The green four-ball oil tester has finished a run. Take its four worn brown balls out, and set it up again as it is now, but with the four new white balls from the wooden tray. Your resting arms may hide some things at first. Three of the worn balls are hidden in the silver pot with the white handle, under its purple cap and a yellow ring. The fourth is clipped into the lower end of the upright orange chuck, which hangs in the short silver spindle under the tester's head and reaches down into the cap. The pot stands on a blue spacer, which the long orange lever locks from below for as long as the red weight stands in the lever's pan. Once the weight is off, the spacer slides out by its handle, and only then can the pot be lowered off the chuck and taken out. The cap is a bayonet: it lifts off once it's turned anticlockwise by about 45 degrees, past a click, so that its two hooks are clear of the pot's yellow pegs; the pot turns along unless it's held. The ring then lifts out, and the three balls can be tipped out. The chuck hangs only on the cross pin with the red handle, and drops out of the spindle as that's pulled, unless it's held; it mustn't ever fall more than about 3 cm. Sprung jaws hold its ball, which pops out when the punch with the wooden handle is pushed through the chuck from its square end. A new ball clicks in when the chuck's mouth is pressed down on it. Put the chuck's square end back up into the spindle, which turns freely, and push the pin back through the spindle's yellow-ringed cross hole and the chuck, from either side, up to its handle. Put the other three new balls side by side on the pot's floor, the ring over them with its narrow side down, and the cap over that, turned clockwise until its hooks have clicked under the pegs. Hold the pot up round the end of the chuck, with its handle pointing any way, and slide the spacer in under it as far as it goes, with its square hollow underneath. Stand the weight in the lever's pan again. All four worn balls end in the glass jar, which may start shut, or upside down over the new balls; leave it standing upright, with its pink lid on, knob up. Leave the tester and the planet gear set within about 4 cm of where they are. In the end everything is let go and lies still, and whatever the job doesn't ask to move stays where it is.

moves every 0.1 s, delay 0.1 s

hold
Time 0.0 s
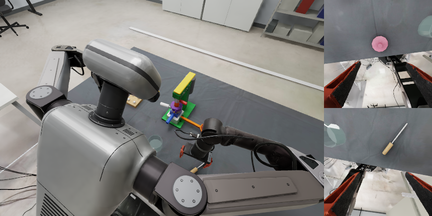C553 R531668304488599491591507460098 L435667364498599488574493433099

R501500502500499501500
R501500503500497502500
R500500505500496503500
R500500506500496503500
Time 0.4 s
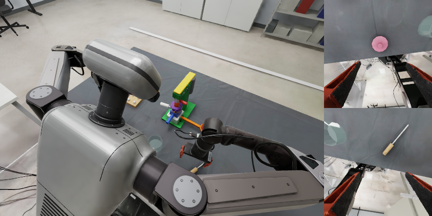C553 R531668304487599491593508464098 L435667364498599488574493433099

R501501508501495504500
R502501509501493505500
R502501510501493506500
R503500511502492507500
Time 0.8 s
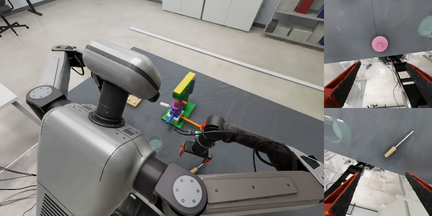C553 R531668308482598490596516475098 L435667364498599488574493433099

R504500513503492507500
R505501514503492507500
R506501515504491507500
R507500516505491507500
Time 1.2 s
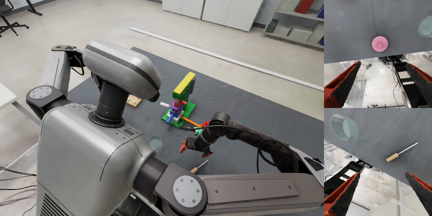C553 R533668313473596492596526491098 L435667364498599488574493433099

R508500518507491508500
R510500519508490508500
R512500519508491507500
R513500520509491507500
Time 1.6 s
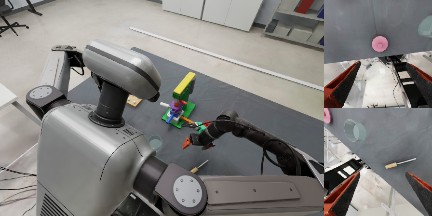C553 R536668321464593497592536511098 L435667364498599488574493433099

R515499521510491507500
R517499521511492506500
R518499522512492505500
R519499521513492504500
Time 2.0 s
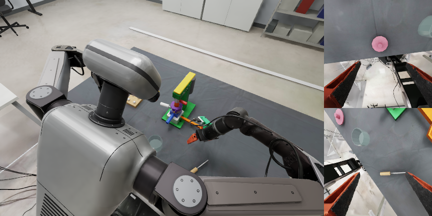C553 R541668328456590504586541530098 L435667364498599488574493433099

R521499521513493503500
R523499520513494502500
R524498520514494502500
R524498519514494501500
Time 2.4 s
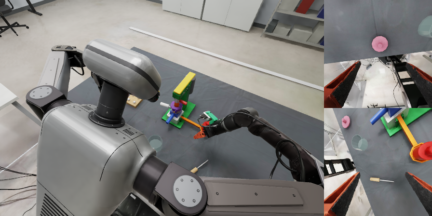C553 R549667338451585517578535551098 L435667364498599488574493433099

R526498518513495500500
R525498516513495499500
R526498515513496498500
R525498514512497498500
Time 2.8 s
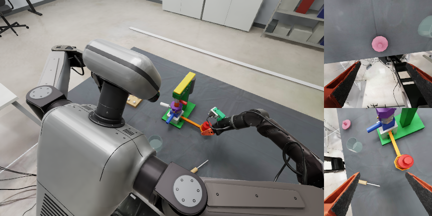C553 R559666345450582529573522565098 L435667364498599488574493433099

R525497512511497498500
R523498511510498497500
R521498510509499497500
R519498508508498497500
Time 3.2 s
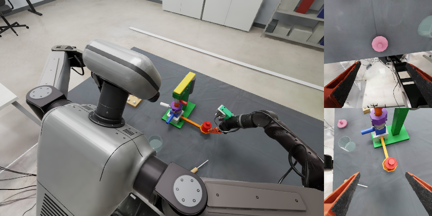C553 R567665350451579538570509571098 L435667364498599488574493433099

R517498506507499498500
R514498504505500498500
R511499503504500498500
R507499502
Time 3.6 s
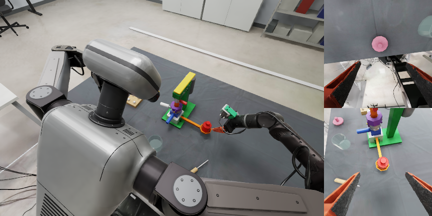C553 R571665351453577543568502573098 L435667364498599488574493433099

R504500501
R503500500
R502500500
hold
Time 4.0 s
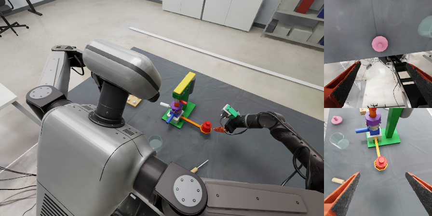C553 R572665352453577544568500573098 L435667364498599488574493433099

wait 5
R496509506
R487526516501500500500
R482532518501499500500
R482521510
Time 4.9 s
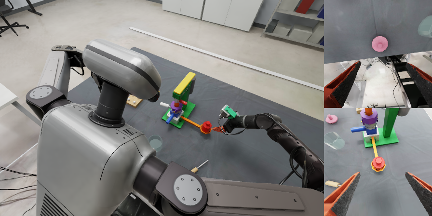C553 R571671356454576546569498572098 L435667364498599488574493433099

R491508503
R497502502
R500500501
hold
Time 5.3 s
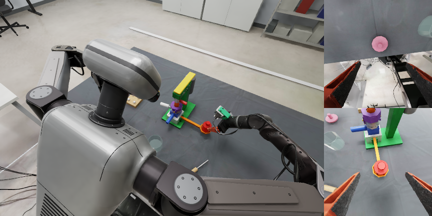C553 R568673357453576545568499573098 L435667364498599488574493433099

R497505503500500500460
R494509506500500501460
R492512507500500501467
R491512506500499500486
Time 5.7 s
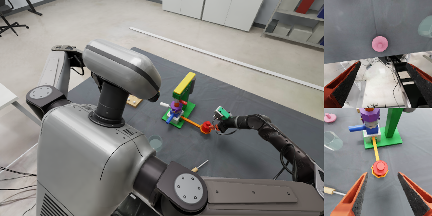C553 R567676358453575546569499572055 L435667364498599488574493433099

R491511505500499500495
R491511506
R492511506
R491511506
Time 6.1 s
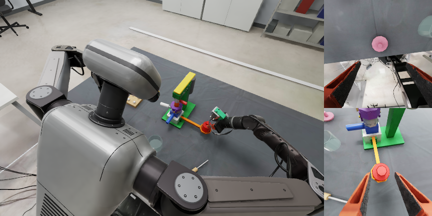C553 R565679360453575546569499573051 L435667364498599488574493433099

R491510506
R492510506
R494507504
R496503502
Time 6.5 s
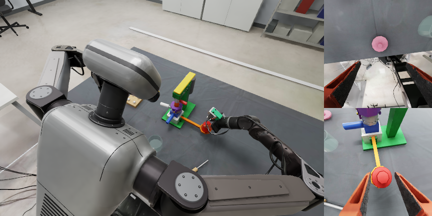C553 R563683362453575545569499573051 L435667364498599488574493433099

R498501501500500500460
R499500501500500500460
R499500501500500500464
R499500501500500500478
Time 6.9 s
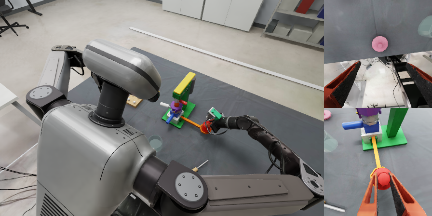C553 R562683362453575546569499573024 L435667364498599488574493433099

R499500500500500500478
R499500500500500500477
R499494501
R500488501
R500484500
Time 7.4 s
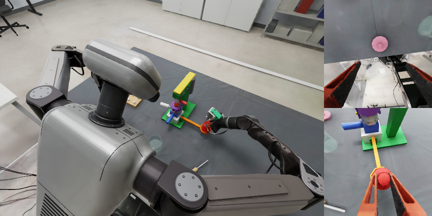C553 R562683362453576545569500572024 L435667364498599488574493433099

R501482501
R500480503
R500480503
R499478503
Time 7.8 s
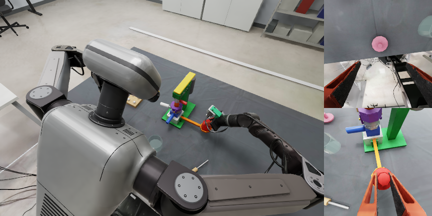C553 R561678363453576544569500573024 L435667364498599488574493433099

R500482502
R500482502
R501481501
R501478501
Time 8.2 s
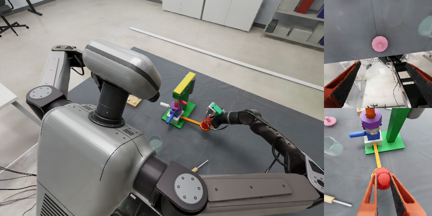C553 R561673363453576544568500573024 L435667364498599488574493433099

R502477502
R502481502
R502487502
R501492501
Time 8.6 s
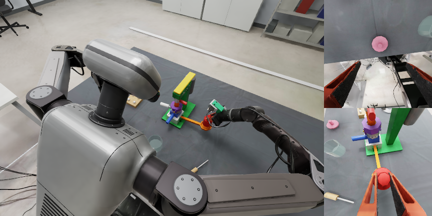C553 R561669363453576544568500573024 L435667364498599488574493433099

R500493501
R500493501
R501495501
R501497500
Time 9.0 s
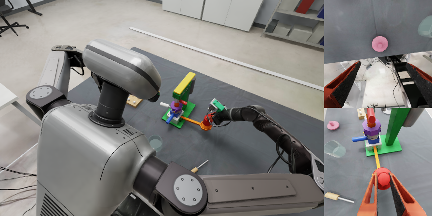C553 R561667363453576545569500573024 L435667364498599488574493433099

hold
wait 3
R503500505
R507500510
R509501514
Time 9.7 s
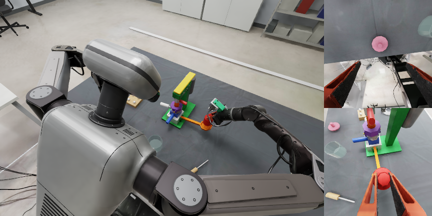C553 R563667364453576545569500572024 L435667364498599488574493433099

R507501515
R506501514501499500490
R504501510
R505501510
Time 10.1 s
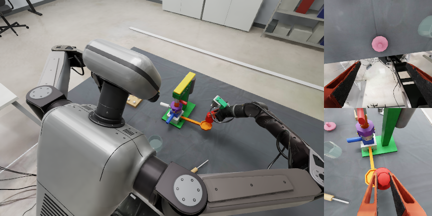C553 R566667369453575546569499572024 L435667364498599488574493433099

R507500512
R508500514
R507500514
R507500514
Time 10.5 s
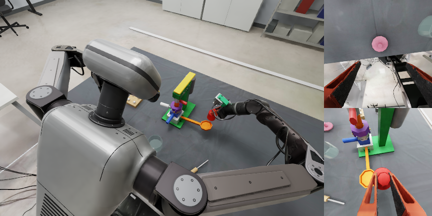C553 R569667373453575546569499572024 L435667364498599488574493433099

R504500509
R503501509
R505502510
R506504511
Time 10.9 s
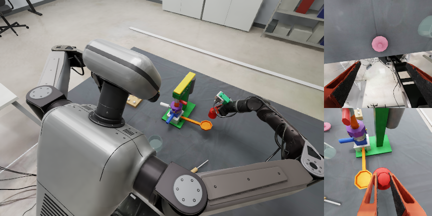C553 R572668377453575546569499572024 L435667364498599488574493433099

R505507510
R503509508
R502511507
R501512505
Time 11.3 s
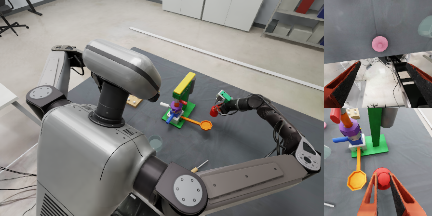C553 R574670380453575547569498572024 L435667364498599488574493433099

R500513505
R499515503
R498517502
R498518501
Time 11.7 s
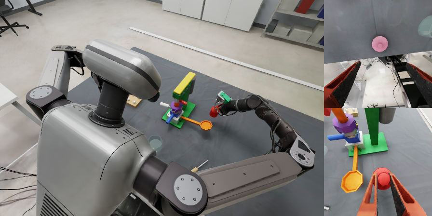C553 R575673381453575546569498573024 L435667364498599488574493433099

R498518501
R498519500
R498519500
R498516500
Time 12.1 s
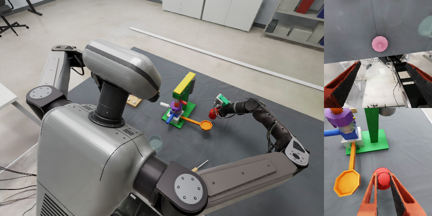C553 R575679381453575546569498573024 L435667364498599488574493433099

R498515500
R497516501
R497518501
R497519500
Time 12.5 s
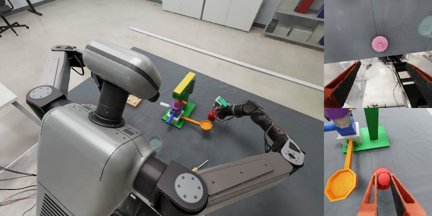C553 R575685382453575546569498573024 L435667364498599488574493433099

R497515500
R497515500
R498516500
R498518500
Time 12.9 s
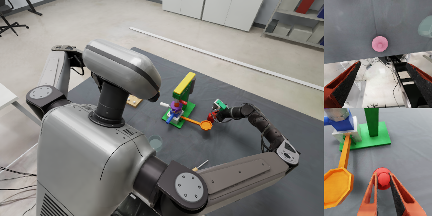C553 R575690382453575546569498573024 L435667364498599488574493433099

R497519500
R497516500
R496511500
R497508500
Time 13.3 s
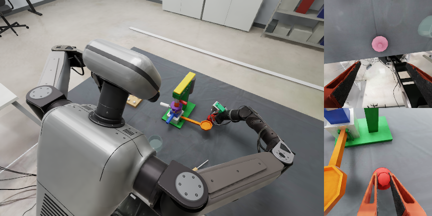C553 R575695382453575546569499573024 L435667364498599488574493433099

R498507500
R498507500
R498507499
R498507498
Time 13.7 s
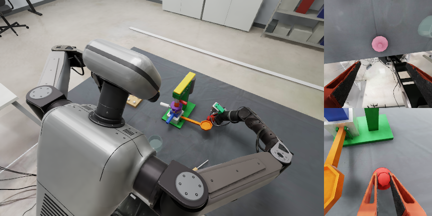C553 R575697382453575546569499573024 L435667364498599488574493433099

R498506498500500501527
R498504499500500501527
R499505498499500500522
R499505497
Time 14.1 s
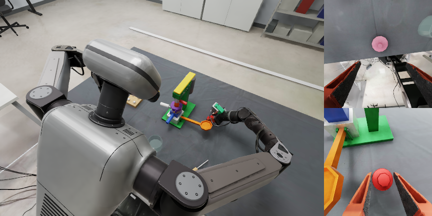C553 R575696382452574547569499572049 L435667364498599488574493433099

R499505497
R499505498
R499503498
R502498496
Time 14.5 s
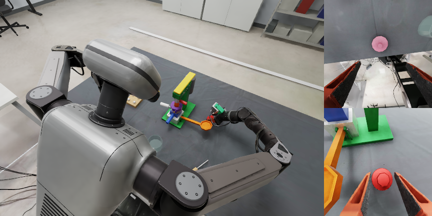C553 R575697382453575547569498572050 L435667364498599488574493433099

R505493493
R507489491
R509489492
R510488494
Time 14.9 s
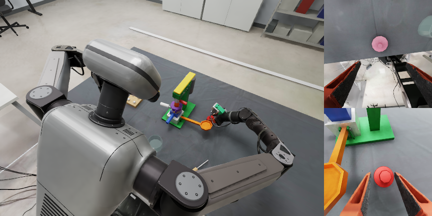C553 R576695380452575546568499573050 L435667364498599488574493433099

R508488494
R507487495
R506486495
R505486496
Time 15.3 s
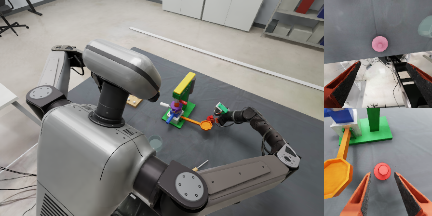C553 R578691378452575546569499573050 L435667364498599488574493433099

R505485497
R505484497500500500495
R504482497500500500495
R504482497
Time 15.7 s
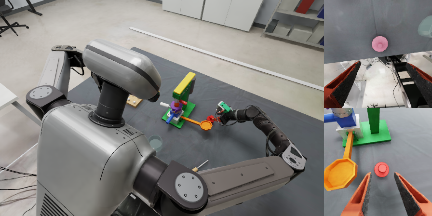C553 R579686377452575546568499573046 L435667364498599488574493433099

R504482497
R504482497
R504484498
R504484498
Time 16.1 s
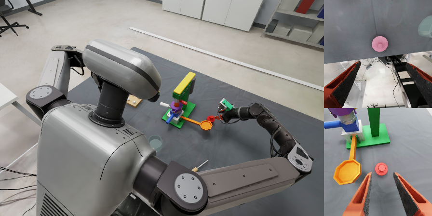C553 R580680376452575546568499573046 L435667364498599488574493433099

R504483497
R504482497
R504482497
R504482497
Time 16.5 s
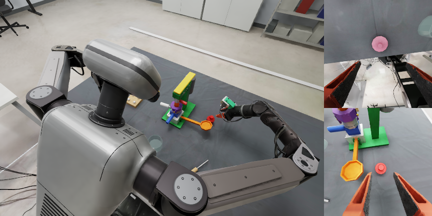C553 R581675375452575546568499573046 L435667364498599488574493433099

R503484497
R503490499
R501495499
R501498499
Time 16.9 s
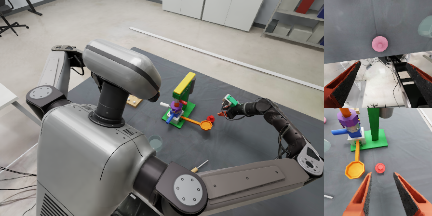C553 R582672375452575546568499573046 L435667364498599488574493433099

R501498499
R501498499
R500498499
hold
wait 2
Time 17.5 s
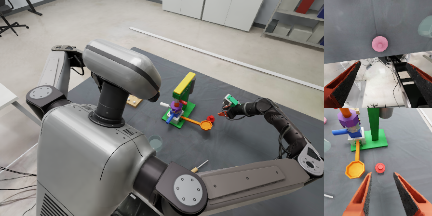C553 R582671374452575546569499573046 L435667364498599488574493433099

hold
R499500500
R496500500498501501500
R491500499496502502500
R487499499495503502500
R484498499493503501500
R481498498492504501500
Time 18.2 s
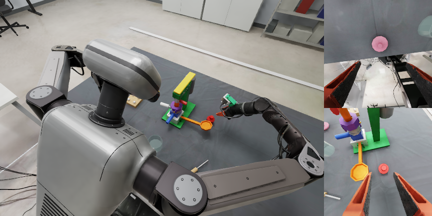C553 R578671373452577542573508568046 L435667364498599488574493433099

R478497499492505501500
R475497498491505501500
R475497498491506501500
R475496498491507501500
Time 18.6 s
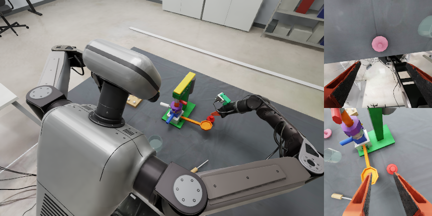C553 R569670372454581536579519558046 L435667364498599488574493433099

R475496497491507500500
R476496497492507499500
R476495497493508499500
R477495497493509499500
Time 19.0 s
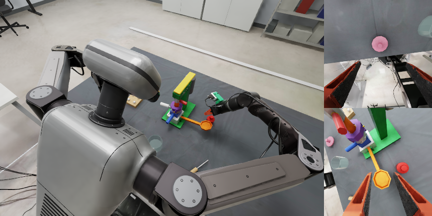C553 R560669370458585531586527543046 L435667364498599488574493433099

R479495497494508498500
R481495497495508498500
R482495498496508498500
R485496498497507499500
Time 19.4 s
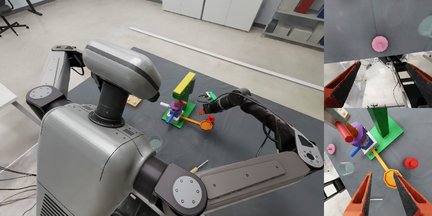C553 R554667368463589529591529528046 L435667364498599488574493433099

R487496498498505499500
R490497499498504499500
R492497500499503499500
R494498501
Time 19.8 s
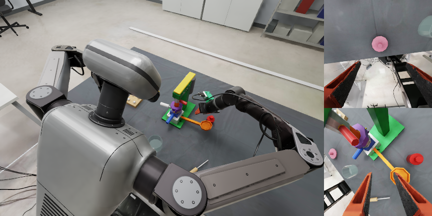C553 R549666367467590528594529518046 L435667364498599488574493433099

R497500501
hold
hold
hold
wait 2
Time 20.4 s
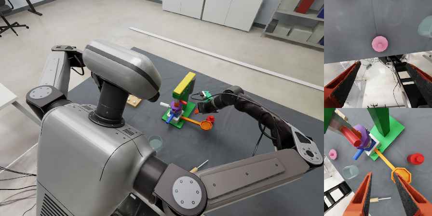C553 R548665367467590528594529518046 L435667364498599488574493433099

hold
R499501500500501500500
R497504499499503500500
R494508499499505500500
R491512499498506500500
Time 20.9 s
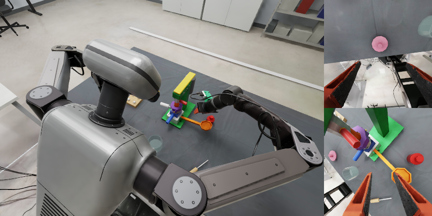C553 R548666368469590530595528514046 L435667364498599488574493433099

R487516498498508501500
R484519498498509501500
R480520497499510502500
R477520497499511503500
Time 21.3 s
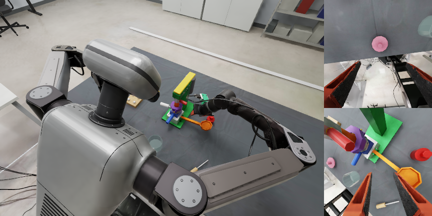C553 R543672368473591532596528499046 L435667364498599488574493433099

R474520497500512504500
R472519497500512505500
R469518496501512507500
R468516496501512508500
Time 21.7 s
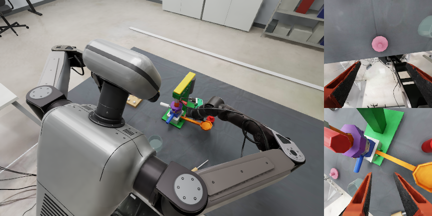C553 R534679368475589538592534480046 L435667364498599488574493433099

R467514495501512509500
R467511496502511509500
R467508495502510510500
R469506495501510510500
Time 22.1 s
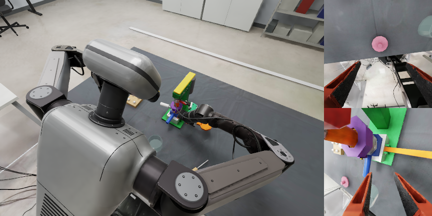C553 R523682367473585546582545465046 L435667364498599488574493433099

R472504495501509510500
R475503495502507509500
R479502495501505508500
R483501496500504506500
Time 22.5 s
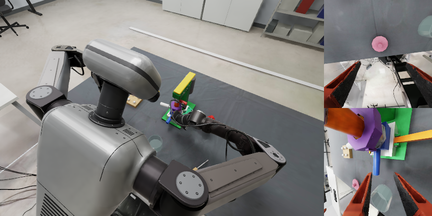C553 R515683366470581551572554457046 L435667364498599488574493433099

R489500498500502504500
R494501498
R498501499
hold
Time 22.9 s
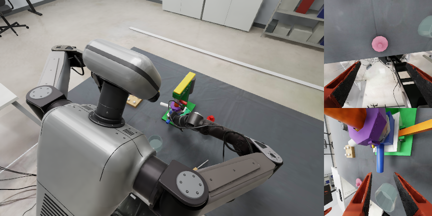C553 R512683365468579552569557456046 L435667364498599488574493433099

hold
hold
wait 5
L501500499499502500500
L502501498497503499500
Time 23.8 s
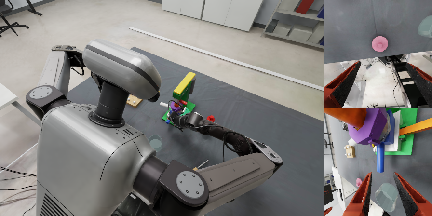C553 R512683365467579552569557456046 L435667364498599488573493432099

L504502497496505499500
L505502497494506499500
L505503496493507499500
L507503496492507498500
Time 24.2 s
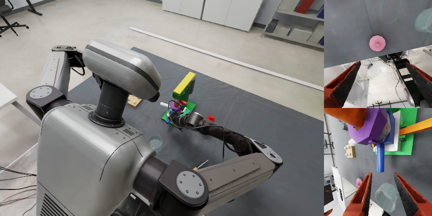C553 R512683365467579552569557456046 L437667362499598481566487426099

L508503496491508497500
L509503497491509496500
L510503497491509495500
L512503497490509493500
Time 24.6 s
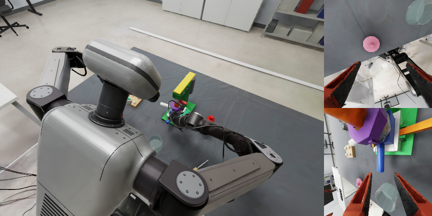C553 R512683365467579552569557456046 L441668361501595469553474419099

L513503498490510492500
L513503500490509491500
L515503501490509490500
L516503503491508489500
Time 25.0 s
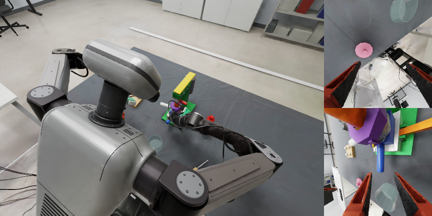C553 R512683365467579552569557456046 L447669360507589456534456417099

L518502505492508488500
L518502507493507487500
L518503509494506485500
L518503510494506485500
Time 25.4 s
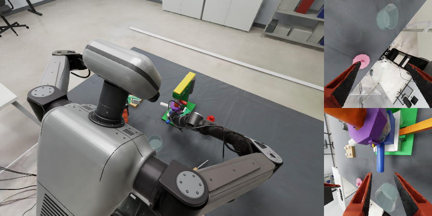C553 R512683365467579552569557456046 L455670362518582445512443419099

L518503513496505485500
L518503515497504485500
L517504516498503485500
L516504518499502485500
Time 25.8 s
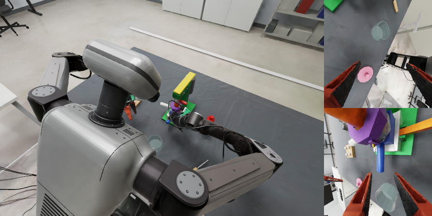C553 R512683365467579552569557456046 L462670367531573440491439421099

L515504519501501485500
L514505520502500486500
L512505520502500487500
L510505520503500488500
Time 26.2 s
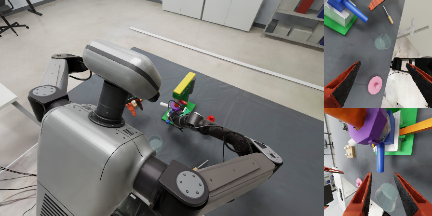C553 R512683365467579552569557456046 L469672374544567440476444421099

L509505519503499489500
L508505518503499491500
L506505517503499492500
L505504515503499493500
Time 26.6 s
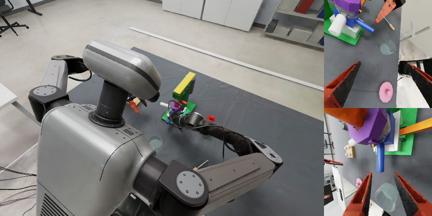C553 R512683365467579552569557456046 L472673380553562443467453418099

L503504512503499495500
L502503510502499497500
L501502506
L500502503
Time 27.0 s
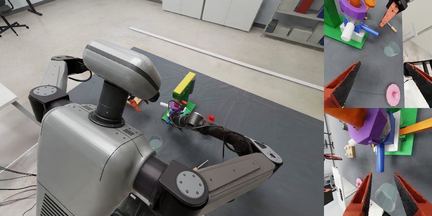C553 R512683365467579552569557456046 L473674384557561445466457417099

hold
hold
hold
hold
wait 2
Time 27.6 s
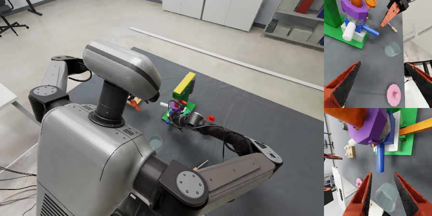C553 R512683365467579552569557456046 L474674384557561445466457417099

hold
L505501504502500497500
L520506512507499490500
L536511521512499484500
L546514525516499481500
L549513526517499481500
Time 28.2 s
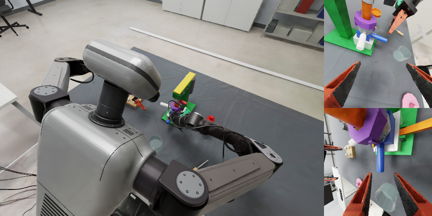C553 R512683365467579552569557456046 L483677392568557454462474411099

L541511522515499484500
L527508513510499490500
L512504503504500496500
L504500499
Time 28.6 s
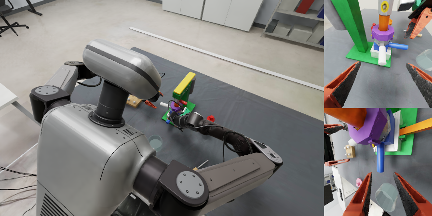C553 R512683365467579552569557456046 L496681400580550466461499408099

L502499499
L502499499
L502499499
L502499498
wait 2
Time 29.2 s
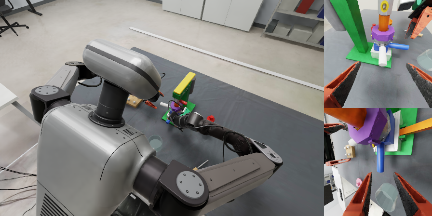C553 R512683365467579552569557456046 L497681400580550465461499408099

hold
hold
R498503503 L504501498500500500460
R497505505501500500500 L507503497500500500460
R495506506 L508503496499500500461
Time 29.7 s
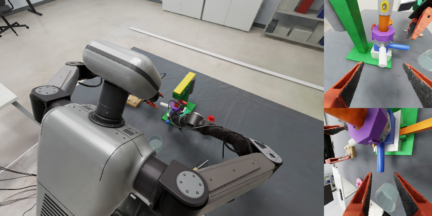C553 R511684366467579552569558456046 L498681399580550465460500408065

R496505505 L506504497499500501480
R496505505 L505505497500500501492
R497505504 L505505497
R496506504 L505505497
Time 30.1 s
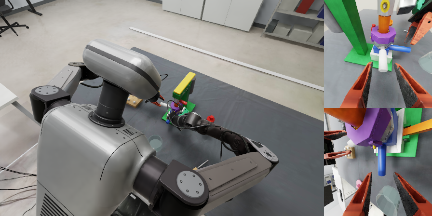C553 R510686368467579552568558456046 L501682398579550465460499408045

R497505503 L504504498
R497504503 L503504498
R498504503 L503504499
R498504503 L503505498
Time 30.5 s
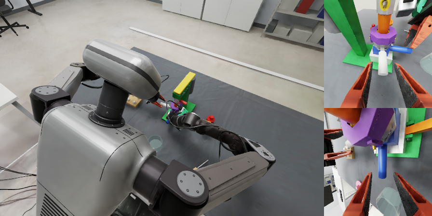C553 R509687369467579552568558456046 L502683397579550465460499408045

R498504502 L503504499
R498503502 L503504498
R498503502 L502503499
R498502502 L501503499
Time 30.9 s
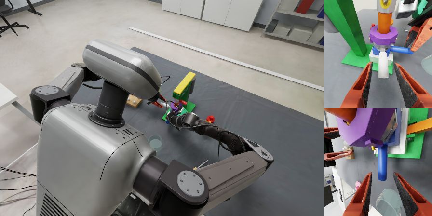C553 R509689370467579552568558456046 L504684396579550465460499408045

R498502502 L501503500
R499502502 L501503499
R499502502 L502503499
R499502502 L502503499
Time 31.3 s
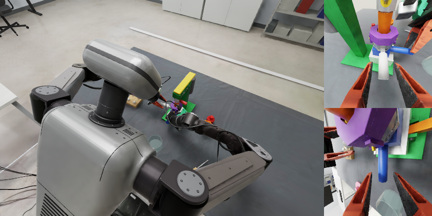C553 R509689370467579552568558456046 L504684396579550465460499408045

R498502502 L502503499
R498502502 L501503499
R498503502 L501503499
R499503502 L501503499
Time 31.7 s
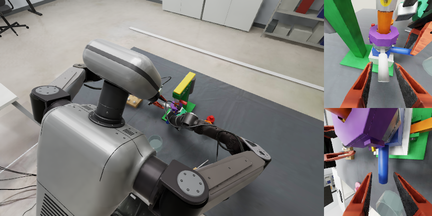C553 R508690371467579552568558456046 L505684396579550465460499408045

R499502502 L502503499
R499502502 L501504499
R499501501 L501503500
L500502500
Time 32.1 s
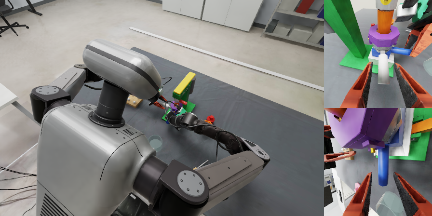C553 R508691371467579552568558456046 L506685396579550465460499408045

R499500501501499500460 L499501500499500500460
R499500501501499500460 L499501500499500500460
R500501500500500500470 L499502501500500501470
R500500500500500500481 L499502500500500501481
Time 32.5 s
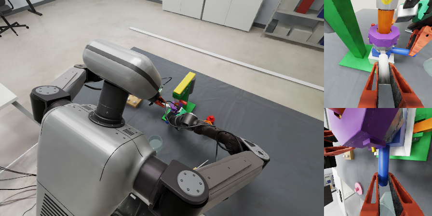C553 R508691371467578553568559456021 L506685396579550465460499408020

R500500500500500500481 L500501500500500500481
R500500500500500500481 L499501500500500500481
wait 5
L501499500
L502497499
L501496499
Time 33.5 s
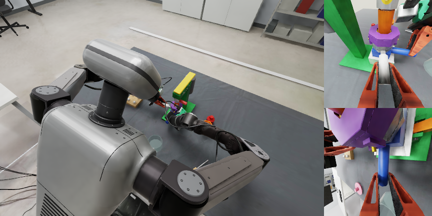C553 R508691371467578553568559456021 L506685396580550465461499408020

L501495500
L501495500
R499499501 L501496500
R497499495 L501496500
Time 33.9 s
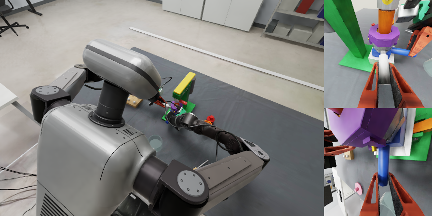C553 R508691371467578553568559456021 L506685396580550465461499408020

R494500490 L501496500
R493500486 L501497500
R491500484 L501497501
R489500483 L501497501
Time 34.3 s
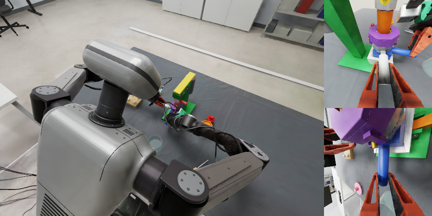C553 R506691369468578554569558457021 L506685395579550464460498408020

R489500482 L501497501
R488501482 L501498502
R489501484 L501498502
R492500490 L501498501
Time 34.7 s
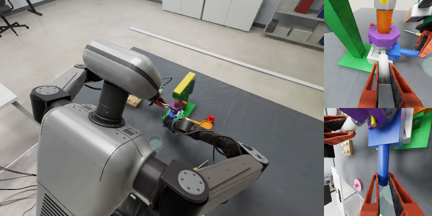C553 R503691364467578554569558457021 L506685395579550464460498408020

R494498495 L501498501
R494498493 L501498501
R490498489 L501498501
R488498486 L501499501
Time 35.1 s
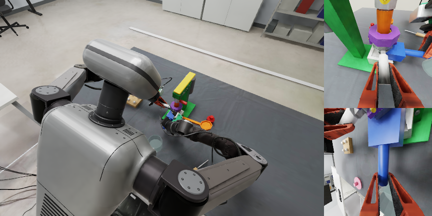C553 R502691362468578553569558456021 L506685395579550465460498408020

R487499486501499501490
R487499487
R490499490
R492498490
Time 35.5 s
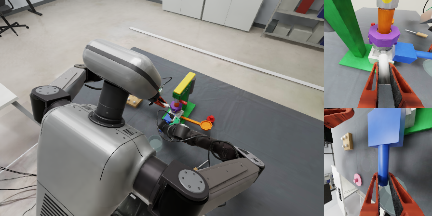C553 R498691356467578553569559457021 L506685396579551465460499408020

R494496491
R495496494
R498494496
R501493496
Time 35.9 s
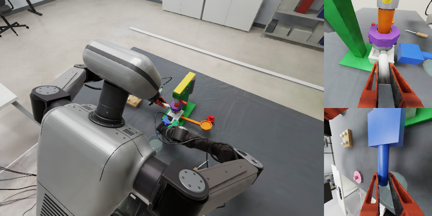C553 R496690354466578552568558456021 L506685396579550465461499408020

R502492496
R502492497
R502492498
R502492498
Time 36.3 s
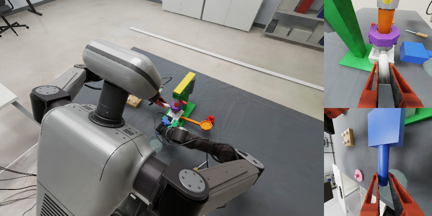C553 R496689352466578552568559457021 L506685396579550465461499408020

R501492498
R502493499
R501493499
R502493499
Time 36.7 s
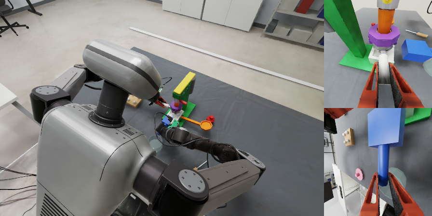C553 R496687350466578552568559457021 L506685396579550465461499408020

R501494499
R501494500
R501494500
R501494500
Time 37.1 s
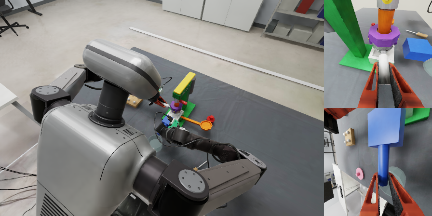C553 R496686350466578552568559457021 L506685396579550465461499408020

R502495500
R502495499
R502495499
R501494500
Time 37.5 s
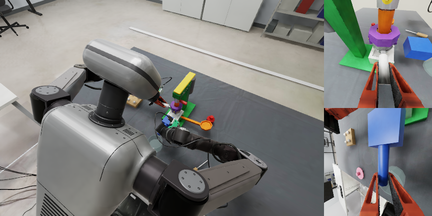C553 R496685349466578552568559457021 L506685396579550465461499408020

R501495500
R501494500
R501495499
R501495500
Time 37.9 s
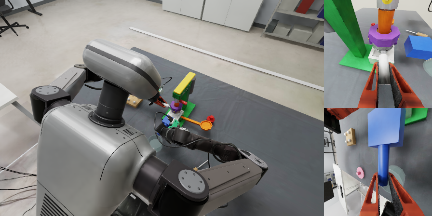C553 R496684349466578552568559457021 L506685396579550465461499408020

R501496500
R501496501
R501496501
R501496501
R501497501
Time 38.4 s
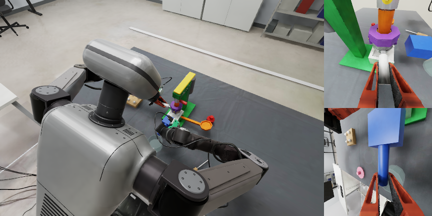C553 R496684348466578553568559457021 L506685396579550465461499408020

R501498501
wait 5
R502502499499499499490
R507506495498498499490
R515513490497495498490
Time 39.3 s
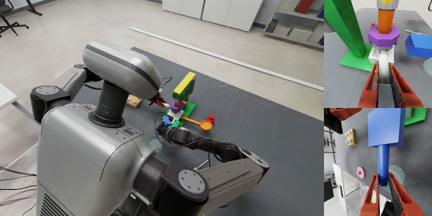C553 R496683348466578552569559458021 L506685396579550465461499408020

R524519486496494498490
R532523481494494499490
R538524476494495500490
R543522474495496501490
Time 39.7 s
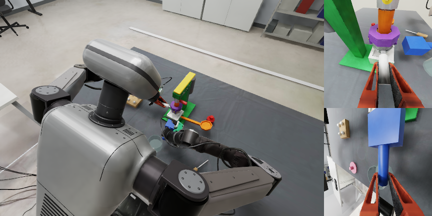C553 R504689343461581545575556464021 L506685396579550465461499408020

R546520472497497501490
R548517472499499502490
R549513472500501502490
R549509474501503501490
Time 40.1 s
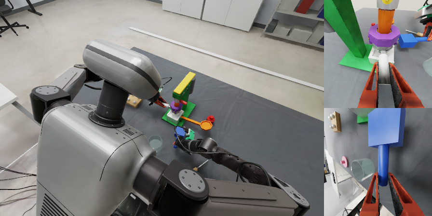C553 R520695334456580541576557470021 L506685396579550465461499408020

R546505477502504500490
R539503480502504500490
R531502484502504500490
R520501490501503500490
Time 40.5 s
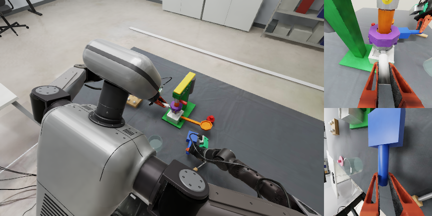C553 R537696326458578547576558471021 L506685396579550465461499408020

R509501494
R501501498
hold
hold
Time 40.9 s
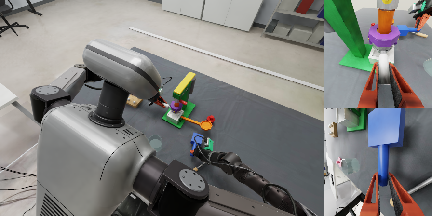C553 R539696325459578547576558470021 L506685396579550465461499408020

hold
hold
hold
hold
R500506500
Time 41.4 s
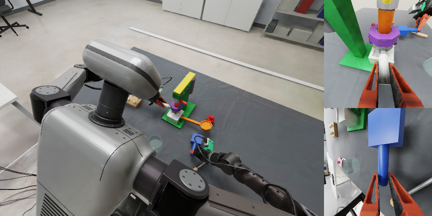C553 R539696324458578547575558470021 L506685396579550465461499408020

R500512500
R498516500
R497516500
R497514501
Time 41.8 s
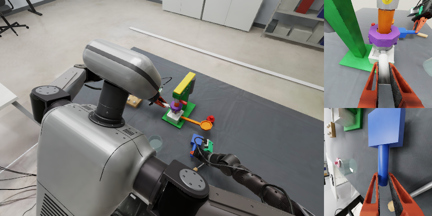C553 R539701324459578547575558469021 L506685396579550465461499408020

R497510501
R498507501
R498505500
R499505500
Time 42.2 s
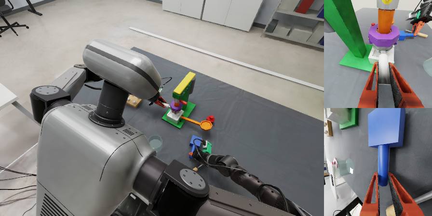C553 R539705324458578547575559469021 L506685396579550465461499408020

R499504500
R501504499
R500502499500500500514
R500502499499500500513
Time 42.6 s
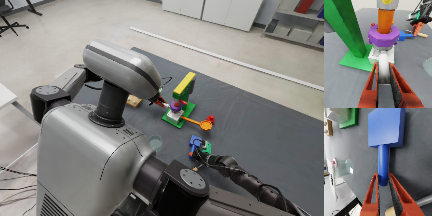C553 R539705325458577548575559471022 L506685396579550465461499408020

R500501499499500500510
hold
R500502499
R500502499
R503497496
R506492494
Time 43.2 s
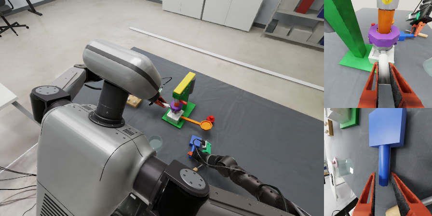C553 R538705325457577547575560471032 L506685396579550465461499408020

R508489492
R509489494
R508490494
R507490494
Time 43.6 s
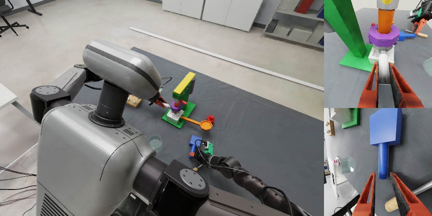C553 R540701322457577547575560471032 L506685396579550465461499408020

R507489494
R507488495
R507488496
R506487497
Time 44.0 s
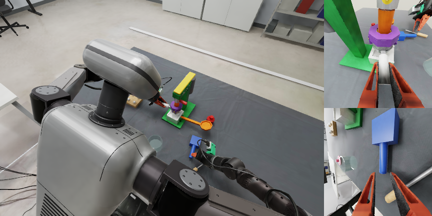C553 R542697320457577547575560471032 L506685396579550465461499408020

R505486497499501499540
R504484498500501499540
R504484498500500499540
R505484498500500499527
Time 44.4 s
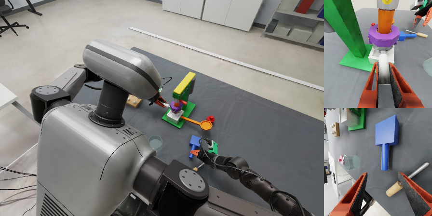C553 R542692319457577547575559470078 L506685396579550465461499408020

R505485498500500499514
R504485499
R503485499501500498500
R502489500
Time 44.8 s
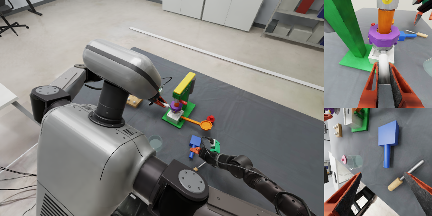C553 R543686319457578547575559471092 L506685396579550465461499408020

R501490501501498497500
R500488502501497496500
R496486505503496495500
R494486506504495494500
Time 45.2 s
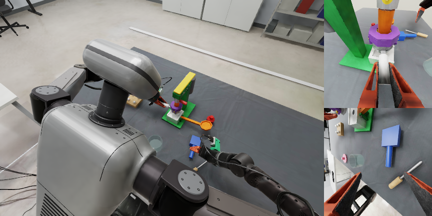C553 R542682320459579547579556475092 L506685396579550465461499408020

R494490505503496496500
R494491506503496496500
R493490507504494494500
R491488508505493493500
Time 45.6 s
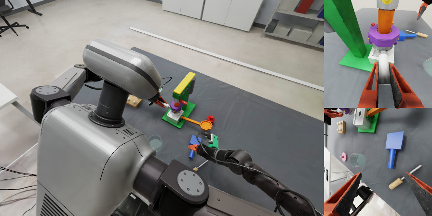C553 R540679321462579548584551482092 L506685396579550465461499408020

R494492506503496496500
R494492505503496496500
R493491506504494494500
R490488508505493493500
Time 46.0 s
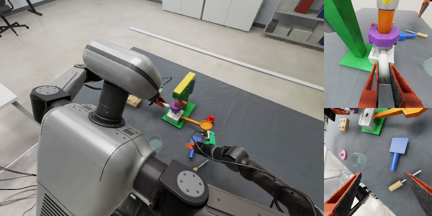C553 R538676323464580549588546491092 L506685396579550465461499408020

R494492506503496496500
R493492506503496496500
R493491506503494494500
R490488508505493493500
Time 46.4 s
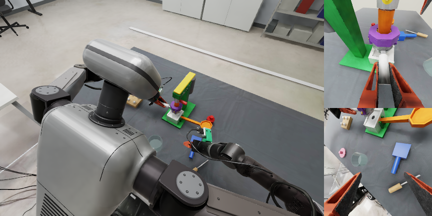C553 R535673325466580549592540498092 L506685396579550465461499408020

R494491506504495496500
R497496503
hold
hold
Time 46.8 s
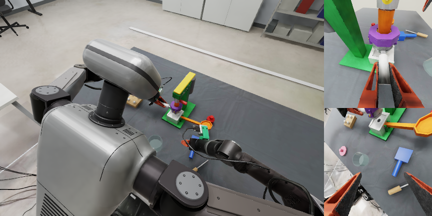C553 R533671327467580551593536503092 L506685396579550465461499408020

hold
L500506500501500499490
L500512500
L500517500
L500519498
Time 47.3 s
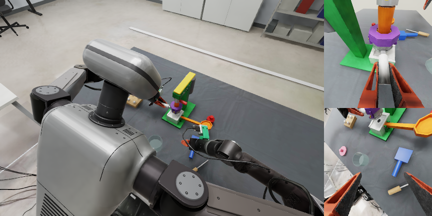C553 R534671327467580551593536504092 L506687396580550466460501408020

L502516497500500501490
L502510497
L501505497
L497503493
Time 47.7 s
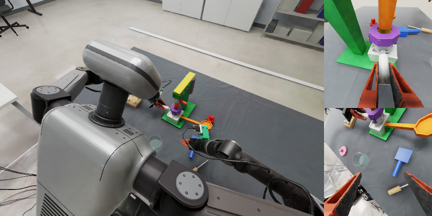C553 R534671327467580551593536504092 L506691396579551466460501408020

L494503489
L491503485
L489503486
L489502487
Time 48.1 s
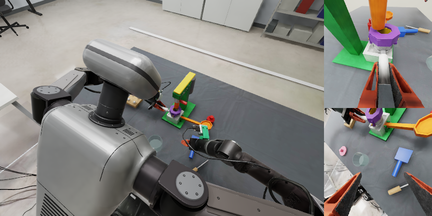C553 R534671327467580551593536504092 L503691392579551466460501408020

L491502489
L491502488
L491502487
L491502485
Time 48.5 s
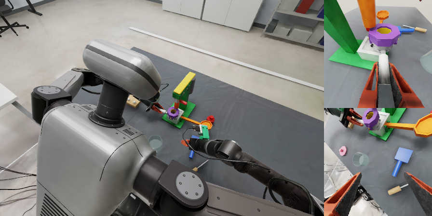C553 R534671327467580551593536504092 L500691388579551466460501408020

L491502485
L491502486
L492502488
L492502490
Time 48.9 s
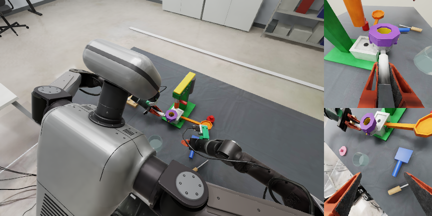C553 R534671327467580551593536504092 L497691383579551466460501408020

L492501490
L491502490
L490502491
L489503493
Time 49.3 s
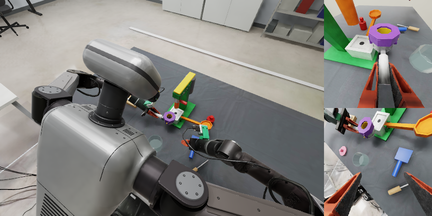C553 R534671327467580551593536504092 L494691380579551466460501408020

L488503494
L486503495
L485503496
L485504497
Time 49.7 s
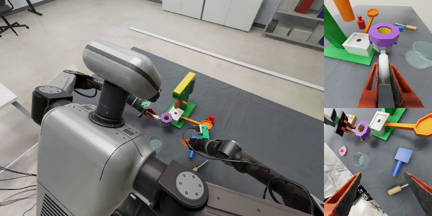C553 R534671327467580551593536504092 L490692379579551466460501408020

L484504497
L485504496
L485504496
L485504496
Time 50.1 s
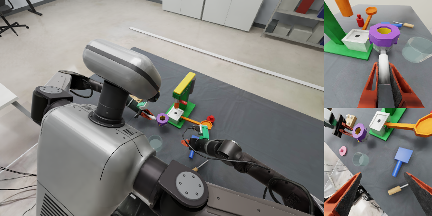C553 R534671327467580551593536504092 L484693378579551466460501408020

L484504496
L484504496
L485504496
L486505496
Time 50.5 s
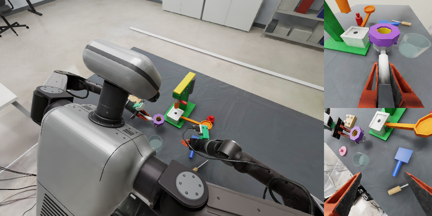C553 R534671327467580551593536504092 L478694377579551466460501408020

L486505496
L490505496
L491507497
L492510498
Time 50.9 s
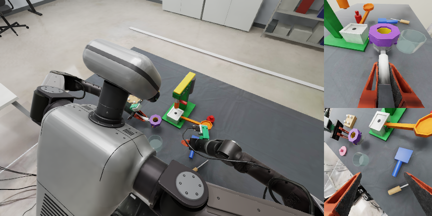C553 R534671327467580551593536504092 L474695377579550466460501408020

L493511499
L495512499
L497512498
L498513497
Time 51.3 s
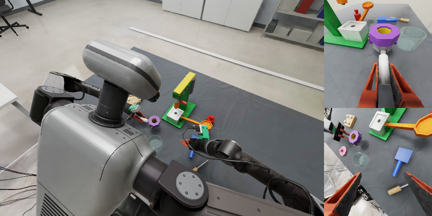C553 R534671327467580551593536504092 L472698377579551466460501408020

L500508496
L501507495
L500509496
L500511496
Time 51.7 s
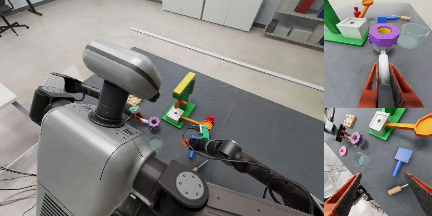C553 R534671327467580551593536504092 L472701377579551467461501408020

L500510496
L501508496
L500508496
L500508496
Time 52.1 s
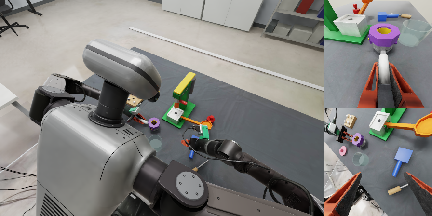C553 R534671327467580551593536504092 L472704377580551467461501408020

L500508495
L500507495
L500506495
L500506496
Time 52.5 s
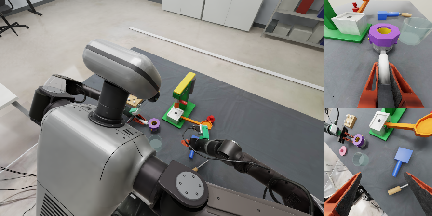C553 R534671327467580551593536504092 L472705377580551467461501408020

L500506496
L500506495
L500506495
L500505495
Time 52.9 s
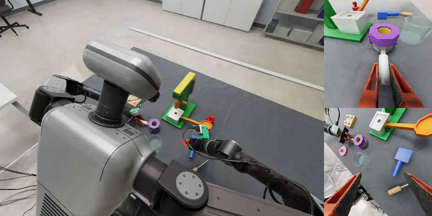C553 R534671327467580551593536504092 L472706377580551467461501408020

L500505496
L499505496
L499506495
L499506495
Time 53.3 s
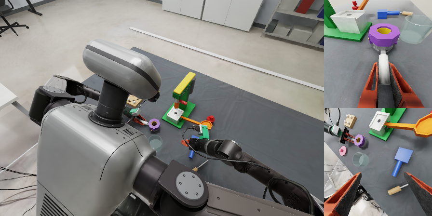C553 R534671327467580551593536504092 L472707377580551467461501408020

L499505495
L499505496
L498505496
L498505496
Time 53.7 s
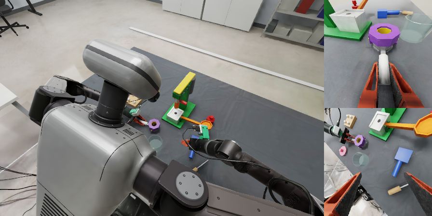C553 R534671327467580551593536504092 L472708377580551467461501408020

L499505495
L499505496
L499504495
L499504495
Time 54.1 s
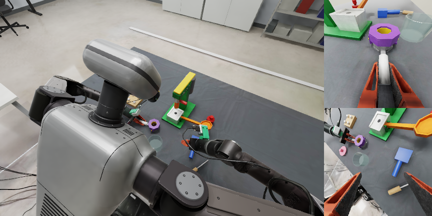C553 R534671327467580551593536504092 L472708378580550467461501408020

L499504495
L499504495
L499503495
L499502497
L498502498
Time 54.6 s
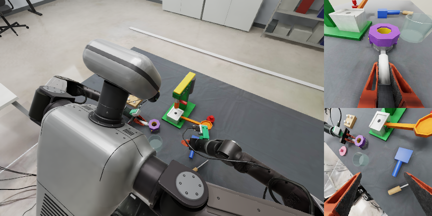C553 R534671327467580551593536504092 L472708377580550467461501408020

L498502498
L498502498
L499502498
L499501499
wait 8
R499502502500500499500
R497508507500498497500
R492515515500494495500
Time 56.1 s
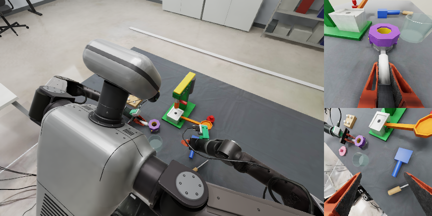C553 R534671328468580551594534505092 L472708377580550467461501408020

R485522522500491493500
R476527529501489492500
R466530535502487492500
R456531539503487491500
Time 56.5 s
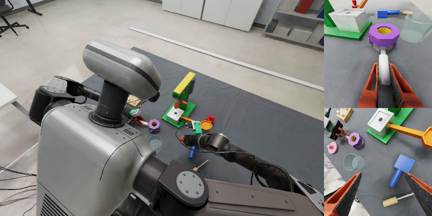C553 R529681339474583549596521516092 L472708377580550467461501408020

R447528541505487492500
R437523540506487494500
R433519537506489495500
R431513533507491496500
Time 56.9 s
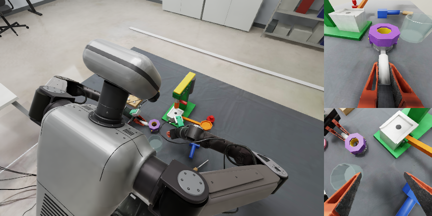C553 R512690355479582553595506530092 L472708377580550467461501408020

R434507528507492498500
R440503521505494499500
R453500514504496499500
R468499508503497500500
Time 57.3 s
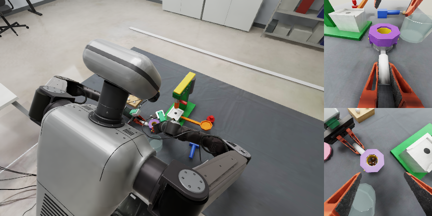C553 R495691364478579557593499536092 L472708377580550467461501408020

R483500502
R496502500
R500502500
R500502500
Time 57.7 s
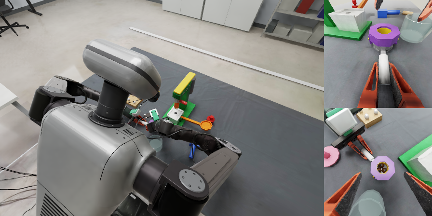C553 R488691366477578558592499538092 L472708377580550467461501408020

R500502500
R501502499
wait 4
R499505503
R499510507500500501500
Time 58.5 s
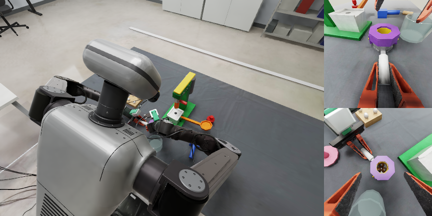C553 R489692366478578558593498538092 L472708377580550467461501408020

R498513508
R496511508
R494509507
R493509507
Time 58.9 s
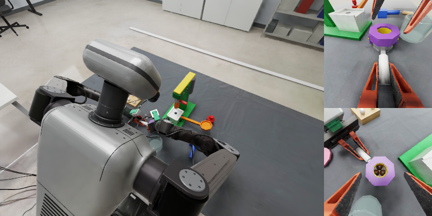C553 R489697369478578558593499537092 L472708377580550467461501408020

R493509507
R494509507
R494509508
R495505505
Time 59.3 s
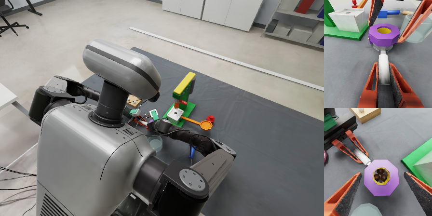C553 R488700372477578558593499537092 L472708377580550467461501408020

R496501502
R497499500501499502460
R498499500501499501460
R499500500500500501460
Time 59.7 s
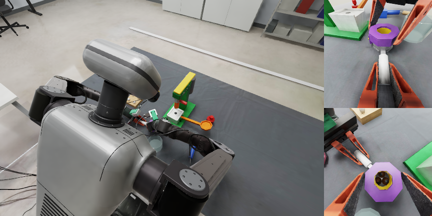C553 R486701372476577559592500538067 L472708377580550467461501408020

R499500500500500501460
R500500500500500500460
R500500500500500500460
R501500500500492500490
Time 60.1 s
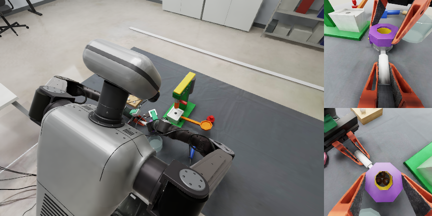C553 R486701372476577559592500538068 L472708377580550467461501408020

R503500500500485500490
R503500500499483500490
R505500501499484499490
R504500501500483500490
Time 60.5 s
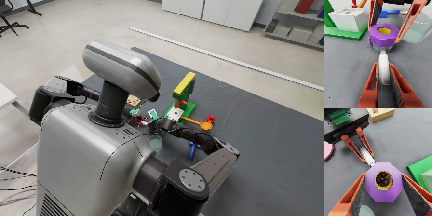C553 R486701372465577553582499557068 L472708377580550467461501408020

R503499501500483500490
R503499501499484500490
R503499501500484500490
R502499501500484500490
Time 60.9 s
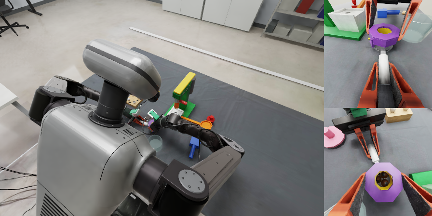C553 R485701372451577540562499578068 L472708377580550466461501408020

R500499501500483500490
R500498502499483500490
R501499502499484499490
R502499503500491499490
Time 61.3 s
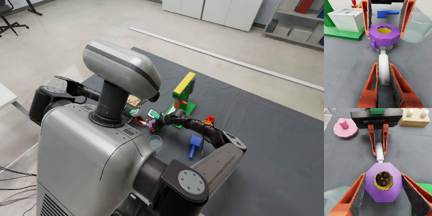C553 R485701371443577528543499590068 L472708377580550466461500408020

R502499503
R502494502
R502488501
R503484501
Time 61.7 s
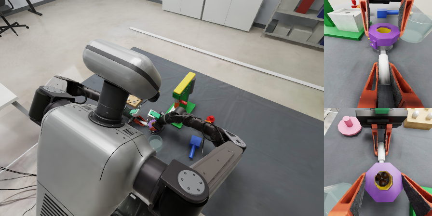C553 R485700371442577525538500592068 L472708377580550466461500408020

R503482500
R504483500
R503483501
R503483501
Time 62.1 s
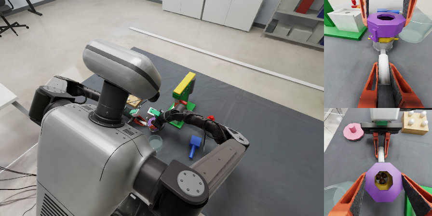C553 R485693371441577525538499592068 L472708377580550466461500408020

R502482501
R502482501
R502482502
R503488502
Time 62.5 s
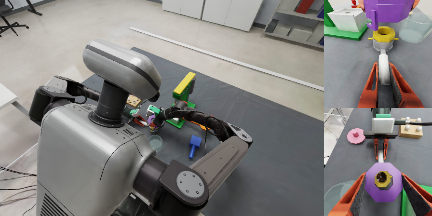C553 R485688371441577525538500592068 L472708377580550466461500408020

R503494502
R502498500
hold
hold
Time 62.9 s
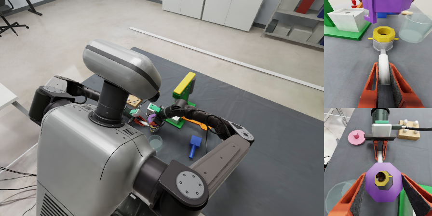C553 R485686371442577525538499592068 L472708377580550466461500408020

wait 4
R505501497499502500490
R520503488499505500490
R538506475500509499490
R554509462500513499490
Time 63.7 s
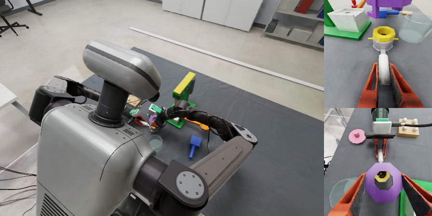C553 R491686367444578528543499590068 L472708377580550466461500408020

R562508449499515500490
R562505441498516500490
R556500438499516500490
R545497442499515500490
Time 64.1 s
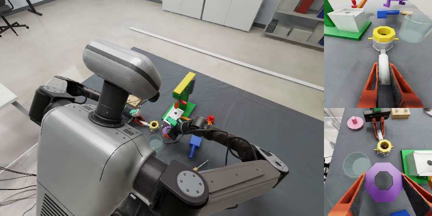C553 R511686347449577538559499581068 L472708377580550466461500408020

R533496452499512499490
R522497468499508499490
R510499485499504500490
R503501496
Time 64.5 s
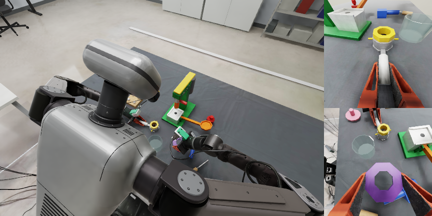C553 R521684334455579543568499573068 L472708377580550466461500408020

hold
hold
hold
hold
hold
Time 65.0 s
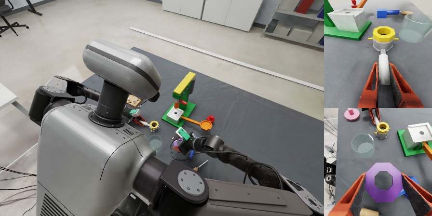C553 R521684334455579543569499573068 L472708377580550466461500408020

R499506500
R499512500
R499516500
R499516500
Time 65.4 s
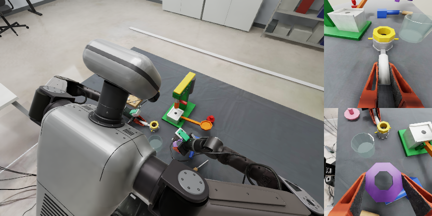C553 R521687334455578543569499573068 L472708377580550466461500408020

R498516500
R499517500
R499512499
R499512499
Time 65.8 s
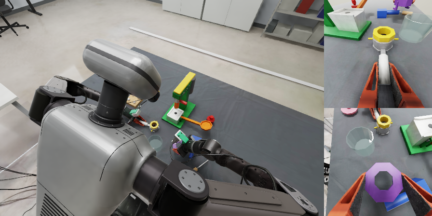C553 R520693334455578543569500573068 L472708377580550466461500408020

R499514500
R500517500
R499517499
R499517500
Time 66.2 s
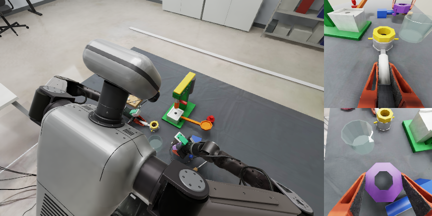C553 R520698334455578543569499573068 L472708377580550466461500408020

R499516500
R499511499
R499507499
R499505500
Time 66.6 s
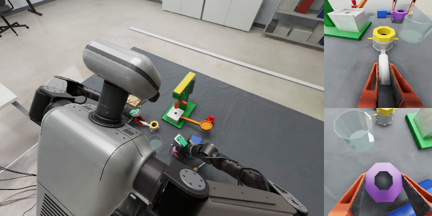C553 R520703333455578543569500573068 L472708377580550466461500408020

R500505501
R500505501
R500504500
R501503500
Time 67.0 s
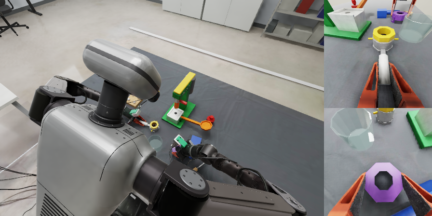C553 R520704334455578543569500573068 L472708377580550466461500408020

R501502500500499500526
R501501500500500500526
R501501500500500500521
hold
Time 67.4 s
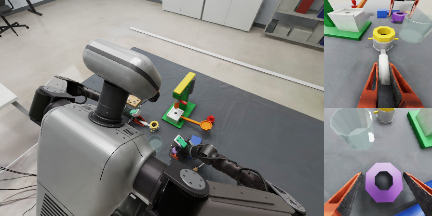C553 R520704334454578543568500573092 L472708377580550466461500408020

hold
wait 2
R503496498
R505491495
R507487494
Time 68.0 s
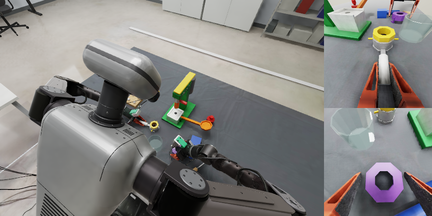C553 R520704333454578542568501573092 L472708377580550466461500408020

R508487496
R508488497
R507488497
R507488497
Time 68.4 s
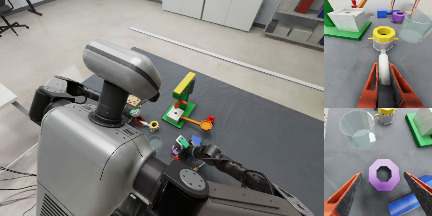C553 R522700331454578542568501573092 L472708377580550466461500408020

R507487497
R506487498
R505486499
R504484500500501499479
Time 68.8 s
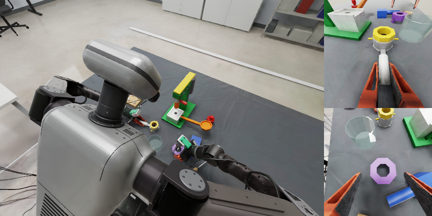C553 R524696329454578542568501573092 L472708377580550466461500408020

R503483500500500499479
R503483500500500499488
R504483501
R504483501
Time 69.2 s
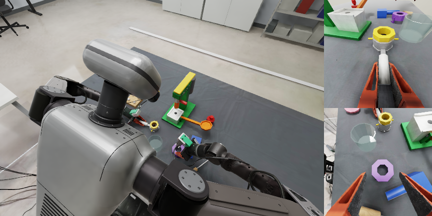C553 R524690329454578542568501573071 L472708377580550466461500408020

R503489501
R503495501
R502498500
hold
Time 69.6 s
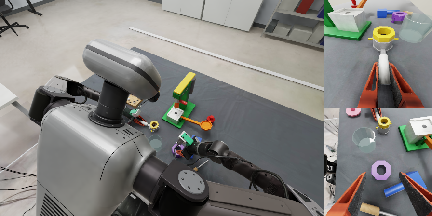C553 R525687329454578542568500573071 L472708377580550466461500408020

hold
R500500503
R496504513500498499500
R488508527499494498500
R478509541499491498500
R467507552500488498500
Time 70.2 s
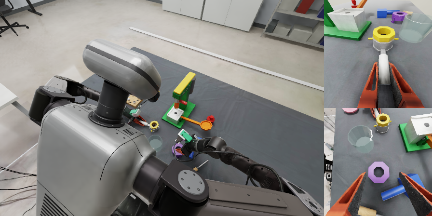C553 R523690337455581538565501576071 L472708377580550466461500408020

R457504557500486498500
R448500557500485497500
R443495554500484497500
R440491548500485497500
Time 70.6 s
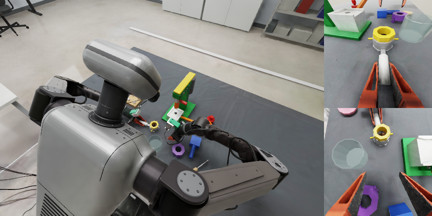C553 R508693356453584528552500586071 L472708377580550466461500408020

R445489539500487497500
R453489528500489497500
R468492518501492498500
R483495508501495500500
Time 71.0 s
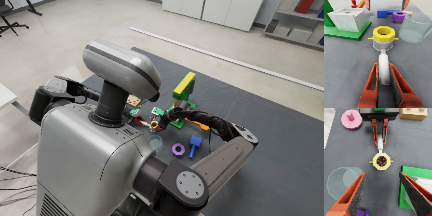C553 R492689368453586521539499592071 L472708377580550466461500408020

R495498502
hold
hold
hold
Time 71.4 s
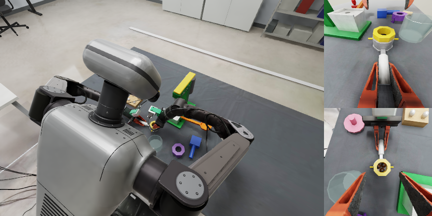C553 R491689368452586520538499592071 L472708377580550466461500408020

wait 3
R497505502
R495511503
R492514503
R490515500
R490513500
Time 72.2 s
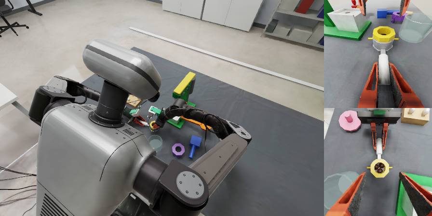C553 R490693370453586521539499592071 L472708377580550466461500408020

R491512500
R491511501
R491511501
R491511501
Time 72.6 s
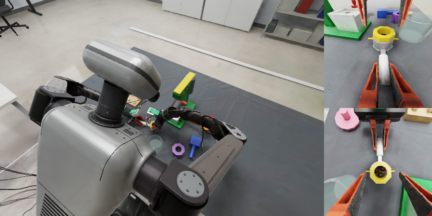C553 R488697371453586521539499592071 L472708377580550466461500408020

R491510500
R493507499
R496503499
R498502499500500500460
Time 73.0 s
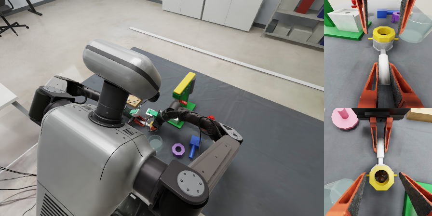C553 R486699371453586520538499592071 L472708377580550466461500408020

R498501499500500500460
R498501499500500500460
R499501500500500500460
R499501500500500500460
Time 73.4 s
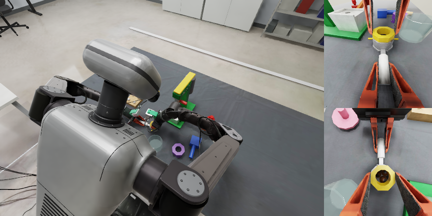C553 R486699371453586520538499592050 L472708377580550466461501408020

R499501500500500500460
R500495500
R502489499
R502489499
R503489500
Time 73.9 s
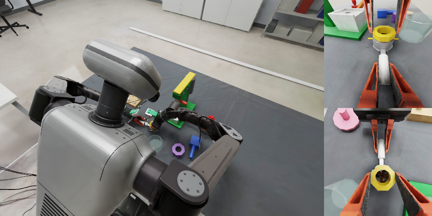C553 R485697371453586520538499593050 L472708377580550466461501408020

R503489500
R504488499
R506488499
R508487498
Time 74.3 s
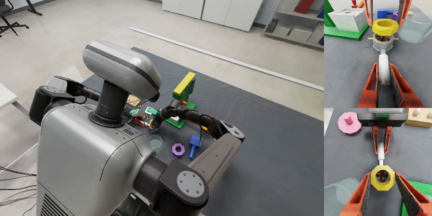C553 R485694371453586520538499593050 L472708377580550466461501408020

R509485497
R510484497
R508487498
R509487499 L501500499
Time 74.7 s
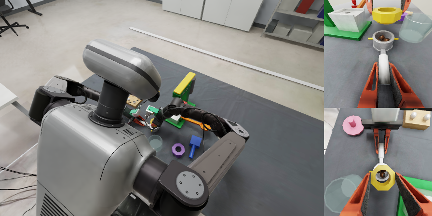C553 R487690370452586520538499593050 L472708377580550466461501408020

R508486497 L501499499
R509484497 L502498499
R508487498 L502498499
R509487499 L501493500
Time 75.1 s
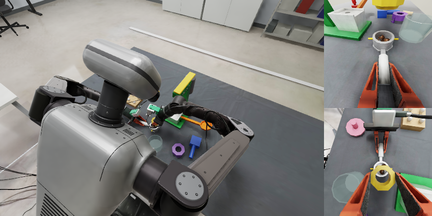C553 R490685369453586520538499593050 L472708377580550467461500408020

R509485498 L501488500
R509484497 L501484501
R508487498 L503484505
R508487498 L505484507
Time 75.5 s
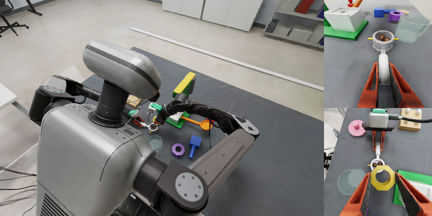C553 R492681368453586520538499593050 L470707375578552465459499409020

R507487498 L506485506
R508487498 L506486505
R507487498 L506486506
R505490498 L505487505
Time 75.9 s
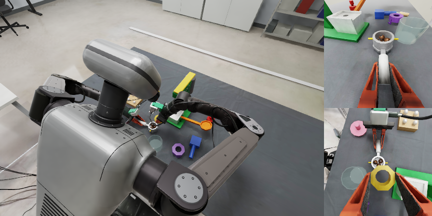C553 R494677367453586520538499593050 L470704375578552465459499409020

R503493500 L505486506
R502496500 L504485506
R501497499 L504484507
R501498499 L504486506
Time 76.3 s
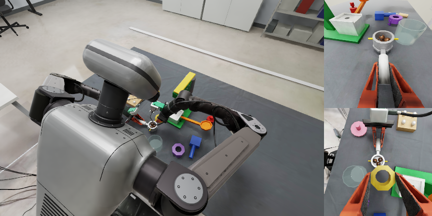C553 R495676367454586520538499593050 L469702376578552465459500409020

R501498499 L504487506
R501498500 L504487506
L504486506
L504487506
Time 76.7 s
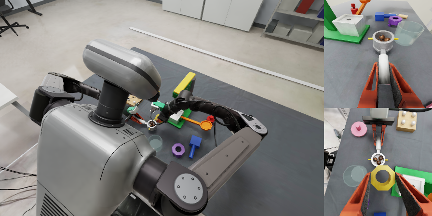C553 R495675367453586520538499593050 L469701376578552465459499409020

L504488506
L504488506
L504488506
L504488506
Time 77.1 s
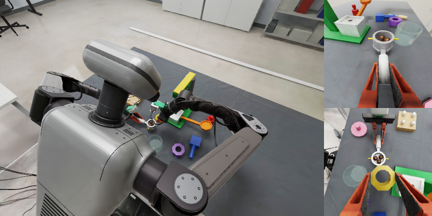C553 R495675367453586520538499593050 L468699377578552465459499409020

L504489506
L504489505
L504489505
L505489505
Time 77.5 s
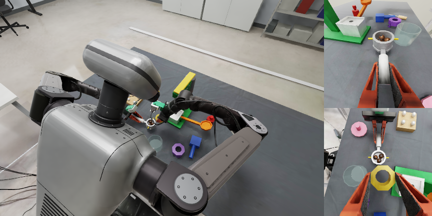C553 R495675367453586520538499593050 L467699377578552465459499409020

L505489506
L505489506
L504489506
L504489505
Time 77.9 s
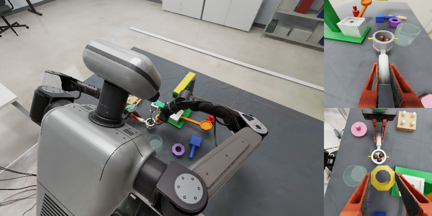C553 R495675367453586520538499593050 L467698378578552465459499409020

L504489505
L505489505
L505489506
L505490505
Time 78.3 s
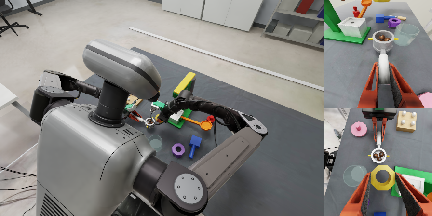C553 R495675367453586520538499593050 L466697378578552465459499409020

L505491505
L506491504
L506491504
L506491504
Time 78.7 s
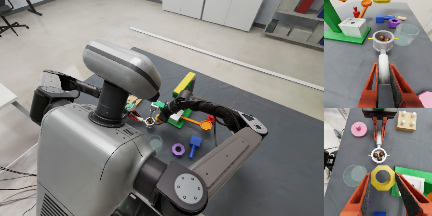C553 R495675367453586520538499593050 L466697378578552465459499409020

L506492504
L505494504
L503496502
L502497501
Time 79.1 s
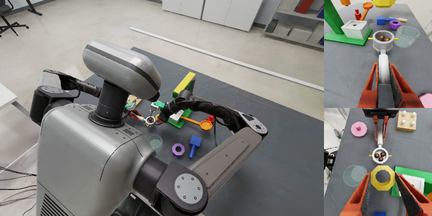C553 R495675367453586520538499593050 L467695379579551466460500408020

hold
hold
hold
R506500498
R524500493
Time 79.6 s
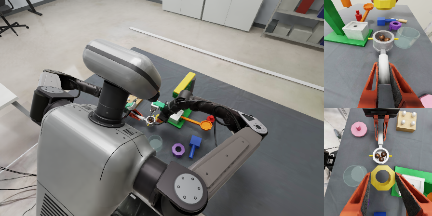C553 R496675367453586520538499593050 L467695379579551466460500408020

R548499487499500498490
R569497481498502498490
R578493475499503498490
R577490471500504499490
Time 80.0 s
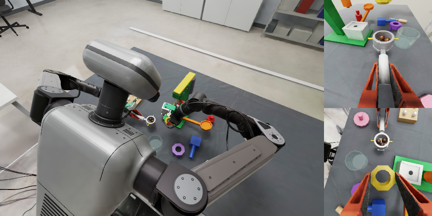C553 R516674359453587517534500594050 L467695379579551466460500408020

R569489470501504500490
R555490473501504501490
R536493482501504500490
R518496492500503500490
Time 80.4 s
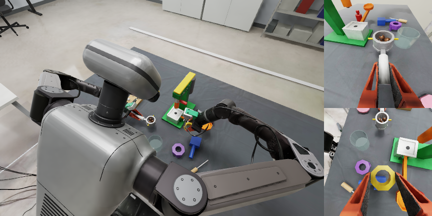C553 R535670350453586519537499593050 L467695379579551466460500408020

R504498497
hold
hold
hold
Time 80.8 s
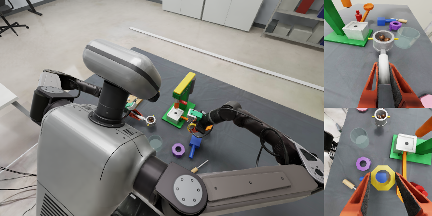C553 R537670349453586520538500592050 L467695379579551466460500408020

L500500499499501500490
L502498495497501501490
L503496490495501503490
L506493483493502503490
L508490477491503503490
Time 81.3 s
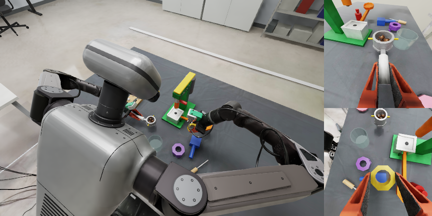C553 R537670349453586520538500592050 L468693376578551463461493408020

L509488473489504505490
L509487470488504506490
L509485469488504507490
L507485467488504509490
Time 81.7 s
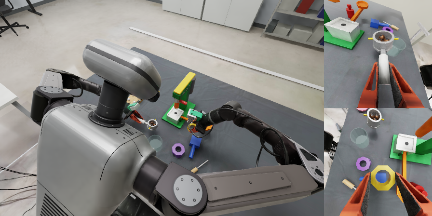C553 R537670349453586520538500592050 L470689366571551452461473412020

L505485467488504509490
L503486467489504510490
L501487469490503512490
L501487471491503511490
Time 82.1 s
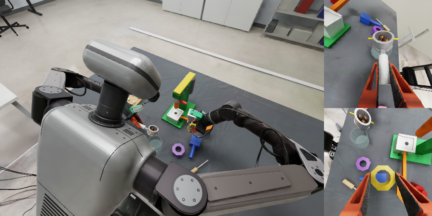C553 R537670349453586520538500592050 L471683355561554442466452419020

L500487473493502511490
L498489476494501512490
L497490478495502511490
L497492481496501510490
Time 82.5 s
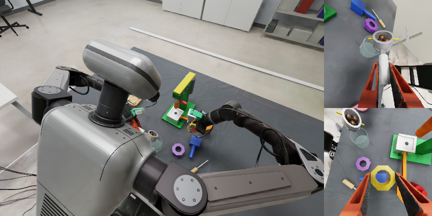C553 R537670349453586520538500592050 L470680347553558438475441423020

L498493483497500509490
L498494486498500507490
L498495488498501506490
L498496491499501504490
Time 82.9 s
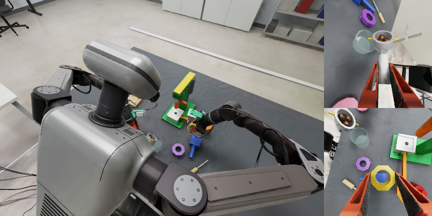C553 R537670349453586520538500592050 L469677342546563437486435425020

L499498493499501502490
L499499495
L500500497
L500500497
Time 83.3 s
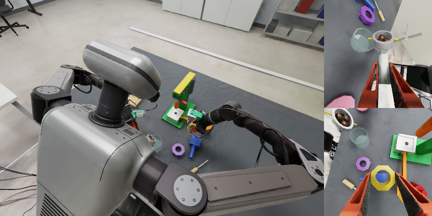C553 R537670349453586520538500592050 L469677341545563437487434426020

L499500497
L500500497
L500500498
hold
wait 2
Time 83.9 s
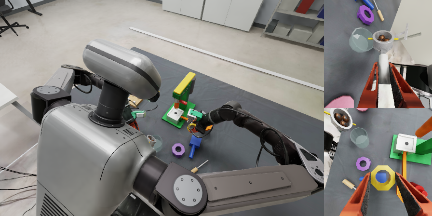C553 R537670349453586520538500592050 L469676341544563436487434426020

hold
L501500499495498503490
L502500497489495506490
L503500498487494506490
L503500498487494506490
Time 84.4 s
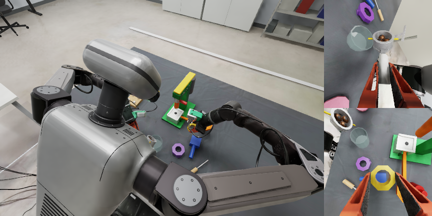C553 R537670349453586520538500592050 L469676340543558431494425434020

L503501499488494507490
L503501499488495507490
L503500499487495506490
L504500500487494506490
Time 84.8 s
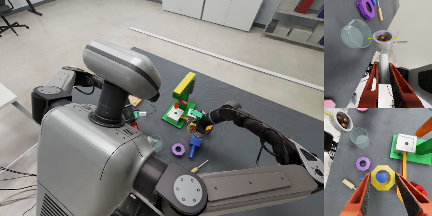C553 R537670349453586520538500592050 L470676339543549424506415448020

L503501501487494507490
L503501501486494507490
L503501501486494507490
L502502502487495508490
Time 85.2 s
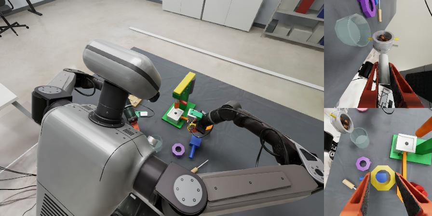C553 R537670349453586520538500592050 L471676340545539420519408466020

L502502502487495508490
L502502501486495508490
L501500501487496507490
L501499501490497506490
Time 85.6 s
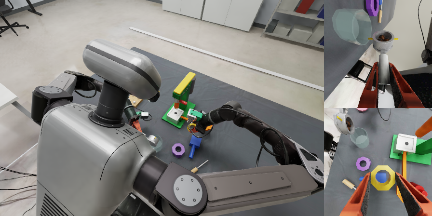C553 R537670349453586520538500592050 L472677340548528417531406486020

L500499500490497505490
L499499500490497505490
L499499500490497506490
L500499501490498506490
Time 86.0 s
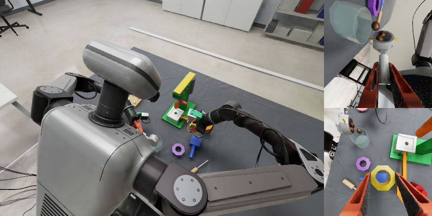C553 R537670349453586520538500592050 L473676341551521417537407500020

L499500500494499503490
L497501498
L497501499
L497500499
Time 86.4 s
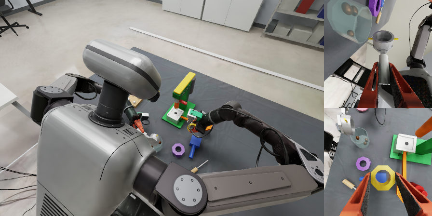C553 R537670349453586520538500592050 L474675342552518417539408505020

L497500499
L497500499
L497500499
L498500499
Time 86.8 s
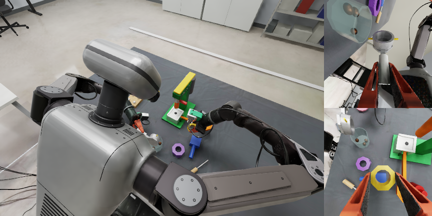C553 R537670349453586520538500592050 L473675341552518416539408505020

L497497499505502498490
L497492499510504495490
L497489500513505493490
L498489500513504493490
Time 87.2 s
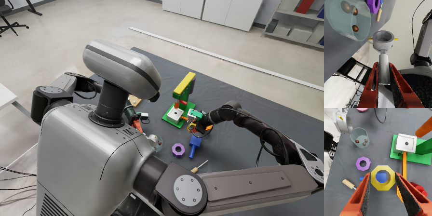C553 R537670349453586520538500592050 L472674340549524416534406493020

L498489499513504493490
L499489499513504493490
L500492501508502496490
L501496501
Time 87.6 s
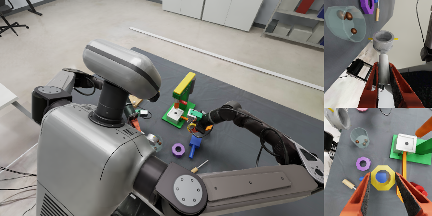C553 R537670349453586520538500592050 L471670339546533417526406477020

L502499502
L502499502
L502499502
L502499502
L502499502
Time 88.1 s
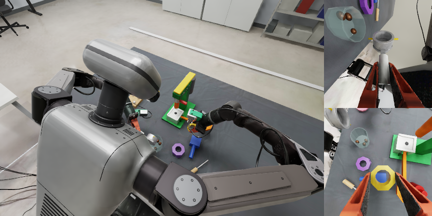C553 R537670349453586520538500592050 L471670340546533418526406477020

hold
hold
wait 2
L500501501501500498490
L502505505505500494490
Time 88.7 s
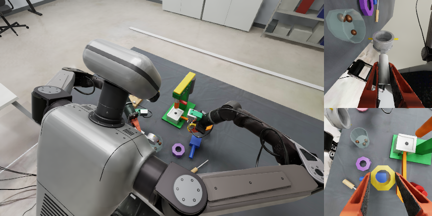C553 R537670349453586520538500592050 L471670340547533418525406476020

L503511511510499490490
L504516518515498486490
L504520524520498482490
L503522528524499480490
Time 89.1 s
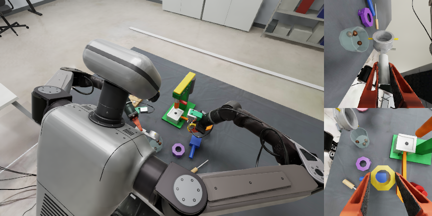C553 R537670349453586520538500592050 L473675346555539426505410456020

L502522531527500479490
L501521534529500479490
L499520535531501480490
L497517535531502481490
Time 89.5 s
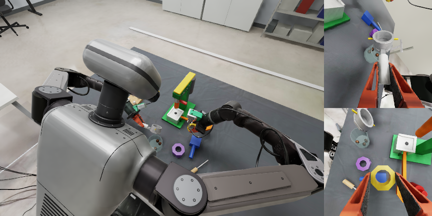C553 R537670349453586520538500592050 L475681358566546441481434427020

L496514533531503482490
L495512531529503484490
L494509526526504487490
L494507522522503490490
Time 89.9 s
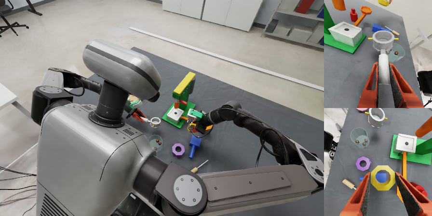C553 R537670349453586520538500592050 L474686370576549458464479409020

L495505517517502493490
L496504511510501496490
L498503505504500498490
L499502502
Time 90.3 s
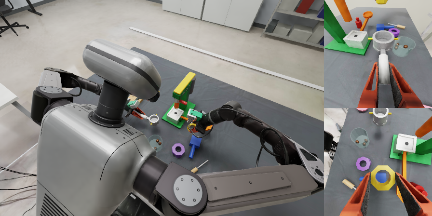C553 R537670349453586520538500592050 L473687376579550465460501409020

L500502501
L500502501
L500502501
L500502501
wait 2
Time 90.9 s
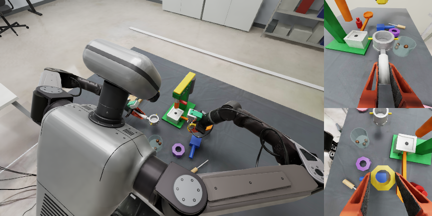C553 R537670349453586520538500592050 L472687376580550466460501408020

hold
hold
L500506500
L500512499
L501515498
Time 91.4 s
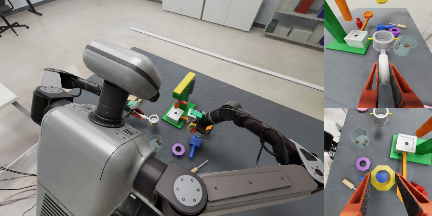C553 R537670349453586520538500592050 L472689376580550466460502408020

L502515498
L502514497
L502514497498500500490
L502509497
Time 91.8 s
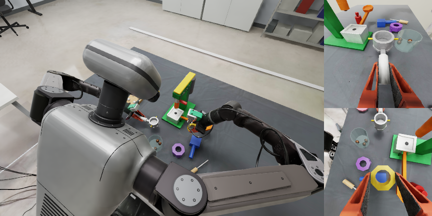C553 R537670349453586520538500592050 L472696376580550466460502408020

L503509498
L502512498
L503514497
L502515497
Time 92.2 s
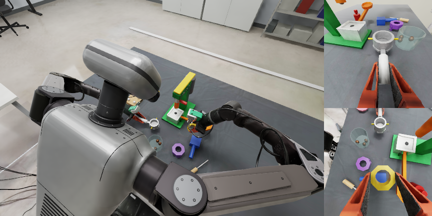C553 R537670349453586520538500592050 L472700376580550466460501408020

L502515498
L502515498
L502509497
L502504496
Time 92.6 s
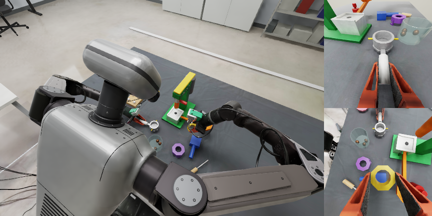C553 R537670349453586520538500592050 L472706376580550466461501408020

L502503497
L502504498
L502504497
L500503497
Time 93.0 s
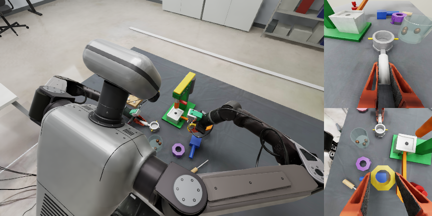C553 R537670349453586520538500592050 L472707376580550467461501408020

L499503498499501501490
L500502499499501501521
L500501498499501501521
L500501497499501501516
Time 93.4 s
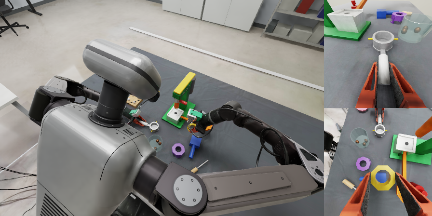C553 R537670349453586520538500592050 L472708376580550466461501408037

L500500497
L500500497
L500500497
hold
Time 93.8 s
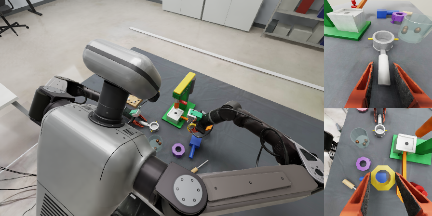C553 R537670349453586520538500592050 L472708376580550466461500408039

L495497501
L491494504
L487492506
L487494506
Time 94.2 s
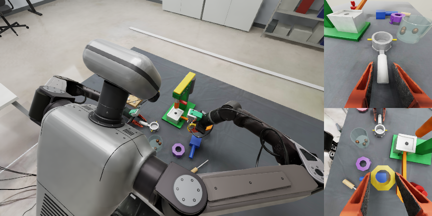C553 R537670349453586520538500592050 L470706377579550465460500408039

L488494505
L489493504
L491491504
L492491504
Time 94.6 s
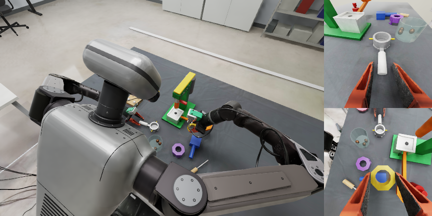C553 R537670349453586520538500592050 L467704378579550465460500408039

L494489503
L495489502
L496487501
L496486501
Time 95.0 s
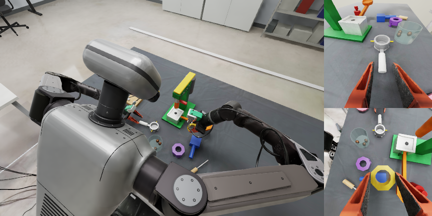C553 R537670349453586520538500592050 L466699379579550465460500408039

L497485501
L497484501
L497484501
L497485501
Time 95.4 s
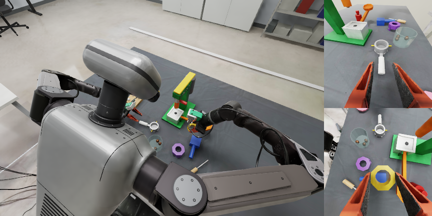C553 R537670349453586520538500592050 L465693379579550465460500408039

L497492501
L497497501
L498500500
hold
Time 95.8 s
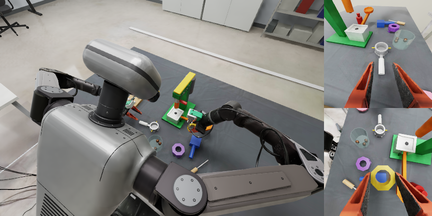C553 R537670349453586520538500592050 L465691379579550465460500408039

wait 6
L499501502501501501500
L499505506504505503500
L498511515507508506500
L498515524510511509500
L496516531512513512500
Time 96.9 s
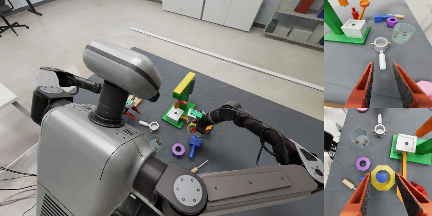C553 R537670349453586520538500592050 L463694382572558462452502412039

L494514539513514514500
L492510546514514516500
L490505550514512517500
L489499551513510517500
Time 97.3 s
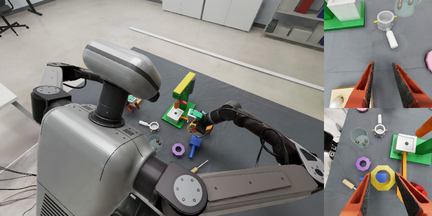C553 R537670349453586520538500592050 L458699398549579463435505424039

L489495548511509517500
L491491542509507515500
L494491531507504511500
L497494518504502506500
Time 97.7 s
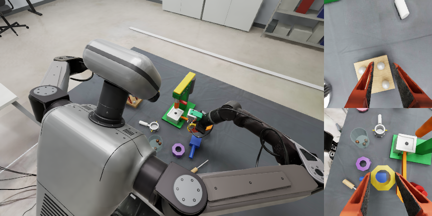C553 R537670349453586520538500592050 L451697418524593473426499433039

L500498507
L502500502
L502500501
L502500500
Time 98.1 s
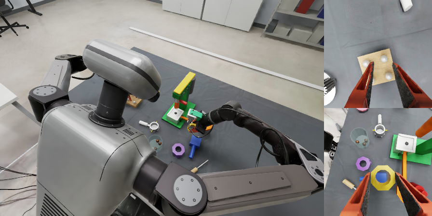C553 R537670349453586520538500592050 L451696420522594474426498433039

hold
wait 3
L500504497
L499509493
L499509492
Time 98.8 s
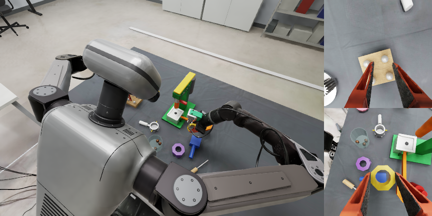C553 R537670349453586520538500592050 L451697420522594475426499433039

L501511492
L503513495
L504515494
L504515494
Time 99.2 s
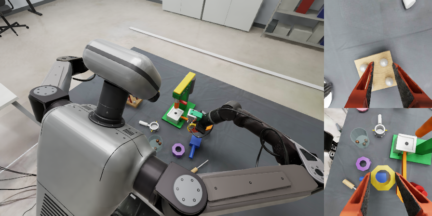C553 R537670349453586520538500592050 L452701418521594474425499434039

L502510496
L501505498
L500502499
L500502499500499500461
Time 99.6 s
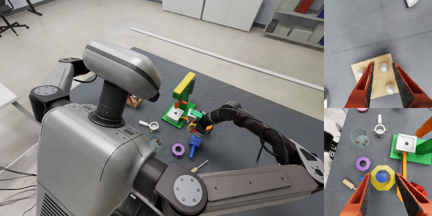C553 R537670349453586520538500592050 L453703417521594474425498434039

L500502499500500499461
L500502498500500499476
L500502499500499500482
L500502500500500500482
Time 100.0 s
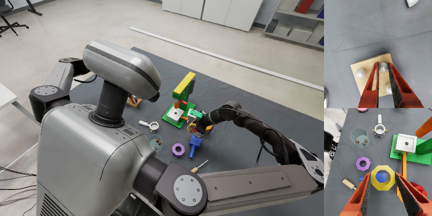C553 R537670349453586520538500592050 L453703417522594474426498433019

L500502500500500500482
L500495499
L499489499
L498484500
L498481501
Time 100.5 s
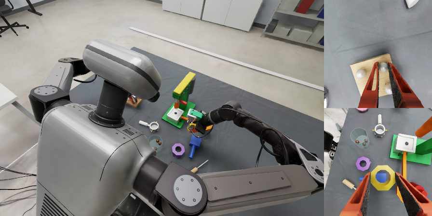C553 R537670349453586520538500592050 L453702416522594474426499433019

L497485503
L497486502
L498483501
L499480502
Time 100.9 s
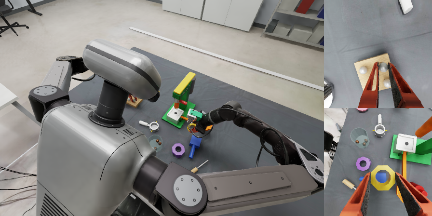C553 R537670349453586520538500592050 L453697417522594474426499433019

L498481502
L497488501
L498493501
L498496501
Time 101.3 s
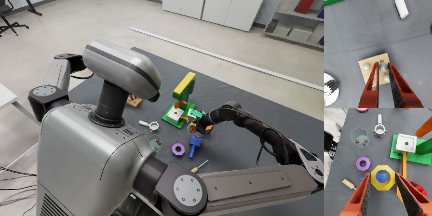C553 R537670349453586520538500592050 L453693417522594474426499433019

L498496501
L498496501
L498496501
L499496501
L499498501
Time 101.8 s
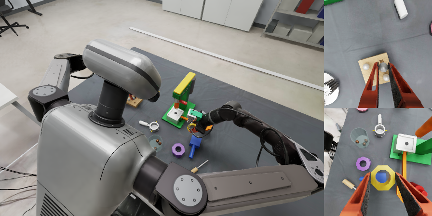C553 R537670349453586520538500592050 L452693417522594474426499433019

hold
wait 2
L510501491500502500490
L534504467500507501490
L563507435500513502490
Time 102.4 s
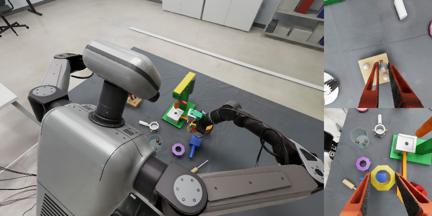C553 R537670349453586520538500592050 L455693414520595475426498433019

L582506406499519500490
L580503392499520498490
L563498402499517497490
L539496431499512497490
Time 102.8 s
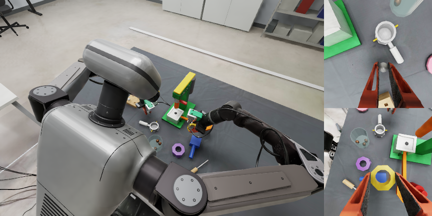C553 R537670349453586520538500592050 L484693378515594471414498450019

L517498467499506498490
L504501491
L500502498
L500502498
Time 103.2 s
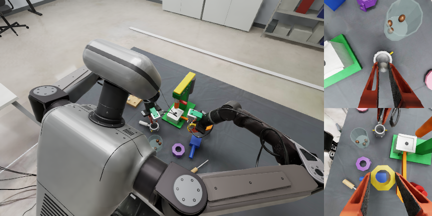C553 R537670349453586520538500592050 L488692370515594470411499454019

L500502498
L500502498
L500502499
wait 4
L499506500
L497511499
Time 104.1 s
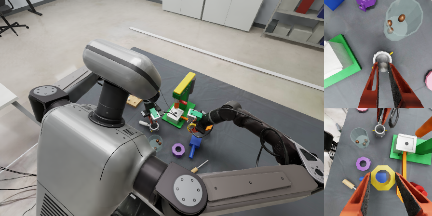C553 R537670349453586520538500592050 L488693370515594470411499454019

L496514498
L497510500
L498507502
L499505502
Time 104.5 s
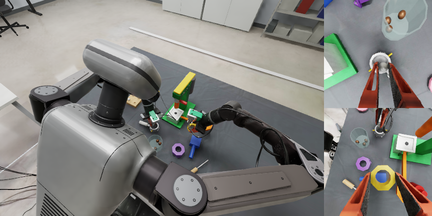C553 R537670349453586520538500592050 L486697369515594469411499455019

L500506501
L501506500
L501507500
L501508500
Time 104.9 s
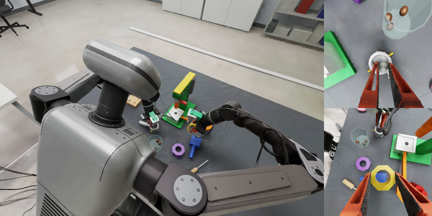C553 R537670349453586520538500592050 L486700369514594470411499454019

L502505499
L502502499
L502501499500501500514
L502500499500501500512
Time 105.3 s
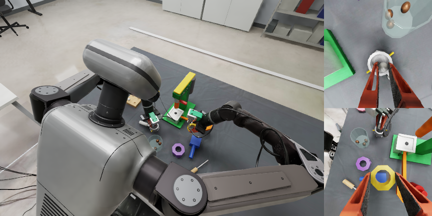C553 R537670349453586520538500592050 L486701369514594470411499454020

L502500499500501500509
hold
hold
hold
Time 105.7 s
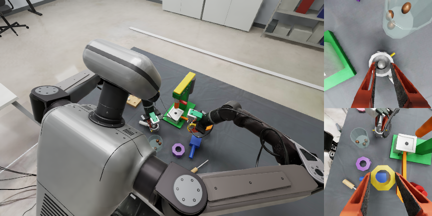C553 R537670349453586520538500592050 L487701369515594470411499455030

hold
hold
L500495500500500500506
L499489500500499500506
L498484502
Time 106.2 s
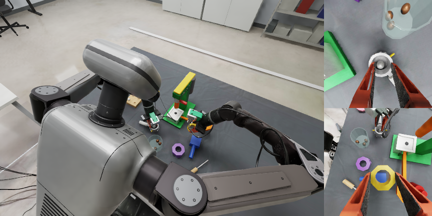C553 R537670349453586520538500592050 L486700369514594469411498455035

L499484504
L498485505
L498484503
L499482503
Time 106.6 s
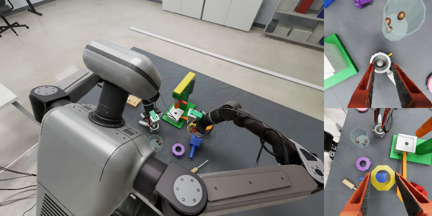C553 R537670349453586520538500592050 L487695369514594469411498455035

L499487503
L498493503
L498497503
L498497503
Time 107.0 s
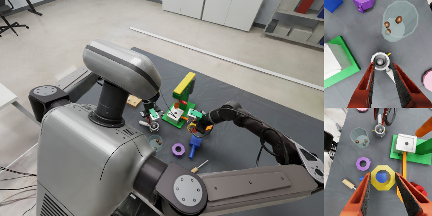C553 R537670349453586520538500592050 L487692369514594469411499455035

L498497503
L499497503
L499498502
hold
hold
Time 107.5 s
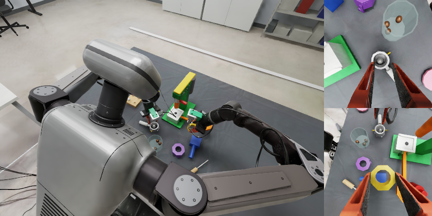C553 R537670349453586520538500592050 L486691369514594470411499454035

hold
L497502513500494501500
L488508546500476501500
L472513587500455501500
L448515621501442502500
L427511629502439501500
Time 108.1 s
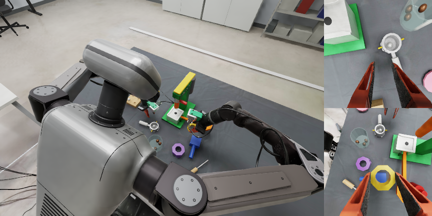C553 R537670349453586520538500592050 L478695396526594479446496416035

L422505612503447500500
L439501574503466499500
L471499532502486499500
L494500507501497500500
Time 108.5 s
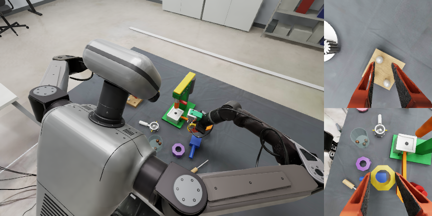C553 R537670349453586520538500592050 L454696428532595498495499400035

L503500501
L503500500
L504500500
L503500500
L502500500
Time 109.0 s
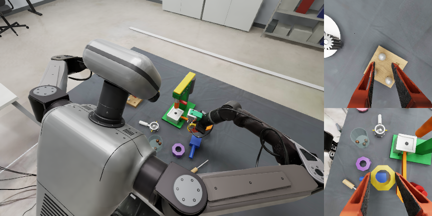C553 R537670349453586520538500592050 L455696428532595498495499400035

hold
hold
L505505500
L508509500
L509510499
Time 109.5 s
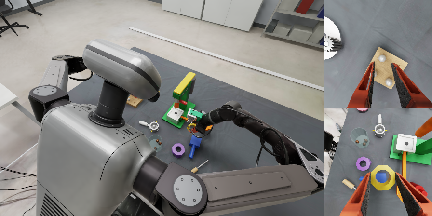C553 R537670349453586520538500592050 L457696428533594498494500400035

L505513498
L504514498
L503516498
L504515498
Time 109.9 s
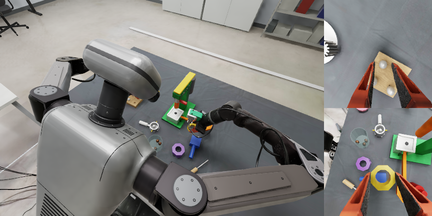C553 R537670349453586520538500592050 L459701428533594498494500400035

L502510498
L501505498
L499503499
L499503499499500500465
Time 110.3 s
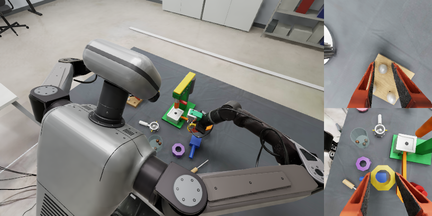C553 R537670349453586520538500592050 L460703428533594498494500400035

L499502499499500500465
L500501499500500500480
L499501499500500500482
L500501499500500500482
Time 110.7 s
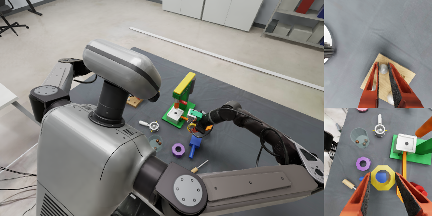C553 R537670349453586520538500592050 L460703428533594498495500400019

L500501499500500500482
L499495499
L498489500
L498484501
L498481503
L499485504
L499486503
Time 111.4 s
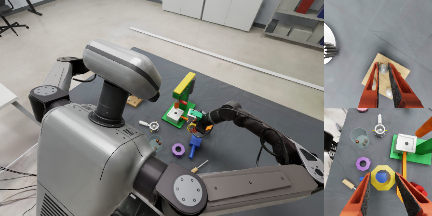C553 R537670349453586520538500592050 L460699428533594497494499400019

L498484502
L499480503
L499482503
L499488503
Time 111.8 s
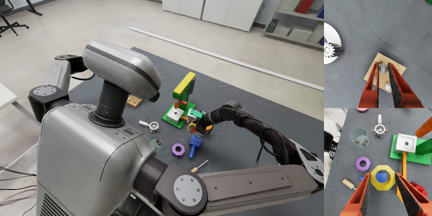C553 R537670349453586520538500592050 L460695428533594497494499400019

L499493503
L499496502
L499496502
L499496502
L499496502
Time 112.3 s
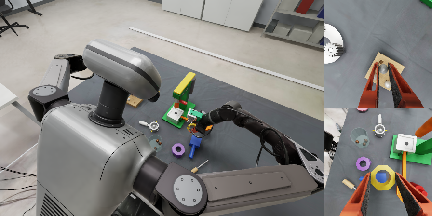C553 R537670349453586520538500592050 L459693428533594498494500400019

L499498501
hold
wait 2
L513503483499505501490
L540509441498516503490
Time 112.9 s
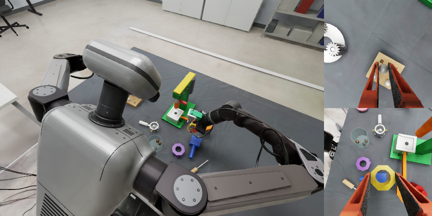C553 R537670349453586520538500592050 L459692427532595497494499400019

L569511390498530502490
L555508411497524500490
L549502403498526498490
L539496402502525497490
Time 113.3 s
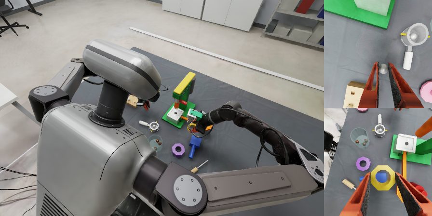C553 R537670349453586520538500592050 L478695395527596489465499406019

L537493402499524495490
L519496448499513497490
L504500489
hold
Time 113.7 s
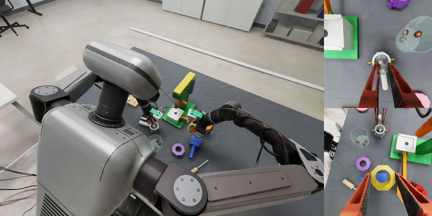C553 R537670349453586520538500592050 L487693369528594481445500416019

hold
L501502500
L501502500
hold
hold
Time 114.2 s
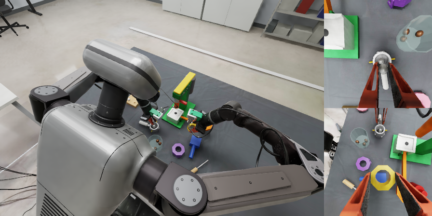C553 R537670349453586520538500592050 L488693369528594482445500416019

L501506497
L503511495
L503514492499500501490
L503511494
L503507496
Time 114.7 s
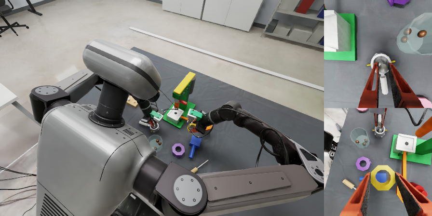C553 R537670349453586520538500592050 L488696368528594482445500416019

L502506497
L502506498
L502507498
L502507499
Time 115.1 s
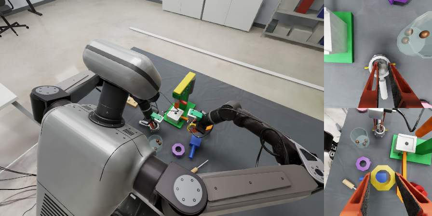C553 R537670349453586520538500592050 L489699367527594482446499416019

L501508498
L501506498
L501503499
L501501499499501499514
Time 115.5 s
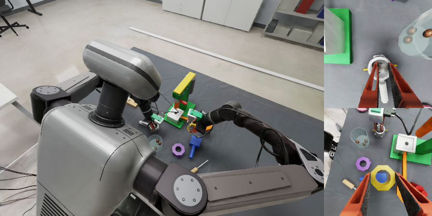C553 R537670349453586520538500592050 L489701367527594482446499416019

L501501499499500499512
L500501499500500500509
hold
hold
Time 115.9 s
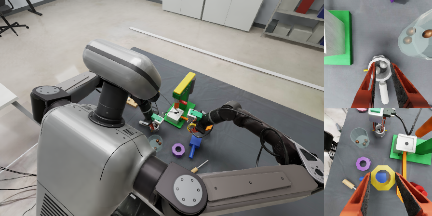C553 R537670349453586520538500592050 L489701367528594481445500416029

hold
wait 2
L499495500500500500506
L499489501500499500506
L498485502
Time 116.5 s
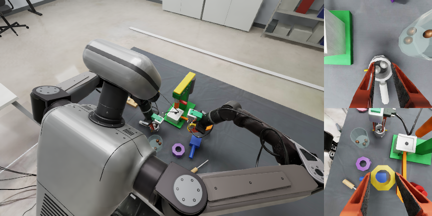C553 R537670349453586520538500592050 L489700366527594481446499416035

L499484504
L499484504
L499483503
L500481503
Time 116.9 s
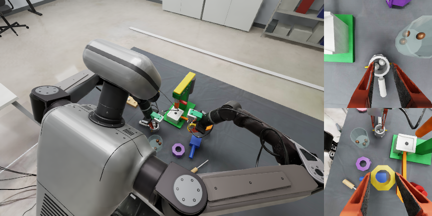C553 R537670349453586520538500592050 L489695366528594481446499416035

L500485503
L500492503
L499496502
L499497502
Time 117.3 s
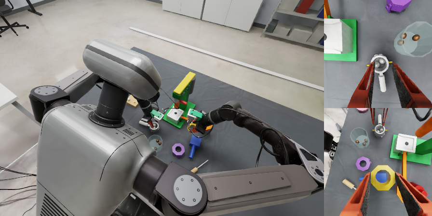C553 R537670349453586520538500592050 L489692367528594481446499416035

L500497503
L500497502
L500497502
L500498502
L500498502
L500499501
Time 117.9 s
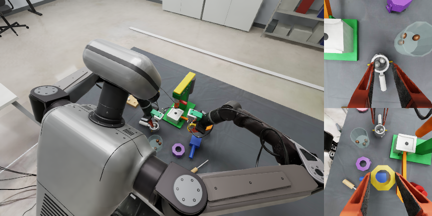C553 R537670349453586520538500592050 L489692367528594481446499416035

hold
hold
L496502506500499501500
L486506525499495502500
L471510550498489502500
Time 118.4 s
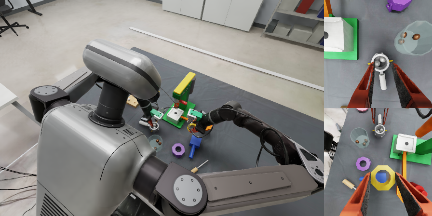C553 R537670349453586520538500592050 L487692369527594481447498415035

L454513574498482502500
L438513587499478502500
L426509591500475501500
L419504587502475500500
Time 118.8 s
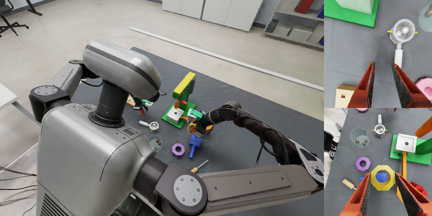C553 R537670349453586520538500592050 L466697399530594485469495405035

L420499576503477500500
L431496559503481499500
L454496537503488499500
L479498516502494500500
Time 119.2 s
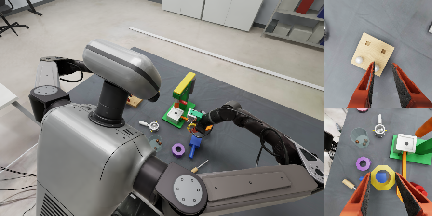C553 R537670349453586520538500592050 L440696422533594497493499400035

L496500504
L502500501
L502500501
L502500501
L502500502
L502500501
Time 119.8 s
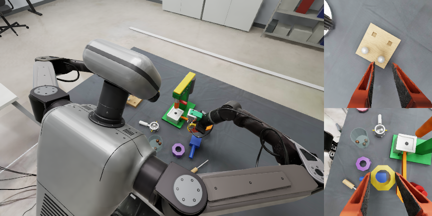C553 R537670349453586520538500592050 L439696423533594497495499400035

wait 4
L501506502
L503511503
L503510501
L503512497
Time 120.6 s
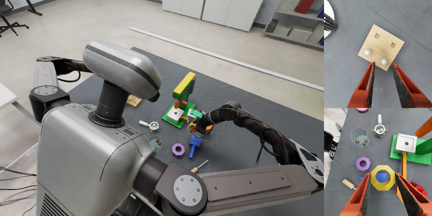C553 R537670349453586520538500592050 L441698425533594498495500400035

L503513498
L503515497
L504515497
L502510497
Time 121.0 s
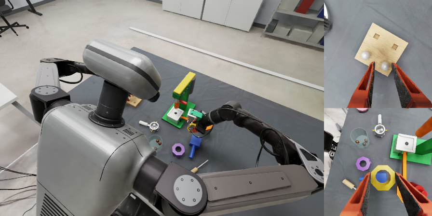C553 R537670349453586520538500592050 L442702425533594498495500400035

L501505497
L499502499
L499502499499500500465
L499502498499500500465
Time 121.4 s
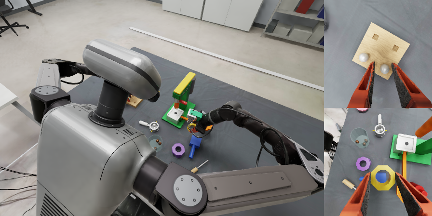C553 R537670349453586520538500592050 L443703424533594498495499400020

L499502499500501500480
L499502499500501500482
L499502499500500500482
L499501499500500500482
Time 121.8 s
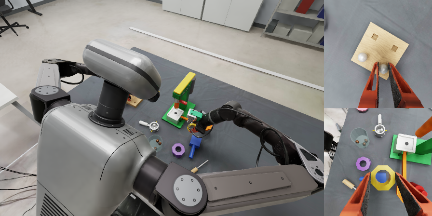C553 R537670349453586520538500592050 L443703424533594497495499400019

L499495499
L498490499
L498485500
L498481502
L499485502
L499486501
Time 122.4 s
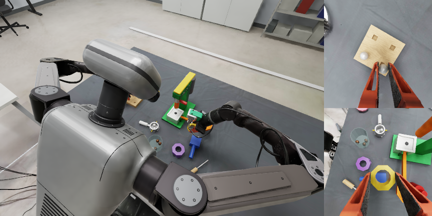C553 R537670349453586520538500592050 L442699424534594498494500400019

L499483500
L500480501
L499482501
L498488500
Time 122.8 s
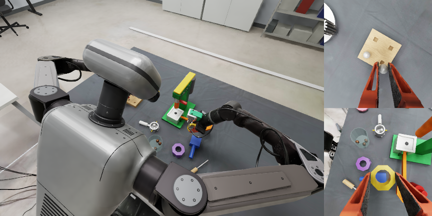C553 R537670349453586520538500592050 L442694424533594498494500400019

L499493500
L499496500
L500496501
L500496500
L500496500
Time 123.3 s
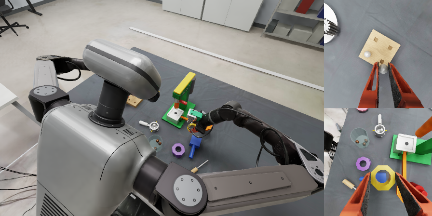C553 R537670349453586520538500592050 L442693424533594498494500400019

L500497500
L499498500
hold
hold
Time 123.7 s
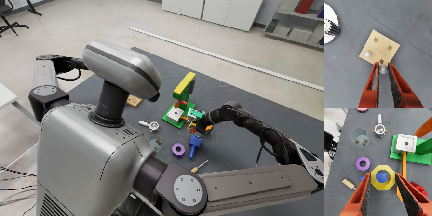C553 R537670349453586520538500592050 L442692424533594498495499400019

hold
L509501494499502501490
L530505476498508502490
L558509452498516501490
L580510427498524500490
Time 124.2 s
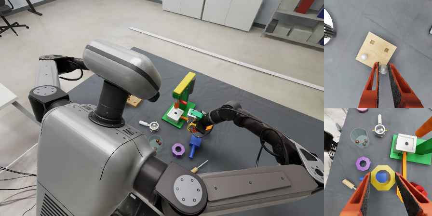C553 R537670349453586520538500592050 L451693417531595494487498401019

L585508409498527500490
L581502402499527499490
L570497405500525497490
L553494420500520496490
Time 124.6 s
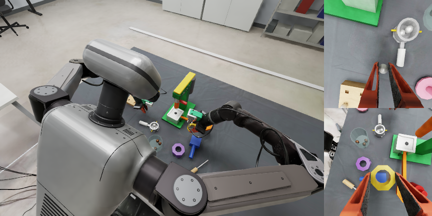C553 R537670349453586520538500592050 L477694388527595486460498409019

L532495446500513497490
L513498475500506499490
L503501492
L501502498
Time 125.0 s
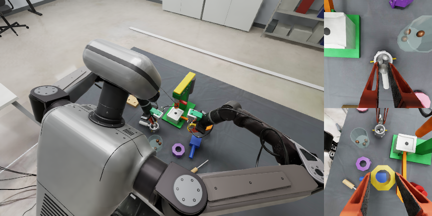C553 R537670349453586520538500592050 L488692370527594482446500416019

L500502498
L500502498
L501502498
hold
hold
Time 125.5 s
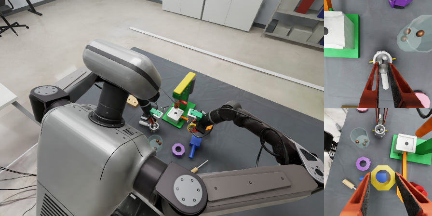C553 R537670349453586520538500592050 L488693370527594482446499416019

hold
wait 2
L498505499
L496511499
L494515498
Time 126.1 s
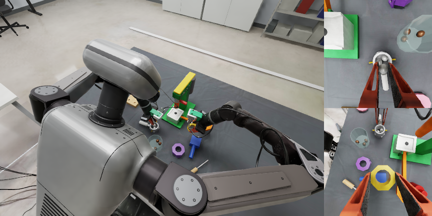C553 R537670349453586520538500592050 L487695369528594481446499416019

L496509500
L496506503
L498505503
L498507503
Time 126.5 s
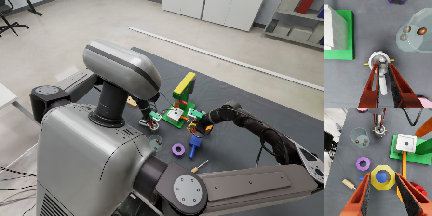C553 R537670349453586520538500592050 L486697368527594481445499416019

L498507502
L499508501
L500508500500500499490
L500505501
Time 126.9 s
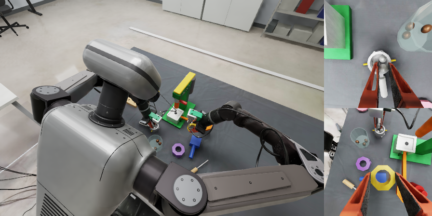C553 R537670349453586520538500592050 L486701368528594482445499416019

L500502501
L500501502500500500514
L500501502500500500512
L500501502500500501509
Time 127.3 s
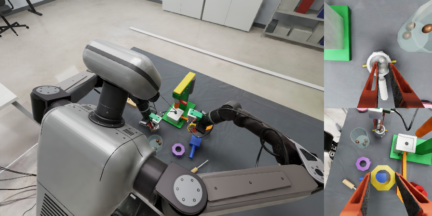C553 R537670349453586520538500592050 L487701368528594482445500416029

L498501501
hold
hold
hold
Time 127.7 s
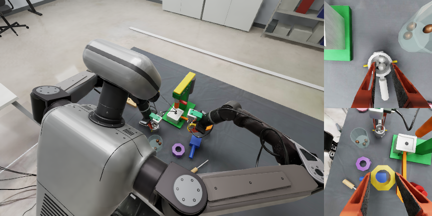C553 R537670349453586520538500592050 L487701368528594481445500416029

hold
L499495501500500500506
L498489502500500500506
L499484502
L500484504
L501485502
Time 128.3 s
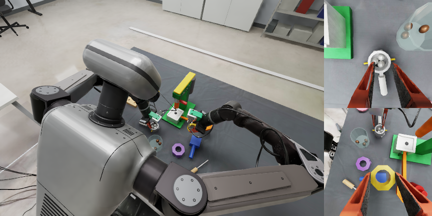C553 R537670349453586520538500592050 L486698368527594481445498416035

L501483501
L502481501
L501486501
L501492502
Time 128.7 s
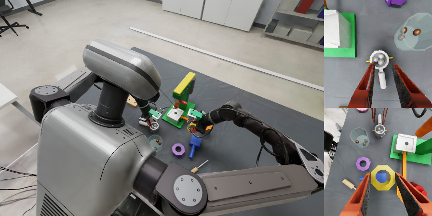C553 R537670349453586520538500592050 L486692368527594481445499416035

L500496501
L501497501
L501497501
L501497501
L501497501
L501498501
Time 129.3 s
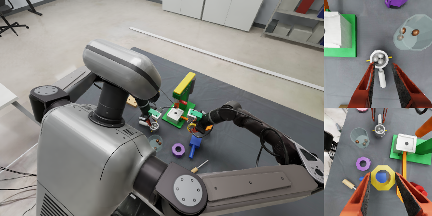C553 R537670349453586520538500592050 L485692368527594481445499416035

L501499501
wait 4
L499500499
L497502497497501501500
L493505493494503500500
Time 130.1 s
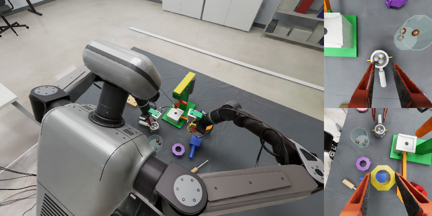C553 R537670349453586520538500592050 L485691368527594480445499417035

L489507489492505500500
L485510488489505500500
L484511486487505498500
L483510486486504497500
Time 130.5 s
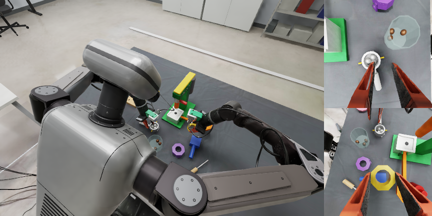C553 R537670349453586520538500592050 L481693363527589465436489424035

L482509486484503496500
L484506488484501493500
L485505492485499492500
L486504496486497491500
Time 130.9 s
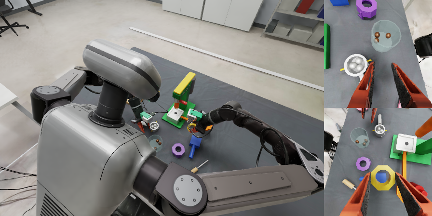C553 R537670349453586520538500592050 L476695357532578447431481430035

L488504501487494489500
L488504507489492489500
L488505513492490490500
L489505519495488490500
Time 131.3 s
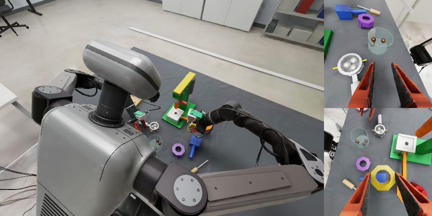C553 R537670349453586520538500592050 L472694358551559437432482428035

L488507523497486490500
L486509527499485492500
L484512528501486494500
L484512529503486496500
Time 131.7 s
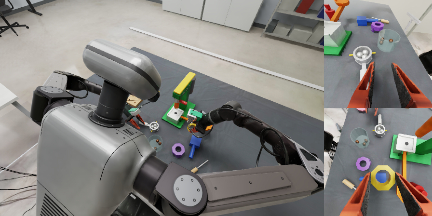C553 R537670349453586520538500592050 L469696367569550447444490418035

L483513528504487498500
L483512525504489498500
L484511521503490499500
L487510516503492501500
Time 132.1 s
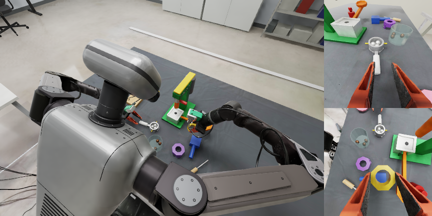C553 R537670349453586520538500592050 L464699376578549460456497410035

L491507510502496501500
L495504504
L497503501
L498503500
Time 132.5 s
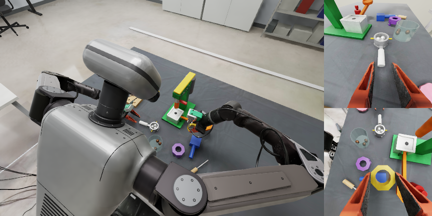C553 R537670349453586520538500592050 L462700380579550465460499408035

L498503499
L498503499
L498503499
L499502500
hold
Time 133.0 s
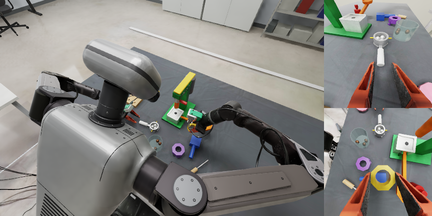C553 R537670349453586520538500592050 L461701380579550465460499408035

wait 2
R499502501
R494506504499501498490
R487512508497502497490
R477518511495502496490
R469522514494502496490
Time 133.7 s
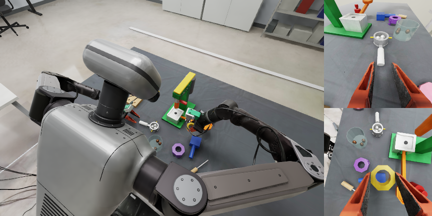C553 R535673352458589519543501590050 L461701380579550465461499408035

R461524517495502496490
R455525519495504495490
R449525520496505496490
R442522521499505497490
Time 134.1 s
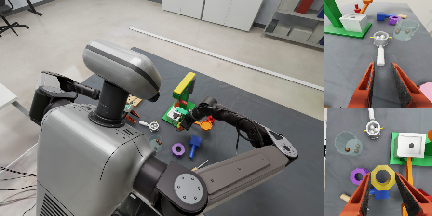C553 R523681358465592517551503586050 L461701380579550465461499408035

R439519519500505498490
R437515517501505499490
R439511515502506500490
R443507512502506501490
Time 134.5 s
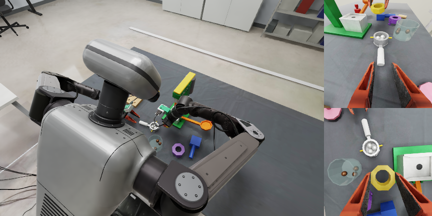C553 R504687367472593522561500579050 L461701380579550465461499408035

R450505509502505502490
R461503506502503502490
R475502503
R488501500
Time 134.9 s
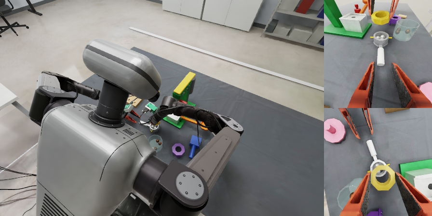C553 R486688371471592527567499574050 L461701380579550465461499408035

R496501500
hold
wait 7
R500502500 L504504499500500500510
R501504500 L508507499500500500510
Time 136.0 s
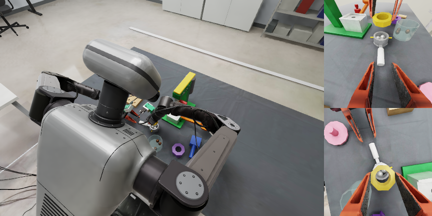C553 R486689371471592527567499574050 L461702380579551466461499408039

R501505500 L510507497499500500505
R500505499 L510506496
R500504500 L509506496
R500503500 L507504497
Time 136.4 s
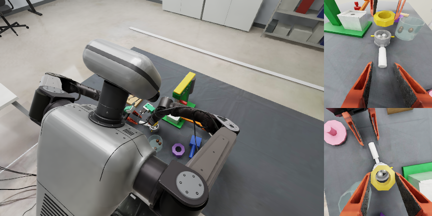C553 R486690371471592527567499574050 L464705379579551466461498408044

R500504500 L507503497
R500505500500500500490 L507503497
R500505500 L507503496
R500505500 L506503496
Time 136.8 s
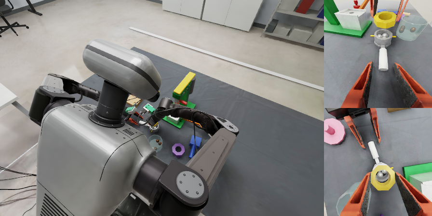C553 R486692371472592527568499574050 L466706379579551466461498408044

R499504500 L505503497
R499504499 L505502497
R499504500 L505502497
R500503500 L505502497
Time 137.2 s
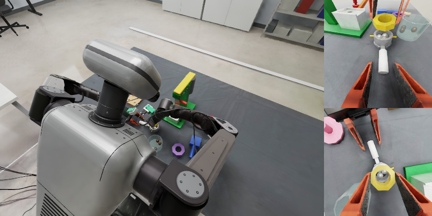C553 R486693371472592527568499574050 L468707378579550466461498408044

R500503500 L504502498
R500503500 L504501498
R500502500 L503501498
R500502500 L503501498
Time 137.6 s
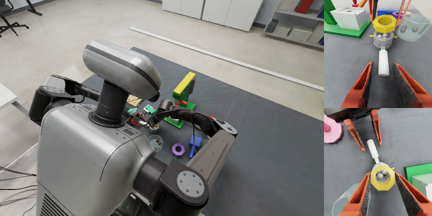C553 R486695371472592527568499574050 L469707378579550466461498408044

L504501498
R500502500 L504501498
R500502500 L504501497
R500502500 L503502498
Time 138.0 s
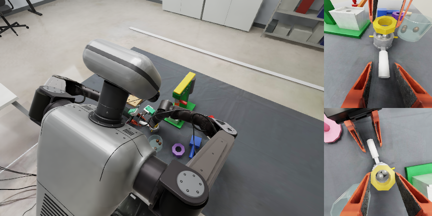C553 R486695371472592527568499574050 L470708377579550466461498408044

R500502500 L503501498
R500502500 L503501498
R500502500 L504501498
R499502501 L504501498
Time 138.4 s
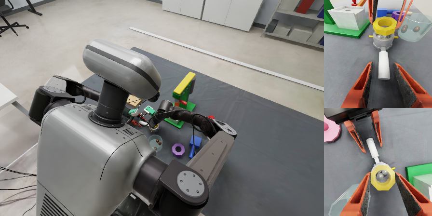C553 R486696371472592527568499574050 L470708377579550466461498408044

R499502501 L503501498
L502501498
L501501498
L501501498500500500460
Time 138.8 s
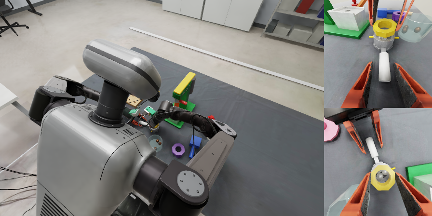C553 R486697371472592527568499574050 L471708377579550466461499408044

L501501498500500500460
L500501498500501500471
L500501499500501500481
L500501499500500501481
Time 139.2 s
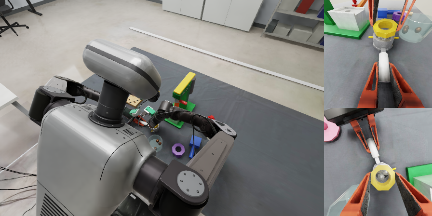C553 R486697371472592527567499574050 L471708377580550466462499408020

L500501499500500501481
hold
hold
hold
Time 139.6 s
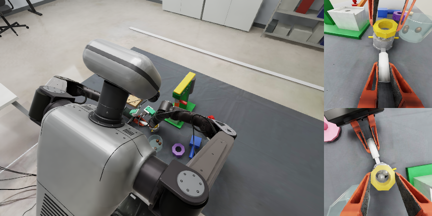C553 R486697371472592527567499574050 L471708377580550466462499408020

hold
R501501500
R502502501500500501490
R502504500
R502505500
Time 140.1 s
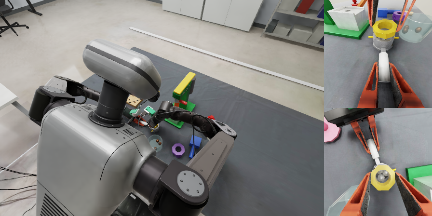C553 R486697371471592527567500574050 L471708377580550466462499408020

R501504499
R500504499
R499502499501500502490
R499501499502500503490
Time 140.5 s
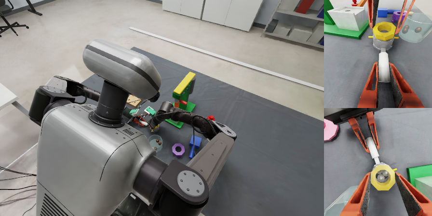C553 R486698371470591527567500574050 L471708377580550466462499408020

R501501499503500503490
R500501498503500504490
R501502499503500504490
R501501499504500504490
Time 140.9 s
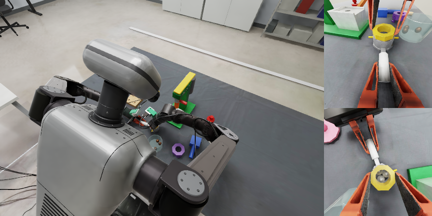C553 R486699371466589531568500574050 L471708377580550466462499408020

R500501499504500504490
R500501499504500504490
hold
hold
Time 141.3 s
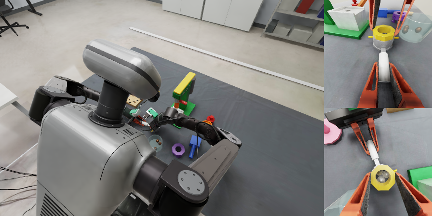C553 R486699371462586535568500574050 L471708377579550466462499408020

R501500499500500500518
R500500500500500500518
R500500500500499500514
hold
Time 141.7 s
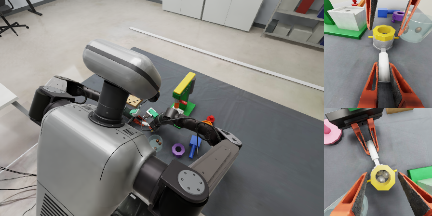C553 R486699371462585535567499574066 L471708377579550466462499408020

hold
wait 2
R503495498
R505490496
R508487496500501499500
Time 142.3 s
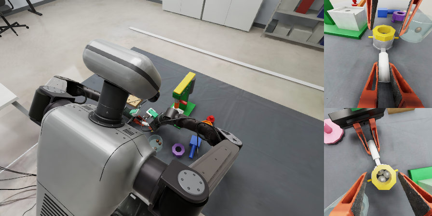C553 R486698370461585535567500575066 L471708377579550466462499408020

R508489498
R507490498
R507489497
R507488497
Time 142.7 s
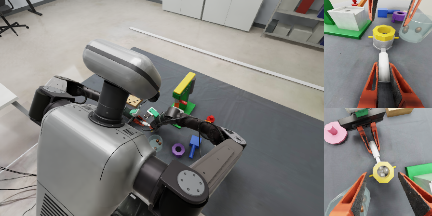C553 R488694368461585535567500574066 L471708377579550466462499408020

R507487499
R506487499
R506487500
R505485500500500499526
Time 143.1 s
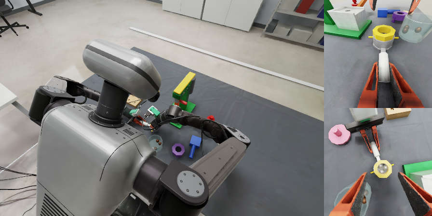C553 R489690368461585535567500574066 L471708377579550466462499408020

R505484500500500499526
R505483500500500499514
R505483500
R505484501
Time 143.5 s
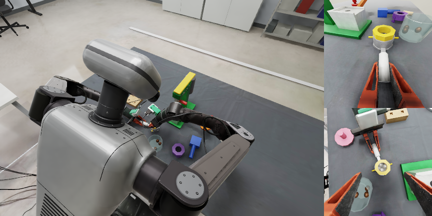C553 R490684367461585534567501574091 L471708377579550466462499408020

R504490501
R503495501
R503499501
R502499500
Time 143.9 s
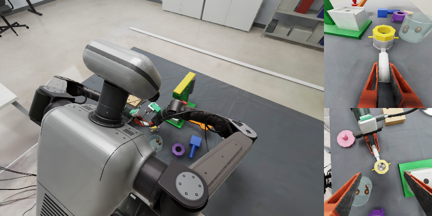C553 R490681367461585534567501574091 L471708377579550466462499408020

R502499500
R502499501
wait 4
R503502498
R512508492501500502500
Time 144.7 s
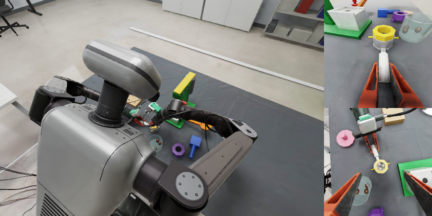C553 R491681367462586534567500574091 L471708377579550466462499408020

R524515483501500504500
R536522473500501505500
R545527464500502505500
R550528456501503504500
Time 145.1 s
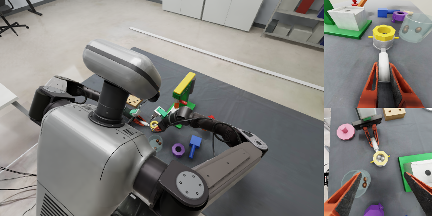C553 R501686359456582536565502576091 L471708377579550466462499408020

R552527448501503503500
R550524444502503503500
R545519445502504501500
R539515448501504500500
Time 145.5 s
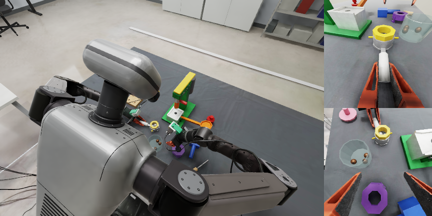C553 R518694341453578541566500575091 L471708377579550466462499408020

R529510458500503500500
R519507472
R508504486
R500501495
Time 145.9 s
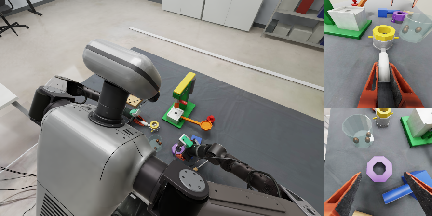C553 R527696330455579542568500573091 L471708377579550466462499408020

R498500498
R498500499
R497500499
R498500500
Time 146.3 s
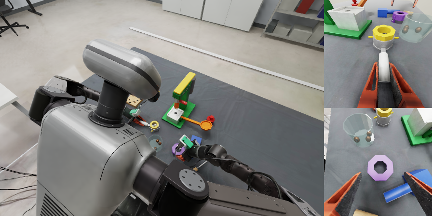C553 R526696329454578542568500573091 L471708377579550466462499408020

hold
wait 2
R497505502
R494509503
R493509503
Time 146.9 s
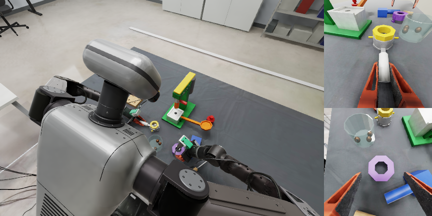C553 R525697330454578543568499574091 L471708377579550466462499408020

R493509504
R494510505
R493511505
R493511505
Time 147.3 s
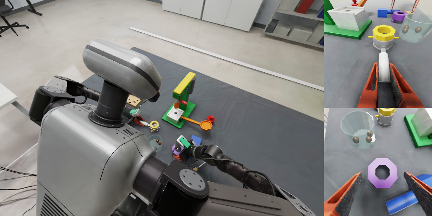C553 R523701331454578543567499574091 L471708377579550466462499408020

R493511505
R493511505
R495507503
R497503501
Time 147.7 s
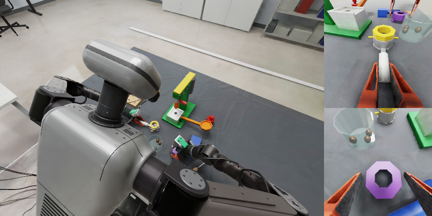C553 R520704333453578543567500574091 L471708377579550466462499408020

R500502501499500499460
R501502500499500499460
R501501501500500499460
R502500501500500499460
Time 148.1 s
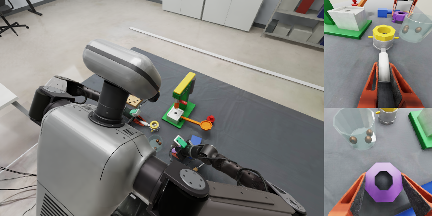C553 R520704333454578542567500574068 L471708377579550466462499408020

R501500500500500500460
R501501500500500500460
R501495500
R502488500
R502484500
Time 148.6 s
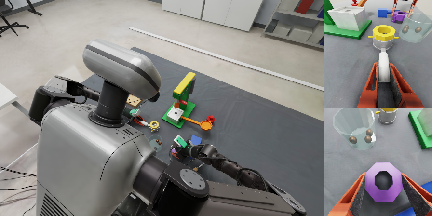C553 R520704333454578542567500574068 L471708377579550466462499408020

R501482501
R501485501
R501485501
R501483500
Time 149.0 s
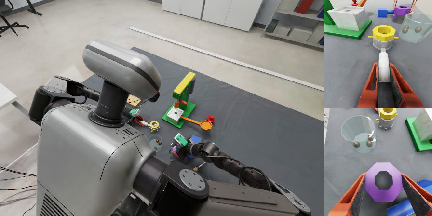C553 R520698333454578542567500574068 L471708377579550466462499408020

R501482500
R501482501
R501487501
R500493501
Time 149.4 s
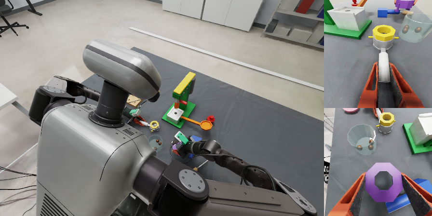C553 R520693333454578542567500574068 L471708377579550466462499408020

R500497500
R499498499
R499498500
R500498500
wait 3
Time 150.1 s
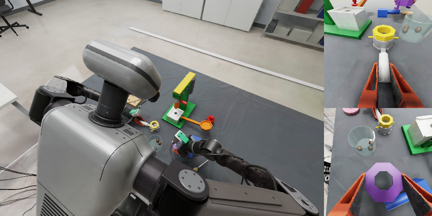C553 R520692333454578542567500574068 L471709377579550466462499408020

hold
R497499505
R489498519500497500490
R478496538500493501490
R463490556502489502490
R450482565503485501490
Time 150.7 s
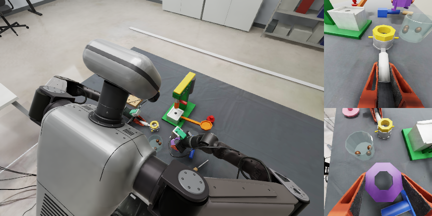C553 R515691344451578538563502578068 L471708377579550466462499408020

R439475566503483501490
R434469561502483500490
R435468550502484499490
R443471536503486499490
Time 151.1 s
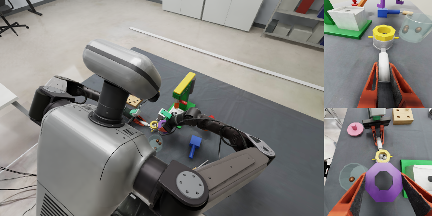C553 R494683366444578528547502588068 L471708377579550466462499408020

R460480521502490499490
R479490509501495499490
R494497504
R499500502
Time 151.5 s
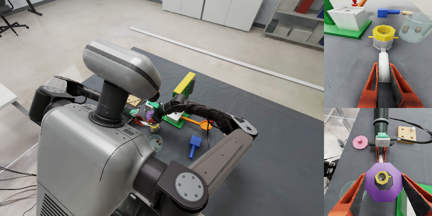C553 R484677371442578524539500592068 L471708377579550466462499408020

hold
hold
hold
hold
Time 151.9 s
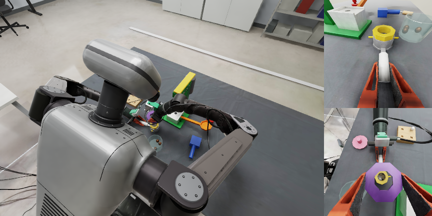C553 R484678371443578524539500592068 L471708377579550466462499408020

hold
R500506500
R501512501
R500516500
R498517498
R498515498
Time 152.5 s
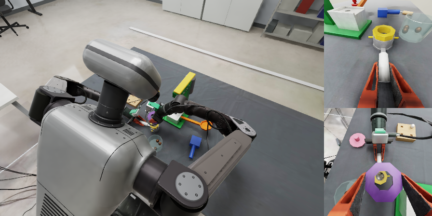C553 R485682372444579525539499592068 L471708377579550466462499408020

R498513499
R498512499
R497511498
R497510498
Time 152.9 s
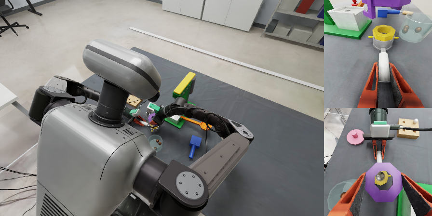C553 R486686372444579524539500592068 L471708377579550466462499408020

R497509499
R497508499
R496507499
R496506499
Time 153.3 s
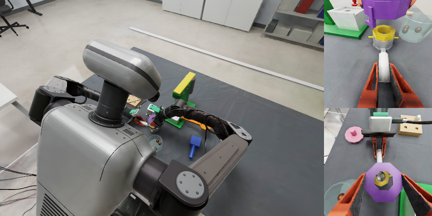C553 R486689372444579524539500592068 L471709377579550466462499408020

R496506499
R496505499
R497505499
R497505499
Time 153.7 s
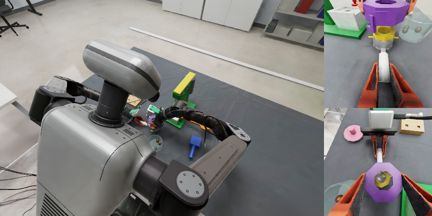C553 R486691372444579524539500592068 L471708377579551466462499408020

R497504499
R497504499
R497503499
R497503499
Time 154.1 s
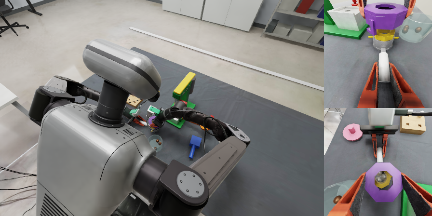C553 R486692372444579524539500592068 L471708377579551466462499408020

R497503499
R497503500
R496503499
R496503499
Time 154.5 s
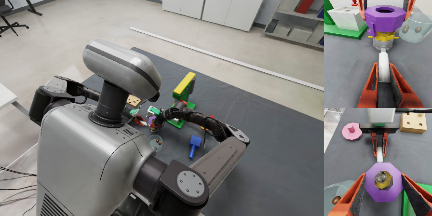C553 R486693372444579524539500592068 L471708377579551466462499408020

R496503499
R497503499
R497503499
R497504499
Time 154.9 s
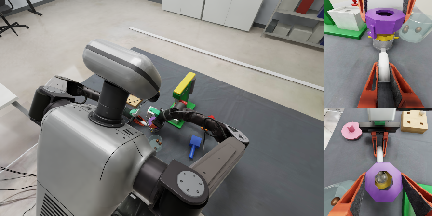C553 R486694372444579524539500592068 L471708377579551466462499408020

R497503500
R497501499
R497500499
R497500499
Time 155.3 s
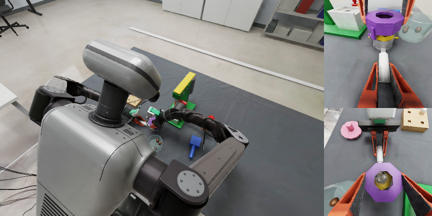C553 R486695372444579524540500592068 L471708377579551466462499408020

R497500499
R498501499
hold
hold
hold
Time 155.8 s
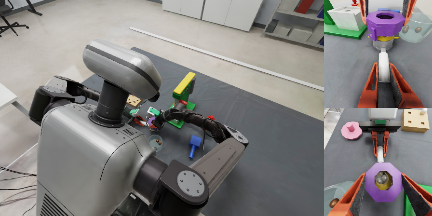C553 R485695372443579524539500592068 L471708377579551466462499408020

hold
R501501500500500501490
R503502499
R504504498
R503504498499500501490
R502505499
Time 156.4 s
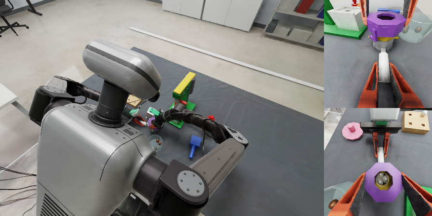C553 R485695371442578524538500593068 L471708377579551466462499408020

R501506500
R500507500
R499507500
R500507499
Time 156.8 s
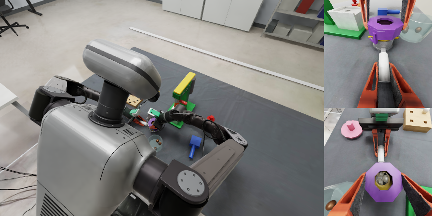C553 R485698371442578524539501592068 L471708377579551466462499408020

R500507499
R500507500
R500507500
R500504500
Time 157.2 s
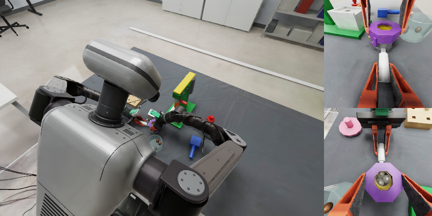C553 R485700371442578524539501592068 L471708377579551466462499408020

hold
R501501500500506500490
R503501500500512500490
R503501499500514500490
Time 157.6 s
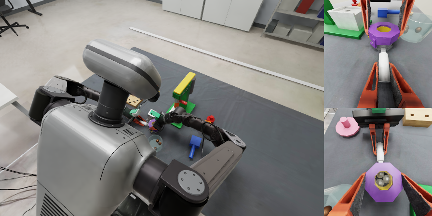C553 R485701372444578529546501589068 L471708377579551466462499408020

R503501499500514500490
R503501499500513499490
R502501499500513499490
R500500500500513500490
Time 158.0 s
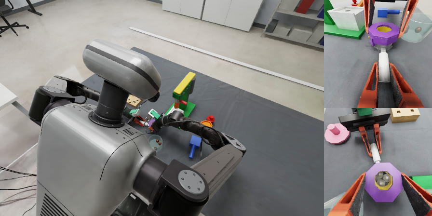C553 R486700372451578539563501577068 L471708377579551466462499408020

R498500500501513500490
R499500500501513500490
R499500499500513500490
R499500499500514500490
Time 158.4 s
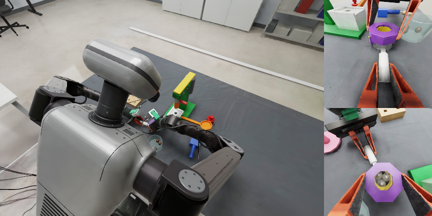C553 R486700372459577548578502563068 L471708377579551466462499408020

R500500500500514499490
R499500500500513500490
R499500500500514500490
R500500500500514500490
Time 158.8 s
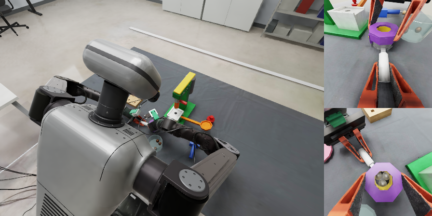C553 R486700372470578555589502546068 L471708377579551466462499408020

R499500500500514500490
R499500500500508500490
hold
hold
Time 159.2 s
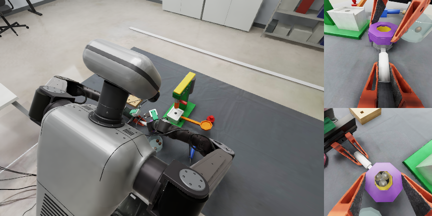C553 R487700372477578559593500536068 L472709377579551466461499408020

hold
R500500500500501501526 L500500499500500500526
R499500500500501501526 L500500499500500500526
R500500500500500499521 L500500500500500500520
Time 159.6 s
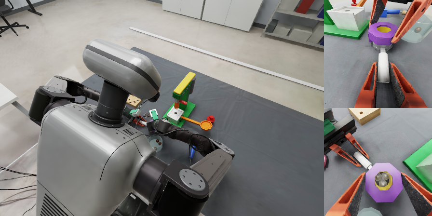C553 R486700373477577559594502535089 L472708376579550465461498408041

L498500504
L498500505
L498500505
L499500504
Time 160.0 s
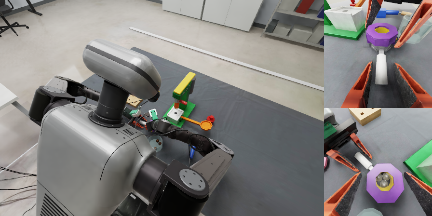C553 R486700373477577559594502535092 L472708375579550465461498408044

R504496497 L494497506
R505492494 L489494507
R505490492 L487491508
R508491494 L490489505
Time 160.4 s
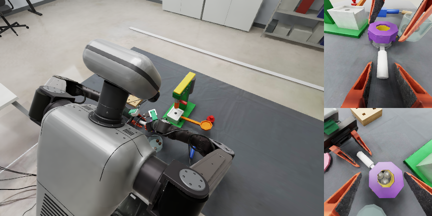C553 R486698370476577559593502535092 L468708378579551466462498408044

R507491495 L494488503
R506490495 L495486502
R504488495 L497484502
R504488496 L498483502
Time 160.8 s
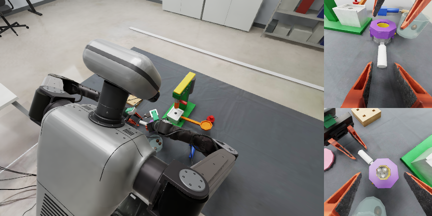C553 R488695368477578559594502535092 L464706379578552466462497407044

R503487497 L499482502
R503487498 L501481501
R502485499500500500460 L502481500
R501484500500500500460 L502481499
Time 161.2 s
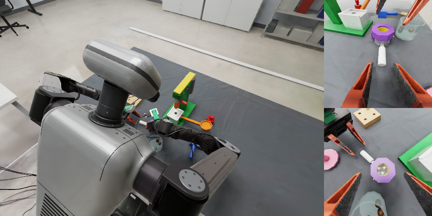C553 R488690366477578558594502535078 L463702380578552466462497407044

R500482500501500500463 L502481499
R501482500501500499482 L502480500
R501483499501499499493 L503480500
R501483500 L503481499
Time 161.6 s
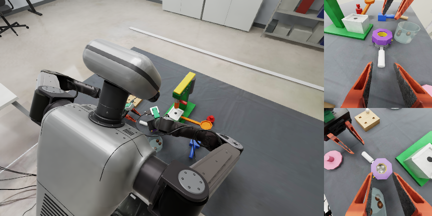C553 R489685366477578558594501535041 L462697381579552466462497407044

R500489501 L503486498
R501495502 L503490498
L504492498
L504492498
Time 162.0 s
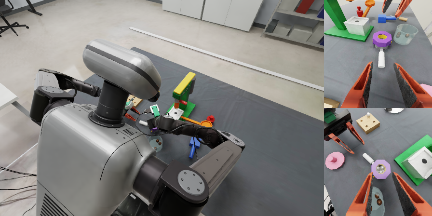C553 R489682366477578559594501535041 L462696381579552467462497407044

L504492498
L504492498
L503495499
L502497499
L501498500
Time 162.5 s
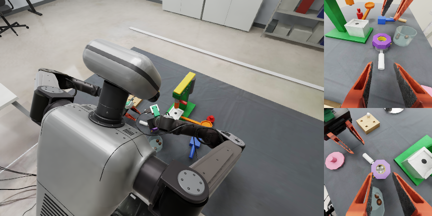C553 R489682366477578559594501535041 L463694380579551466462498408044

hold
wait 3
R500500499
R502502497499497499500
R505505495497494498500
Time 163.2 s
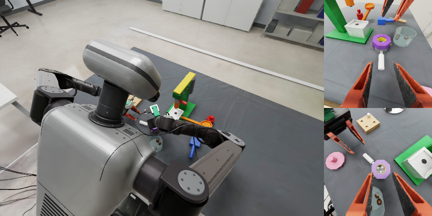C553 R489682365477578558593501536041 L463694380579551466461498408044

R509506494496491498500
R514507492496490497500
R519507491495489497500
R520506489495487498500
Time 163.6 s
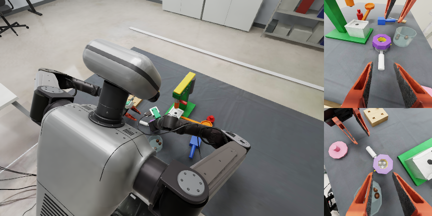C553 R491685360469582548585502552041 L463694380579551466461498408044

R523504490496487499500
R525502489496487501500
R526498489497488503500
R527493491499489504500
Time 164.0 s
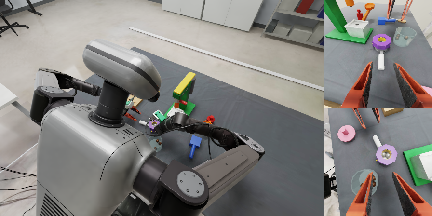C553 R496685355457584535571507570041 L463694380579551466461498408044

R526489493500490505500
R526484496502492507500
R526480499505494508500
R528477502506497509500
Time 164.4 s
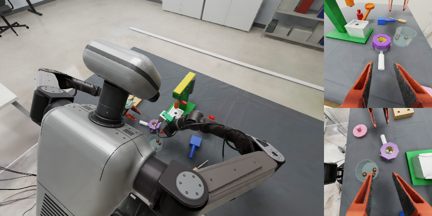C553 R503679351443577529557512582041 L463694380579551466461498408044

R528475505508499509500
R528474508509501508500
R528473509510502507500
R528473511511503506500
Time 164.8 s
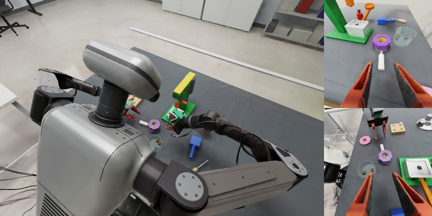C553 R509669353433566534552510585041 L463694380579551466461498408044

R527475511510504505500
R525478510509505504500
R522481509508505503500
R517486507506504502500
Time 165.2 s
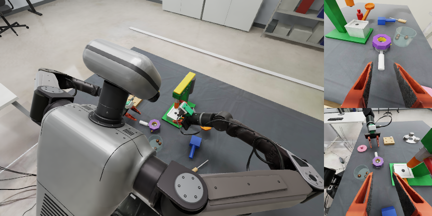C553 R518659357430555546555502583041 L463694380579551466461498408044

R512492505504502501500
R507497502
R504499501
R503500501
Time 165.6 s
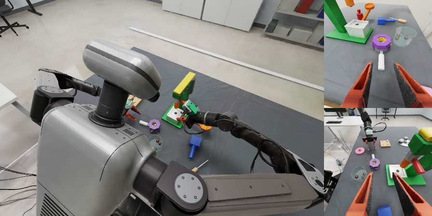C553 R521657358430553548557500582041 L463694380579551466462498408044

R502500501
R502500501
R502500501
R502500501
hold
R504501506
R512503518499501499500
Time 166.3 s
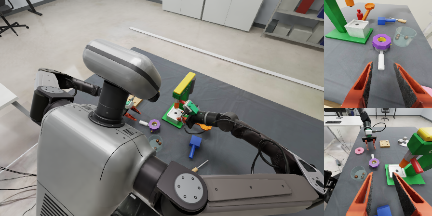C553 R522657358430553549557499582041 L463694380579551466461498408044

R521504532
R524502540
R523499543
R518495538500499501500
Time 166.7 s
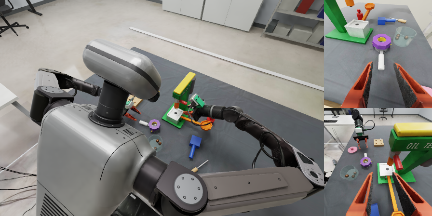C553 R533658372432553550559499581041 L463694380579551466461498408044

R509495526
R501497512
R497499503
R497500499
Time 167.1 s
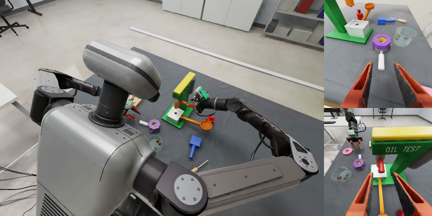C553 R536657379431552550558499581041 L463694380579551466462498408044

R498501499
R498501499
R498500499
hold
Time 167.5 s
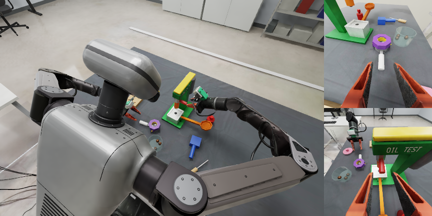C553 R536657379431553549558500582041 L463694380579551466461498408044

hold
L503501501
L511501505499502499500
L524499509498503498500
L538497513497504497500
L548492513496506495500
L557485514495506493500
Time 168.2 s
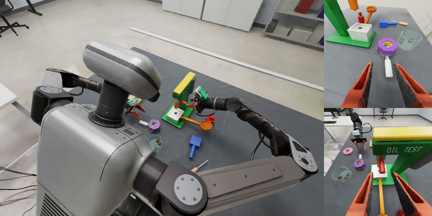C553 R536657379431553549558500582041 L474692386579547460457496410044

L563477513494506491500
L566469510494507490500
L566464507495507489500
L562461505496506489500
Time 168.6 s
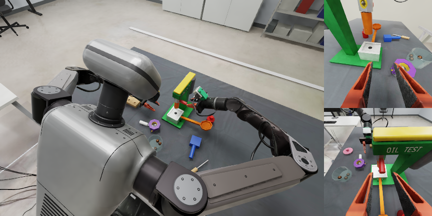C553 R536657379431553549558500582041 L498681392581533451450497414044

L553464502496505490500
L540470500496504492500
L525481498497503495500
L511493497
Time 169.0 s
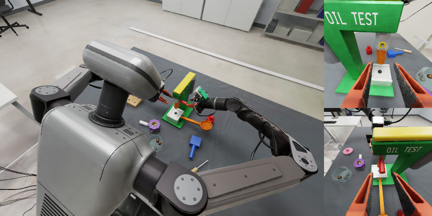C553 R536657379431553549558500582041 L514669394582521446445498416044

L504499498
L501501498
L502500498
L502500498
L501500498
hold
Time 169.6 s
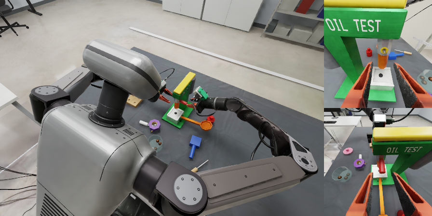C553 R536657379431553549558500582041 L515668393581521446445499417044

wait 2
R498502503500499500495 L505500496
R495504505500498500495 L508500494
R493505506 L510500493
R493505505500498501500 L509500494501500500500
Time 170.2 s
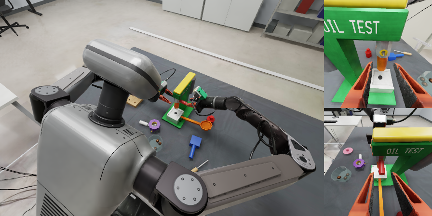C553 R534657381430553548556499583037 L517668392581520445444498417044

R494505504 L508501495
R495506504 L507502496
R494506504 L506502496
R495506504 L506503497
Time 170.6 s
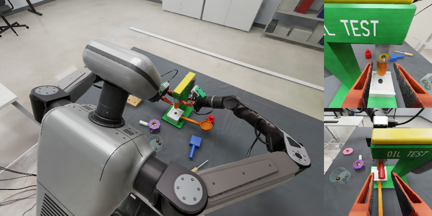C553 R532658382429552547555499583037 L520668390581521445444499417044

R495506503 L505504498
R496505503 L505503498
R496504503 L504504498
R497504503 L504504498
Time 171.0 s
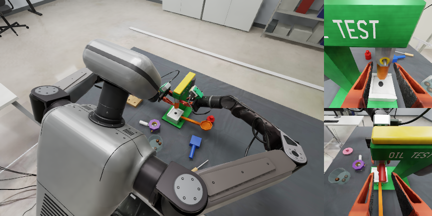C553 R531659383429552547555499584037 L522668389581520445444500417044

R497504502 L503504498
R497504502 L503503498
R497504502 L503503499
R498503502 L502503499
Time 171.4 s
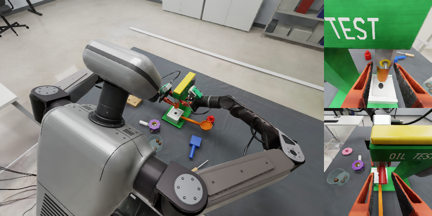C553 R530660384429553547555499584037 L523669388581520445444500417044

R499503502 L502504499
R499503502 L502504499
R498503502 L502504499
R498503502 L502503499
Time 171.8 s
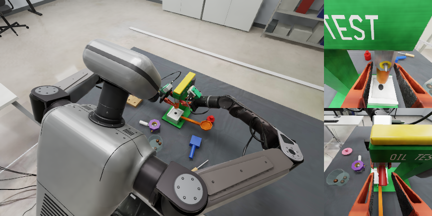C553 R529661384429552547555499584037 L523669387581520445444500417044

R498503502 L502503499
R498504502 L502503499
R498504502 L502503499
R498504502 L502504499
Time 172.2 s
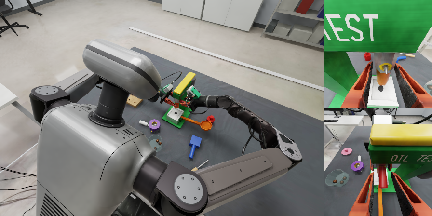C553 R528661385429552547555499584037 L524669387581520445444500417044

R499503502 L502504499
R499503502 L502504499
R499502501 L502503500
R499502501 L501503500
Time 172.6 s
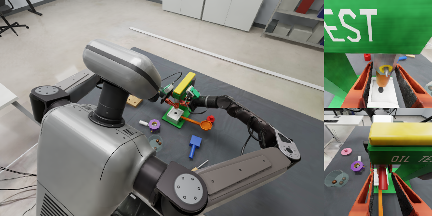C553 R528662385429553547555499584037 L525669386581520445444500417044

L500503500
L500503501
L500503500
L500502500
hold
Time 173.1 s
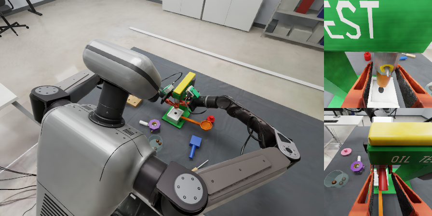C553 R527662385429552547555499584037 L525670386581521445444499417044

hold
hold
hold
R501500500500500500464 L500500500500500500460
R501500500500500500464 L500500500500500500460
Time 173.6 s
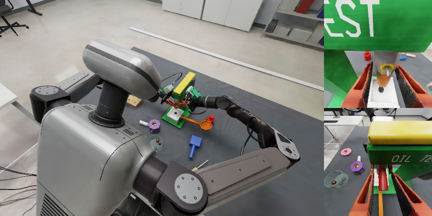C553 R527662385429552547555500583029 L525670386581521445444499417037

R500500500500500500479 L500500500500500500470
R500500500500500500485 L500500500500500500474
R500500500500500500485 L500500500500500500474
R500500500500500500485 L500500500500500500474
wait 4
R501501498 L500499499
R502501497 L500498499
R502501498 L500498499
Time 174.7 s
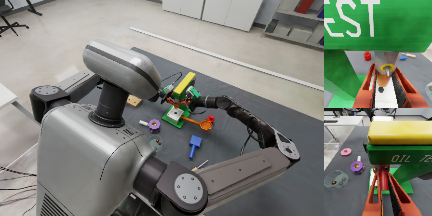C553 R527662385429552547555500583016 L525670386581521445444499417027

L500497500
R506501495 L500497500
R510501492 L500498500
R513501491
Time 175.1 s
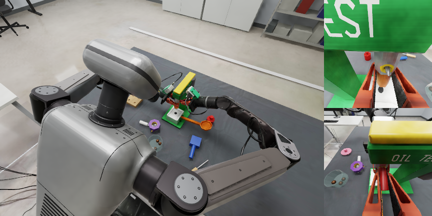C553 R529662384429552547555499584016 L525670386581521446445499417027

R514501492
R513501492
R511501492
R509501493
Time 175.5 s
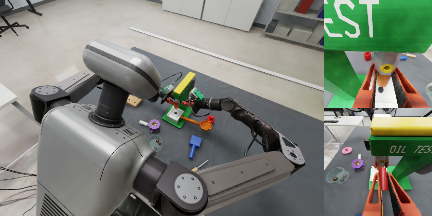C553 R532662382429552548555499583016 L525670386581521446445499417027

R508501494
R508501494
R507501494
R507501495
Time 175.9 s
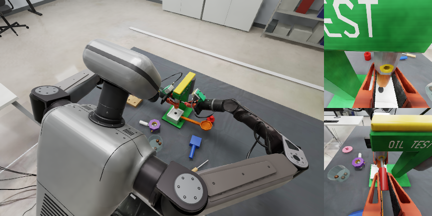C553 R534662381429552548555499583016 L525670386581521446445499417027

R506501495
R506500496
R505500496
R505500497
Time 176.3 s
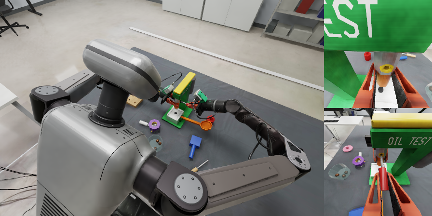C553 R536662379429552547555499583016 L525670386581521446445499417027

R504500497
R504500497
R503500496
R503500497
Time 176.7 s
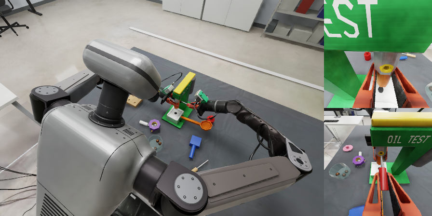C553 R538662379429552548555499583016 L525670386581521446445499417027

R503500497
R503500497
R503500497
R503500497
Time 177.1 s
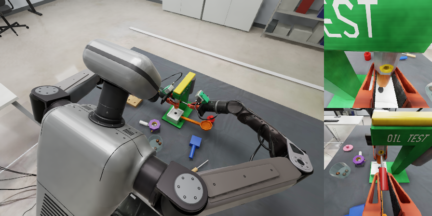C553 R538662378429552548555499583016 L525670386581521446445499417027

R503500497
R503500497
R503500497
R504500497
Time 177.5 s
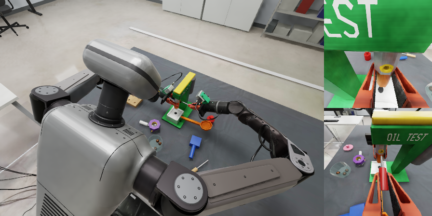C553 R539662378429552548555499583016 L525670386581521446445499417027

R503500497
R502500498
hold
hold
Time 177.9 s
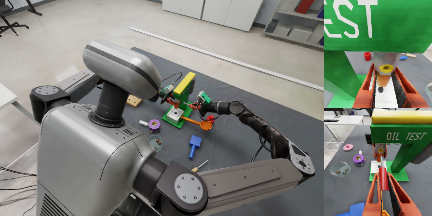C553 R540663377429552548555499583016 L525670386581521446445499417027

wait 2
L498500501
L497500502
L499503501
L500507501
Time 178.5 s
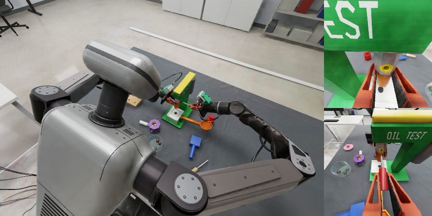C553 R540663377429552547555499583016 L525670386581521446445499417027

L500507500
L500509499
L499510499
L499511499
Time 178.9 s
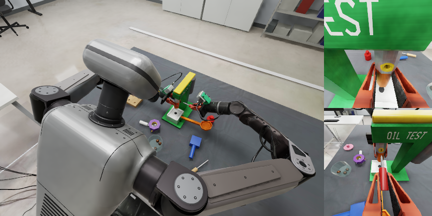C553 R540663377429552547555499583016 L525671387581521446444500417027

L499509499
L500509499
L500509499
L499509499
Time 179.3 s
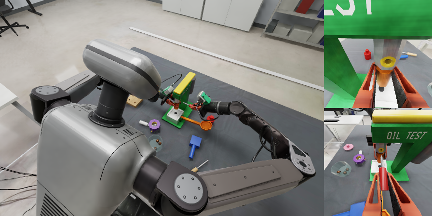C553 R540663377429552547555499583016 L525673387581521446445500417027

L499508499
L500507499
L500507499
L499507499
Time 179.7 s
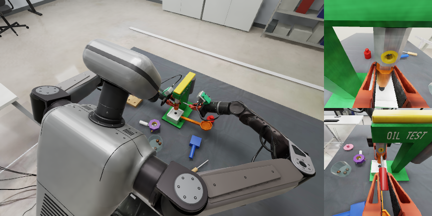C553 R540663377429552547555499583016 L525674387581521446444500417027

L499507499
L499507499
L499506499
L500506498
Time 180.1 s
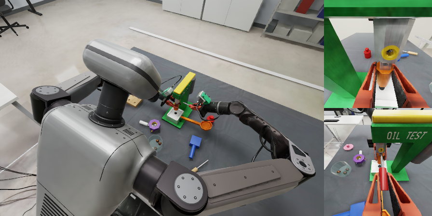C553 R540663377429552547555499583016 L525676387581521446445500417027

L500506498
L500506498
L499506498
L499507498
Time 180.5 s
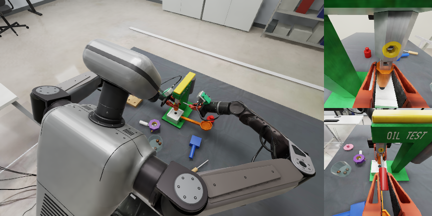C553 R540663377429552547555499583016 L525676387581521446445500417027

L500507497
L500506498
L500504497
L499504498
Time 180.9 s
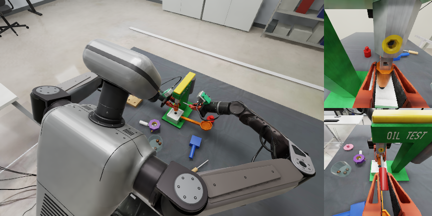C553 R540663377429552547555499583016 L525677387581521446445500417027

L499504498
L500504498
L500503499
hold
hold
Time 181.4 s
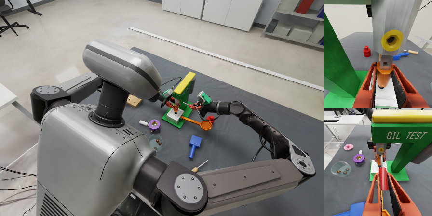C553 R540663377429552547555499583016 L525678386581521446444499417027

hold
L485501510
L456500529
L446500539
L464502532501496501490
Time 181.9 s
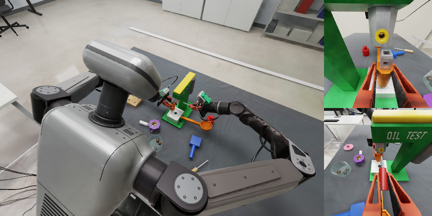C553 R540663377429552547555499583016 L513678393580520444443499418027

L488501512
hold
hold
hold
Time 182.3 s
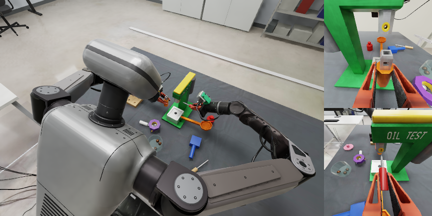C553 R540663377429552547555499583016 L510679397582521446445500416027

hold
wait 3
R500505496
R499517486499501499490
R498533472498503498490
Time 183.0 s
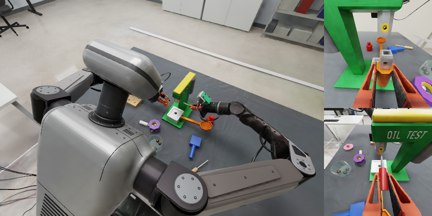C553 R540664376429552547555499584016 L510678397582521446445500417027

R495546456497504498490
R491552442496504498490
R486551431497504499490
R481543425498504500490
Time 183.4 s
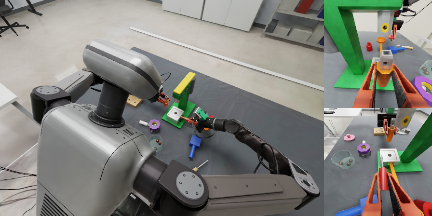C553 R536679360433556549558497582016 L510678397582521446445500417027

R476533423498504501490
R473521425499503502490
R472509432500502503490
R474501443500502504490
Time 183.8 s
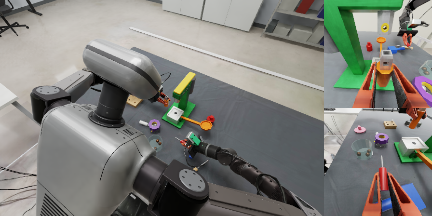C553 R526689333434555552560496580016 L510678397582521446445500417027

R479497456500502504490
R487497472499501503490
R495499486
R499500496
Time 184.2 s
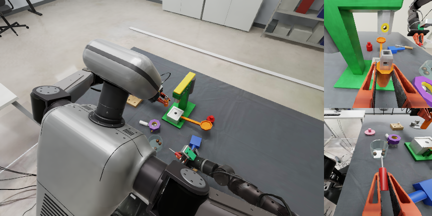C553 R519688319433552552561499579016 L510678397582521446445500417027

hold
hold
hold
hold
hold
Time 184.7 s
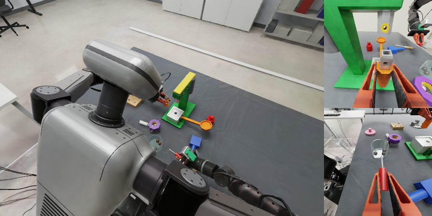C553 R519688318433552553561499579016 L510678397582521446445500417027

R500505501
R500511501
R499516500
R498516500
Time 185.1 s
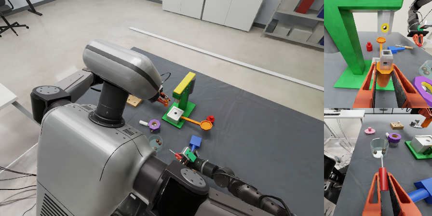C553 R520691318433552553562498579016 L510678397582521446445500417027

R498516500
R498516500
R498512500
R498512501
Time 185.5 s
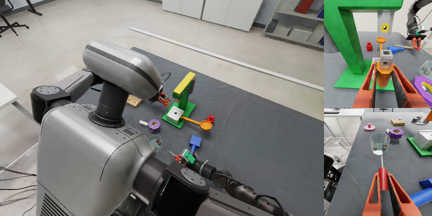C553 R519696318433552553561499579016 L510678397582521446445500417027

R499514501
R499516501
R498516500
R498516500
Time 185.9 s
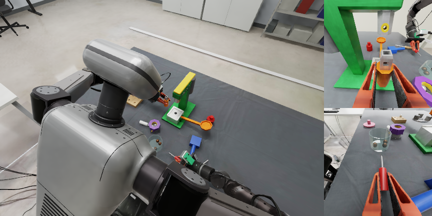C553 R519702318433552553561498579016 L510678397582521446445500417027

R498516500
R498511501
R498507501
R499505501
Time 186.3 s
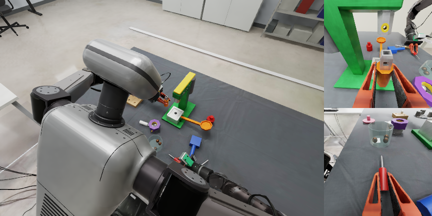C553 R519706318433552553561499579016 L510678397582521446445500417027

R500505500
R499505500
R499504500
R500503501
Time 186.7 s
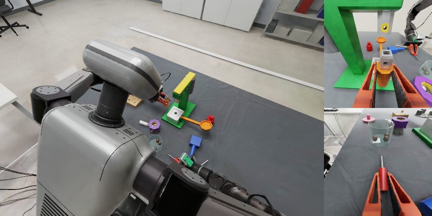C553 R519708318433552553561499579016 L510678397582521446445500417027

R500502501500501500521
R501502501500501500521
R500501500500500500516
hold
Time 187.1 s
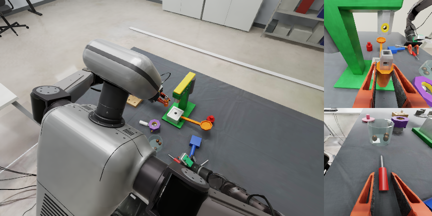C553 R519708318433552553562499578036 L510678397582521446445500417027

hold
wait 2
R504497497
R508493494
R511491493
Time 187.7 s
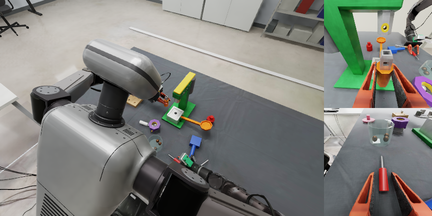C553 R519707318433551553562499579036 L510678397582521446445500417027

R511492493
R509492494
R508491494
R508490495
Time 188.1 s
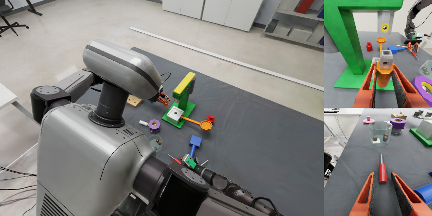C553 R522705315433551553562499578036 L510678397582521446445500417027

R508490496
R506488497
R505487497
R504485498
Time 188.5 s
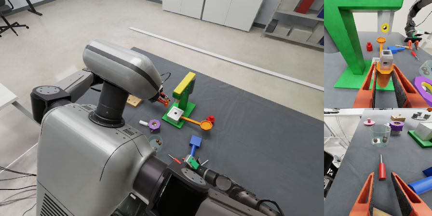C553 R524701314433552553562499578036 L510678397582521446445500417027

R504484498
R504483499
R504483499
R504485499
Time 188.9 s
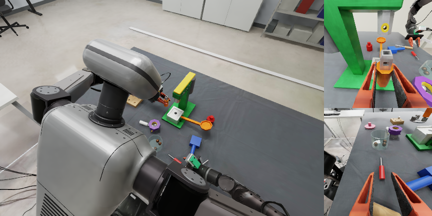C553 R525695313433551553562500578036 L510678397582521446445500417027

R503490500
R503496500
R501498500
hold
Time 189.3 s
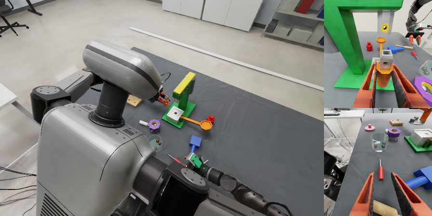C553 R526693313433552553562499578036 L510678397582521446445500417027

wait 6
R499500499500498499500
R493499497500494498500
R487499495501488497500
R482499492502482495500
R481500490503477493500
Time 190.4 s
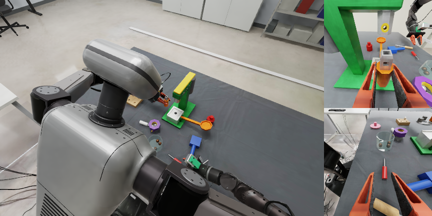C553 R522693309429556543549496587036 L510678397582521446445500417027

R483502488503474490500
R488505487504472487500
R494507488504470485500
R503509490503470482500
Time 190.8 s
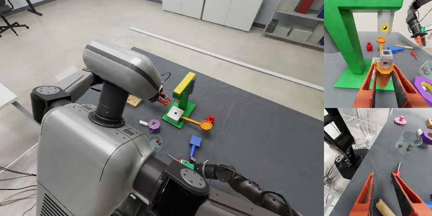C553 R518696302428568515511489599036 L510678397582521446445500417027

R512509495504472480500
R520508501505474478500
R527506505504476477500
R531503510504479477500
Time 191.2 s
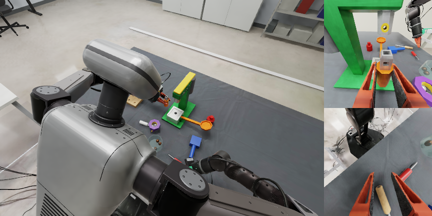C553 R525700299447585496474489596036 L510678397582521446445500417027

R532500515505482478500
R529497517505485480500
R525496516504489483500
R518495514503492488500
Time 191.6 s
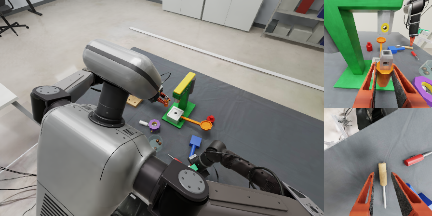C553 R539700303480598491449498586036 L510678397582521446445500417027

R510496509502495493500
R504498505502498497500
R500500502
hold
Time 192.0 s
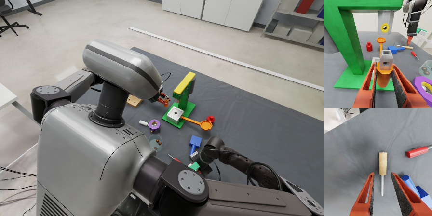C553 R542699305486599492446499584036 L510678397582521446445500417027

hold
hold
R497506501
R495511501
R495510500
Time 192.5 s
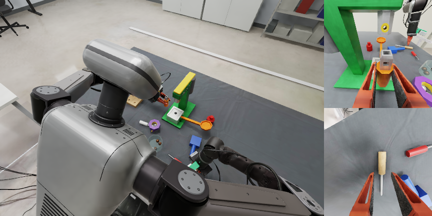C553 R542700306487599493445499584036 L510678397582521446445500417027

R496510499499499501500
R497512499
R497514498
R495514498
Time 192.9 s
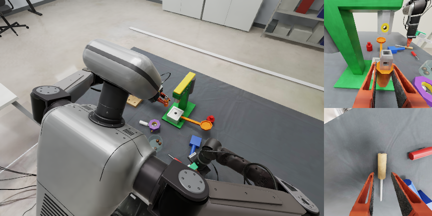C553 R541704306487599493445499583036 L510678397582521446445500417027

R495514498
R495514498
R496510498
R497505499
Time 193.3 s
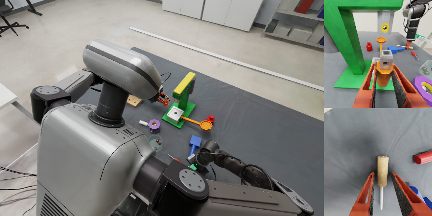C553 R540709305487599492445499583036 L510678397582521446445500417027

R498502500500500501464
R499501500500500501464
R499501500500500500479
R500501500500500500483
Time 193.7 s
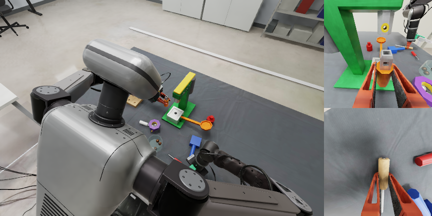C553 R540709305487599492444499583018 L510678397582521446445500417027

R499501500500500500483
R499501499500500500483
R500495499
R500489499
R502484499
R503482501
R505482501
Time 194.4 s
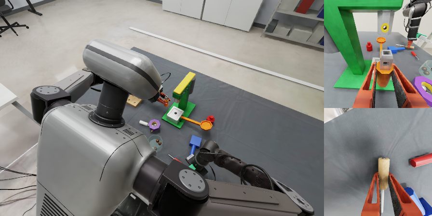C553 R538705305486599492444498583018 L510678397582521446445500417027

R504486501
R504486501
R503484500
R503482501
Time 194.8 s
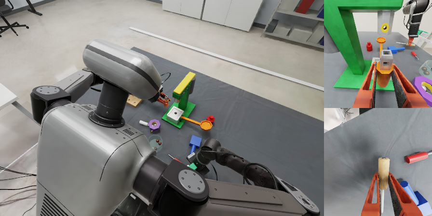C553 R539700304486599492444498583018 L510678397582521446445500417027

R504482501
R504482501
R504488501
R503494501
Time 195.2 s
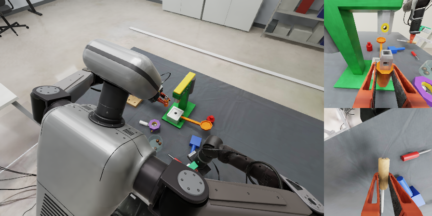C553 R539695305486599492444498583018 L510678397582521446445500417027

R502498500
R502498500
R502498500
R502498500
R501498500
hold
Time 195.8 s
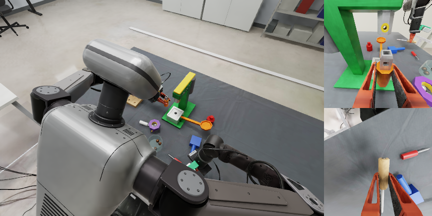C553 R539694305486599493444499583018 L510678397582521446445500417027

hold
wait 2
L499501497
L497502488
L494502476501499501490
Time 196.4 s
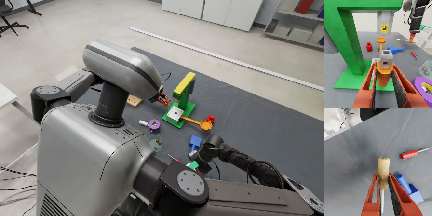C553 R540694305486599493444499583018 L511678394582520446445500417027

L490502467
L487497463501498499490
L487493463501497498490
L486489466500497498490
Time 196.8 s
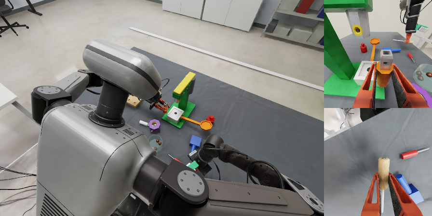C553 R540694305486599493444499583018 L508678381583521448447501415027

L488488473499497498490
L491492484
L495497495
L497500501
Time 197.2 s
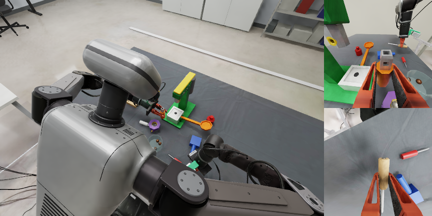C553 R540694305486599493444499583018 L504674371585518450449501414027

L498501502
L499500502
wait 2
L499501497501499499490
L499504486500497498490
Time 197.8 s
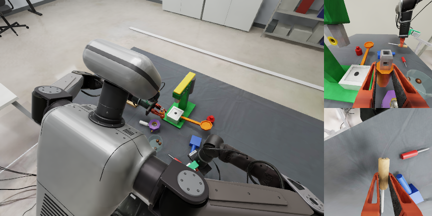C553 R540694305486599493444499583018 L504674372585518451450502413027

L497507471499495497490
L494509457497494497490
L491509451497493499490
L487508450498492501490
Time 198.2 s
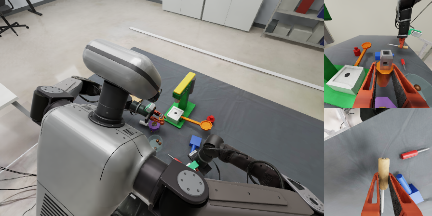C553 R540694305486599493444499583018 L503677360590515459458503409027

L484506451499493503490
L483505456498495504490
L484503466498496504490
L490501479499498503490
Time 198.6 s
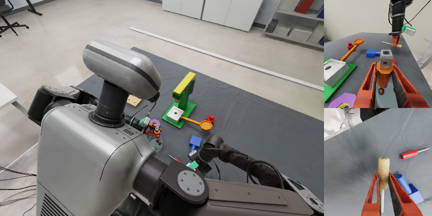C553 R540694305486599493444499583018 L496681341593520469468500405027

L495499490
L499499497
hold
hold
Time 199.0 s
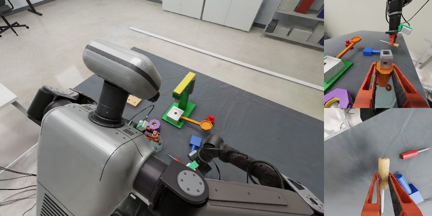C553 R540694305486599493444499583018 L495680339593521469469500405027

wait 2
R499500499499501501490
R495500498498500503490
R489500498497499505490
R482499497496498509490
R476497496494497512490
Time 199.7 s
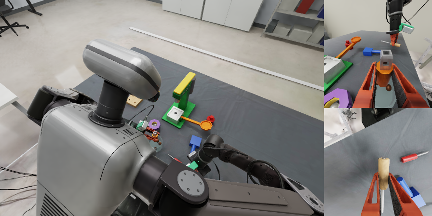C553 R536694302480597487444499583018 L495680339593521469469500405027

R472494495493498515490
R468491497493498517490
R466488497493498519490
R463483499492499521490
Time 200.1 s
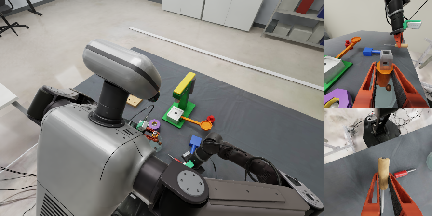C553 R523690300458588476442495581018 L495680339593521469469500405027

R461479501491500522490
R461474505492501523490
R461470508492503524490
R464466512492505524490
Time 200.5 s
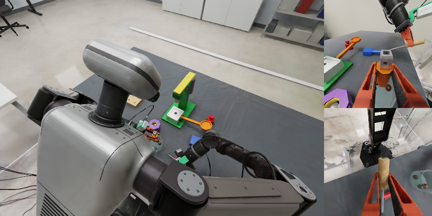C553 R510681299435569468445488583018 L495680339593521469469500405027

R466464516492506524490
R469462521492508523490
R472461526492509522490
R477461530492510521490
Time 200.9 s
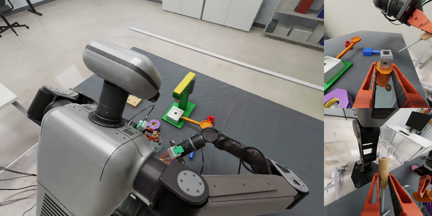C553 R497665306413539468459482590018 L495680339593521469469500405027

R481463533492511520490
R484466535492511518490
R488469537492512516490
R491472537492512514490
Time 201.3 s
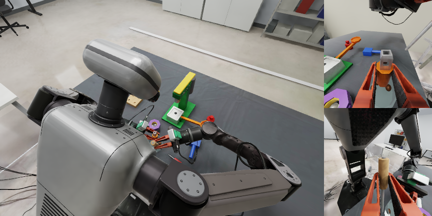C553 R489648320402506482482486597018 L495680339593521469469500405027

R494476536492511512490
R496480534493510511490
R497484531494509509490
R498488527494508507490
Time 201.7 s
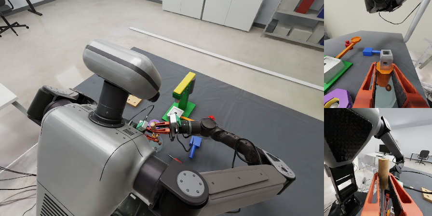C553 R488640332400491495496494600018 L495680339593521469469500405027

R499491522495507505490
R500494517497505504490
R500497511499503502490
R499499506
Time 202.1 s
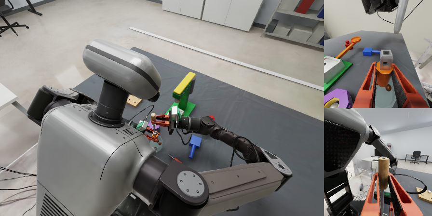C553 R488637340401484505505500600018 L495680339593521469469500405027

R499500503
hold
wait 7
R500503500 L500503500
R500506500 L500506500
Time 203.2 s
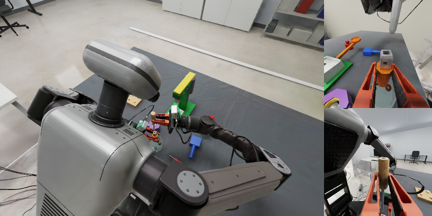C553 R488637341401484505505500600018 L495680339593520469468500405027

R500508499 L500509502
R499508499 L501509502
R499508498 L501508501
R499507497 L501506500
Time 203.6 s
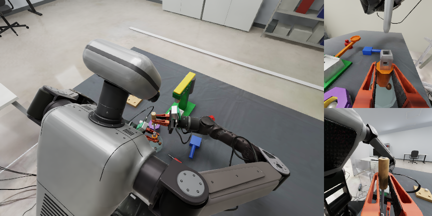C553 R488639342401484506506500600018 L494683339593521469468500405027

R499506497 L501505500
R499506498 L501503500
R499505498 L501502500
R499505498 L502501501
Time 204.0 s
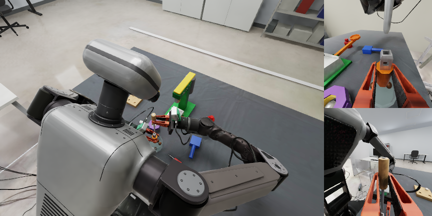C553 R488641342401484506506500600018 L494684339593521469468500405027

R499505497 L502501501
R499505498 L502501500
R499504498
R499504498
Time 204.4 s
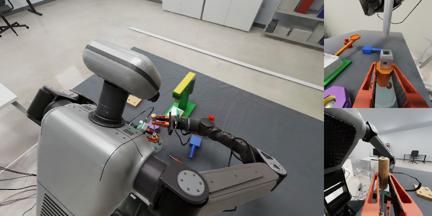C553 R488642342401484506506500600019 L494684339593520469468500405027

R499504497
R499503497
R499503497
R499504498501498500490
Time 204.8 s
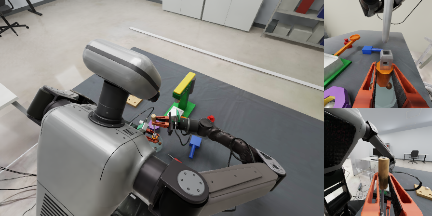C553 R488643342401484506506500600019 L494684339593520469468500405027

R500504498
R499504498
R499504497
R499504497
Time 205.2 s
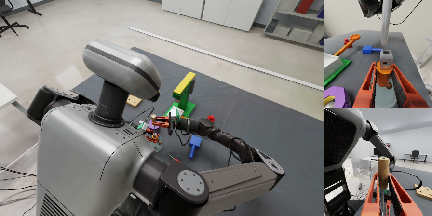C553 R488644342401484505505499600019 L494684339593520469468500405027

R499502498
R499501498
R499501497
R500501497
R500501498
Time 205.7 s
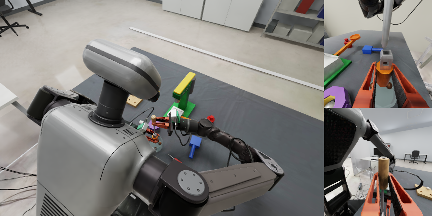C553 R488645342401484505505499600019 L494685339593521469468500405027

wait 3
R499501499
R497501499
R498504499
R500507500
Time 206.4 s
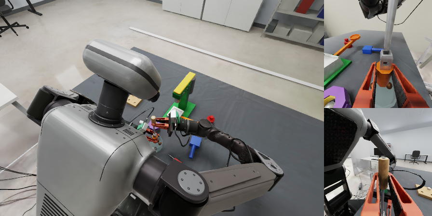C553 R488646341401484504505499600019 L494685339593521469468500405027

R500509501
R499509501
R499511500
R499514500
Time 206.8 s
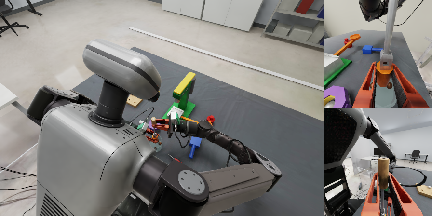C553 R488649341401484505505499600019 L494685339593521469469500405027

R498515500
R498515500
R498512500
R498511500
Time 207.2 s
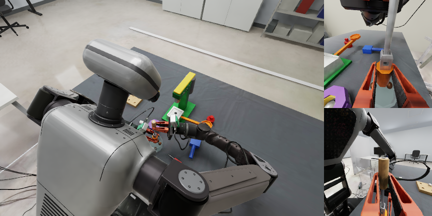C553 R488655341401484505505499600019 L494685339593521469469500405027

R499511500
R499511500
R498510500
R498508500
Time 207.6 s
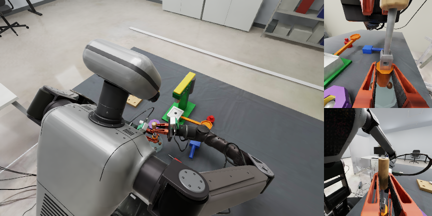C553 R488659341401484505505499600019 L494685339593521469469500405027

R499508500
R499507500
R498506500
R499504500
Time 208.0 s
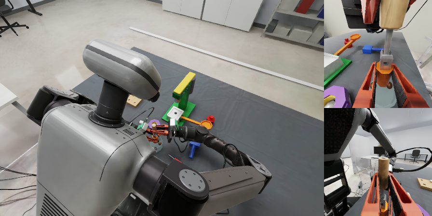C553 R488661341401484505505500600019 L494685339593521469469500405027

R499504500
R499504500
R498504500
R498503500
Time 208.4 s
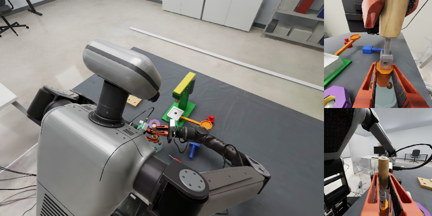C553 R488663341401484505505500600019 L494685339593521469469500405027

R499503500
R499503500
R499504500
R499504501
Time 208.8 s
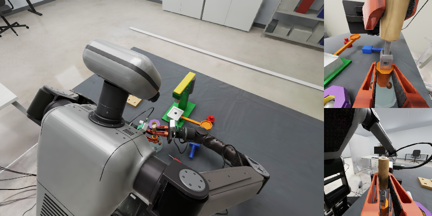C553 R488664341401484504504499600019 L494685339593521469469500405027

R499505501
R499505501
R499506501
R499506501
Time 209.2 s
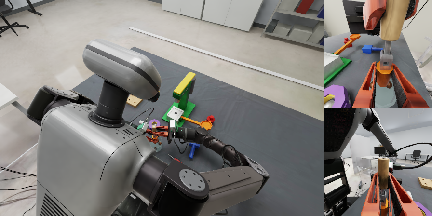C553 R488664341401483504504499600019 L494685339593521469469499405027

R499506501
R499507500
R499507500
R499508500
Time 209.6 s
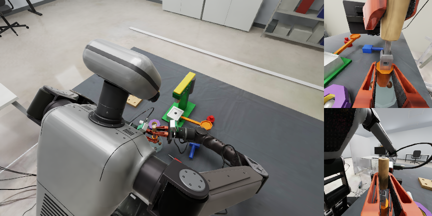C553 R488664341402483503504499600019 L494685339593521470469499405027

R499509500
R498510500
R498509500
R499508500 L500498499
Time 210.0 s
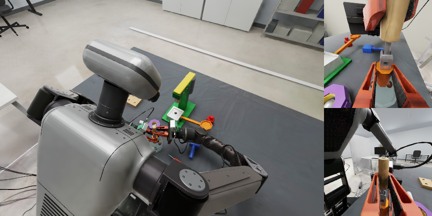C553 R488665341402483504504499600019 L494686339593521470469499405027

R499507500
R499502501 L500504502
L499504502
L499504502
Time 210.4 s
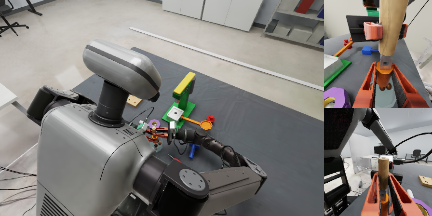C553 R488667341401484504504500600019 L494684339593520469468500405027

L500504502
L500503501
L499503501
hold
R500494501
R500488501
R501484500
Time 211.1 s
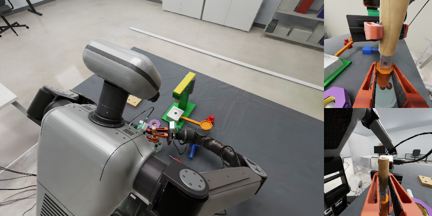C553 R488667341401484505505500600019 L494684339593520469468500405027

R501480500
R501480501
R502481501
R502486501
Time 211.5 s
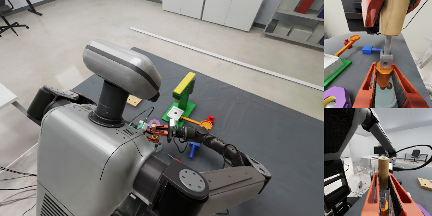C553 R487661341401484505505499600019 L494684339593520469468500405027

R502486501
R502485500
R502482500
R502482500
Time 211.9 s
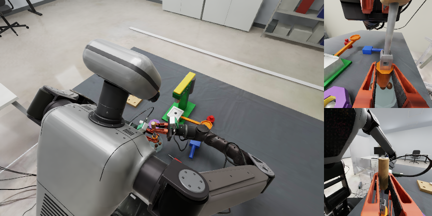C553 R487655341401484505505499600019 L494684339593520469468500405027

R502482500
R502483500
R502489500
R502488500
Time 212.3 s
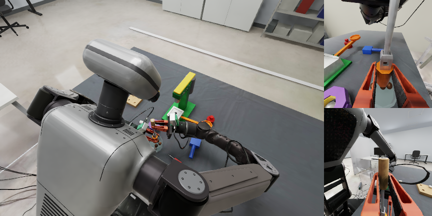C553 R487650341401484504505499600019 L494684339593520469468500405027

R502485501
R502482500
R503483500
R503483499500500499490
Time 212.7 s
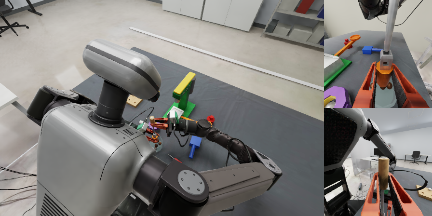C553 R487644341401484504504499600019 L494684339593520469468500405027

R503483500
R503489500
R503489500 L500499500
R502486499 L500498501
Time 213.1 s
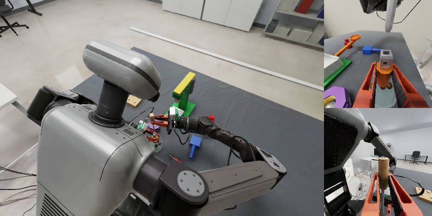C553 R487640341401485504505499600019 L494684339593520469468500405027

R502483499 L500498501
R502483500 L500498502
R503489500 L500498502
R503495499 L499493503502499501490
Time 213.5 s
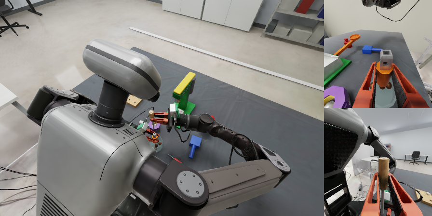C553 R487635341401485504504499600019 L494684339593520469468499405027

R502498499 L498487504
R502498499 L497484504501497500490
R502498500 L495487506501494500490
R502498500 L493487506501493500490
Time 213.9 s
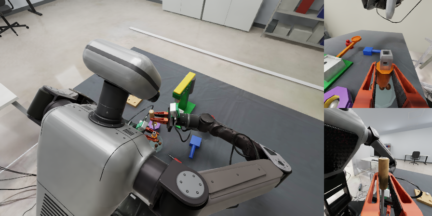C553 R487634341401485504505499600019 L494680339593521472471500404027

L492488506500492500490
L491489507500491500490
L490490507501491500490
L491491506501492500490
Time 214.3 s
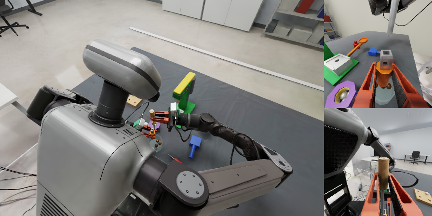C553 R487634341401485505505499600019 L491675342596521482482500402027

L492492506500493500490
L493493506500493500490
L493493506501493500490
L494493504501494500490
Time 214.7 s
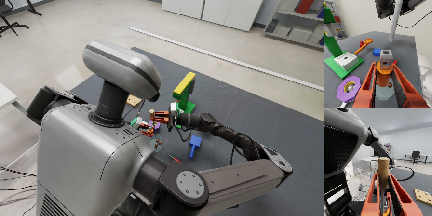C553 R487634341401485505505499600019 L489672343597521492492500400027

L494493504500495500490
L495494504500495500490
L495495505501495500490
L496496504500496500490
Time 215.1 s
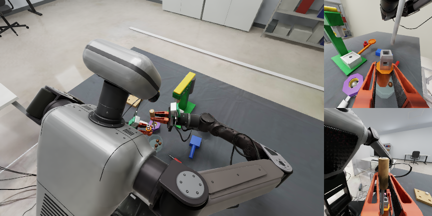C553 R487634341401485505505499600019 L487670345598521499499500400027

L497495503500497500490
L497495503501497500490
L497495503501497499490
L497496503501497499490
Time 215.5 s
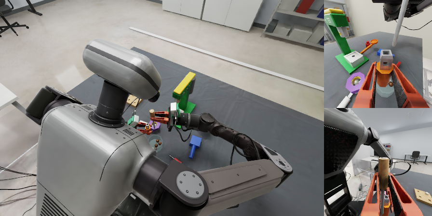C553 R487634341401485505505499600019 L486669345598521503503500400027

L497497503500497500490
L497496503
L498496502500497500490
L498496503501497500490
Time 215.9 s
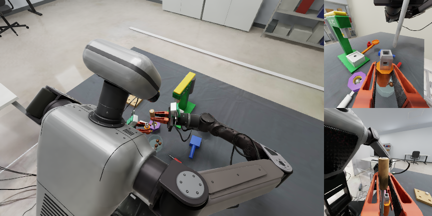C553 R487634341401485505505499600019 L485668346598521506506500400027

L498496502
L498495502501498499490
L498496502
L498497502500498500490
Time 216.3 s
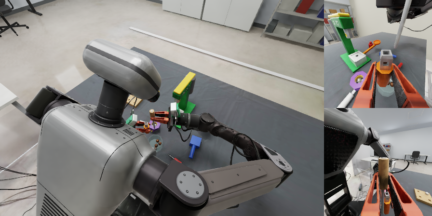C553 R487634341401485505505499600019 L484668346597521508508500400027

L498496502500498500490
L498495502501497500490
L499495502
L499495501500498499490
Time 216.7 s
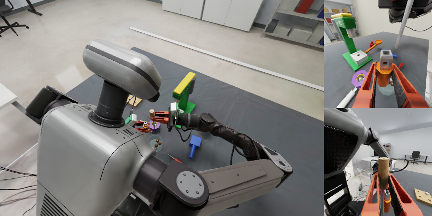C553 R487634341401485505505499600019 L484667347597522511511500401027

L499497501
L500498501
L500498501
L500498502
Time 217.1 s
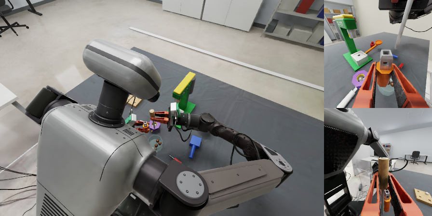C553 R487634341401485505505499600019 L484667347597521512512500401027

L500498501
hold
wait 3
R500501498500499499490
R500503494501498498490
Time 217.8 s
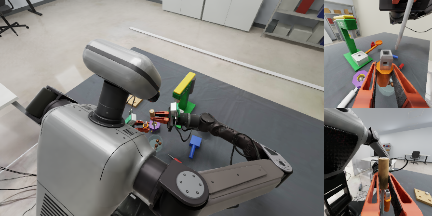C553 R487634341401485505505500600019 L483666347597521512512500401027

R500506488503496497490
R500509482505494496490
R500513477506493494490
R501517472506492492490
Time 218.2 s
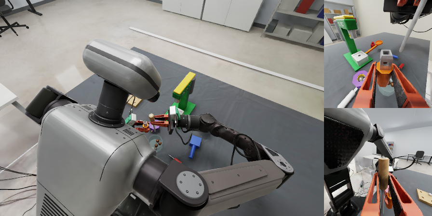C553 R487637335400491496497493600019 L483666347597521512512500401027

R503522469507491490490
R505526467507490489490
R507530466508489487490
R510534465508489485490
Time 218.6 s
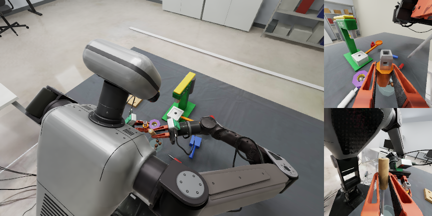C553 R489647322402509481480484597019 L483666347597521512512500401027

R514537466508489483490
R517540468508489481490
R521542471508490480490
R525542474508491479490
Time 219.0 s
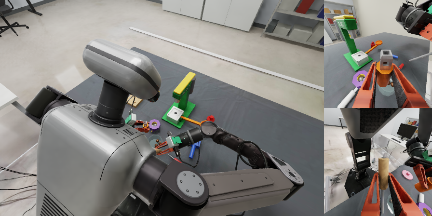C553 R495663309413538469460481590019 L483666347597521512512500401027

R529542478508493478490
R532541482508494477490
R534538486508496477490
R536534491508497477490
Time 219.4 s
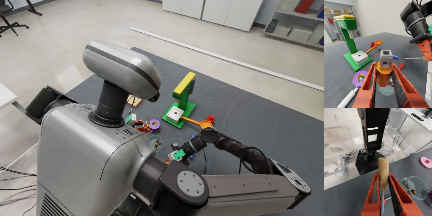C553 R506678303430564468448485584019 L483666347597521512512500401027

R538531494508498477490
R538526498508499478490
R536521500508501480490
R535517502508502481490
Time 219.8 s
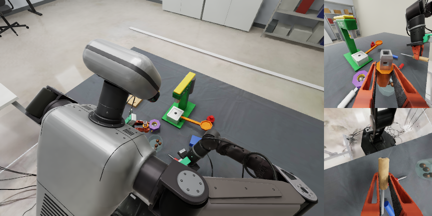C553 R523690303459589478442493581019 L483666347597521512512500401027

R533513502507502482490
R529510502506502485490
R524507503505502488490
R520505502504503490490
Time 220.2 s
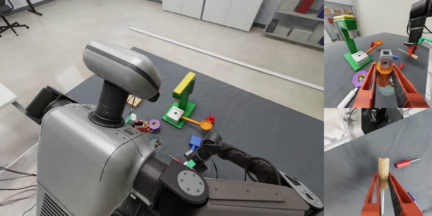C553 R534694304478597487443498582019 L483666347597521512512500401027

R515503501504502492490
R509502500502501495490
R504501499
R501501499
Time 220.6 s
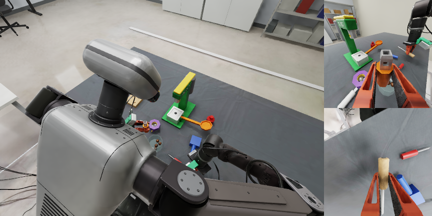C553 R539695305486599492445499584019 L483666347597521512512500401027

hold
hold
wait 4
R500507500
R499512500
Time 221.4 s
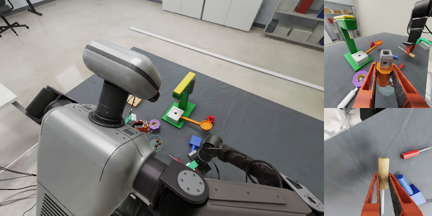C553 R540695305487599492445500584019 L483666347597521512512500401027

R498516500
R498516500500499501490
R497511500
R497511500
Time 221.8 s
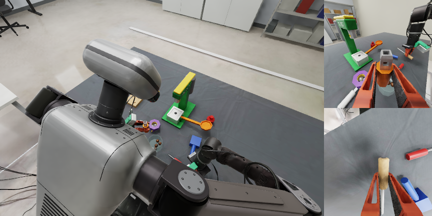C553 R540700305488599492446500584019 L483666347597521512512500401027

R498514501
R498516501
R497516500
R497510500
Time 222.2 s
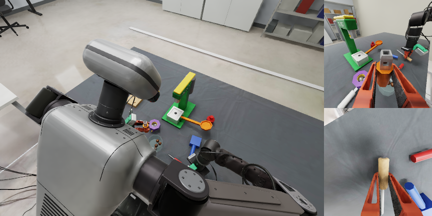C553 R540706305488599492446500584019 L483666347597521512512500401027

R497506500
R498505501
R498505502
R498505502
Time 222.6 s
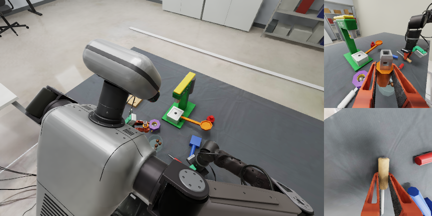C553 R540708304487599492446500584019 L483666347597521512512500401027

R498503502
R499502501
R499502501500500501523
R499502501500500501523
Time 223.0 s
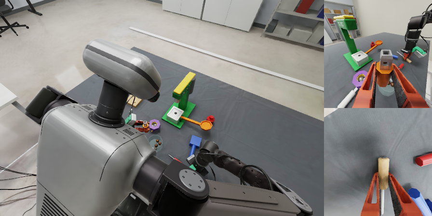C553 R540709304487599492446500584022 L483666347597521512512500401027

R499501501500500501517
R498501501
R499501501
hold
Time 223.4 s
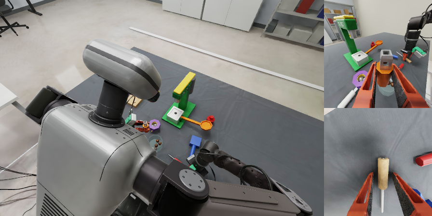C553 R539709305487599492446500584039 L483666347597521512512500401027

hold
R501494500
R502488500
R504484501
R505486502
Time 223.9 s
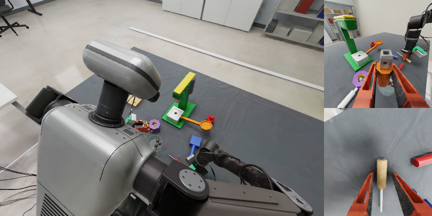C553 R539706305485598491445499583039 L483666347597521512512500401027

R506487502
R506486501
R505485501
R505485502
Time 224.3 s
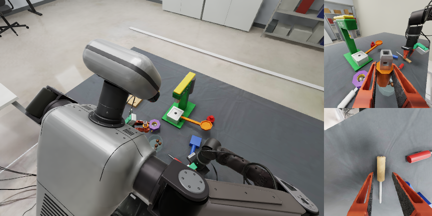C553 R539702305485599491445499583039 L483666347597521512512500401027

R504485502
R504485501
R504484501
R504484501
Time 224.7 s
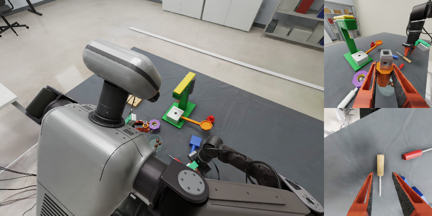C553 R540696305485598491445499583039 L483666347597521512512500401027

R504483501
R504483501
R504483501
R504488501
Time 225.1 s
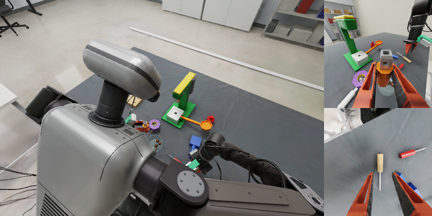C553 R540691305485598491445499583039 L483666347597521512512500401027

R504493501
R503497500
R503498499
R502499499
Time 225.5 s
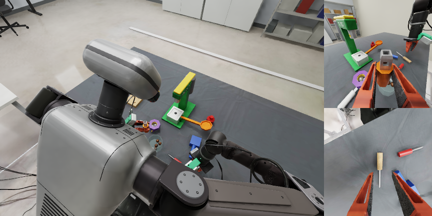C553 R540689306485599492445499583039 L483666347597521512512500401027

R502499499
hold
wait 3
L499504505500499501490
L497513518499495502490
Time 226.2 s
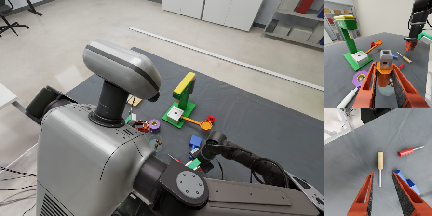C553 R541689305486599492445499584039 L483666347597521512513499401027

L493527538499489505490
L486538559501483507490
L479539574502479507490
L472537584502477506490
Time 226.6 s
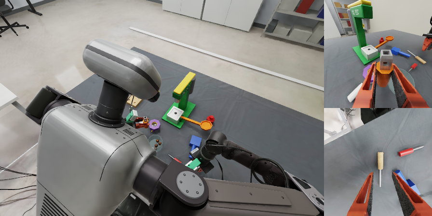C553 R541689305486599492445499584039 L480678366591527531533497406027

L465530589503475503490
L459521590505475501490
L457513584506478500490
L460504574506481498490
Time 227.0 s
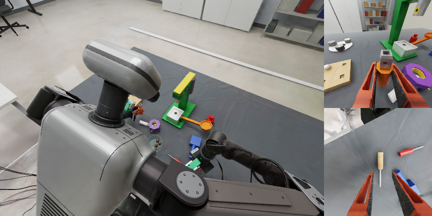C553 R541689305486599492445499584039 L466687399576526559562498422027

L466500558506485498490
L477498536505491499490
L489498517502496500490
L495499508
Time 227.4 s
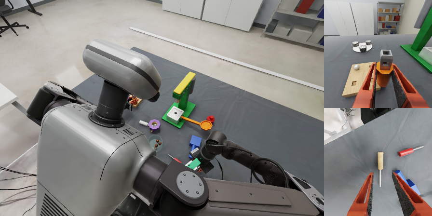C553 R541689305486599492445499584039 L458687414568522570572500431027

L497499506
L497499505
L497499505
L497499505
L497500504
L498500502
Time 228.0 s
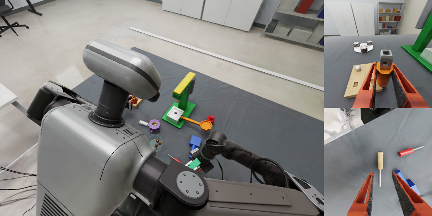C553 R541689305486599492445499584039 L457687415567521571572500431027

hold
hold
hold
L498500506
L496501512
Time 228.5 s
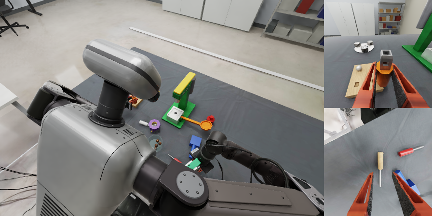C553 R541689305486599492445499584039 L457687416567521571573500431027

L495501515
L495501514
L495501514
L497501509
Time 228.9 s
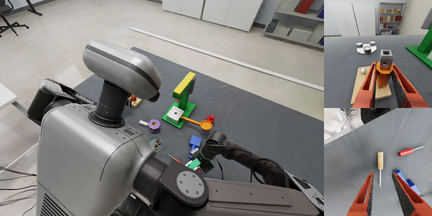C553 R541689305486599492445499584039 L455687421567521571573500432027

L497501509
L497501511
L496501514
L495501515
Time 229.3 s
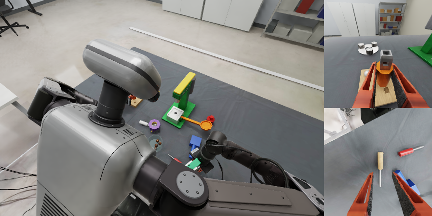C553 R541689305486599492445499584039 L454687426567521571573500432027

L496501514
L496501514
L496501514
L495501514
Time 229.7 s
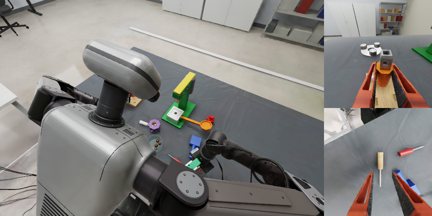C553 R541689305486599492445499584039 L452688432567521571573500432027

L495501514
L496501513
L498501510
L499501506
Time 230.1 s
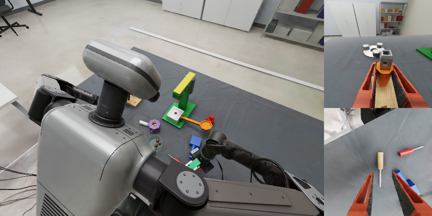C553 R541689305486599492445499584039 L451688437567521571573500432027

L501505502
L501507500
L502509498
L503511496
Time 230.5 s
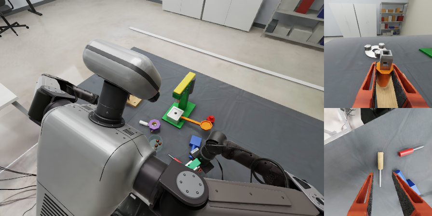C553 R541689305486599492445499584039 L450689439566520572573501432027

L503511495
L503510496
L503509496
L503509496
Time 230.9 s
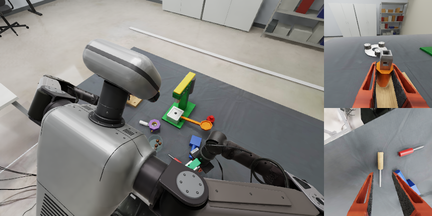C553 R541689305486599492445499584039 L450691439567520572573501432027

L501511496
L501513496
L500516496
L498518496497500501490
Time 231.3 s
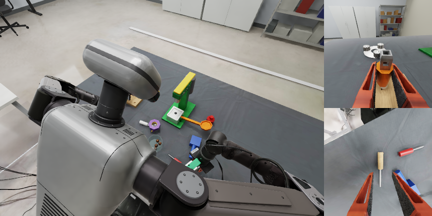C553 R541689305486599492445499584039 L452690439568517571572502431027

L496519495496499502490
L496519494495499503490
L496519493495500503490
L496520493495500502490
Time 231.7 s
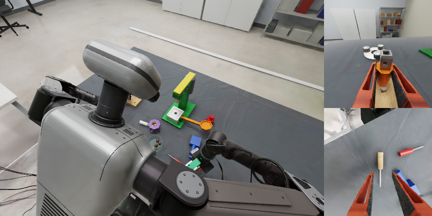C553 R541689305486599492445499584039 L452690440568516572573502431027

L496514493495500502490
L495508494495499503490
L495502494495499503490
L496496497497500501490
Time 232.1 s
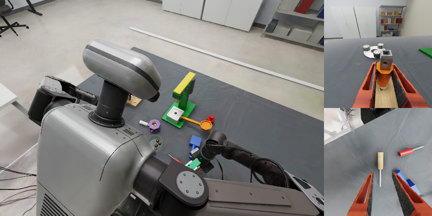C553 R541689305486599492445499584039 L451691439566520572574501432027

L498494498
L500490499
L501487498
L501484499
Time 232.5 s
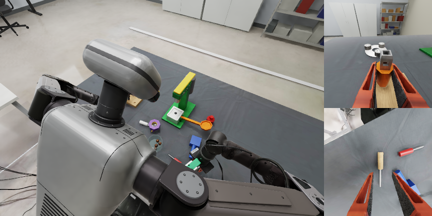C553 R541689305486599492445499584039 L450688439566521572574500432027

L501486499
L501493498
L501498498
L501500498
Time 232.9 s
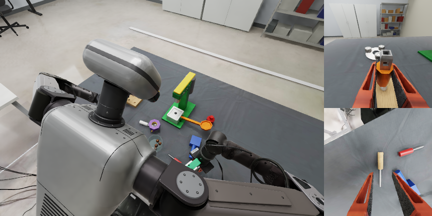C553 R541689305486599492445499584039 L450685439566521572574500432027

L501500498
L501500498
L502500498
L501500498
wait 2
L506502483
L516503448501501501490
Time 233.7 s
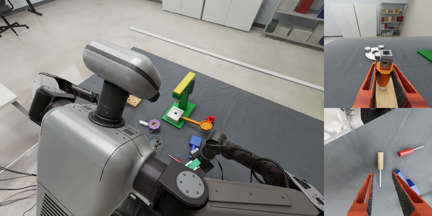C553 R541689305486599492445499584039 L450684438566520572574502432027

L522504421
L521502428496502498490
L511499465496500497490
L502498492
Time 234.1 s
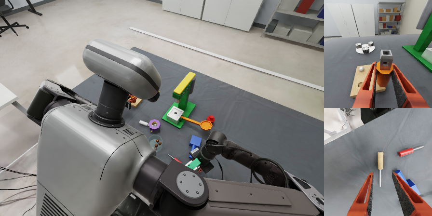C553 R541689305486599492445499584039 L456684414567522571573501431027

hold
hold
hold
hold
hold
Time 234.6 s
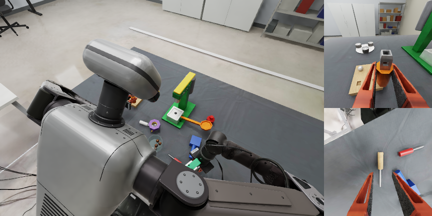C553 R541689305486599492445499584039 L456684414566521572573501432027

hold
L499501505
L497502511
L496503515
L494502519
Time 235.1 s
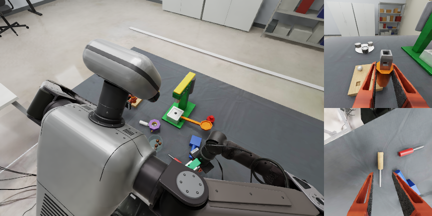C553 R541689305486599492445499584039 L456685416567521571573499432027

L494502518
L495502516
L495502516
L495502516
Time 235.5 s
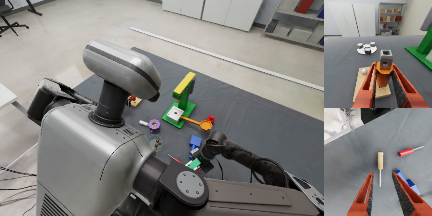C553 R541689305486599492445499584039 L455685421567521571573499432027

L494502518
L494502518
L494502519
L496502514
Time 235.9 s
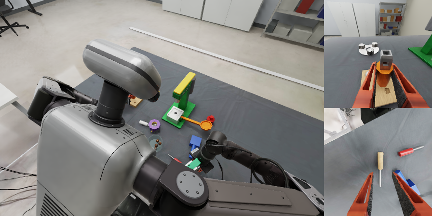C553 R541689305486599492445499584039 L453686427567521571573499432027

L496501514
L496501515
L494501519
L493502519
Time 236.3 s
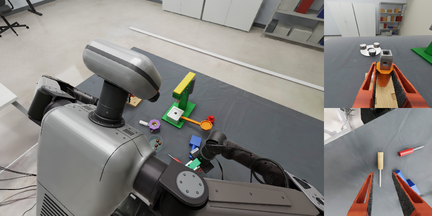C553 R541689305486599492445499584039 L452687431567521571573499431027

L494502518
L496500514
L498500510
L499501508501501500490
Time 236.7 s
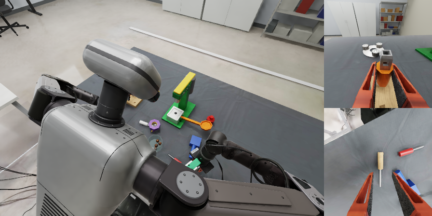C553 R541689305486599492445499584039 L451688436567522571573500432027

L499504506
L499506504
L499508502
L501510500
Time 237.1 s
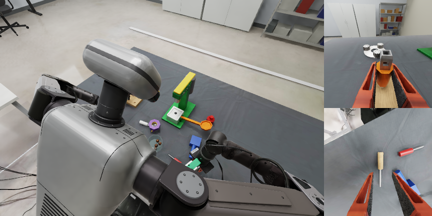C553 R541689305486599492445499584039 L451689438567520571573500431027

L500511500
L500509500
L500508500
L501509500
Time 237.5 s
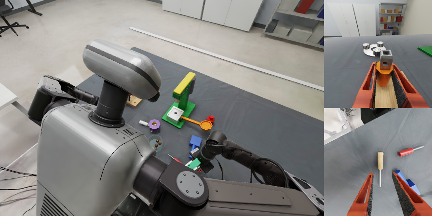C553 R541689305486599492445499584039 L451691438567520571573500431027

L501509500
L500510500
L500511499
L500512499
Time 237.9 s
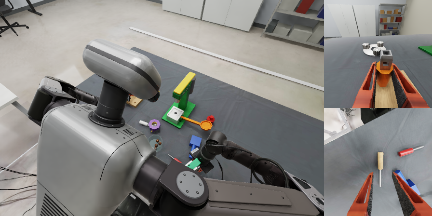C553 R541689305486599492445499584039 L451693438568518571572501431027

L500512499
L500510498497499501490
L500508498497500501490
L500505499
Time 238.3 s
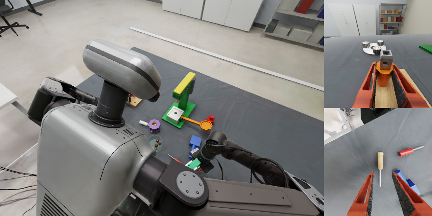C553 R541689305486599492445499584039 L451695438567519572573501431027

L499499499
L499493499
L498488501
L497485502500499500490
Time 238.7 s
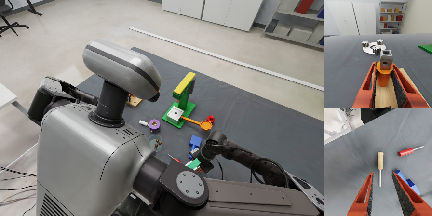C553 R541689305486599492445499584039 L451694437567522570572499431027

L497486504
L498484504
L498482504
L498479505
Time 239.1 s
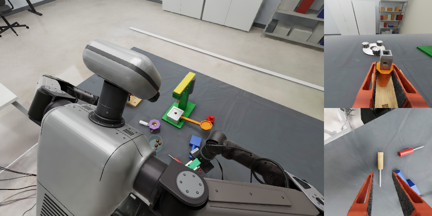C553 R541689305486599492445499584039 L451689437567522570572499431027

L498481505
L498487504
L498493504
L498496504
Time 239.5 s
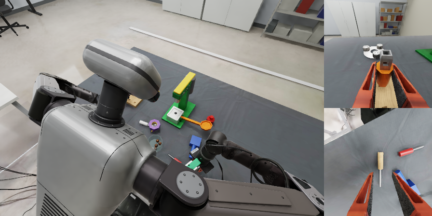C553 R541689305486599492445499584039 L451686437567522571573499431027

L498496504
L498496504
L498496504
L498497503
L499498502
hold
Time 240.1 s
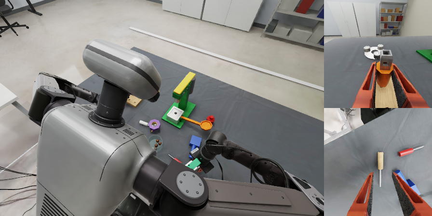C553 R541689305486599492445499584039 L450685438567522571573500432027

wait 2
L506501484501501500490
L516502449
L522503419
L522503426496502498490
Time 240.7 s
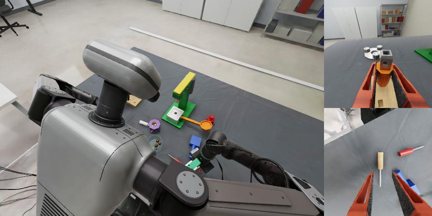C553 R541689305486599492445499584039 L453684423566520573574504432027

L513500463497501498490
L504500490
L501501497
L501501497
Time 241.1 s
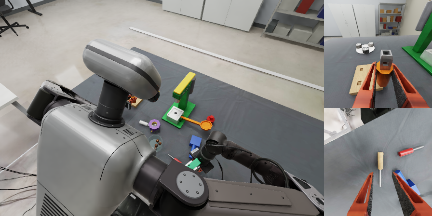C553 R541689305486599492445499584039 L456684414566521572573501432027

L501501497
L501501497
L501501497
L501501498
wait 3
R498501499499501501500
R491503497498502505500
R482506493497504511500
R473509490496506516500
R468510487494509520500
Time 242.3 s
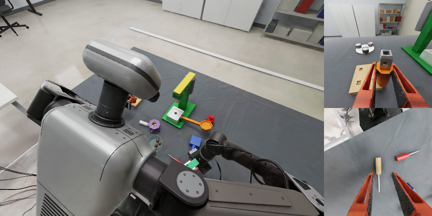C553 R534690304473596490449495586039 L456684414567521572573501432027

R464509488493512524500
R464507491494515525500
R466506495494519525500
R471504499494522525500
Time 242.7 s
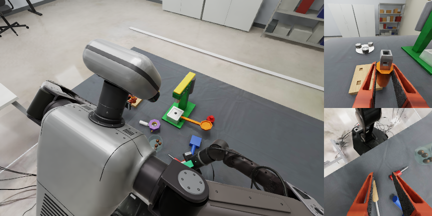C553 R519691302440579493471486595039 L456684414567521572573501432027

R479505504495525524500
R488507509495528520500
R498510511494530517500
R507513512495530514500
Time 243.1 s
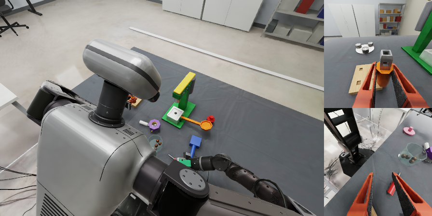C553 R513692308420557517512488598039 L456684414567521572573501432027

R516518510494529510500
R522520507494527506500
R524521504495524503500
R523520501495519502500
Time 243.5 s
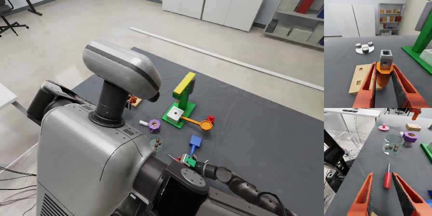C553 R521698313426551544549496587039 L456684414567521572573501432027

R519517498496514501500
R512511498497509500500
R505506497498504500500
R502503499
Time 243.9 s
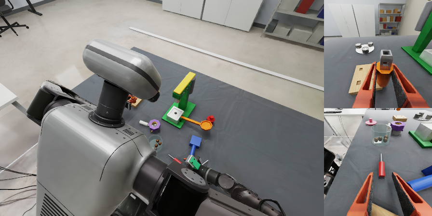C553 R525702313432552551560499580039 L456684414567521572573501432027

R501502500
hold
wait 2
R497505502
R493509505
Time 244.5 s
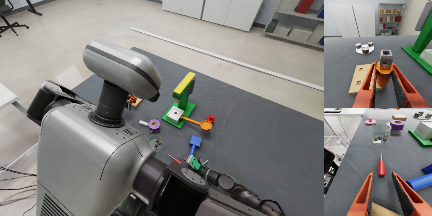C553 R526703313433552552561499579039 L456684414567521572573501432027

R494507504
R491505505
R491506506
R489507507
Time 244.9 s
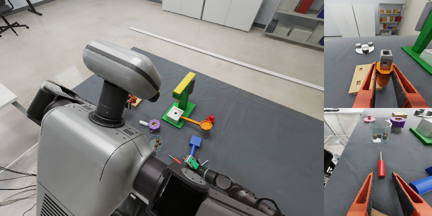C553 R524706315433553552561500579039 L456684414567521572573501432027

R488506508
R488506508
R489506508
R492504505
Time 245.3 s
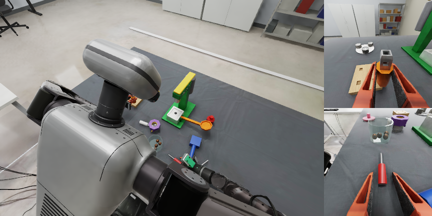C553 R521708318433553552561500579039 L456684414567521572573501432027

R495501502
R498500500500500500461
R499500500500500500461
R499500501500500500476
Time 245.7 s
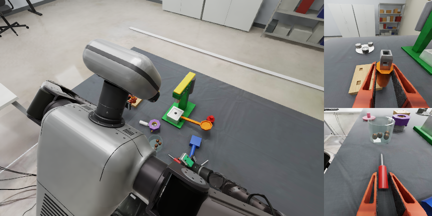C553 R520709318433553552561499579021 L456684414567521572573501432027

R499500500500500500485
R499500500500500500485
R500500500500500500485
R500494500
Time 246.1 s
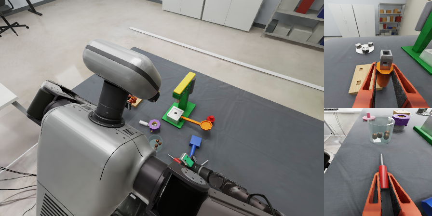C553 R520709318433553552561499579016 L456684414567521572573501432027

R500488500
R501484500
R504484500
R504484500
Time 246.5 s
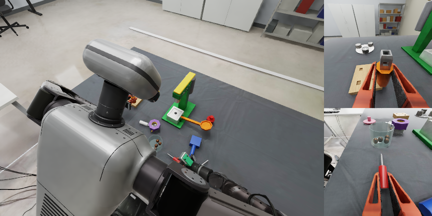C553 R519704318432552552561501579016 L456684414567521572573501432027

R504488500
R503487500
R503486500
R503484501
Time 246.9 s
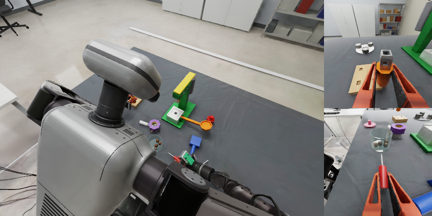C553 R519699318432552552561501579016 L456684414567521572573501432027

R503484501
R503483500
R503489500
R503495501
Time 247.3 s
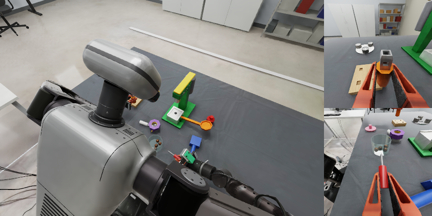C553 R519694318432552552561500579016 L456684414567521572573501432027

R502499500
hold
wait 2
L505500500499503501490
L519501500499508504490
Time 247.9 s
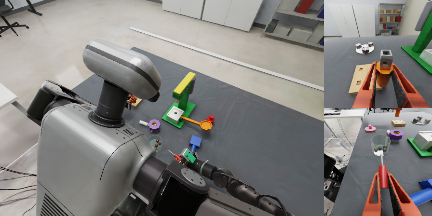C553 R519694318433552552561500579016 L457685413568522570572500431027

L533499500499515507490
L543493498499519506490
L543490496499520505490
L537488495499518503490
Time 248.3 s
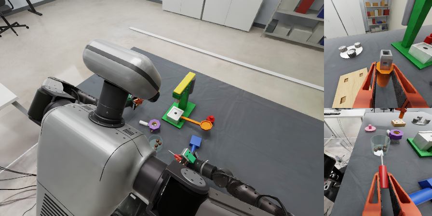C553 R519693318433553552561500579016 L470684411579530554555505417027

L524489497499511501490
L510494500500504500490
L503498501
L501499501
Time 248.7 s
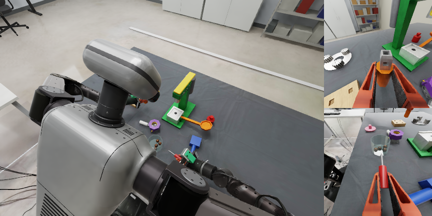C553 R519693318433553552561500579016 L478682410585532543543505410027

hold
L501498500
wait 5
L501501500500501500490
L505503499500503501490
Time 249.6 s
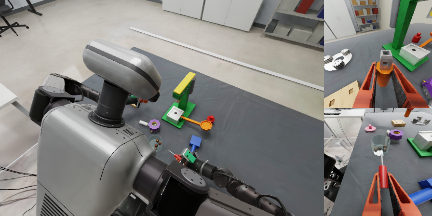C553 R519693318433553552561500579016 L478681410585531542543505410027

L511505499500506501490
L518507497499509500490
L522509496499511500490
L525510494499514501490
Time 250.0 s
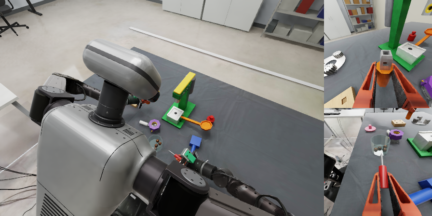C553 R519693318433553552561500579016 L484684408589533531531505405027

L527510493499516500490
L528509493499516500490
L529508492499517500490
L529505490498519499490
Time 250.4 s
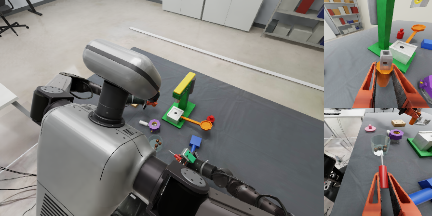C553 R519693318433553552561500579016 L494688405594533509508504400027

L527502490498519498490
L524500491498518498490
L522497491498518498490
L519493491498518497490
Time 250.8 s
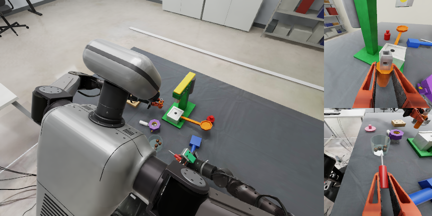C553 R519693318433553552561500579016 L504688401593531482480502402027

L517490492497518497490
L514489493497516497490
L512487494497514496490
L509487493497513496490
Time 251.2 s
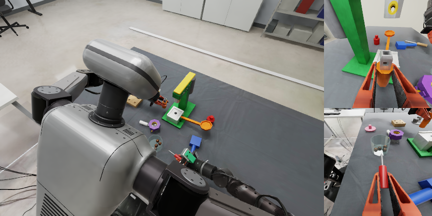C553 R519693318433553552561500579016 L509684398588526459457501410027

L507488495497511497490
L505489496498509498490
L504491497498506498490
L502494498499503499490
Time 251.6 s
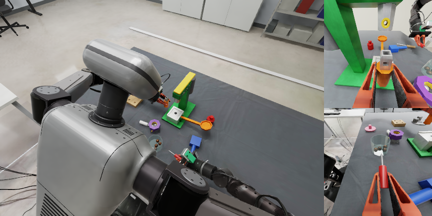C553 R519693318433553552561500579016 L510679396582522447446501416027

L501498499
hold
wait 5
R503501505
R511503516499500499490
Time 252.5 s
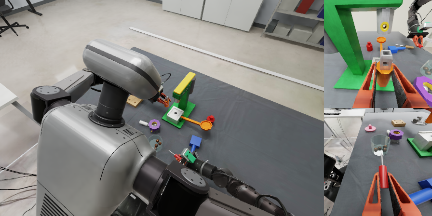C553 R519693318432552552561500579017 L511679396582521446445501416027

R522503533499500497490
R529498552500500496490
R534487567500499497490
R535474576
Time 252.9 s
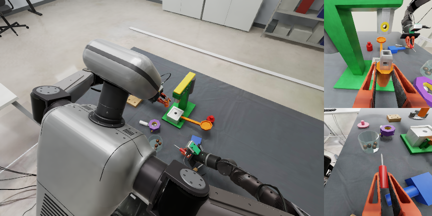C553 R531695332434558549561502579017 L511679396582521446445501416027

R533458582503498499490
R527446581505497500490
R520437575506497501490
R513437563505497502490
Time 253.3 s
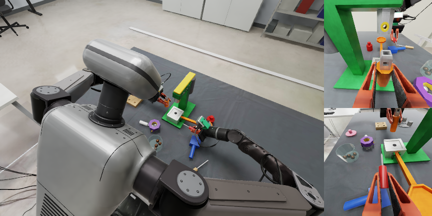C553 R543678360433556549560502580017 L511679396582521446445501416027

R507445548505496501490
R503462531504497500490
R500481515
R500494505
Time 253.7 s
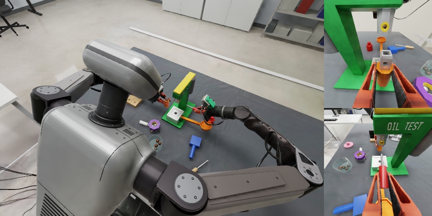C553 R545663373430553549557499582017 L511679396582521446445501416027

hold
hold
hold
R495501503 L505499496
R491500506 L510499493
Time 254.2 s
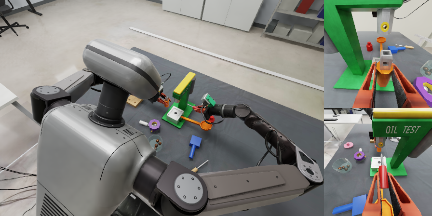C553 R545663373430553548557499582017 L511679396582521446445500416027

R489500507 L513499491
R490500507 L512499492
R489499507501500501490 L510498493
R488499507 L508498494501501500490
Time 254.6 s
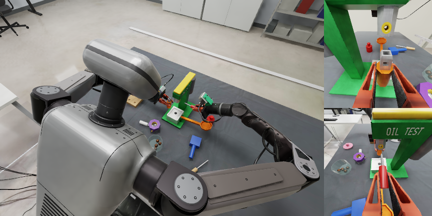C553 R542663376430553549557499582017 L515679394582521447445500416027

R488500507 L507499494
R491500505 L505499496
R495500503 L506500496
R498500501 L507500496
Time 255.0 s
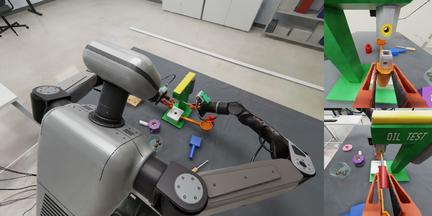C553 R539662377430552548556499583017 L517679392581522446445500417027

L508499495
L508500495
L507500496
L507500497
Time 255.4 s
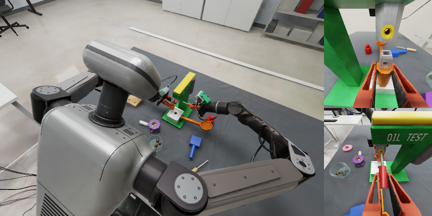C553 R539662378430552549557499582017 L520678390581521446444500417027

L506501498
L505501498
L505501498
L504501499
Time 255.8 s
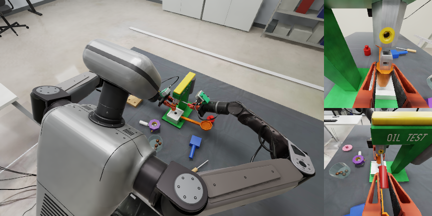C553 R539662378430552549557499582017 L522678388581521445444500417027

L504501500
L504501500
L503501499
L503501499
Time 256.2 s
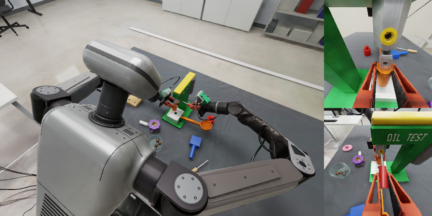C553 R539662378430552549557499582017 L523678388581521445444500417027

L503501499
L503501499
L503501499
L503501500
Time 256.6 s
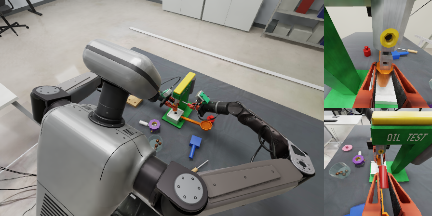C553 R539662378430552549557499582017 L524678387581521445444500417027

L503501500
L503501500
L503501500
L503501500
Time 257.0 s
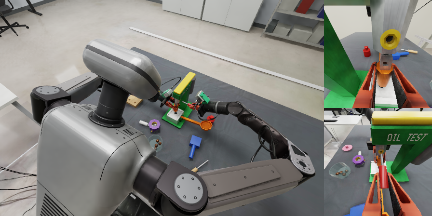C553 R539662378430552549557499582017 L525678387581521445444500417027

L503501500
L503501500
hold
hold
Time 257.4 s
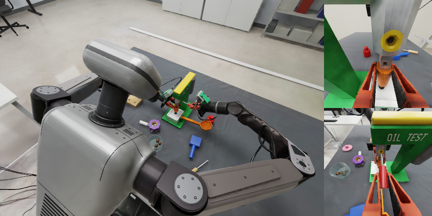C553 R538662378430552549557499582017 L525678386581521445444500417027

hold
hold
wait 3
L499498500
L497497500
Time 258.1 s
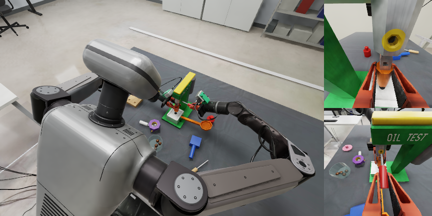C553 R538662378430552549557499582017 L526679387581522446444500417027

L497496501499499500490
L497495501
L498494502
L498493501
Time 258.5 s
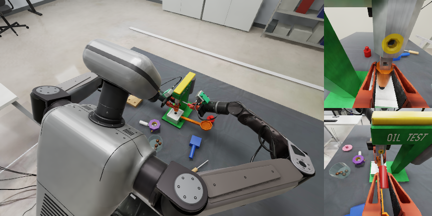C553 R538662378430552549557499582017 L525677387582521446445500416027

L498492501
L498492500
L498491501
L498490501
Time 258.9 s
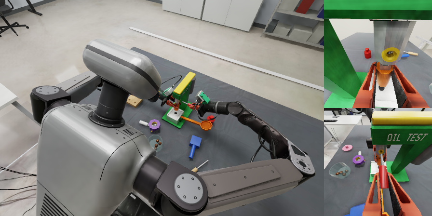C553 R538662378430552549557499582017 L525674387582521446445499416027

L499489501
L499490501
L499490502
L499489501
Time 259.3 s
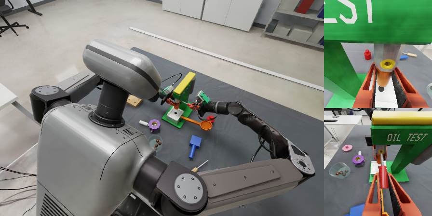C553 R538662378430552549557499582017 L525671386581521446445499417027

L499493501
L499496502
L499498501
L499498501
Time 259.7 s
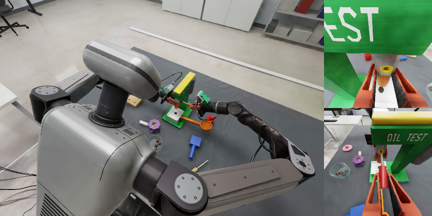C553 R538662378430552549557499582017 L525669387582521446445500417027

L499498501
L499498501
L499498501
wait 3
R499500501
R498501501
R497501502
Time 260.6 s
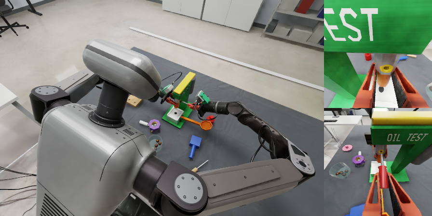C553 R538662378430552549557499582017 L525669387582521446445500416027

R495500503
R494500503
R494500503
R494500503
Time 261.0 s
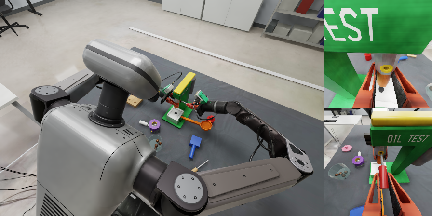C553 R537663379430552549557499582017 L525669387582521446445500416027

R494500503
R494500503
R494500503
R493499504
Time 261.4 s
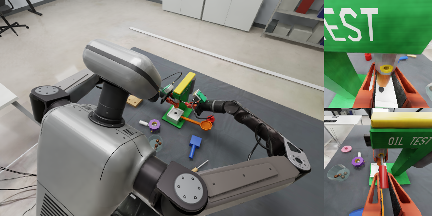C553 R535663380430552549557499582017 L525669387582521446445500416027

R493499505
R493499505
R493499504
R494499504
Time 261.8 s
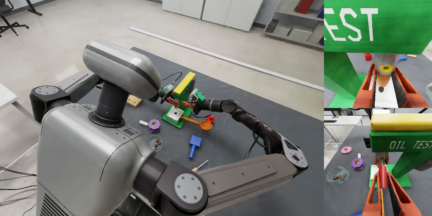C553 R533663381430552549557499582017 L525669387582521446445500416027

R494499504
R495499503
R496499503
R496499503
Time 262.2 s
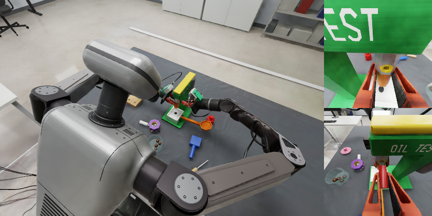C553 R531663383430552549557499582017 L525669387582521446445500416027

R496499503
R497499502
R497499502
R497499502
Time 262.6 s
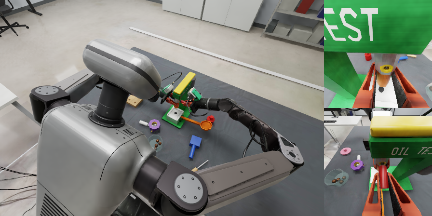C553 R530663383430552549557499582017 L525669387582521446445500416027

R497499502
R497499502
R497499502
R497499502
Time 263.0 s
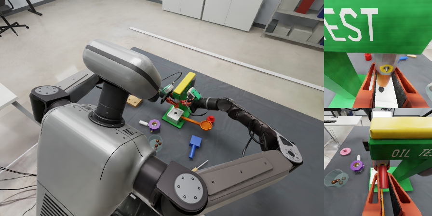C553 R529663384430552549557499582017 L525669387582521446445500416027

R497499502
R497499502
R498499502
R497499502
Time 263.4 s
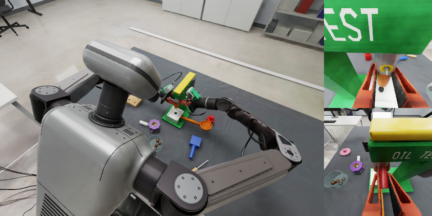C553 R528663384430552549557499582017 L525669387582521446445500416027

R498499502
R498499501
R498499501
R498499501
R498499501
R498499501
R498499501
R498499501
R498500501
R498500501
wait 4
R499500500500499500521
R499500500500499500521
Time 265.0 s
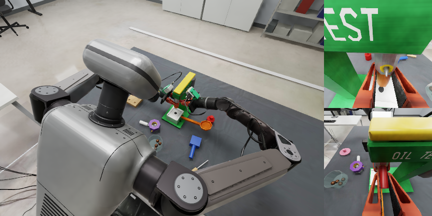C553 R527663385430552549557499582020 L525669387582521446445500416027

R500500500500500500515
R506501498
R507501498
R505501498
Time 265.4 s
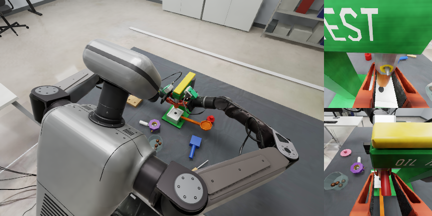C553 R526662385429552548556499583035 L525669387582521446445500416027

R503501499
L500500500501501500524
L500500500501501500524
L500503500501500500518
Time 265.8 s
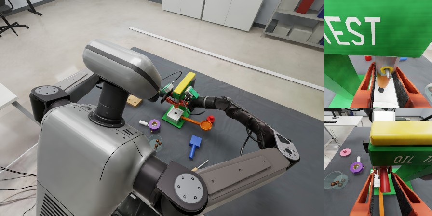C553 R526662385430552549556499583035 L525667388582521447446501416047

L498509494
L498512495
L498510496
L499506498
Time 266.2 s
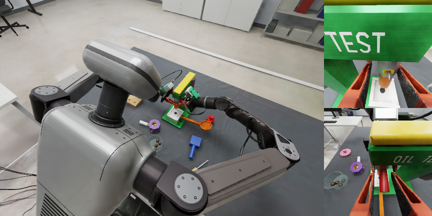C553 R526662385430552549556499583035 L525667388582521447445500416049

R504497497500500500510 L495503501
R509494494500500500510 L491501505
R511492492500500500505 L488499507
R512492493 L487499508
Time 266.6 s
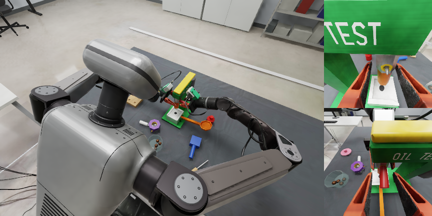C553 R529661383430552549556499583045 L523668389582521447445500416049

R509494495 L490499506
R507494496 L492498506
R506493495 L491497505
R507493495 L491497506
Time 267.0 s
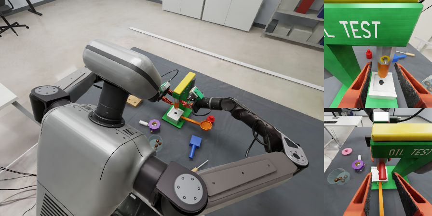C553 R532659382430552549556499583045 L520668390582521446445500416049

R507494495 L491497506
R506494496 L492497506
R505494496 L493496506
R504495497 L495496505
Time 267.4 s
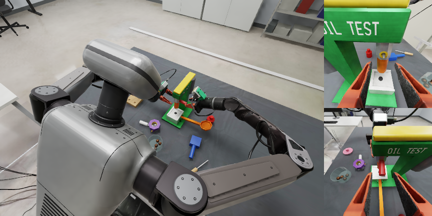C553 R534658380430552549557499582045 L517668392582521446445499416049

R504496497 L495496504
R503496497 L495497503
R503496497 L495497504
R503496498 L496497504
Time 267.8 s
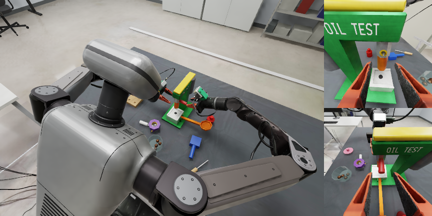C553 R536657379430552549557499582045 L515667393582521446445499416049

R502496498 L496496504
R502496498 L496496504
R502497498 L497497503
R502497498 L497497503
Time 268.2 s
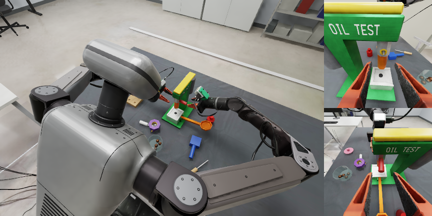C553 R537656378430552549557499582045 L514667394582521447445499416049

R502497498 L497497502
R501497498 L497497503
R501497498 L497497503
R501497498 L497497503
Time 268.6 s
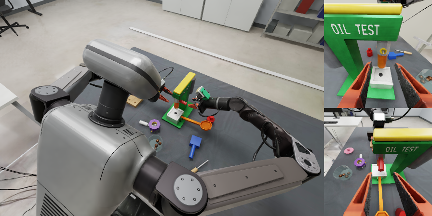C553 R538655378430552549557499582045 L513667394582521446445499416049

R501497499 L497497503
R501497499 L497497503
R502497498 L497497503
R502497498 L497497502
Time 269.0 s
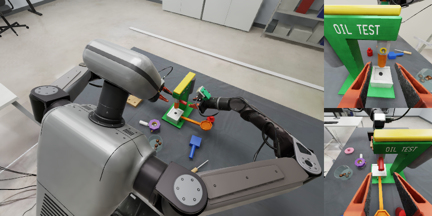C553 R538655377430552549557499582045 L512667395582521447445499416049

R502497498 L497497503
R500498499 L498497502
L499497502
L499497502
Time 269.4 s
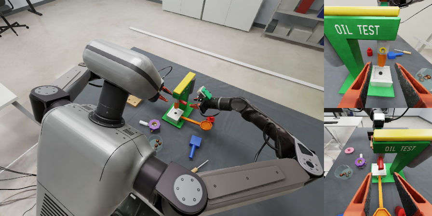C553 R539654377430552549557499582045 L512666395582521446445499416049

L499497502
L499498501
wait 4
L497504500
L489515498501499503500
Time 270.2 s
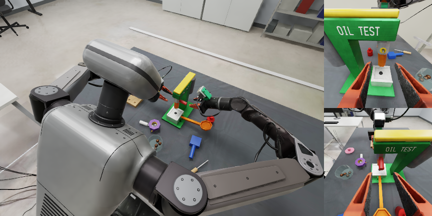C553 R539654377430552549556499583045 L511666396582521446445500416049

L477532495502498507500
L464547491503496510500
L455553489503494511500
L448552487503493511500
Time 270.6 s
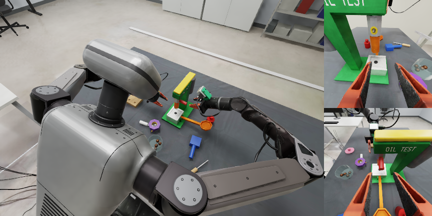C553 R539654377430552549556499583045 L500681392581533450448498415049

L445549485504493511500
L445543483504493509500
L448534482504494507500
L453526482503495506500
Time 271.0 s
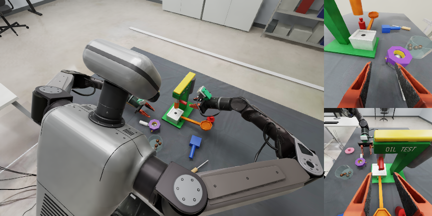C553 R539654377430552549556499583045 L479698385579545460456497410049

L461517484503495505500
L470511487502496503500
L481506491
L492503497
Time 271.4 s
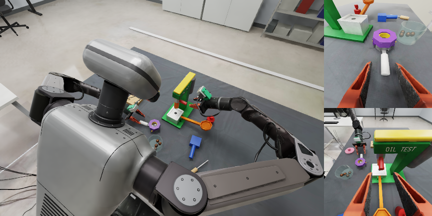C553 R539654377430552549556499583045 L468702380579550464460498409049

L498502499
hold
hold
hold
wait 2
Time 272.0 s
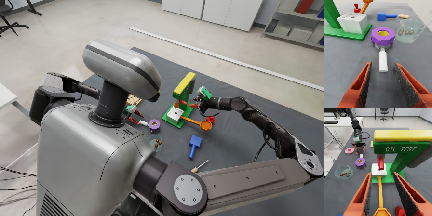C553 R539654377430552549556499583045 L466703379579550465460498408049

hold
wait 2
L505503497500500500496
L510506495
L510505494
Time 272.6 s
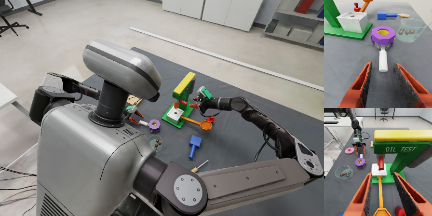C553 R539654377430552549556499583045 L467704379579550465460499408046

L510504494
L510506496
L511507496
L512506495
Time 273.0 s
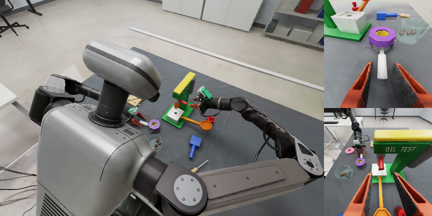C553 R539654377430552549556499583045 L471706376579550465460499408046

L512507495
L512507495
L508504496
L504501498
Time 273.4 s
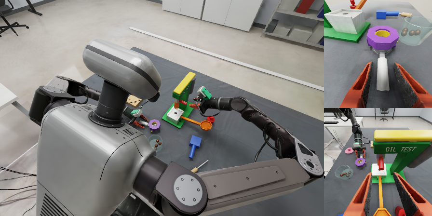C553 R539654377430552549556499583045 L475708375579550464460499408046

L501501500500499500460
L501501501500499500460
L501500500500500500469
L500500499500501500481
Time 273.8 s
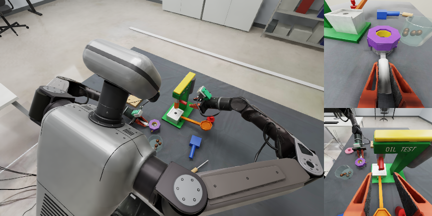C553 R539654377430552549556499583045 L475708375580550466461499408020

L501500499500500500481
L501500500500500501481
L501494500
L501488499
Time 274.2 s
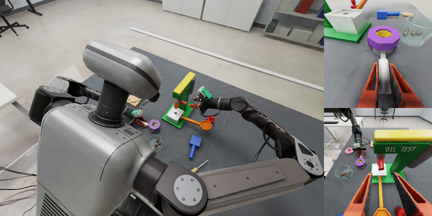C553 R539654377430552549556499583045 L475708375579550466461498408020

L500485500500501499490
L501481501
L504481504
L504480504
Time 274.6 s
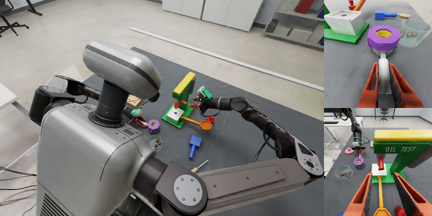C553 R539654377430552549556499583045 L474704374578551464460497409020

L503479502
L504477503
L504479504
L504485503
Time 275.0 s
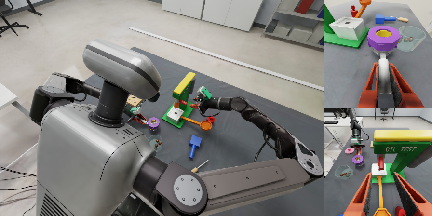C553 R539654377430552549556499583045 L474699374578551464460497409020

L504490502
L503493502
L504493502
L504492502
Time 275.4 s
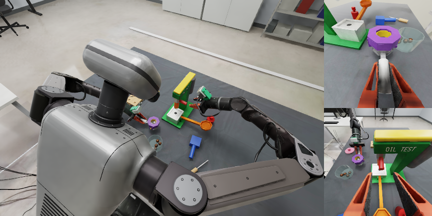C553 R539654377430552549556499583045 L474698374578551464460497409020

L504492502
L504494503
L502496503
L501498501
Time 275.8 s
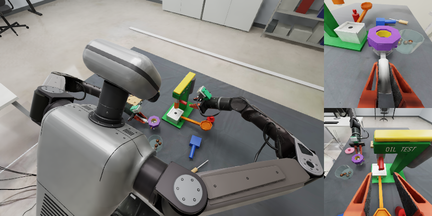C553 R539654377430552549556499583045 L475697375579550464460498408020

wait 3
L505498500
L516495499
L530492497501502500490
L541488493501503499490
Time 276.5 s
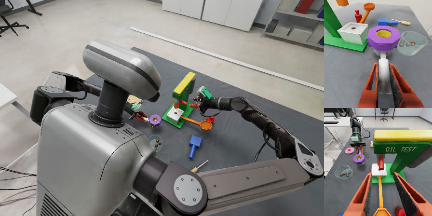C553 R539654377430552549556499583045 L479695376579551466461498408020

L545486493501502498490
L540487495
L527492496
L513497498
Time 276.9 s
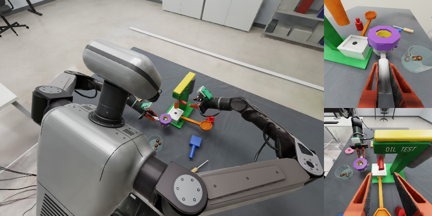C553 R539654377430552549556499583045 L493690374579550465460499408020

L504501500
L501502501
L501502501
L501502501
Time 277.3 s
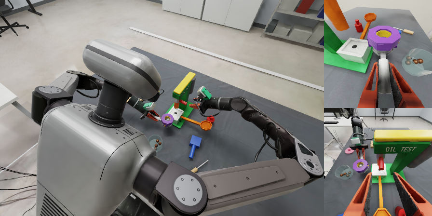C553 R539654377430552549556499583045 L494689374579550464460499408020

L501502501
hold
hold
hold
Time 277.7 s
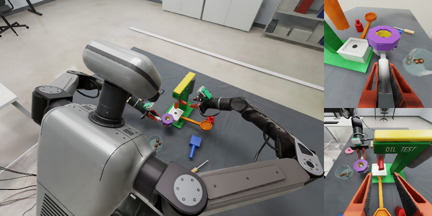C553 R539654377430552549556499583045 L495690374579550465460499408020

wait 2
R501501499
R502504497498501500500
R502509494495503501500
R504515490493505501500
R505520486491507502500
R506524482490508502500
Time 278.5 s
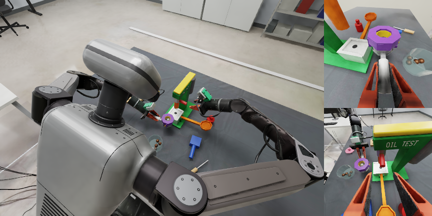C553 R539657375431554548560505580045 L495690374579550465460499408020

R506527479489509503500
R507529476487511503500
R507530475487513503500
R506531473487513504500
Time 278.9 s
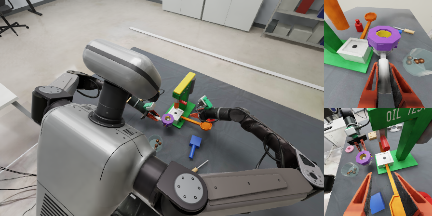C553 R541667367436560548570520568045 L495690374579550465460499408020

R506531470486514504500
R506531468485515504500
R505530467486515504500
R505529466486516505500
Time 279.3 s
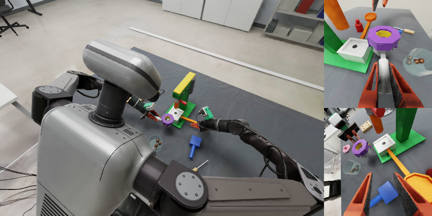C553 R544679355443567547581538544045 L495690374579550465460499408020

R504527465487516505500
R503525465487516505500
R502523465487516505500
R501521466488516504500
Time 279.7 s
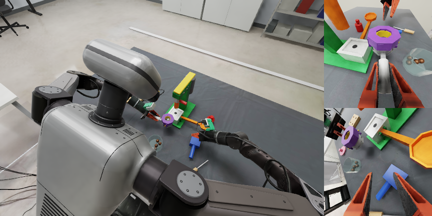C553 R544687344448572547585549520045 L495690374579550465460499408020

R500518467489515504500
R499516468490514504500
R499514471491513504500
R498511473492512504500
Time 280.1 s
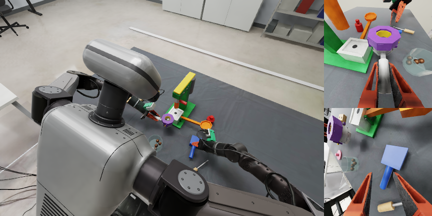C553 R544693333454576546584554494045 L495690374579550465460499408020

R498509475493512504500
R498508478494510503500
R498506481495509503500
R498505485496507503500
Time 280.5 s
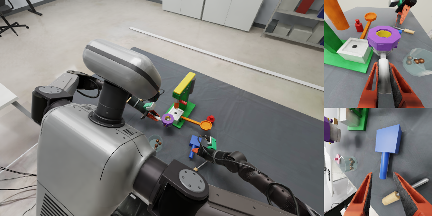C553 R544696324458578546578557475045 L495690374579550465460499408020

R499503488497505502500
R499502493498503501500
R499501496
R499501498
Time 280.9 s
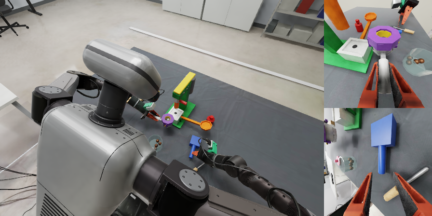C553 R543697321458579546576558470045 L495690374579550465460499408020

hold
hold
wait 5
R499503501500500500489 L504501505
R497506502500500500489 L507502509
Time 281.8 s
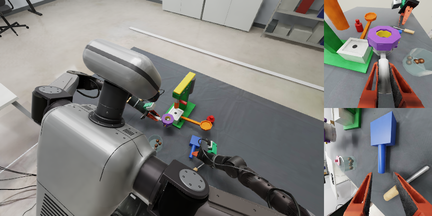C553 R543698321459579546576558469040 L495690374579550465459499409020

R496508503500500500493 L510501512
R495507503 L510498512500500498490
R495509504 L508498510
R495510505 L506498507
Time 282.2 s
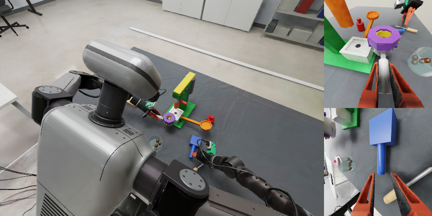C553 R542700321459579546576557469034 L497692378579550464459499409020

R493511506 L505497507
R493511507 L506496507
R494510506 L508496511
R495508505 L510497514
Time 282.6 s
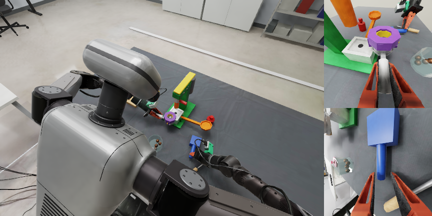C553 R540704323459579546576557469034 L499692380579550464459499409020

R495506504 L511497515
R496506503 L510497514
R498504502 L509497513
R499502501 L509497514
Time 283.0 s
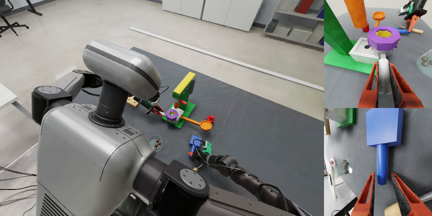C553 R539706324459579546576557469034 L502692385580549464459500409020

L510497514
L510497513
R500501501500500500467 L509497514
R500501501500500500467 L509497514
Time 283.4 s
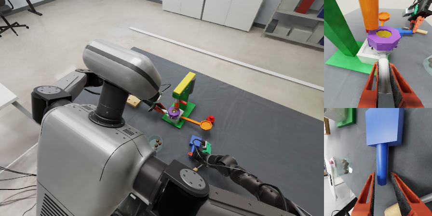C553 R539706324459579546576558469021 L506692390580549464459500409020

R500501501500500500481 L509497514
R500501501500500500481 L509497513
R500495501500500500481 L505496508
R500489501 L502495504
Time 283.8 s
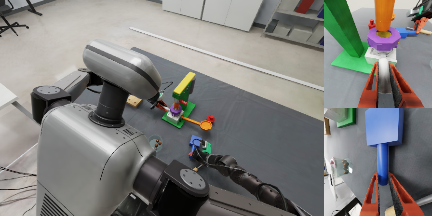C553 R539706324458579546576558469021 L508692395580549465460500408020

R500484501 L500495502500500501490
R499481503 L499495502
R501483503 L499495501
R501484502 L499496501
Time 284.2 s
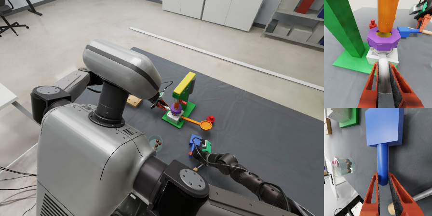C553 R538701324458579545576558469021 L509691395580549465460500408020

R501485502 L498496502
R501485502 L498496502
R501486502 L499496502
R502488502 L499498502
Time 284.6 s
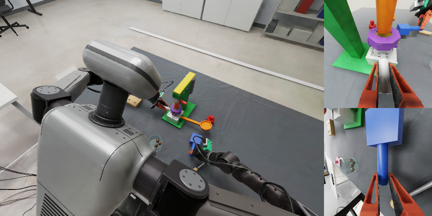C553 R538698324458579545576557469021 L509691395580549465459500409020

R501489502
R501490502
R500490501
R501490501
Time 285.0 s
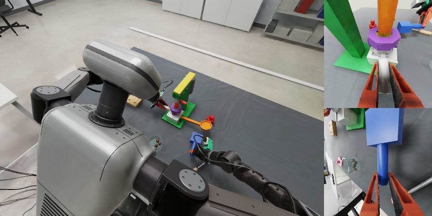C553 R538695324458579545576557469021 L508691395579549465460500409020

R501491501
R501492502
R500492502
R500492501
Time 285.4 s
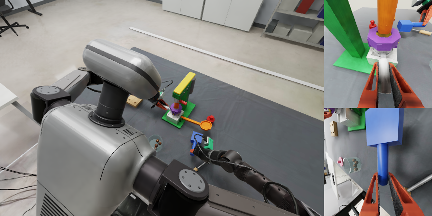C553 R538694324459579545576557469021 L508691395579549465460500409020

R500492501
R500493501
R500493501
R500493501
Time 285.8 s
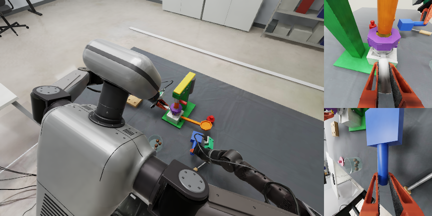C553 R538692324458579545576557469021 L508691395579549465460500409020

R500493501
R500493502
R500493502
R500493501
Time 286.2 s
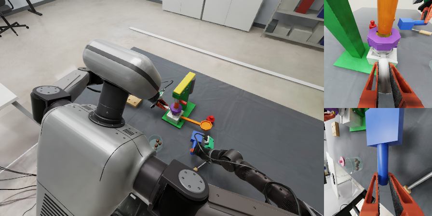C553 R538691324459579545576557469021 L508691395579549465460500409020

R500493501
R500493501
R500493501
R500494501
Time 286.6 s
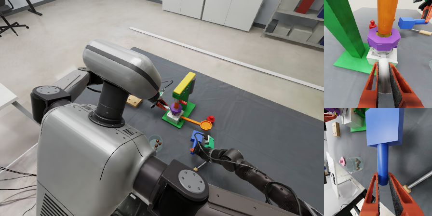C553 R538690324458579545576557469021 L508691395579549465460500409020

R501495501
R500496501
R500496501
R500496501
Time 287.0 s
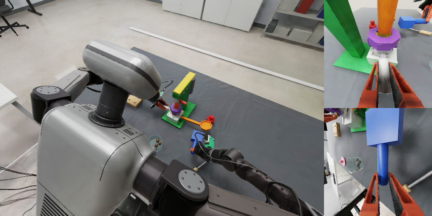C553 R538690324458579545576558469021 L508691395579549465460500409020

R500497501
hold
hold
hold
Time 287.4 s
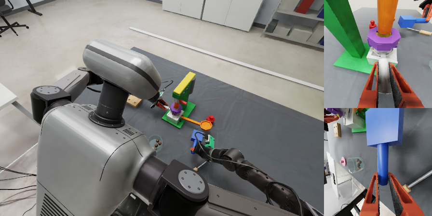C553 R539689325459579545576558469021 L508691395579549465460500409020

hold
R497501501
R490503503499499500490
R479506507496498500490
R466508511495497500490
R457506517496496500490
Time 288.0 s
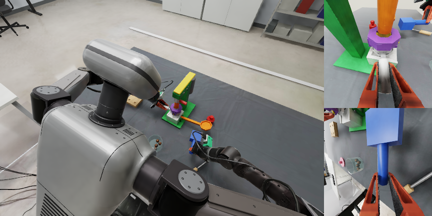C553 R534691326460582541576555465021 L508691395579549465460500409020

R451504520497497499490
R447501523498498499490
R444496526500499499490
R443491528503502499490
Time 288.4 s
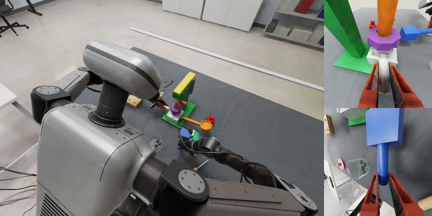C553 R520693333463585538576551460021 L508691395579549465460500409020

R444486529505503500490
R446482526506504502490
R451481523507505503490
R458481519507505503490
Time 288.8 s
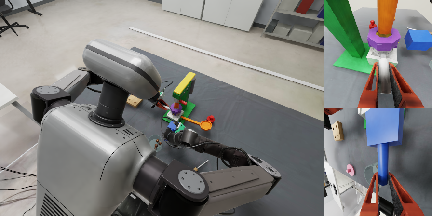C553 R501687344468582547571553454021 L508691395579549465460500409020

R467484513505503503490
R477489508503501503490
R488495504
R496498502
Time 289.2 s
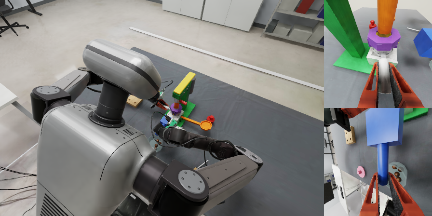C553 R492682348467579551568558454021 L508691395579549465460500409020

hold
hold
hold
hold
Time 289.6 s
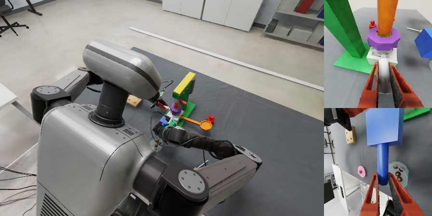C553 R492682348467579551568558454021 L508691395579549465460500409020

hold
hold
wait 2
R502503502 L501498500
R503506503 L501497501
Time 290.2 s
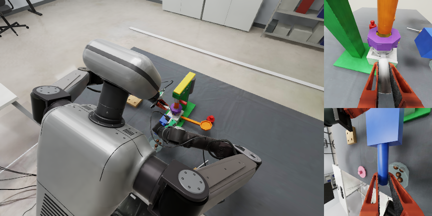C553 R492682348467579552568558455021 L508690395579549465460499409020

R503506503 L501497501
R503506502 L500498500
R504506503 L500498499
R503505502 L500498500
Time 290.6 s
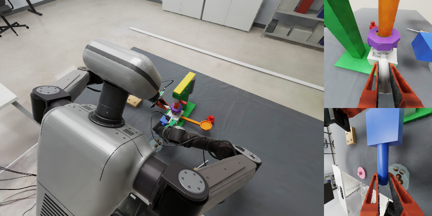C553 R492684349467579552568558455021 L509690395579549465460499409020

R503505502 L499497500
R503505503 L499496500
R503505503 L499496500
R503505502 L500496501
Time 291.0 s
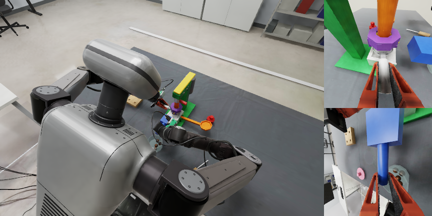C553 R493685350467579552568558455021 L508688395579549464460499409020

R502504502 L500496500
R502504502501501500490 L500496500
R502504502 L500496500
R502504501 L500497501
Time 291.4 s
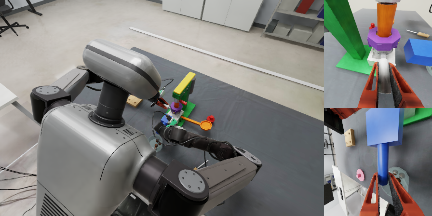C553 R494686352468578553567558455021 L508687395579549464460499409020

R502504500 L500497501
R502504501 L500498500
R502504501 L500497500
R502503501 L500497500
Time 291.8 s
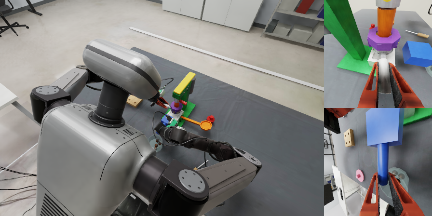C553 R494687352468579553567558454021 L508686395579549464459499409020

R502503501 L500498501
R502503502 L500498501
R502503501 L500498501
R502503501 L500497501
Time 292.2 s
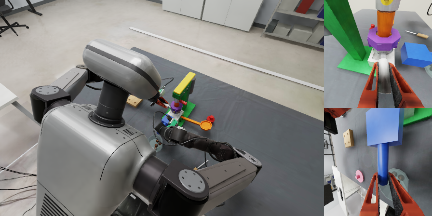C553 R495688352468579553567558454021 L508685395579549464459499409020

R502503501 L500497500
R502503502 L500497500
R501503501 L500497501
R501503500 L501498501
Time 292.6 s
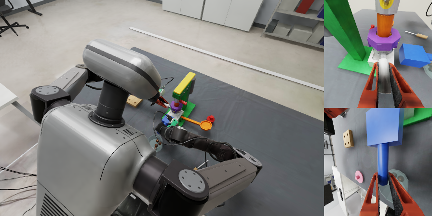C553 R495689353468579553567558454021 L508684395579550464459499409020

R501502500
hold
hold
hold
hold
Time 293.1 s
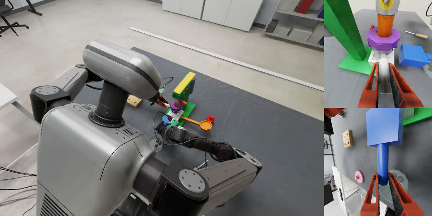C553 R495689353468579553567558454021 L508684395579550464459499409020

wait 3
R501501502
R502502503
R504502504
R504502504500500499490
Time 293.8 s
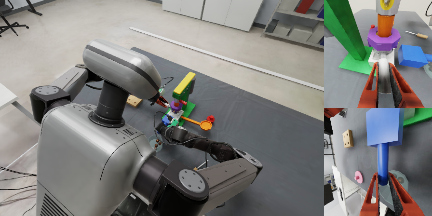C553 R496690354467578553567559455021 L508684395579550465459500409020

R505501506
R506499508
R506498509
R507498510
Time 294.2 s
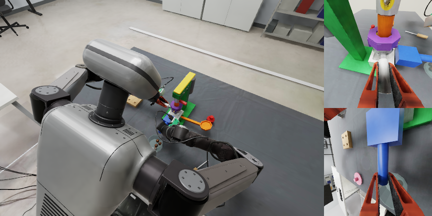C553 R498690356468579553568558454021 L508684395579550465460500409020

R505499507
R505500506
R503500504
R503500504
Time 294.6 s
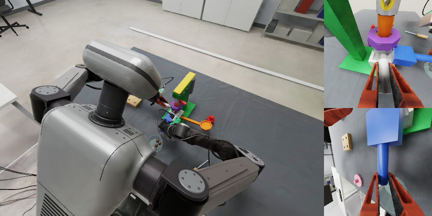C553 R499691358468579553568558455021 L508684395579550465460500409020

R506500508
R508499512
R510499514
R510498514
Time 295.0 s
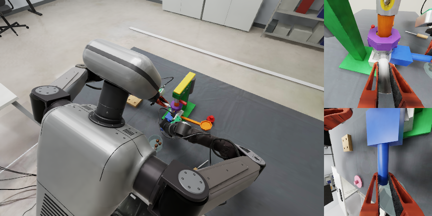C553 R500691360467579552568558455021 L508684395579550465460500409020

R508498512
R505498508
R505498507
R505498507
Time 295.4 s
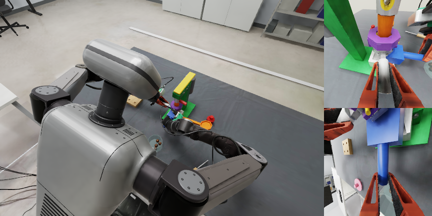C553 R503691364468579553568558455021 L508684395579550465460500409020

R505498509
R505498509
R505498508
R504498507
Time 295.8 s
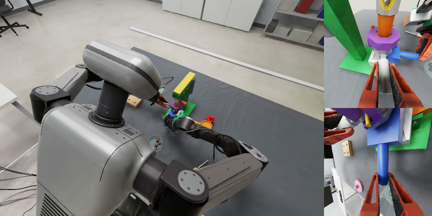C553 R505691366468579553568558455021 L508684395579550465460500409020

R504498507
R504498507
R503498506
R502498505
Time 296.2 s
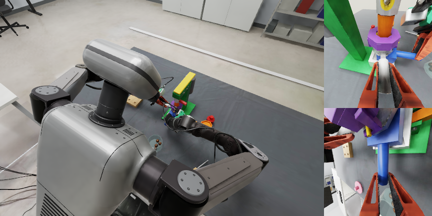C553 R506691368468579553568558454021 L508684395579550465460500409020

R502498505
R502498504
R502498504
R502498504
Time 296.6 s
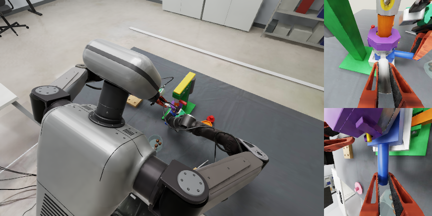C553 R506691369468579553568558454021 L508684395579550465460500409020

R502498504
R501498504
R501498504
R502498504
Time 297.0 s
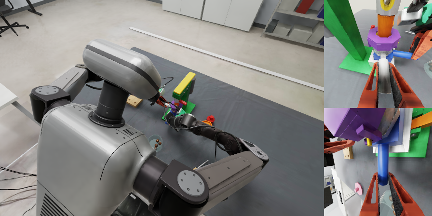C553 R507691370468579553568558454021 L508684395579550465460500409020

R502498504
R501498504
R501498503
R501498503
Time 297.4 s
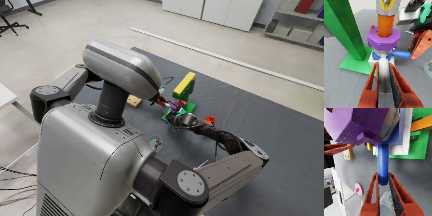C553 R508691371468579553568558454021 L508684395579550465460500409020

R502498504
R502498504
R502498503
R502498503
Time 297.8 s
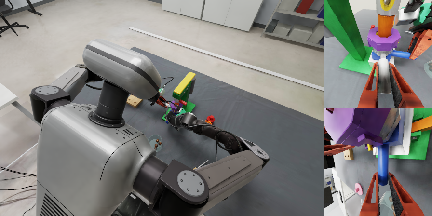C553 R508691371468579552568558454021 L508684395579550465460500409020

R502498503
R502498503
R502499503
R502499503
R502499503
R502499503
R501499503
R501499502
R501499502
R502499502
R502499502
R501499502
R501499502
hold
R501500502
R501500502
R502500501
R502501501
R503502501 L499500500
R503501501 L500501499
R503501501 L500502499
R502501501 L500503500
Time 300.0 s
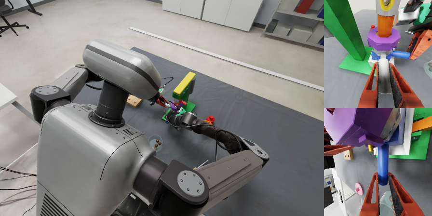C553 R507691371468579552568558454021 L508684395579550465460500409020

R502501501 L501504499
R502501501 L501504499
R502501501 L500505499
R502501501 L499505499
R502501501 L499506499
R502501501 L499506499
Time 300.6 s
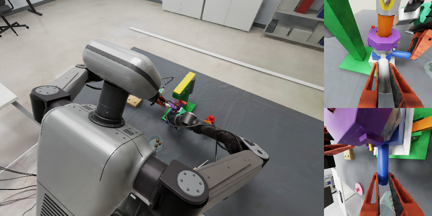C553 R507691371468579552568558454021 L508684395580549465460500409020

R502501501 L499506499
R503501501 L499505498
R502501501 L499505498
R502501501 L499505498
R502501501 L499505499
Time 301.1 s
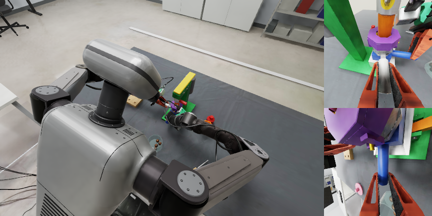C553 R507691371468579552568558454021 L508684395580549465460500408020

R502501501 L499503499
R502501501 L499503499
R502501501 L498503499
R502501501 L499502499
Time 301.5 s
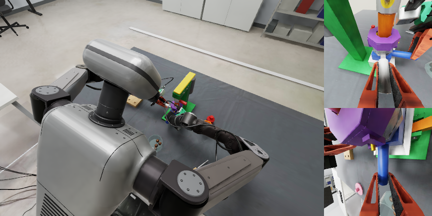C553 R507691371467579552568558454021 L508685395580549465460500408020

R501501501 L499502499
R501501501 L499502499
R502501501
R502501501
R502501501500501499526 L499501500500500501526
R502501501500501499526 L499501500500500501526
R500502498499500500520 L499501500500500500520
R493504490497499502500
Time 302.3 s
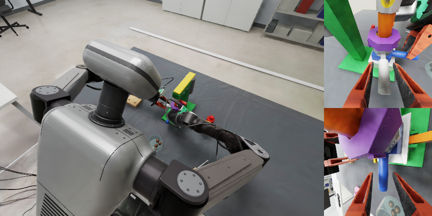C553 R510690374470578555569558455045 L509685395580549465460500408044

R495504492497499502500
R496503494
R498502497
R501497495 L494497503
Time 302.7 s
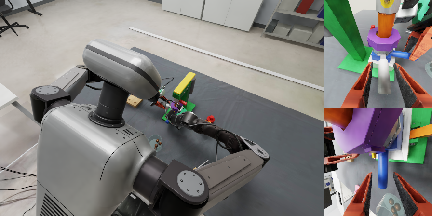C553 R509691373469579553568557455045 L509685395580549465460500408044

R504493491500501500500 L490494504
R508490490 L486493507
R510491493 L488493507
R510489495 L491493506
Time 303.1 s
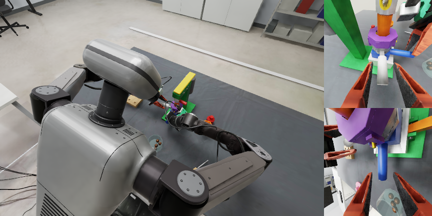C553 R509688369468578553568558455045 L505683396580549465460499408044

R509488494 L493494504
R509487493 L494494503
R508490495 L495495503
R508490495 L496494503
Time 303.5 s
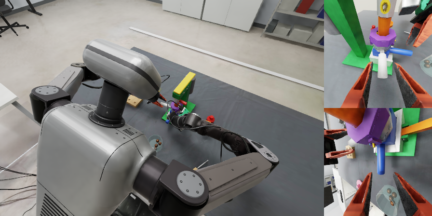C553 R511684366468578553568558455045 L503682397580549465460499408044

R507489495 L495494502
R507489495 L496493503
R507490495 L496494503
R506492497 L497496502
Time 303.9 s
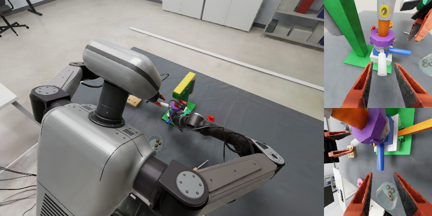C553 R512681364468578553568558455045 L502680398580549465461499408044

R505496499 L496494502
R504498500 L496492502
R502499500 L496491503
R502499501 L497494502
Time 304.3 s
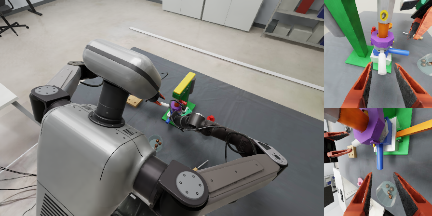C553 R513680364469578553568558455045 L501678398580549465460500408044

R502499501 L497494501500500501505
R502499500 L497493502500500501505
L498493503
L498494502
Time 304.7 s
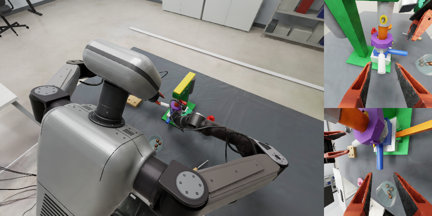C553 R514680364469579553568558455045 L500676398580549465460499408049

L497494501
L497494501
L498495502
L498495502
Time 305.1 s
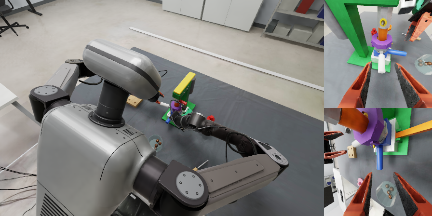C553 R514680364469579553568558455045 L499675399580549465460499408049

L498495501
L498496501
L498496501
L498496502
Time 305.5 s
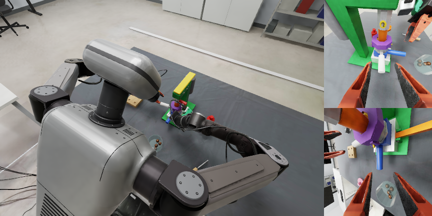C553 R514680364469579553568558455045 L499674399580549465460499408049

L499496502
L499495501
L498495501
L498496501
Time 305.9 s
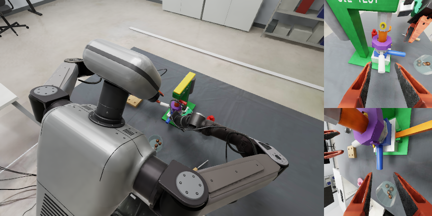C553 R514680364469579553568558455045 L499673399580549465460499408049

L498496502
L498496501
L498495501
L498496501
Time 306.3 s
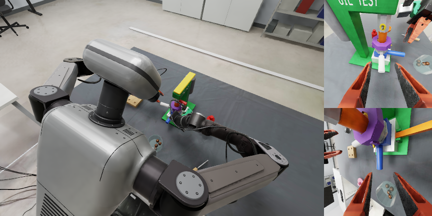C553 R514680364469579553568558455045 L498672399580549465460499408049

L499497501
L499498501
hold
hold
hold
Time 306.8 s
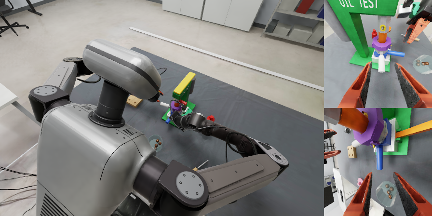C553 R514680364469579553568558455045 L498671399580549465460499408049

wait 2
R501500501499499499500
R504500501499498498500
R508499503499496496500
R513500503499494494500
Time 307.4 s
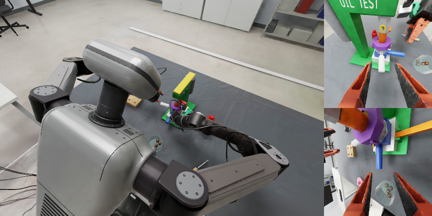C553 R514680363469580552570556456045 L498671399580550465460499408049

R517499504499493492500
R521498504498492492500
R523495505497491492500
R526493506498490492500
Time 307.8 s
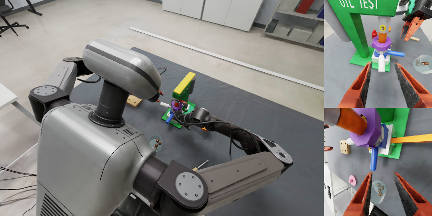C553 R521679364471585544581546465045 L498671399580550465460499408049

R527490506498488491500
R527488505498488492500
R526484506499488493500
R526482505499487495500
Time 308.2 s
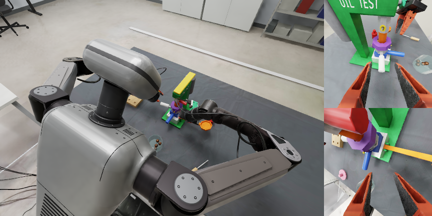C553 R530676365473589536591536481045 L498671399580550465460499408049

R525480505500487496500
R523478506500488497500
R520477506501489498500
R519477505502489498500
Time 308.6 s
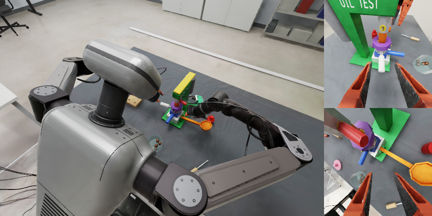C553 R537670366470591530595532498045 L498671399580550465460499408049

R517477504502490499500
R514478504502491500500
R512480504502492500500
R509484503502494500500
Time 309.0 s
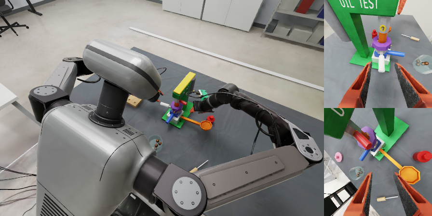C553 R542662366466590528594531513045 L498671399580550465460499408049

R507488503502496500500
R505492502
R503496501
R502498500
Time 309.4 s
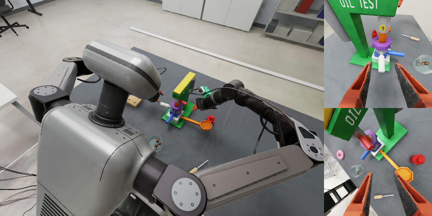C553 R545657367465589528593531519045 L498671399580550465460499408049

R501500500
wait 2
R501500501500499500500
R502502502501498500500
R504504503501496501500
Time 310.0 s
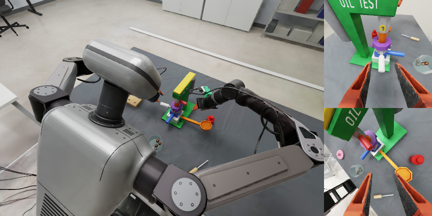C553 R545657367465589528593530520045 L498671399580550465460499408049

R505507504502495502500
R507510506503495502500
R508512506503493502500
R511514507504492502500
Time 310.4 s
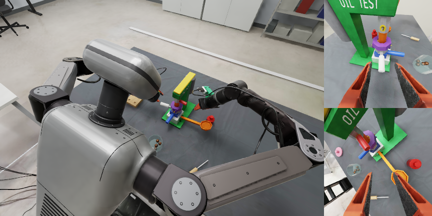C553 R549660369461588528590530531045 L498671399580550465460499408049

R512516508505492502500
R514518507505492502500
R515520507506492502500
R517521508507492502500
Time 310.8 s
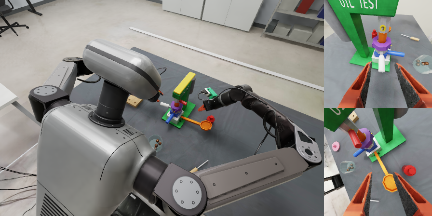C553 R554664372457585530585528544045 L498671399580550465460499408049

R518522507507492502500
R520523506508493501500
R521523505508493500500
R521524504508494499500
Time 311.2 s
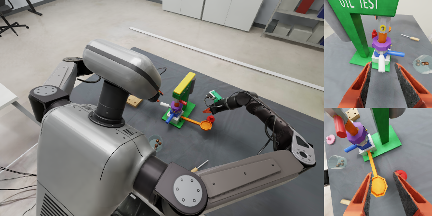C553 R562671375452581534578522558045 L498671399580550465460499408049

R521524504508495498500
R520523502508495498500
R520522501507495498500
R520521500507496498500
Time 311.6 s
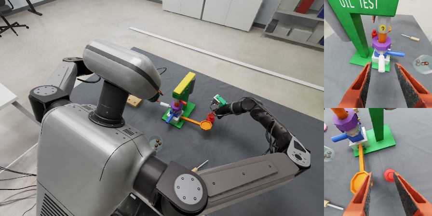C553 R572680377452578540572509569045 L498671399580550465460499408049

R518519500506497498500
R515517498505498498500
R512514499504498498500
R508511499503499498500
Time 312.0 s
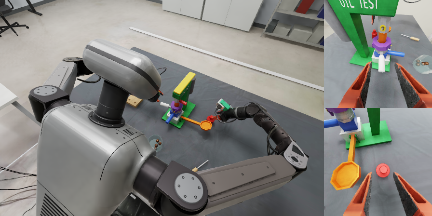C553 R578685377453577543569502572045 L498671399580550465460499408049

R505508500
R501505499
R500503500
R499502500
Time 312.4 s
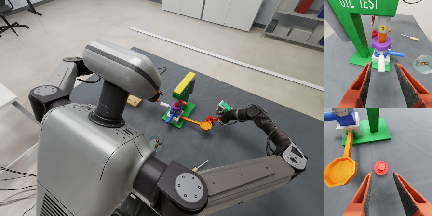C553 R580687377453576545569499573045 L498671399580550465460499408049

R499502501
R499502501
hold
hold
hold
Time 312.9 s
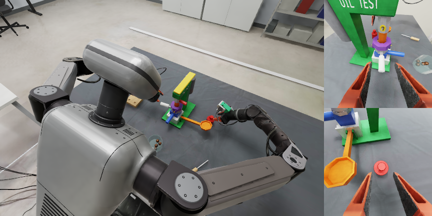C553 R580687377453576545569499573045 L498671399580550465460499408049

hold
R498505502500499500505
R496510505500499500505
R492513507
R491510506
R492509505
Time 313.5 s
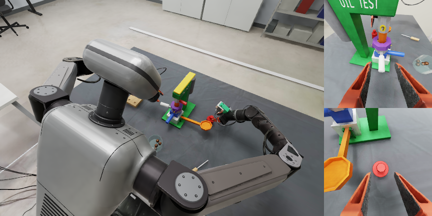C553 R579691378453576545568499573049 L498671399580550465460499408049

R493509505
R492510506
R492511506
R492511506
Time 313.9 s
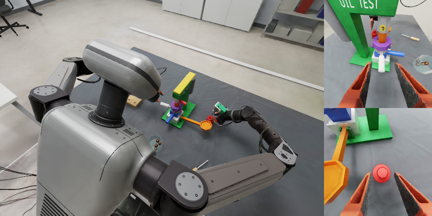C553 R577694380453576545568499573049 L498671399580550465460499408049

R492511506
R494507504
R496503502
R499500501500500500460
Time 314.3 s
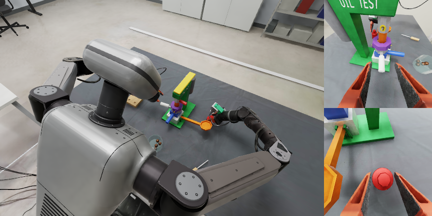C553 R575697382453576544568500573049 L498671399580550465460499408049

R500500501500500500460
R500500501500500500465
R500500500500500500478
R500500500500500500478
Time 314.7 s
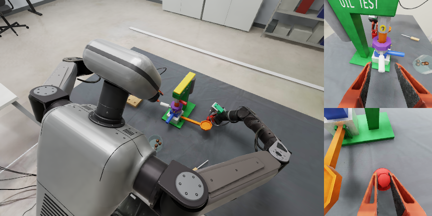C553 R575697382453576545568500573024 L498671399580550465460499408049

R500500500500500500478
R500494501
R500488500
R501484500
R501479501
R505476503
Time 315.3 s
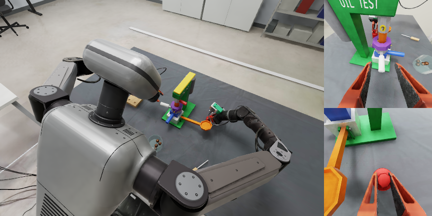C553 R573695381452577543568501574024 L498671399580550465460499408049

R505476503
R504476503
R503476503
R503476503
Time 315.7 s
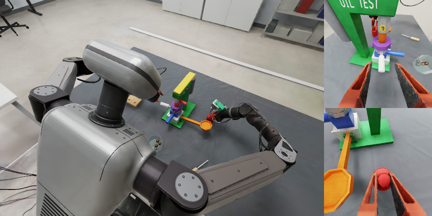C553 R574690381453577543568500574024 L498671399580550465460499408049

R503476503
R503476502
R503476502
R503476502
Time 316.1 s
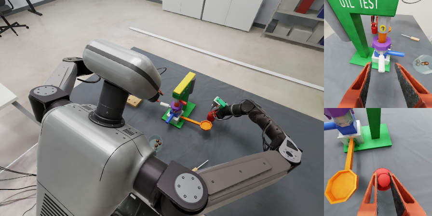C553 R574683381453577543568500574024 L498671399580550465460499408049

R503476502
R502476502
R502476502
R502476502
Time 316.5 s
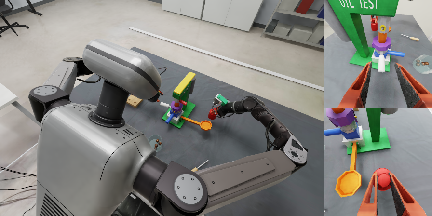C553 R574677381453577543568500574024 L498671399580550465460499408049

R502476502
R502476502
R502475502
R502476502
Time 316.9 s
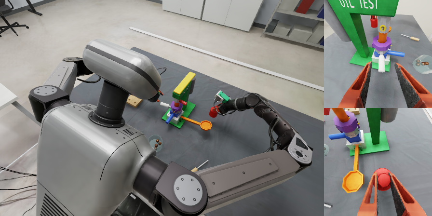C553 R574671381453577543568500574024 L498671399580550465460499408049

R502482502
R501488501
R501492501
R501492501
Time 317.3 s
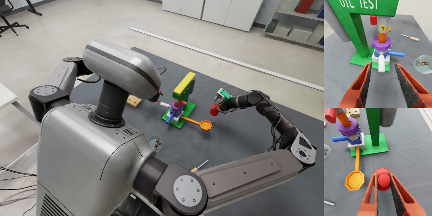C553 R574669382453577543568500574024 L498671399580550465460499408049

R501492501
R500492501
R501494501
R500497501
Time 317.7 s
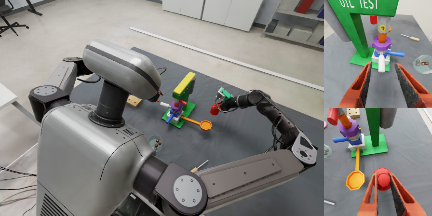C553 R575667382453577544568500573024 L498671399580550465460499408049

hold
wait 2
R498500497
R491500487
R483501474
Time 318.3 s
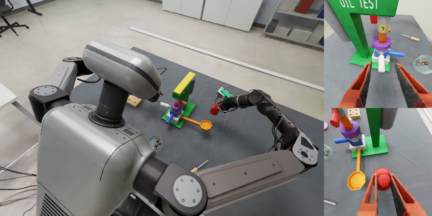C553 R573667381453576544568500573024 L498671399580550465460499408049

R478501464
R477502459
R479501462
R486501473
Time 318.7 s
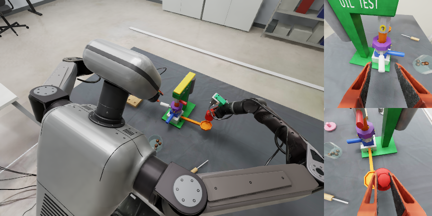C553 R563666369453576544568500574024 L498671399580550465460499408049

R496501488
R501502497
R501502500
R500503500
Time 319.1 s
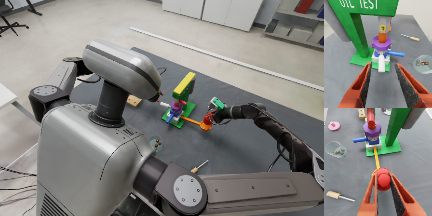C553 R561665364453576544568500573024 L498671399580550465460499408049

R500503500
R500502500
R500502500
hold
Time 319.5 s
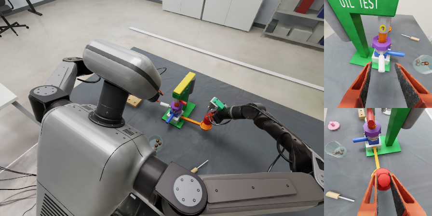C553 R561666364453576544568500573024 L498671399580550465460499408049

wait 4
R500506500
R499512500
R498514499
R499511499
R500509499
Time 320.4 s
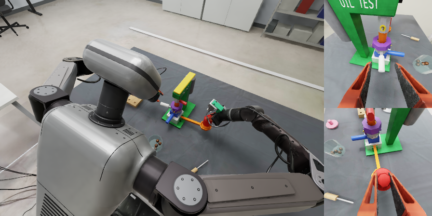C553 R561670363453576544568500573024 L498671399580550465460499408049

R500508500
R499509500
R499509500
R499508500
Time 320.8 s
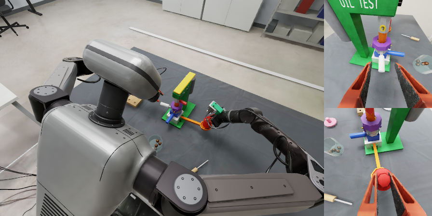C553 R561673363453576544569500573024 L498671399580550465460499408049

R500510500
R501512500
R501514499
R501515498
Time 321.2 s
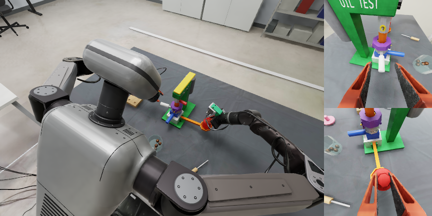C553 R561676363453576545569499573024 L498671399580550465460499408049

R500514498
R499513499
R499513499
R499513499
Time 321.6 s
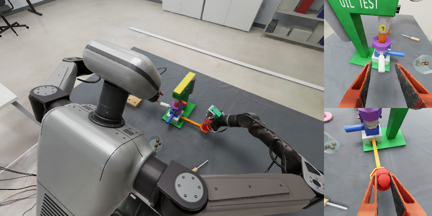C553 R562680363453576545569499573024 L498671399580550465460499408049

R499510498
R498507498
R498504498499499501528
R499502499499499501528
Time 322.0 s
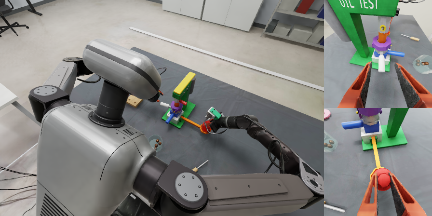C553 R562683363453576545568499573028 L498671399580550465460499408049

R499502499499500500522
R499502498
R499502498
R499502498
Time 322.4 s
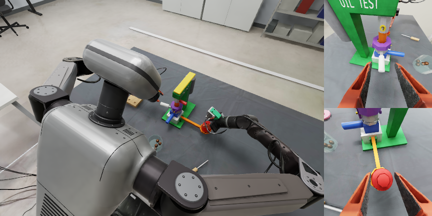C553 R562683363453576545569499573050 L498671399580550465460499408049

R500502499
R503497496
R505492493
R507489491
R509489493
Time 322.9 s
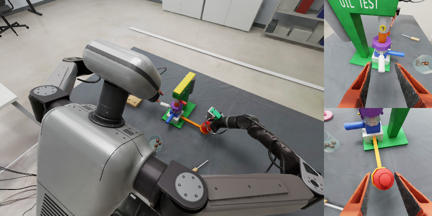C553 R562681361452576544568500573050 L498671399580550465460499408049

R509489494
R507489494
R507488494
R507488495
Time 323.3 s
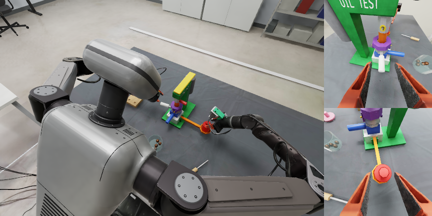C553 R564678360452576544568500573050 L498671399580550465460499408049

R506487496
R505487496
R505485496
R506484496
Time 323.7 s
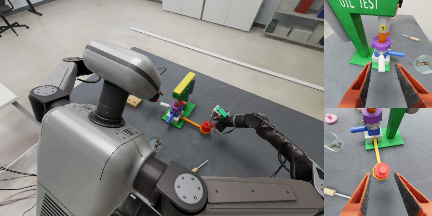C553 R566674358452576544568500573050 L498671399580550465460499408049

R506483497
R505484497
R505484497
R505484496
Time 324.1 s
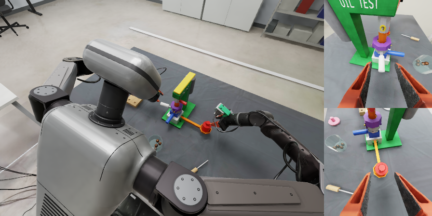C553 R567667357452576544568500573050 L498671399580550465460499408049

R505483496
R505483496
R504489498
R502495499
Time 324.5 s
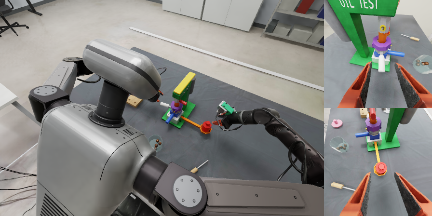C553 R568663356453576544568500573050 L498671399580550465460499408049

hold
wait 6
L496503496501502501500
L484512487504507503500
L468524474508515506500
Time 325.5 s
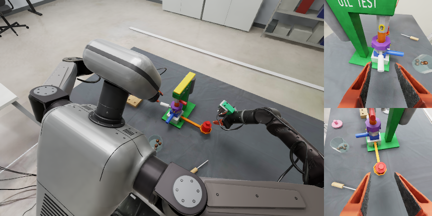C553 R569662356453576545568500573050 L496672397577552463456501410049

L451534464510521509500
L437538458511525511500
L427537457511529512500
L421533459511531511500
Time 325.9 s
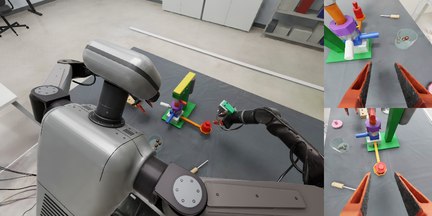C553 R569662356453576545568500573050 L476684383556566451430507429049

L422528464510530510500
L425522469508527510500
L435515476506524508500
L450510483504519506500
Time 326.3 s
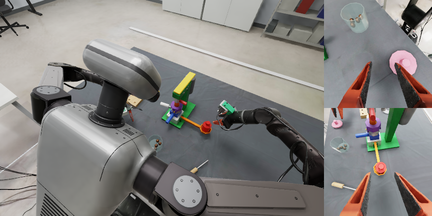C553 R569662356453576545568500573050 L443695368520580444405502470049

L470506490502511504500
L487502495500504502500
L496501498
L499501498
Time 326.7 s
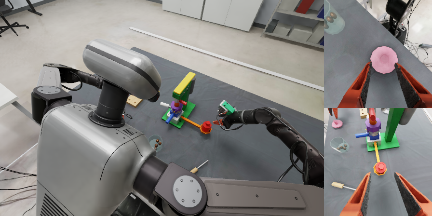C553 R569662356453576545568500573050 L435697366512582444402499479049

L499501498
L499501498
L499501498
hold
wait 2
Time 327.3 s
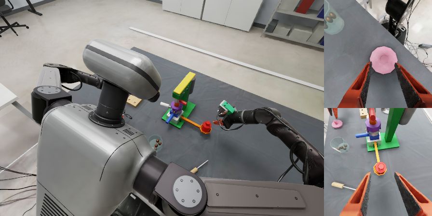C553 R569662356453576544568500573050 L435697366511582443402499479049

hold
L499505497500501500496
L498511494500502499500
L499509495
L502507496
L504508496
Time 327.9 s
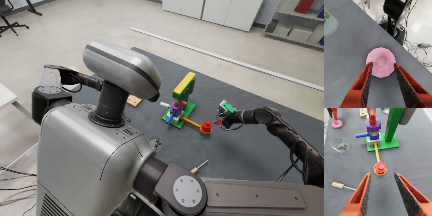C553 R569662356453576545568500573050 L434700364510582443402499481046

L504511493
L504511493
L504511494
L504510495
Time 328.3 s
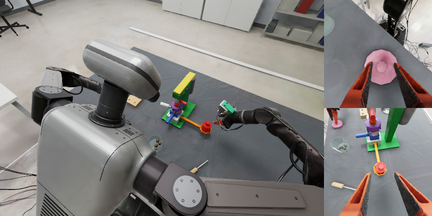C553 R569662356453576544568500573050 L434704361510582443402500482046

L504507497
L503503499
L503501501
L502501502500499500460
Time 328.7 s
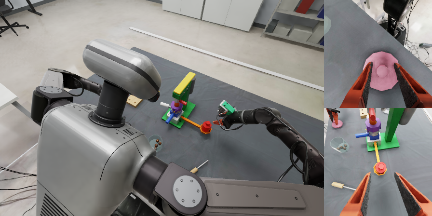C553 R569662356453576544568500573050 L434705359510581443402499482046

L502501502500499500460
L503501502501499500470
L502501501500500500479
L501501501500500500479
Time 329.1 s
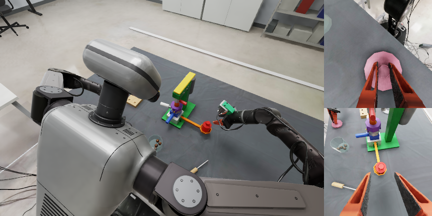C553 R569662356453576544568500573050 L435705360510581443402499481022

L501501501501500500479
L501495501
L500489501
L499484501
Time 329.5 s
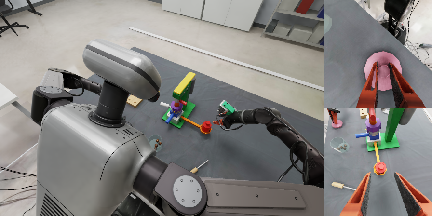C553 R569662356453576544568500573050 L436705360511582444402500481022

L498483500
L496484500
L497483499
L497482499
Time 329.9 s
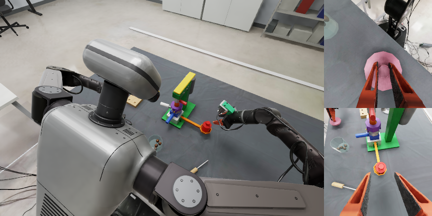C553 R569662356453576544568500573050 L436699360511582444402500481022

L497486500
L497492500
L497496499
L497496499
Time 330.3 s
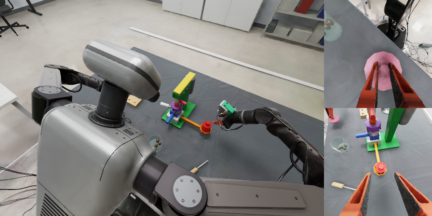C553 R569662356453576544568500573050 L436696360511582444402500481022

L497496499
L497497499
L497497499
L498498500
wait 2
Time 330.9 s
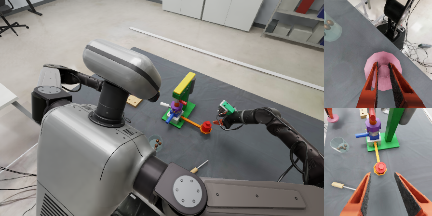C553 R569662356453576544568500573050 L435696360511582444402500481022

hold
L505499500
L517499501501501501490
L534498501503501502490
L553495499505502501490
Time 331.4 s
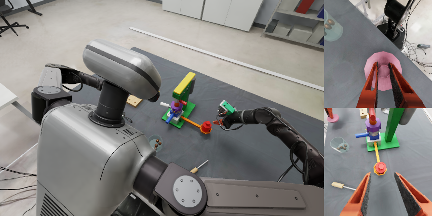C553 R569662356453576544568500573050 L440695360509583445402497480022

L564492496506503501490
L571487491508504500490
L574483486509504500490
L572480481509503499490
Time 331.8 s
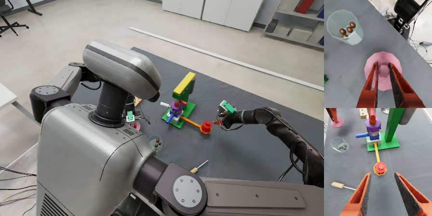C553 R569662356453576544568500573050 L464690359505589454402495479022

L566480478510502499490
L554481477509502499490
L542484479507502498490
L527490486504502498490
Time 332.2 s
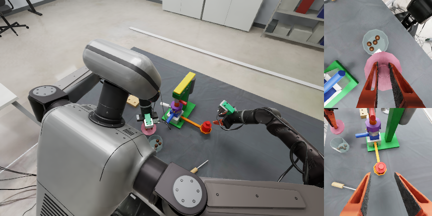C553 R569662356453576544568500573050 L485682352506594466402498478022

L512497493
L504500499
L502501500
L502501500
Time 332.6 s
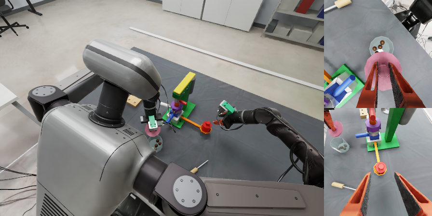C553 R569662356453576544568500573050 L488681350506594467402499480022

L502501501
L502501500
L502501500
hold
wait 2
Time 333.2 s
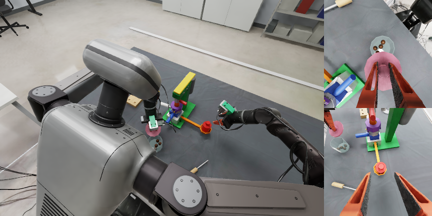C553 R569662356453576544568500573050 L488682350506594467402500480022

hold
L501503495
L502506490
L502508485
L501506486
L501506487
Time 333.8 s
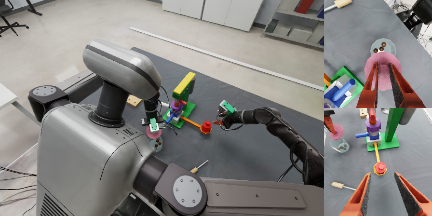C553 R569662356453576544568500573050 L490684347507594467402500479022

L502507487
L502508485
L501506488
L501505492500500501490
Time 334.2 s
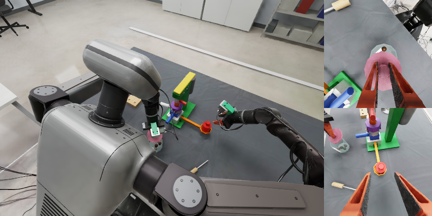C553 R569662356453576544568500573050 L491687342507594467402500479022

L501505494
L501506494
L500507495
L500508495
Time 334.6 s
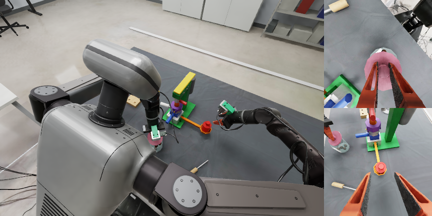C553 R569662356453576544568500573050 L491689340506594468402499479022

L500509495
L501506493498500500490
L501502493497500500490
L501501493497500500490
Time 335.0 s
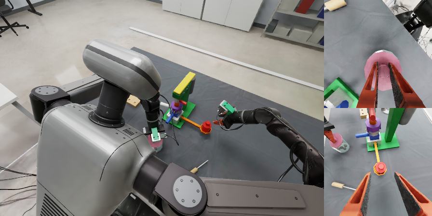C553 R569662356453576544568500573050 L491691339506594467402499479022

L501501492497500499490
L500502494494500499490
L498503497491500498490
L498504502490499499490
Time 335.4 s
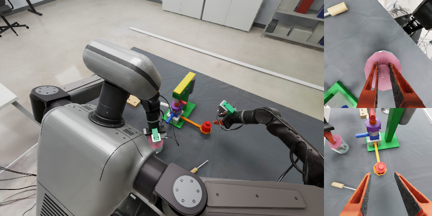C553 R569662356453576544568500573050 L492691336508591460402500480022

L497505505491498499490
L498504505492498499490
L497504504491498499490
L497504504491499499490
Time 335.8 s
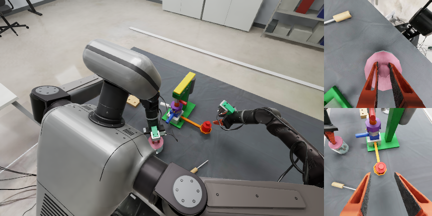C553 R569662356453576544568500573050 L492692337510585449402500480022

L497505505492498499490
L498504505495498500490
L498503505
L498502504500499501524
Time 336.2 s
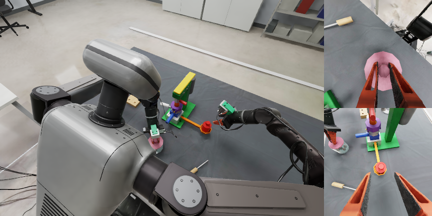C553 R569662356453576544568500573050 L491693337511581442402499479022

L499502503501499501524
L499502503501499501519
hold
hold
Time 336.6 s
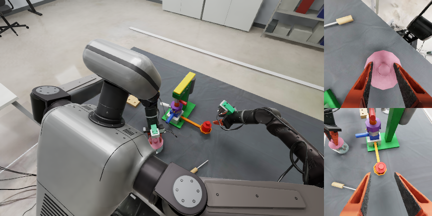C553 R569662356453576544568500573050 L491693338511581443402499479044

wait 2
L499495503
L498490507
L498486509500501499500
L500489508
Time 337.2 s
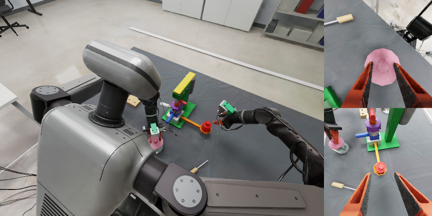C553 R569662356453576544568500573050 L490691341511582443402498478044

L499490505
L499488504
L500486505
L500486504
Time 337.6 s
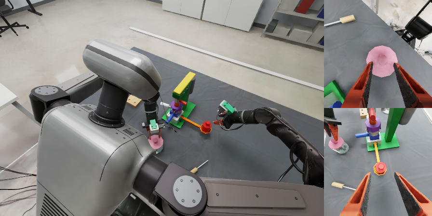C553 R569662356453576544568500573050 L490688343511582443402498478044

L500486502
L500486502
L500485502
L500484502
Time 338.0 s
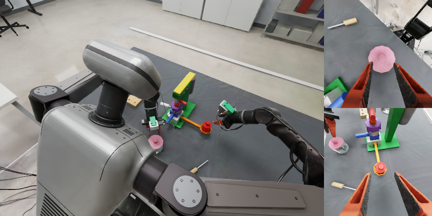C553 R569662356453576544568500573050 L490683344511582443402498479044

L501483501
L501487500
L500487500
L499485501
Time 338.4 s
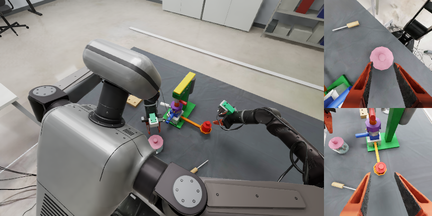C553 R569662356453576544568500573050 L489678345510582443402498479044

L500483502
L501488501
L501494499
L500497498
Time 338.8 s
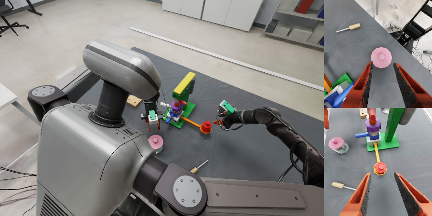C553 R569662356453576544568500573050 L490674346511582443402498479044

L500497498
L500497498
hold
hold
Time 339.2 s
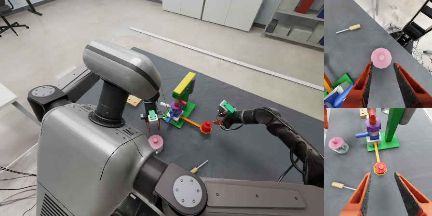C553 R569662356453576544568500573050 L490674346511582443402499479044

hold
hold
hold
hold
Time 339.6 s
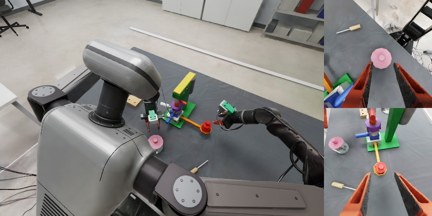C553 R569662356453576544568500573050 L490673346511581443402499479044

hold
hold
hold
hold
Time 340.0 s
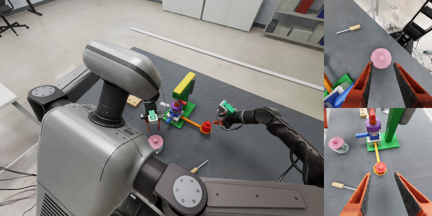C553 R569662356453576544568500573050 L490673346511581443402499479044

hold
hold
hold
hold
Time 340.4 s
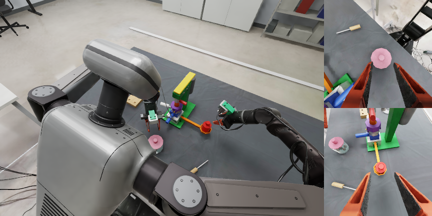C553 R569662356453576544568500573050 L490673346511581443402499479044

done
